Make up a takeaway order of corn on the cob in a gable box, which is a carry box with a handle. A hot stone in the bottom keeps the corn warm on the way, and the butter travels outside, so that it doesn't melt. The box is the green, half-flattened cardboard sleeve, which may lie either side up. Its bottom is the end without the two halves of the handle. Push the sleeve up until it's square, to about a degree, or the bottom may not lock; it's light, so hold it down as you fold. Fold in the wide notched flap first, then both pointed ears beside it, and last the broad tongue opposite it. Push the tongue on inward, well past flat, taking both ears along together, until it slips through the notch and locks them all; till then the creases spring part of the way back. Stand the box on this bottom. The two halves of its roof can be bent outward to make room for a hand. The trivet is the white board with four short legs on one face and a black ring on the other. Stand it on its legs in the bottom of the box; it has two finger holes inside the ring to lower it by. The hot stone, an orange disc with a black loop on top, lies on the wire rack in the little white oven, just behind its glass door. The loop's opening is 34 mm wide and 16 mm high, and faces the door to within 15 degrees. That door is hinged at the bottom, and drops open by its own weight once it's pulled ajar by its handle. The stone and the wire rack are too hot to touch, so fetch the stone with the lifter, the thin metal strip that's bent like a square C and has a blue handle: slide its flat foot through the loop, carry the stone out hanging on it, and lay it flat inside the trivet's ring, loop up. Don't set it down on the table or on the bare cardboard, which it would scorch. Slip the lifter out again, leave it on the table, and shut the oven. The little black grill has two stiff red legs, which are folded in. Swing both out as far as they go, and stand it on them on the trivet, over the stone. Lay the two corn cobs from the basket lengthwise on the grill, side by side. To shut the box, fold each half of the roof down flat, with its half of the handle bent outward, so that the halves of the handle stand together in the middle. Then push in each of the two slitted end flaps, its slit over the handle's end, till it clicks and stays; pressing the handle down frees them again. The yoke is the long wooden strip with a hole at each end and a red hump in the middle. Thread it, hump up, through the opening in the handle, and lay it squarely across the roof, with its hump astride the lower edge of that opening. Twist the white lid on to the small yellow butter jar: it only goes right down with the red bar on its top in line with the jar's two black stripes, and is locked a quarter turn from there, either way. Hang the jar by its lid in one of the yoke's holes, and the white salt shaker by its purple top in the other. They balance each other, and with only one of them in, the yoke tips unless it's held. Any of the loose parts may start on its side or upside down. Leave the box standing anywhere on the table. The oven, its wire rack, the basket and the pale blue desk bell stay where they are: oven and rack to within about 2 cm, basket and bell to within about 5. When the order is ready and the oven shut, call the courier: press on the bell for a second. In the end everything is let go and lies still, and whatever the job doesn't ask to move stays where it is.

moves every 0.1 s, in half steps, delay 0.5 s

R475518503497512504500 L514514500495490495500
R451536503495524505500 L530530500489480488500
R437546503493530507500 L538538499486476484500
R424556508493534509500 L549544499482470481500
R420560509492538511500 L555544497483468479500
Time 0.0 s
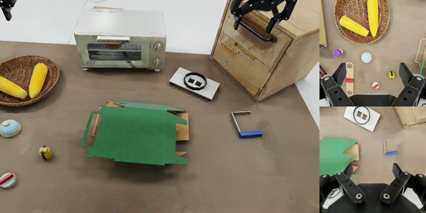C550 R572591390498600502600502496088e592554276 L397596390494599509600506504087e408554267

R428556508494538511500 L553538499482468481500
R426556506494540511500 L555536499482468481500
R425556504494542511500 L555536499480466481500
R429552502494538511500 L553530499482470481500
R426554498492540511500 L554532501482468481494
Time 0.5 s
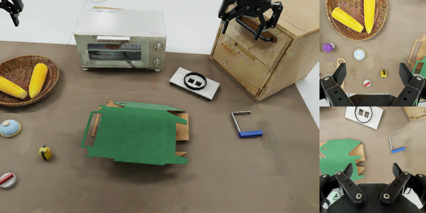C550 R562599390495600498598505481088e592555278 L402603390500600502599499517087e408555270

R424556494492542511500 L556534502483466479494
R430550492493538509500 L552530501482468481494
R429552488493540509495 L553534499482468481500
R426552482492542511495 L555536497481468479500
R432546481494538511495 L549534495482470481500
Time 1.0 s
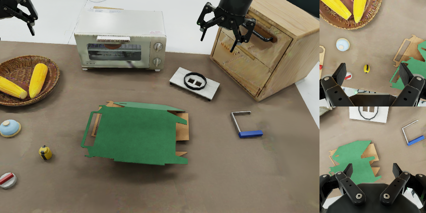C550 R550608392488599496591509461088e590556280 L409611389510599494594492534087e408556274

R433548473494538511495 L549536495480468481500
R432548464493542509495 L551538495481466479500
R441542462493538509500 L547534496482468481500
R440540449495540509493 L547536498484468482500
R441538441495540509493 L546538500485466480500
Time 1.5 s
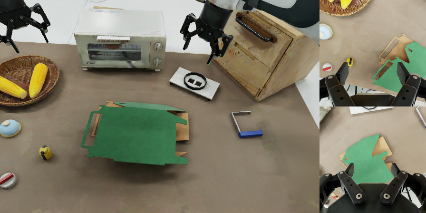C550 R536618390481598494578512438083e589556281 L419619390524596487584486553081e408558279

R448534436495540507494 L546536504486468482500
R450534426495540507491 L544538504486466482494
R452532421495540507491 L544538506486466482494
R453534417495542507490 L546538506486466482494
R458532411495540507488 L546538504486466482500
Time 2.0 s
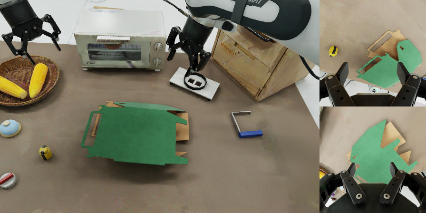C550 R523627386473596494562513422071e587556278 L427626389537591482571485569081e408559282

R460530408495540507488 L546538504486466482500
R463526404495538507490 L546538504486466482500
R478518424497530506500 L536528505490474486500
R480516423499530504488 L538526505490474486500
R479516420499532506488 L540526505490472486500
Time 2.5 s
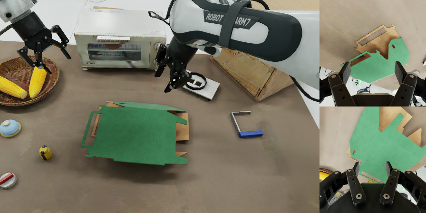C550 R512634375468595495545511411061e586553271 L434634389549585481557485581076e408560283

R474518412497534506489 L546532506488470484500
R482514425499526504500 L538526505491476489500
R482514423499528504488 L540530505491476489495
R480516423499530506488 L542532506490472486495
R473518414497532508489 L548536507488470484495
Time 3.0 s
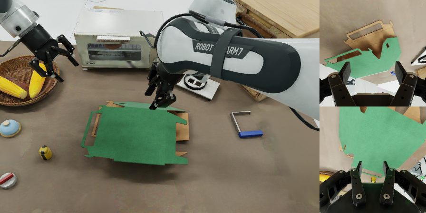C550 R504639362463593498528509404044e585551261 L440640389559579483542488590076e408560284

R481516429499526506500 L540530505489476488500
R482514427499528504488 L542540504489476488500
R480514425497530506488 L548550507489474488500
R473518416497534506489 L554560505488472486500
R481514433499528506500 L546552504491476491500
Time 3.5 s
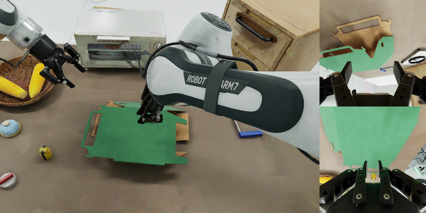C550 R496643347459591501511506401026e585551249 L447647389569571487526492596071e408560284

R483520431499528506489 L542560504493482493500
R481524431499528506489 L540566505497486495500
R478532424497530506490 L544576506497488495500
R484524439499526504500 L535562507498492498500
R492542456499520504500 L538562505
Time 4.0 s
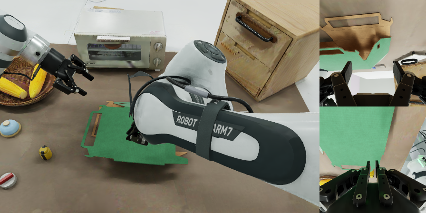C550 R491646335457590504498503400014e585551241 L454655389575565491514497599071e409561286

R500554474499516504500 L535556507
R500564482499514504490 L537554507506498499500
R498566486500512502497 L535550507506498499500
R495548489500508502497 L525536507506498499500
R495528493 L525528507
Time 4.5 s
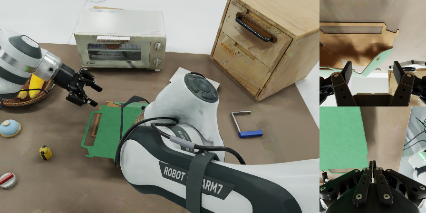C550 R485652321455589508484500401003e586552234 L461669388577563493507502600071e411564290

R494512497 L523520507
R496504499 L525518507
R496500499 L525516507
R496500499 L523516507
R496500497 L521514507
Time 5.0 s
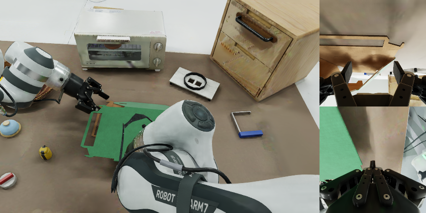C550 R485661319455589510479500402000e585552236 L466677388578563493506502600071e413567294

R496500497 L521514507
R496500497 L521514507
R496500497 L517510508
R496500499 L513506508
L509504509
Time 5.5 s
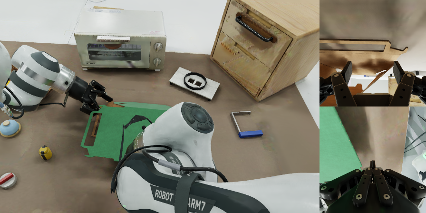C550 R485662319455589510478500402000e584552237 L469681388578563494506502600071e414568295

L507500511
L507500511
L507500509
L507500509
L507500509
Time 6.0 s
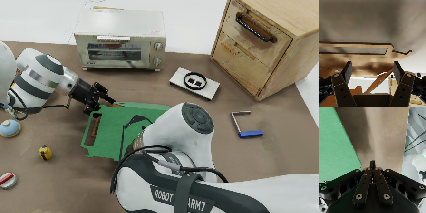C550 R485662319454588510478500403000e584552237 L472682387578563494506502600071e415569296

L507500509
L507500509
L507500507
L503502505
hold
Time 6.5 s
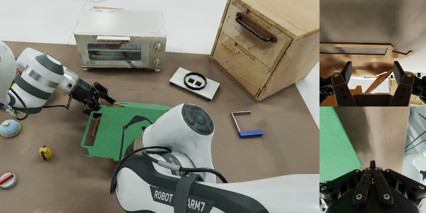C550 R485662319454588511477500403000e584552237 L472682387578563494506502600071e415569296

hold
hold
hold
hold
R500510502 L500508500
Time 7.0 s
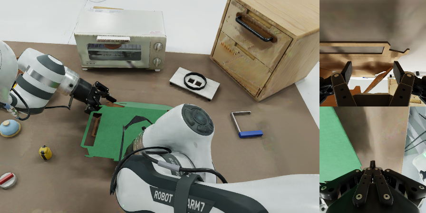C550 R485662319454588511477500403000e584552237 L473682388578563496506500600071e415569296

R501520506 L500516502
R501530508 L500524502
R503534510 L500528502
R501528510 L502522502
R499518508 L500526502
R497508506 L500532502
R497500504 L500536500
R495496503 L500542500
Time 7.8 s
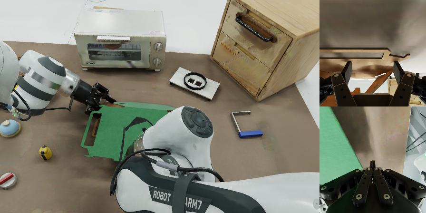C550 R485665319454588511476500403000e583552239 L472684389578562496505500600071e415569297

R495496503 L500548500
R495496503 L500554500
R495496503 L498554500
R495496503 L498554500
R495496503 L498554498
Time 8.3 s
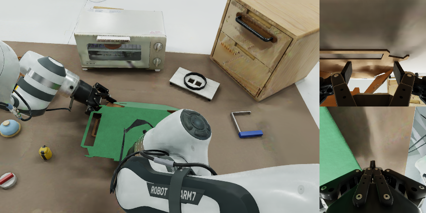C550 R485668320455588511476500403000e582551242 L473684389578562497505500600071e415570297

R495496503 L498554498
R496496501 L498554498
R498498502 L498554498
L498554498
L498554498
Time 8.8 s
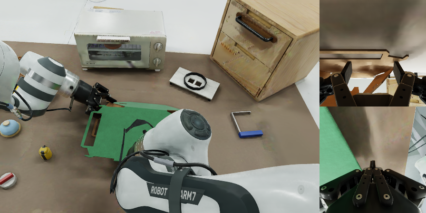C550 R485668320455588511477500403000e582551242 L473684389579562497504500600071e415570297

L498554498
R494506513 L498550498
R489512523 L498548498
R491506535 L498548498
R494500544 L498548498
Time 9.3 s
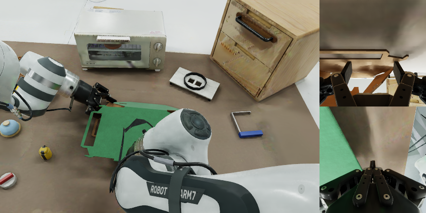C550 R485667320454588511477500403000e582551243 L473684389579562497504499600071e415570297

R497488548 L498548498
R500480546 L498548498
R504474545 L498548498499504504500
R509474550 L499548496499504504500
R513474554 L499548496499504504500
R516476557 L499548496499504504500
R518482557495502495500 L499548496499504504500
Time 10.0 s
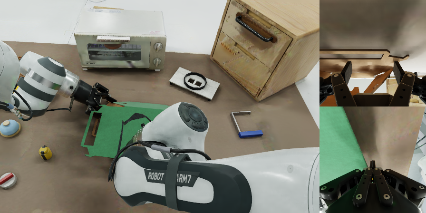C550 R483667325453588511477500403000e581551247 L473684389579561497504499600071e415570297

R517486555495502495500 L499548496499504504500
R515490551495502495500 L499548496499504504500
R514496546494502497500 L499548496499504504500
R513498538492502497500 L499548496499504504500
R513502526493502495500 L499548496499504504500
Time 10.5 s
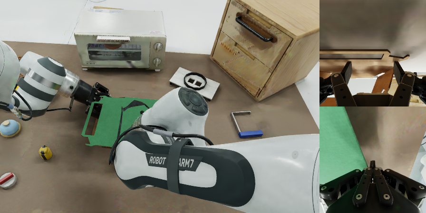C550 R483661333453587512478502402000e581551249 L473684390579561497504499600071e415570298

R511502522493502495500 L499548496499504504500
R511502520495502495500 L499548496499504504500
R511500520495502495500 L499548496499504504500
R513500522495502495500 L499548496499504504500
R513500522495502495500 L499548496499504504500
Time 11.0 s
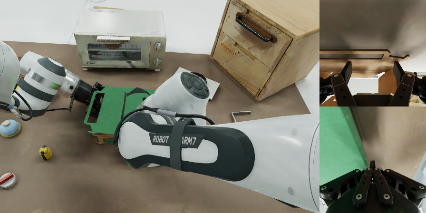C550 R483659340452587513478502403000e581551252 L473684390579561497504499600071e415570298

R512502516495502495500 L499548496499504504500
R513502510493502495500 L499548496499504504500
R511502506493502495500 L499548496499504504500
R512502504495502495500 L499548496499504504500
R512502504495502495500 L499548496499504504500
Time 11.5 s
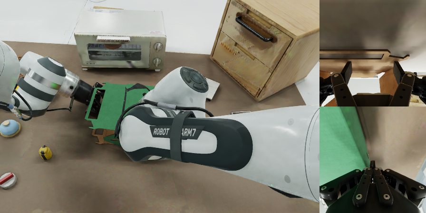C550 R483658343453587513478502403000e581551255 L473684390579561497504499600071e415570298

R512502502495502495500 L499548496499504504500
R512502502495502495500 L499548496499504504500
R512502502495502495500 L499548496499504504500
R512502502495502495500 L499548496499504504500
R512502502495502495500 L499548496499504504500
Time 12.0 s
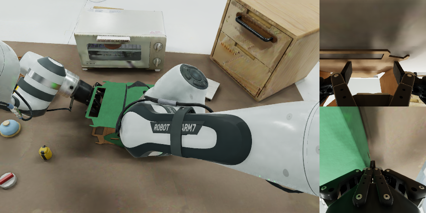C550 R483658344453587513478502403000e581552256 L473684390579561497504499600071e415570298

R510502501494500497500 L499548496499504504500
R506500501 L499548496499504504500
R504500501 L499548496499504504500
L499548496499504504500
L499548496499504504500
L499548496499504504500
R502500502 L499548496499504504500
R501500506 L499548496499504504500
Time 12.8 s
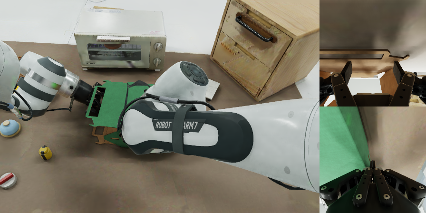C550 R485659345454588511477500403000e581552256 L473684390579561497504499600071e415570298

R501500508 L499548496499504504500
R501500510 L499548496499504504500
R501500510 L499548496499504504500
R500500512 L499548496499504504500
R500502512 L499548496499504504500
R500502512 L499548496499504504500
R501502508 L499548496499504504500
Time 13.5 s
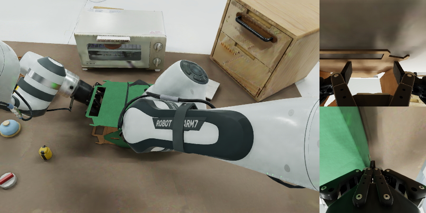C550 R485659345454588510477499403000e581552257 L473684390579561497504499600071e415570298

R499502504 L499548496499504504500
L499548496499504504500
L499548496499504504500
L499548496499504504500
L499548496499504504500
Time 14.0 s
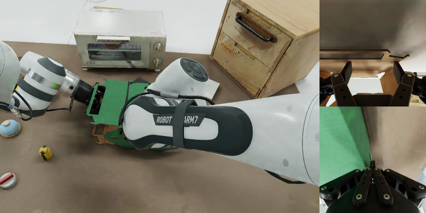C550 R485659347454588510477499403000e581552258 L473684390579561497504499600071e415570298

L499548496499504504500
L499548496499504504500
R508472489502496502500 L494536497499504504500
R517446478501492506500 L490522497
R524428469503490508500 L486512498
R547422480505484519500 L482498498
R566426493508480527500 L478482499500502502500
R571446500508480527500 L476476499
R580462509508482529500 L474462496
R577472515508482531500 L475452491500502500500
R574476516508484531500 L478446487
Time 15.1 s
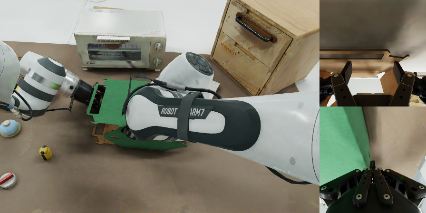C550 R486654346451587508480498402000e582551255 L473684390579561497504499600071e415570297

R573484526506488531500 L480448469497504495494
R572492534506492533500 L480454451493504493494
R571498542506496533500 L482460439493504491494
R550504531505498525500 L483468445493504493500
R549508537503498525500 L488470442495504491495
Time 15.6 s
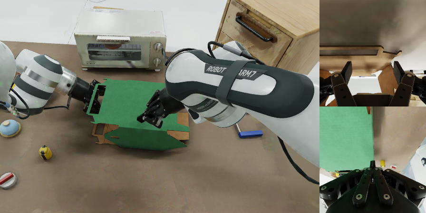C550 R500644352435576503493498400000e586551249 L470681392579561500502497600071e414568296

R547508543502498527500 L492470438495504489495
R553506554504498531500 L493472432496504487495
R542504548504500527500 L494474443498502488500
R543504554504500527500 L494472443498502488495
R544504559504500529500 L494470441498502486495
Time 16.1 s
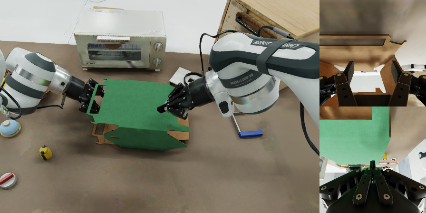C550 R513643359424565503496499400000e589550253 L468677388581559499502498600065e413566293

R550502565504500531500 L495468435498502486495
R539502554503500525500 L495470445498502488500
R521502537503500519500 L495468435498502486495
R499498520503500510500 L494466425498502482495
R487494508503500506500 L494466412497502479490
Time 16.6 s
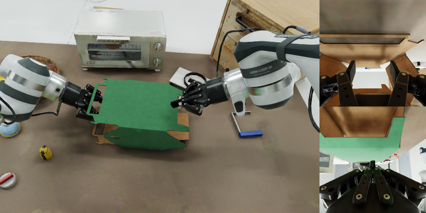C550 R524644368415552502497499400000e592551263 L468676380583555498503499600056e412563289

R485490504503500505500 L491466406497502479495
R486492502 L492464408497502479490
R488494500 L493464416498502482495
R488496498 L494464426498502482495
R488496498 L495466445500502486500
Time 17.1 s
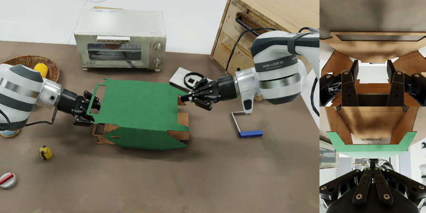C550 R531646374410544502497499400000e594553271 L467675372587550498503500600050e411561285

R488496498 L496468455500500488495
R488496498 L498468459500500488495
R488496498 L499468462499502490495
R488496498 L499470462499502490500
R490498499 L499470464499502490500
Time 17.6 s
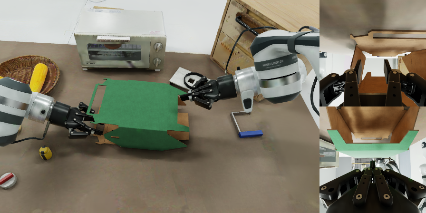C550 R531645375410544502497499400000e594553271 L466674359591541497503501600040e409558280

R494502497 L499470466500502488500
R498502498 L497470465500502488500
R500504498 L498472471499500490500
R500504498 L497472477499500492500
R500504498 L498472482499500494500
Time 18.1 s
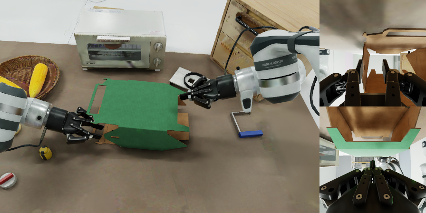C550 R530644375410543503497500400000e594553271 L466673355592539497503501600036e409557277

R502504498 L500472486501502494500
R502504498 L500472486501502494500
R502504498 L500474486499502494500
R502504498 L500474486499502494500
R502504498 L500476486499502494500
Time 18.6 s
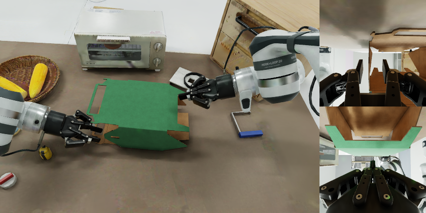C550 R529644375409542503497500400000e594553271 L466673352593537497503501600036e409557276

R502504498 L518480484499502494500
R502504498 L538486485499502494500
R502504498 L557492484499504494500
L569500483499504496500
L550502487
L545510492
L539510493
L539510495
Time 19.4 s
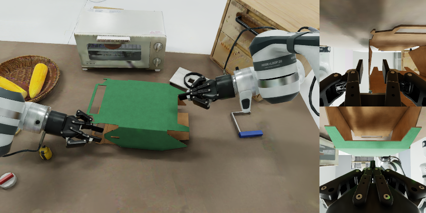C550 R529644375409542502497500400000e594553271 L468672352593536497503500600036e409557276

L531508496
L527506498
L524504499
L524504501
L526504500
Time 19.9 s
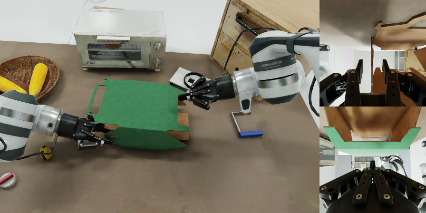C550 R529645374409542502497500400000e594553271 L477673350594534496504501600036e411557277

L526504502500504500500
L526504502
L522504503
L517502506
L511500506
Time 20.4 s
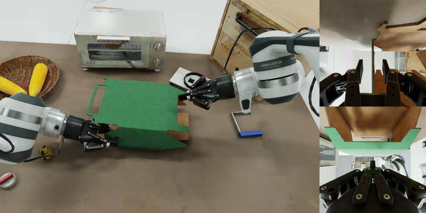C550 R529645375409542503497500400000e594553271 L481674349594534496504501600036e413558278

L509498505
L509498505
L509498505
L509498505
L509498505
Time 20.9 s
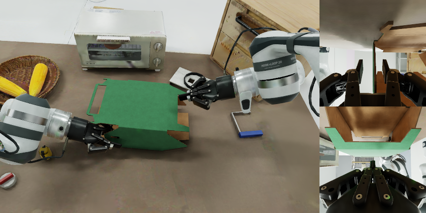C550 R529645375409542503497500400000e594553271 L484675349594535495505501600036e413558278

L509496505
L507498505
L506498503
hold
L502500502500500500464
L502500502500500500464
L502498502500500500464
L502498500500500500479
L502498500500500500495
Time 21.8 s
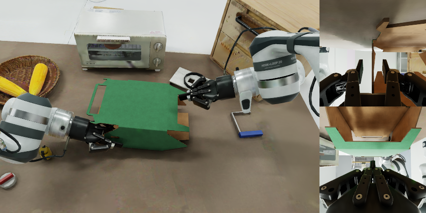C550 R529645375409542503497500400000e594553271 L484675349594534495505501600036e414558279

hold
hold
hold
hold
hold
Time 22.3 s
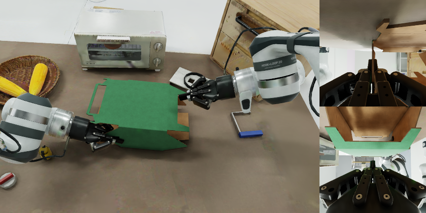C550 R529645375409542503497500400000e594553271 L484675349594534495505501600004e414558279

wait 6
R494518497500502500500 L500500500
R488534496500504500500 L500502500
R485548494
R480556495500504500500
R480554499
R483554504
R483550506
R485548508
R483544508502496502500
R479542507
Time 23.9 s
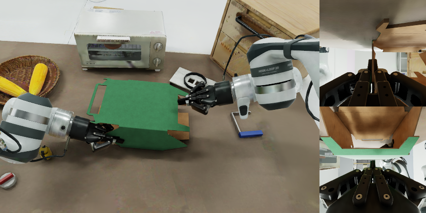C550 R529650373410542506494500400000e593553272 L485675349594534495505501600004e414558279

R477540507501496504500
R475542509499498506500
R473540508499498506500
R473540508499496506500
R475532509501496504500
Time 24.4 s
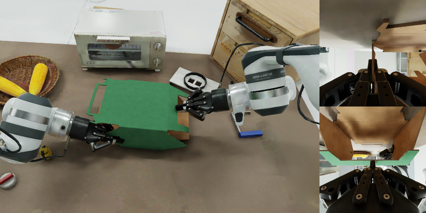C550 R528656373409542506493500400000e593554275 L485675349594534495505501600004e414558279

R473528508501496506500
R470522510501496506500
R470518510501496506500
R468518510501496508500
R466518510501496508500
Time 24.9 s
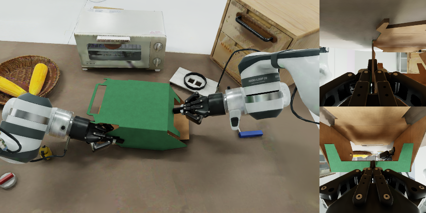C550 R526661373408539507492500400000e593555279 L485675349594534495505501600004e414558279

R468518510501494508500
R471516508499494506500
R475512509499494506500
R477508509499494506500
R477506509499494504500
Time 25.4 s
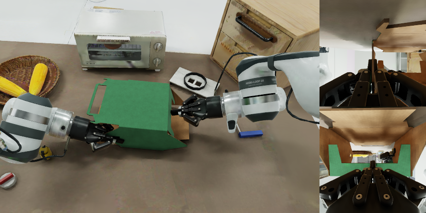C550 R524663373407537508492500400000e593556282 L485675349594534495505501600004e414558279

R477504509499494504500
R477504509499494504500
R477504509499494504500
R477504509499494504500
R504492515501494508500
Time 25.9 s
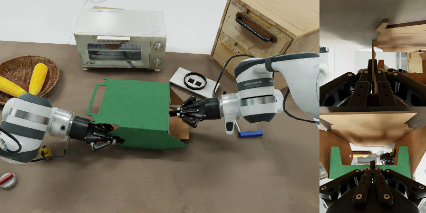C550 R524665373407536508492500400000e593557283 L485675349594534495505501600004e414558279

R532482518501494510500
R551476539501496510500
R569474556501496510500
R556478578499496508500
R538488590497496506500
R520496573495496503500
R509502578496496501500
R509502582496496501500
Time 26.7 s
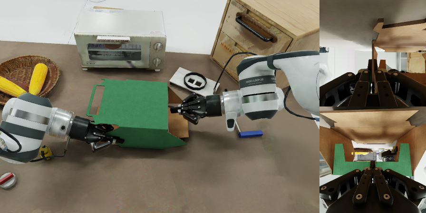C550 R526662376406533507493501400000e594558286 L485675350594534495505501600004e414558279

R509500570494496501500
R509504578494496503500
R511508584494494503500
R511510566495494503500
R510532546495494503500
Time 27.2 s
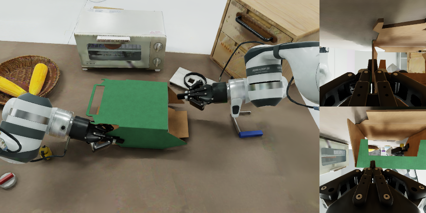C550 R531659392405530508492502400000e596563294 L485675350594534495505501600004e414558279

R507552525495496505500
R505566511495496505500
R503570505497496508500
R503548492499496506500
R502524482501498506500
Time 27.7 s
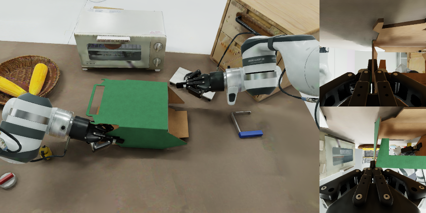C550 R530660404405529508492502400000e597569303 L485675350594534495505501600004e414558279

R503504476
R502492468
R502490458
R503488452
R501486450
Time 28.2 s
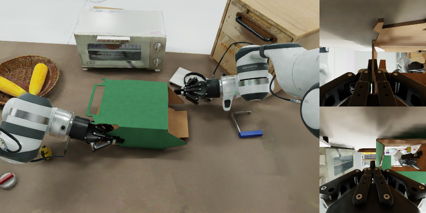C550 R530671404404528506494499400000e597575309 L485675350594534495505501600004e414558279

R497484449
R492484453
R488484456
R493486465
R492488469
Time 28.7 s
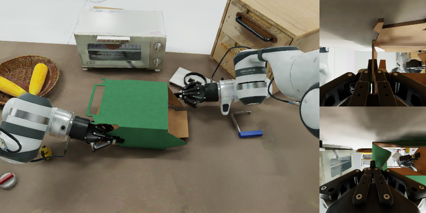C550 R528673401404526506494500400000e597575309 L485675350594534495505501600004e414558279

R490490470
R488492472
R486494472
R486494472
R485496474
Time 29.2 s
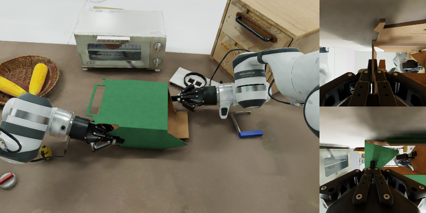C550 R526672397403525505494500400000e597573307 L485675350594534495505501600004e414558279

R489496476
R497496481
R500496484
R504498486
R504498486
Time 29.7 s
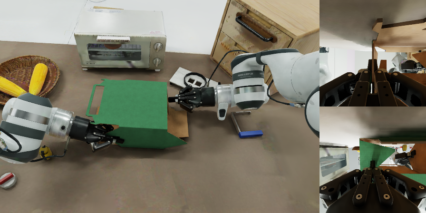C550 R523671394403523505495499400000e596572306 L485675350594534495505501600004e414558279

R504498488
R503498490
R503498492
R503498492
R503498492
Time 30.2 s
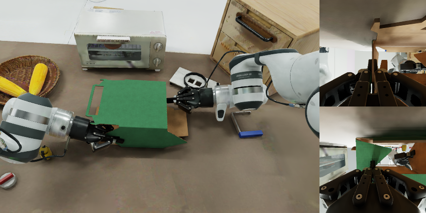C550 R522671393403524505495500400000e596571305 L485675350594534495505501600004e414558279

R512488469501500496500
R522476444501500494500
R531466423499500492500
R541458411499502492500
R547454406499502490500
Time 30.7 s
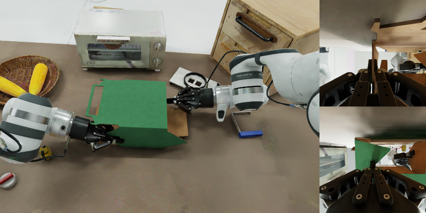C550 R522671393403525505494500400000e596570303 L485675350594534495505501600004e414558279

R552454402501502490500
R547460395501502492500
R541466391501500494500
R532476414
R522482412
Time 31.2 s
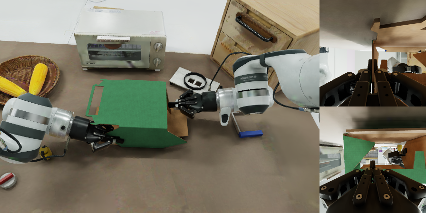C550 R524667384404527505495499400000e595565297 L485675350594534495505501600004e414558279

R512484409
R511486423
R505482416
R500478411
R498478425
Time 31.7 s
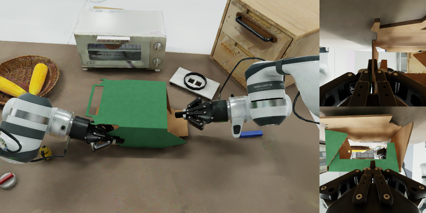C550 R528662367405530506494500400000e595556280 L485675350594534495505501600004e414558279

R495480417501500506500
R492482410501500506500
R494484428501500506500
R493504451501500508500
R492522473503500508500
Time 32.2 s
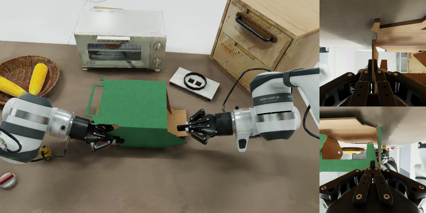C550 R529662353405532506494499400000e594552270 L485675350594534495505501600004e414558279

R489540488503498510500
R486556498500498512500
R488544516498498512500
R490528531499498510500
R490508545499498508500
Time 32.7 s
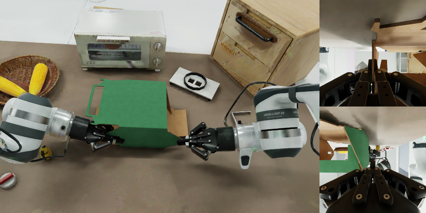C550 R528663342405531506493500400000e593551263 L485675350594534495505501600004e414558279

R493496553499498508500
R494492556501498506500
R495494554499498506500
R493496552497498506500
R489498549497498506500
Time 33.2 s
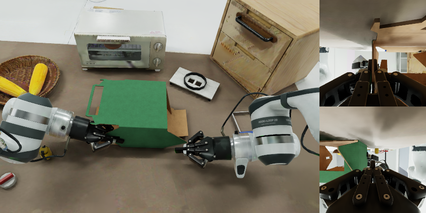C550 R528671341404529506493500400000e593552270 L485675350594534495505501600004e414558279

R484500544495498505500
R480500542495498503500
R482500532495498503500
R478500531495498503500
R478500531
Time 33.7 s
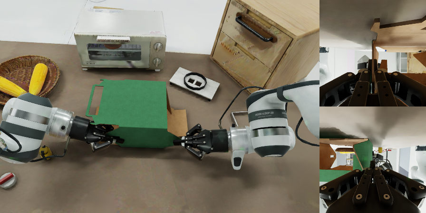C550 R527670348404527507493502400000e594554275 L485675350594534495505501600004e414558279

R478500531
R478500531
R475502533
R475502533
R478502531
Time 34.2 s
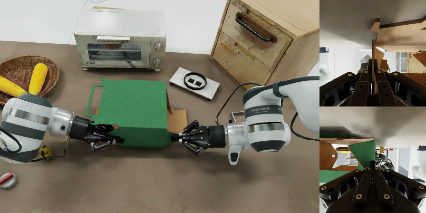C550 R524670351404526506494502400000e594555278 L485675350594534495505501600004e414558279

R482502528
R487502524
R487502522
R487502522
R487502522
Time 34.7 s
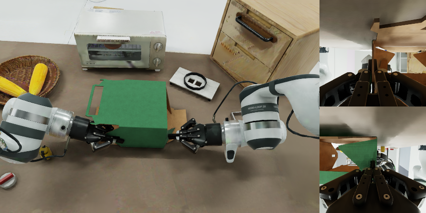C550 R522670353404526506494502400000e593556280 L485675350594534495505501600004e414558279

R487502522
R487502518
R490502515 L501502496
R493500509 L501502494
R495500503 L501502494
L501502494
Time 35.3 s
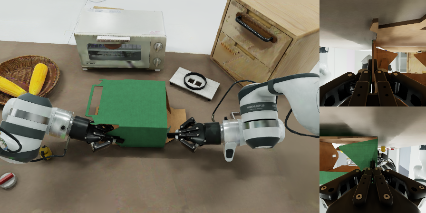C550 R522670354404526506494501400000e593556281 L485675350594534495505501600004e414558279

L501502494
L501502494
R495500507500496500500 L501502494
R494504515500490500500 L501502494
R493506523500486500500 L501502494
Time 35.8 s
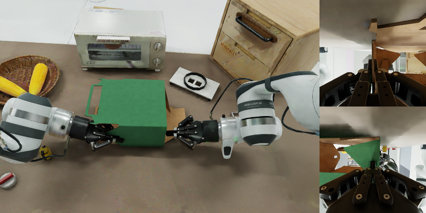C550 R521671356404526506494500400000e593557283 L484675350594534496504501600004e414558279

R491508525498484500500 L501502492
R494506515498486500500 L501502492
R493506509498488500500 L501502492
R495506505498490500500 L501502492
R496504501498490500500 L501502492
R496504501500492498500 L501502492
R496504501500492498500 L501502492
R496504501500494498500 L501502492
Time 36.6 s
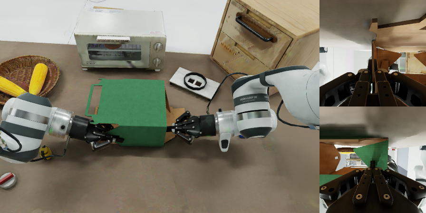C550 R519672361404526501499500400000e593559288 L484675350594534496504501600004e414558279

R498504498498494498500 L501502492
R503504494 L501502492
R505504491 L501502492
R508504489 L501502492
R508504487 L501502492
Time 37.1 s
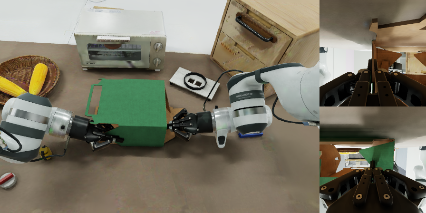C550 R517672364403526499501500400000e593561291 L484675350594534496504501600004e414558279

R508504489 L501502492
R507502491 L501502492
R507500493 L501502492
R505500495 L501502492
R507500495 L501502492
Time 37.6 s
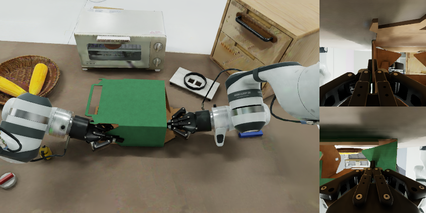C550 R516672364404526499501500400000e593561292 L484675350594534496504501600004e414558279

R535492497 L501502492
R563482497 L501502492
R563482499 L501502492
R578468503 L501502492
R589456500 L501502492
R571458498 L501502492
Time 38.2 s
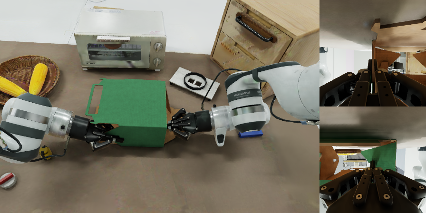C550 R516673364404527497503500400000e593561292 L484675350594534496504500600004e414558279

R578450503502502502500 L501502492
R582448507 L501502492
R564452503500502500500 L501502492
R571448512500502500500 L501480492499502506496
R576446517500502498500 L501458492499500510496
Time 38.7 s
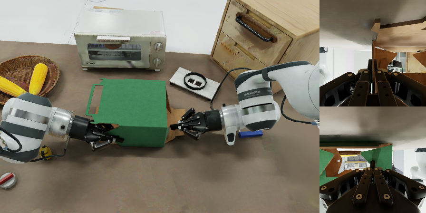C550 R528672365404529496503499400000e596561291 L484675350594534496504500600004e414558279

R561454512 L501458492499500510496
R570450518500502500500 L499434494497496524496
R576448519500502498500 L493416493497494536496
R561456512 L491422491498494532496
R544462504 L490410486497492536496
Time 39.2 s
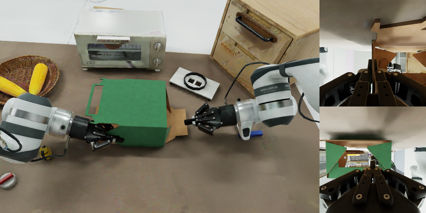C550 R539668368405533497502499400000e599559288 L485675350594535496504500600004e414558278

R523470493 L484408482497490540496
R512476487 L481410479496490546496
R510478487 L480412481498488544496
R510478487 L482418483499488538496
R510478487 L482440485500490526496
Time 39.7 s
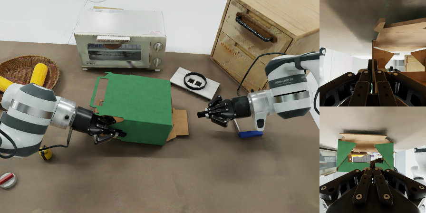C550 R549664373407536499501500400000e601559286 L486668352589546497502502600004e414555269

R510478487 L481452489499490522496
R510478487 L479462491499492520496
R512480489 L481464493499492520496
R511484491 L482462496499492520496
R507490493 L484460496500492518496
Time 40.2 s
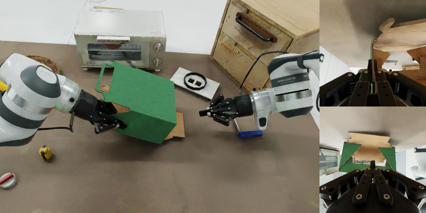C550 R550663373407536499501500400000e601558286 L487655351576565499498504600004e414552253

R501498494 L484460498500492518496
R499502494 L482462498502492518496
R497504494 L482466498502492516496
R497504494 L482472498502492512496
R497504494 L480478499501492508496
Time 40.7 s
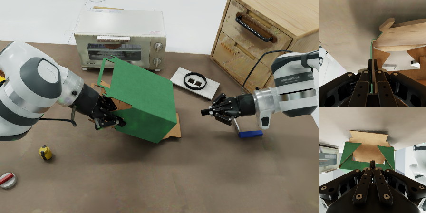C550 R552660373406534499501500400000e601558285 L486650350569572499496505600004e414551247

R497504494 L480482499501494506496
R497504494 L478484499501494506496
R497502495 L480484499501494506496
L480484499501494506496
L480484499501494506496
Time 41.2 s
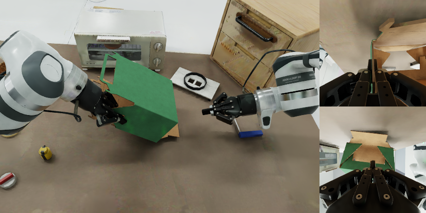C550 R552660373406534499501500400000e601558284 L487648350565576500495505600004e414551244

L480484499501494506496
L480484499501494506496
L482484498501496506496
L488488496
L493494493
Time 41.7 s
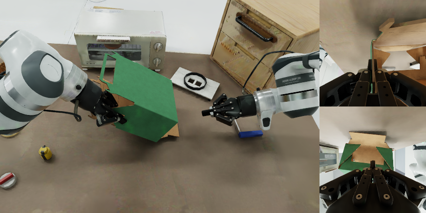C550 R551660372406534498501499400000e601558284 L487647350565576500494505600004e414551244

L497500494
L497504494
L497504494
L497504494
L497504494
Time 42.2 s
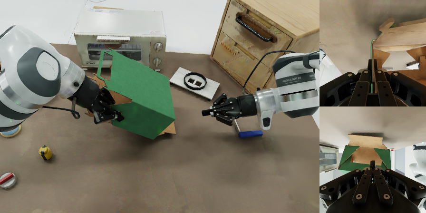C550 R551660372406534498501499400000e601558284 L484645351563577502492504600004e413551242

L497504494
L497502494
L499502494
L499500496
L501498496
L501498496
L501498496
L499498496
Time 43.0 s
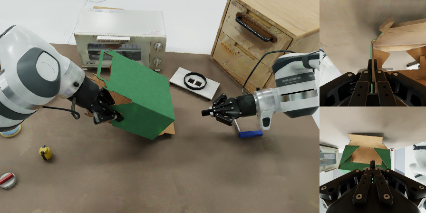C550 R551660371406534498502499400000e601558284 L484646350563578502492504600004e413552242

L499498496
L499498496
hold
hold
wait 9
L502518502502502488496
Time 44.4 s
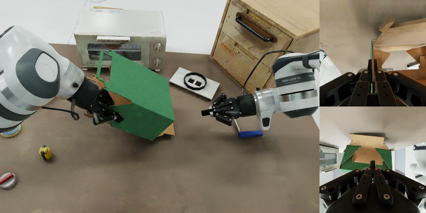C550 R551660372406534499501500400000e601558284 L484646350563578502492504600004e413552241

L502534502503504480496
L504544503504506472496
L505540505503506476496
L509538507503506478496
L513532510505506478496
L513528510505504480496
L513528510505504480496
L513526510504504482496
L513526508504504482496
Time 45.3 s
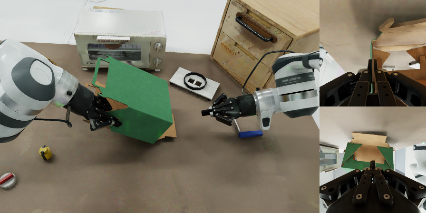C550 R551660372406534499501500400000e601558284 L483650348569572501494505600004e413551243

L511526510504504482496
L511522510504504484496
L511518510504502488496
L511512510503502492496
L511508510505500493496
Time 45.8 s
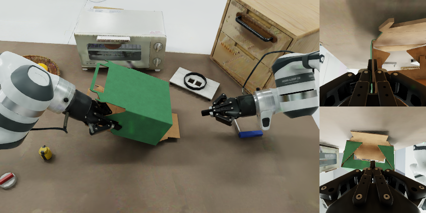C550 R551660372406534499501500400000e601558284 L483654349575566500496504600004e413551248

L511504510505500495496
L511504510505500495496
L511506510505500495496
L511506510505500495496
L511506510505500495496
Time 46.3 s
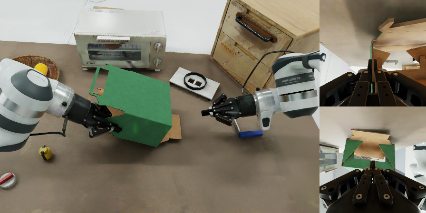C550 R551660372406534499501500400000e601558284 L483657348578562499498505600004e413551251

R502520500500502498500 L509516509504502484496
R502542498501504496500 L509528509503502476496
R502560498499506494500 L505542509502504470496
R501570494499508492500 L501550508502504468496
R499574494499508492500 L501552510503504466496
R499572494499508492500 L500552512503504466496
R499570494499508492500 L500550514503504466496
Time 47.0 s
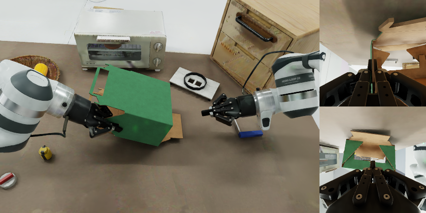C550 R552662372406535500500500400000e601558285 L484657348581558499499503600004e413552253

R499568494499508492500 L500548516505504466496
R490548497501506494500 L502546518505504466496
R480530497 L501546522505504466496
R474512498 L503536523504502474496
R470504498 L503528525502500484496
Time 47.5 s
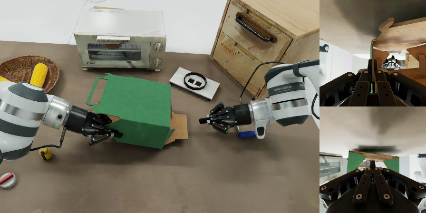C550 R552675372408540504495500400000e601560289 L483665347591542496503504600004e413554265

R458502498 L503520523501498492496
R450500499 L505512519
R458502498 L504508517
R460502499 L504506515
R466502499 L504506513
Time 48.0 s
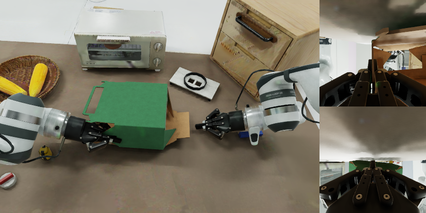C550 R550682372409542507492500400000e601562292 L483670347596527493506502600004e413557277

R470500500 L504506513
R472500498 L504506513
R482500500 L504506513
R490500499 L504512513502496500496
L507516511501498504496
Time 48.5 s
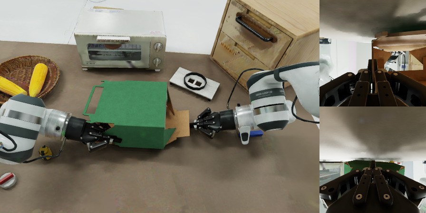C550 R541682372409542507493501400000e598562292 L483672348596526493507502600004e412559280

R498496500 L507520507503498510496
R494494499498500502500 L507524505502500514496
R492490501 L509528505502500516496
R490486501497500504500 L510528503502500518496
R490486501 L506524503502498516496
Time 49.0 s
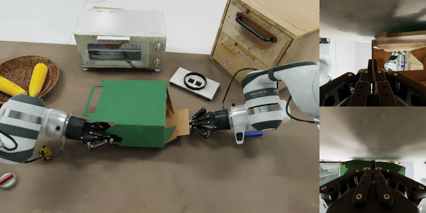C550 R537682372409542507493501400000e597562292 L483672349597525494506501600004e413559281

R492486501 L504520503500498514496
R494488501 L502516502498498512496
R494488499 L500512502499498510496
R496488499 L500512502499498510496
R496488499 L500512502499498510496
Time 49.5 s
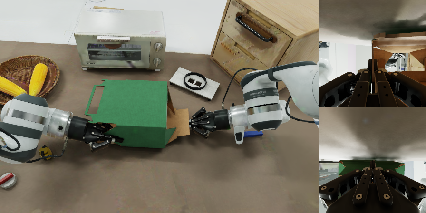C550 R537681372409542507493501400000e597562292 L485674349595529494506500600004e413559281

R496488499 L500512502499498510496
R496488499 L500512502499498510496
R496488499 L500510502499498510496
R496488499 L500508500499498508496
R496488501 L500506498497498506496
R496488501 L500506498
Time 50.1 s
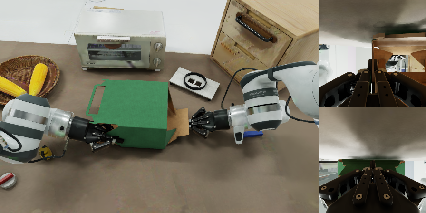C550 R537681372409541507493501400000e597562292 L485674349595530494506500600004e414559281

R498490500 L498504498
R498490500 L498504498
R500492500 L498504498
R500492500 L498506498
R500492500 L498506498
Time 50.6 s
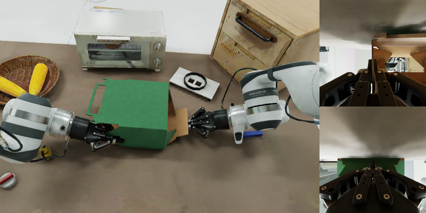C550 R536681372409541507493500400000e597562292 L485675350594532495506500600004e414559280

R500492500 L498504498
R500492500 L498504498
R500492500 L498504498
R500492500 L498504498
R500492500 L499504496
R500492498 L501504496
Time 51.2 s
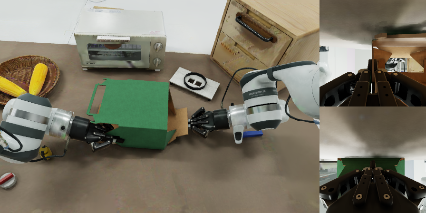C550 R536681373409541507493500400000e597562292 L485675350594533495505500600004e414559280

R500494498 L501504496
R500496498 L501504494
L501504494
L501504494
L501504494
R508508489500496500500 L501506494501502504496
R515514482500492500500 L501506494501502506496
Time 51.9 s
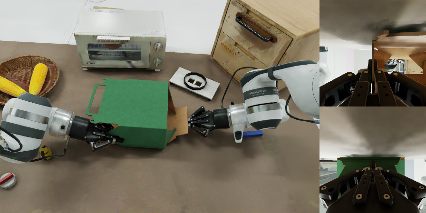C550 R536680373409541507493500400000e597561292 L484675350594533495505501600004e414559280

R518514470500492500500 L501508494501502508496
R522514461 L499508492501502510496
R522510455 L497508492499502508496
R521504450 L495508491
R514494457 L495508491
R508488469 L493508489
R499484476504498499500 L493508489
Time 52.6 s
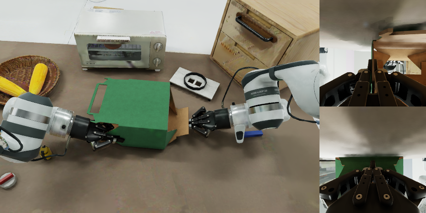C550 R537680371408540505494499400000e597561291 L485675351593536496504500600004e414558279

R493482481504498501500 L493508489
R486482482503498505500 L493506491
R480482485503498506500 L495506491
R476484487501500506500 L495506491
R467478487503500508500 L495506491
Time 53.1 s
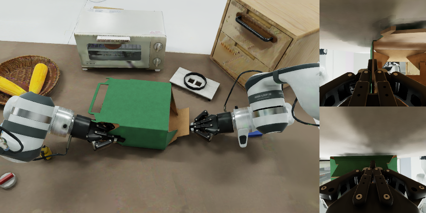C550 R538678367408539504495498400000e598560289 L485675351593537496504501600004e414558278

R461476489503500508500 L495506491
R453472488503498508500 L497508490
R447472487503496508500 L497510490
R443470486503496508500 L502510488
R437468485503496510500 L504512486
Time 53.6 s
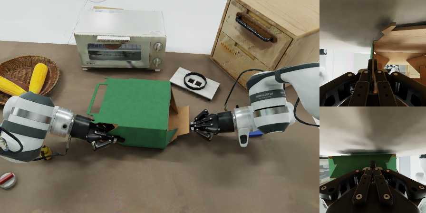C550 R537676367407538504495499400000e597559288 L485675351593537496504500600004e414558278

R437472487503496508500 L506510489
R449486491 L505508491
R460496495502500502500 L505506493
R466502495 L505506493
R470504496 L505506493
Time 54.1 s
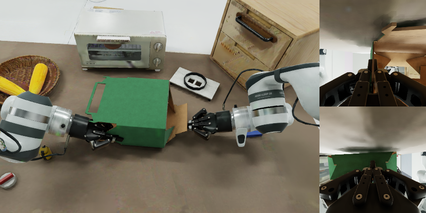C550 R533673367406533504495498400000e597559287 L484675351593538497503500600004e414558277

R472506496502500500500 L505506493
R474508498 L505506493
R474508498 L505506493
R472508500502502500500 L503506494
R478510501 L503506494
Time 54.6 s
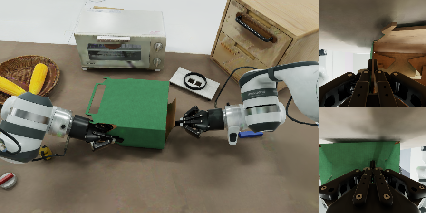C550 R526670366405530504496499400000e595559286 L484676350592538497503500600004e414558277

R482512502 L503506494
R488514500 L503506494
R492516501 L503506494
R492516501 L503506494
R492516501 L503506494
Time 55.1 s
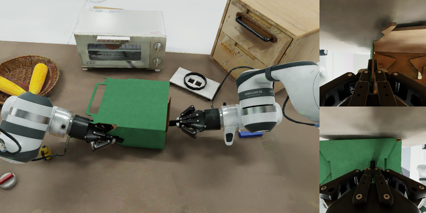C550 R522669365404528503496499400000e594559286 L484676350592538496504500600004e414558277

R492516501 L503506494
R492516501 L503506494
R494516501 L503506496
R496518501 L503506496
R500518502 L503506496
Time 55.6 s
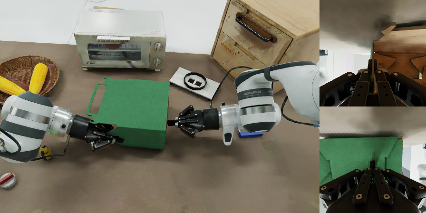C550 R522668365404528503496499400000e594559286 L484676350592538496504501600004e414558277

R502516500 L503506496
R502514500 L503506496
R502514500 L503506496
R502514500 L503506496
R502514500 L503506496
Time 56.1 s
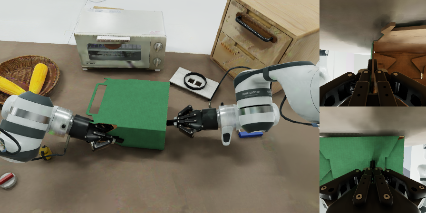C550 R521669366404528504495500400000e594559287 L484676350592539495505501600004e414558277

R502514500 L503506496
R500512500 L503506496
R500508500 L503506496
R500504500 L503506496
L503506496
L503506496
L503506496
R492500501500500502500 L503506496
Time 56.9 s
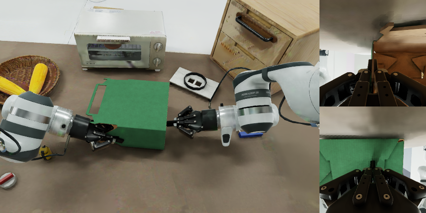C550 R521670366404529504495500400000e594559287 L484676350592539495505501600004e414558277

R486502502499502504500 L503506496
R477504503501504506500 L503506496
R471504502501504506500 L503506496
R466506499501502506500 L503506496
R464506497 L503506496
R462508497499498504500 L503506496
R462510497499498504500 L503506496
R464510499 L503506496
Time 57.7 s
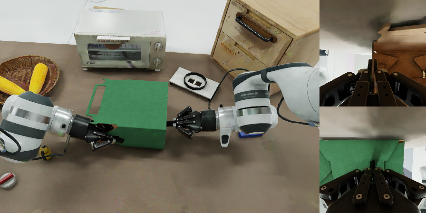C550 R520671367404527507493500400000e594559288 L484675350592539495505501600004e414558277

R466510501499498504500 L503506496
R469510502 L503506496
R469510502499496504500 L503506496
R469510502499496504500 L503506496
R471510502 L503506496
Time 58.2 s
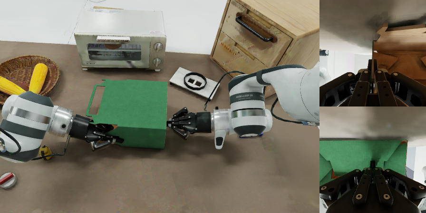C550 R516672367404525509491500400000e593560290 L484675350592539495505501600004e414558277

R475506503 L503506496
R481504503 L503506496
R485502504 L503506496
R487500504 L503506496
R490502503 L503506496
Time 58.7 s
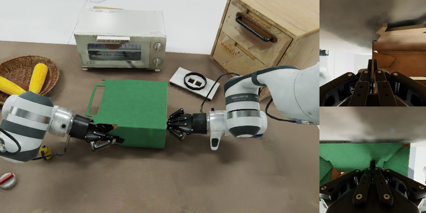C550 R513674367403524508492500400000e592562292 L484675350592539495505501600004e414558277

R490502503 L503506496
R492502503 L502506498
R494502501 L500506498
R494502501 L500506498
R494502501 L500506498
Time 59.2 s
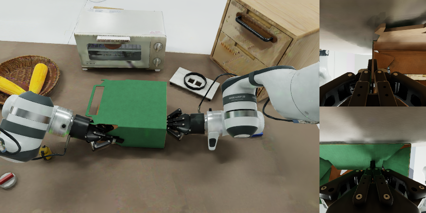C550 R511674367403523508492500400000e592562293 L484675350592539495505501600004e414558277

R494502501 L500506498
R522496499 L500506498
R551488497 L500506498
R577482494 L500506498
R604472492 L500506498
R616452490504496503500 L500506498
R619436486508492501500 L500506498
R599434481508492499500 L500506498
R597412481517486494500 L499476494500500502496
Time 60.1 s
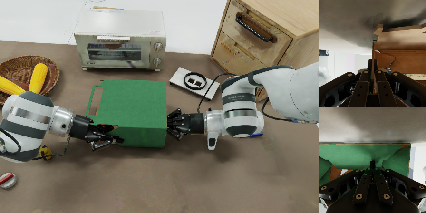C550 R513675367403524507493500400000e593562293 L484675350592539495505501600004e414558277

R600394479523480491500 L497448492499500508496
R608376480528476488500 L494420487499498520496
R615364485532474486500 L488396486502494531496
R609372487530476486500 L484394484505492535496
R597388485526478487500 L481406477506492533496
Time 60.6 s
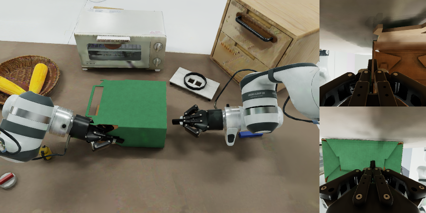C550 R529670369403525505497507400000e597560289 L485675350592539495506501600004e414557275

R583410483521480491500 L478426473504490529496
R565434481515484494500 L477448477503492521496
R549458480508490497500 L475454478503492525496
R537474481502494498500 L477458479502492527496
R529484480 L478456481502492529496
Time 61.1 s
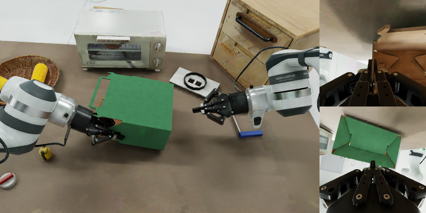C550 R543652369405533497511524404000e599555279 L485666348584553492507503600004e414554265

R527484479 L484460484503492519496
R527484479 L484464486504492517496
R527484479 L482470487504492515496
R527484479 L482472487502494514496
R525484483 L484470488502494514496
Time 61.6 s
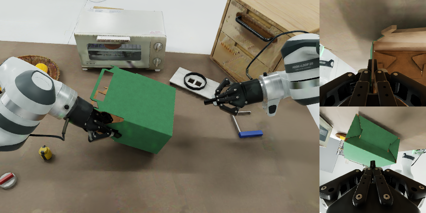C550 R549644370407537494518532407000e599554274 L483658344572569493505504600004e413551249

R518486488 L484470488502494514496
R509492493 L483470490502492514496
R501498496 L485474494503494510496
R496502497 L486478500501494504496
R496504497 L486484502502494500496
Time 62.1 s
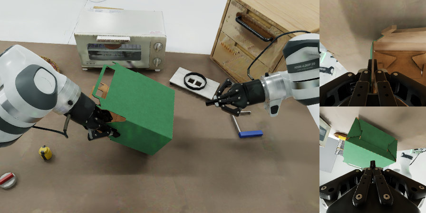C550 R552643368407537493520532407000e599553273 L482654342563577495504503600004e412551241

R496504497 L485488504500494498496
R496504497 L485490504
R496504497 L485490504
R496504497 L488490502
R496504499 L488490502
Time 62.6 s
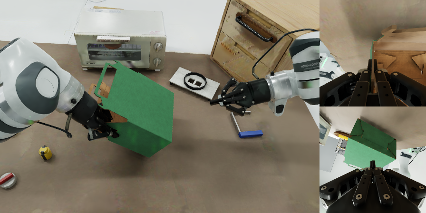C550 R553641367407537493520533408000e600553272 L482652340558582496503503600004e412552237

R496502499 L490490501
R496502501 L492490499
R496500501 L492490499
R496500501 L494490497
R496500501 L497492495
R496500501 L499496494
R496500501 L501498494
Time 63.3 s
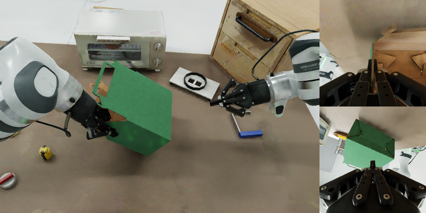C550 R553642367407537493520532407000e600553272 L481652341558582496502503600004e412552237

R496500501 L503498494
L503498494
L503498494
L503498494
L503498496
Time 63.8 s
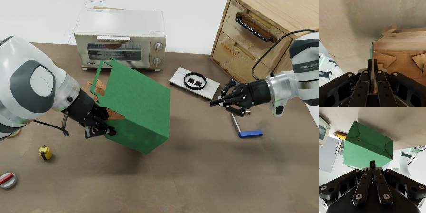C550 R553642367407537493520532407000e600553272 L479651341558582498501502600004e412552236

L503498496
L503498496
R497484504513492496514 L498488486498500516496
R495468503523484491500 L493480477498498532496
R494454503534474487506 L488468468500498546496
R494446503541470481495 L488458468501498553496
R494444503543468482500 L484458470501498555496
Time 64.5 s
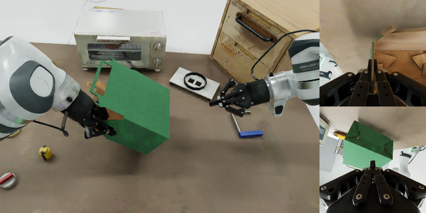C550 R553642367407537492520531407000e599553272 L479651341558582498500502600004e412552234

R495444503543466482500 L482464471499496554496
R497446504543466482508 L479472475499496554496
R497448504543466482508 L479478477498496556496
R497450504543464484511 L481480477498496556496
R497450504543464484500 L483482477496496556496
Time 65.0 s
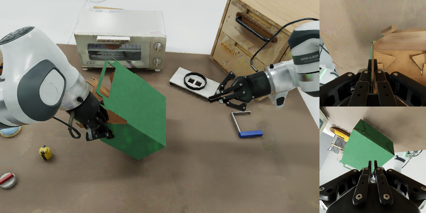C550 R551636367411543489531542415008e598552269 L478648336538592498499502600004e414553229

R499450504543464484508 L485484478496498556496
R499448504543464482500 L487488480497498554496
R499448504543464482508 L490502483497498554496
R499448504541464481500 L494512485495496554496
R499448506541464481508 L499526492495498540496
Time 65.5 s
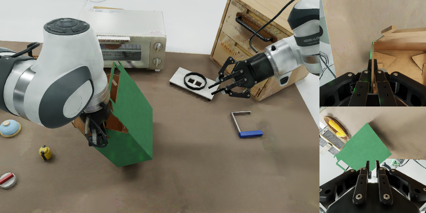C550 R549624367420558486553558438020e595551262 L473644328499600499495501600004e419555225

R499450508541464481500 L506534501494498527496
R499452508541466483507 L507532507494500513496
R501458510536470485500 L507526509493500507496
R503466510532474488500 L509518511494500503496
R506480513523480491500 L511512512
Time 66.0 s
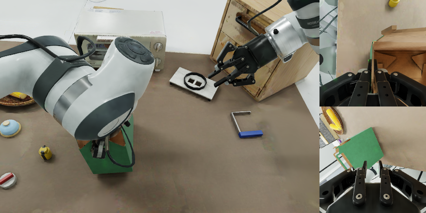C550 R548614366429570487569563465028e593550257 L469646322464593500493497600004e423555227

R506488515519484493500 L513508510
R506490517517484492500 L513508510
R504490517519484491500 L511508508
R504486517519484491500 L511508508
R504484517519484491500 L511508508
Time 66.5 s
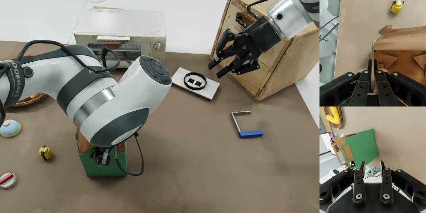C550 R546606366437577491578562488036e592550252 L469650322459591499492498600004e425554233

R504486515517486492500 L511508508
R506492515513490494500 L511508508
R506498515509492495500 L511508508
R506502515506494497500 L511508506
R506504517506494497500 L510508503
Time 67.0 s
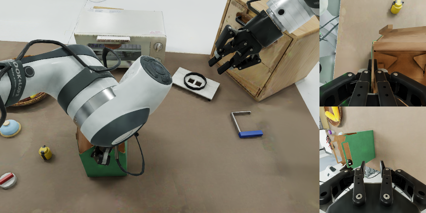C550 R546603366441580494580560499036e592550251 L469650322459591499492497600004e425554233

R506504517506494497500 L508508501
R506504517506494497500 L506508499
R506504515506494497500 L504508499
R506504515506494499500 L504508499
R504504515504494499500 L504508499
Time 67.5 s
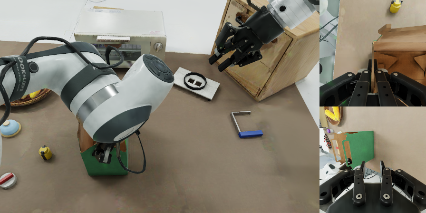C550 R546601366442581495581558502036e591550250 L469650323458591498492499600004e424554235

R504504513 L504508499
R504504513 L504508499
R504504513 L504508499
R504504513 L504508499
R504504513 L504508499
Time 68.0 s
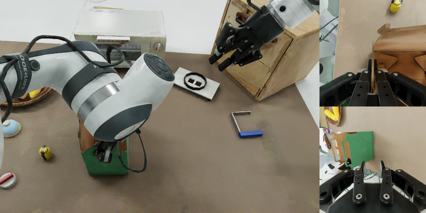C550 R546602366442582496581558504036e591550250 L469650323458591498492499600004e424554236

R502502512 L504508499
R502502512 L504508499
R501502508 L504508499
R501500506 L504508499
R499500504 L504508499
L504508499
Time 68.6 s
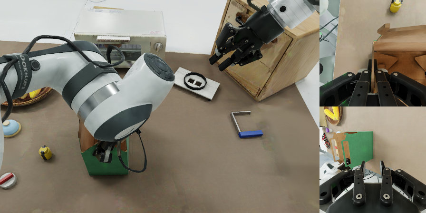C550 R546602367443582496582557506036e591550250 L470650323458591498492499600004e424554236

L504508499
L504508499500502498526
L504506501500502498526
L504506501500502498526
L502506500500500498515
L502506500
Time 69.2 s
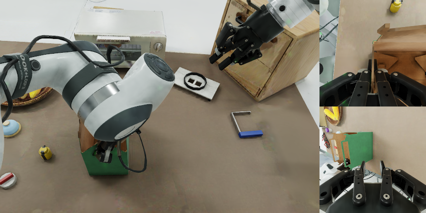C550 R547602367443582496582557506036e592550251 L470650323458591497492499600004e424554237

L502506500
L502506500
L502506500
L502506500
L502506500
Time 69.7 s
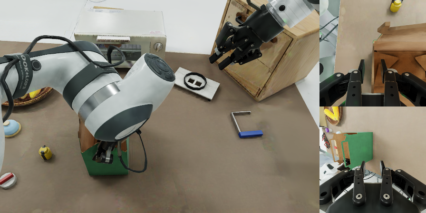C550 R547602368443582496582557506036e592550251 L470651323458591497492499600029e424554237

L502506500
L502506500
L502476500501504496500
L502446500501508496500
L502438500501510496500
L498412498499514494500
L493394491499518494500
L492400487499518494500
L488396484498530488500
L482398483496540483500
L476402485497550479500
L472406484497554477500
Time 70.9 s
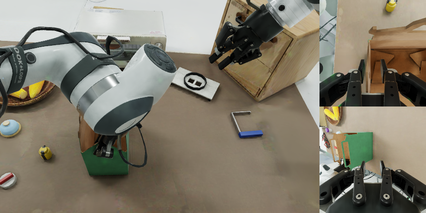C550 R546602368443582496582557506036e592550251 L470644326460592500496498600029e424554234

L472414484499558476506
L472422484499558476506
L473428488502560474508
L477432491502560472500
L480440495502562470500
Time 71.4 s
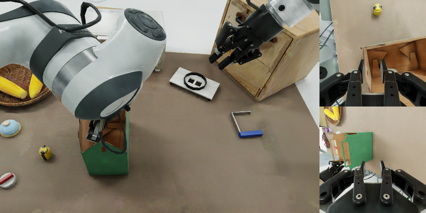C550 R546602368443582496582557506036e592550251 L468629328466594506514498599029e421555227

L482448500502562470500
L485460506502562470500
L486470510502562470500
R473506490501500496500 L492484513502558472500
R446514482499500494500 L496492514502554474500
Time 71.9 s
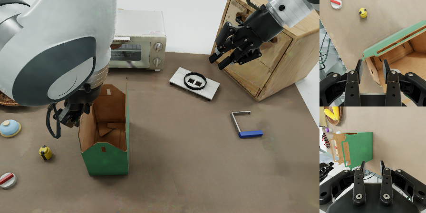C550 R546602368443582496582557506036e592550251 L463616329481597513545497589037e414557218

R430518480499500492500 L501496510503548476500
R416522478501504490500 L504500513503546476500
R414526476502504488500 L506502515503548476500
R422528477502506488500 L506502515503544476500
R423528475502506488500 L505502519501544476500
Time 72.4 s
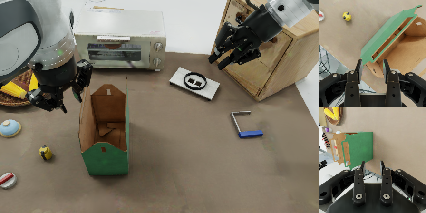C550 R545602367443582495582557507036e591550251 L458611334499599516570489570037e407557215

R423528475504506488500 L507502523501546476500
R429526476503506490500 L507500521501544476500
R425528476503506490500 L509500523503544476500
R423530475502506488500 L509498525504546474500
R428528478501508490500 L509496523503544476500
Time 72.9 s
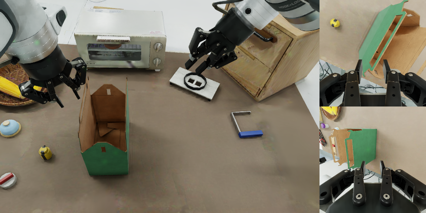C550 R528605363449586493585552509036e589550251 L456613339513598514585482550037e402556218

R422530479501506490500 L509494525504544474500
R424530481501506490500 L510490528504544474500
R427530486501506490500 L512486530503542476500
R447524493501506494500 L513484522503532480500
R452518497501506496500 L516480514504522484500
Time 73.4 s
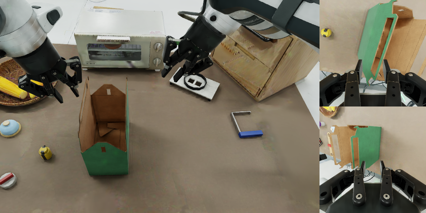C550 R513609358455589494588546510036e587550250 L454616344524597509592474530037e400555223

R460514501499506496500 L518476502504516486500
R459512502499504496500 L518472498504512488500
R459510502 L515472496504510488500
R463508505 L515472496502508488500
R467506506500504500500 L513474494502508488500
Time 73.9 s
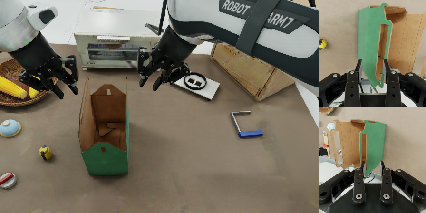C550 R502613354459591496591541510036e585551251 L452618348532595504594468514037e398554229

R471506506 L513474494502508488500
R471506504500506498500 L513476494502508488500
R471506502 L513476494502508488500
R475504503 L513476494502508488500
R481504505 L513476494502508488500
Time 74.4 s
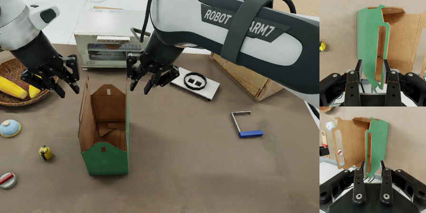C550 R496615352462592495592539510036e584551253 L453618349533594504594467512037e399553230

R487502508 L513476494502508488500
R491502509 L511478493501508490500
R491502509 L505484493501506494500
R491502509 L503490490
R491502509 L501492490
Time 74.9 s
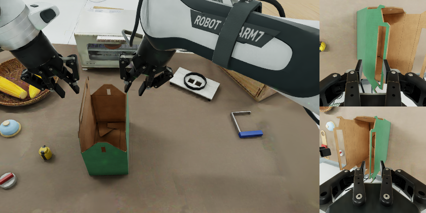C550 R493615351463593496592537510036e584551254 L453618349534594504593466512037e398553230

R491502509 L501494490
R491502507 L499494490
R494502503 L499494490
L499496490
L499496490
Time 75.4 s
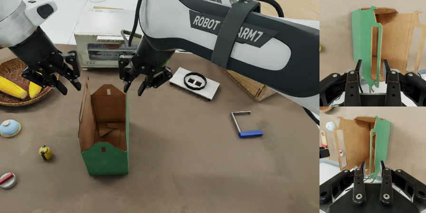C550 R492615351463593496592537510036e584551254 L454616350537593504592463509037e398553231

L499496490
L499496492
L499496492
L499496492
L499496492
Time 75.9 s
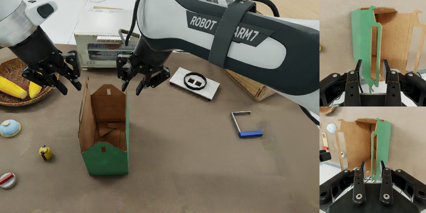C550 R491616352462593496592538508036e584551255 L455616349537593504592463509037e398553231

L499496492
L499496492
L499498494
L499498496
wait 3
R498512500 L508516499
R492526499 L518528500
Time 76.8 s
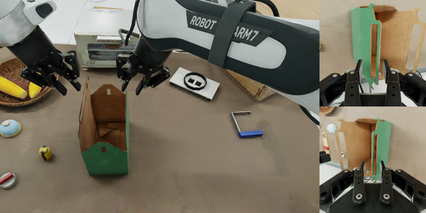C550 R491616352462593496592538508036e584551256 L454615348537593503592462508037e397553230

R488536498 L524540501
R488542498 L525544506
R490542499 L525544511
R494532499 L518534515
R494528499 L516530514506498501500
R494526499 L514528516506498501500
R494528499 L516528514506498501500
R492530499 L516530514506496501500
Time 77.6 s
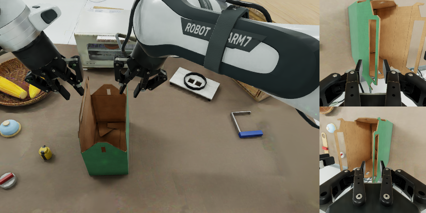C550 R489619352462593497592538508036e583551256 L457619347538593501592462508037e397553231

R492530499 L516532514
R494526497 L514528514
R496520497 L510522514
R498516498 L508516513
R498514498 L506514515
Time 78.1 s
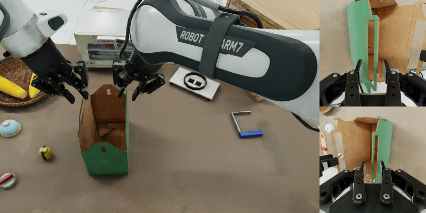C550 R488622352462593497592538508036e583551257 L459621347538593501592462507037e398553232

R498512498 L506514515
R498512498 L507512511
R498512498 L505510509
R498510498 L503510508
R498508498 L503510508
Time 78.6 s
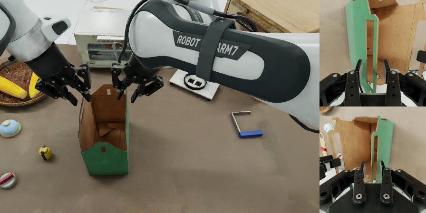C550 R488624352462593496592538508036e583551258 L460624347538593501592462507037e398553232

R496508497 L503510508
R496508497 L503508508
R496508497 L503508508
R498508498 L503508506
R498508498 L501506506
R498506498 L501506506
R498504500 L501506506
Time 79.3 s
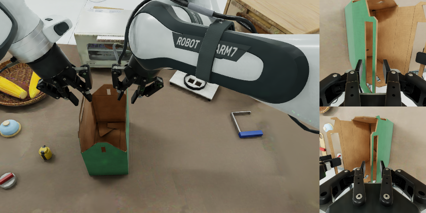C550 R488624352462593497592538508036e583551258 L461624348538593502592462507037e398553232

R500504500 L501506506
R500504500 L501506506
L499506504
L500504502
hold
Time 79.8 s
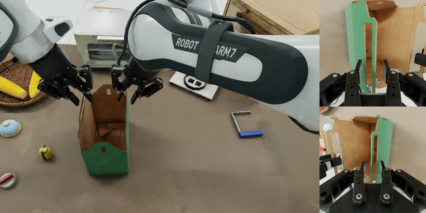C550 R487625352462593497592538508036e583551258 L461624348538593503592462507037e398553232

hold
hold
hold
hold
hold
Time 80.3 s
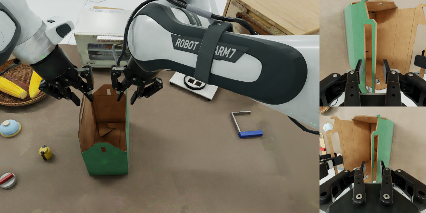C550 R487625352462593496592538508036e583551258 L461625349538593503592462507037e399553232

hold
R500500500500500500464 L500498500498500500462
R500500500500498500464 L500498500500500500462
R500500500500498500467 L500498500500500500462
R500500500500500500482 L498498500500500500477
R500500500500500500494 L498498500500500500492
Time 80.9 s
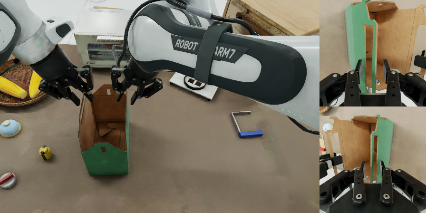C550 R487625352462593496592538508036e583551258 L461625349537593504592462508037e399553232

R500500500500500500494 L498498500500500500493
R500500500500500500494 L498498500500500500493
hold
hold
hold
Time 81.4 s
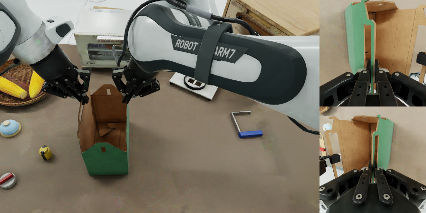C550 R487625352462593496592538508006e583551258 L461625349538593504592462508007e399553232

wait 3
R512502500 L486500498
R526504502 L474502496
R538506501 L462502495
R546510500 L454504494
R551512495499496504495 L449508489
R551514493499496510500 L447510487
R554518491498496512500 L448514485499506496493
R552522489498498514500 L448516483499508494493
R548526488500498516497 L450520483499508490493
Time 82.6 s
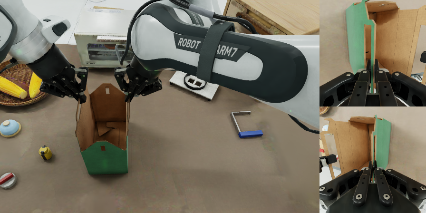C550 R490626353463593497592538507005e583551258 L459625350538592504592462510007e399553232

R544528488500498516497 L454522482500508488493
R532520486500496512497 L470516484499506490493
R528518486500496512497 L476516483501506490493
R524514487500496512497 L482516485501506490494
R524512487500498512497 L484516486502506488494
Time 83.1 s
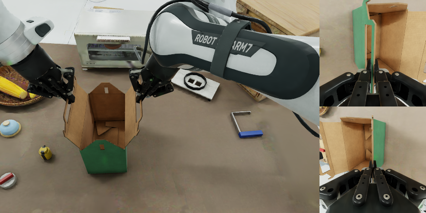C550 R497628355458591496590542507004e585551255 L451627350540592505591460510007e397554230

R520508489501498508497 L489514488501506490494
R516502490501498506497 L489514490503504492495
R510498489 L491514493503504492495
R507494491 L491516493503504492495
R507494491 L489518492503504490495
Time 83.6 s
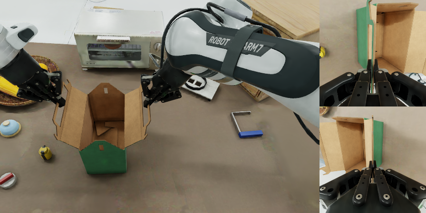C550 R502633355451587495587549507004e586551253 L444630348545589504589455510005e395554228

R507492491 L491516493503504492495
R507492491 L497512494503504494495
R507492491 L501508494503504496496
R505492491 L505504495503506496496
R505492491 L505504495503506496496
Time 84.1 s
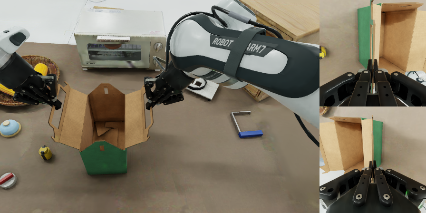C550 R503634354451587495587550507004e586551252 L442631348548587504587452510004e394555227

R505494493 L505504497503504496496
R505494493 L505504497503504496496
R503494494 L503504496503504496496
R503494494 L503504496503504496496
R503494494 L503504496505504497496
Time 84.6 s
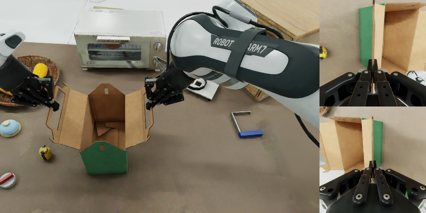C550 R504634354450586495586550506004e586551252 L441633347550587504586450510004e394555227

R503494494 L503504496504504499496
R503494494 L503504496504504499496
R503494494 L503502496502504498496
R503494494 L502502498
R503496496
R503498496
hold
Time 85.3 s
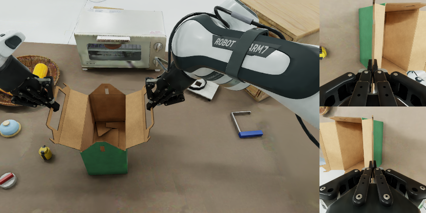C550 R504634354449586495586551507004e586551251 L441633347550586504586450510004e394555227

hold
hold
hold
R500500498498500500522 L502502498502504498522
R500500498498500500522 L502500498502504498522
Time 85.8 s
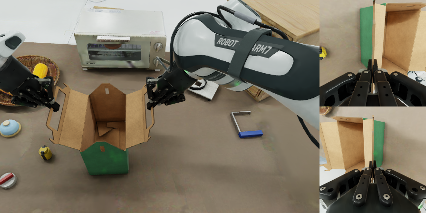C550 R504633354449586496585551508004e586551250 L441633347550586504586449510004e393555227

R500500498498500500522 L502500498502502500522
R498500498498500500510 L504500499502500500511
L504500499
L504500499
L505500497
L505498497
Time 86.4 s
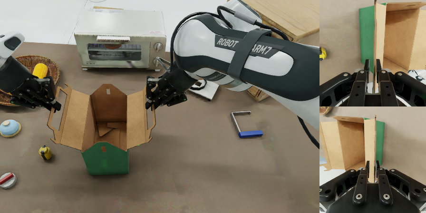C550 R505633354449586496585551508026e586551250 L441633347551586504586449507025e393555227

L505498497
L505498497
L505498497
R514472504 L489474494
R530446504 L475450494
R547440527501504496500 L465436507503506505500
R562442549499510492500 L455430516505512511500
R556460550499510490500 L459446517504514513500
R550488563496512487500 L466466528506518517500
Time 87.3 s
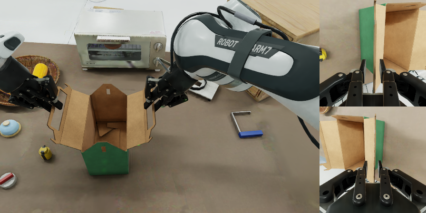C550 R505633353449586495586551508026e586551249 L441633347551586505586449507025e393555226

R544508575496514485500 L475484535507522521500
R542522589494516483500 L480496544507524525500
R530522579494512487500 L485500538503520523500
R528524587494514487500 L488502545505520523500
R530526591496514487500 L487500549507522525500
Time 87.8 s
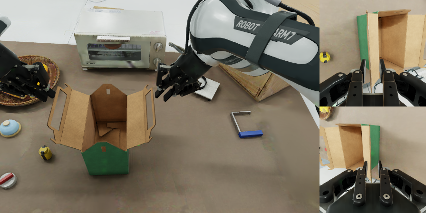C550 R514625358452588498587548504026e587551249 L437622350551586509586449500025e392555225

R535526600496516485500 L486500555511524526500
R525522586497514490500 L489500549507520523500
R524524590498514488500 L489500553509520523505
R527526595498516488500 L488500557511520524505
R532528603498518484500 L487500563515522526505
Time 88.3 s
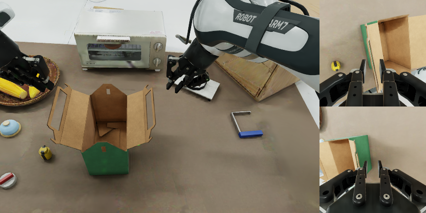C550 R522628369460592499592540495026e587551258 L436621356544589510589457486025e394554230

R524524588498514488500 L489500553511518522500
R526526590498514488500 L491500553511518524500
R530528593496516487500 L490500557511520524500
R535530600496518485500 L489498563515522526500
R525526582496514487500 L489500553511518522500
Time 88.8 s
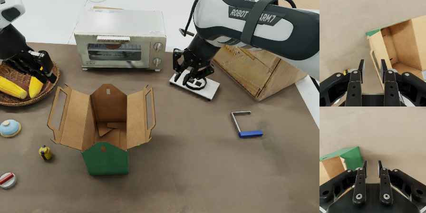C550 R528631381468595500594532486026e588552268 L435620362538592512590467472030e396553235

R525530586496514487500 L490502555511518524500
R526532588494514485500 L488500557511520524500
R531534597494516483500 L489500563515522526500
R521530582496512487500 L491500553511518522500
R521534586496512485500 L490500555511518524500
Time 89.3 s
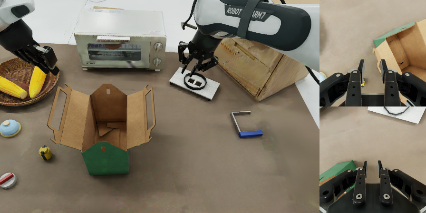C550 R536635396477597503594523475026e590556281 L435619371530594517588479458030e398552240

R522536588496514483500 L490500557511520524500
R527538597497516481500 L489500563515522526500
R517534583496514485500 L491500553511516522500
R517548583496512485500 L490502555511518522504
R517560581496512485500 L490500557511520524500
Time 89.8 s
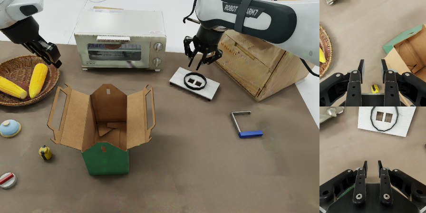C550 R544639408484599502593516467026e590562293 L435619378524594523584491446030e401551245

R521570586496514483500 L487500563515522526500
R513560570498510486500 L489500553511516522500
R504574559500508488500 L491502553511516522500
R500586546499506490500 L490502557511518524500
R499600540499504490500 L491500563515522526500
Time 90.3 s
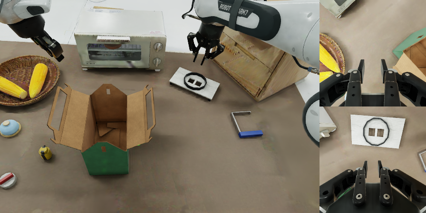C550 R550643420492600501591507458026e589571304 L434618386519594529577504436034e403551248

R495584534501502492500 L493502553511518522500
R492590531505502493500 L493502553511518522500
R488596529507500495500 L490502557511518524500
R489606523507500495500 L489500563513520524500
R490592517505498495500 L491502553511516522500
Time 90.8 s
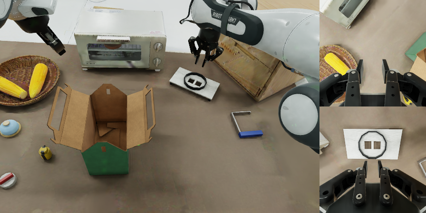C550 R554655427497600498588501453026e588580313 L434617394513592536567518428034e405551252

R492568513505498495500 L491502563515522526500
R492542511505498493500 L490500575518528529500
R492524511507498493500 L490498587522532533506
R491520509507498493500 L489500595523534536506
R491520509507498493500 L488500599525536538507
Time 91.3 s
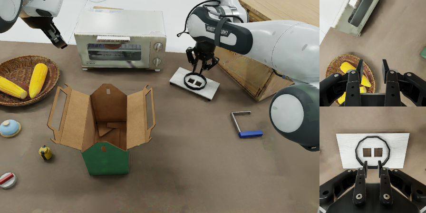C550 R554667430497600497588501452026e588585316 L434616401510590542558529424034e406552255

R493520507505498493500 L486502601525536538500
R493520507505498495500 L485504577516526528500
R493520507505500495500 L486504573514522528500
R493520507505500495500 L487502569515522526500
R493520507505500495500 L487500567515522524500
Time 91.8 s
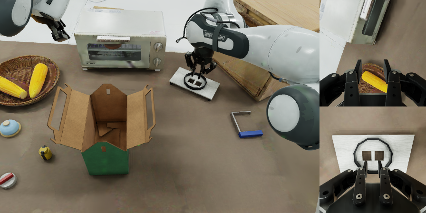C550 R554672430497600497588501452026e588586318 L434614412507584554538548420040e409552260

R493520507505498495500 L486506555509516519500
R493520507505498495500 L487508549508512517500
R493518505505498495500 L492508545506512515500
R495518505505498495500 L492508543506510513500
R497518506505498495500 L492508541505510511500
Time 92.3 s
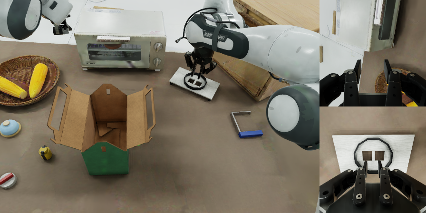C550 R554672430497600497588501452026e588586318 L434613423506577564515562423041e412554267

R497516506505500495500 L494510542505510511500
R497516506 L495510540505510511500
R495516503 L497510540505510511500
R495516503 L497510534503506508500
R495516503 L498512528499504504500
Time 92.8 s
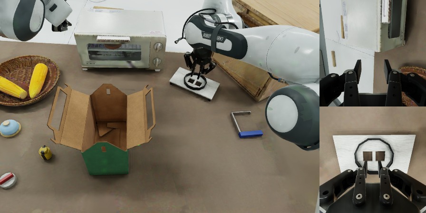C550 R554672430498600498588501452026e587586318 L433612429505573569503569427041e414555271

R495514503 L499512522
R497514504 L497512520
R497514504 L498512518
R497514504 L498512518
R495514503 L498512518
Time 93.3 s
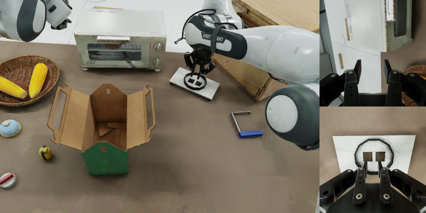C550 R554673431498600498587501452026e587586318 L433612433505570571496571430041e415556273

R495514503 L498514518
R496512501 L498514518
R498508502 L498514516
R500504500 L498514516
L498514516
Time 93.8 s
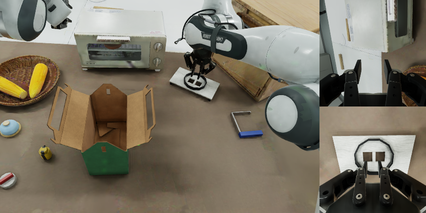C550 R554673431498600499588501452026e587586317 L433612433506570571496571430041e415556273

L498514516
L498514516
L496512516
L498510512
L499504506
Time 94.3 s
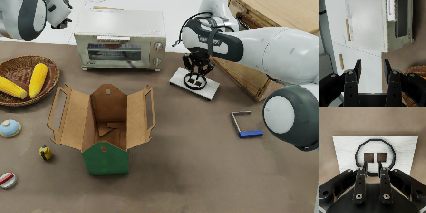C550 R553674431500600500588500452026e586586317 L433612433506570571496571430041e415556273

hold
hold
hold
hold
L499502496
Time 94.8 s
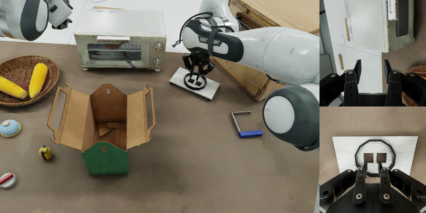C550 R553674431500600500588500452026e586586317 L432613436505570571495571430041e416557275

L499502496
L501502496
L501502496
L501502496
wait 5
R500506500 L525516497
R502514500 L549532499
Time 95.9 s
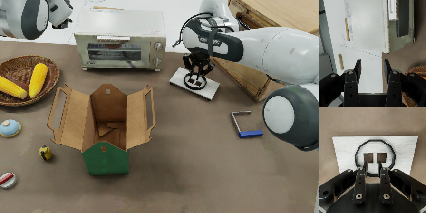C550 R553674431500600500588500452026e586586317 L432613436505571571495571430041e416557276

R502514500 L547532498
R500518500 L559544500
R500522500 L564548501
R500518502 L550536503506496503500
R500522502 L558540504506496501500
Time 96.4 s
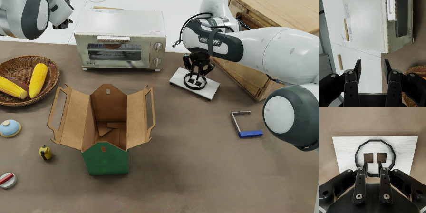C550 R553675431500600500588500452026e586586317 L434614435506571570495570429041e416557276

R499526504 L562542502508496501500
R499524504 L546532502508496501500
R497528506 L554538503508496499500
R497530506 L558542504508496499500
R497536508 L555548512508496499500
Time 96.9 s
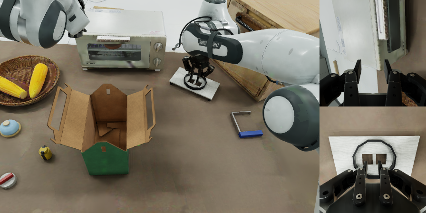C550 R553677430501600500588499452026e586586317 L445622435506573568494568427041e419559278

R497540508 L554552519508498499500
R497534508 L536546529508498499500
R495532505 L523536536508498501500
R494530503 L513528540508498501500
R493522507 L511522540508498499500
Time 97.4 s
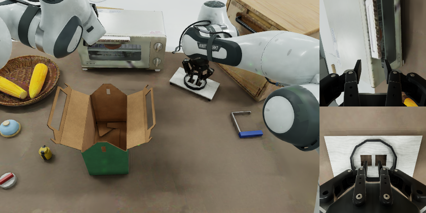C550 R554680430501600500588499452026e586587318 L455629434505573568494568427041e423561281

R493514509 L507518539508498499500
R493510509 L507516535508498497500
R493510509 L510512532508498497500
R493510509 L511506524507498495500
R493510509 L511506522507498495500
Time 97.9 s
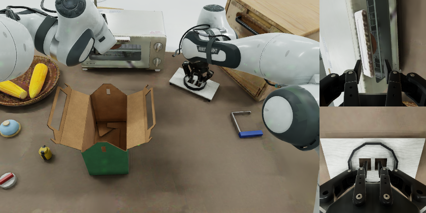C550 R554683430501600500588499452026e586587318 L461638437505573568493568427041e427564286

R493510509 L511506522507498495500
R495510509 L509510523507498495500
R495506509 L511510522507498495500
R495502509 L510506517507498495500
R495498509 L510502516507498495500
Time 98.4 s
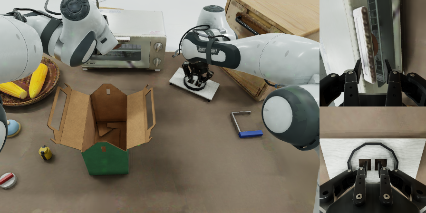C550 R554684430501600500588499452026e586587318 L460641441504573568493568427041e429567290

R495498509 L511498512507498495500
R495498509 L511496510507498495500
R495498507 L509498509507498495500
R495500505 L509498507507498495500
R495500505 L509498507507498495500
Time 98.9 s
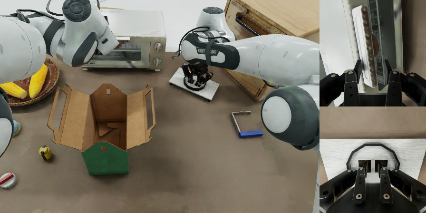C550 R554685430501600500588499452026e586588318 L460643443504573568493568427041e429569292

R495500505 L509498507507498495500
R495498505 L509498507507498495500
R495498505 L509498507507498495500
R495498505 L507500505505498497500
R495500503 L506502503
R495500503
R495500503
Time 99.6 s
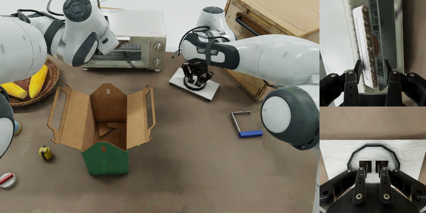C550 R554685430501600500588500452026e586588319 L461643444504573569493569428041e429569292

R495500503
R496498501
R496498501
R496498501
R496498501
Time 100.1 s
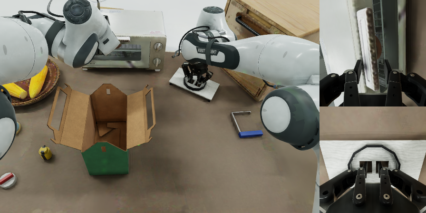C550 R554685431500600500588500452026e586589319 L461643445505571570495570429041e430569293

hold
hold
hold
hold
hold
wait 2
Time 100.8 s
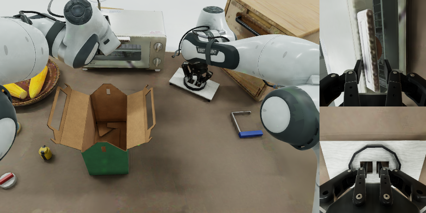C550 R554685431500600500588500452026e586589319 L462643445505571570495570429041e430570293

R501500496
R501500496
R503500496
R503500496
hold
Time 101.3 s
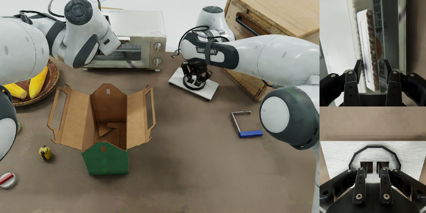C550 R553685432500600501588500452026e586589319 L462643445504571570495571429041e430570293

hold
R502498498498500500474 L498500500500500500460
R502498498498500500474 L498500500500500500460
R502498500500500500476 L498500500500500500460
R500500500500498500491 L499510494498500500470
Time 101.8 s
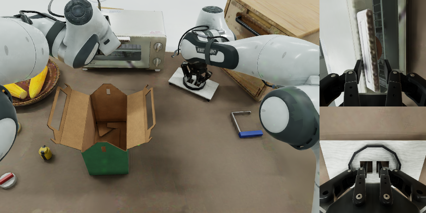C550 R553685431500600500588500452026e586589319 L462643445504571570495571429041e430570293

R500500500500498500491 L498508498498500500475
R500500500500498500491 L498508498498500500475
L498508498498500500475
L498508498
L498508498
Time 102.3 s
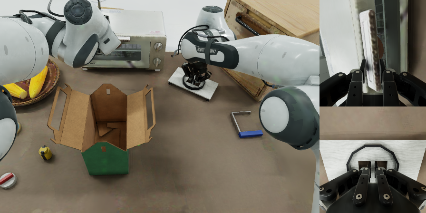C550 R553685431500600499588499452009e586589319 L462642445505570571495571430025e430569293

L498508498
L498508498
L498508498
L498508498
L498508498
L498508498
L498508498
L498508498
L498508498
L498508498
R500482500 L498510486
R500464500 L500512474
R500448500 L499516464
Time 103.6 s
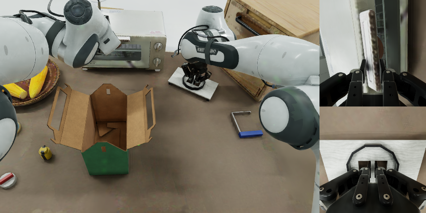C550 R553685431500600499588499453009e586589319 L462642445505570571495571430025e430569293

R500436500 L501518452
R503434496 L502520444
R503436494 L502522440
R501444492 L502524438492502501490
R501460492 L502524440490502501490
R499466490 L502524440490502503490
R499470490 L502526438490502503490
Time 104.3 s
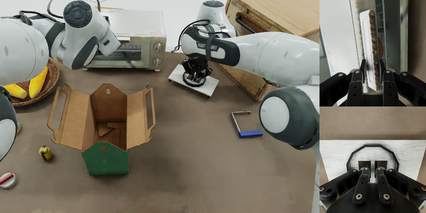C550 R553680432500600499588499453009e586589319 L462642444505569572495573431025e430569292

R499468490 L502526438490502503490
R499466490 L503528436490502503490
R499464490 L503528436488502502490
R499466490 L503530436488502502490
R499472490 L502528440488502502490
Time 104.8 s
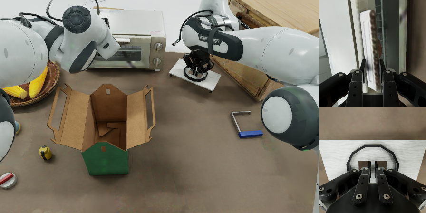C550 R553673432501600499588499453009e586588318 L462642442505567574496574433025e430568290

R499478490 L502528444489502505490
R499482490 L501528448489502505490
R499486490 L501526452489504505490
R499486490 L500526454490504503490
R499490492 L500526454490504503490
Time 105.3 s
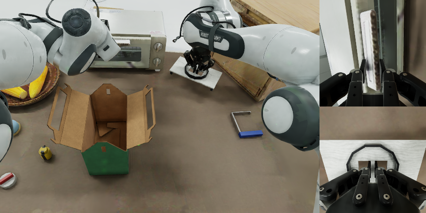C550 R553670432501600500588499453009e586587318 L462642440505567574497574433025e430567289

R499496492 L500526454490504503490
R499498492 L500526454490504503490
R499500492 L500526456489504505490
R499500492 L500526456489504505490
R499500492 L500526456489504505490
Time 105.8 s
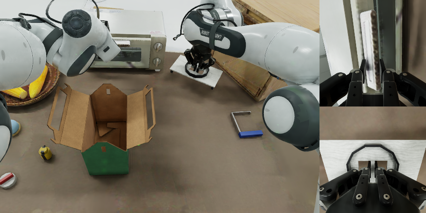C550 R553668432501600500588499453009e586587317 L462642439505567574497574433025e431567288

R499500492 L500526456489504505490
R499500492 L500526456489504505490
R499500492 L500526456489504505490
R501500494 L500526456489504505490
R503498494 L500526456489504505490
R505498497 L500526456489504505490
R504500499 L500526456489504505490
R504500499 L500526456489504505490
R504502499 L500526456489504505490
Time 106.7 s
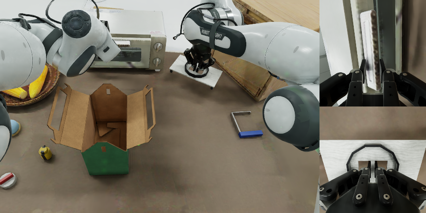C550 R553668431500600499588500453009e586586317 L462642439505567574497574433025e431567288

R504500499 L500526456489504505490
R504500501 L500526456489504505490
R504500501 L500526456489504505490
R504500501 L500526456489504505490
R504500501 L500526456489504505490
R490460484502510500491 L499498435489504505514
R478418469502518500491 L496470413489504505507
R466380455500526500491 L477438400489504505508
R459360444500530498491 L456406397490502503500
R454358439500532498491 L421382416492500499500
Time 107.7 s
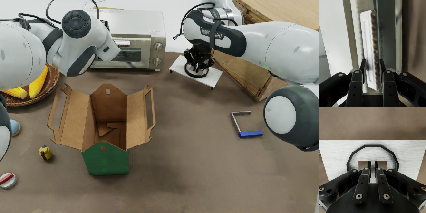C550 R553667431500600499588499453009e586585316 L462642439505567574497574433025e430566288

R452366439500534498491 L392376433
R444382434500536498491 L381384441496502499505
R439394429500538498491 L382394446496504499505
R437420431500536498491 L400408448496504499508
R436442435500534498491 L416420450496506499500
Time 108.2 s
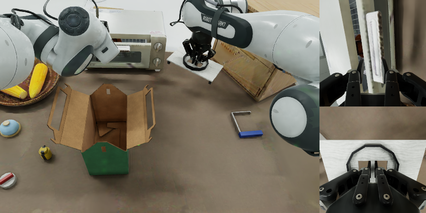C550 R547651425499600499583501444009e584579311 L461637431504570572495572431033e427562281

R440460437500530498491 L428426454494506497500
R462480456500524498491 L453448461494506497500
R460488456500522498491 L453448463496506497500
R454492451500524500491 L450446465496506497500
R443490442500526500491 L440438466496506497500
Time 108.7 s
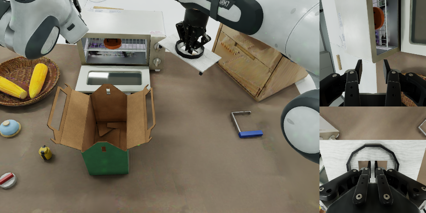C550 R534627411499600500570500429009e581570301 L439616426502569572496572431041e415555269

R454492453500522500491 L450448469496506497500
R450492451500522500491 L469460474496506497500
R447494448500522500491 L489474478498506498500
R437494441502526500491 L500484482498506498500
R450496455502520500491 L502488482498506498500
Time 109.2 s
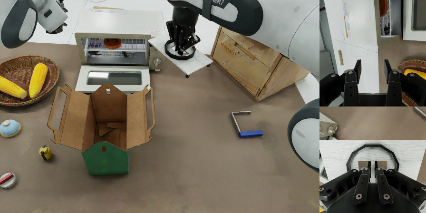C550 R526623403500600499562500421009e579566296 L431609423502570571496571430041e410553264

R446496452502520500491 L502488482498506498500
R444494452502522500491 L502488482498506498500
R435494445502526500491 L502488482498506498500
R447496458504520501491 L502488482498506498500
R445496456504520501491 L502488484496506497500
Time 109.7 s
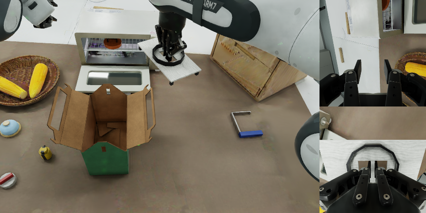C550 R515621391500600498551499414009e577563290 L425604422503570571496571430041e407552261

R442494454504522501491 L502490484
R434494449504526503491 L502494488
R447496460504520503491 L503498492
R443494458502520502491 L503502494
R439494457502522502491 L503502496
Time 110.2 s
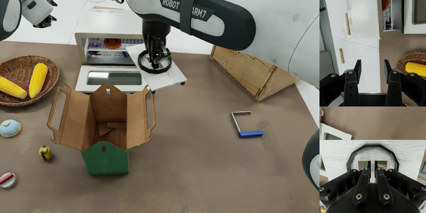C550 R506620382501600498543498410009e575561286 L425604421504570571495571430041e407552260

R430492448502526502491 L503502496
R445494460502520500491 L503500496
R441494456502520500491 L503500496
R442492454502522500491 L503500496
R435490447502526500491 L503500496
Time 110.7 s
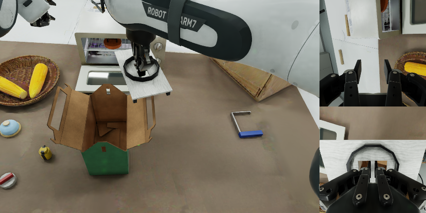C550 R496619372501600499533498406009e574560282 L425603420505571570495571429041e406552259

R449492461502520500491
R447502460502520500491
R445514460502522500491
R447520462502522500491
R453542473502518500491
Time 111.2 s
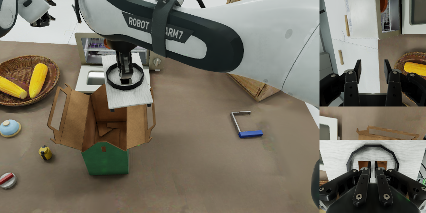C550 R485618362500600499523499403009e571560280 L425603420505571570495570429041e406552259

R463554489504512501491
R469560502506510503491
R476548511506508503491
R478542515505506505491
R480534515505506505491
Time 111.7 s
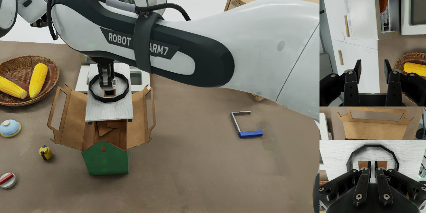C550 R476620351501600498511498401009e569559277 L425603419505571570495570429041e406552259

R479532517505504505491
R481528518505504505491
R481526518505504505491
R481524518505504505491
R481524520505504505491
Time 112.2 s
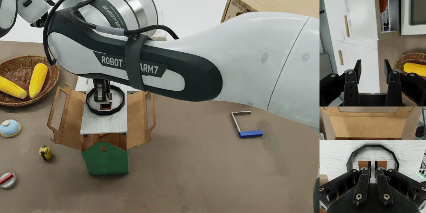C550 R475628349502600497509497400009e569559277 L425603419505571570495570429041e406552259

R481522520505506505491
R481516520505506505491
R483512520505504505491
R483508520507504505491
R481506522507504505491
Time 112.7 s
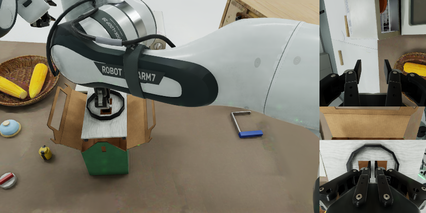C550 R475632348502600497509497400009e569559277 L425603419505571570495570429041e406552259

R483504520505504505491
R483502520505504505491
R483502520505504505491
R483502520505504505491
R483502520505504505491
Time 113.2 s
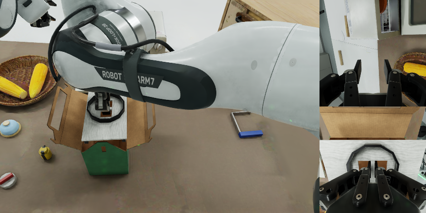C550 R474634348502600497509497400009e569559277 L425603419505571570495570429041e406552259

R483502520505504505491
R485502518506504503491
R490504513
R493504509
R493502505
R493502505
R494502503
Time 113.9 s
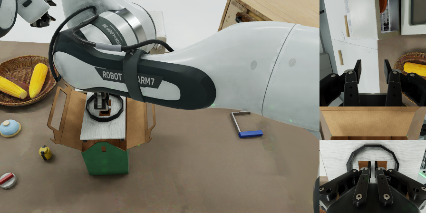C550 R473634350500600498508498400009e569559277 L425603419505571570495570429041e406552259

R494502503
R494502503
R494502503
R493502505
R495502503
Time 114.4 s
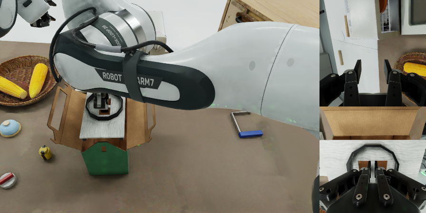C550 R473634350500600499507499400009e568560277 L425603419505571570495570429041e406552259

R495500503
R497500504
R497498504
R497498504
R497498504
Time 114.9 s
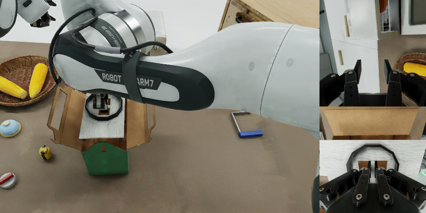C550 R473635350500600500507500400009e568560277 L425603419505571570495570429041e406552259

R495498503
R495498503
R495498503
R495498503
R497500504
R497502504
R497504504
R497506504498498500491
R498512502
R498520502
R498526502
R500534502
R502552500
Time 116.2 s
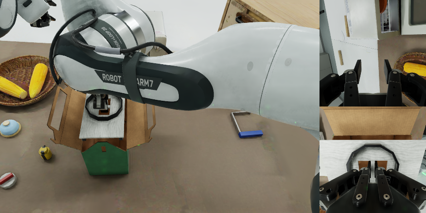C550 R473635351500600500507500400009e568560278 L425603419505571570495570429041e406552259

R505568497
R505580495
R507586495
R509586495
R509586495
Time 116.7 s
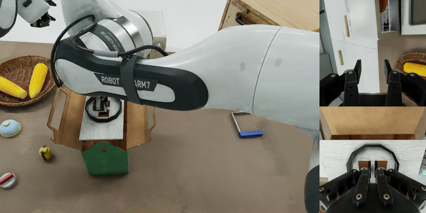C550 R472640352500600499507499400009e567561279 L425603419505571570495570429041e406552259

R509584495
R511584495
R510584497
R510584497
R510560499
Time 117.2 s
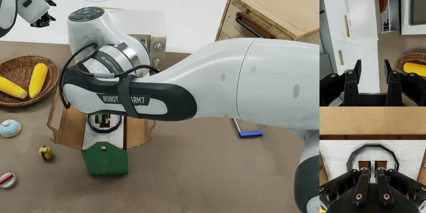C550 R471653352500600499508499400009e566562282 L425603419505571570495570429041e406552259

R510554499
R510548501
R512544502
R512542502
R512538502
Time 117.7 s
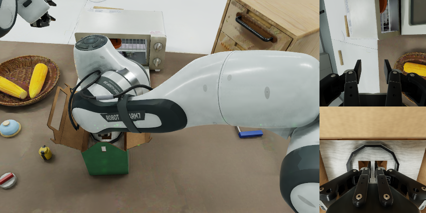C550 R471669351500600499508499400009e564565285 L425603419505571570495570429041e406552259

R512532502
R512524502
R512520500
R512518500
R512520500
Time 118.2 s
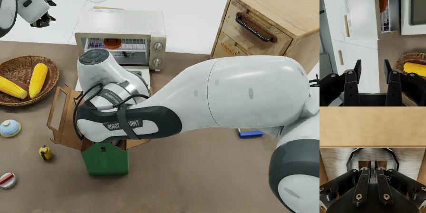C550 R471677351499600498508498400009e563567287 L425603419505571570495570429041e406552259

R512522502
R510518501
R510512501
R510508501
R510508501
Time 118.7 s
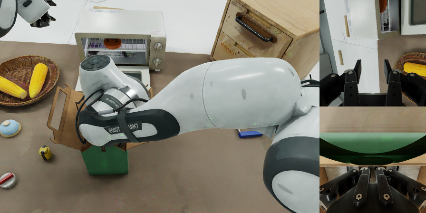C550 R471682351499600498508498400009e562568288 L425603419505571570495570429041e406552259

R510508501
R510508501
R510508501
R510508499
R508508497
R508508497
R508508497502500498515
R508508497502500498515
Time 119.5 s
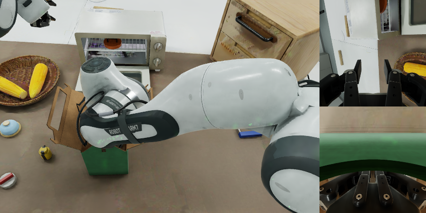C550 R472683351499600498508499400009e562568289 L425603419505571570495570429041e406552259

R508508497502500498515
R506504497500500498505
R506502497
R506502497
R506502497
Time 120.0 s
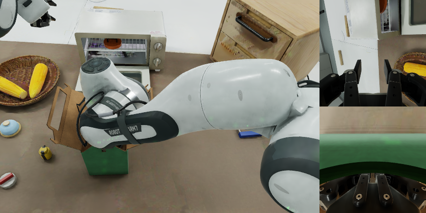C550 R472683351500600499508499400014e561568289 L425603419505571570495570429041e406552259

R506502497
R506502497
R506502497
R506502497
R506502497
R506502497
R506502497
R506502497
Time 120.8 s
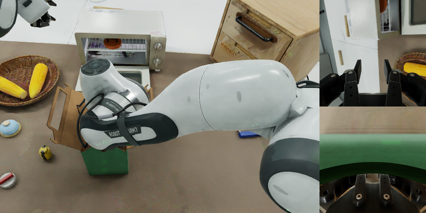C550 R472683352500600500508500400024e562568287 L425603420505571570495570429041e406552259

R506502497
R506502497
R506502497
R506502497
R506482497
R506462497
R506432497
R505404495
R503394492
R499382492
R495380491
R493380491494498501500
R491404491494498501500
R489404488494496503500
R487402488492496503500
R487390488492494503500
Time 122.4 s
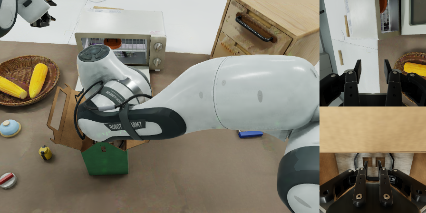C550 R474669352501600502506502400024e564564283 L425603420505571570495570429041e406552259

R487404488492494503500
R487400488492494503500
R490398486492494501500
R489390488492494501500
R487406488492494503500
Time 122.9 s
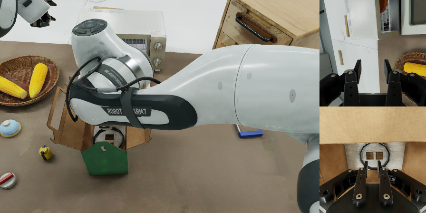C550 R474654353502600503505503400024e567561280 L425603420505571570495570429041e406552259

R491402489492494503500
R495400489492492503500
R497390490492490503500
R495406489492490503500
R519422495492480503500
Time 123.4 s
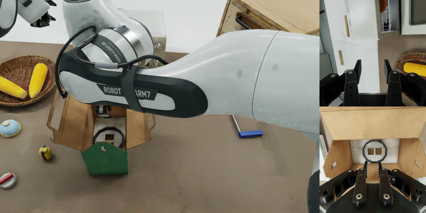C550 R474640353502600503505503400024e568560278 L425603420505571570495570429041e406552259

R544436500492472503500
R562444506492466503500
R580458509492462503500
R590474506492458503500
R593490501492458503500
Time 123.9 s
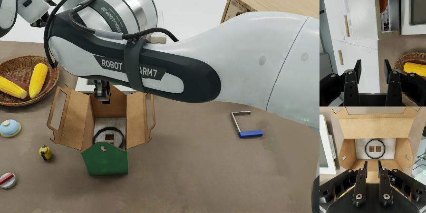C550 R475625353502600503507503400024e569559277 L425603420505571570495570429041e406552259

R595500501494456503505
R595502501495456503505
R588502504497456506500
R588502506497456506500
R588504508497456506500
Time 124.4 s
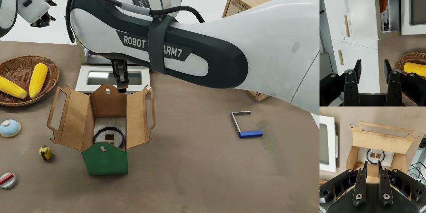C550 R487619358502600502526501403024e573557275 L425603420505571570495570429041e406552259

R584504507499456506500
R583504509499456508500
R583504509499456508500
R582502509499456508500
R582502509499456506500
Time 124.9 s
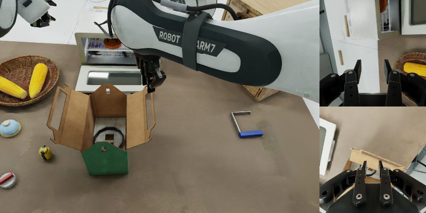C550 R507621362504600500550498414029e580554269 L425603420505571570495570429041e406552259

R581502511499454506500
R577502511501456506500
R577502513501456508505 L517498490505504505500
R579502513501456508505 L537496481509508507500
R577502515501456506505 L550496473513512510500
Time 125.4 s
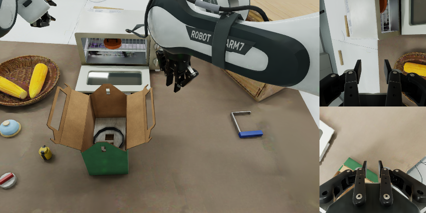C550 R524624366503600499569497428029e585552264 L425603420505571570495570429041e406552259

R576502517501456506500 L558498461513514510500
R576502517501454506500 L559496452515514510500
R574500516501456506500 L555494449515514510500
R576500519501456506500 L554494445515514508500
R578502521501456506500 L552494445513514508500
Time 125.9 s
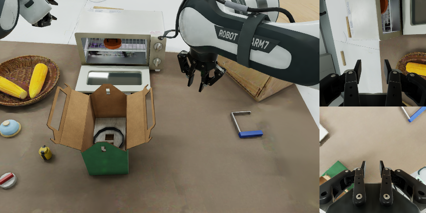C550 R540626369503600499584497445034e588551261 L428602420505570572491572431041e406552259

R576502521501456506500 L548494446513514508500
R576506522501456504500 L548494446513514508500
R576512522501456504500 L550494446515514510500
R573514524503456505500 L550496446515514510500
R571528526503458505505 L550496446515512510500
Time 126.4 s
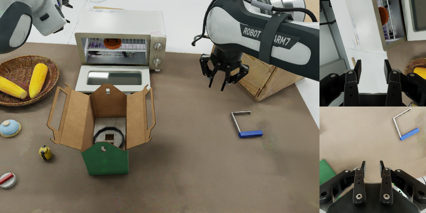C550 R559629373502600499595497469034e591551260 L440601415508563577477577440041e406552255

R567540525503460505505 L548496448513512508500
R563550527502460502505 L547496450513512508500
R543540524502468502500 L532496458511510506500
R533550525502474502500 L532496458511510506500
R525560524502478502500 L534496456511510508500
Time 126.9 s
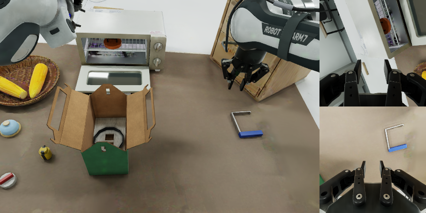C550 R574632376501600498599498490034e593551260 L450600410511558581467579448041e405551251

R527574524502478502500 L543496453513512508500
R519560521502482502500 L534498458509510505500
R513566520502486502500 L534498458509510505500
R505570519504488503500 L534496458511510508500
R502580518504488503500 L540496455513512508500
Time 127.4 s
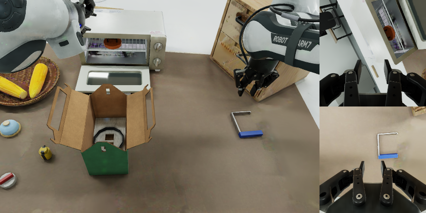C550 R586643379501600499600499508039e594551263 L459599404515552584458580458041e406551248

R500564516504490503500 L534496460511510506500
R498568516502492502500 L534498460511510506500
R496572516502494502500 L536498459511510508500
R496582518504494503500 L540496457511512510500
R496566518504494503500 L533496462509508507500
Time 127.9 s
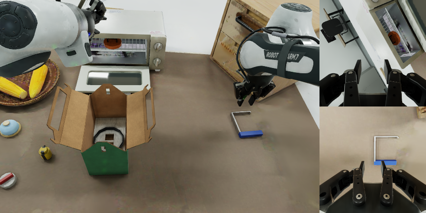C550 R589656380501600498599499514039e594552267 L467598400518548586451580466041e408551247

R494540517502494502500 L544492458513512508500
R494512517501494504500 L555490453517516510500
R493496519503494505500 L563488450518518513500
R493490519503496505500 L563486454518516513500
R493490519503496505500 L556486461517514510500
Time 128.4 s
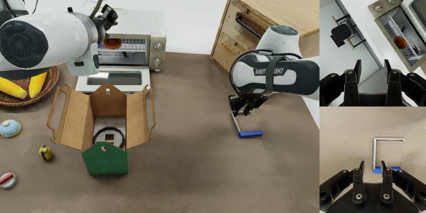C550 R590671379502600498599499516039e594553273 L475598395522543587445579475041e410551245

R491490519503496505500 L534488472511510506500
R491490519503496505500 L525488479509506505500
R491490519503496505500 L519490482507506505500
R492490517503496505500 L519492482507506505500
R492490517503496505500 L519494482508506503500
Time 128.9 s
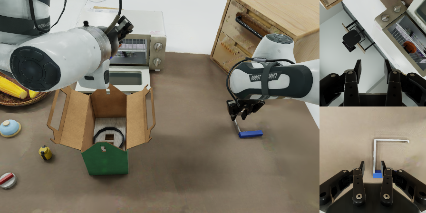C550 R590676379502600498599499516039e594554276 L486597388528537588437576488041e413551242

R492490515502496502500 L521494483508504503500
R492490515 L521494483508504503500
R492490515 L523492483508504503500
R492490515 L520492485508504503500
R492490515 L514494488506502503500
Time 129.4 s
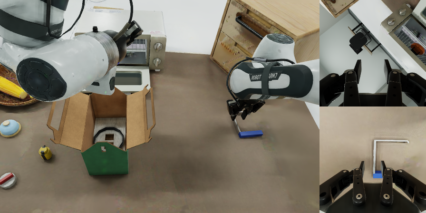C550 R590676380501600499599499516039e594554276 L491596385532534588433574496041e414552242

R492490515 L509494491
R492492513 L503496494
R495496509 L501496494
R497500504 L501496496
L501496496
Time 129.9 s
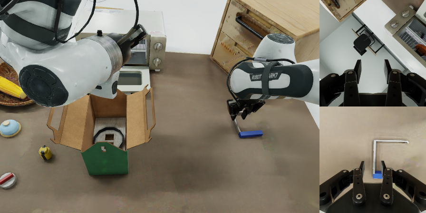C550 R590676380501600499599499516039e594554276 L494595383535533588432573500041e414552242

L501496496
L501498496
L501498496
L501498496
L501496496
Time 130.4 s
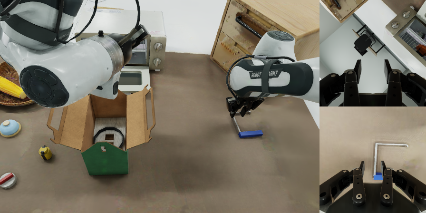C550 R589674382500600500598500518039e594554276 L495595382535532588431573500041e414552242

L499496496
L499496496
L497496495
L496496497
L496496497
L496496497
L496496497
L496496497
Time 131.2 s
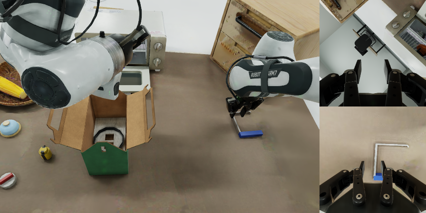C550 R589675382500600500598500518039e594554276 L496595382535532588431572501041e414552241

L499498496
L499498496
hold
L496502499
L496504499
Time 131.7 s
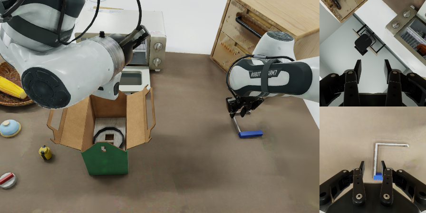C550 R589675382500600499598500518039e594554276 L495595382535532588431572501041e414552241

L496504499
R500514500 L496504499
R500530500 L496504499
R500540500 L496504499
R500546502 L496504499
R499544504 L496504499
R499532506 L496504499
R499528506506500501500 L496504499
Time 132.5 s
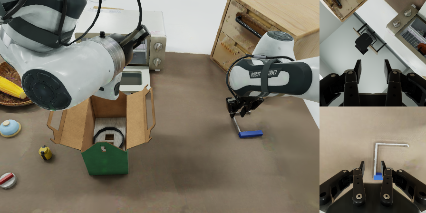C550 R589675381500600499598500518039e594555277 L496594382534531589431573501041e414552241

R499524506508500501500 L498504500
R499524506508498501500 L498504498
R499526504506498501500
R500528502506500501500 L500504498
R500524502506500501500 L500504498
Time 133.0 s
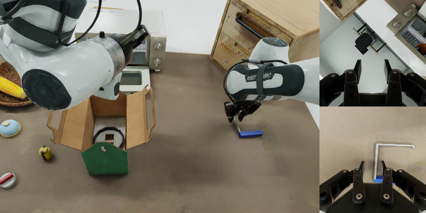C550 R589681381501600496598500517039e593556280 L495594382534531589431573501041e414552241

R500518502506500501500 L500504498
R500512500506500501500
R500508500506500501500
R500508502506500501500
R502508502506500501500
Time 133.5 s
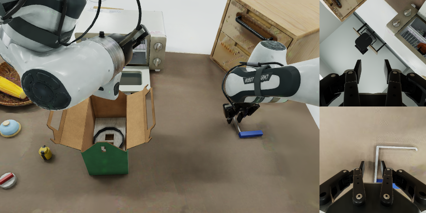C550 R589684381500600497598500518039e593556282 L495594382534531589431573501041e414552241

R502508502506500499500
R502508502506498499500
R502508502506498499500
R502508502506498499500
R502508502506500499500
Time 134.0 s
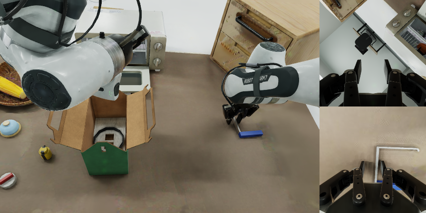C550 R589685381500600496598501517039e593557283 L495595382534531589431572501041e414552241

R502508502506500499500
R502508500
R500506498
R500506498
R500504498
hold
R500502498504500501461
R500502498504500501460
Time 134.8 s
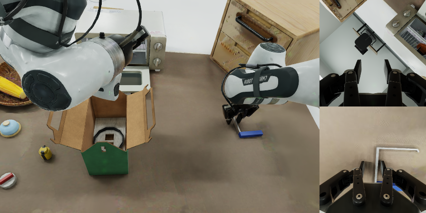C550 R589685382500600498598501518039e593557283 L495595382534531589431572501041e414552241

R500502498504500501463
R500500498502500500478
R500500498502500500493
R500500498502500500495
R500500498502500500495
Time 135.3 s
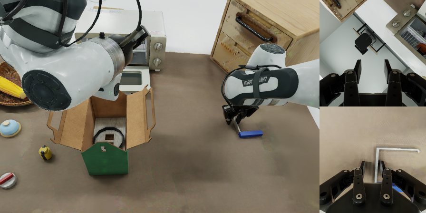C550 R589686382500600498598500518022e593557283 L495595382534531589431572501041e414552241

R500500498502500500495
hold
hold
hold
hold
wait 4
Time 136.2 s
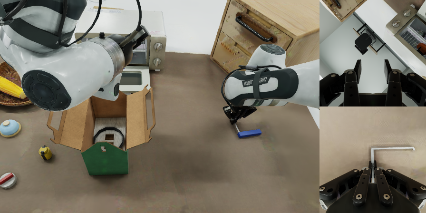C550 R589686382500600499598500517005e593557283 L495595382534531589431572501041e414552241

hold
hold
hold
hold
hold
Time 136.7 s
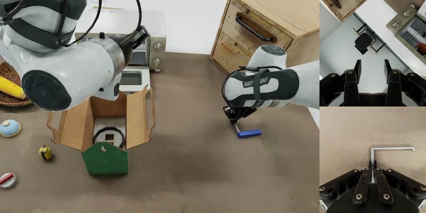C550 R589686382500600500598500517005e593556282 L495595382534531589431572501041e414552241

R500470498 L523502511
R500440498 L545506522
R500410498 L568510534
R500414498 L562512535
R500402500 L571514544
R497398504 L578514551
R497390508 L589512555
R499410508 L578512547500506502500
R490410513498500502495 L558510536500506502500
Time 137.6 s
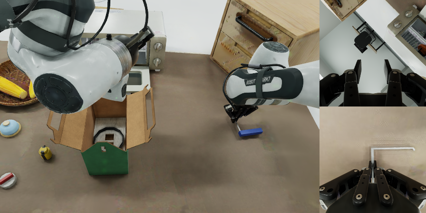C550 R589680381499600501598501518006e594555278 L500595383533530590432573500041e415552243

R480410515497500506495 L536506529499506504500
R469402518497500508495 L525500522499506504500
R474418517497500508495 L520496517501504504500
R463420521497498510495 L518498515
R452422524496498512495 L518500515
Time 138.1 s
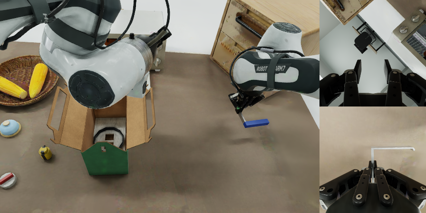C550 R588666381499600501598501518006e594553271 L509597387532531590432574499041e418552251

R440418528498498516495 L518500513
R452432526498498512495 L518502513499504504500
R446434527498496514495 L518502513499504504500
R438434528496496516495 L518502513499504504500
R425428532497496520495 L518502513501506504500
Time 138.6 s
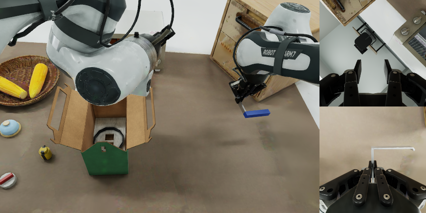C550 R583654383495600502598505519006e594552267 L511597389533531589432574499041e418552253

R439442530496496516495 L518502513501506504500
R437444534496496516495 L518502513501506504500
R433444535496496516495 L518502513501506504500
R422440540495496520495 L518502513501506504500
R437450536496496516495 L518502513501506504500
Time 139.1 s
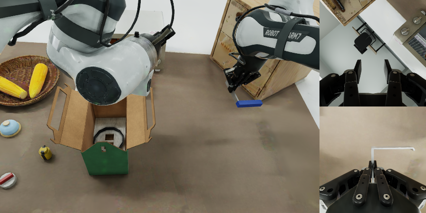C550 R572642386485599503597514520005e593552268 L511597389533531589433574499041e418552253

R435448535496494516495 L516502512501504504500
R430444537496494516495 L511502512
R420436539497494520495 L505500509
R437448536496496516495 L501498506
R435448535496496516495 L499496504
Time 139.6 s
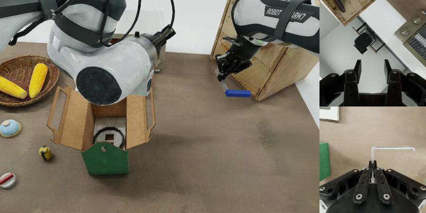C550 R562634389476597504595523521005e592552269 L511597389533531589432574499041e418552254

R430444537496494516495 L498496502
R420438539498494518495 L498496502
R435448533496496514495 L496498501
R433448535496496516495 L496498501
R429444535496496518495 L496498501
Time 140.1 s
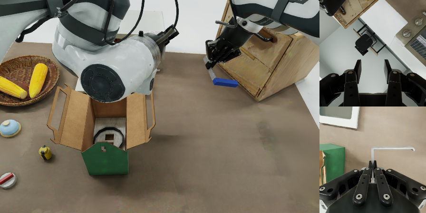C550 R550625394466594504592533523005e591553273 L513598390534531589432573500041e419553256

R420436539495496520495 L496498501
R435448533494496513495 L498498502
R433448533494498513495
R429446535494498515495
R418438537495498520495
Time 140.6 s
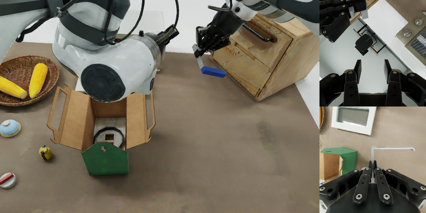C550 R539618397457590504588540526005e590555277 L514598390534531589431573500041e419553256

R433448531496498516495
R433448531494496515495
R429444533494496515495
R423440534494496517495
R433450531494498513495
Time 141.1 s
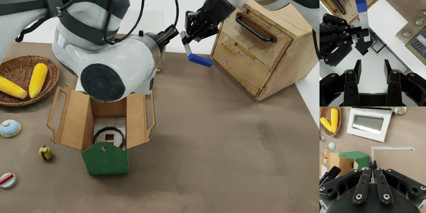C550 R527608402447585504582550528005e589557282 L513598390534531589431573501041e419553256

R440456528494498513495
R446462525494498511495
R451464521494496511495
R457466520495496509495
R461470517495498507495
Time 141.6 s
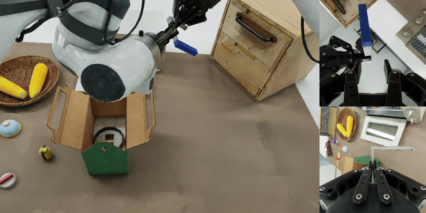C550 R517600406440580504577556530005e587560288 L513598390534531589431572501041e419553256

R466474515495498505495
R468478512493498505495
R470478510493498505495
R472480510493498505495
R472480510495498505495
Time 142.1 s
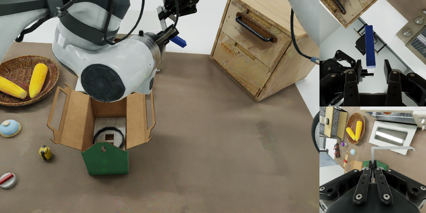C550 R509595409435576503573561531005e586563293 L513598390534531589431572501041e419553256

R477484507495498503495
R481488505494498501495
R485492504494498501495
R488492502494498501495
R490494503494498501495
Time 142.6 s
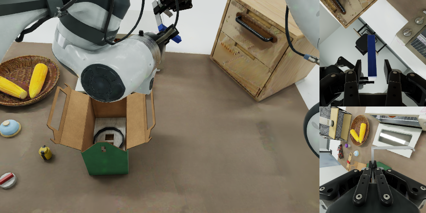C550 R505592411432573503570564531005e585565295 L513598390534531589431572501041e419553256

R490494501494498501495
R490494501494498501495
R490492501
R490492501
R490492501
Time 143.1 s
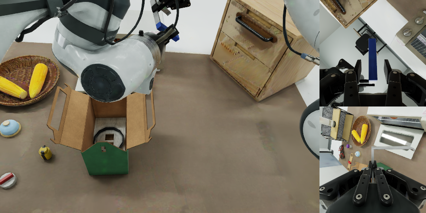C550 R504591411432573503570564532005e585565297 L513598390534531589431572501041e419553256

R490494501
R490494501
R492492503
R492490503
R494488503
R494488503
R494488503
R494488501
R494488501
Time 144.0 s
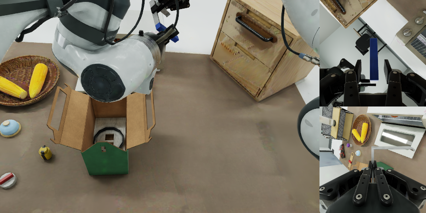C550 R504592411431573501570565531005e584566298 L513598390534531589431572501041e419553256

R494490503
R495492503
R495492503
R498492502
R498492502
R498492502
R498492502
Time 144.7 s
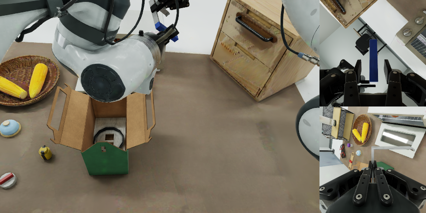C550 R503591411431573501569565531005e584567298 L513598390534531589431572501041e419553256

R498494502 L504504513
R498494502 L509510523
R498494502 L513516534
R498494502 L518520543
R498492502 L519516535
R498494502 L520514533
R498496502 L520512531
L518510529
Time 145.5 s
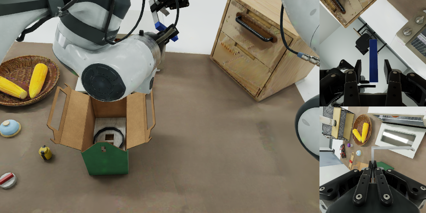C550 R503591411431573501569565531005e584567298 L513598391533531589431572501041e419553257

L515508522
L513506520
L513506520
L513506520
L513508522
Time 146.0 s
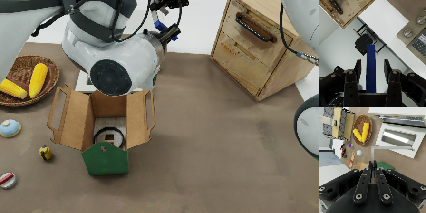C550 R503590411431572501569566531005e584567299 L515601397533531589430572501041e420554263

L513508520
L510506516
L509502511
L507500507
L505498505
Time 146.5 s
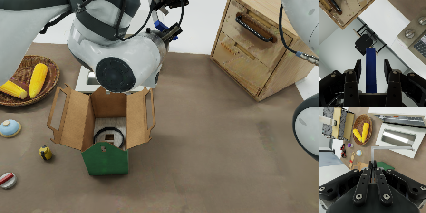C550 R503590411431573501569565530005e584567299 L517602400533531589430572501041e421555267

L504500503
L504500503
L504500503
L504500503
L504500503
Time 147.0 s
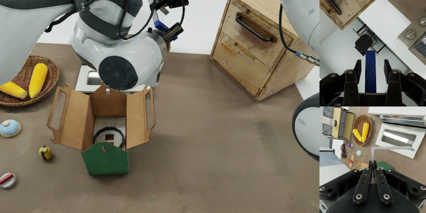C550 R503590411431573501569565530005e584567299 L518603402533531589430572501041e422556269

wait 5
L500500500502500500460
L500500500502502500460
L498500500500500500460
L498500500500500500474
L498500500500500500482
L498500500500500500483
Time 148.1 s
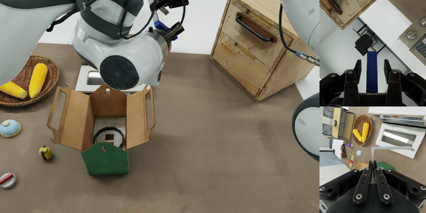C550 R503590411431573501569565530005e584567299 L518603402534531589431572501041e422556270

L498500500500500500483
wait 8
R500500500500500500525
R500500500500500500525
R500500500500500500524
R500500500500500500512
hold
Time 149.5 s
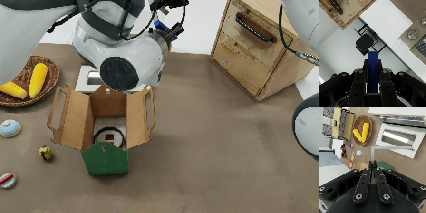C550 R503590411431573501569565530005e584567299 L518603402534530589431572502017e422556270

hold
hold
hold
hold
hold
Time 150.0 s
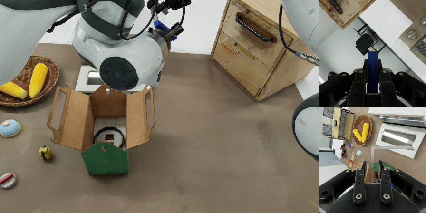C550 R503590411431573501569565530030e584567299 L518603403534530589431572501017e422556270

hold
R522478499
R542456500
R563438499
R581458497512498498500
R589486496527494498500
R576532488537490497492
R561570482543490496492
R543576478537492497493
R541590469537492495495 L489504505495492489490
R543594468541492496495 L478506511493484479490
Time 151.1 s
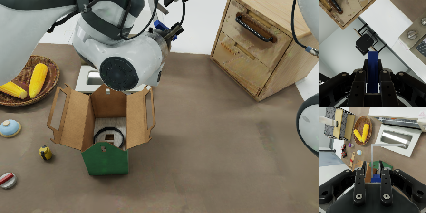C550 R512583412431573503569564534030e586566297 L518603403534530589431572501017e422556270

R543582469537494495500 L474508513493482477490
R547588468539494495500 L469508518492478473490
R549590468543494494500 L465508519492474469490
R544580472539496493500 L469506518494476473490
R545586470539496493492 L467508518492476471490
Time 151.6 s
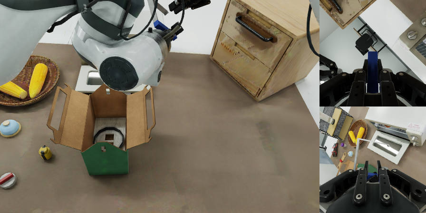C550 R519592413431571513566555550019e589560288 L518603403533530589433574500017e422556270

R547588468544494492492 L467508520490474466490
R542576471539494493492 L470508516492476471490
R545584470540494491495 L467510518490474468490
R546586472544494490495 L465512519490472466490
R542576473538494491500 L467512518490474470490
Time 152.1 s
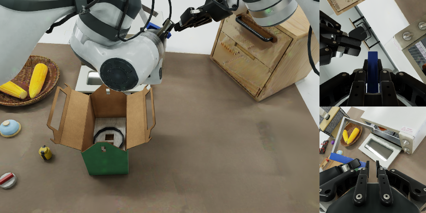C550 R524606411430567524564543564017e590555278 L513604406528530591447584489017e421556270

R544582472540494489500 L465514519488474468490
R546584472542494490500 L465516521487472466490
R544574474538494489500 L469514518488474470490
R536554477526498487490 L465516521488472466490
R527530479516500488496 L461518523487468462490
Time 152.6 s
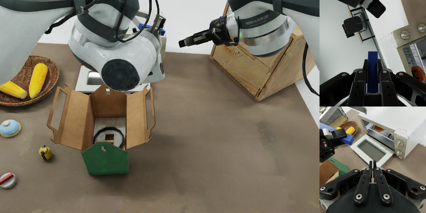C550 R529621410428560536560525576004e590553273 L507605409520529594468592478017e421556270

R518512484512500489497 L456520526486466458490
R516506484509502491500 L454522528484464455490
R516506484507502493500 L453522530482464453490
R516508484505502493500 L453522530482464453490
R516510484505502493500 L455520530484464453490
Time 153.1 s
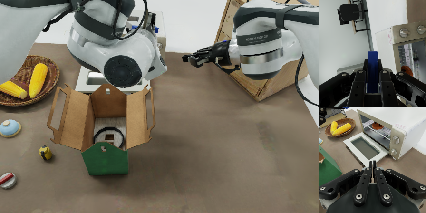C550 R533632408427554543557511581000e591553272 L501606413513531594490595470017e421556271

R516510484505502493500 L457518532484464453490
R516510484505502493500 L459516535484462451490
R516510484505502493500 L461516535484462451490
R516510484505502493500 L463516537484464451490
R514508486503502492500 L463516535484464451490
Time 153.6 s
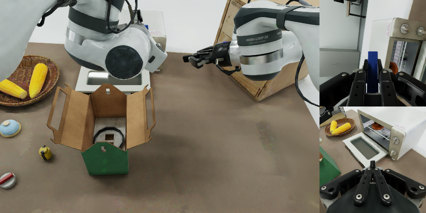C550 R533631408427553544557510582000e591553272 L494609416504536593519591463017e421556272

R510504489503502494500 L463518537484464453490
R505500493 L463518537484464453490
L463518535484464451490
L463518535484464451490
L463518535484464451490
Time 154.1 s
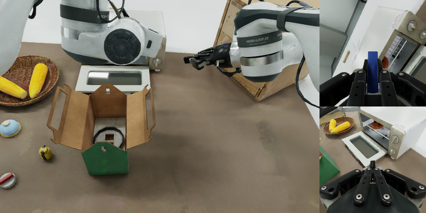C550 R534632407428554545557508582000e591553271 L485611421496544590551578464017e420557274

L465516536484464451490
L465516536484464451490
L465518536484462451490
L465518536484462451490
L467518536484464451490
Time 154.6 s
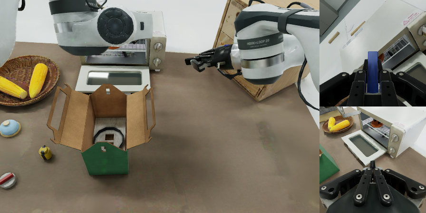C550 R535632406430554546558506581000e591552269 L476614426492554584579554473017e419558277

L467520538484464451490
L466522540484464451490
L471534551486468458490
L478544556487474464490
L489540549489482474490
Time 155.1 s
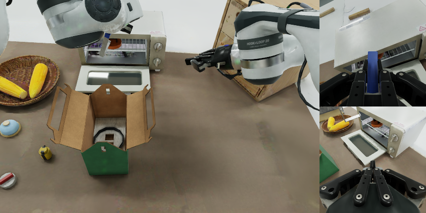C550 R535633406430555546558506581000e591552269 L469616430491562578594530486017e417559280

L500540546492488483490
L506536543496492487490
L509530540497494492490
L508522533497496494490
L508518531499498494490
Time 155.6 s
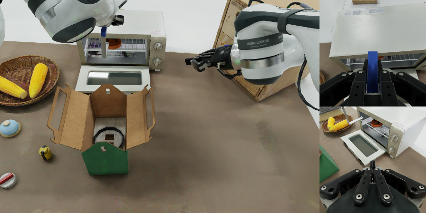C550 R535633406430555546558506581000e591552269 L462620436493569572600507503017e416562285

L508514529
L508514527
L510516528
L510516528
L510516530
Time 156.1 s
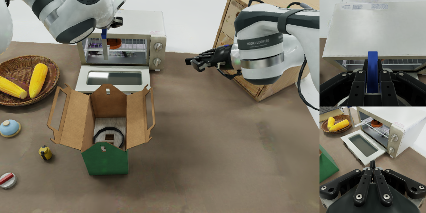C550 R535633406430555546558506581000e591552269 L461627442494571570600502506017e415565292

L511512526
L511508524
L511504520
L512500518
L510500516
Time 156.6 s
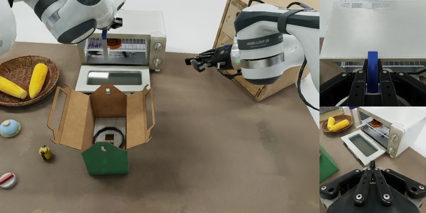C550 R535633406430555546558506581000e591552269 L460629444494572570600501507017e416567294

L510500514
L510500514
L510500514
L508500513
L508502513
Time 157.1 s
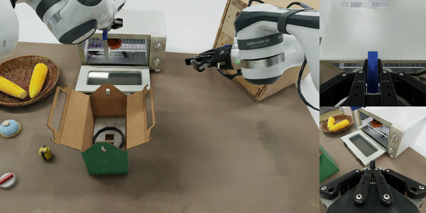C550 R535633406430555546558506581000e591552269 L461630445494572570600501507017e416568296

L508502513
L508502513
L508502513
L508502513
L510502514
L509502509
L505500507
L504498503
L502498502
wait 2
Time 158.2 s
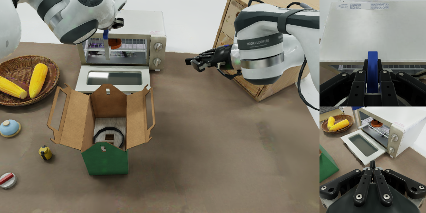C550 R535633406430555546558506581000e591552269 L461631446495571570600501507017e416569296

hold
L501498504
L503498508
L504498515
L505500519
L505502525
L502502529
L499502534
L497502536
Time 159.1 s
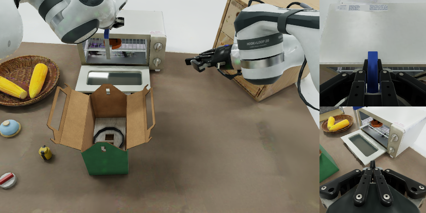C550 R535633406430555546558506581000e591552269 L462630448495571571600500507017e417570297

L495502534
L496502530
L496502526495500503490
L497502522495500503490
L497502520494500503490
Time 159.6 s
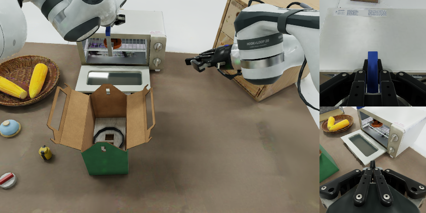C550 R535633406430555546558506581000e591552269 L462630453496569572600498507017e417573301

L495502520493500505490
L496502518494500503490
L496502512494500503490
L495502505495500503490
L496500501495500503490
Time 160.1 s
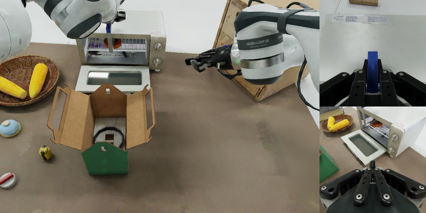C550 R535633406430555546558506581000e591552269 L462630458496569572600498507017e417577305

L494500497494500503490
L494500497494500503490
L495500495494500503490
L495500495494500503490
L495500495494500503490
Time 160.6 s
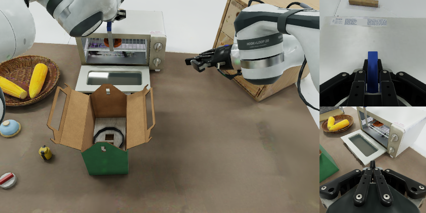C550 R535633406430555546558506581000e591552269 L462630461496569572600498508017e418579307

L495500495494500503490
L495500495494500503490
L495500495494500503490
L495500495494500503490
L497500495495502503490
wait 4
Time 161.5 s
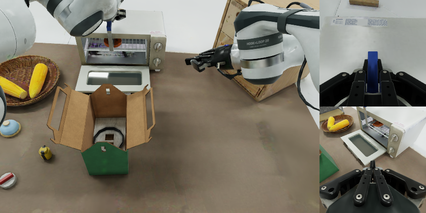C550 R535633406430555546558506581000e591552269 L462630461495570572600499508017e418579307

L501502492
L502504488
L502508486
L500512484
L500516484
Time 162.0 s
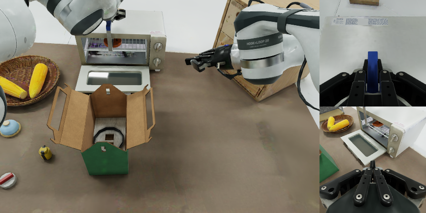C550 R535633406430555546558506581000e591552269 L462630460495570571600500507017e418579307

L498518486
L498518488
L497518490
L497518490
L497522492
L497522492
L497522492
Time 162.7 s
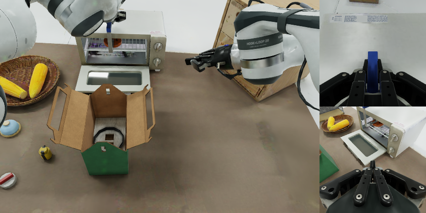C550 R535633406430555546558506581000e591552269 L462632460495571570600501507017e418579307

L497522492
L497522492
L497522490
L497522490
L497522490
L497522490
L497516492
L497510494
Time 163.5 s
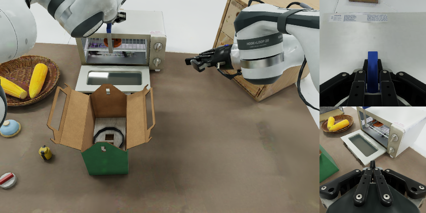C550 R535633406430555546558506581000e591552269 L462632460495571570600500506017e418579307

L497506495
L496500497
L496496499
L496490501
L496490501
L496490501
L496490501
L496490501
L496492499
L496494499
L498496498
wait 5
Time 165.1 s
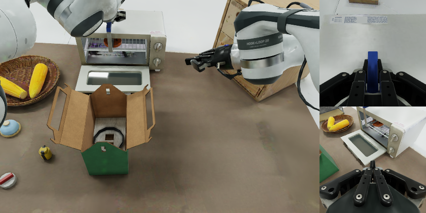C550 R535633406430555546558506581000e591552269 L462631460495571571600500507017e418579307

L498498500
L498498502
L499500504
L499500506
L501502508
L501502510
L501504510
L502506512
L502506512
L502508512
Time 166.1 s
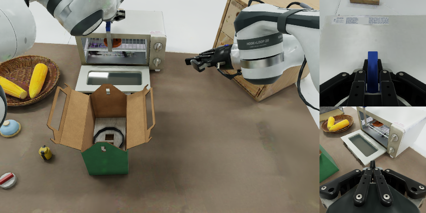C550 R535633406430555546558506581000e591552269 L461631460495571571600501507017e418579307

L505508511
L505506509
L505506509
L505506509
L505506509
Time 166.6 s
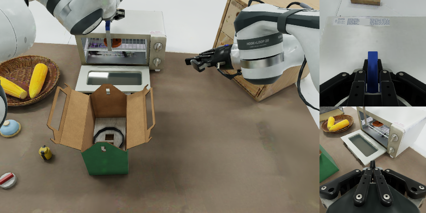C550 R535633406430555546558506581000e591552269 L461630461494571570600500508017e418580307

L505506509
L505508509
L505506507
L505506505
L506502503
L506500503
L506500503
L506500503
L504502501
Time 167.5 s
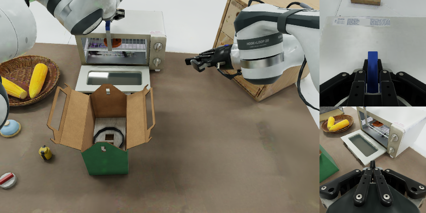C550 R535633406430555546558506581000e591552269 L461631462494571570600500508017e418581308

L504502501
L504502501
L504502501
L504502501
L504502501
L504502501
L504500501
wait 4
L501500504
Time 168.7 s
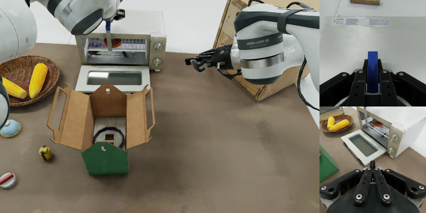C550 R535633406430555546558506581000e591552269 L461631462495571570600500507017e419581308

L501500506
L501500508
L501500508
L501500508
L501500508
L501500506
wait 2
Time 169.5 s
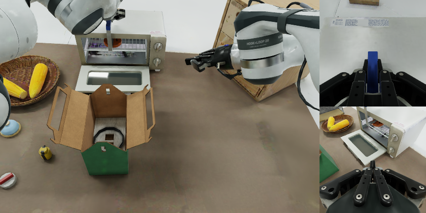C550 R535633406430555546558506581000e591552269 L461631463495571571600500507017e419582309

hold
hold
hold
hold
hold
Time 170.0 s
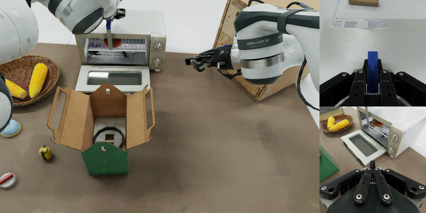C550 R535633406430555546558506581000e591552269 L461631464495571571600500507017e419583310

hold
hold
L499500504
L499500508
L499500510
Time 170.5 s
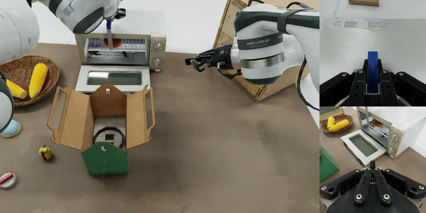C550 R535633406430555546558506581000e591552269 L462631464495571570600500507017e419583310

L498500512
L500500514
L500500516
L502500512
L503500508
L501498504
hold
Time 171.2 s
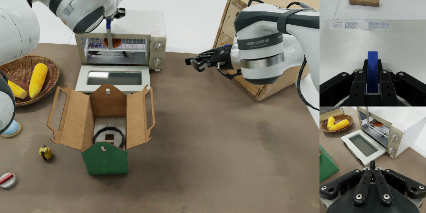C550 R535633406430555546558506581000e591552269 L461631465495571570600500507017e419584311

hold
hold
hold
hold
hold
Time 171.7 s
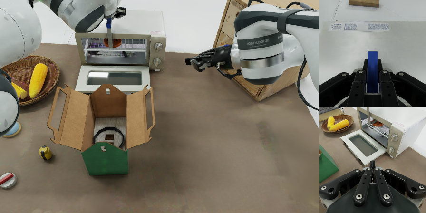C550 R535633406430555546558506581000e591552269 L461631466495571570600500507017e420586312

L500494500
L500488498
L501480496502500500490
L501478494504500501490
L501476480
L501474464506498501490
L500478441506498501490
L498480423506498501490
L494480410508498501490
L489482404510498501490
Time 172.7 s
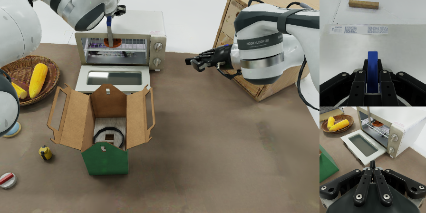C550 R535633406430555546558506581000e591552269 L462629467495570571600500507017e420585311

L486484397510496501490
L484488395508496501490
L484488393508496501490
L484488393508498501490
L485484389510498501490
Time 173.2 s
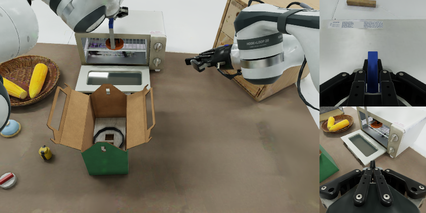C550 R535633406430555546558506581000e591552269 L465627459496570571600500506017e419578305

L485482387510496499490
L488460383508494499490
L490438382508492499490
L491412386508488499490
L489396389506484499490
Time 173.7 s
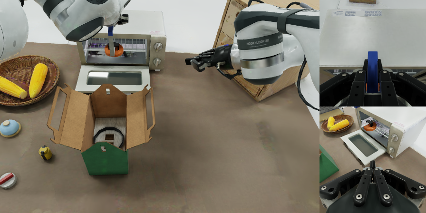C550 R535633406430555546558506581000e591552269 L466627447495569572600501506017e419569295

L489390391504482501490
L490388394502480498490
L492392396502480498490
L493394400502482498490
L493398402502482498490
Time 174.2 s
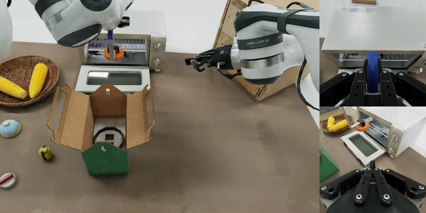C550 R535633406430555546558506581000e591552269 L468616430492566574600501509017e418560280

L493398404502480498490
L494406398502480498490
L497414393503478496490
L497438389503478496490
L495458388503480496490
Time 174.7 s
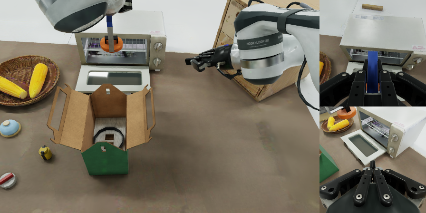C550 R535633406430555546558506581000e591552269 L470597417486566574598501518017e418555267

L491474404503482496490
L487494403503482496490
L481506401503482496490
L481514406505482497490
L481516401504482499490
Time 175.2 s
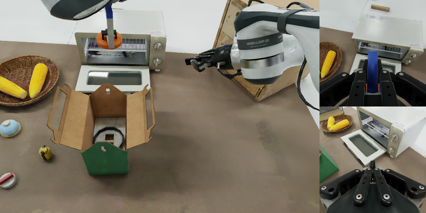C550 R535633406430555546558506581000e591552269 L472580397478567571596502528017e417552254

L480518396504482499490
L479516402504484499490
L479516400506484497490
L477516400506482497490
L477516406506482497490
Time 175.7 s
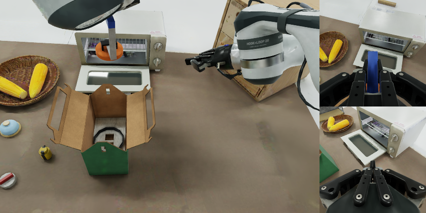C550 R535633406430555546558506581000e591552269 L474580381474569568594502535017e416552244

L476518412506484497490
L476520422506484497490
L475520434506486497490
L475518444506486497490
L475514460506488499490
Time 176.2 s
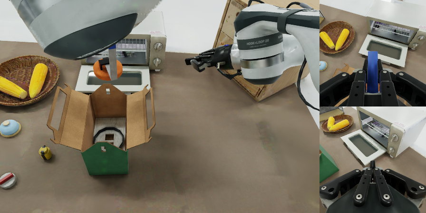C550 R535633406430555546558506581000e591552269 L475583365469570565591502541017e414552234

L475518474506490497490
L476520485505490497490
L477524489505492497490
L479524491505492497490
L479522493505492497490
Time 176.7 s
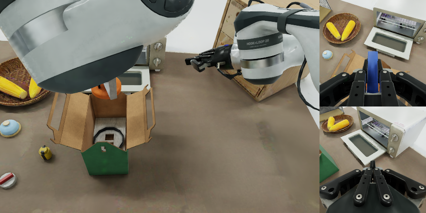C550 R535633406430555546558506581000e591552269 L475585353467570563589502545017e412554227

L481522493507492495490
L481518493507494495490
L482512496507494495490
L484506496509494495490
L484502498509496495490
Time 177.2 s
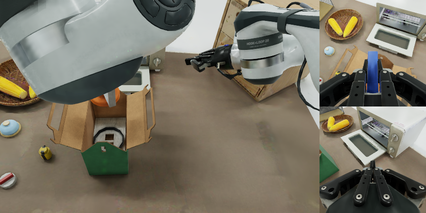C550 R535633406430555546558506581000e591552269 L474589351466572561589503546017e412554226

L484500498509496495490
L484500498508496497490
L484500500508496497490
L484500500508496497490
L484500500508496497490
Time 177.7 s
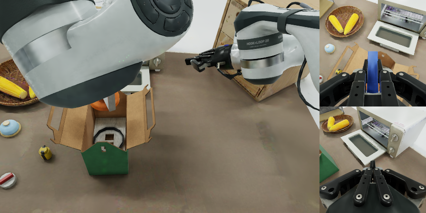C550 R535633406430555546558506581000e591552269 L474591350466573559588503547017e412554226

L484500500508496497490
L484500500508496497490
L484500500508496497490
L488498502508498497490
L491498505506500499490
L497498508
L499498508
L501498510
L501498510
L501498510
L501498510
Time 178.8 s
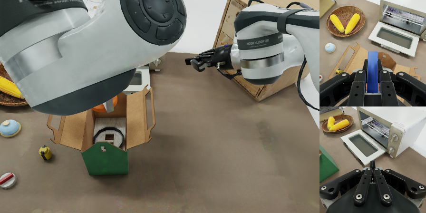C550 R535633406430555546558506581000e591552269 L472592349465572560587501549017e411554224

L499496508
L499496508
L499496506
L499496506
L499498504
L499498504
R482524500 L497504506
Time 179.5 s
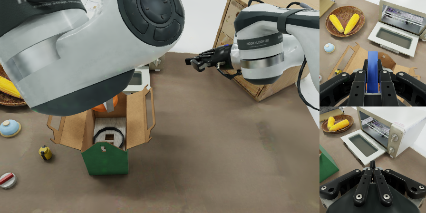C550 R535633406430555546558506581000e590553270 L472592350466572561587501548017e411555223

R462548499 L497510506
R446572497 L497516506
R456570500 L497514506
R457580504 L497524506
R456582508503504496500 L497532506
R450586509505504497500 L497542504
R460572511503504494500 L497534504
R458574512503504494500 L498538502
R455574516505504495500 L498542500
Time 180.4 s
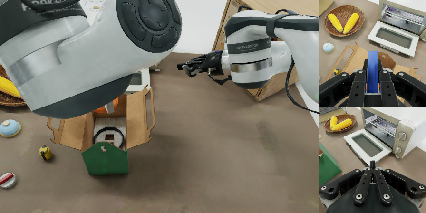C550 R528640404428554543556509582000e589554273 L472595350466572561588500548017e411555223

R447582517505504497500 L500548500
R457570516505504495500 L500538500
R459578519503504494500 L500542500
R461584521503504494500 L502548500
R463586521503504494500 L502550500
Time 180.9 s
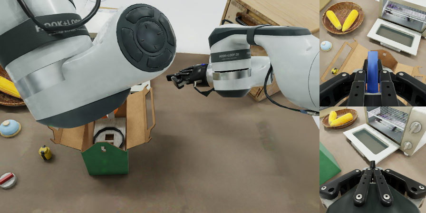C550 R519652403428554543556509582000e587556280 L471602351466572561587500548017e411555223

R467598522503504494500 L502562500
R470606524503504494500 L502570502
R481588524503504494500 L501558504
R487592524503504494500 L501564506
R490594527503504492500 L503568506
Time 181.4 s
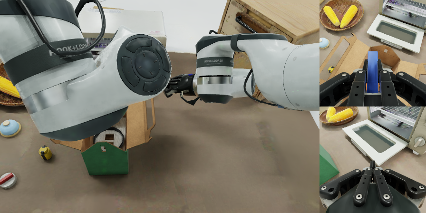C550 R511663403428553544556509582000e584561288 L471611351466572561588500548017e411555223

R493576523503504492500 L503552508
R496556518503504492500 L503556508
R500536516501504492500 L503552510
R502522512501504492500 L501552510
R505516511501504492500 L501548508
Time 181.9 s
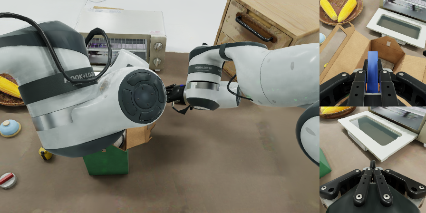C550 R507677404427553544556509582000e581566297 L471623350467572561588500548017e412554224

R505518507501504492500 L501540508
R505520505501504492500 L503532508
R503518505501504494500 L503522508
R503516505 L503518510
R503516506 L503518510
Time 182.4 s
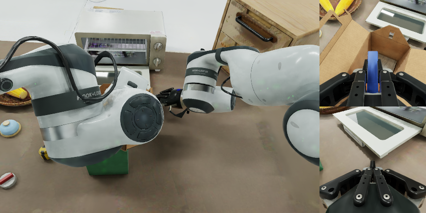C550 R506682406427553544556509582000e581570301 L471633350466572561588500548017e413554226

R503516506 L503518510
R503516505 L503520508
R503516505 L503516508
R503514505 L503510508
R505514505 L503504508
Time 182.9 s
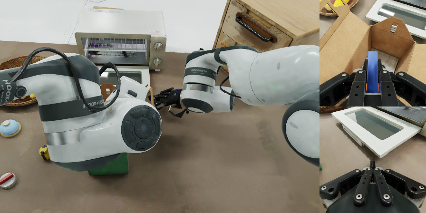C550 R506682406428554545557508582000e580570301 L471639350466572561588500548017e414554228

R505514505 L503500510
R505514505 L503500510
R503514505 L503500508
R503514505 L503500506
R501514504 L503498506
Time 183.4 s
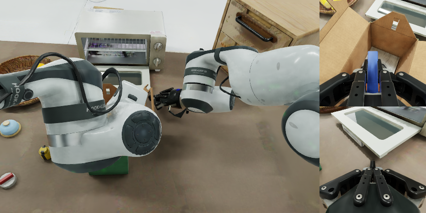C550 R506683406428554545557508582000e580570301 L471641350466572561588500548017e415553229

R501512504 L503498506
R502510502 L503498506
R502510502 L503498506
R504510503 L503498506
R504510503 L503498506
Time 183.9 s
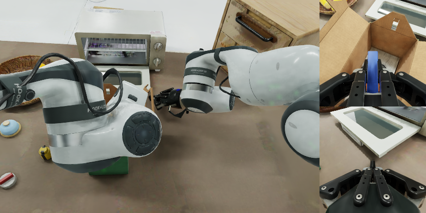C550 R506683406429554545557507582000e580570301 L471642350466571561588500548017e415553229

R504510503 L503498506
R502510502 L503498505
R502508502 L503498505
R502508502
R502506502
R502506502
R502506502
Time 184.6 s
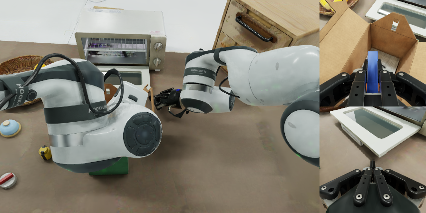C550 R506683406429554545557507582000e580570302 L471642351466571562588500548017e416553229

R500506502
R500504502
hold
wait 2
L498506500
L498512500
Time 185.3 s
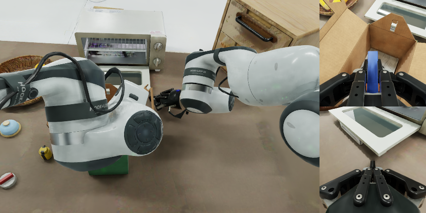C550 R506684406430555546558507581000e580570302 L471641351466571562588500548017e416553230

L498520500
L498524500
L498520500
L498520500
L496520499
L496518497
L496520497
L494522497
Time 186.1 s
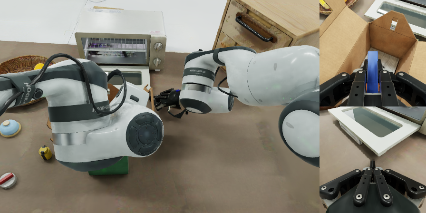C550 R506684406430555546558506581000e579571302 L472643351465571562587501549017e416553231

L494520497
L495516495
L495510495
L495508495
L495508495
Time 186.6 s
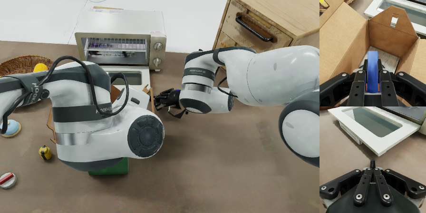C550 R506684406430555546558506581000e579571302 L472646352465571561587501549017e417553233

L495508495
L495508495
L495508495
L493508493
L493506493
L495504495
L497500495
L496498497
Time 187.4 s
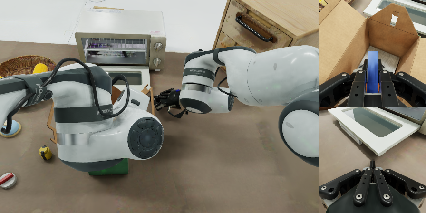C550 R506684406430555546558506581000e579571302 L472647352465571562587500549017e418553234

L496498497
L496498497
L496498497
L496498497
L496498497
L496498497
L496498497
L496496497
L498496498
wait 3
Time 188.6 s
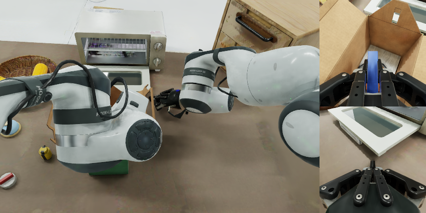C550 R506684406430555546558506581000e579571302 L471648352466571561588501548017e418553234

hold
hold
L500506500
L500512500
L500516500
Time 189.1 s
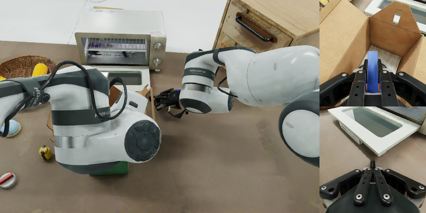C550 R506684406430555546558506581000e579571302 L471648351466571562588500548017e417553233

L502518500
L502520502
L503520505
L503518505
L505516505
L505512505
L505512505
L505514505
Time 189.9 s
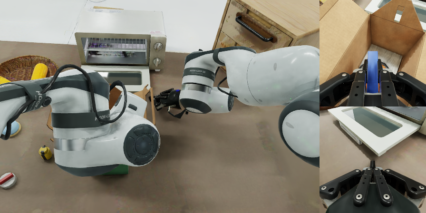C550 R506684406430555546558506581000e579571302 L471650351466570562588500548017e418553233

L505514505
L505514505
L505514505
L505514505
L505514505
L505514505
L506506503
L506500503
L506494503
L506486503
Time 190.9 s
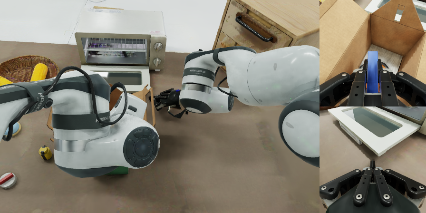C550 R506684406430555546558506581000e579571302 L471650351466570563588500548017e418553233

R495502505 L506486503
R488502511 L504488503
R484502516 L507488495
R481504522 L512490487
R481506524 L515490480
R481508524 L518490472
R481508524 L521490467
R481508524 L519488464
R485506520 L510488469
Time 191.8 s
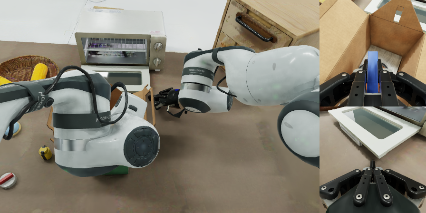C550 R505684407430554546558506581000e579571302 L471650351466570563588500548017e418553233

R492504515 L509488467498494500490
R496502514 L505488466498494500490
R496500512 L505488466498494502490
R496500512 L503488464498494502490
R496500512 L503488462498494502490
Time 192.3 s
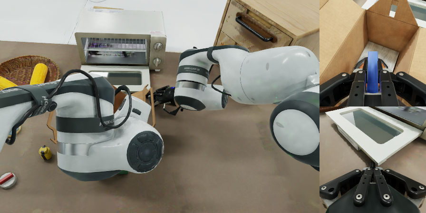C550 R502684410430554546558505581000e578573304 L474650349467570563589500546017e418553233

R496500512 L503488462498494502490
R496500512 L498488467498494502490
R496500512 L496488473498494502490
R496500512 L493488477496492501490
R496500512 L491488479496492501490
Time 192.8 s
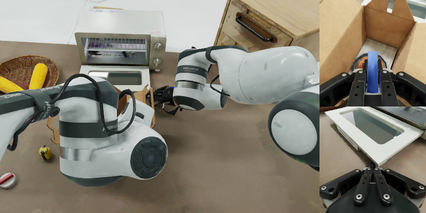C550 R501685410430554546558505581000e577574305 L476650347468570564589499546017e418553232

R496500512 L491488479496494501490
R496500512 L493486479498494502490
R496500512 L493486479498494502490
R496500512 L493486479498494502490
R496500512 L493486479498494502490
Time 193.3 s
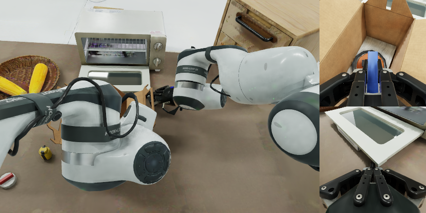C550 R501685410430555546558506581000e577574305 L477650345468570564589499546017e418553231

R496500512 L493486479498494502490
R496500512 L494488483
R496500512 L495488491
R496500512 L496490497
R496500512 L496494501
R496500512 L496496501
R496500512 L496498501
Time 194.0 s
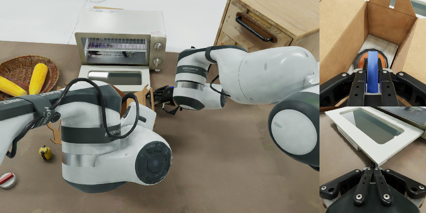C550 R501685410430555546558506581000e577574305 L477650343467571562588499548017e417553231

R496500512 L496498501
R496500512 L498498502
R496500512 L498498502
R496500512 L498498502
R496500512 L498498502
R496500512 L498498502
R496500512 L498498502
R496500512 L498498502
R496500512 L498498502
R494492515 L498492502
R492482517 L497486504
R489474521 L497480504
R489464523 L499478504
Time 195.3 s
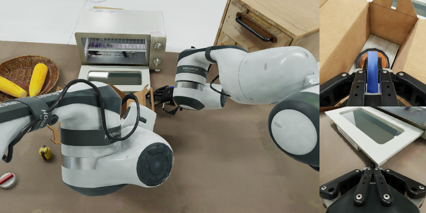C550 R501685410430555546558506581000e577574305 L476649342466570562587499549017e417553229

R486452526 L499470504
R486440530504504503500 L499464506
R485428534505504505500 L499458506
R483414538507504505500 L499456508
R482400544507504507500 L497442510
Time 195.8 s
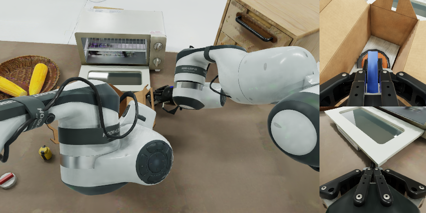C550 R501685410431556545558506581000e577574305 L476647342466571562587500549017e416554228

R481388548509504507500 L494430513
R480378556509506507500 L494416517
R481372562509506507500 L491408519
R485378565509506507500 L491404519
R485386567509506507500 L493402519
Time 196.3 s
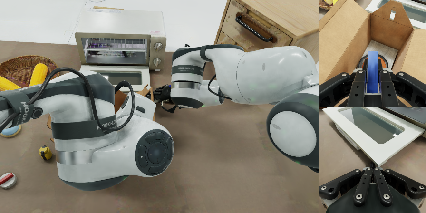C550 R501684411432559545559506581000e576574304 L475641343466571562587500549017e415554226

R485400563509506507500 L496414516
R488414561507504505500 L496416516
R488426557505504505500 L496416518
R489436553503504505500 L495414520
R489440553504504503500 L495410520
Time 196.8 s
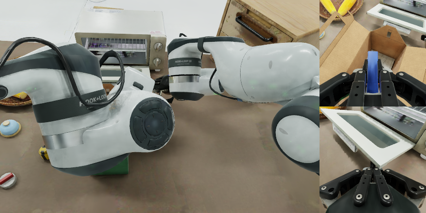C550 R500672415433558547560505580000e576571301 L474625346466570562587500549017e412555223

R489444553 L495406522
R491448553 L495408522
R490446559504504503500 L497436520
R491444567504506503500 L500466516
R490444575504506503500 L502490514
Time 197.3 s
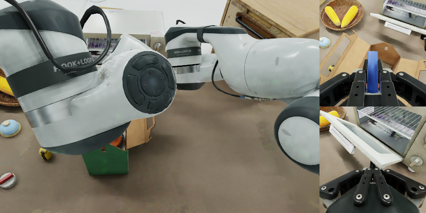C550 R499661423434556550562503578000e576570300 L472607348466570562587500548017e411555221

R491446580504506503500 L502502514
R491452582504506503500 L502504514
R491460580504506503500 L502504514
R492472561 L502504514
R492482555 L502504514
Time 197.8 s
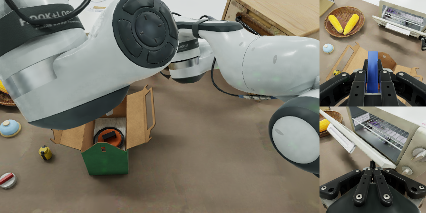C550 R498655429435556551563502578000e575572302 L471595349466570563588499548017e410555221

R491490549 L502502512
R493494539 L503500510
R493496535 L503498506
R492500529498500500500 L502496502
R492500527
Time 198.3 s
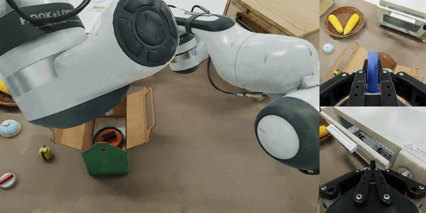C550 R497648440437555555566500576000e572576305 L471595350466570562588500548017e410555221

R491502525
R491504523
R493506523
R493508519
R496508516
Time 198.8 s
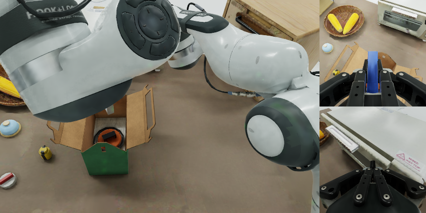C550 R496646447438554557567499574000e570580308 L471595351466571561587500548017e411555223

R498508516
R500508516
R500508516
R500508516
R500508516
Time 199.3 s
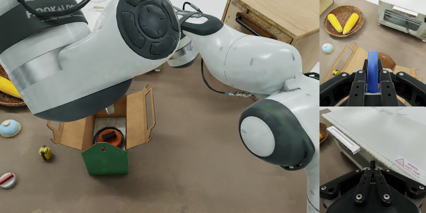C550 R495645449438555557567499574000e569582309 L472595351466571562587500548017e411555223

R500508516
R500508516
R511496506 L484500526
R523486495 L470500554502502502490
R534476485 L459500577500504500490
R546464472497496504500 L459504595498508500490
R558454458499494504500 L461506606498510498490
R564450444499492506500 L465506606500510498490
R559450425499484510514 L469504607500512498490
R547452408498474514500 L469504605500512498490
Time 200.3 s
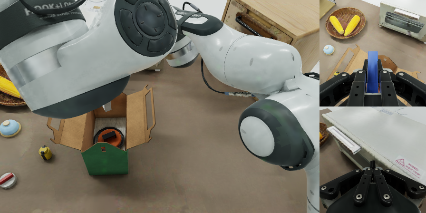C550 R495645449438555556567499574000e570581308 L468594354464570562587501550017e412554224

R542452399500470516500 L469502605500512498490
R538452396502466516495 L467502605500512498490
R534454396502466518494 L467502607500512500490
R531454395503464519495 L469502607500512500490
R528454397503464519500 L469506607500512500490
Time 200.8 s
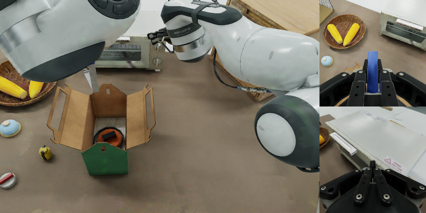C550 R502636447436551557566499575007e574575305 L459595369465571562588501548017e413553230

R528454397505464521500 L469510609500512498490
R528452399505466521500 L469512609502512498490
R530452401505466521508 L467522607502512498490
R530450401507468521508 L469532605502512498490
R527450403507468521507 L470538601502512498490
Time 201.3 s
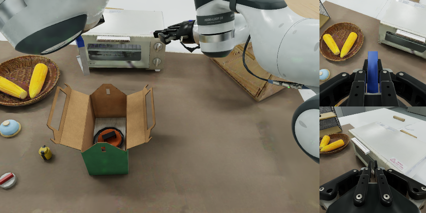C550 R508627436422542546552504585008e584567298 L451595385467571563589501545017e414552240

R527450403507468523500 L473550593502512500490
R527448403507468523500 L476560588502512500490
R529448405507468523500 L479568582502512500490
R531448407507468523508 L484578571502512498490
R531446409507468523508 L487584563502510498490
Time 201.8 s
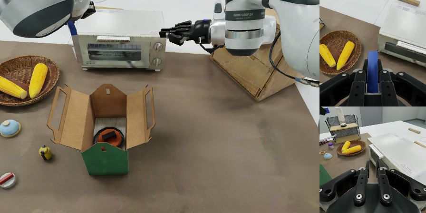C550 R513618424410530531535505594016e590562293 L443598402470571563591501542017e414552251

R531448409507470523507 L490588555502510498490
R530448411507470523500 L492592545505508497490
R533446410507470523500 L495596538505508495490
R532446412507470523500 L496600530505506495490
R528460429506478517500 L497604524503506494490
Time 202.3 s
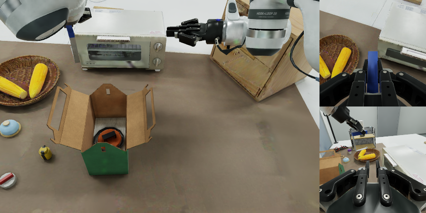C550 R517608411402516513514504599024e594560290 L436612415472571564592502538017e414553263

R519474448505486511500 L497604522503506494490
R513486463503492506500 L497604522503508492490
R508490469501494506500 L497604520503506492490
R508490471501496504500 L498602518503506492490
R508492471501496504500 L500592514503506492490
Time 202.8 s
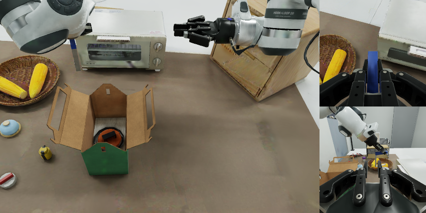C550 R521599401400503496496501600024e597560289 L434629422473571565594503535017e414556273

R508492471501496504500 L505580509503506492490
R508492471501496504500 L507568505503504492490
R508492471501496504500 L510554503503504492490
R508492471501496504500 L512538502503502492490
R509494475 L512532500501502492490
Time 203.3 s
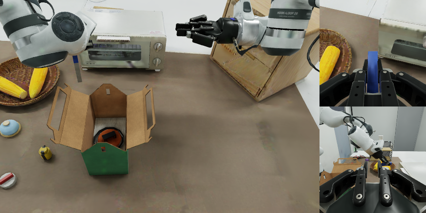C550 R522598399400502495495501600024e598560289 L432647426475571566594503533017e414559281

R509496481 L512528500503502494490
R506496489 L512526502503504494490
R501498494 L514528502503504494490
L514528502501504492490
L514528502501504492490
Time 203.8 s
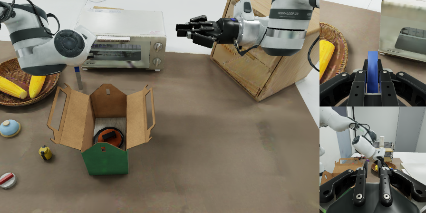C550 R522598397400501493493500600024e598560289 L431656426475571566595503533017e414562286

R498498502 L512524502501502492490
R497498504 L512518502503502492490
R497498504 L514512502503502492490
R497498504 L514508504503504492490
R497498504 L514508504501504492490
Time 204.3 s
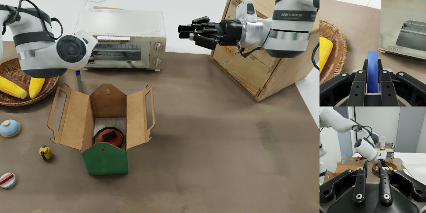C550 R523597396400501493493499600024e598559287 L431660426475571566595503532017e414563287

R497498504 L512508504501504494490
R498500502 L512508502501504494490
L512508502501504494490
L512508502501504494490
L512508502501504494490
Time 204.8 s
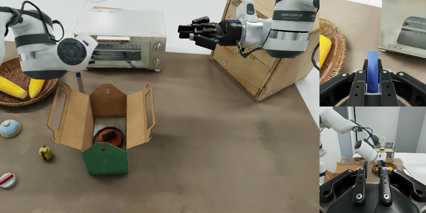C550 R523597396400500493493499600024e598559287 L431661426475571566594503533017e414563288

L512508502501504494490
L510508501501502494490
L506508501
L504504501
L504502501
L504502499
L504502499
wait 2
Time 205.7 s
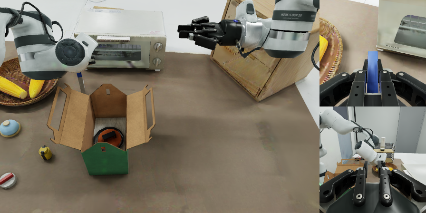C550 R523597396400500493493499600024e598559287 L432662427477571567595501531017e414563289

L502502500500500498539
L502502500500500498539
L500502500500500500539
L500502500500500500530
L500502500500500500518
L500502500500500500506
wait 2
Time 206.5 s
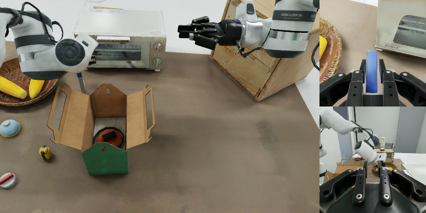C550 R523597396400500493493499600024e598559287 L433662427478571567595500531031e414563289

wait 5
L503468490
L506436483
L504406470
L500388458496500499500
L463408444484494496500
L429442432473490494500
L414474432467490493500
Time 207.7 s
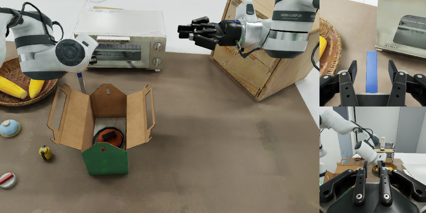C550 R523597396400500493493500600024e598559287 L433660427478571567595500531055e414563287

L404496432463490491500
L406508433459490488500
L416512434461492489500
L418512432461494489500
L421510431461494487500
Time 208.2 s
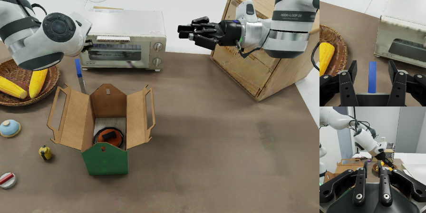C550 R523597396400500493493500600024e598559287 L428644425480575563594496535055e413559280

L424508433461494487500
L427504429464496485500
L431502426466496485500
L432502422468498485500
L456502435473500488500
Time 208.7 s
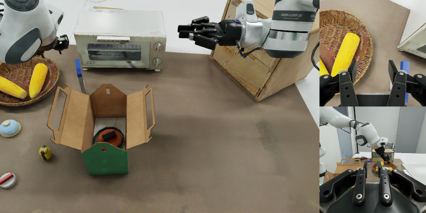C550 R523597396400500493493500600024e598559287 L410645418482587546590496543055e409557276

L461500430478502487500
L462502424478502487500
L455502413476502487500
L468502423480502487500
L469502417482502487500
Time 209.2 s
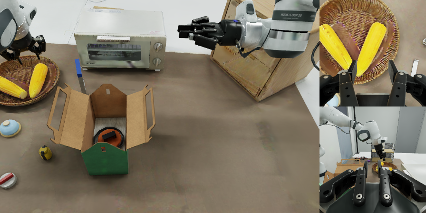C550 R523597396400500493493500600024e598559287 L395646410485594531587498549055e407556274

L472504407484504488500
L466506394482504487500
L480504408486504488500
L481502405486504488500
L482504399488504486500
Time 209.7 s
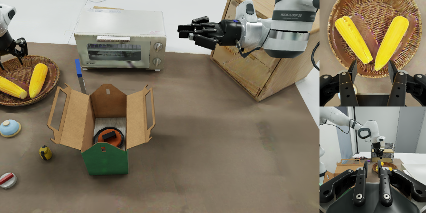C550 R523597396400500493493500600024e598559287 L384647402488597522585499553055e405555272

L477506390486506486500
L487504405489506488500
L487504401489506488500
L490504398489506488500
L483506389490506486500
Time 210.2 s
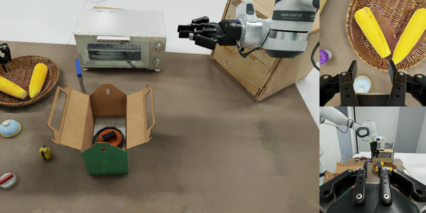C550 R523597396400500493493500600024e598559287 L374648392489598515584500555055e404554268

L493504406492506487500
L491504404492506487500
L492504400492506487500
L487506391490506486500
L496504409492506487500
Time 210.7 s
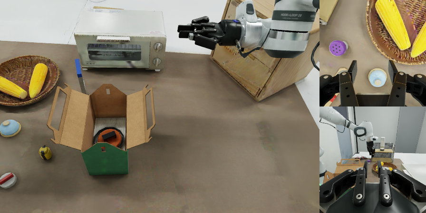C550 R523597396400500493493500600024e598559287 L365648380491599511583502556055e404553261

L494504408494506487500
L490504408494506487500
L482506399492506487500
L492506414493506489500
L485506417493508489500
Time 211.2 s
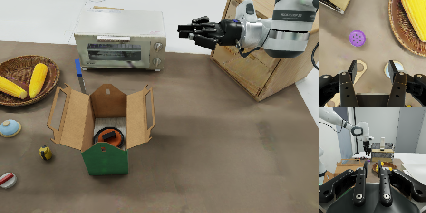C550 R523597396400500493493500600024e598559287 L357649367492599507582502557055e404552255

L481506419493508489500
L467506415491508489500
L480504429493508491500
L471504433493508491500
L466506437495510493500
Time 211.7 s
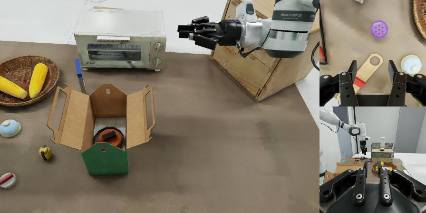C550 R523597396400500493493500600024e598559287 L348650354495600504581502559055e404551249

L452508435493510493500
L467506445493510493500
L458508454493508493500
L451510463493508493500
L434510465493510493500
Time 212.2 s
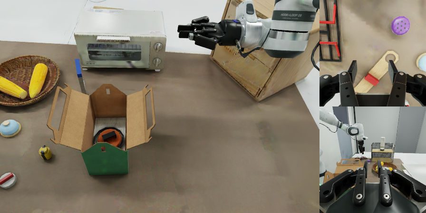C550 R523597396400500493493500600024e598559287 L337651345497600503580501559055e403551247

L451510473495510493500
L446510479495510493500
L442510484495510491500
L429510484497510492500
L449510489497508492500
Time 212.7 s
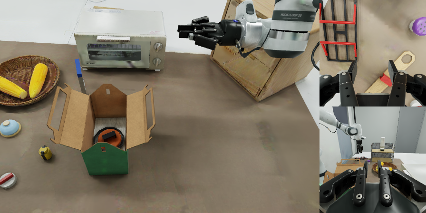C550 R523597396400500493493500600024e598559287 L327652338497600502580501560055e401551247

L455528492497508490500
L460544499500508488500
L458554498502508488500
L467546502501508490500
L483550506503508490500
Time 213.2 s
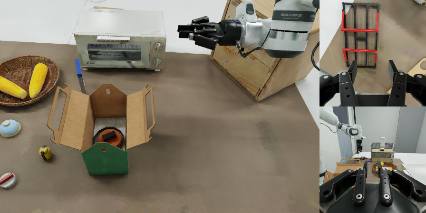C550 R523597396400500493493500600024e598559287 L310653333495600500581504559055e397552254

L501548510503508490500
L511548512505506491500
L513544510505506493500
L515540506505506493500
L518534504505506491500
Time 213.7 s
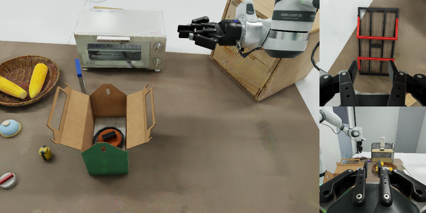C550 R523597396400500493493500600024e598559287 L301660331496600498581504559055e392554261

L522532503505506491500
L522530501505506491500
L522528501505506491500
L522528501507508491500
L522524501507508491500
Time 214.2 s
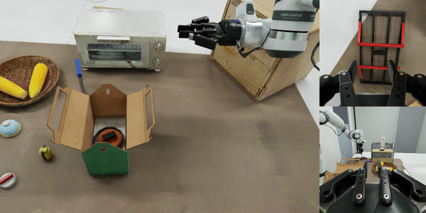C550 R523597396400500493493500600024e598559287 L299666332496600497581505559055e389556265

L524518499507506491500
L524514499505506491500
L524510499505506491500
L524508499505506491500
L524508499505506491500
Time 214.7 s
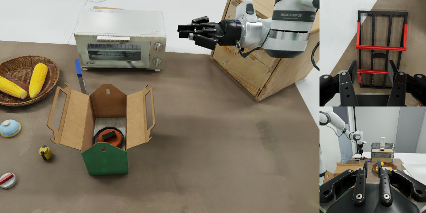C550 R523597396400500493493500600024e598559287 L299670333496600497581505558055e388556267

L524508499505506491500
L524508499505506491500
L524508499505506491500
L522508499505506493500
L518504498503504494500
L514500500
L512496502
L510496503
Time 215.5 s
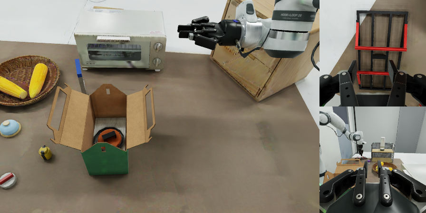C550 R523597396400500493493500600024e598559287 L299671333497600498581503558055e388556268

L510496501
L510496501
L510496501
L510496501
L510496501
L508496501
L508496499
L506496499
L505496497
L505494497
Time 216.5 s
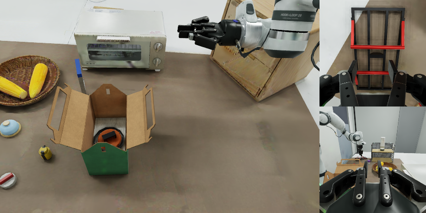C550 R523597396400500493493500600024e598559287 L301673333500600499582501557055e388556268

L505494497
L504512499
L506532499
L504530499
L500540502
L494542503
L491542505
L491534505
L491530505
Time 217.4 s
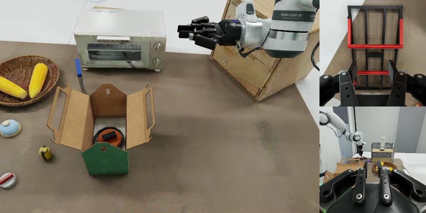C550 R523597396400500493493500600024e598559287 L302675332501600499583499556055e388557268

L491526505
L491526505
L491528505
L491528505
L491528505
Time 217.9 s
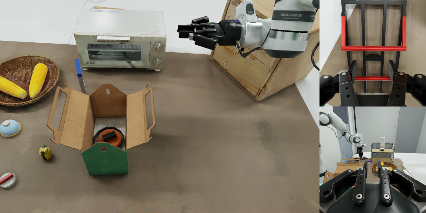C550 R523597396400500493493500600024e598559287 L303680332501600499583499556055e386557270

L491522505
L489516505
L489510505
L491508505
L491506505
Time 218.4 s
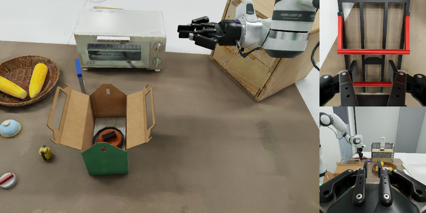C550 R523597396400500493493500600024e598559287 L303683332501600500583499556055e386558271

L491506505
L491506505
L491506505
L491506505
L491506505
L494506503
L495504503
L495502503
L497500504
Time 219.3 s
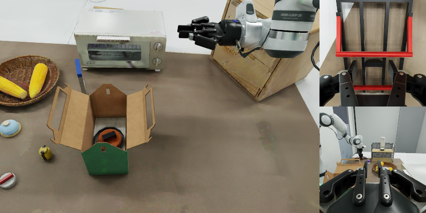C550 R523597396400500493493500600024e598559287 L303685332501600500583499556055e385559272

L495500503
L495500503
L495500503
L495500503
L495500503
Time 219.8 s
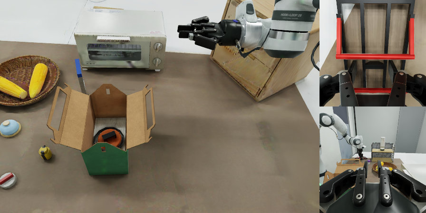C550 R523597396400500493493500600024e598559287 L302686333500600500583500556055e385559273

L495500503
L498498502
L498498502
hold
L498498502500500500460
L498500500500500500460
L500500500500500500460
L500500500500500500460
L500500500500500500461
L500500500500500500461
L500500500500500500461
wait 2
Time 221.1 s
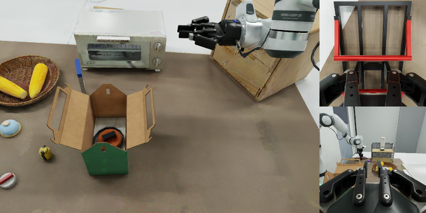C550 R523597396400500493493500600024e598559287 L302686333500600500583500556039e385559273

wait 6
R494500501 L501470496
R486500500 L501440492
R480500499 L502412488
R482500502 L506416485
R481500503 L509404475
R481500505 L512398469
R477498505 L515390468494498499490
R481498505 L514410470494498499490
R479498505 L524408469494498497490
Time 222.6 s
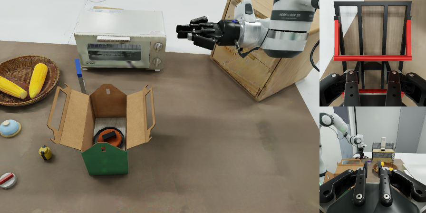C550 R521597395400500492492500600024e598559287 L301679335500600502583499556039e386558271

R477498507 L533408468495498493490
R475496507 L541400469495498491490
R479496507 L532418472495496493490
R479494507 L546422474495498491490
R479494507 L560426476496500487490
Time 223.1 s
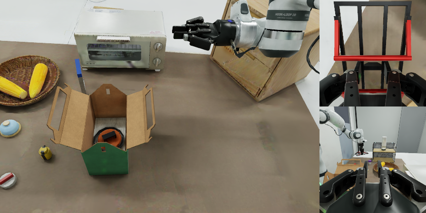C550 R519598395400501491491499600024e597559287 L301664333501600504584498554039e390555263

R475494509497504504500 L573422480498500482490
R479494509497504504500 L563434484498500486490
R477494509497504504500 L572436488502500482490
R477494509499504504500 L582438491503502480490
R475494509499504504500 L594434493504502474490
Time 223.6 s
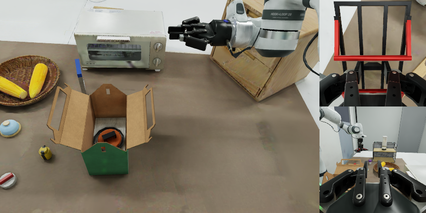C550 R516598394400502491491499600024e596559287 L306652332506600505584493553039e393553257

R479496509499504504500 L578446492503502480490
R484496510499504504500 L578442491503504480490
R490496511499506504500 L582440489505504478490
R494496511499506504500 L592434490506506475490
R495496509499506504500 L574444490505504480490
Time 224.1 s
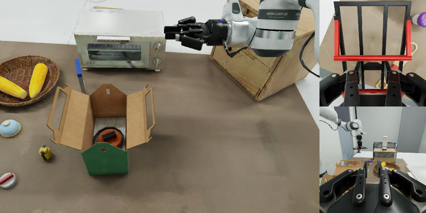C550 R513598394400502491491500600024e596559287 L316643331515599506584484551039e397552252

R495496509 L576444488505506480490
R493496507 L582442489503506478490
R493496507 L592436490504506474490
R493496507 L574446490503506480490
R493496507 L576446492503506480490
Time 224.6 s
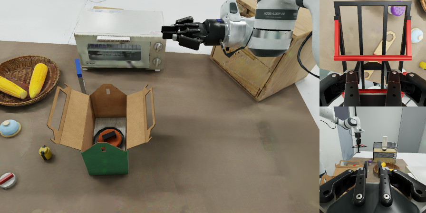C550 R511598394400502491491500600024e595559287 L329634332528596510583471548039e399552247

R493496507 L581444495503506480490
R495498505 L593440499503506476490
L575450496502504482490
L577452500503504480490
R504502499 L580452503501502478490
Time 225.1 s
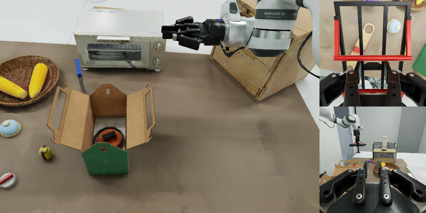C550 R511597394400501491491500600024e595559288 L341625333539591513580459544039e401551243

R504502499 L591448511501504476490
R503502496 L574458504498502482490
R503502496 L575458510498502482490
R503500496 L580458517499502480490
R503500496 L590456524499502478490
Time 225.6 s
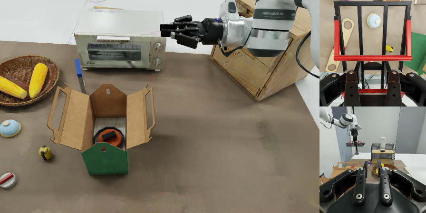C550 R510597395400500493493500600024e595559288 L354618336550585515577448537039e403552240

R503500496 L573464514497500481490
R503500496 L572468520497502481490
R503500496 L573468524497502481490
R503500496 L580468533497502479490
R503500496 L565478525494502483490
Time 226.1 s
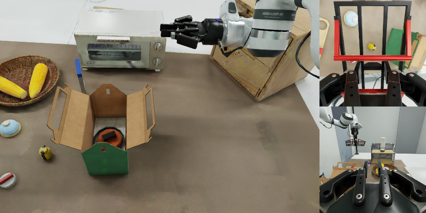C550 R510597396400500493493500600024e595559288 L368611342561577517571437531039e403552240

L565482529494502483490
L566482535495502481490
L574478547495502479490
L558482536494502485490
L559482540494502485490
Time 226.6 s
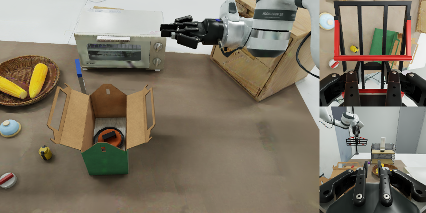C550 R510597396400500493493500600024e595559288 L379607349568571519566429527039e403551241

L560480545496502485490
L570476552496502483490
L555482542496500487490
L556484546496500487490
L560482551496500485490
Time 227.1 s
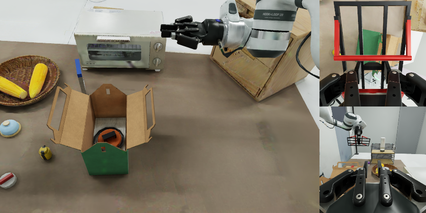C550 R510597396400500493493500600024e595559288 L392604358577562518558422522039e402551245

L569480556496502483490
L554484546496500487490
L558486546495502489490
L562484547496502487490
L572480552498502486490
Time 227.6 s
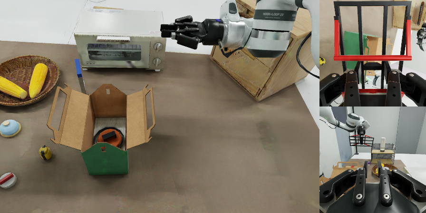C550 R510597395400500493493500600024e595559287 L403601366583553517551416518039e402551250

L559486542495500489490
L563488539495502489490
L570488538498502488490
L579484541498502486490
L564490533497502490490
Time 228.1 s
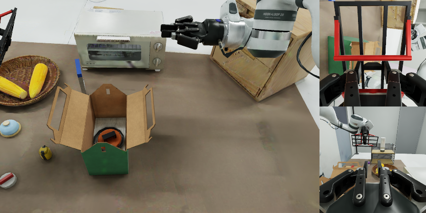C550 R510597395400500494494500600024e595559287 L414599374588546516544411515039e402552255

L569492530497502490490
L573492530500502488490
L584490532500502486490
L567494523499502490490
L572496520501504490490
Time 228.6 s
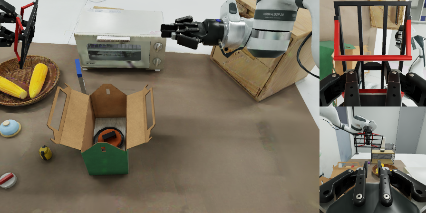C550 R510597395400500494494500600024e595559287 L428597382592536515535407512039e402553260

L576496519501504490490
L588496518502504488490
L573498514501502490490
L577500511501502490490
L580502507501502490490
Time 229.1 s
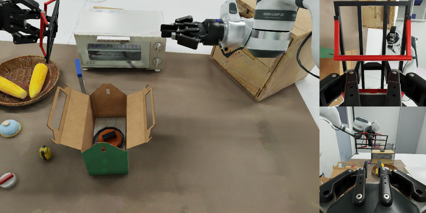C550 R510597395400500494494500600024e595559287 L441596387595528513527404510039e404553264

L590502504502504488490
L573504500501502492490
L577506498499502492490
L579506499501502490490
L591504498502502488490
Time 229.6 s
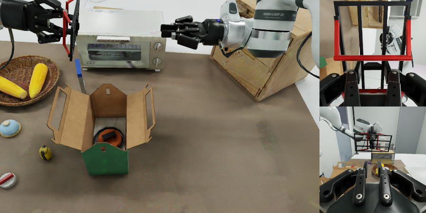C550 R510597395400500494494500600024e595559287 L454595391597521512521402507039e406554267

L573506496501502492490
L577506496499502492490
L579506497501502492490
L585504500501502490490
L573504498501502492490
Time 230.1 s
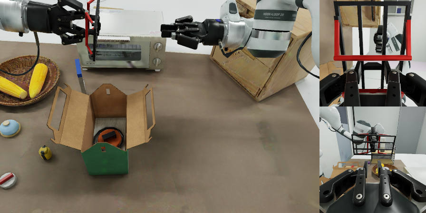C550 R510597395400500494494500600024e595559287 L469595392598514511514401504039e408555269

L567504499499502494490
L557502500501502494490
L550500503
L546498502501502496490
L542498504
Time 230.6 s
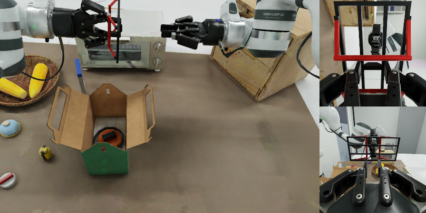C550 R510597395400500494494500600024e595559287 L483596393599507509507400501039e410555272

L536496503498502498490
L532496502
L530496502500502498490
L530498502
L530498502
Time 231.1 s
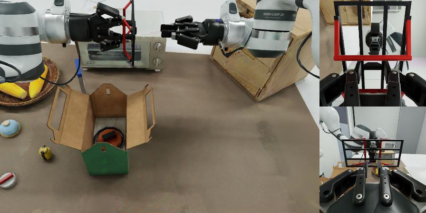C550 R510597395400500493493500600024e595559287 L492597393600502508502400500039e412556274

L524498501
L518496500
L514496500
L510496499
L510498499
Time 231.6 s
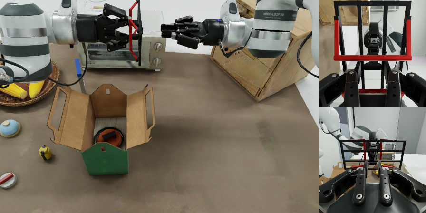C550 R511597395400500493493500600024e595559287 L497597393600500507500400499039e413557276

L506498501
hold
hold
hold
hold
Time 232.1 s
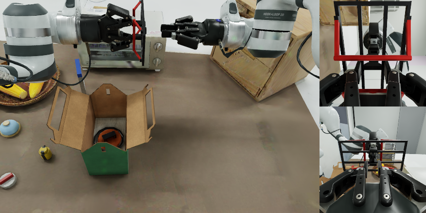C550 R511597395400500493493500600024e595559287 L499597393600500507501400499039e414557277

R486502500500498500505
R472502498500498500505
R472502500
R466502501
R465502505
R465502507
R470502512
R472504514
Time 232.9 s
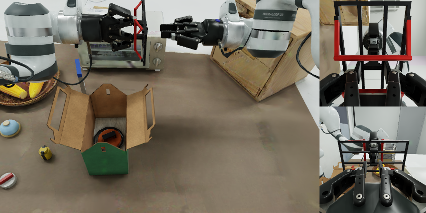C550 R510597394400500493493500600029e595559287 L500596393600501507501400499039e414557277

R471504518
R469504518502506500500
R467504518502506500500
R469504518504504501500
R475504517504504499500
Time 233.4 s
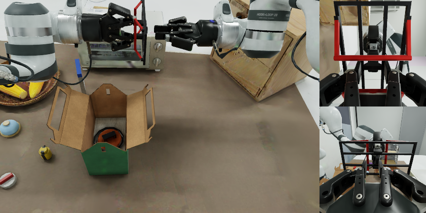C550 R505597392400499490490500600029e594559287 L499596394600501507501400500039e414557277

R481504520504506499500
R485504520504506499500
R485504518504506499500
R485504518504504499500
R485504518504504499500
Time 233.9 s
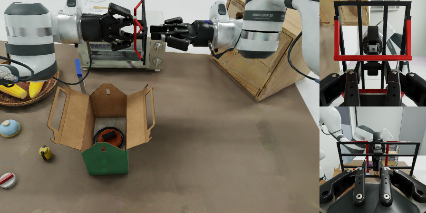C550 R502597392400499490490500600029e593559288 L499596394600501507501400500039e414557277

R485504518504504499500
R485504518504504499500
R486504516504504499500
R486504514
R491504509
R495502507
R497502506
R497502506
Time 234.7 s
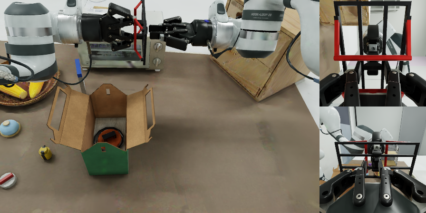C550 R502597393400499491491500600029e593559288 L499596394600501507501400500039e414557277

R497502506
R497502506
R497502506
R497500506
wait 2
R494500501
R488500500498502502500
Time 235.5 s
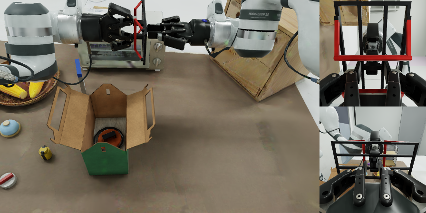C550 R501598394400500492492499600029e593560289 L499596394600501507501400500039e414557277

R482500500
R480500499
R484500498
R484498498
R484498500
R488498500
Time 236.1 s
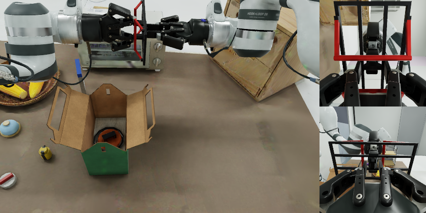C550 R499598395400499493493499600029e592560289 L499596393600501507501400500039e414557277

R492498501
hold
hold
hold
hold
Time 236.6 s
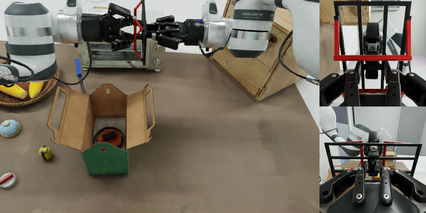C550 R496598394400499493493499600029e592560289 L499596393600501507501400500039e414557277

R500500500498500500471
R500500500498500500471
R500500500498500500473
R500500500498500500489
R500500500498500500491
R500500500498500500491
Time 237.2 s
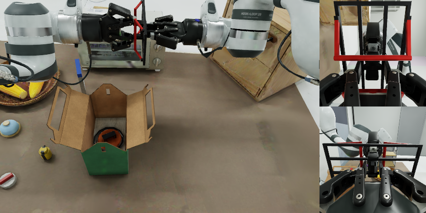C550 R496597394400499493493499600028e592560289 L499596393600501507501400500039e414557277

R500500500498500500491
hold
hold
hold
hold
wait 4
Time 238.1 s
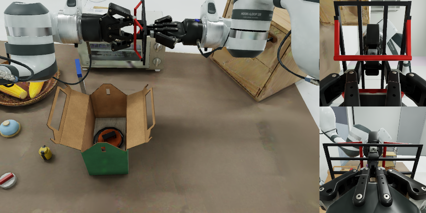C550 R495597394400499493493499600009e592560289 L499596394600501507501400500039e414557277

L500500498500500498514
L500500498500500498513
L500500498500500498513
L500500498500500498509
hold
R500496498
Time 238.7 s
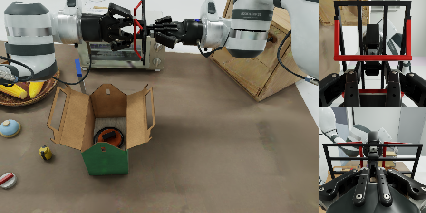C550 R495597394400499493493500600009e592560289 L499596394600501507501400500039e414557277

R500496498
R500496498
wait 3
L480502501
L462504501
L462502511
L469502520
L478502525
L486504530
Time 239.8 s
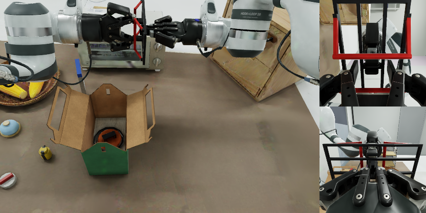C550 R495597395400499493493500600009e592560289 L499596393600501507501400500051e414557277

L485504536
L482504542
L480504544
L480504546
R501502496 L477506553
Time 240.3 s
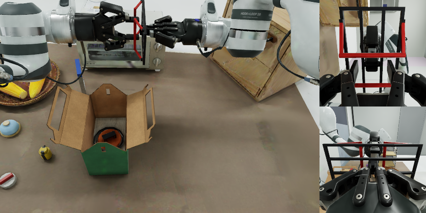C550 R495597395400499493493500600009e592560289 L495596395600500508500400500051e413557277

R501502494 L474508559499500506500
R497502492 L473508563499500508500
R495502489 L475508565497500508500
R494502487 L481508566497500506500
R494502487 L485508563497500506500
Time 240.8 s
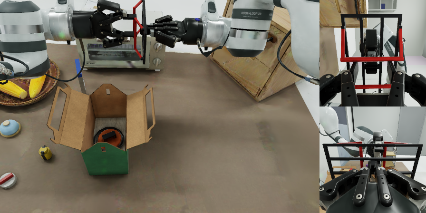C550 R496597395400499494494500600009e592560289 L492596398600498507498400499051e413559281

R494502487 L491508549497502506500
R493502489 L494508544497502506500
R493502489 L494508542497502506500
R495502489 L495508540497502506500
R497502492 L493508539495502505500
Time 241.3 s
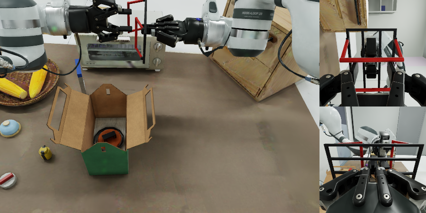C550 R496597396400499494494500600009e592560289 L489596404600498508498400499051e412561285

R499502492 L493508539495502505500
R499502492 L493508539495502505500
R501502492 L493508535497502506500
R501504492 L492510531497502508500
R499504492 L492510531497500508500
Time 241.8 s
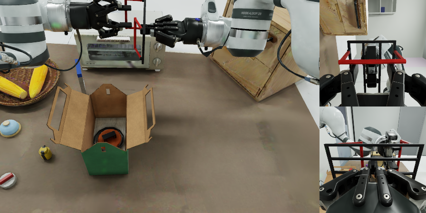C550 R496597395400499494494500600009e592560289 L488596410600498508498400498051e412563289

R499502492 L490508531497500508500
R497502492 L490508531497500506500
R497504492 L490508531497498506500
R497504492 L490510531497498506500
R497504490 L490510531497498506500
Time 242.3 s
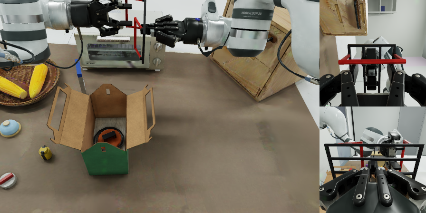C550 R496597395400499494494500600009e592560289 L489596411600498507498400498051e412565291

R497504490 L490510531497498506500
R497504490 L496510514497498506500
R497504490 L501510496497498506500
R497504490 L507510479497498506500
R497504492 L513510461497498506500
R501502494 L517506448497498506500
R504502499 L518504440499496506500
R508500503 L517504438499496506500
R510500503 L517506438499494506500
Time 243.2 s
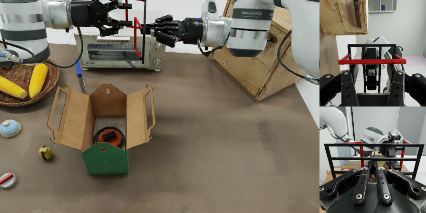C550 R496597395400499494494500600009e592560289 L489596411600498506498400499051e412564290

R509500505 L516506440499492506500
R509500505 L516506440501492506500
R509500505 L511504449501492504500
R509500505 L508504457501492504500
R509500505 L499504466501492504500
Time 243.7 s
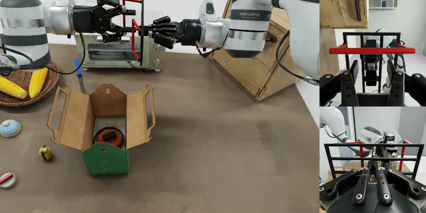C550 R494597394400499492492500600009e591560289 L493596401600499504499400500051e413561285

R509500505 L494506469501492504500
R509500505 L490504470500492502500
R510500503 L486504472500492502500
R509500505 L484504468500494502500
R509500509 L483502461499494504500
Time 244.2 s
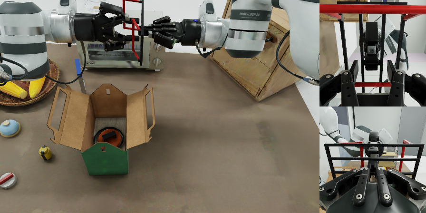C550 R494597394400499492492500600009e591560289 L495596392600500504500400500051e413557277

R509500511 L484502455
R507498511 L486502452
R507500511 L491502448
R505500511 L493502449
R503500510 L495502449
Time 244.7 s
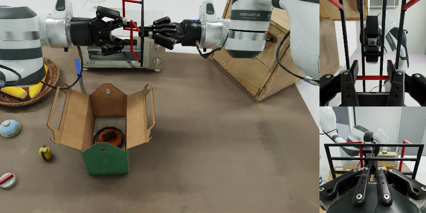C550 R495598393400499491491500600009e591560289 L493597387600500506500400500051e412555271

R501500510 L497502449
R501500508 L498502453
R501500508 L500502458
R501500508 L501502462
R501500508 L503502466
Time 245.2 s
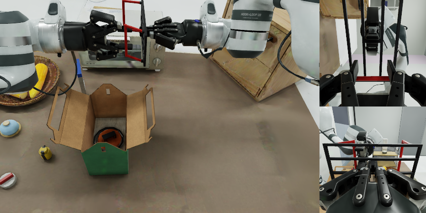C550 R495598393400499492492500600009e592560289 L491596382600500507500400501051e411554266

R501500508 L502502468
R501500508 L502500470
R501500510 L502500474
R503500510 L503502476
R504500513 L503502478
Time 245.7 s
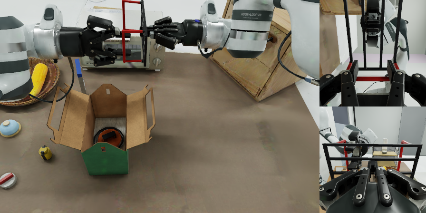C550 R495598393400499492492500600009e592560289 L490597375600500507500400501051e411552260

R504500515 L503502478
R506500515 L503502480
R506502515 L503502480
R506502515 L503502480
R506502515 L503502480
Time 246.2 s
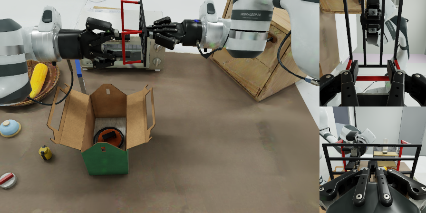C550 R495597393400499491491500600009e591560289 L490596374600500507500400501051e410552258

R506500515 L505502480
R506500515 L477502491
R506500515 L450502499
R506500515 L422504508
R502500512 L403506513499500506500
R497498508 L422508511499500508500
R494498503 L424516512494496515500
R492498501 L425520514487494522500
R492498501 L428520512485494524500
R492498501 L417518517482488530500
R492498501 L412522520477484535500
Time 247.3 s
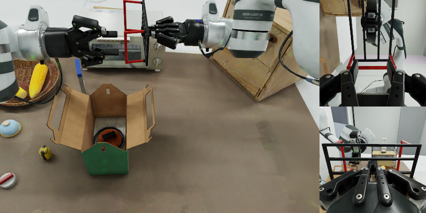C550 R497598394400500493493500600009e592560289 L478596376600500509500400500051e409552258

R492498501 L427518520480484532500
R492498501 L423520520479482535506
R492498501 L418524523477480537506
R492498501 L429520520479482533506
R492498501 L420520523479480533500
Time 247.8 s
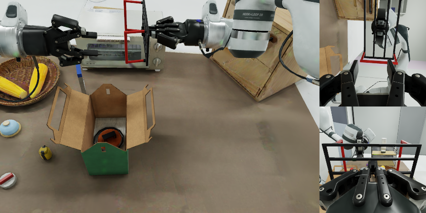C550 R497598394400500493493500600009e592560289 L466600377599510513509401507051e407552256

R494498501 L412522524479478537500
R496500501 L424520522482480532500
R491504489500500486491 L418518523481480534505
R487510476502500472491 L412520526479478535505
R486510472502498470491 L422518524482480532505
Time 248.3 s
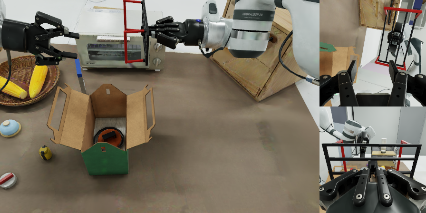C550 R496597394400499493493500600009e592560289 L452604379593530520526406521057e407551252

R485506460501498462491 L416516527479480533500
R488506452500500456491 L409518528479478535500
R494506459499500462491 L420516527482480532500
R494508455499502460491 L413516530481478534505
R494514453500502456491 L407522532479478535505
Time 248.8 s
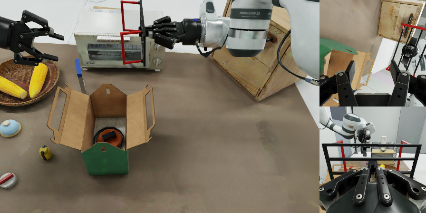C550 R494598394400504493493499600009e591559288 L440609381585547524539414533062e406551250

R500518458497502461491 L419520533482480532505
R496516455498502459491 L412522536481478534500
R498518453500502458491 L407528542481478536500
R501518460499502462491 L418524539483480532500
R499516460499504460491 L415528543483480532500
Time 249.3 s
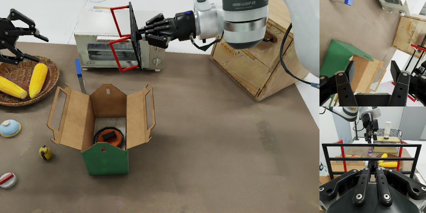C550 R490599387404528493492498600009e588556280 L425613382572565525550428548067e406551251

R499516460500504458491 L411534544481478534500
R501514464499504462491 L415534545483480532500
R499512464501504462491 L415540549483480534506
R499512466501504460491 L412544551483480534506
R500514468501504460491 L414546551483480534506
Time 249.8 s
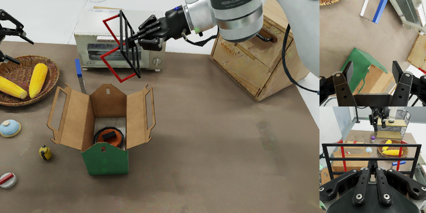C550 R487601380413549493491499600009e587554274 L412618384557579523555443560068e405552254

R500512470501504462491 L416552553485480532500
R500512470501506462491 L418558555486480530500
R502512472501506462491 L417562557486480530500
R505510480500506470491 L437544550491484525500
R505508478500504470491 L440546552493486523500
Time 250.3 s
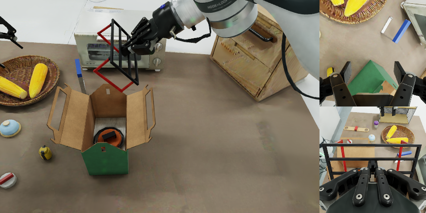C550 R484603373426567494490499600009e585553270 L398626387540590517558461572074e404553261

R507510477498504467491 L438552552493486523500
R508512471499504464491 L434562554492486527500
R507512477496502471491 L447546549495488522500
R505512476496502469491 L447550551495488522500
R507514479497502465491 L444554553493488523500
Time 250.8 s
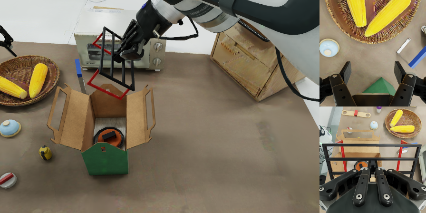C550 R481604368439579496491498600009e584553269 L388637391528595511556474579074e403555269

R505516476497504461491 L436564556493486525500
R504514484496504469491 L449548551495488522500
R504514484496504469491 L446554553495488522500
R508514485496504467491 L444556555495488524500
R507516481497504461491 L438564558494488525500
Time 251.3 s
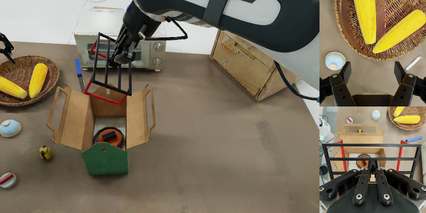C550 R479604363453588498491497600009e582553268 L381648395518598506553485583074e401558278

R506512487498504469491 L448548553497490522500
R501522480499504464491 L463528545500492518500
R499534476498506455491 L474508539502496514500
R495558475498506455491 L480494532504496513500
R487576478499506460491 L480488528505496511500
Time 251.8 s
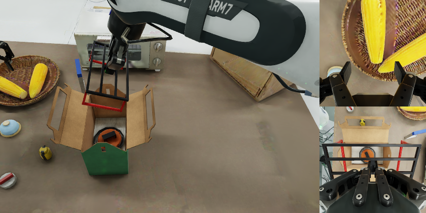C550 R477606358471596499491498600009e578555271 L373660400508600500549496587074e400562287

R495566493500506472491 L480490526505496509500
R503566505499506480491 L483492524503498508500
R513558510498506486491 L483492524503498508500
R514552512500506488491 L485494524503498508500
R517540510501506490491 L485494522503498508500
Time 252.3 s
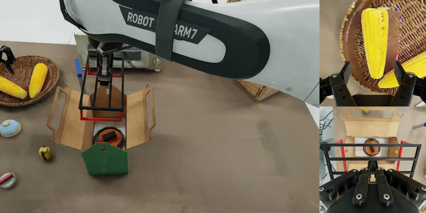C550 R474611352489599500490499599009e574557276 L370665402504600498548500588074e399566292

R515538510503506492491 L485494522503498508500
R513536508505506493491 L485494522503498508500
R515536508505506493491 L485496522503498508500
R515536506505506493491 L485494522503498508500
R515534506505506493491 L487496520503498508500
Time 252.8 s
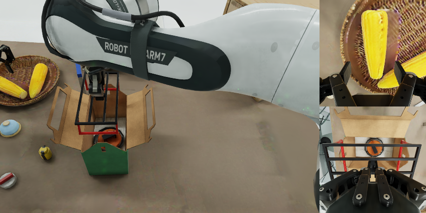C550 R471622350497600498490502599009e569560280 L370665403504600499547499588074e399566292

R515534508505504493491 L487498518503498508500
R517532508505504493491 L490498517503498506500
R517532508505504495491 L490498517503498506500
R517526508505506495491 L488498516503498506500
R519520509505506495491 L490498517503498506500
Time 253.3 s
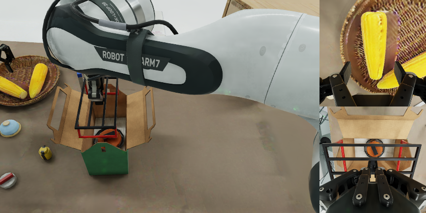C550 R470627350498600498490502600009e569561281 L369664403503600499547500588074e399566292

R521514509505506493491 L490498517503498506500
R521512509505506493491 L490498517503498506500
R521512509505504493491 L490498517503498506500
R521512507503504492491 L490498517503498506500
R521512507503504494491 L490498515
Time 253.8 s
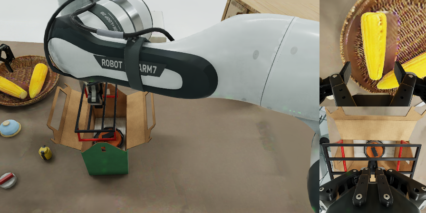C550 R470630350497600498490502600009e569561281 L369664403503600499547500588074e399566292

R521512507503504494491 L492500511
R521512507503504494491 L495500505
R521512507503504494491 L497500504
R521512507503504494491
R519510509503504494491
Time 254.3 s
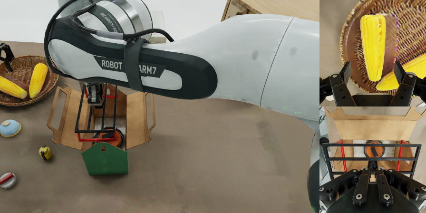C550 R470630350497600498490502600009e569561281 L369664404501600500547500588074e400566293

R517506506503504494491
R512500504
R508498501
R506498501
R506498501
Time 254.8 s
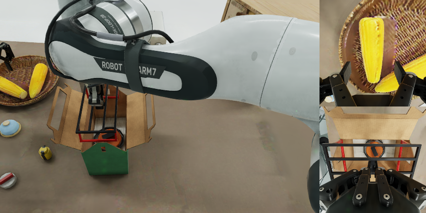C550 R471631350499600498491502600009e569561281 L368664405500600500547500588074e400566293

R506502501
R508504501
R508508501
R508510501502500498491
R506520503
R506530503
R506540503
R508546503
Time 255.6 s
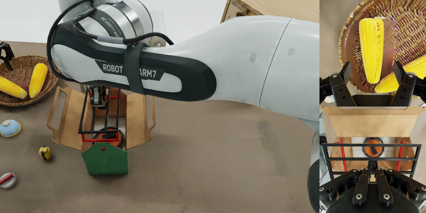C550 R472632351500600499492501600009e569561281 L368664405500600500547500588074e400567293

R508560503
R506572503
R506582503
R506586503
R506584503
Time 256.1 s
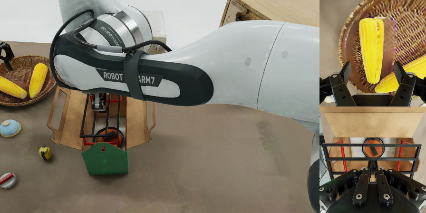C550 R472638351500600499491501600009e569561282 L368664405500600500547500588074e400567293

R505574505
R505560505
R505548507
R505536507
R505530507
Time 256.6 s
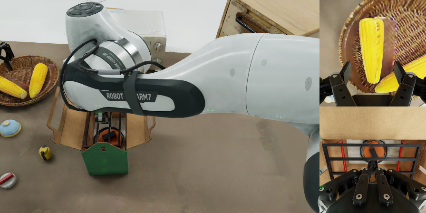C550 R472651351500600499491501600009e568562283 L368664405500600500547500588074e400567293

R503524506
R503522506
R503520506
R503522506
R505520507
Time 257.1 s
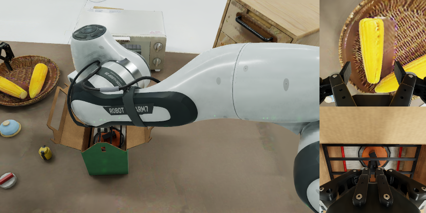C550 R472661350500600499491501600009e567564285 L368664405500600500547500588074e400567293

R505514509
R503508508
R503506506
R503506506
R503506506
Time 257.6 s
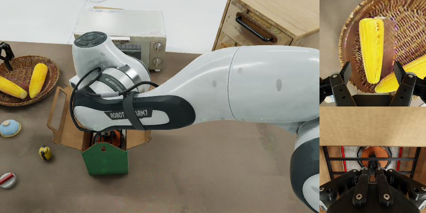C550 R472665350500600499491501600009e567564286 L368664405500600500547500588074e400567293

R503506506
R503506506
R503506506
R503506505
R502506502
R502504500
R500504500
hold
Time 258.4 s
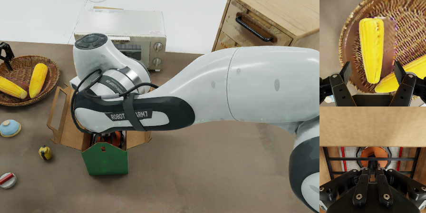C550 R472666351500600500492500600009e567564287 L368664405500600500547500588074e400567293

hold
hold
hold
hold
hold
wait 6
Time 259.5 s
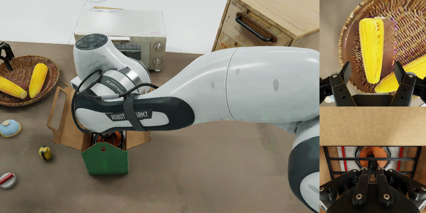C550 R473666351501600500492500600009e567565287 L368664405500600500547500588074e400567293

hold
R500500500500500500515
R500500500500500500515
R500500500500500500515
R500498500500500502505
R496492497
R496490497
R498490498
R498490498
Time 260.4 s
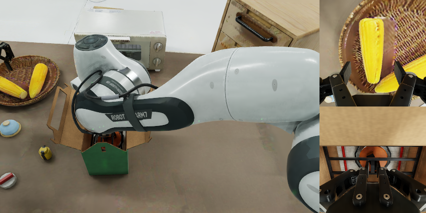C550 R473668351501600500492500600024e567565287 L368664405500600500547500588074e400567293

R499490496
R499490496
R499490496
R499490496 L500522498
R499490496 L500542498
R499490496 L500558498
R501490496 L501562496
R501490496 L503556496
R501490494 L503536494
R501490494 L505526495
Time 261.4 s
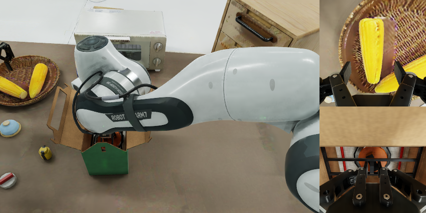C550 R473668352501600500492500600024e567565287 L368665406500600500547500588074e400567294

R501490494 L505522495
R501490494 L505522495
R501490494 L505524495
R501492494 L505524495
R503494494 L505524493
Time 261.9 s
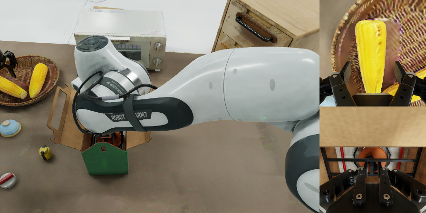C550 R473668352500600500492500600024e567565287 L367674406499600500547501588074e399569297

R503498494 L507520493
R505500495 L507514493
R505502497 L507510495
R505502497 L507506495
R505502497 L507504495
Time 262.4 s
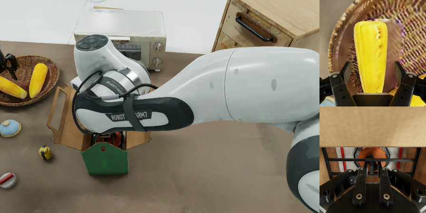C550 R472667352500600501492499600024e567565287 L367678406499600500547501588074e399570298

R505502497 L507504495
R505502497 L507504495
R505502497 L507504495
R504500499 L507502495
R504500499 L506500497
L506496497
L506496497
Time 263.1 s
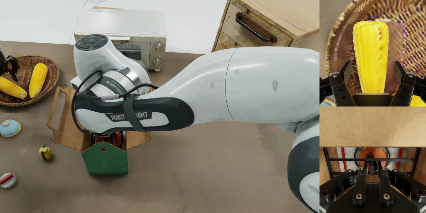C550 R472667352500600501492499600024e567565287 L367679406499600500547501588074e399570298

L504494499
L504494499
L504494499
L504494499
L504494499
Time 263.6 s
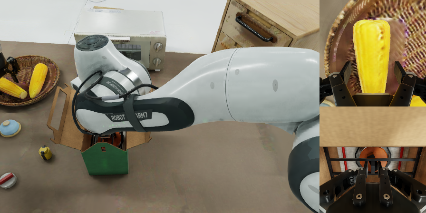C550 R473667351500600500492500600024e567565287 L367680405499600500546501589074e399570298

L504494499
L503494496
L501496496
L501498496
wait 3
L498500498498500500460
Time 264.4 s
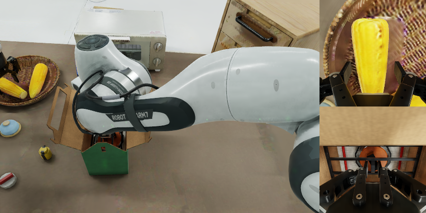C550 R473667351500600500492500600024e567564287 L368680406500600500546500589074e399570298

L498498498498500500460
L498498498498500500460
L498498498498500500460
L498500498498500500460
L498500498498500500460
L498500498498500500460
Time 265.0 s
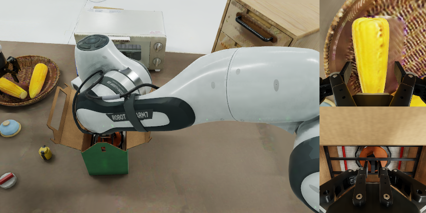C550 R473667351500600500492500600024e567564287 L368680405500600500547500589066e399570298

hold
hold
hold
hold
hold
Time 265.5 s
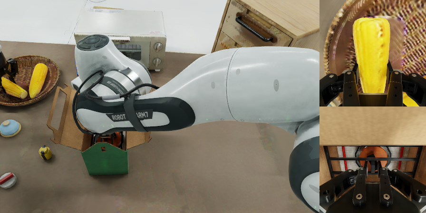C550 R473667351500600500492500600024e567564286 L368680405500600500547500588045e399570298

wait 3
R500452500 L500452498
R500406500 L500406500
R500364502 L515364496502504500490
R497338504 L529342492504508501490
R495334503 L562356474504518499490
R495338503 L590380462504526499490
R503364506496504501500 L599414457504528499490
R509388509494510503500 L595442454504528499490
R516408512494514503500 L585458453504526499490
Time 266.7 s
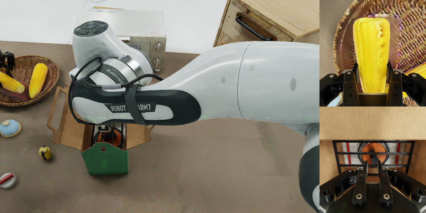C550 R473655351500600500492500600024e569562284 L369668405501600499547500588045e400567294

R512438514494514503500 L558474461504518501490
R520456513493520505500 L558472461504518499490
R529468510491526507500 L562470462504518499490
R541472510491532507500 L574462460505522497490
R537480509493528505500 L563470468505516497490
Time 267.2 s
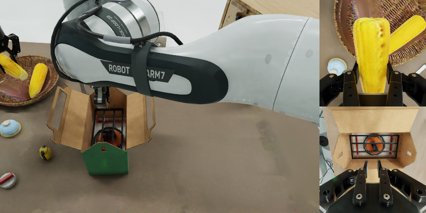C550 R475626350499600499495500600024e572559278 L386646399505600501561496579045e404559282

R543488508494530503500 L565466467505518497490
R548496505494532503500 L567466465505518497490
R554498503491536505500 L576462462505520495490
R546500504494530503500 L563470470505516497490
R548498507495532505505 L565468469505518497490
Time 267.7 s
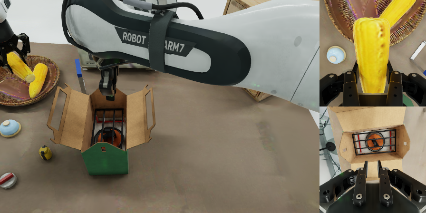C550 R480620351495600495505505600024e574558277 L397641394506600502570495572045e406556274

R548500507495534505505 L567466467505518495490
R552500507495536507500 L576462464505520495490
R543500510497530506500 L560470472505516495490
R543500512497532506500 L563468470506516497490
R543500512497534506500 L567466469505518495490
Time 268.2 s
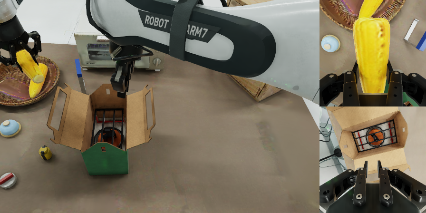C550 R487618352491599490520511597024e578555273 L409634388508600502578492563045e408554267

R544502514497538508500 L576462464505520495490
R536502515499530508500 L562470472505516495490
R539500513499532508500 L563470470505516497490
R543500514497534508500 L567470469505518495490
R546500514497538508500 L575466466505520495490
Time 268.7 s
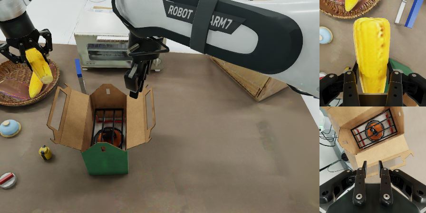C550 R496617351486598486537518591029e581553268 L422627382511599503585489552045e410552261

R538500515499530506500 L560472474505516495490
R541500514497532506500 L563478470505516495490
R541500514497534506500 L567484465505518495490
R546498514495538507500 L578486460505520495490
R536498515497530506500 L563492466505514497490
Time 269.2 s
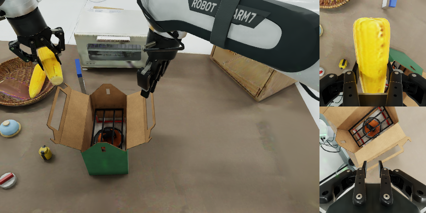C550 R504617352479597484551524583029e584552263 L435621377514599503590486541045e411552255

R539498513497532506506 L566500463505514497490
R541498514497534508506 L566508459505514495490
R546498514497538508505 L575514454505516495490
R539500513497530506500 L559514466505512495490
R541498514497532506500 L561520466507510495490
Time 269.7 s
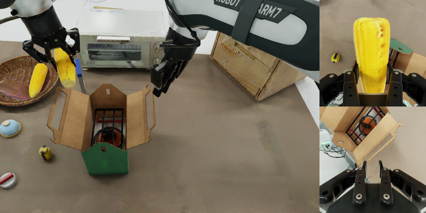C550 R511616353474595484562529573029e586551258 L446617371517599502594483530045e411551251

R541498514497534506500 L563526468509510495490
R546498514495538507500 L572534463509510493490
R538498515497530506500 L558528472509508495490
R540498516497532506500 L559528470509508493490
R540498516495534505500 L561530470511508493490
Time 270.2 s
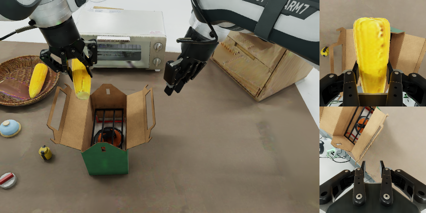C550 R520616353468593484572535560034e588550253 L459618361518598499596482520045e412551247

R544498514495536505500 L567532465511510493490
R538498515497532506500 L556528471511508493490
R544498516495534505504 L538518485509504495490
R546498514495536507500 L518508500509500495490
R548498515493538507500 L507502511507498495490
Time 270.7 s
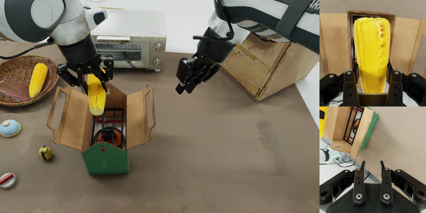C550 R527615354462591486579540547034e589550249 L470623354520598498597481513045e412551243

R538498515495530505500 L506500513507498495490
R532498515497528504500 L506500513507498495490
R526498514498524502500 L506500515507496495490
R524498513498524502500 L506500515507496495490
R524498513498522502500 L506500515507496495490
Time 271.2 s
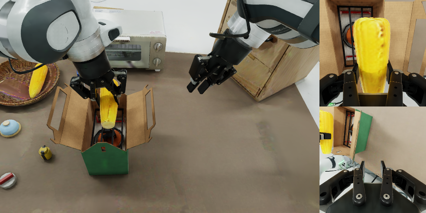C550 R535614354456589489584545530038e590550245 L477627348520598499598480507045e412552241

R522498515497522504500 L506500515507496495490
R522500515497520504500 L506500515507496495490
R522500515497520504500 L503500510506498497490
R520500517500518502500 L501500504
R514498516500514500500
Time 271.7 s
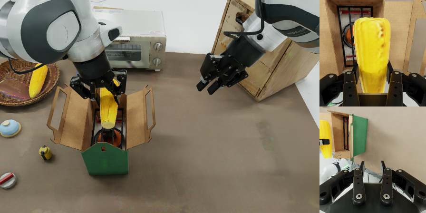C550 R540614355453588491586548518038e591550242 L477627348520598499598480507045e412552241

R508498515500512500500
R504498515500510500500
R502500514502508500500
R502500514502508498500
R504500515502508498500
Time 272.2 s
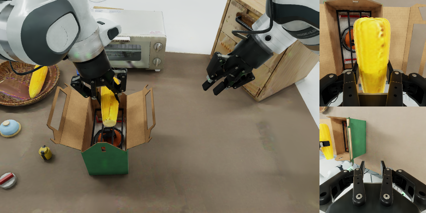C550 R544614355450586493586550510038e591551241 L477627350522598502597478508045e412552240

R504500515502508498500
R504500515502508498500
R504500515500508498500
R504500515500506498500
R504500515500506498500
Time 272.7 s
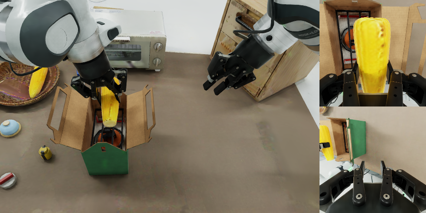C550 R544614355450586493586550510038e591551240 L478627350522597502597478507045e412552240

R502500514500506498500
R502500514500506498500
R502500514500506498500
R502500514500506498500
R502500514500506498500
R502500514502506498500
R502502512
R503502508
R501502504
R501502504
R502502502
R502502502
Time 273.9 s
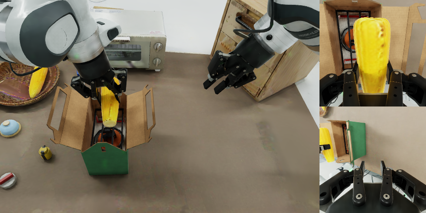C550 R544613356450586495586550508038e591551240 L478627350522597502597478507045e412552240

R502502502
R502502502
R502502502 L500514500498500500490
R502504502 L500526498
R502504502 L500552498496500499490
L502574498
L504590499
L506598499
L506572499
L508564499
L508556499
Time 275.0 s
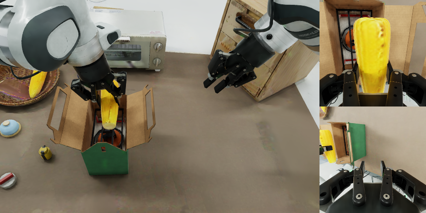C550 R545613357450586496586550507038e591551240 L477630350522598502597478508045e412552240

L508554499
L508542499
L508536499
L510532499
L510530499
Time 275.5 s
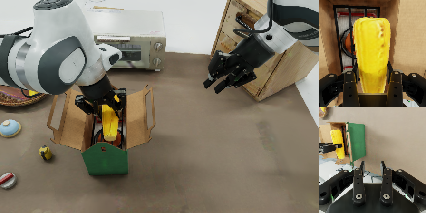C550 R545614357451587496586550507038e591551240 L477646350521598501597479508045e413551244

L510528499
L510526499
L510524499
L510524499
L510524499
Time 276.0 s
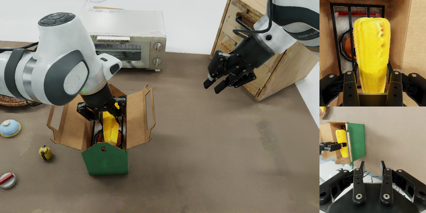C550 R545614357451587496587550507038e592551240 L476652350521598501597479508044e413551246

L510518499
L508512499
L508506499
L508504499
L508504499
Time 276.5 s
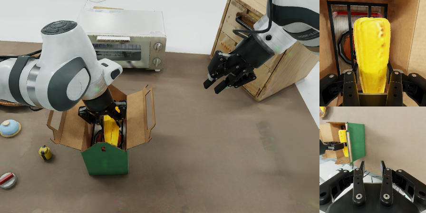C550 R545614357451587496587550507038e592551240 L477656350521598501597479508044e414551247

L508504499
L508504499
L504504501
hold
hold
L500500502500500500514
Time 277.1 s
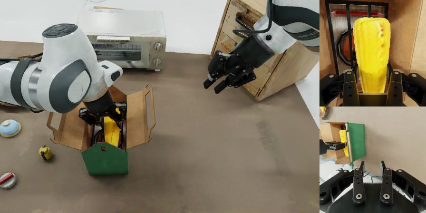C550 R545614357451587496587550507038e592551240 L477657349522598501597478508044e414551248

L500500502500500500514
L500500502500500500514
L500500502500500500511
hold
hold
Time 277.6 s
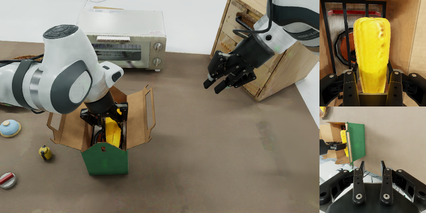C550 R545614357451587496587550507038e592551240 L478658349522597501597478508044e414551248

hold
hold
hold
hold
hold
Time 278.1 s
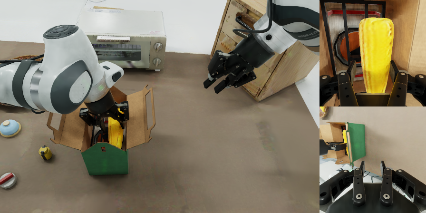C550 R545614357451587496587550507038e592551240 L478658349522597501597478508058e414551248

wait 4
L496486499
L494474501
L490460499
L488450496
L481432489
L478416485
L468384483
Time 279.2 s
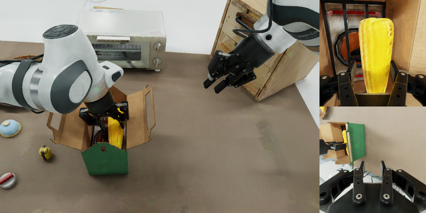C550 R545614357451587496587550507038e592551240 L478657350523597501597477508058e414551248

L460358482
L450340485
L443334488
L429368504499502508500
L419402517498502512500
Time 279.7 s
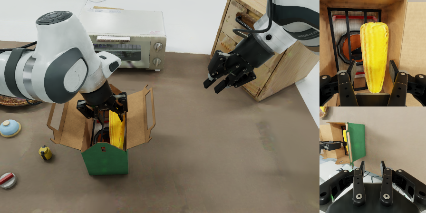C550 R545614357451587496587550507038e592551240 L477647351524597501597476508058e413551245

L411434530496500514500
L432462523494500511500
L433482531494500511506
L430498539494502513506
L419504549496502516506
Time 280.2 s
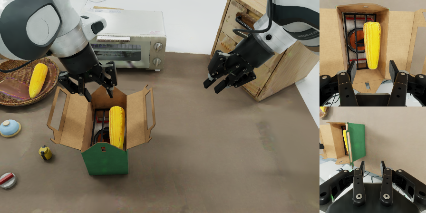C550 R545614357451587496587550507038e592551240 L470623352525597502596475508058e411552238

L430504541494502513500
L428502543494502513500
L425502544494502513500
L417502549496502516500
L430500539494500513500
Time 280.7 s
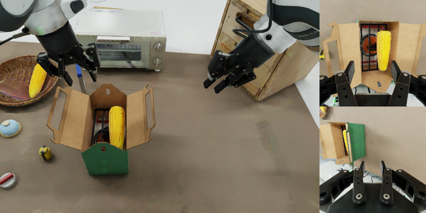C550 R545614357451587496587550507038e592551240 L458617359522597503597478508064e410551241

L428504541494500513506
L425506544494500513506
L418508551494502515506
L432506539494502513500
L432512541494502513500
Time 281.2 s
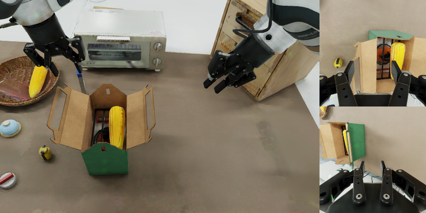C550 R545614357451587496587550507038e592551240 L446619368518598503598482508064e411551249

L430516543494500513500
L422520550494500513500
L434516541496500512500
L435522544496500512500
L435530548496502514500
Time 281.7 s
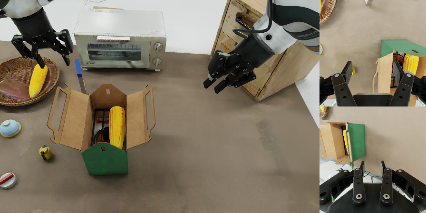C550 R545614357451587496587550507038e592551240 L435622378514599502599485508070e410552257

L430536555498502514500
L441530546498500512500
L441536550498500512505
L441542550500500512505
L438548556500500512505
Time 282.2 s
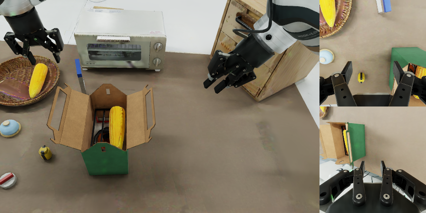C550 R545614357451587496587550507038e592551240 L423627386511599501599489508070e410554266

L447538545501500510500
L447544547499500510500
L447546549501502510500
L442554553501502510500
L452544544501502510500
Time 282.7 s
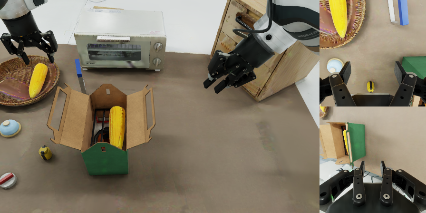C550 R545614357451587496587550507038e592551240 L415635394508600500599492508075e409556274

L449546546498500512500
L447548547498500512500
L445550551500500512500
L451544546501502510500
L454540542501502510500
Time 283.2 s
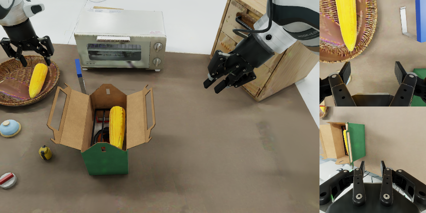C550 R545614357451587496587550507038e592551240 L407645402507600500599493508075e408560282

L459532537499502510500
L463524533499502510500
L466520530501500510500
L470516526501500510500
L473512521501502510500
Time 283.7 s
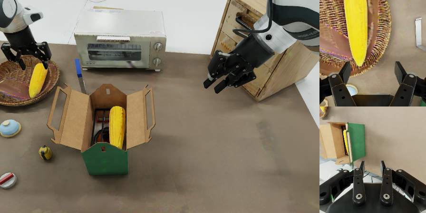C550 R545614357451587496587550507038e592551240 L399657409505600500600495508075e407565292

L475508519499502508500
L475506517499502508500
L475504517499500508500
L478506515499500508500
L480502511499500508500
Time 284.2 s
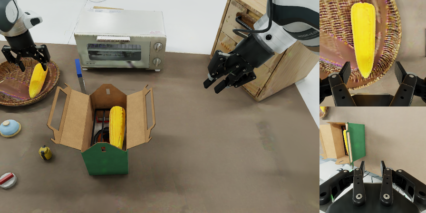C550 R545614357451587496587550507038e592551240 L395662414504600500600496508075e405569297

L485498508501502508500
L487494506501502508500
L487492504501502508500
L488492502499502508500
L488492502499502508500
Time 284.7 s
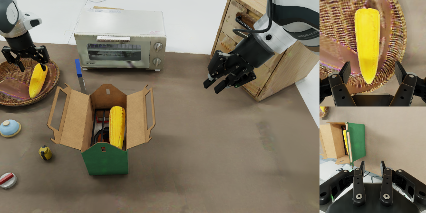C550 R545614357451587496586550507038e592551240 L393665416504600500600496508075e405571299

L488492502499500508500
L488492502499500508500
L488492502499500508500
L488492500499500508500
L488492500499500508500
L490494501499500508500
L492496499499500506500
L492496499499500506500
L494496499499500506500
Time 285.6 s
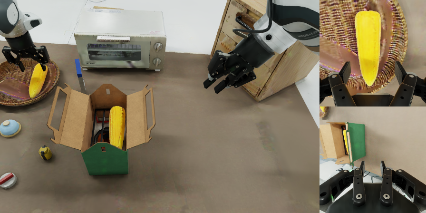C550 R545614357451587496586550507038e592551240 L393665417503600500600497508075e405571300

L494496499499500506500
L494496499499500506500
L494496499499500506500
L494496499499500506500
L494496499
L498496500
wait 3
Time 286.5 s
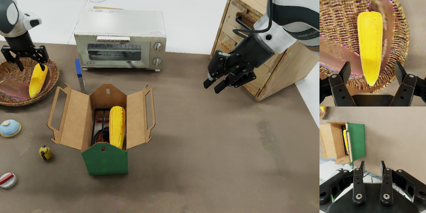C550 R545614357451587496586550507038e592551240 L392665417502600500600498507075e405571300

hold
L500518498
L500540498
L501556496
L501562496
L501556496
L501536494
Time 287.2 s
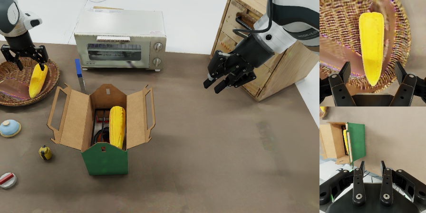C550 R545614357451587496586550507038e592551240 L391664417500600500600500507075e405571300

L501528494
L501522494
L501522494
L503524494
L503526494
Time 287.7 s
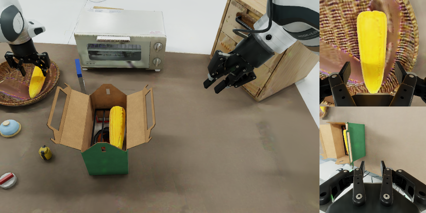C550 R545614357451587496586550507038e592551240 L391673417500600499600500507075e405574302

L503526492
L503522492
L503516492
L503510494
L503506494
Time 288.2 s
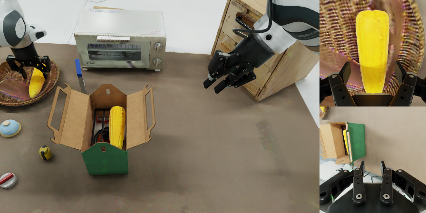C550 R545614357451587496586550507038e592551240 L391676417500600499600500507075e405574303

L503504494
L503504494
L503504494
L503504494
L503502494
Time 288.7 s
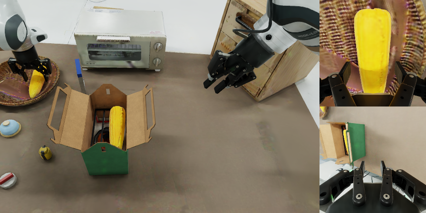C550 R545614357451587496586550507038e592551240 L391679417499600499600501507075e405575304

L505498495
L505496495
L505494495
L505494495
L505494495
L505494495
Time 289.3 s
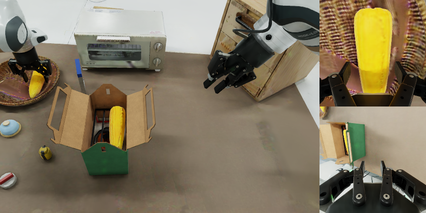C550 R545614357451587496586550507038e592551240 L391680417499600500600501507075e405575304

L505494495
L505494495
L505496497
L504498499
hold
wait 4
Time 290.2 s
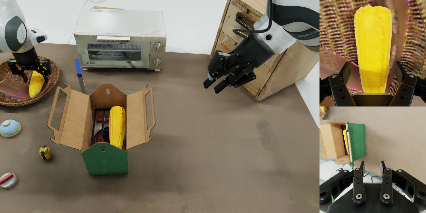C550 R545614357451587496586550507038e592551240 L391680416499600500600501507075e405574303

L502500500500500498460
L502500500500500498460
L500500500500500500460
L500500500500500500460
L500500500500500500460
L500502500500500500460
L500502500500500500460
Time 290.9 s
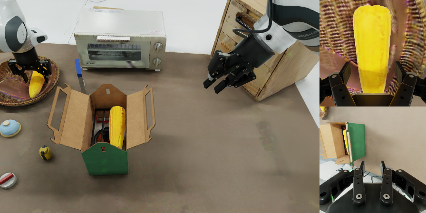C550 R545614357451587496586550507038e592551240 L391680416500600500600500508060e405574303

L500502500500500500460
hold
hold
hold
hold
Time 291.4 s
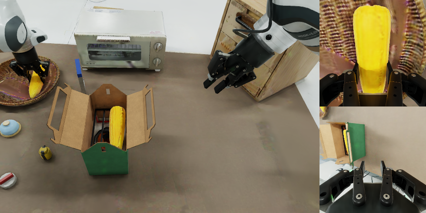C550 R545614357451587496586550507038e592551240 L391679416500600500600500508044e405574303

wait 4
L500456500
L500412500
L509370491
L517342478
L537344455495500503490
L553358437493500507490
L568382418492500511490
L574400403492500515490
L575410393494500515490
L572412389494500517490
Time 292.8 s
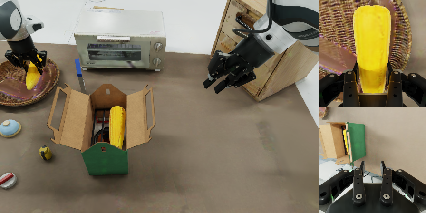C550 R545614357451587496586550507038e592551240 L394661415501600502600499508044e406569296

L568410386494500517490
L566408388496500518490
L564406390496500518490
L563406392496498518490
L554416402496498516490
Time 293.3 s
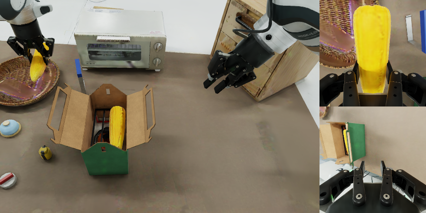C550 R545614357451587496586550507038e592551240 L409644404497600501600503508044e410561284

L546428413498498516490
L541438425498498514490
L540452429498498514490
L544460429496498514490
L548466430498498516490
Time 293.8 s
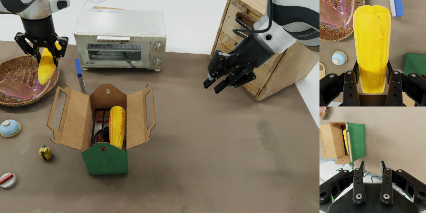C550 R545614357451587496586550507038e592551240 L426628386491600500599509507044e412554268

L552478430498498514490
L554490433498498514490
L553498435498498514490
L551508436498500514490
L551514440498500512490
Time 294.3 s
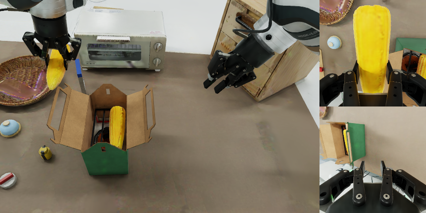C550 R545614357451587496586550507038e592551240 L440619372487599499599513507044e413552258

L546516446500498512490
L529508462501498510490
L522504469501498508490
L517502478503500508490
L517500480503500506490
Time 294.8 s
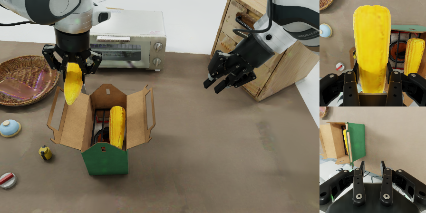C550 R545614357451587496586550507038e592551240 L453621361484599498598516507044e414552253

L516498484503500506490
L514496490503500506490
L511494493503500505490
L506494497503500505490
L506494497
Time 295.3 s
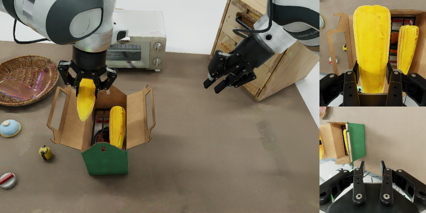C550 R545614357451587496586550507038e592551240 L461625353481598497598519507044e415552251

L508494499
L508494499
L506492503
L501490506
L499488508
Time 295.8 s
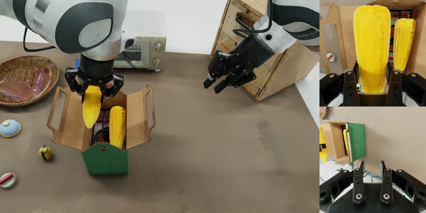C550 R545614357451587496586550507038e592551240 L465627349479598496598521507044e415552250

L497486510
L497488510
L497488508
L497492508
L499494506
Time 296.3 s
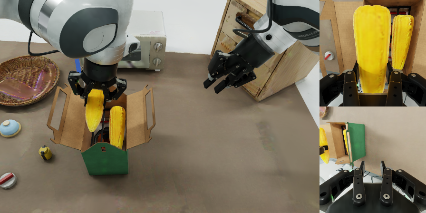C550 R545614357451587496586550507038e592551240 L467628348479598496597521507044e416552250

L499496506
L499496506
L499496506
L499496506
L499496506
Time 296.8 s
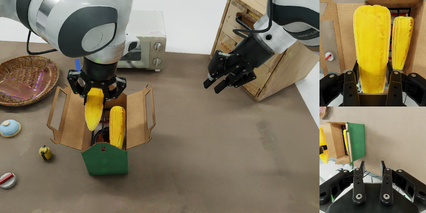C550 R545614357451587496586550507038e592551240 L467627348479598498597522507044e415552250

L499496506
L499496504
L499498504
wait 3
L500514498496498501490
L500526498494498501490
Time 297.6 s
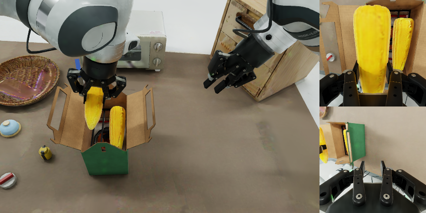C550 R545614357451587496586550507038e592551240 L466626349478598499597522507044e415552250

L501552496494498501490
L501574496494498501490
L503590496
L501600496
L501574496
L499568496
L499560496
L497560495
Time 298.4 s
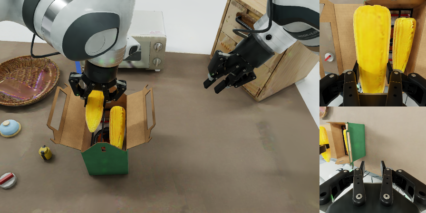C550 R545614357451587496586550507038e592551240 L466633349477597496597523508044e416552252

L497546495
L497542495
L497538495
L499536496
L499534496
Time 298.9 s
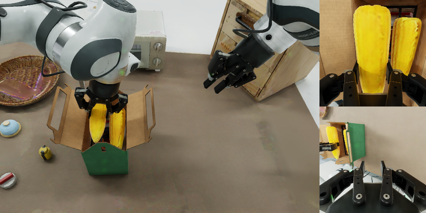C550 R545614357451587496586550507038e592551240 L467645349477597495597523508044e417552255

L498532498
L498530498
L496530497
L497528495
L497524495
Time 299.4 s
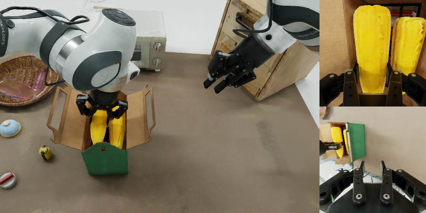C550 R545614357451587496586550507038e592551240 L467651349477597495597523508044e418552256

L499518496
L498514498
L498514498
L498512498
L499512496
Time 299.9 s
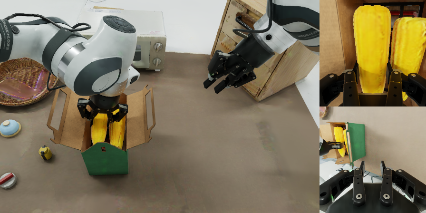C550 R545614357451587496586550507038e592551240 L467654349477597495597523508044e418553257

L499512496
L499512496
L499512496
L499512496
L500512498
L500508498
L500504498
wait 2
L500500498500500500514
L500500498500500500514
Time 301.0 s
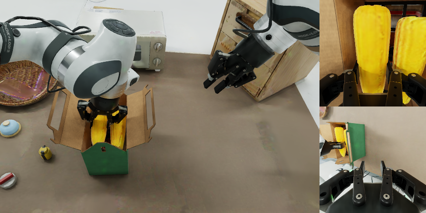C550 R545614357451587496586550507038e592551240 L466656349477597495597523508044e418553257

L500500500500500500514
L500500500500500500511
L500500500500500500506
L500500500500500500506
L500500500500500500506
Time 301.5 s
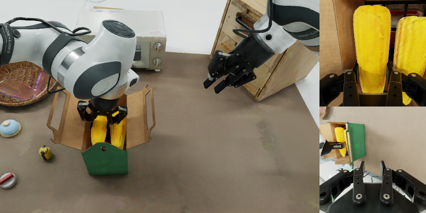C550 R545614357451587496586550507038e592551240 L466656349477597495597523508045e418553257

L500500500500500500506
L500500500500500500506
L500500500500500500506
L500500500500500500506
L500500500500500500506
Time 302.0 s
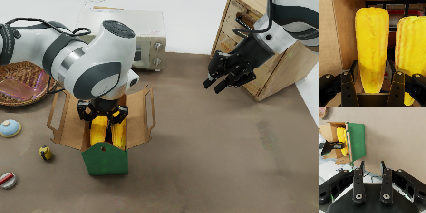C550 R545614357451587496586550507038e592551240 L466656349477597496597523508052e418553257

L500498500500500500506
L500498500500500500506
L500498500500500500506
L504486501500500500506
L506472501500500500506
L510458501500500500506
L512446502500500500506
L512424502499500496505
L508406501499498494505
L502386498498498484505
L497374492500498474500
L492374487497500465500
L486378482497502461500
L485384480496504459500
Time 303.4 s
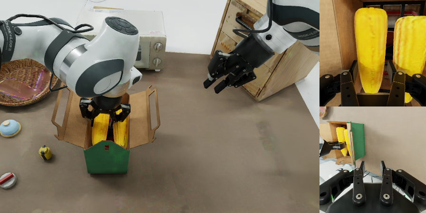C550 R545614357451587496586550507038e592551240 L469653350478598497597522507054e418552256

L487390480498506459500
L473400478498506457500
L459406478498508453500
L457428476498508459500
R482504500 L439458473497508463490
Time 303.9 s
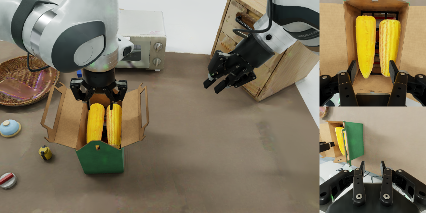C550 R545614357451587496586550507038e592551240 L469631351496600501599504511058e413552246

R464510497 L427482470497508465490
R448516497 L417496470497508465490
R456514500 L437500473498506471500
R453518504 L437502475500506472492
R451518503500506498500 L437504475502506470492
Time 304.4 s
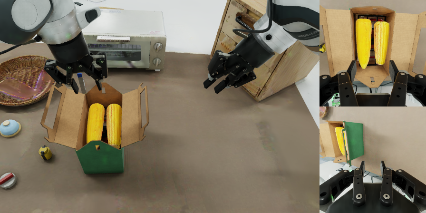C550 R544614357450587496586550507038e591551241 L462616352519598504598481510058e407552237

R443522502500506498500 L426508478502508468493
R451518501500506498500 L442506482504506472500
R437522500501506496500 L450518483504506474500
R427526500503506496500 L462530483505506476500
R417528499503506496500 L480524487505506480500
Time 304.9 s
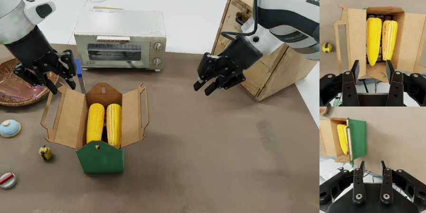C550 R537616355450587494586550509038e590551241 L448617350531595503594469511044e402553230

R417528499502506498500 L493512491504506484500
R430526498500508498500 L505498493504506488500
R453518502500508498500 L511490495504506488500
R463514503500508498500 L511488495505504491500
R467512506502506498500 L511488495505504491500
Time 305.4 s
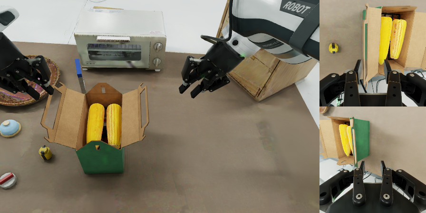C550 R527619355452587494587549510038e589550243 L435622348541591503590459510040e399554226

R467510506502506500500 L511488495503504490500
R467508506 L511488495503504490500
R469508504502506500500 L511488495503504490500
R469506504502506498500 L511488495503504490500
R469506504502506498500 L511488495503504490500
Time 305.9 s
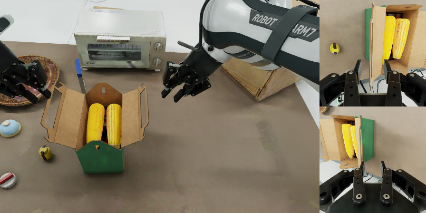C550 R517622354453588494588548509038e588550246 L434624348543590503590457510040e399554226

R469506504502506498500 L511488495503504490500
R477506505 L511488495503504490500
R485504506 L509490495503504492500
R489504507 L505494497503504494500
R491502507 L503498496
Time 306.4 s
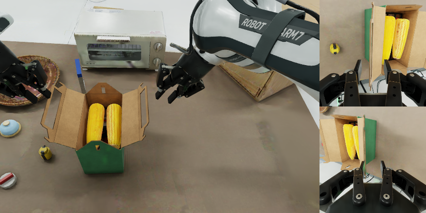C550 R513624354453588494588547509038e588550247 L434624348543590503590457510040e399554226

R491502505
R491502505
R493502505
R493502505
R493502505
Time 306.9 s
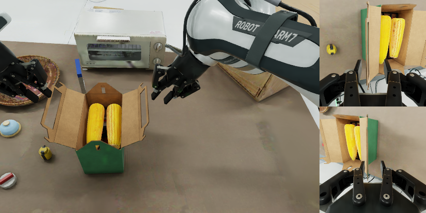C550 R511624354453588494588547509038e587550247 L435623347546589504588454508040e398555225

R491502505
R491502505
R494502503
R497502504
R497502504
R500504502
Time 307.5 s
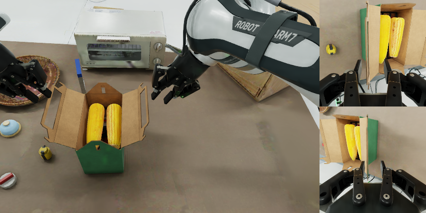C550 R510624354453588494588547509038e587550248 L435623347546588504588453507040e398555225

R502504502
R504504501
R506504501
R506504501
R506504501
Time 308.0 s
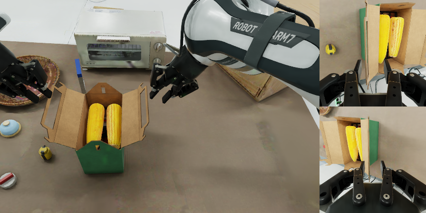C550 R509624354453588496588548508038e587550248 L435623347547588504588453507040e398555225

R506504501
R504502501
R504502501
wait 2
R490516499 L501512504
R478530499 L503526506
R468540498 L505536509
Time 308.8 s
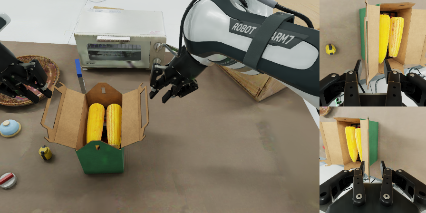C550 R509624354453588496588547507038e587550248 L435623347547588504588453507040e398555225

R468542496 L505540509
R472538496500502500500 L505538509498502500500
R482526496 L505528509
R486520496 L503522508
R487516494 L503520510
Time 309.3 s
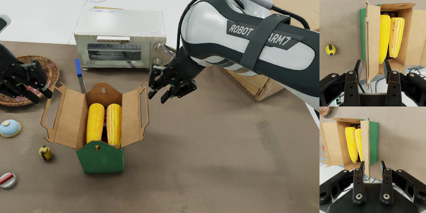C550 R507626355453588496588547507038e587550249 L435624347547588504588453507040e398555225

R487518494 L503520508
R485520494 L503522508
R485520494 L503522508500504500500
R487520494 L503522508
R491514495 L503518508
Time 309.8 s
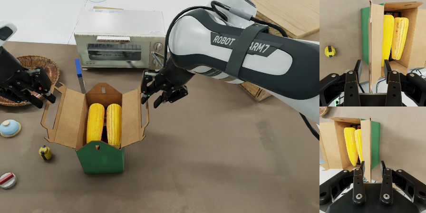C550 R503631355453588496588547507038e586550252 L436629348547588504588453507040e398554226

R495510495 L501512508
R497506494 L501510506
R499504494 L501508506
R499502494 L501506506
R499502494 L501506506
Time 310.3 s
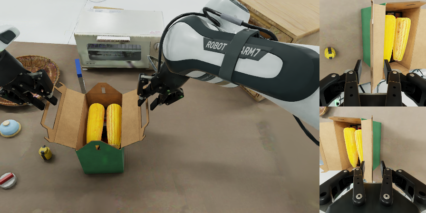C550 R501634355453588496588547507038e586551253 L436631348547588503588453506040e398554227

R499502494 L501506506
R499502494 L501506506
R499502494 L501506506
R499502494 L501506506
R501502496 L499506506
L499502504
R504498499
R504498499
R504496499 L500496502
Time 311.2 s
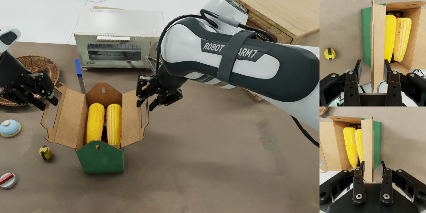C550 R500635354453588496588547507038e586551254 L437632349547588503588453506040e399554228

R504496499 L500496502
R504496499 L500496502
R504496499 L500496502
R504496499 L500496502
R504496499
R504496499
R502498498
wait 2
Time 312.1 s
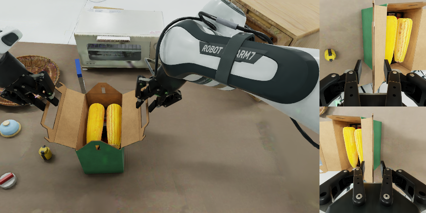C550 R500635354453588496588547507038e586551254 L437633349547588503588453506040e399554229

hold
hold
R500500500500500500462 L500500498500500500460
R500500500500500500462 L500500498500500500460
R500500500500500500464 L500500498500500500460
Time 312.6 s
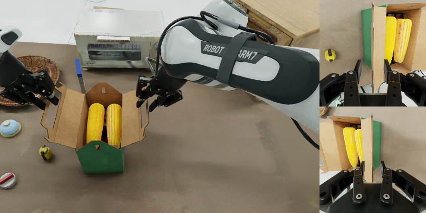C550 R500635354453588497588547506038e586551253 L436632349547588503588453506040e399554229

R500500500500500500479 L500500498500500500474
R500500500500500500494 L500500498500500500489
hold
hold
hold
hold
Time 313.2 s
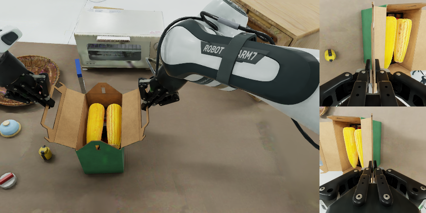C550 R500635354453588497588547506004e586551253 L437632349547588503588453506004e399554229

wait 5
R488486498499500508497 L514488500499500490496
R476474499498500514497 L528476500500500482496
R464466497498500516497 L544468500500500482496
R454464496498498514497 L557466500500500486496
R446470497499498510497 L567474499499502492496
R438472496499496506497 L571482500
R432480497 L571496500
R425486500 L570506502
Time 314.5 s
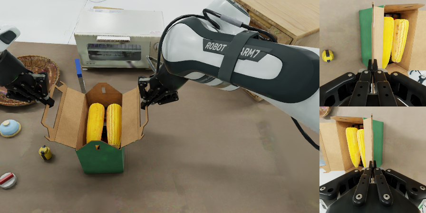C550 R499632354449586497586551505004e586551252 L438630350551586504586449506004e398554229

R423498504 L566520505
R425506506 L564530507
R426518508 L558540506
R430524509 L552550507496496501496
R434534507 L542558506498494502496
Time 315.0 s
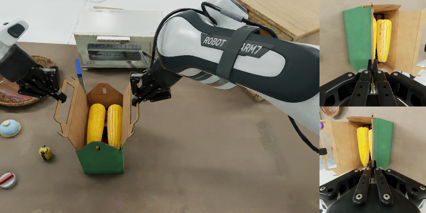C550 R492628352446584498584554506004e585551252 L448626350555583504583445503004e398554229

R440540508 L536564505498494502496
R454532510 L520552505498494502496
R460534509 L512552504498494502496
R466534510 L506548503
R468534510 L502548502
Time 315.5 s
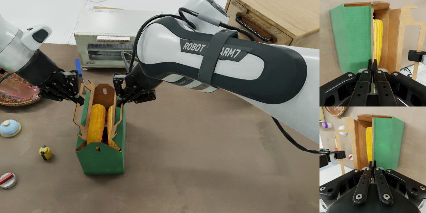C550 R482629351445584498583555506004e584551256 L459630350555583503583445503004e400553232

R474530511 L500542502
R476528511 L498532502
R481526509 L496524501
R483528510 L494518501
R483530510 L494516501
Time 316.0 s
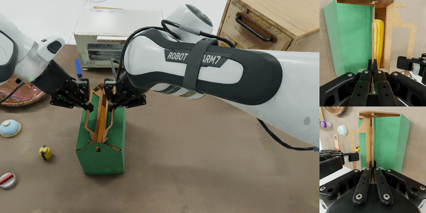C550 R477635351445583497583555506004e582552261 L463637351555583503583444505004e401552235

R483530510 L494514501
R484528510 L494512501
R486524510 L494512501
R486518510 L494512501
R488514511 L494512501
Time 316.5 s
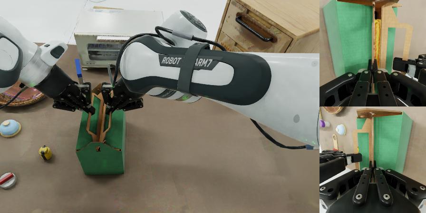C550 R475638351445583496583555506004e581552263 L464640351555583503583445505004e401552236

R488512511 L494512501
R488512511 L494512501
R488512511 L494512501
R488512511 L494512501
R488510511 L494512501
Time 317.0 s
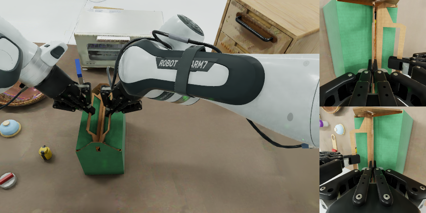C550 R474640351445584496583555506004e581553265 L464640351555583503583445506004e401552236

R490504511 L494512501
R493500509 L494512501
R493500509 L494512501
R493500509 L494512501
R493500509498502502515 L494512501502500502514
R493500509498502502515 L494512501502500502514
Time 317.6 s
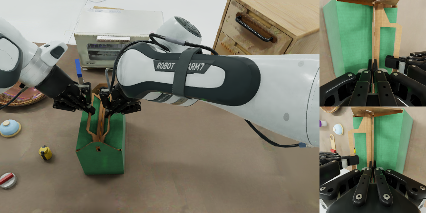C550 R474642351446584496584554507004e581553266 L464640351555583503583444506004e401552236

R495500509498502502515 L494512501502500502514
R495498505 L496508501502500502505
R495494503
R498492502 L500498502
R498492502 L500496502
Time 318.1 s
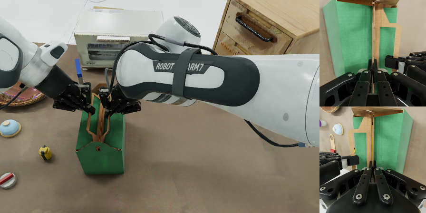C550 R473642351446584497584554506015e581553266 L464640351555583503583445506013e401552236

R498492502 L500496502
R498492502 L498496502
R498492502 L498496502
R498494500 L500496502
R506482501 L492486501
R514472500 L486476502
R522462501 L478464501
R529456496 L472454500
R534450490 L460434495
R536448485 L451416489
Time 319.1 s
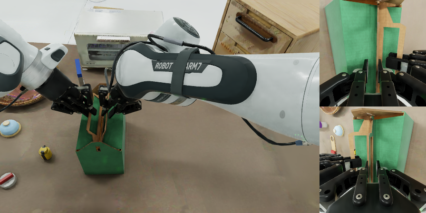C550 R473643352446584497584555506018e580553267 L463642351555584504583445506018e401552236

R530458484496498497540 L442414466499504508500
R525470483496498497540 L435420445498502514500
R521480483494498499540 L447440442498500514500
R513486482496498487532 L456460423500500518500
R506488483495498477520 L460482408501498522500
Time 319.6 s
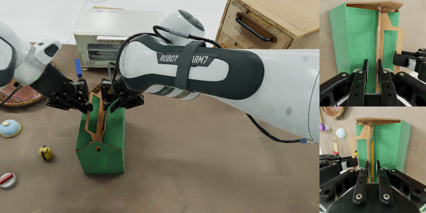C550 R475638355445584498583555506018e581553266 L460637352555583506583444506018e401552234

R498486484496498469508 L463496400501498524500
R486484482496500467505 L461498390502496527500
R480488485495500465505 L455498387502496527500
R481492489494500467500 L454498391502494527500
R481492493494500467500 L453500389504494527506
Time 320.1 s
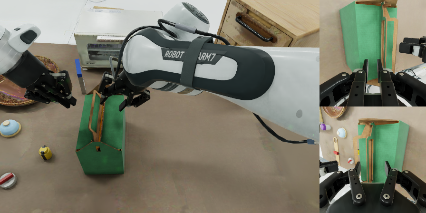C550 R477635354447585499585553506060e582552264 L452627346551586506586449503018e399555224

R482494496495500465500 L451500388506494527506
R482492496495500465500 L452502393506494527506
R478492495493500461509 L461498420505492521500
R476492495494502455509 L471498448502492514500
R478506497495502461510 L478498469501494510500
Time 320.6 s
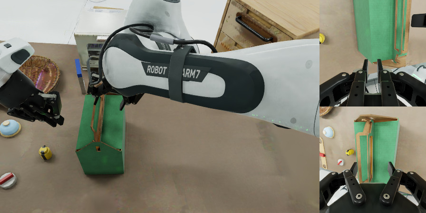C550 R474633352468595501594532507069e579554268 L446628329538592508593462501018e397563206

R480518499494502469500 L483498479497494508500
R490518501493502481500 L484498486497494508500
R500520502494502487500 L486496486497494508500
R508516501493502491500 L486494488497494508500
R512514498495502493500 L486494488497494508500
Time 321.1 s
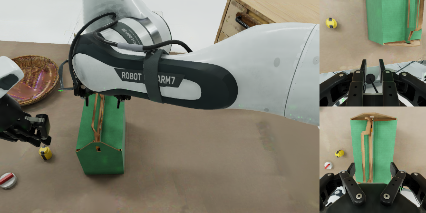C550 R471633352489599502599511507078e574558276 L442629318529595512595470500024e397572192

R515506494495500493500 L486494488497494508500
R513504494497500495500 L486494488497494506500
R513506494 L486494488497496506500
R513510494 L489492488497496506500
R513514494 L489492488497496506500
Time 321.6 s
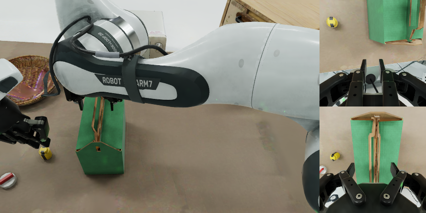C550 R467639352498600501600502506080e568563284 L442629317529595512596471500024e397573191

R513514494 L491492489497496504500
R513510494 L491492489
R513506494 L491492491
R513502496 L491492491
R513500496 L491492491
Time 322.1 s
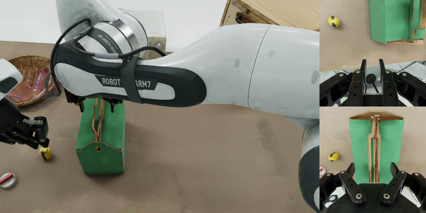C550 R467640352498600500600502506080e568563285 L441629317528595512596472501024e397574191

R513500496 L491492491
R513500496 L491492489
R513500496 L493492491
R513500496 L495492495
R511498495 L496494497
R510496497 L496494497
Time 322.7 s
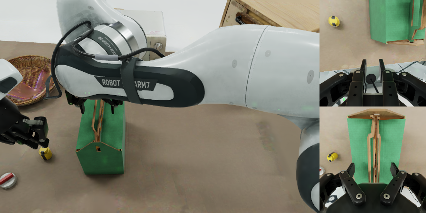C550 R468642352499600499600501506080e568563285 L441629316528595512596472502024e397574191

R508494497 L498496498
R508494497 L498494498
R508494497 L498494498
R506494497 L498494498
R505496497 L498494498
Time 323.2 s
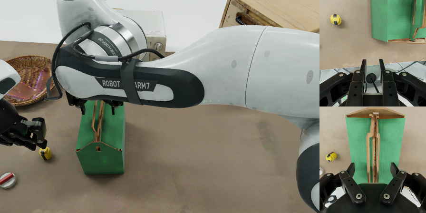C550 R468642352499600499600501506080e568563285 L441629316527596512596473503024e397574190

R504496499 L498494498
R504498499 L498494500
R504498499 L500496500
R504498499
R504498499
R504496499
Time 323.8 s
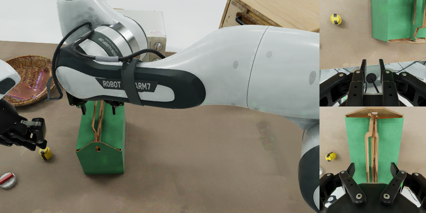C550 R469642352500600499600501506080e568563285 L440629315527596512596473503024e397574190

R502496498
R502498498
hold
R502500498500500498460
R502498498500500500460
R500498498500500500460
R500498498500500500460
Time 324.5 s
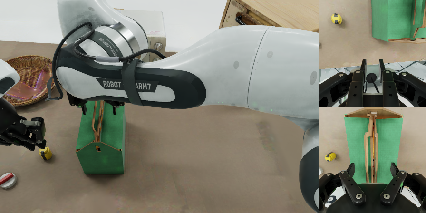C550 R469642352500600500600500506080e568563284 L440628315526596512596473503024e397575190

R500498498500500500460
R500500498500500500464
R500500498500500500479
R500500498500500500493
R500500498500500500494
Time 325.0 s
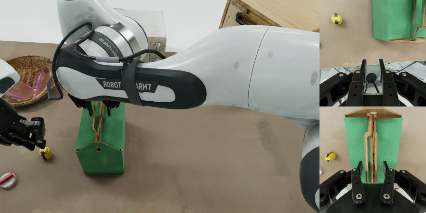C550 R469642352500600500600500506042e568563284 L440628315526596512596473503024e397575190

R500500498500500500494
R500500498500500500494
hold
hold
hold
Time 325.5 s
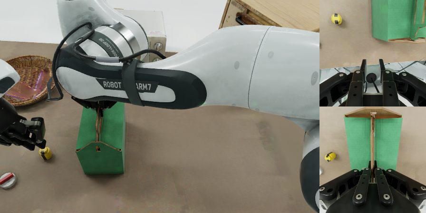C550 R469642352500600500600500506006e568563284 L440628315526596512596473503024e397575190

hold
hold
hold
R500502500
R498504500
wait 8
R498502500498500500518
R498502500498500500518
R498500500498500500518
R498500502500500500507
R497498504
R499498504
R499496506
R499496506
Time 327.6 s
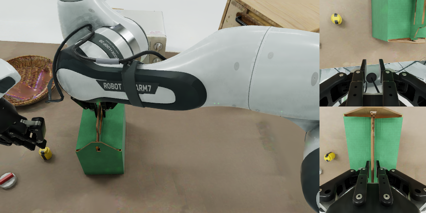C550 R469642351500600500600500506024e568563284 L440628315526596512596473503024e397574190

R499496506
R499496506
R499496506
R499496506
R499496506
R499508506
R499520504
R500532502
R500544500
R500538500
R498526502
R498516502
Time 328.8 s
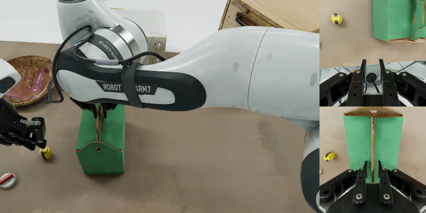C550 R469643351500600500600500506024e568563284 L440628315526596512596473503024e397574190

R498512502
R500482502
R498452502
R500452502
R502428500
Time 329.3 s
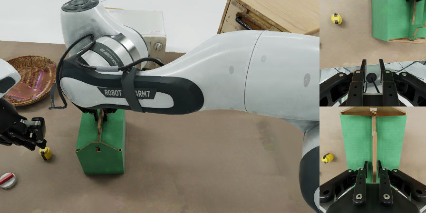C550 R469647351500600500600500506024e568563284 L440628315526596512596473503024e397574190

R505416497
R505428493
R501444520494498503500
R498460546492498511500
R498472560492496513500
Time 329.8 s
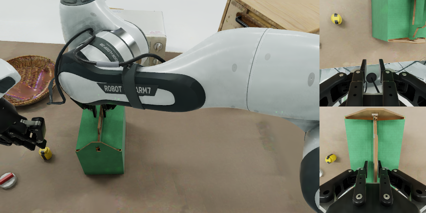C550 R469642353498600502600502506024e568563284 L440628315526596512596473503024e397574190

R496486576490496517500
R490496587489494521500
R483500593489494523500
R478504598490494527500 L526508502
R476504600492494527500 L552516503
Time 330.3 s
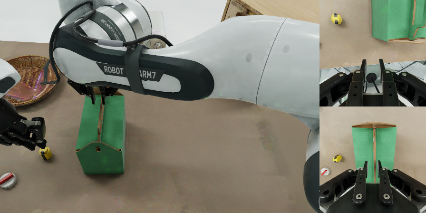C550 R469631357496600504600504504024e569562284 L440628315526596512596473503024e397574190

R475504595492494527500 L572522504
R478518574493494523500 L591528511
R479532554493494519500 L601534512
R481538534494494513500 L595536513
R483540518495494509500 L589536514
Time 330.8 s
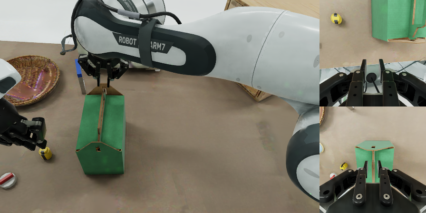C550 R469630374484599501599516504024e569567292 L442629315526596511596474503024e396574191

R487536506495494507500 L579532515
R490532503497496508500 L569528515
R492530497497496506500 L561524514
R497522495497496504500 L545516512
R501514496495496503500 L541514514
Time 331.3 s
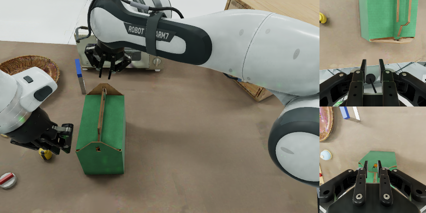C550 R468635384476597500597524504024e569572298 L455632315524596512597476502024e396571194

R501508496495496503500 L537512513
R500506498495496503500 L535512513
R500506498495496503500 L535512513
R500506498495496503500 L533512513
R500506498495496503500 L533512513
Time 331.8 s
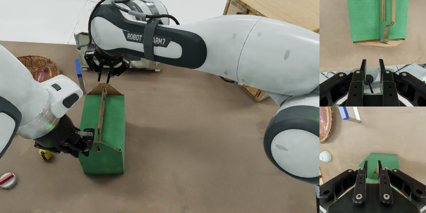C550 R466640385475597500597525504024e568573300 L465637316524596512597476502024e398567199

R500506498495496503500 L533512513
R500506498497496504500 L527510512
R500504498 L523508511
L517504510
R499500496 L517504510
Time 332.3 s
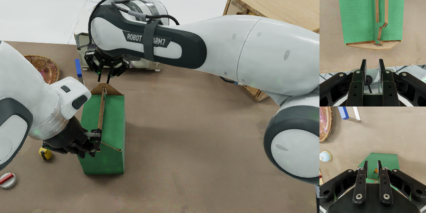C550 R466640385475597500597525505024e568573300 L468638317524596512597476502024e399565201

R497500495 L515502508
R499500496 L515502508
R499498496 L515502508
R498498498 L515504508
R498498498 L515504508
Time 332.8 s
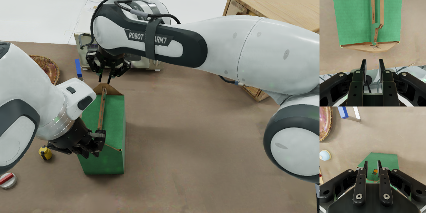C550 R467641385474597498596526506024e569573300 L469639317524596511597476502024e399564203

R498498498 L511504508
R498498498 L509504507
R498498498 L507502507
L507502507
L507502507
L507502507
L507502507
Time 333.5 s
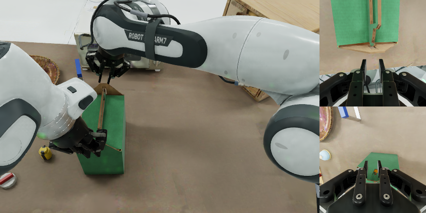C550 R467641385474596498596526506024e569573300 L470639317525596511597475502024e399564203

L505504507
L501504504
L499502504
L497502504
L495500503
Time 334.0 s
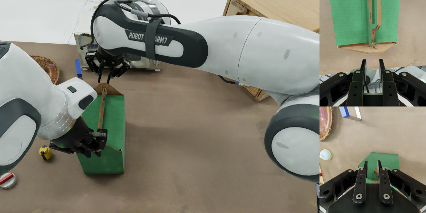C550 R466641384473596498596527506024e569573300 L471639317526596511596474503024e400564203

L495500503
L495500503
L495500503
L495500503
L498500502
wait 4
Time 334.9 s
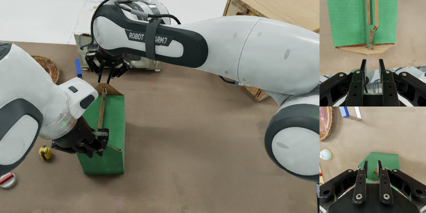C550 R466641384473596498596527506024e569573300 L472640318526596511596473503024e400564204

R501498490 L497500510
R502498482 L496500518
R501498476 L496500526
R502498470 L498502530
R504500470 L498502528
R506500471 L498504526
R506502475 L499504522
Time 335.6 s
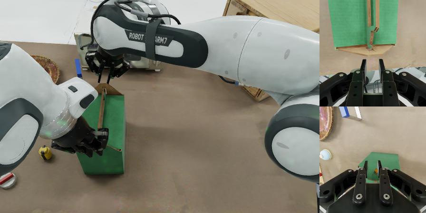C550 R466641384473596498596527506024e569573300 L471640319526596512596473504024e401563204

R505502476 L499506520
R505502480 L498506518
R505502480 L498506518
R505502480 L496506518
R503504480 L496504518
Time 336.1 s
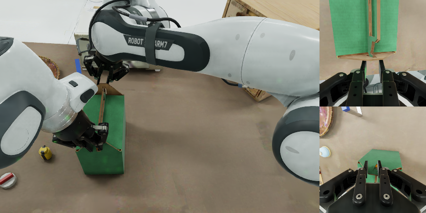C550 R466641380474596498596527507024e570570298 L471640323526596512596473504024e403562207

R503504480 L496504518
R503504480 L496504518
R502502482 L496506518
R502502482 L496506518
R500502482 L494506515
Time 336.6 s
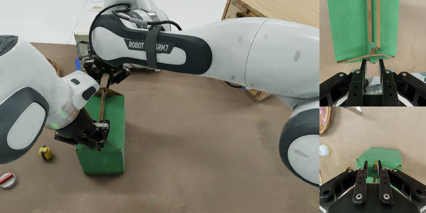C550 R467642378473596499596527508024e571569296 L471641325526596512596473504024e404560209

R501504480 L494506515
R501504478 L494506515
R501504478 L494506515
R501504478494502499500 L496494501
R501504480494502499500 L495484489
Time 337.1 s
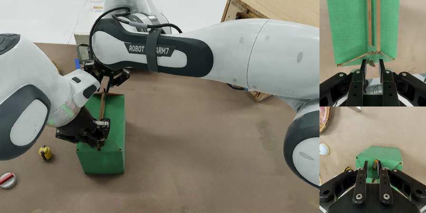C550 R467642376473596499596527508024e571568295 L471641326527596512596473504024e404560210

R499492492494502499500 L497472477
R499482504494502499500 L497462465
R498470516494502499500 L495456451
R498460528494502499500 L494454443
R496462530494502497500 L495466451
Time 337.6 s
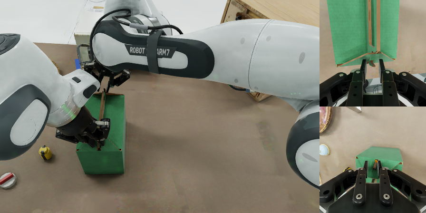C550 R467642376473596500596527508024e572567294 L471641326527596512596473504024e404560210

R494470527494500497500 L493478461
R492482527494500497500 L492490471
R491488525494500497500 L493498477495498503500
R491490525494500497500 L493502479494498503500
R491492523 L493502479494498503500
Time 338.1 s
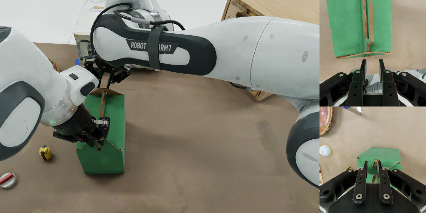C550 R467638378472596501596528507024e572567295 L472635322528595513596472502024e403562206

R492496517 L493502481495498503500
R492500513 L493502481495498503500
R493502509 L493502481495498503500
R493502509 L493502481495498503500
R493502507 L493502481495498503500
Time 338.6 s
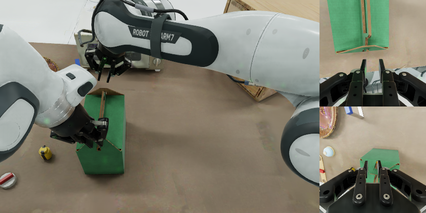C550 R467634381472596499596528506024e571569296 L472633321528595513596472502024e402563204

R492498511 L493502481495498503500
R496496512 L492500483
R498492512 L491498489
R498492512 L491498495
R499492510 L490500499
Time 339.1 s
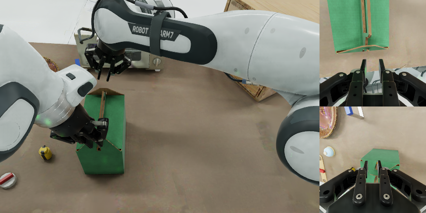C550 R467635382472596498596528506024e571570298 L472633321528595513596472502024e402563204

R499492510 L490502499
R499494510 L490502499
R499494510 L492502499
R499494510 L494502499
R499494510 L494502499
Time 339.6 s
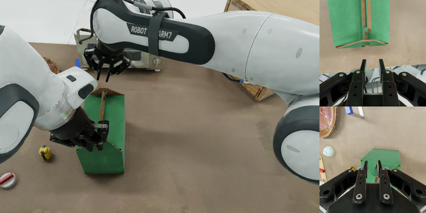C550 R467635382472596498596528506024e570571298 L472633319527596512596472503024e401564203

R499494510 L494502499
R497494510 L496502499
R497496508 L496502499
R497498504
hold
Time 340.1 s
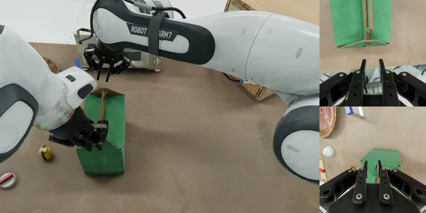C550 R467635382472596498596528506024e570571298 L472633319527596512596473503024e401564203

hold
hold
hold
R501456492504500499500 L475468503500500502500
R500414482508498499500 L453436508497500504500
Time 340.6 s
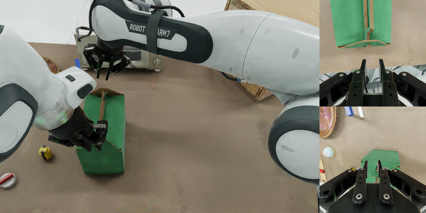C550 R466634383473596498596527507024e569572299 L471633319526596512596473503024e401564203

R503406462518496500505 L428442512497502504507
R508414443526494502505 L414458521499502504507
R514432427530494500505 L406484523499504506507
R519464438526494500500 L431498519499506506500
R525482435528494500505 L429506517499506506500
R529494435530494502505 L425510516499506506500
R530496429534492503500 L411512518497508506500
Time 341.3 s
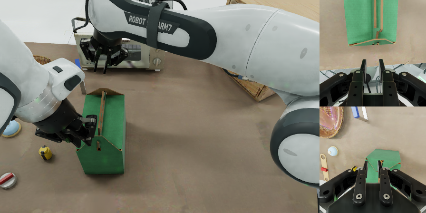C550 R465625382472596501596528509027e569570296 L464628319524596511597475504027e399565202

R532502440526492502500 L429508515499508504500
R535500434528492500500 L427508514499508504509
R535498434530492502500 L423510516499508506509
R534496428534490503500 L411510516499508506509
R533500438528492502500 L429508515499506504500
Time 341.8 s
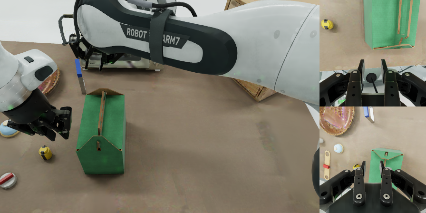C550 R463615371470594516595527518034e574560281 L448628322521597509598479505030e399565201

R537500436528492502508 L427508516499506504500
R535498434530492502508 L423510516499508506500
R534496430534492503508 L411512518497508508500
R532502442528494502500 L429510517497508506500
R532502440530492502505 L427510518497508504508
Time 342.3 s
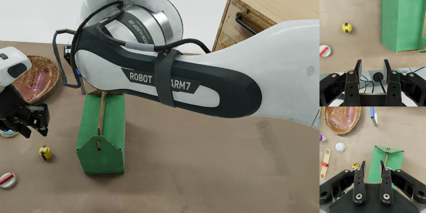C550 R464612360468590530593524527034e578554266 L433630325518598508598482504039e400565201

R533500438532492502500 L422510522497508506508
R532498432534490503500 L410512524495508505508
R530502444528494502500 L431508521495508505500
R532500442530494500500 L428506524495508505505
R532498444532494500500 L422504528497508506505
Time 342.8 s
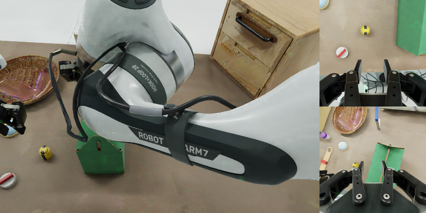C550 R466608350466584542592520535043e582551250 L420631326515599507599485503039e401565201

R531498438536492503500 L409504530497508506500
R531504450530494502500 L425500528497506504500
R533504448532496502508 L423502530497506506500
R534500446534496503508 L417504533497508506500
R530498440536494503507 L406506536497508508500
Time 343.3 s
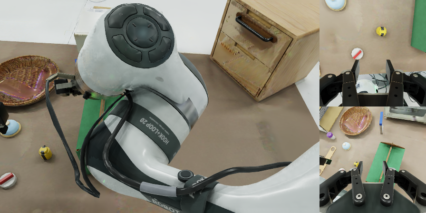C550 R466605341462577551589517542047e586552238 L407634327512599505599488502050e401564203

R531504452530496502500 L423504532499508506500
R533504450530496502505 L420504536499508506508
R533502450534496503505 L414506537499508506508
R530500442536496503505 L402508539499508506508
R530504456530498502500 L420506538501506504500
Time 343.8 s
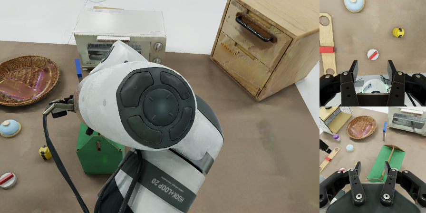C550 R467601330457567560586511549055e590554225 L393636329508600503600491502052e402561208

R532510474522500501500 L418514537501506506505
R531514496514502500500 L416522539501508506505
R525520507510502499500 L406530540499508508500
R519522509506502501500 L425524534499508506500
R515522510 L431540533499508506500
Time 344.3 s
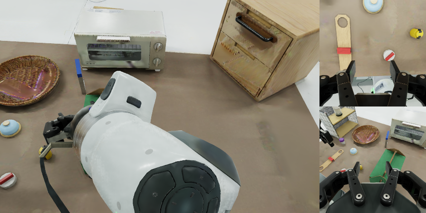C550 R467598319452556568583504555060e594559213 L379638331506600501600494501060e402558213

R515522510 L437554532501508506500
R515520510 L435570531501508506500
R515520510506500501500 L448558525501506504500
R515520510506500501500 L461570519502506502500
R515520510 L472580516502506502500
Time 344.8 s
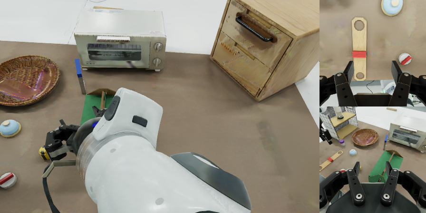C550 R469597316453552571584501555060e595562207 L366642333503600500600497500065e401556221

R515520510 L478588515502506502500
R515520510 L480576513502506502500
R515518508 L484568512504506503500
R511510508 L484558512504506501500
R507504505 L486552512504506501500
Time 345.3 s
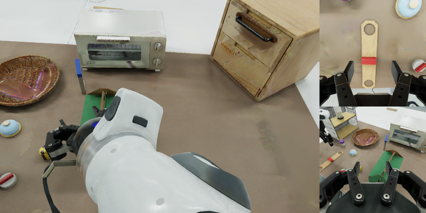C550 R469597316452552571583501555060e595563207 L359654336501600499600499499065e400553230

L488546511504506501500
L490540513504504501500
L492534513504504501500
L492530513504504499500
L490528513504504499500
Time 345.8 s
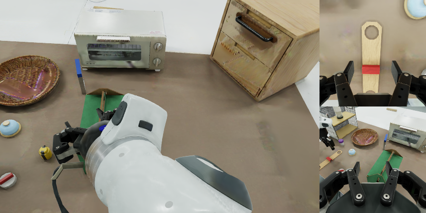C550 R471600317452551571583501555060e595563206 L358665336500600498600500499065e400552235

L492528513506504499500
L492528513506504499500
L494522513506504499500
L494516513505504497500
L494510513505504497500
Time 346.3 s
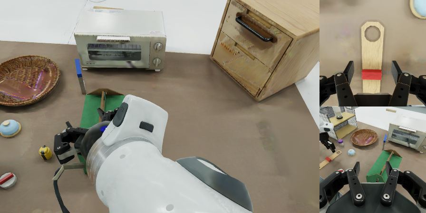C550 R471600317452550572583500555060e595563205 L357671336499600497600501499065e399552239

L496508514505504497500
L496506516505504497500
L496506516505504497500
L496506516505504497500
L496506516505504497500
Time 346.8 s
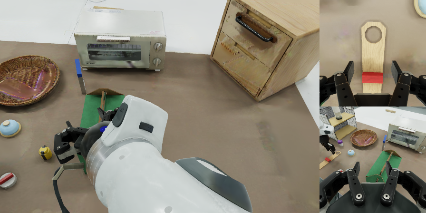C550 R471600318452550572584500555060e595564205 L357674336499600497600501499065e399552241

L496506516506504497500
L496506514
L497504510
L497502508
L499500506
L499500506
L499500506
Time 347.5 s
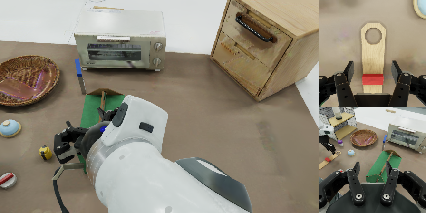C550 R471600318452550572584500555060e595564205 L357675337500600499600500497065e399552241

L499500506
L499500506
L497500504
hold
hold
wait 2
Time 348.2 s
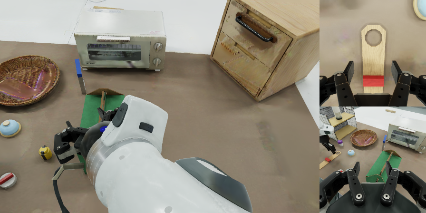C550 R471600318452550572584500555060e595564205 L357675337500600500600500497065e399552242

hold
hold
hold
hold
L500514502
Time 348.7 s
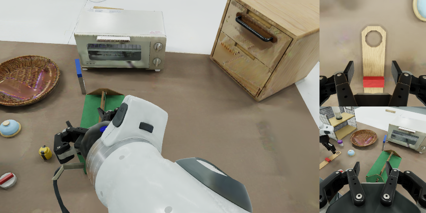C550 R471600318452550572584500555060e595564205 L356675338500600500600500497065e399552242

L500530502
L500542500
L502546498
L503542496
L505530495
L505524495
L505520495
L507520495
L507522495
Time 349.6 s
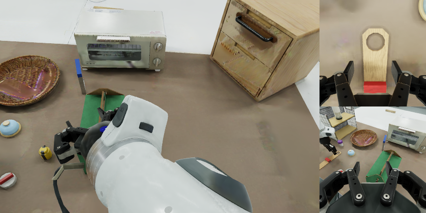C550 R471600318452550572584500555060e595564205 L356680338500600500600500497065e399552247

L507524495
L507520495
L507514495
L507508495
L507504495
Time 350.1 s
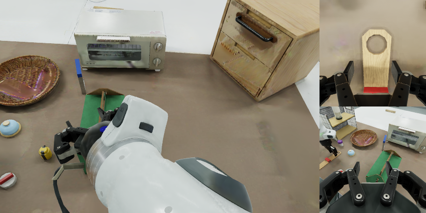C550 R471600318452550572584500555060e595564205 L355683338500600500600500497065e399552250

L507502495
L507502495
L508500497
L506498499
L506496501
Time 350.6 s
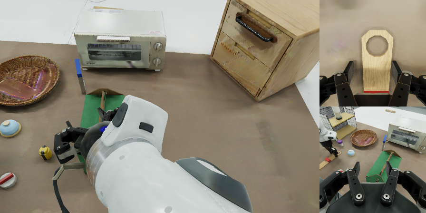C550 R471600318452550572584500555060e595564205 L355686338500600500600500497065e399552252

L504496501
L504496501
L504496499
L504496499
L504496499
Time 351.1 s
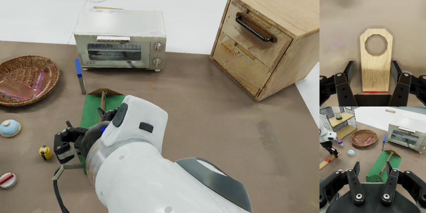C550 R471600318452550572584500555060e595564205 L356687338500600500600500497065e399552252

L502494500
L502494500
L502494500
L502494500
L502494500
L502496500
L502496498
L502498498
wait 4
L502500498498500500460
L502500498498500500460
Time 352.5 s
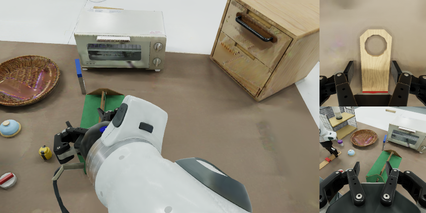C550 R471600317452550572584500555060e595564205 L356686338500600500600500497065e399552252

L502500498498500500460
L502500498498500500460
L500500498498500500460
L500500498498500500460
L500500498498500500460
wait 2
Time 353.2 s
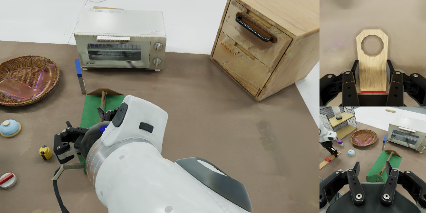C550 R471600317452550572584500555060e595564205 L356686338500600500600500496048e399552251

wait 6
L500452498
L500406498
L498360502
L493332505503496505490
L500330502505484507490
L506338501503470508490
L516374502501458508490
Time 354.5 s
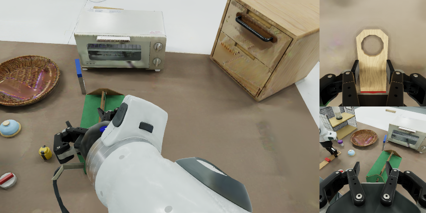C550 R471600317452550572584500555060e595564205 L357683337502600498600498496048e399552248

L522408505501450508490
L523444509499444510490
L527466512499440508490
L528478514499440506490
L530484514499438506490
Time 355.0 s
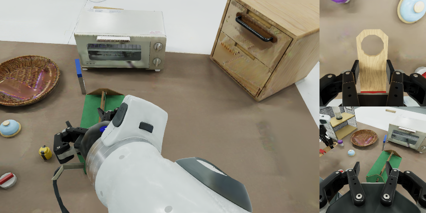C550 R471600317452550572584500555060e595564205 L360657338504600500600496503048e400552234

L532486515501438504490
L534486517502438502490
L534486517502438502490
L534486515502438502490
L534486515502438502490
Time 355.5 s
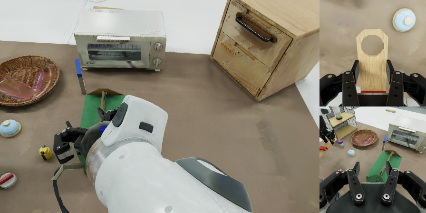C550 R471600317452550572584500555060e595564205 L367648339501600499594499534048e403553228

L536486517504438503490
L536486517504438503490
L536486517504438503490
L536486517504438503490
L536486517504438503490
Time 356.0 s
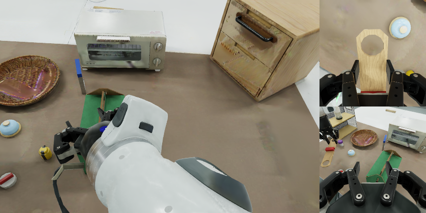C550 R471600317452550572584500555060e595564205 L375646341501600498574501568048e407553228

L536486517504438503490
L534486517502436502490
L536486519502436502490
L538486519504438503490
L552488521504442503490
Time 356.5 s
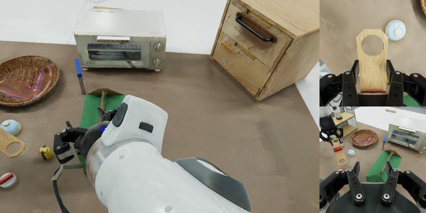C550 R471600317452550572584500555060e595564205 L383644342500600499548501588048e409553228

L566492521504446503490
L574496520504462503490
L574498520504474503490
L548498517504484503490
L544498516504490501490
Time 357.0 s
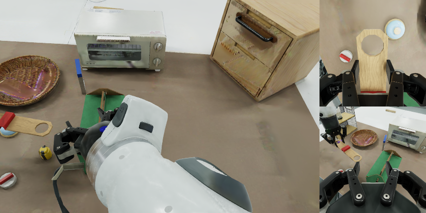C550 R471600317452550572584500555060e595564205 L393643344500600499511501599048e412553228

L540500516504492501490
L542500516504492501490
L532500517504494501490
L530500516504494501490
L524500517504494501490
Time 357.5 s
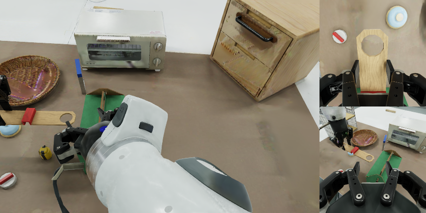C550 R471600317452550572584500555060e595564205 L405643345499600498497502600048e415554228

L524500517504494501490
L524500517504494501490
L524500519504494501490
L522500519504494501490
L521500521504494501490
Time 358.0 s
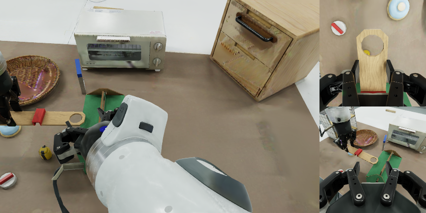C550 R471600317452550572584500555060e595564205 L411644345500600498496502600047e415554228

L517500521504494501490
L511500522504494501490
L507498521504496499490
L505498521504496499490
L503498521504496499490
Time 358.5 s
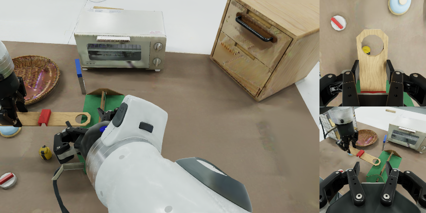C550 R471600317452550572584500555060e595564205 L415644345499600498496502600047e415554228

L503498521504496501490
L503500521504496501490
L503500521504496501490
L503500521504496501490
L501500520504496501490
L501500520504496501490
L501500520
L501500520
L501500520
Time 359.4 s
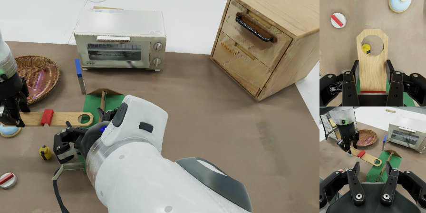C550 R471600317452550572584500555060e595564205 L416644345499600498496502600047e415554228

L502502518
L502502518
L502502518
L502502518
L502502518
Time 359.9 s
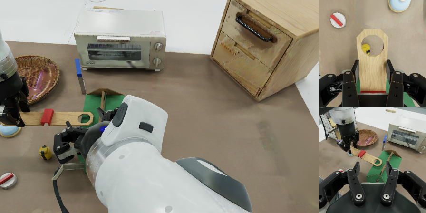C550 R471600317452550572584500555060e595564205 L416644345499600498496502600047e415554228

L502502518
L502502518
L500502516
L498502512
L497502506
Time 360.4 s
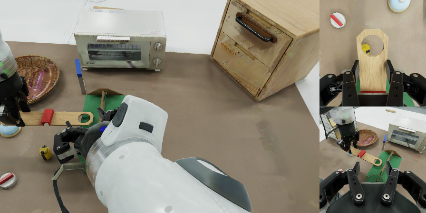C550 R471600317452550572584500555060e595564205 L416644345499600498495502600047e415554228

L496500501
L496500499
L496500499
L496500499
L494500497
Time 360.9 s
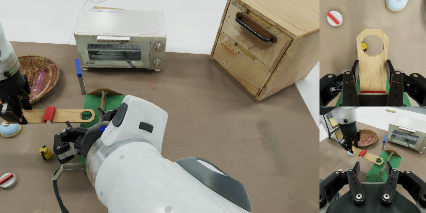C550 R471600317452550572584500555060e595564205 L417644347499600499494501600047e415553229

L494500497
L494498497
L496498497
L496498497
L508496499500502498490
L520494499
L538494499
L555494499
L567496499
L573498498
L575500498
L573500500
L570500502
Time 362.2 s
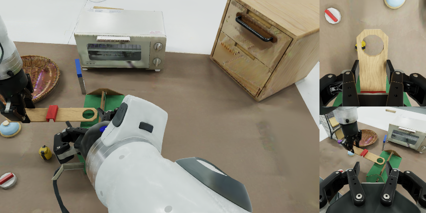C550 R471600317452550572584500555060e595564205 L421643348500600500494500600047e416553230

L570498502
L570498502
L566498501
L550500501
L542500500
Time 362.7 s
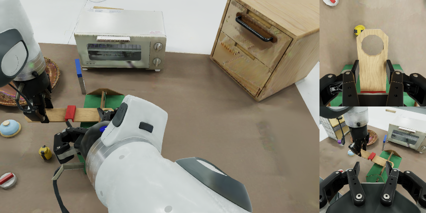C550 R471600317452550572584500555060e595564205 L434643349500600500495500600047e417553232

L534500501
L530500500
L528500500
L520500499
L518500498
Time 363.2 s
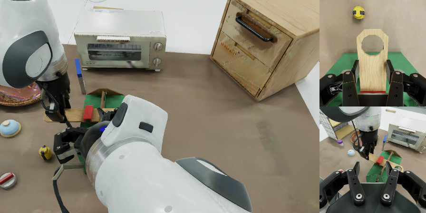C550 R471600317452550572584500555060e595564205 L446643349500600500495500600047e417553235

L518500498
L521500497
L523500497
L516500498
L510498497
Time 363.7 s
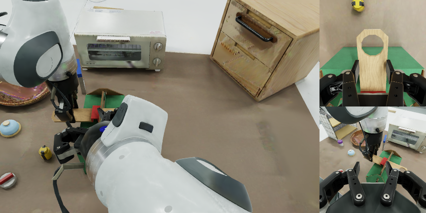C550 R471600317452550572584500555060e595564205 L450643350500600500495500600047e418552237

L504498499
hold
L503500496
L501500496
L501500496
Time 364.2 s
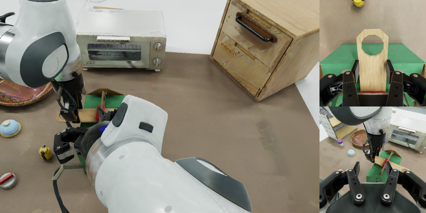C550 R471600317452550572584500555060e595564205 L453643350500600500495500600047e418552238

L501498496
L501498496
L501498496
L501498496
L501498496
L501498496
L501498496
hold
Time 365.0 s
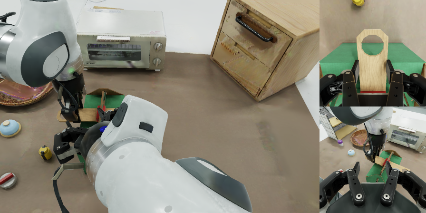C550 R471600317452550572584500555060e595564205 L453643350500600500495500600047e418552238

hold
L496500497
L496500497
hold
hold
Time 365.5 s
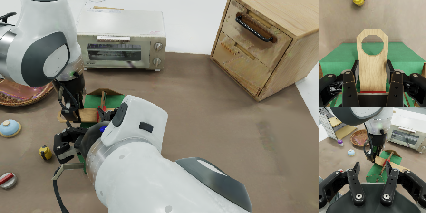C550 R471600317452550572584500555060e595564205 L454643350500600500495501600047e418552238

hold
hold
hold
hold
hold
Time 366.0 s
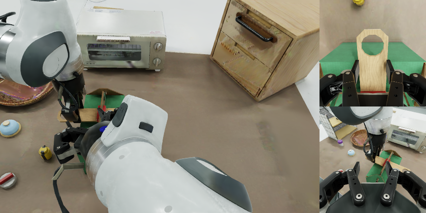C550 R471600317452550572584500555060e595564205 L453643350501600500495501600047e417552238

hold
hold
hold
hold
hold
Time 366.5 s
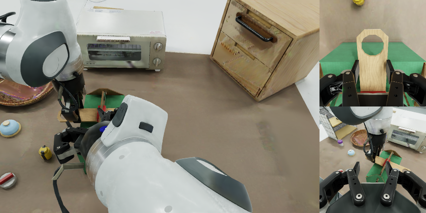C550 R471600317452550572584500555060e595564205 L453643350501600500495500600047e417552238

hold
hold
hold
L500504500
L498506502
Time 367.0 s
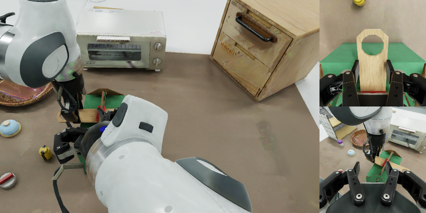C550 R471600317452550572584500555060e595564205 L453643350500600500495500600047e417552237

L500508502
L502506502
L506506503
L508506503
L503508505
L497510504
L499512504
L501512504
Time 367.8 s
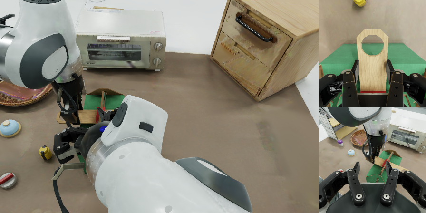C550 R471600317452550572584500555060e595564205 L453644349500600499495501600047e417552237

L501514504
L503516506
L503514506
L505510507
L505508507
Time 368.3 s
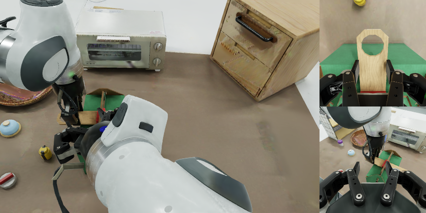C550 R471600317452550572584500555060e595564205 L453645349500600499495501600047e417552237

L505506507
L505506507
L505506507
L505506507
L505506507
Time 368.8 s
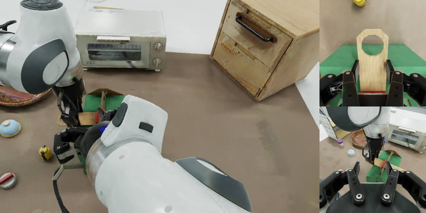C550 R471600317452550572584500555060e595564205 L453647349500600500494500600047e417552237

L505506505
L503506505
L503506505
L503506505
L503504505
L503504505
L503504505
L503504505
L503504505
L504504503
L502502502
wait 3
L500500502500502500516
L500500502500502500516
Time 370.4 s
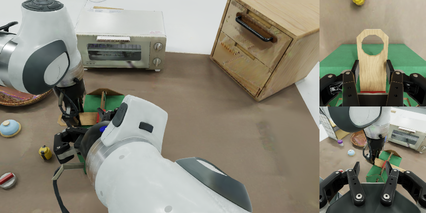C550 R471600317452550572584500555060e595564205 L453647349501600500495500600047e417552238

L500498502500502500516
L500498502500502500514
hold
L498496502
L498496502
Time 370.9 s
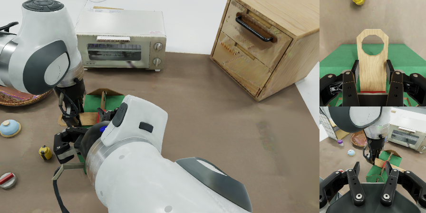C550 R471600317452550572584500555060e595564205 L453647349501600500495500600050e417552238

L498496502
L498496502
L498496502
L498496502
L496452499500506500500
L494408499500510500500
L485408494500524500500
L474424484498538500500
L469456478498548502500
L467482473496552501500
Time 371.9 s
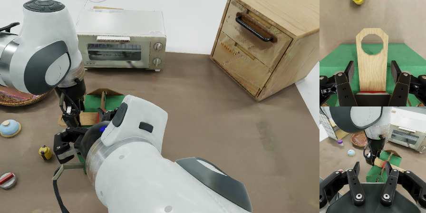C550 R471600317452550572584500555060e595564205 L454647350501600500495500600064e417552238

L470494472495554503500
L470498470495556503500
L466500467495556503500
L464500467497556504500
L462500467497556504500
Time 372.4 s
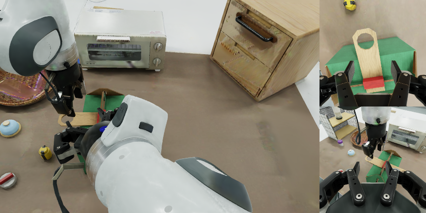C550 R471600317452550572584500555060e595564205 L452635351502600502514498599064e417552236

L460500466499558506500
L460500466499558506500
L460500466499558506500
L460500466499556506500
L458500466499556506500
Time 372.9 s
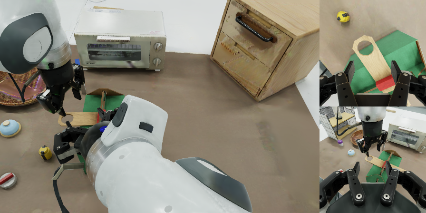C550 R471600317452550572584500555060e595564205 L448635350503600501550498587064e415552235

L460502466499556506500
L460502466497558506500
L460502466497558506500
L460502466497558506500
L462502467499558506500
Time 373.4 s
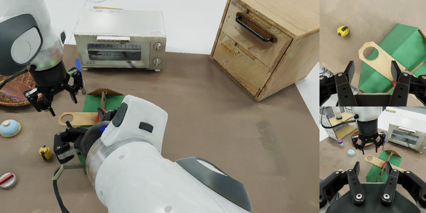C550 R471600317452550572584500555060e595564205 L444635349503600501577497564064e412552233

L462500465499558506500
L462500465497558506500
L462500465497556506500
L462502465497556506500
L462502465497556504500
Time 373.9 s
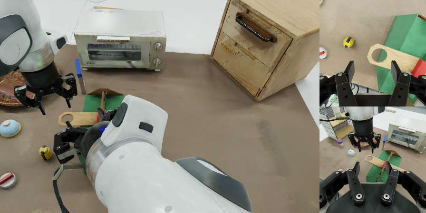C550 R471600317452550572584500555060e595564205 L440635348503600500593497536064e410553231

L462502465497558504496
L463502463497558504500
L465502463497558506495
L465504463497558506500
L467504463497558506500
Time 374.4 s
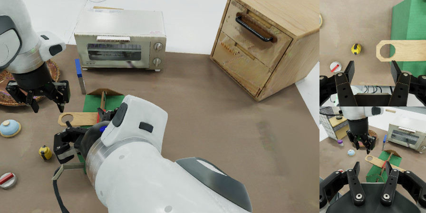C550 R471600317452550572584500555060e595564205 L435635346502600501600498502064e408553229

L465504463497558504500
L465504463497558504500
L465504463495558503500
L465506463495558503500
L467510463495558503500
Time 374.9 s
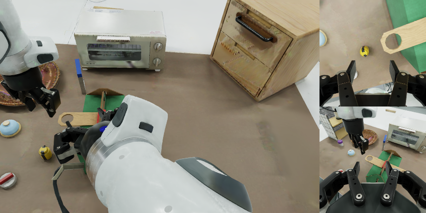C550 R471600317452550572584500555060e595564205 L431635345502600501593499464059e404554227

L466524465497558504500
L467536463497558504500
L470562466497550504500
L476580472499542504500
L481590477500534502500
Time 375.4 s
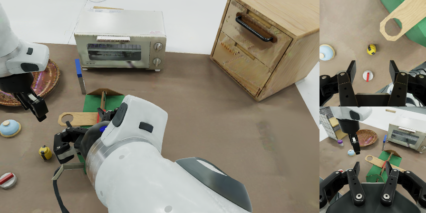C550 R471600317452550572584500555060e595564205 L426636343502600501575500434059e401554225

L487570480500524502500
L490562484500514502500
L493556489499508504500
L493554491499506504500
L495552491499506504500
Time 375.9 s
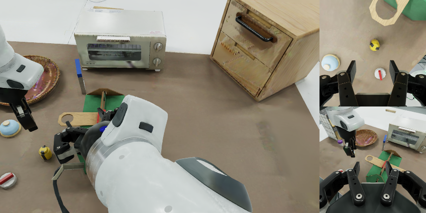C550 R471600317452550572584500555060e595564205 L422643341501600500554499416059e399555225

L493546491
L493538491
L493534491
L493532491
L493530491
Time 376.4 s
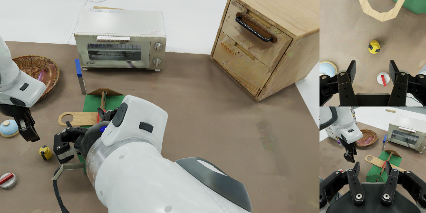C550 R471600317452550572584500555060e595564205 L422653339501600500549499413059e398554226

L493530491
L495526491
L495520491
L495514491
L495512491
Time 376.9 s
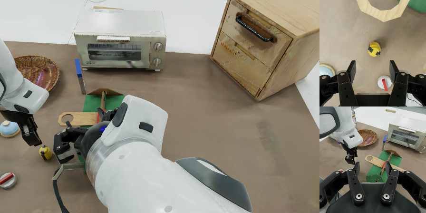C550 R471600317452550572584500555060e595564205 L421659339501600500548500412059e399554228

L493510491
L493510491
L493510491
L493510491
L493510491
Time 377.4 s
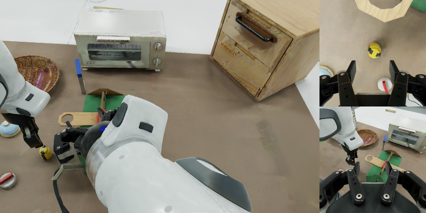C550 R471600317452550572584500555060e595564205 L421661339501600500548500412059e399554229

L497510494
L499506494
L501502496
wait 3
L500516498
L500534498
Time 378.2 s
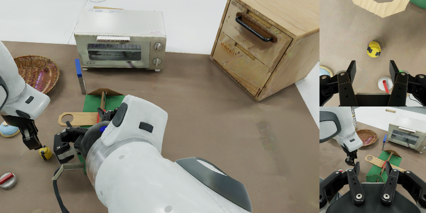C550 R471600317452550572584500555060e595564205 L421662339500600500547500412059e398554229

L500552498
L498562500
L498562502
L500556502
L499546504
L499530504
L499524504
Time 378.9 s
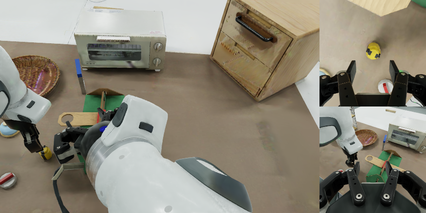C550 R471600317452550572584500555060e595564205 L421666338500600500547500412059e398553230

L499522504
L500522502
L498524502
L498524502
L500524502
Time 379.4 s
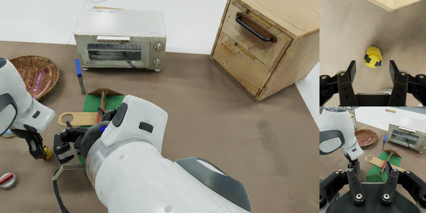C550 R471600317452550572584500555060e595564205 L421675338500600500547500412059e400552235

L500518502
L500512502
L500506502
L500504502
hold
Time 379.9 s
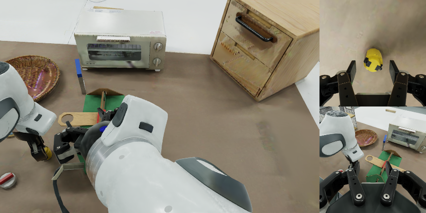C550 R471600317452550572584500555060e595564205 L421678338500600500547501412059e401552237

L500502502498500498460
L500502502498500498460
L502502502498500498460
L502502502498500500460
L504502501500498500468
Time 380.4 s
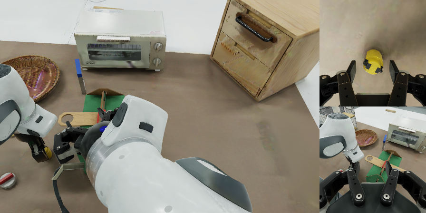C550 R471600317452550572584500555060e595564205 L421680338499600500547500412059e401552239

L504502501500498500468
L504502501498498500468
hold
hold
hold
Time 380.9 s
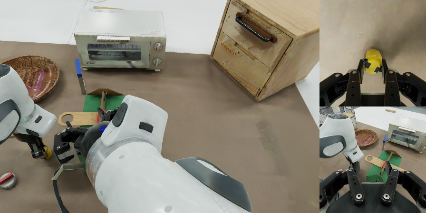C550 R471600317452550572584500555060e595564205 L420680338500600500546500411032e401552239

hold
hold
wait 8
L499502496
L499472496
L499442496
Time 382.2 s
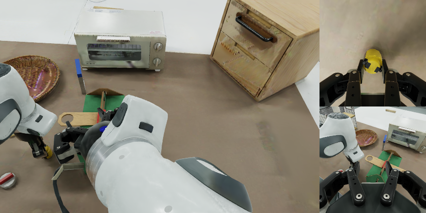C550 R471600317452550572584500555060e595564205 L421680339500600500547500412032e401552239

L499412496
L498414498
L499402494
L495396489
L493386489
L491404489
L491402489
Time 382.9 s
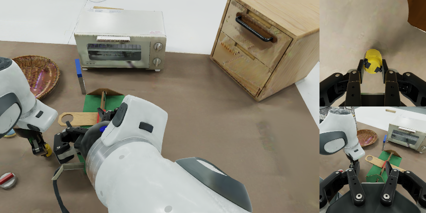C550 R471600317452550572584500555060e595564205 L421675339499600498547499412032e401552238

L489400488
L489392488
L489410488
R493506509 L493406491
R485514520 L495402491
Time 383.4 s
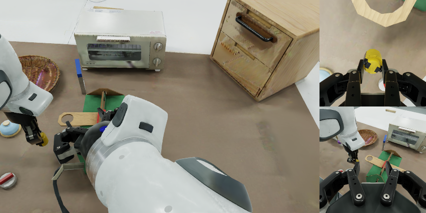C550 R471600317452550572584500555060e595564205 L422660340500600498546499411032e398553231

R480522532 L499392494
R478520531 L497410494
R471520534 L510412499
R467520536 L522414505502494498490
R463522537 L533408511502494500490
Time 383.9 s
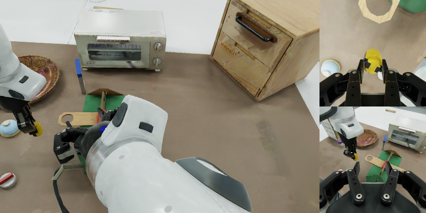C550 R471600318453550572584500555060e594563205 L422645340500600499546499411032e397554226

R468518530 L525426509500494500490
R467518532 L536440519498492500490
R467518534 L549452529498492500490
R465522538 L562454537498490502490
R470518530 L548464531498492502490
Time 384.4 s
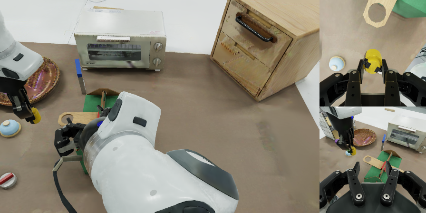C550 R469604323454551573584499554060e589562208 L426630342500600500547500412032e398554226

R468518530 L552472533498492502490
R467518532 L555478538498490502490
R465520536 L565482541498490500490
R470516530 L550482535498490500490
R465520538 L527482524498494500490
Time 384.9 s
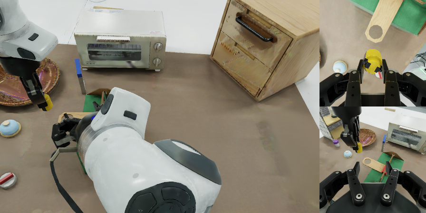C550 R466608329454551573584499554060e582561212 L437623347500600501550501413032e400553231

R460526543 L504480515
R455530548 L491478505
R457530549 L486476498
R462522543 L484476496
R470512528 L485478494
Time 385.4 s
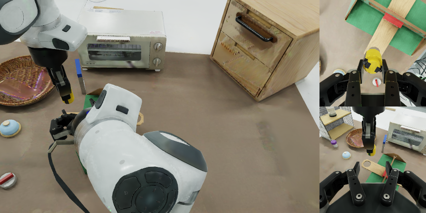C550 R463611333454551573584499554060e576560216 L448623352500600500552500415032e405552239

R471508522 L485478494
R474508517 L485480494
R474508517 L485480494
R477508517 L485480494
R477508517 L485480494
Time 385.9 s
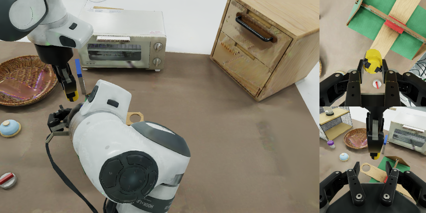C550 R458617341455551573584498554060e567561221 L449623354500600499553499415032e406551242

R477508517 L485480494
R477508517 L485480494
R482504512 L487484494
R485500508 L491490495
R488498502 L493494495
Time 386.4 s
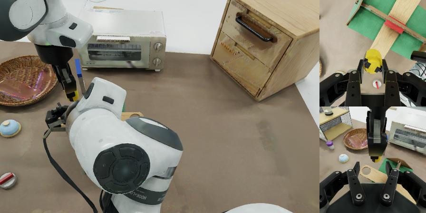C550 R455619344454551573584498554060e563561225 L449623354500600499553499415032e406551242

R488498500 L495496495
R488498500 L495498495
R488498500 L496498497
R488498500 L496500497
R488500500
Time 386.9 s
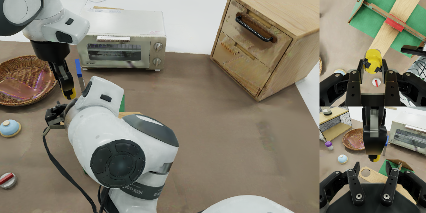C550 R454620346455551573584498554060e561562226 L448621354500600499554499416032e406551242

R490500501 L498502498
R492500503
R494498503
R494498501
R492498501
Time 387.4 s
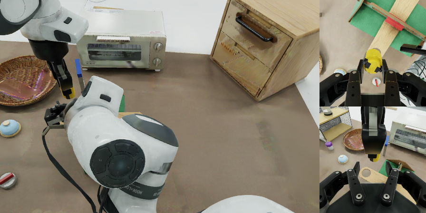C550 R454620346454551573584499554060e561562226 L447620354500600499554499416032e405551241

R494500501
R494500501
R494500501 L498504498
R494500501
R494500501
R496500501
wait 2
R490508511
R483516524
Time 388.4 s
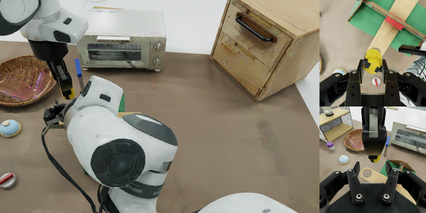C550 R453620346453550573584499554060e561561227 L447620353500600499554499416032e405551241

R485516522
R484516528
R482514526
R481514524
R486510516
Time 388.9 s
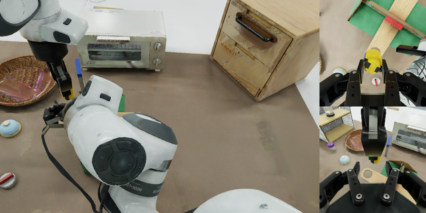C550 R452621347452550572583500555060e560562229 L447620353500600499554499416032e405551241

R490508515
R490508513
R490508513
R490510515
R490510517
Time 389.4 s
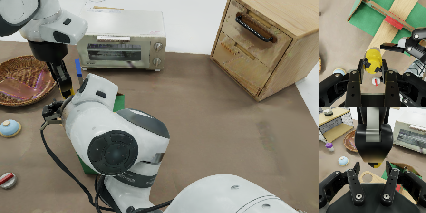C550 R449624352452550572583501555060e555563233 L447620353500600499554499416032e405551241

R492510515
R495506509
R497504506
hold
hold
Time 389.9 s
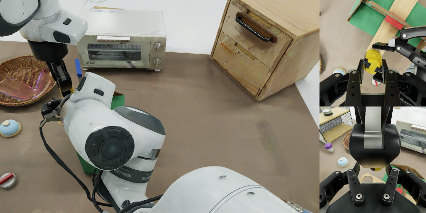C550 R447625354452551572583501555060e553563235 L447620353500600499554499416032e405551241

R500502502502502498460
R500502502502502498460
R500502502502502498460
R498502500502502498460 L504498501
R495502493502500498467 L508498497
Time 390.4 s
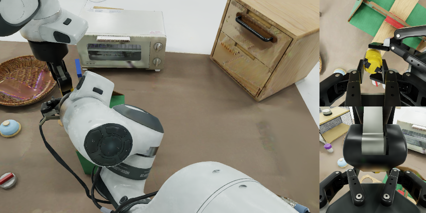C550 R447626355452551572583501555060e552564237 L447620353500600499554499416032e405551241

R495502495503500496467 L508498497
R495502495503500496468 L508498497
R495502495 L508498497
R495502495 L508498497
R495502495 L508498497
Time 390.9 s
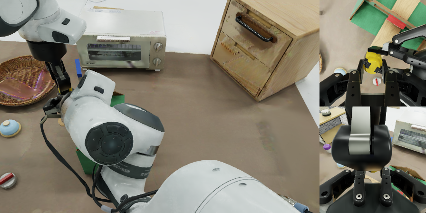C550 R447626356452551572584502555032e552564237 L446621354500600500555500416032e405551241

R495502495 L508498497
R495502495 L508498497
R495502495 L508498497
R495502495 L508498497
R495502495 L508498497
R495502495 L508498497
R495502495 L508498497
R495502495 L508498497
R495502495 L508498497
R495502495 L508498497500502500516
R495502495 L508498497500502500516
R495502495 L508498497500502500516
R497502495 L508498499500500500511
R504500503
R505498505
R505496505
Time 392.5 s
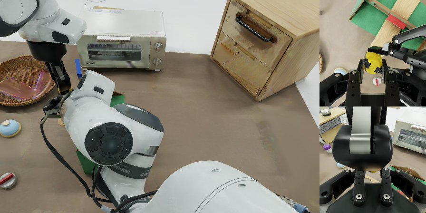C550 R447626356452550572584501555032e552564237 L446621353500600500555500416036e405551241

R505496505
R505496505
R505496505
R505496505
R505496505 L498464502
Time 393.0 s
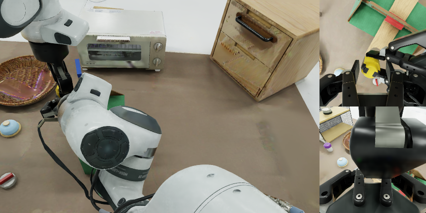C550 R446627355452550572583499555032e551565236 L447621353500600500554500416048e405551241

R506496503 L498430502
R506496503 L472428484498496502500
L446440464495494503500
L428462452493492505500
R504502499 L411482443493490507494
R504502501 L402496438493488507494
R504502499 L396508433493488509494
R504502501 L417512444493492509500
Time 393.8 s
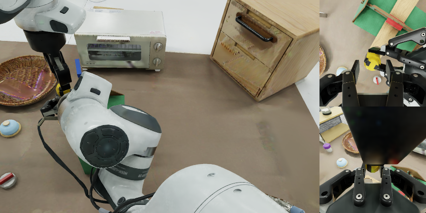C550 R446626355453550572583499555032e551565236 L446612353501600501555501417048e404552239

R504502501 L417514442495492509500
R504502501 L415514440494492511500
R504502501 L404516434492490511500
R504502501 L421514443495492509500
R504500501 L419520440495492509493
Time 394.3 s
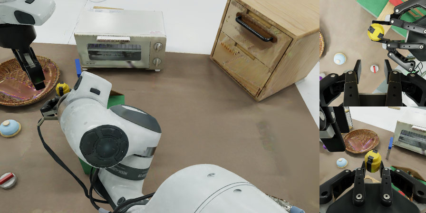C550 R446626355453550572583499555032e551565236 L434609346500600499561499421042e401553233

L418526438495494509493
L408532433493492509493
L425528443495494509500
L431540442495496507500
R503502496 L435554443495498509500
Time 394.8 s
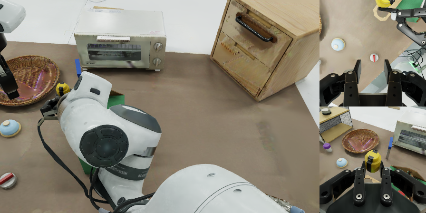C550 R446626356453550572584499555032e551565236 L421610339498600497566499425042e399555225

R502502498 L431568440495498509500
R502504498 L444556452497498508500
R502504498 L453568461
R504504501 L462578467
R504504501 L464594469501502506500
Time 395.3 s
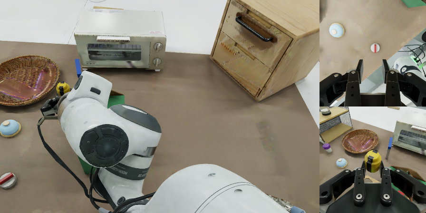C550 R446626356453550573584500555032e551565236 L409615331496600494572499430035e397557217

R504504501 L469576474501504506500
R502504500 L475580476501504506500
R502504498 L481584479501504504500
R502504498 L483596479501504504500
R502504498 L482578481
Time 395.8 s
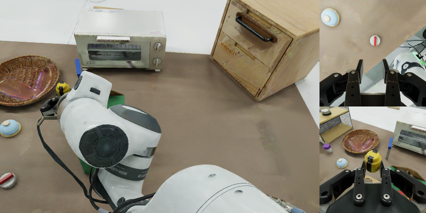C550 R446626355453550573584500555032e551565236 L402627324495600492574498433035e396560211

R502504500 L483582479501504504500
R502504500 L483584479503504505500
R502504500 L485590480503504505500
R502504500 L484578482501502504500
R502504500 L484570482501502506500
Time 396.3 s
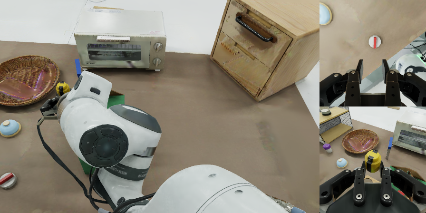C550 R446626355453550573584500555032e551565236 L401640322495599491574498433035e396561209

R502504500 L484560486501502506500
L484554488501502506500
L483550490
L483544492
L483538492
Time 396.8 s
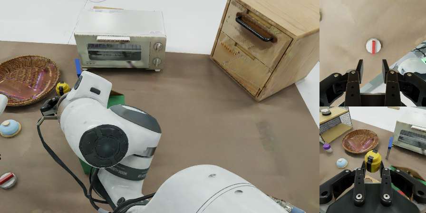C550 R446626355453550573584500555032e551565236 L401654320495599491573497432035e396561208

L483534494
L483530494
L482530496
L482530496
L482526496
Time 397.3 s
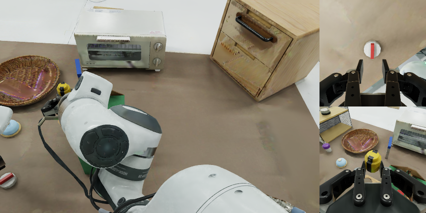C550 R446626356453551573584500554032e551565236 L401662318495600492573498432035e396561208

L482520496
L482514496
L482512496
L482510498
L482510498
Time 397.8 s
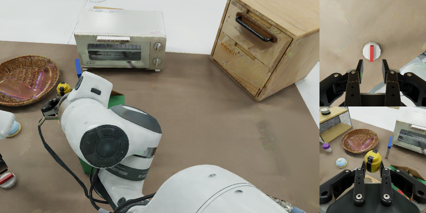C550 R446626356453551573584500554032e551565236 L402666318495600492573498432035e396561209

L482510498
L482510498
L482510496
L486510496
L490508497
L494504499
L494504499
L494504499
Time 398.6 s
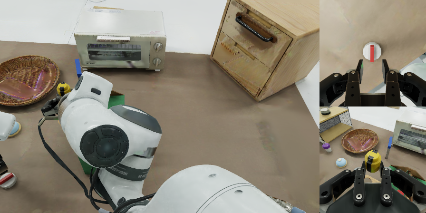C550 R446626356453551573584500554032e551565236 L401667317494600492573499432035e396561209

L494504499
L496504499
L496504499
L496502499
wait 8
L498520498
L499538496
L499536496
L499540496
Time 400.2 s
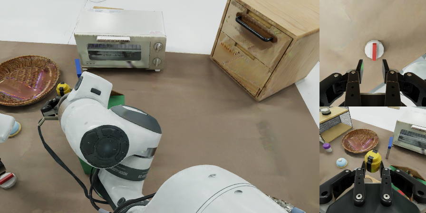C550 R446626355453550572584500555032e551565236 L399668317493599492573500432035e397560210

L496536497
L496536497
L498526498
L498522498
L498520500500498500500
L498520500
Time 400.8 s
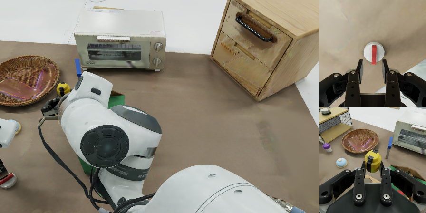C550 R446626356453550572584500555032e551565236 L399673317493599492573500431035e397559212

L498520500
L498520498
L498520498
L498514500
L498508500
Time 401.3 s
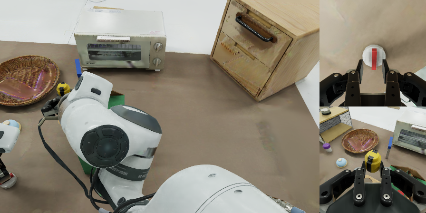C550 R446626356453550572584500555032e551565236 L399678316493599492573500431035e398558215

L498504502
hold
hold
L498500500502498500465
L498500500502498500465
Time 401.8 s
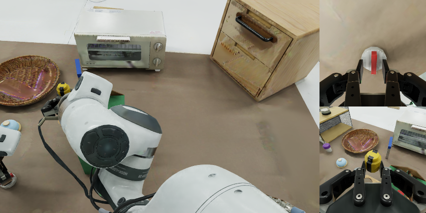C550 R446626356453550572584500555032e551565236 L399682316493599491573499432035e398557217

L500500500500498500465
L500498500500498500480
L500498500500500500491
L500498500500500500491
L500498500500500500491
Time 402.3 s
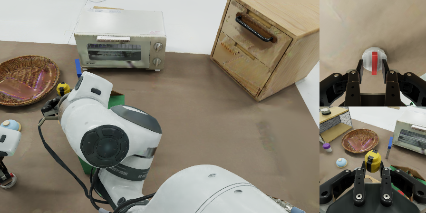C550 R446626356453550572584500555032e551565236 L398682316493599492573500432027e398557218

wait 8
L501454506500492500491
L502408512500484500491
L504366515500478500491
L512340516500474498491
L518332513501472496491
L523334509499472496491
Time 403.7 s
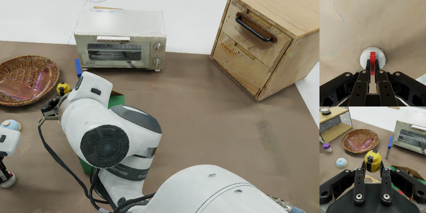C550 R446626356453550572584500555032e551565236 L398682316493599492574500433009e398558216

L523338509497472495491
L523340509497472495491
L524342513495472495491
L526342514495472493491
L539346522493470493491
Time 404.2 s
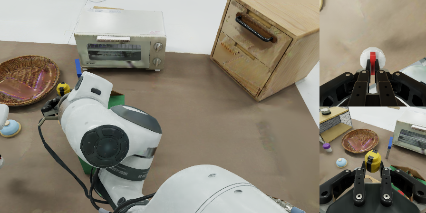C550 R446626356453550572584500555032e551565236 L397657320492599493583503445009e398561210

L550350531493470493491
L574366547491468495491
L595380559491466495491
L606412565491470495491
L610440566489474494491
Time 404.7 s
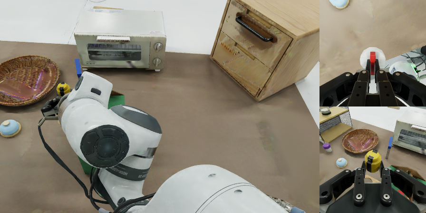C550 R446626356453550572584500555032e551565236 L397631323493600493591504459009e399561208

L607458561489478494491
L581474541489486492491
L583482540491488493491
L590486539491486493491
L603486542493484493491
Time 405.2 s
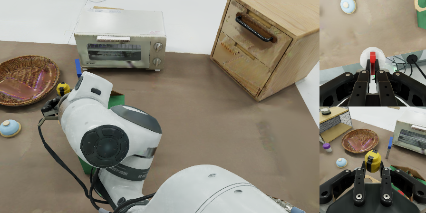C550 R446626356453550572584500555032e551565236 L407609331495600494598504479009e403557216

L586490532493490493491
L590492537493490493491
L594494539493488491491
L601492544493488491491
L590494537495490493491
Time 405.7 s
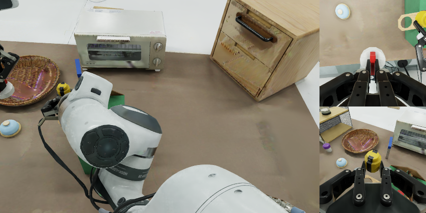C550 R446626356453550572584500555032e551565236 L420605340496600492600503491009e406553228

L584500536495492493491
L577506531495494491491
L571508528495494491491
L567508525497496492491
L562508523497496492491
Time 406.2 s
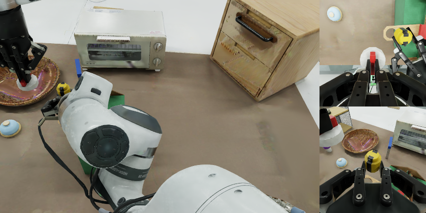C550 R446626356453550572584500555032e551565236 L431605346497600491600503500009e409552236

L554504518499498492491
L547506512499500492491
L541510510499500490491
L537514507499502490491
L538518505497502490491
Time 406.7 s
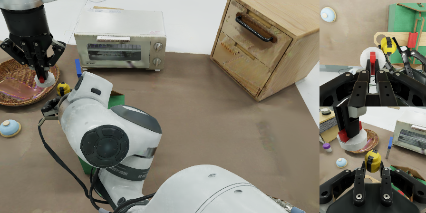C550 R446626356453550572584500555032e551565236 L439607350497599490600504505009e410551243

L536522503497502492491
L534518501497502492491
L534514501499502492491
L534510501499502492491
L534508499499502492491
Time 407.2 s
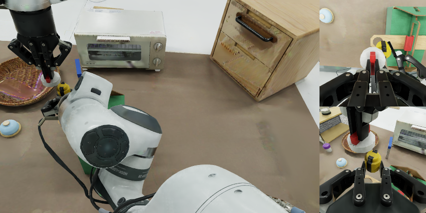C550 R446626356453550572584500555032e551565236 L441608352497599490600504507009e411551245

L533508498499502492491
L533508498499502492491
L533508498499502492491
L533506498499502492491
L533506498499502492491
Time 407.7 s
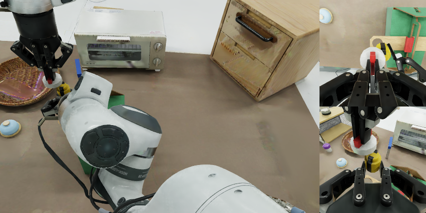C550 R446626356453550572584500555032e551565236 L442610353497599489600504507009e411551246

L529506498499502492491
L524506499499502494491
L520506499499502494491
L520504499
L520504499
L520504499
L520504499
L520504499
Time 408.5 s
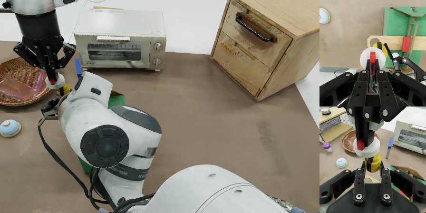C550 R446626356453550572584500555032e551565236 L443610353498599489600503506009e411551246

L516504500
L510504501
L506502501
hold
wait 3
L498504500
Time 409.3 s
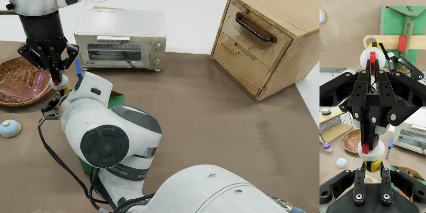C550 R446626356453550572584500555032e551565236 L446611353501599489600500506009e411551246

L498510500
L498514500
L498518498
L498520498
L498522498
L498520498
R500494498 L497518495
R498492498 L497516495
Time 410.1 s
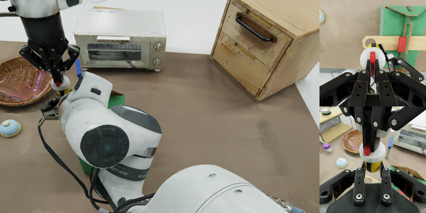C550 R446626356453551572584500555032e551565236 L446612353501599489600500506009e411551246

R498492498 L497516495
R498492498 L494514497
R498492498 L492510499
R500496498 L492504499
R500496498 L492502499
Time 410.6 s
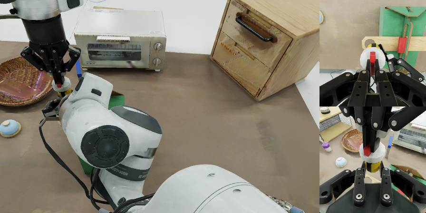C550 R447627356453551572584499555032e551565236 L446613353501599489600500506009e411551246

R500496498 L492502499
R500496498 L492502499
R500496498 L492502499
R500496498 L492502499
R500496498 L492502499
R500496498 L492502499
R500496498 L492502499
R502496500 L494502501
R502496500 L494502501
R502498502 L495504503
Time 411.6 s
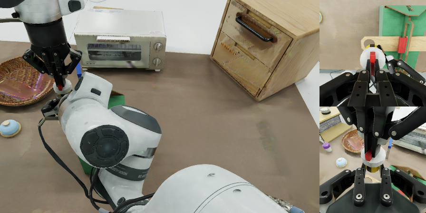C550 R446627356453551572584500555032e551565236 L447614353501599488600500506009e411551246

R504498503 L495504503
L495504503
L495504503500482502491
L497504504500466502491
L499504504500452502491
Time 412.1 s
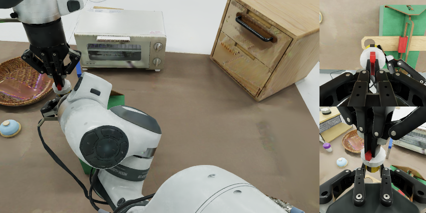C550 R446626355453551572584500555032e551565236 L446614352501599489600499505009e411551245

L499504504500444500491
L499504504500440500491
L499506504500438500491
L500506502500436502491
L502506502500436502491
L502506502498436502491
L502506502498436500491
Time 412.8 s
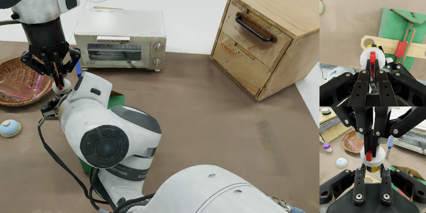C550 R446626355453551572584500555032e551565236 L446614352503599489597500525009e411551244

L501506504498436500491
L499506504500436500491
L499506504500438500491
L500506502500438502491
L500506502498436502491
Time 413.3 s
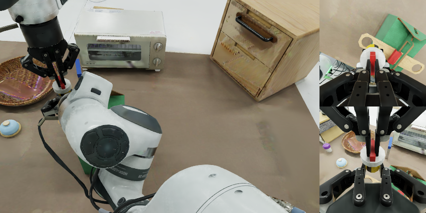C550 R446626355453550572584500555032e551565236 L447614353507599492580500560009e411551242

L499506504498436502491
L499506504498436500491
L499506504500438500491
L499506504500438500491
L497506504500436500491
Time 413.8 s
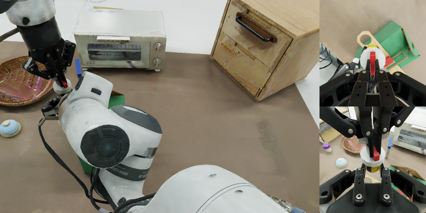C550 R447626356453551572584500555032e551565236 L448614353509599495553499584009e412552240

L497504504500436500491
L497504504500436500491
L497504504498454502491
L497504504498470502491
L497506504498482502491
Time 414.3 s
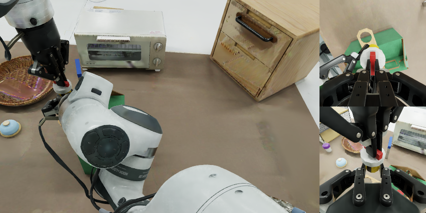C550 R447626356453551572584499555032e551565236 L448614353511599498520499598009e413552238

L499504504498488500491
L499504504500490500491
L499504504500492500491
L500504502500492500491
L500504502500494502491
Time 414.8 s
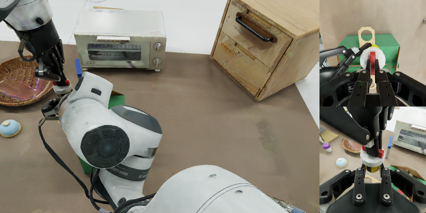C550 R447626355453551572584500555032e551565236 L448614353511599501497500600009e414552236

L500506502498494502491
L499506504498494502491
L500506502498494502491
R498500500500500500524 L500506502498494502491
R498500500500500500524 L500506502498494502491
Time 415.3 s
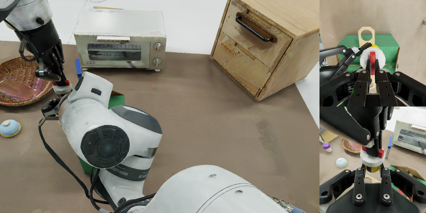C550 R447626355453551572584500555032e551565236 L448614353511599501496499600009e414552235

R498500500500500500524 L500506502498494502491
R500504500500500500516 L501502504498494500491
R501512496 L505492505
R501514496 L507490505
R503516496 L509488505
R502516498 L510488503
R502516498 L510488503
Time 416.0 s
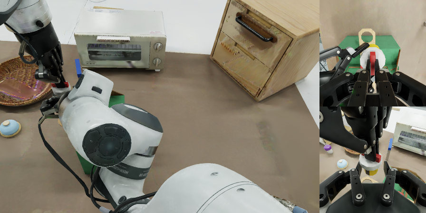C550 R446624356452549572583501555056e552564236 L447616353511599500494500600009e414552235

R502516498 L510488503
R502516498 L510488503
R502516498 L510488503
R517502476 L509488505
R531486454 L507488505
R551476438501496490500 L505490505
R564476432502492482500 L504494503
R567496453504484470489 L504494503
R566516473505476462489 L504496503
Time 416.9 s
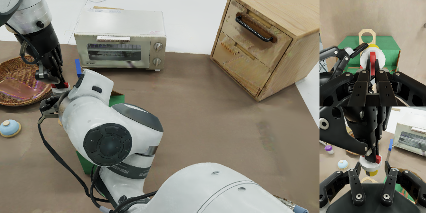C550 R446624355451549572583501555056e554564235 L447616353511599501493500600009e414552235

R564530493506472456484 L504496503
R560534502506468454494 L504496501
R554534501506466454488 L502502498500516500491
R551534499506466454493 L501508494500534500491
R549534497509466453487 L499514492500548500491
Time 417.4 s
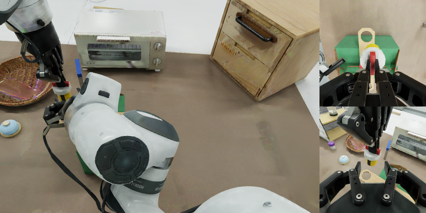C550 R454617346451549572578489561045e564560229 L447615354511599501493500600009e414552235

R547532496509466453493 L497518490498558500491
R547528496510466453487 L494522485498560500491
R549524497512466453493 L492524483498562500491
R549520497512468455488 L491524481498564500491
R551518497512468455494 L489524480498564502491
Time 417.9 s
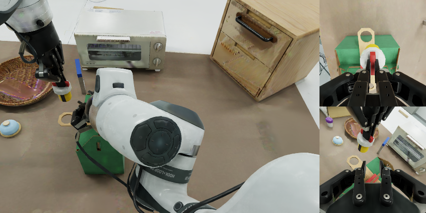C550 R465620347451558566558465574032e576554236 L447615353511599501502499600009e414552236

R553514495512468455487 L489524480498564502491
R553512495512468455493 L487524480498564502491
R547516496512468455489 L485524480497564504491
R543520496514470457500 L482524481497564504491
R527534498514470457494 L481524479497564504491
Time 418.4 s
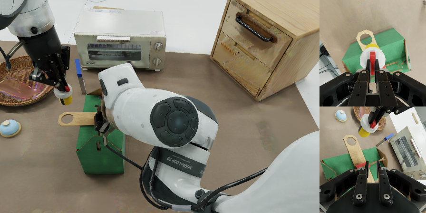C550 R473625348455566560528446580013e585551242 L447619352511599497537498593009e413552237

R512546500514468457500 L481524479497564504491
R495558503512470457500 L482528481497552504491
R485562506511474461500 L484530484497538506491
R476554511508478469500 L486528486497526504491
R478544513507486479500 L487530490497518504491
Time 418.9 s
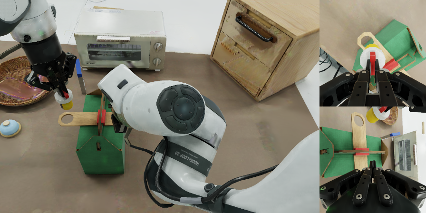C550 R480629349461572557494436577002e588551244 L447622350510599494567498574009e412552237

R483532518506492487500 L489532494499514504491
R490520517503498492500 L488528496499512504491
R492512515 L488528498502510502491
R492506511 L490528499502510502491
R495504509502506500500 L488528498502508502491
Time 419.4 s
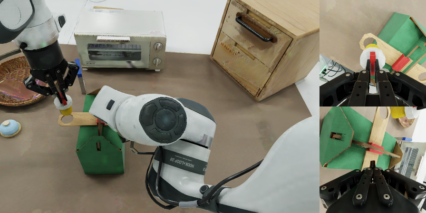C550 R479642348467576555466436569000e586551250 L446626348508599491581499559009e412552238

R497504508502506500500 L490522497500508502491
R497510506500506502500 L490516497500508502491
R497516506500506502500 L490510497502508502491
R497522506498506502500 L492508499502508502491
R497522506498506502500 L492506497502508502491
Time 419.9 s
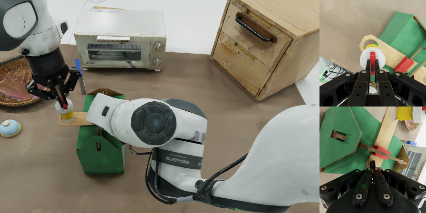C550 R478646349468577556461436566000e583551254 L446630348508599491582499558009e412552238

R497522506496506501500 L490506497502508502491
R497522506496506501500 L490506497502508502491
R497522506496504501500 L490506497500508502491
R497522504496504501500 L490506497500508502491
R499522504496504501500 L490506497500508502491
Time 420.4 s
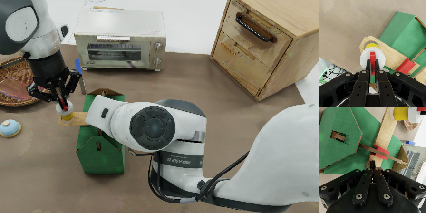C550 R478646349468576557461435565000e583551254 L446631348507599491582499558009e412552238

R499522504496506501500 L490506497500508502491
R499522504496506501500 L490506497500508502491
R499522504496504501500 L490506497500506502491
R499522504494504501500 L494504497
R499522504494504501500 L496502497
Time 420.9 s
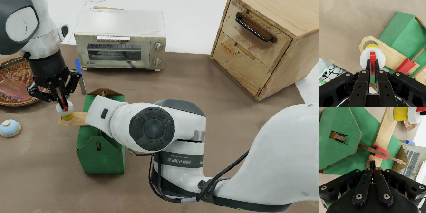C550 R477646349468575557462434565000e583551254 L446631348508599491582499558009e411552238

R499522504494504501500
R499522504494504501500
R499522504494504501500
R499522504494504501500
R499522504494504501500
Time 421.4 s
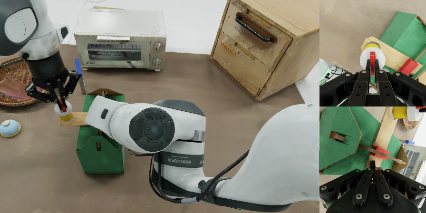C550 R477646349468575558462434565000e583551254 L445632348507599490583500556009e411552239

R499520504494504501500 L500506500
R499516504494504501500 L500512500
R499516504494504501500 L500512500
R499516504496504501500 L500516500
R499516504 L500518502
R499516504 L502514502
R499516504 L502510502
R499516504 L502506500
R499516504
R499516504
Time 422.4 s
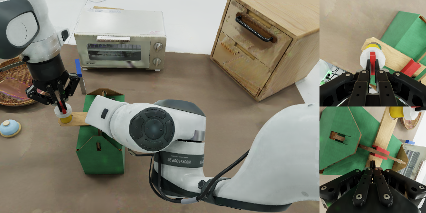C550 R477646349468575558462434565000e583551254 L444634348506599490583500555009e411552239

R499516504
R499516504
R499516504
R499516504
R499516504
R499516504 L500510502
R499516504 L500520502
R499516504 L500518500
R499516504 L500520500
R499516504 L502518500
R499516504 L502518498
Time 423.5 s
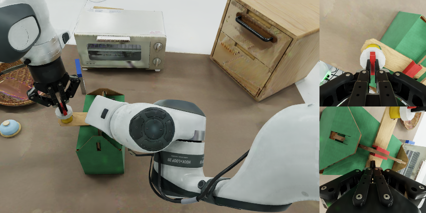C550 R477646349468575558462434565000e583551254 L445635348506599491583500555009e411552239

R499516504 L502520498
R499516504 L502520498
R499516504 L502520498
R499516504 L502516498
R499516504 L502510498
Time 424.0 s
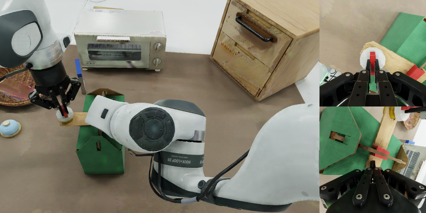C550 R477646349468575558462434565000e583551254 L444639348506599491583500555009e411552239

R499516504 L502504500
R499516504
R499516504
R499516504
R499516504
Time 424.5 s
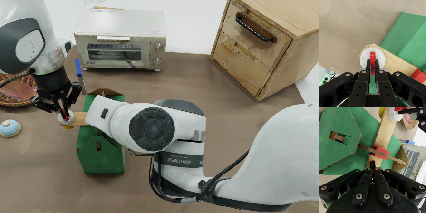C550 R477646349468575558462434565000e583551254 L444642348506599491583500555009e411551240

R499516504
R499516504
R499516504
R499516504
R499516504
R499516504
R499516504 L500504498500500500518
R499516504 L500504498500500500517
R499516504 L500504498500500500517
R499516504 L500502498500500500509
R499516504
R499516504
R499516504
R499516504
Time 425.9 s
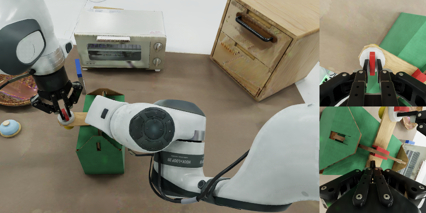C550 R477646349468575558462434565000e583551254 L445642348506599491584500555021e411552240

R499516504
R499516504
R499516504
R499516504 L492456501
R499516504 L484414502
R499516504 L457408506500504500506
R499516504 L430414511500506500506
R499516504 L412436512500508502505
R499516504 L399458512499508504505
R499516504 L397470512499508504505
R499516504 L397474512499510506505
R499516504 L397474512499510506505
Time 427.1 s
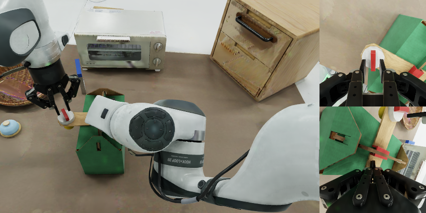C550 R477646349468575558462434565000e583551254 L441635350507599492584498554031e411552239

R499516504 L397474512499510506505
R499516504 L397474514499510504505
R499516504 L397474516499510504505
R499516504 L397476518499510504505
R499516504 L396478520499510506505
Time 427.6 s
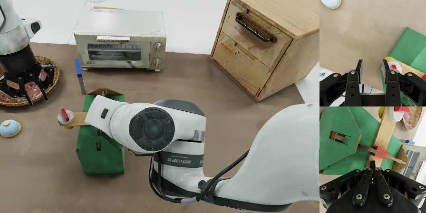C550 R477646349468575558462434565000e583551254 L425632353506600494586498551036e409552238

R499516504 L398480524497510506505
R499516504 L397482526497510506505
R499516504 L397482528497510504505
R499516504 L395482528499510504505
R499516504 L393482528499510504505
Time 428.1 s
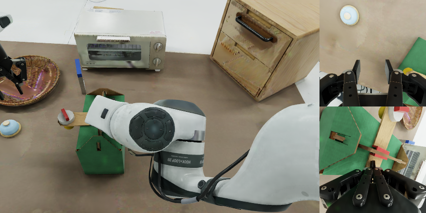C550 R477646349468575558462434565000e583551254 L405631356505600496589497545045e408552239

R499516504 L393480528499508506505
R499516504 L393482530499508506505
R499516504 L393482532499508506505
R499516504 L392484534501510506505
R499516504 L390488533501510506505
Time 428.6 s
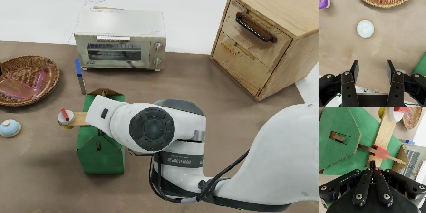C550 R477646349468575558462434565000e583551254 L388630359504600497592497540054e406551243

R499516504 L390494533501510506505
R499516504 L390498533499508506505
R499516504 L397512532499508506500
R499516504 L401526531499508506500
R499516504 L409536530499508506500
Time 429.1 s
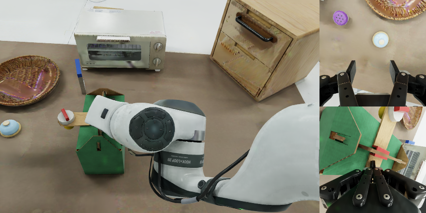C550 R477646349468575558462434565000e583551254 L372629362504600498593497535059e404551249

R499516504 L424554526499506504505
R499516504 L440564524500504502505
R499516504 L455568522500504502505
R499516504 L471552518
R499516504 L484546512
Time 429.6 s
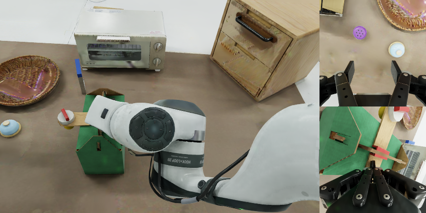C550 R477646349468575558462434565000e583551254 L354633366502600500595498530064e401552256

R499516504 L493538509
R499516504 L495534505
R499516504 L497530506
R499516504 L497524504
R499516504 L497518506
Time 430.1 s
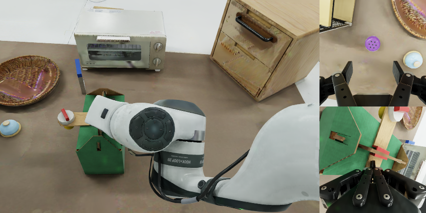C550 R477646349468575558462434565000e583551254 L344646368499600499596501527069e399554264

R499516504 L497514506
R499516504 L497512506
R499516504 L497512506
R499516504 L497512506
R499516504 L497508506
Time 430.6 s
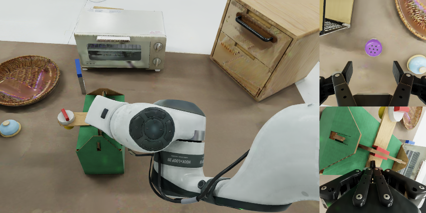C550 R477646349468575558462434565000e583551254 L344653369499600499596501527069e399554267

R499516504 L497502506
R499516504 L497496506
R499516504 L497494506
R499516504 L497494506
R499516504 L497494506
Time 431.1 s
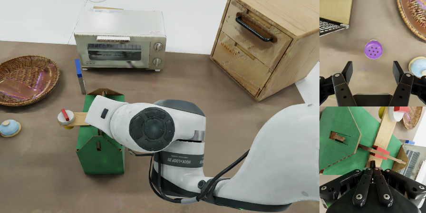C550 R477646349468575558462434565000e583551254 L344657369499600499596501527069e398555268

R499516504 L497494506
R499516504 L497494506
R499516504 L497494504
R499516504 L499494504
R499516504 L501494506
R499516504 L503494506
R499516504 L503494506
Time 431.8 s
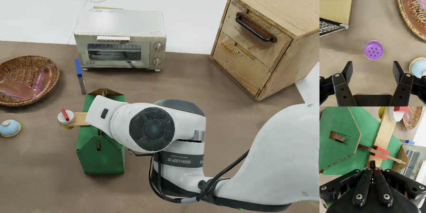C550 R477646349468575558462434565000e583551254 L343658369499600499596501527069e398555269

R499516504 L503494506
R499516504 L503494506
R499516504 L501494504
R499516504 L502496502
R499516504
R499516504
R499516504
R499516504 L500518500500496500500
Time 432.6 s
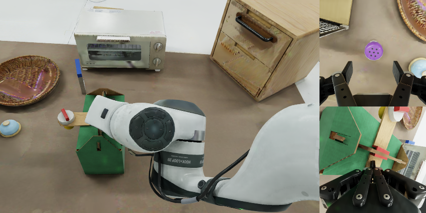C550 R477646349468575558462434565000e583551254 L343657369500600500596500527069e398555269

R499516504 L500536500500494500500
R499516504 L500554500500490500500
R499516504 L500568498500488500500
R499516504 L501554496500490500500
R499516504 L503550496500488500500
R499516504 L503544496500488500500
R499516504 L503540496500488500500
R499516504 L503532494500490502500
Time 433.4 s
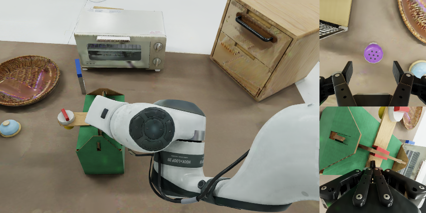C550 R477646349468575558462434565000e583551254 L343661370500600500596500528069e398555270

R499516504 L503528494500490502500
R499516504 L503526494500492502500
R499516504 L505526495500492500500
R499516504 L505526497500492500500
R499516504 L505528497500492500500
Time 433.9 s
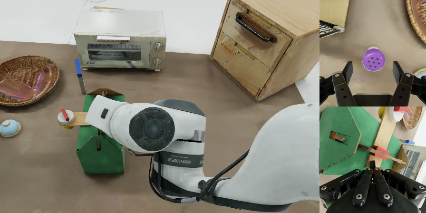C550 R477646349468575558462434565000e583551254 L343669370501600500595499532069e397557274

R499516504 L505528497500492500500
R499516504 L505522497500492502500
R499516504 L505516497500492502500
R499516504 L505510497500494502500
R499516504 L505508495
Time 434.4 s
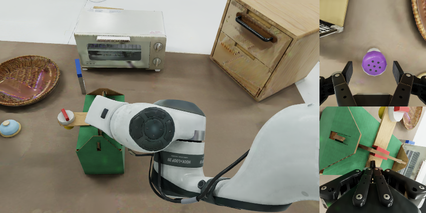C550 R477646349468575558462434565000e583551254 L343672370501600500594500534069e397557275

R499516504 L503506494
R499516504 L503506494
R499516504 L503506494
R499516504 L503506494
R499516504 L503506494
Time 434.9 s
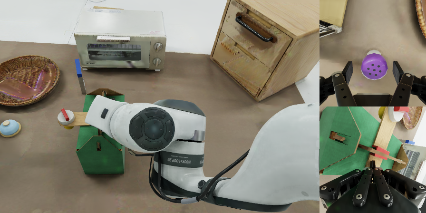C550 R477646349468575558462434565000e583551254 L343675370500600499594500535069e397558277

R499516504 L503506494
R499516504 L503504496
R499516504 L503500496
R499516504
R499516504
R499516504
R499516504
R499516504
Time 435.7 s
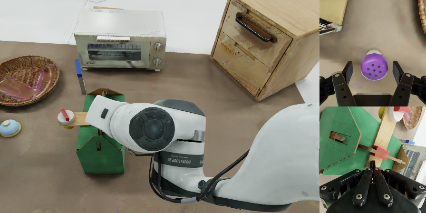C550 R477646349468575558462434565000e583551254 L343676369500600500593500537069e397558277

R499516504
R499516504
R499516504
R499516504
R499516504
R499516504
R499516504
R499516504 L500502498500500498460
R499516504 L500502500500500498460
R499516504 L500502500500500498460
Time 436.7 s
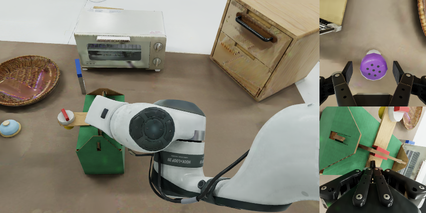C550 R477646349468575558462434565000e583551254 L343676369500600499593500537069e397558276

R499516504 L500500500500500500460
R499516504 L500500500500500500460
R499516504 L500500500500500500460
R499516504 L500500500500500498460
R499516504 L500502500
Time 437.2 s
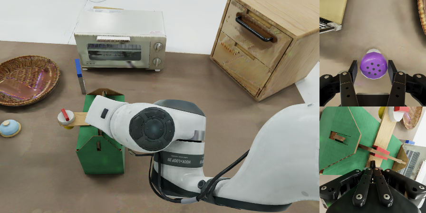C550 R477646349468575558462434565000e583551254 L343675369500600499593500537046e397557276

R499516504 L500502500
R499516504 L500500500
R499516504
R499516504
R499516504
R499516504
R499516504
R499516504 L500500500
R499516504 L500502502
R499516504
R499516504
R499516504
R499516504 L502454502
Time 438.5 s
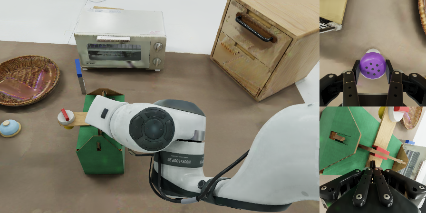C550 R477646349468575558462434565000e583551254 L343675369500600499593501537046e397557276

R499516504 L502408502
R499516504 L502364502
R499516504 L500334500
R499516504 L501326494
R499516504 L501330492
R499516504 L519340493495502505490
R499516504 L535350497495504505490
R499516504 L570370502495510505490
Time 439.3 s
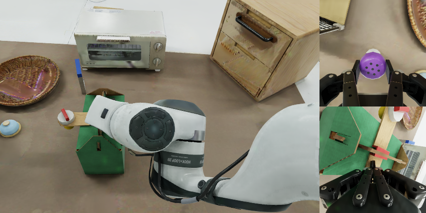C550 R477646349468575558462434565000e583551254 L344665370501600501593498537046e398556272

R499516504 L596388503493514505490
R499516504 L605424502493514505490
R499516504 L601452502493514505490
R499516504 L593472501493512505490
R499516504 L561484498495508505490
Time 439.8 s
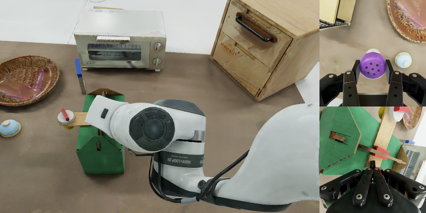C550 R477646349468575558462434565000e583551254 L348635369502600503594497534046e400553261

R499516504 L561492496495508505490
R499516504 L568496493495510505490
R499516504 L582498491495512505490
R499516504 L566498491495510505490
R499516504 L570498491495510505490
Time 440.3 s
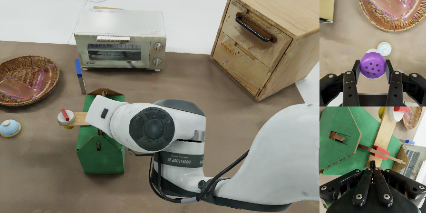C550 R477646349468575558462434565000e583551254 L367622371502600502597497524046e403552255

R499516504 L572498492497510504490
R499516504 L582498493497512504490
R499516504 L566498493497508504490
R499516504 L570498493497508504490
R499516504 L574498494497510504490
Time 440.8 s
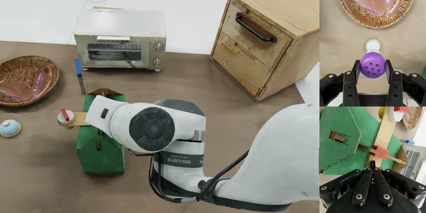C550 R477646349468575558462434565000e583551254 L381622372502600501599498517046e405552253

R499516504 L585498496497512504490
R499516504 L567498495497508504490
R499516504 L571498496498508502490
R499516504 L573498496498508502490
R499516504 L585498498498510502490
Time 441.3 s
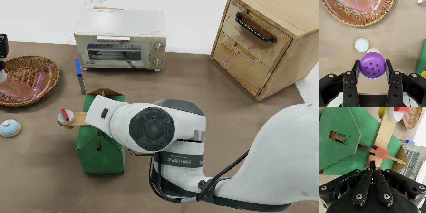C550 R477646349468575558462434565000e583551254 L395622372501600501600499509046e406551252

R499516504 L569498497498508502490
R499516504 L575498498498508500490
R499516504 L579496501498510500490
R499516504 L590496504498512500490
R499516504 L574496506498508500490
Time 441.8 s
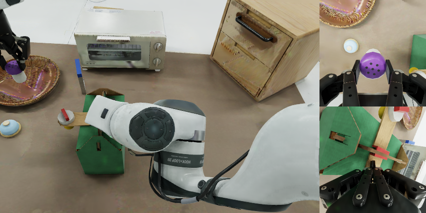C550 R477646349468575558462434565000e583551254 L411622372500600501600500500046e408551251

R499516504 L580496509498508498490
R499516504 L583496513498508498490
R499516504 L595496517498510498490
R499516504 L578496519496508497490
R499516504 L584498520496508497490
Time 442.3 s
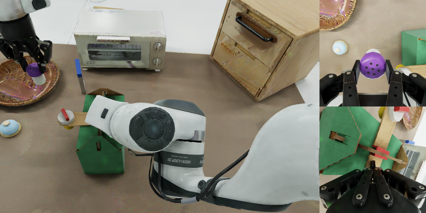C550 R477646349468575558462434565000e583551254 L423622371499600501600501492046e409551251

R499516504 L588498520496510497490
R499516504 L598498520496510497490
R499516504 L580498519496508497490
R499516504 L584498518496508497490
R499516504 L588498518496510499490
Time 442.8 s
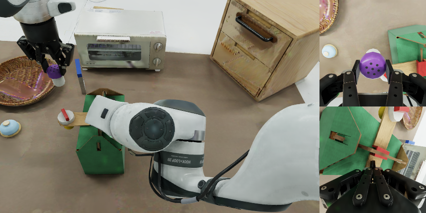C550 R477646349468575558462434565000e583551254 L437621371499600501599501485046e411552253

R499516504 L599496518496510499490
R499516504 L582498517494508499490
R499516504 L582498517494508499490
R499516504 L584498518494508499490
R499516504 L597498517494510499490
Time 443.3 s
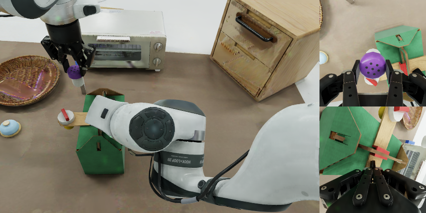C550 R477646349468575558462434565000e583551254 L453621372499600502597501476046e414552257

R499516504 L579498515496508501490
R499516504 L583500513496508501490
R499516504 L585500514496510501490
R499516504 L593500515495512503490
R499516504 L595504499495514503490
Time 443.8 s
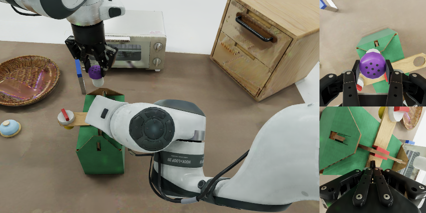C550 R477646349468575558462434565000e583551254 L466621373500600502595500469046e416553262

R499516504 L593512484497516504490
R499516504 L573514482497512506490
R499516504 L548518462499512506490
R499516504 L529522449499510506490
R499516504 L510526439499510506490
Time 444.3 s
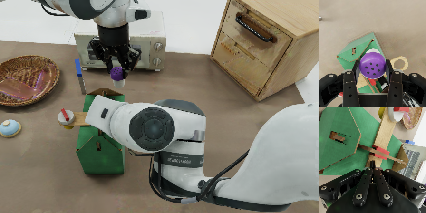C550 R477646349468575558462434565000e583551254 L484621372502600501592498460046e420555267

R499516504 L497528433501508504490
R499516504 L492522438504506503490
R499516504 L490524452504506501490
R499516504 L493526463504504499490
R499516504 L496528473
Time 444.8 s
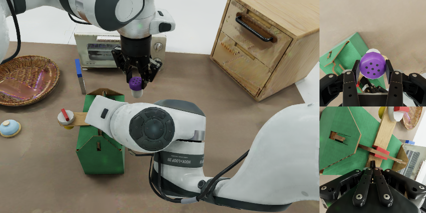C550 R477646349468575558462434565000e583551254 L495624364501600499588498453046e423556268

R499516504 L499526480
R499516504 L502524488
R499516504 L505522493
R499516504 L506520497
R499516504 L508520499
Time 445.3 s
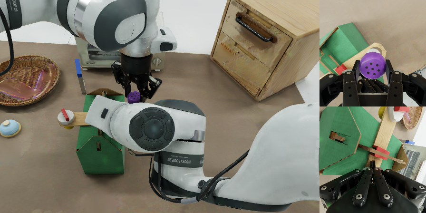C550 R477646349468575558462434565000e583551254 L494628355498600499586501450046e421554261

R499516504 L508518499
R499516504 L510512499
R499516504 L510506499
R499516504 L510502499
R499516504 L510500499
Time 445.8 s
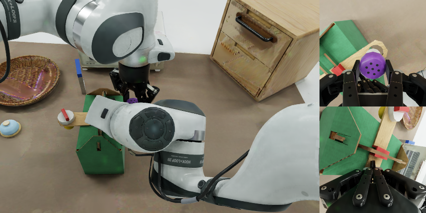C550 R477646349468575558462434565000e583551254 L493633353498600499586501449046e420553259

R499516504 L510500499
R499516504 L510500499
R499516504 L510500499
R499516504 L508500501
R499516504
R499516504
R499516504
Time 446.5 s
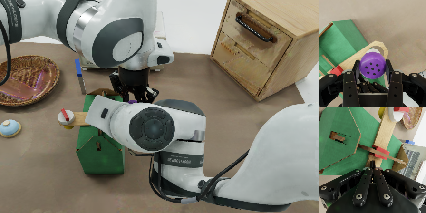C550 R477646349468575558462434565000e583551254 L493634353498600499586501449046e420553259

R499516504
R499516504
R499516504
R499516504
R499516504
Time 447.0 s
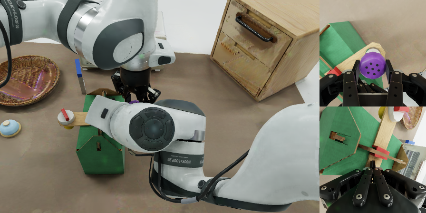C550 R477646349468575558462434565000e583551254 L494634352500600500586500449046e420553259

R499516504
R499516504 L500506498
R499516504 L500512500
R499516504 L500512500
R499516504 L500514500
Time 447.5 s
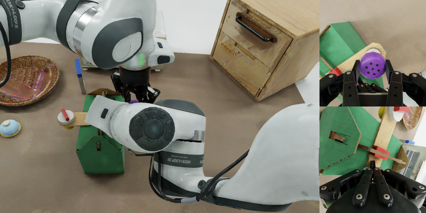C550 R477646349468575558462434565000e583551254 L494635353500600500586500449046e420553259

R499516504 L500516500
R499516504 L500514500
R499516504 L500510500
R499516504 L500506500
R499516504
R499516504
R499516504
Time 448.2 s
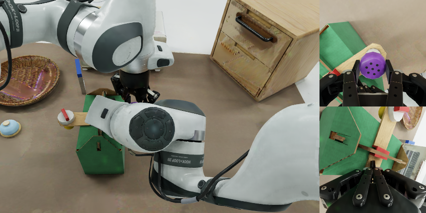C550 R477646349468575558462434565000e583551254 L494637352500600500586500449046e420553259

R499516504
R499516504
R499516504
R499516504 L502510502
R499516504 L502520502
R499516504 L500520502
R499516504 L500524500
R499516504 L502524502
R499516504 L502524502
R499516504 L502526502
R499516504 L502526502
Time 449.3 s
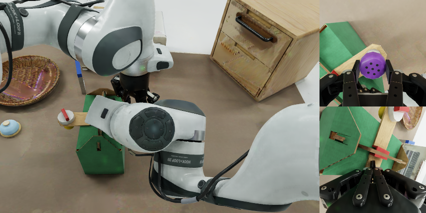C550 R477646349468575558462434565000e583551254 L494639352500600500586500449046e420553259

R499516504 L501528504
R499516504 L501524504
R499516504 L499520504
R499516504 L499514504
R499516504 L499510504
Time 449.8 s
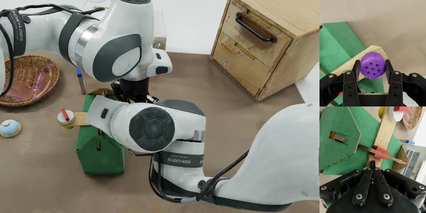C550 R477646349468575558462434565000e583551254 L494642352501600500586500449046e420553259

R499516504 L499508504
R499516504 L499508504
R499516504 L499508504
R499516504 L499506504
R499516504 L499504504
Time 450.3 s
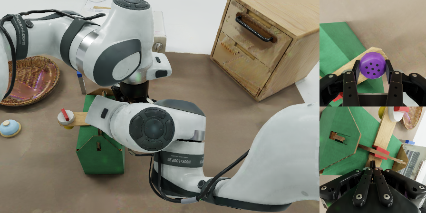C550 R477646349468575558462434565000e583551254 L494644352501600500586499449046e420553259

R499516504
R499516504
R499516504 L499500504500502502518
R499516504 L499500504500502502518
R499516504 L499500504500502502518
R499516504 L499500504500502502514
R499516504 L499496504
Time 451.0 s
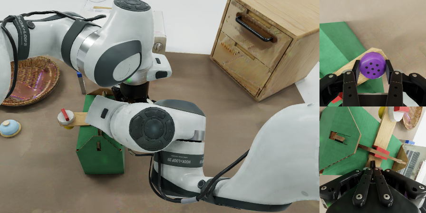C550 R477646349468575558462434565000e583551254 L494645352501600500586499449046e421553260

R499516504 L499494504
R499516504 L500492502
R499516504 L498494500
R499516504 L498496498
R499516504 L497498495
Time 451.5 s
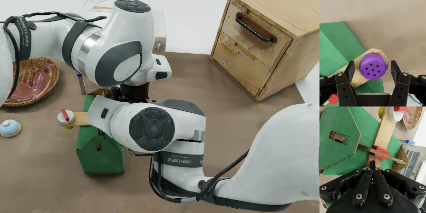C550 R477646349468575558462434565000e583551254 L494646352500600499586499449063e421553260

R499516504 L497500495
R499516504 L497500495
R499506504 L493470495
R499498504 L487440494
R499488504 L483414494
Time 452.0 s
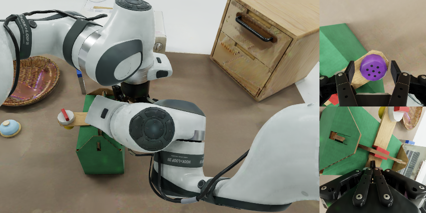C550 R477646349468575558462434565000e583551254 L494645353500600500586500448063e421554260

R500476502 L453422490502500502493
R500466500 L425440486506500501493
R500466500 L432466483504500503493
R502468498 L448484479
R504474499 L469498476
R506478499 L483504475
R508480499500506498500 L485504478
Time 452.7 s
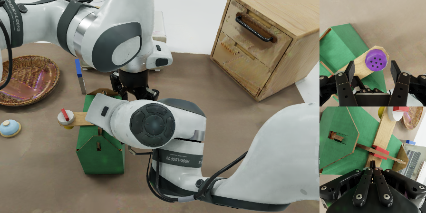C550 R477645350468576556462435567000e583551254 L492636354500600501585500448060e420553259

R508480499500506498500 L487502478
R508480499 L487500480
R508478499 L487500480
R508478501 L487500480
R506480501 L487500480
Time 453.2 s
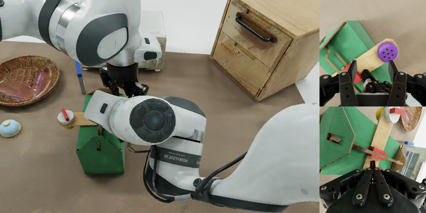C550 R476644350467576555462436567000e583551254 L486633355500600502585501448056e418552255

R506484501 L487500480
R506486501 L489500480
R506488501 L492498485
R506488501 L495498489
R506488501 L499498494
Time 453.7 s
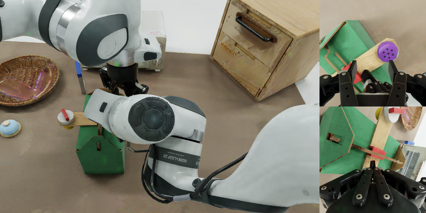C550 R477643350468577555463436567000e583551253 L486633355500600502585501448056e418552255

R506488501
R506488501
R504488501
R502490500
R502494500
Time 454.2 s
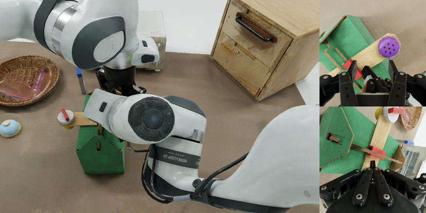C550 R477643350468577556463436567000e583551253 L484633352499600502585502448056e417552253

hold
hold
hold
hold
R505490493 L496476516
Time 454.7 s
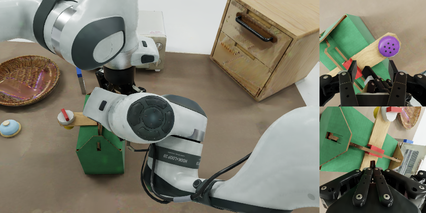C550 R477641350469577556463436567000e584551252 L484633352499600502585502448056e417552252

R508476485 L489452533
R513466478 L485430550
R515470480 L490438547
R536468477502500498514 L471448547502500500495
R554466475502500498513 L453462546502502500495
R568464473502500498511 L437466548504502503495
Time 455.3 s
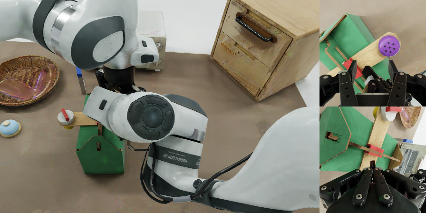C550 R477640349469577556464436568000e585551251 L483631353499600502585502448056e416552253

R582462473502500500518 L420480538506502503493
R593464472502500500518 L410494522506500503493
R599466473502500500518 L402506507507500505493
R578478476502500498505 L423512500507500505500
R578478476502500498519 L424516496510502503493
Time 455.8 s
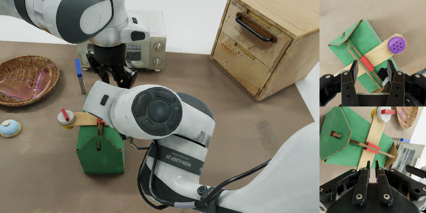C550 R480634347469577556463436568013e588551245 L478622358500600503585502448051e415552253

R580478477500500500519 L421520499514502504493
R588474478500500500518 L409524502516502504493
R571480481500500500505 L425520504514502504500
R574478478502500500519 L423520502514502504494
R576478476502498500519 L419522501514502504494
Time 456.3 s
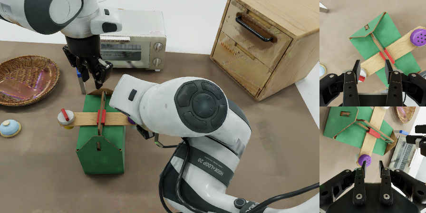C550 R494626344469577556464436567032e599552234 L463621361500600504585502448044e413551249

R586476477502498500517 L409524502516502504494
R569480481502500500505 L427520504514502504500
R571478480502500500519 L423518504514502504493
R574476478502500500519 L419518503514502504493
R582474479502498500517 L409522504516502504493
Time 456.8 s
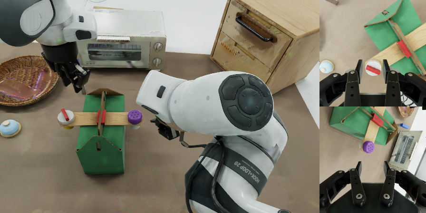C550 R507620341470577556464436568064e611555226 L448624359499600507585505447031e409551241

R567480483502498500505 L427518504514502504500
R544490486 L423518502514502504493
R522500489 L419518501516502504493
R509506493 L409520504516502504493
R502508498 L427516504514500504500
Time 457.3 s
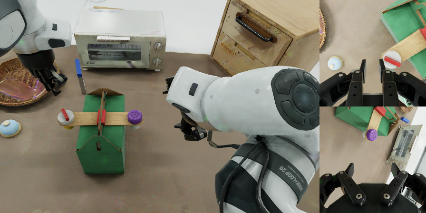C550 R520615339470577556463436568088e620561218 L434628358498599511584507446024e406552234

R502506500 L423516502513500506493
L421516503513502506493
L409520504515502506494
L425516504513502506500
L425522506513502506495
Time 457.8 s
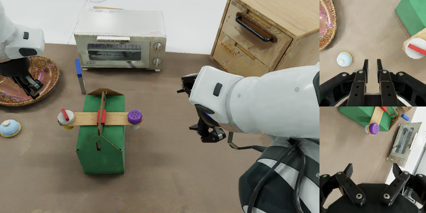C550 R525613337469577556463436567088e626565214 L421631357499599515584509446017e404553229

L425528506513502506494
L416538509513502506494
L432530509511500506500
L436540511509500505500
R499498504 L441550516509500507500
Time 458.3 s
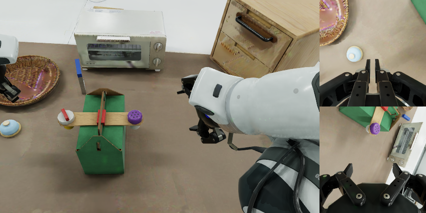C550 R526614337469577556463436567088e626565214 L406636355498598519583512446010e402554224

R499498504 L435562519509502507500
R499498504 L447552519507500507490
R499498504 L452562524507500507495
R499498504 L457570531507500507495
R499498504 L459580533505500507500
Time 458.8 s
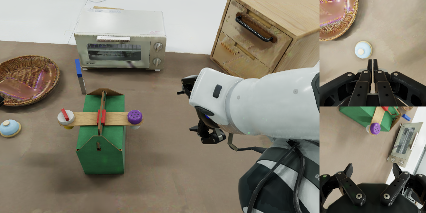C550 R526614337469577556463436567088e626565214 L394643355498597523583514446004e401555224

R499498504 L464570529503500506500
L470562530503500506500
L476552531503500506500
L480546530505500505500
L482542528503500505500
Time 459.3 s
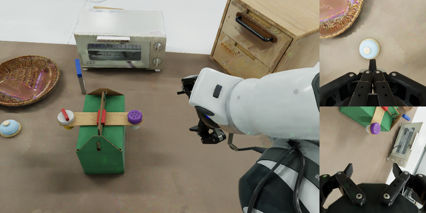C550 R526614337469577556463436567088e626565214 L388655356498597525583515446000e401554228

L487536524
L489530525
L493526523
L493522523
L495522524
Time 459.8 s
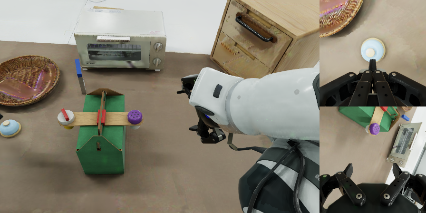C550 R525613337469576556463436567088e626565214 L384664358497597525583516446000e401552236

L495522524
L495518522
L497512520
L498506518
L500502518
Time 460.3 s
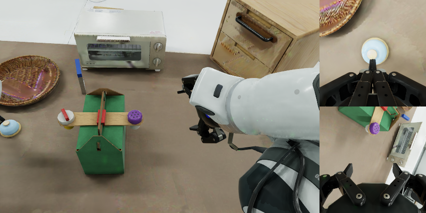C550 R526613337469576556463436567088e626565214 L383669359496597524582517446000e401552241

L500502518506500499500
L500502518506500499500
L500502518
L500502516
L500502516
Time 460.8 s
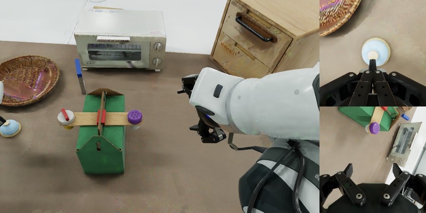C550 R526613337469576557463435567088e626565214 L382671360495597524582517446000e401551243

L500504512
L500502512
L499502510
L499502510
L499502510
L499502510
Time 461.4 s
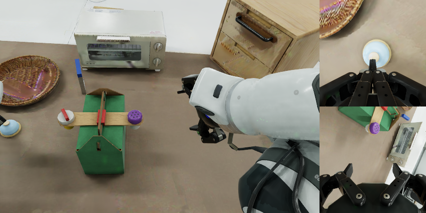C550 R526613337469576557463435567088e626565214 L382671361496597525582518446000e401551243

L501502510
L501502508
L501502506
L499500506
L499500504
L499500504
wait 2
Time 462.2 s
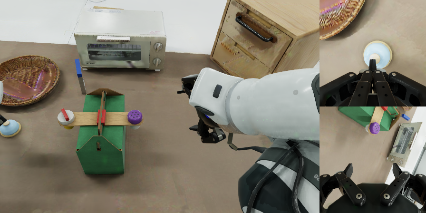C550 R526614337469576557463436567088e626565214 L382671361496596526582518446000e401551244

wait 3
L499508504
L499518504
L497524504
L498526502
L498524502
L498522500500500502500
L498526498
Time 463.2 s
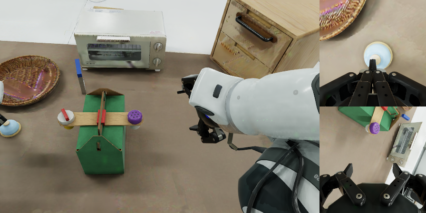C550 R526614337469576557463436567088e626565214 L382672362496596527582518446000e401551245

L499532496
L499532494
L499532492
L501532490
L502532488
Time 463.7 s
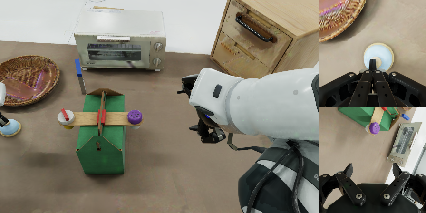C550 R526614337469576557463436567088e626565214 L382674363496596528582519447000e402551248

L502532488
L502532488
L502532488
L502532488
L502532488
L502532488
L502532488
L502532488
L502532488
L502532488
L502532488
L502532488
L502532488
L502532488
L502532488
L502488488
L502444488
L502404474496500501516
L501366462496500501516
L499352433498498502540
L497354407497496504540
L497364387497494504540
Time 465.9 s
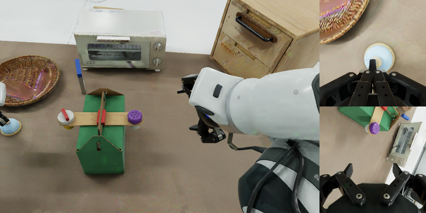C550 R526613337469576557463435567088e626565214 L382674364495596529582520447000e402552247

L497372376497494506540
L495412400497494506540
L494450426499494506535
L490482452497494508523
L488500466495494507511
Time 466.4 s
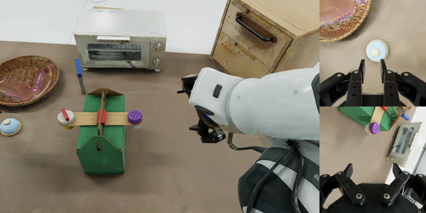C550 R526613337469576557463435567088e626565214 L383652358498596528581518445040e401554229

L487504474493492509500
L487502478493492509500
L485500478495492509500
L485498480495492509500
L483498479495492509500
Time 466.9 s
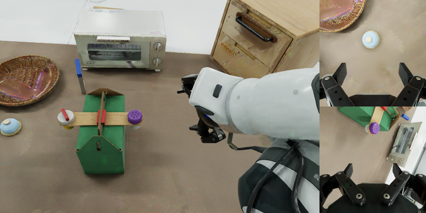C550 R526613337469576557463435567088e626565214 L385641348499596530581518444087e401559212

L483498479495492507500
L483498479495492507500
L485498480495492507500
L485498480495492507500
L485498480495492507500
L485498480495492507500
L485498480495492507500
L486496482495494507500
L492496487497496506500
L495496491
L497498494
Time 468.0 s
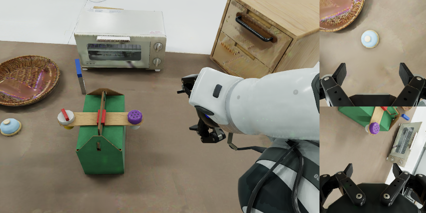C550 R526613337469576557463435567088e626565214 L385641348499596529581518444087e401559211

L499498496
L499500496
hold
hold
hold
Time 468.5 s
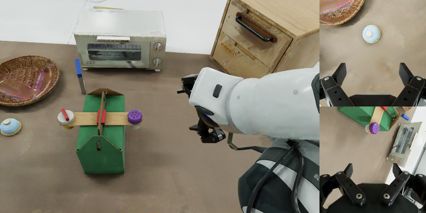C550 R526613337469576557463435567088e626565214 L383641346495596527582519446087e402560210

hold
hold
hold
hold
hold
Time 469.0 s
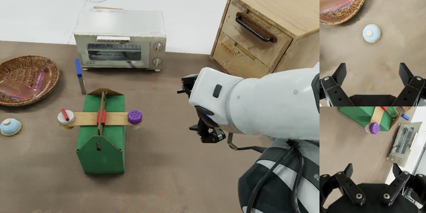C550 R526613337469576557463435567088e626565214 L383641346495596527582519446087e402560210

hold
hold
hold
hold
hold
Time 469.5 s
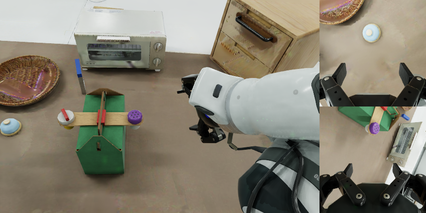C550 R526613337469576557463435567088e626565214 L383641345495596527582519447087e402560210

done
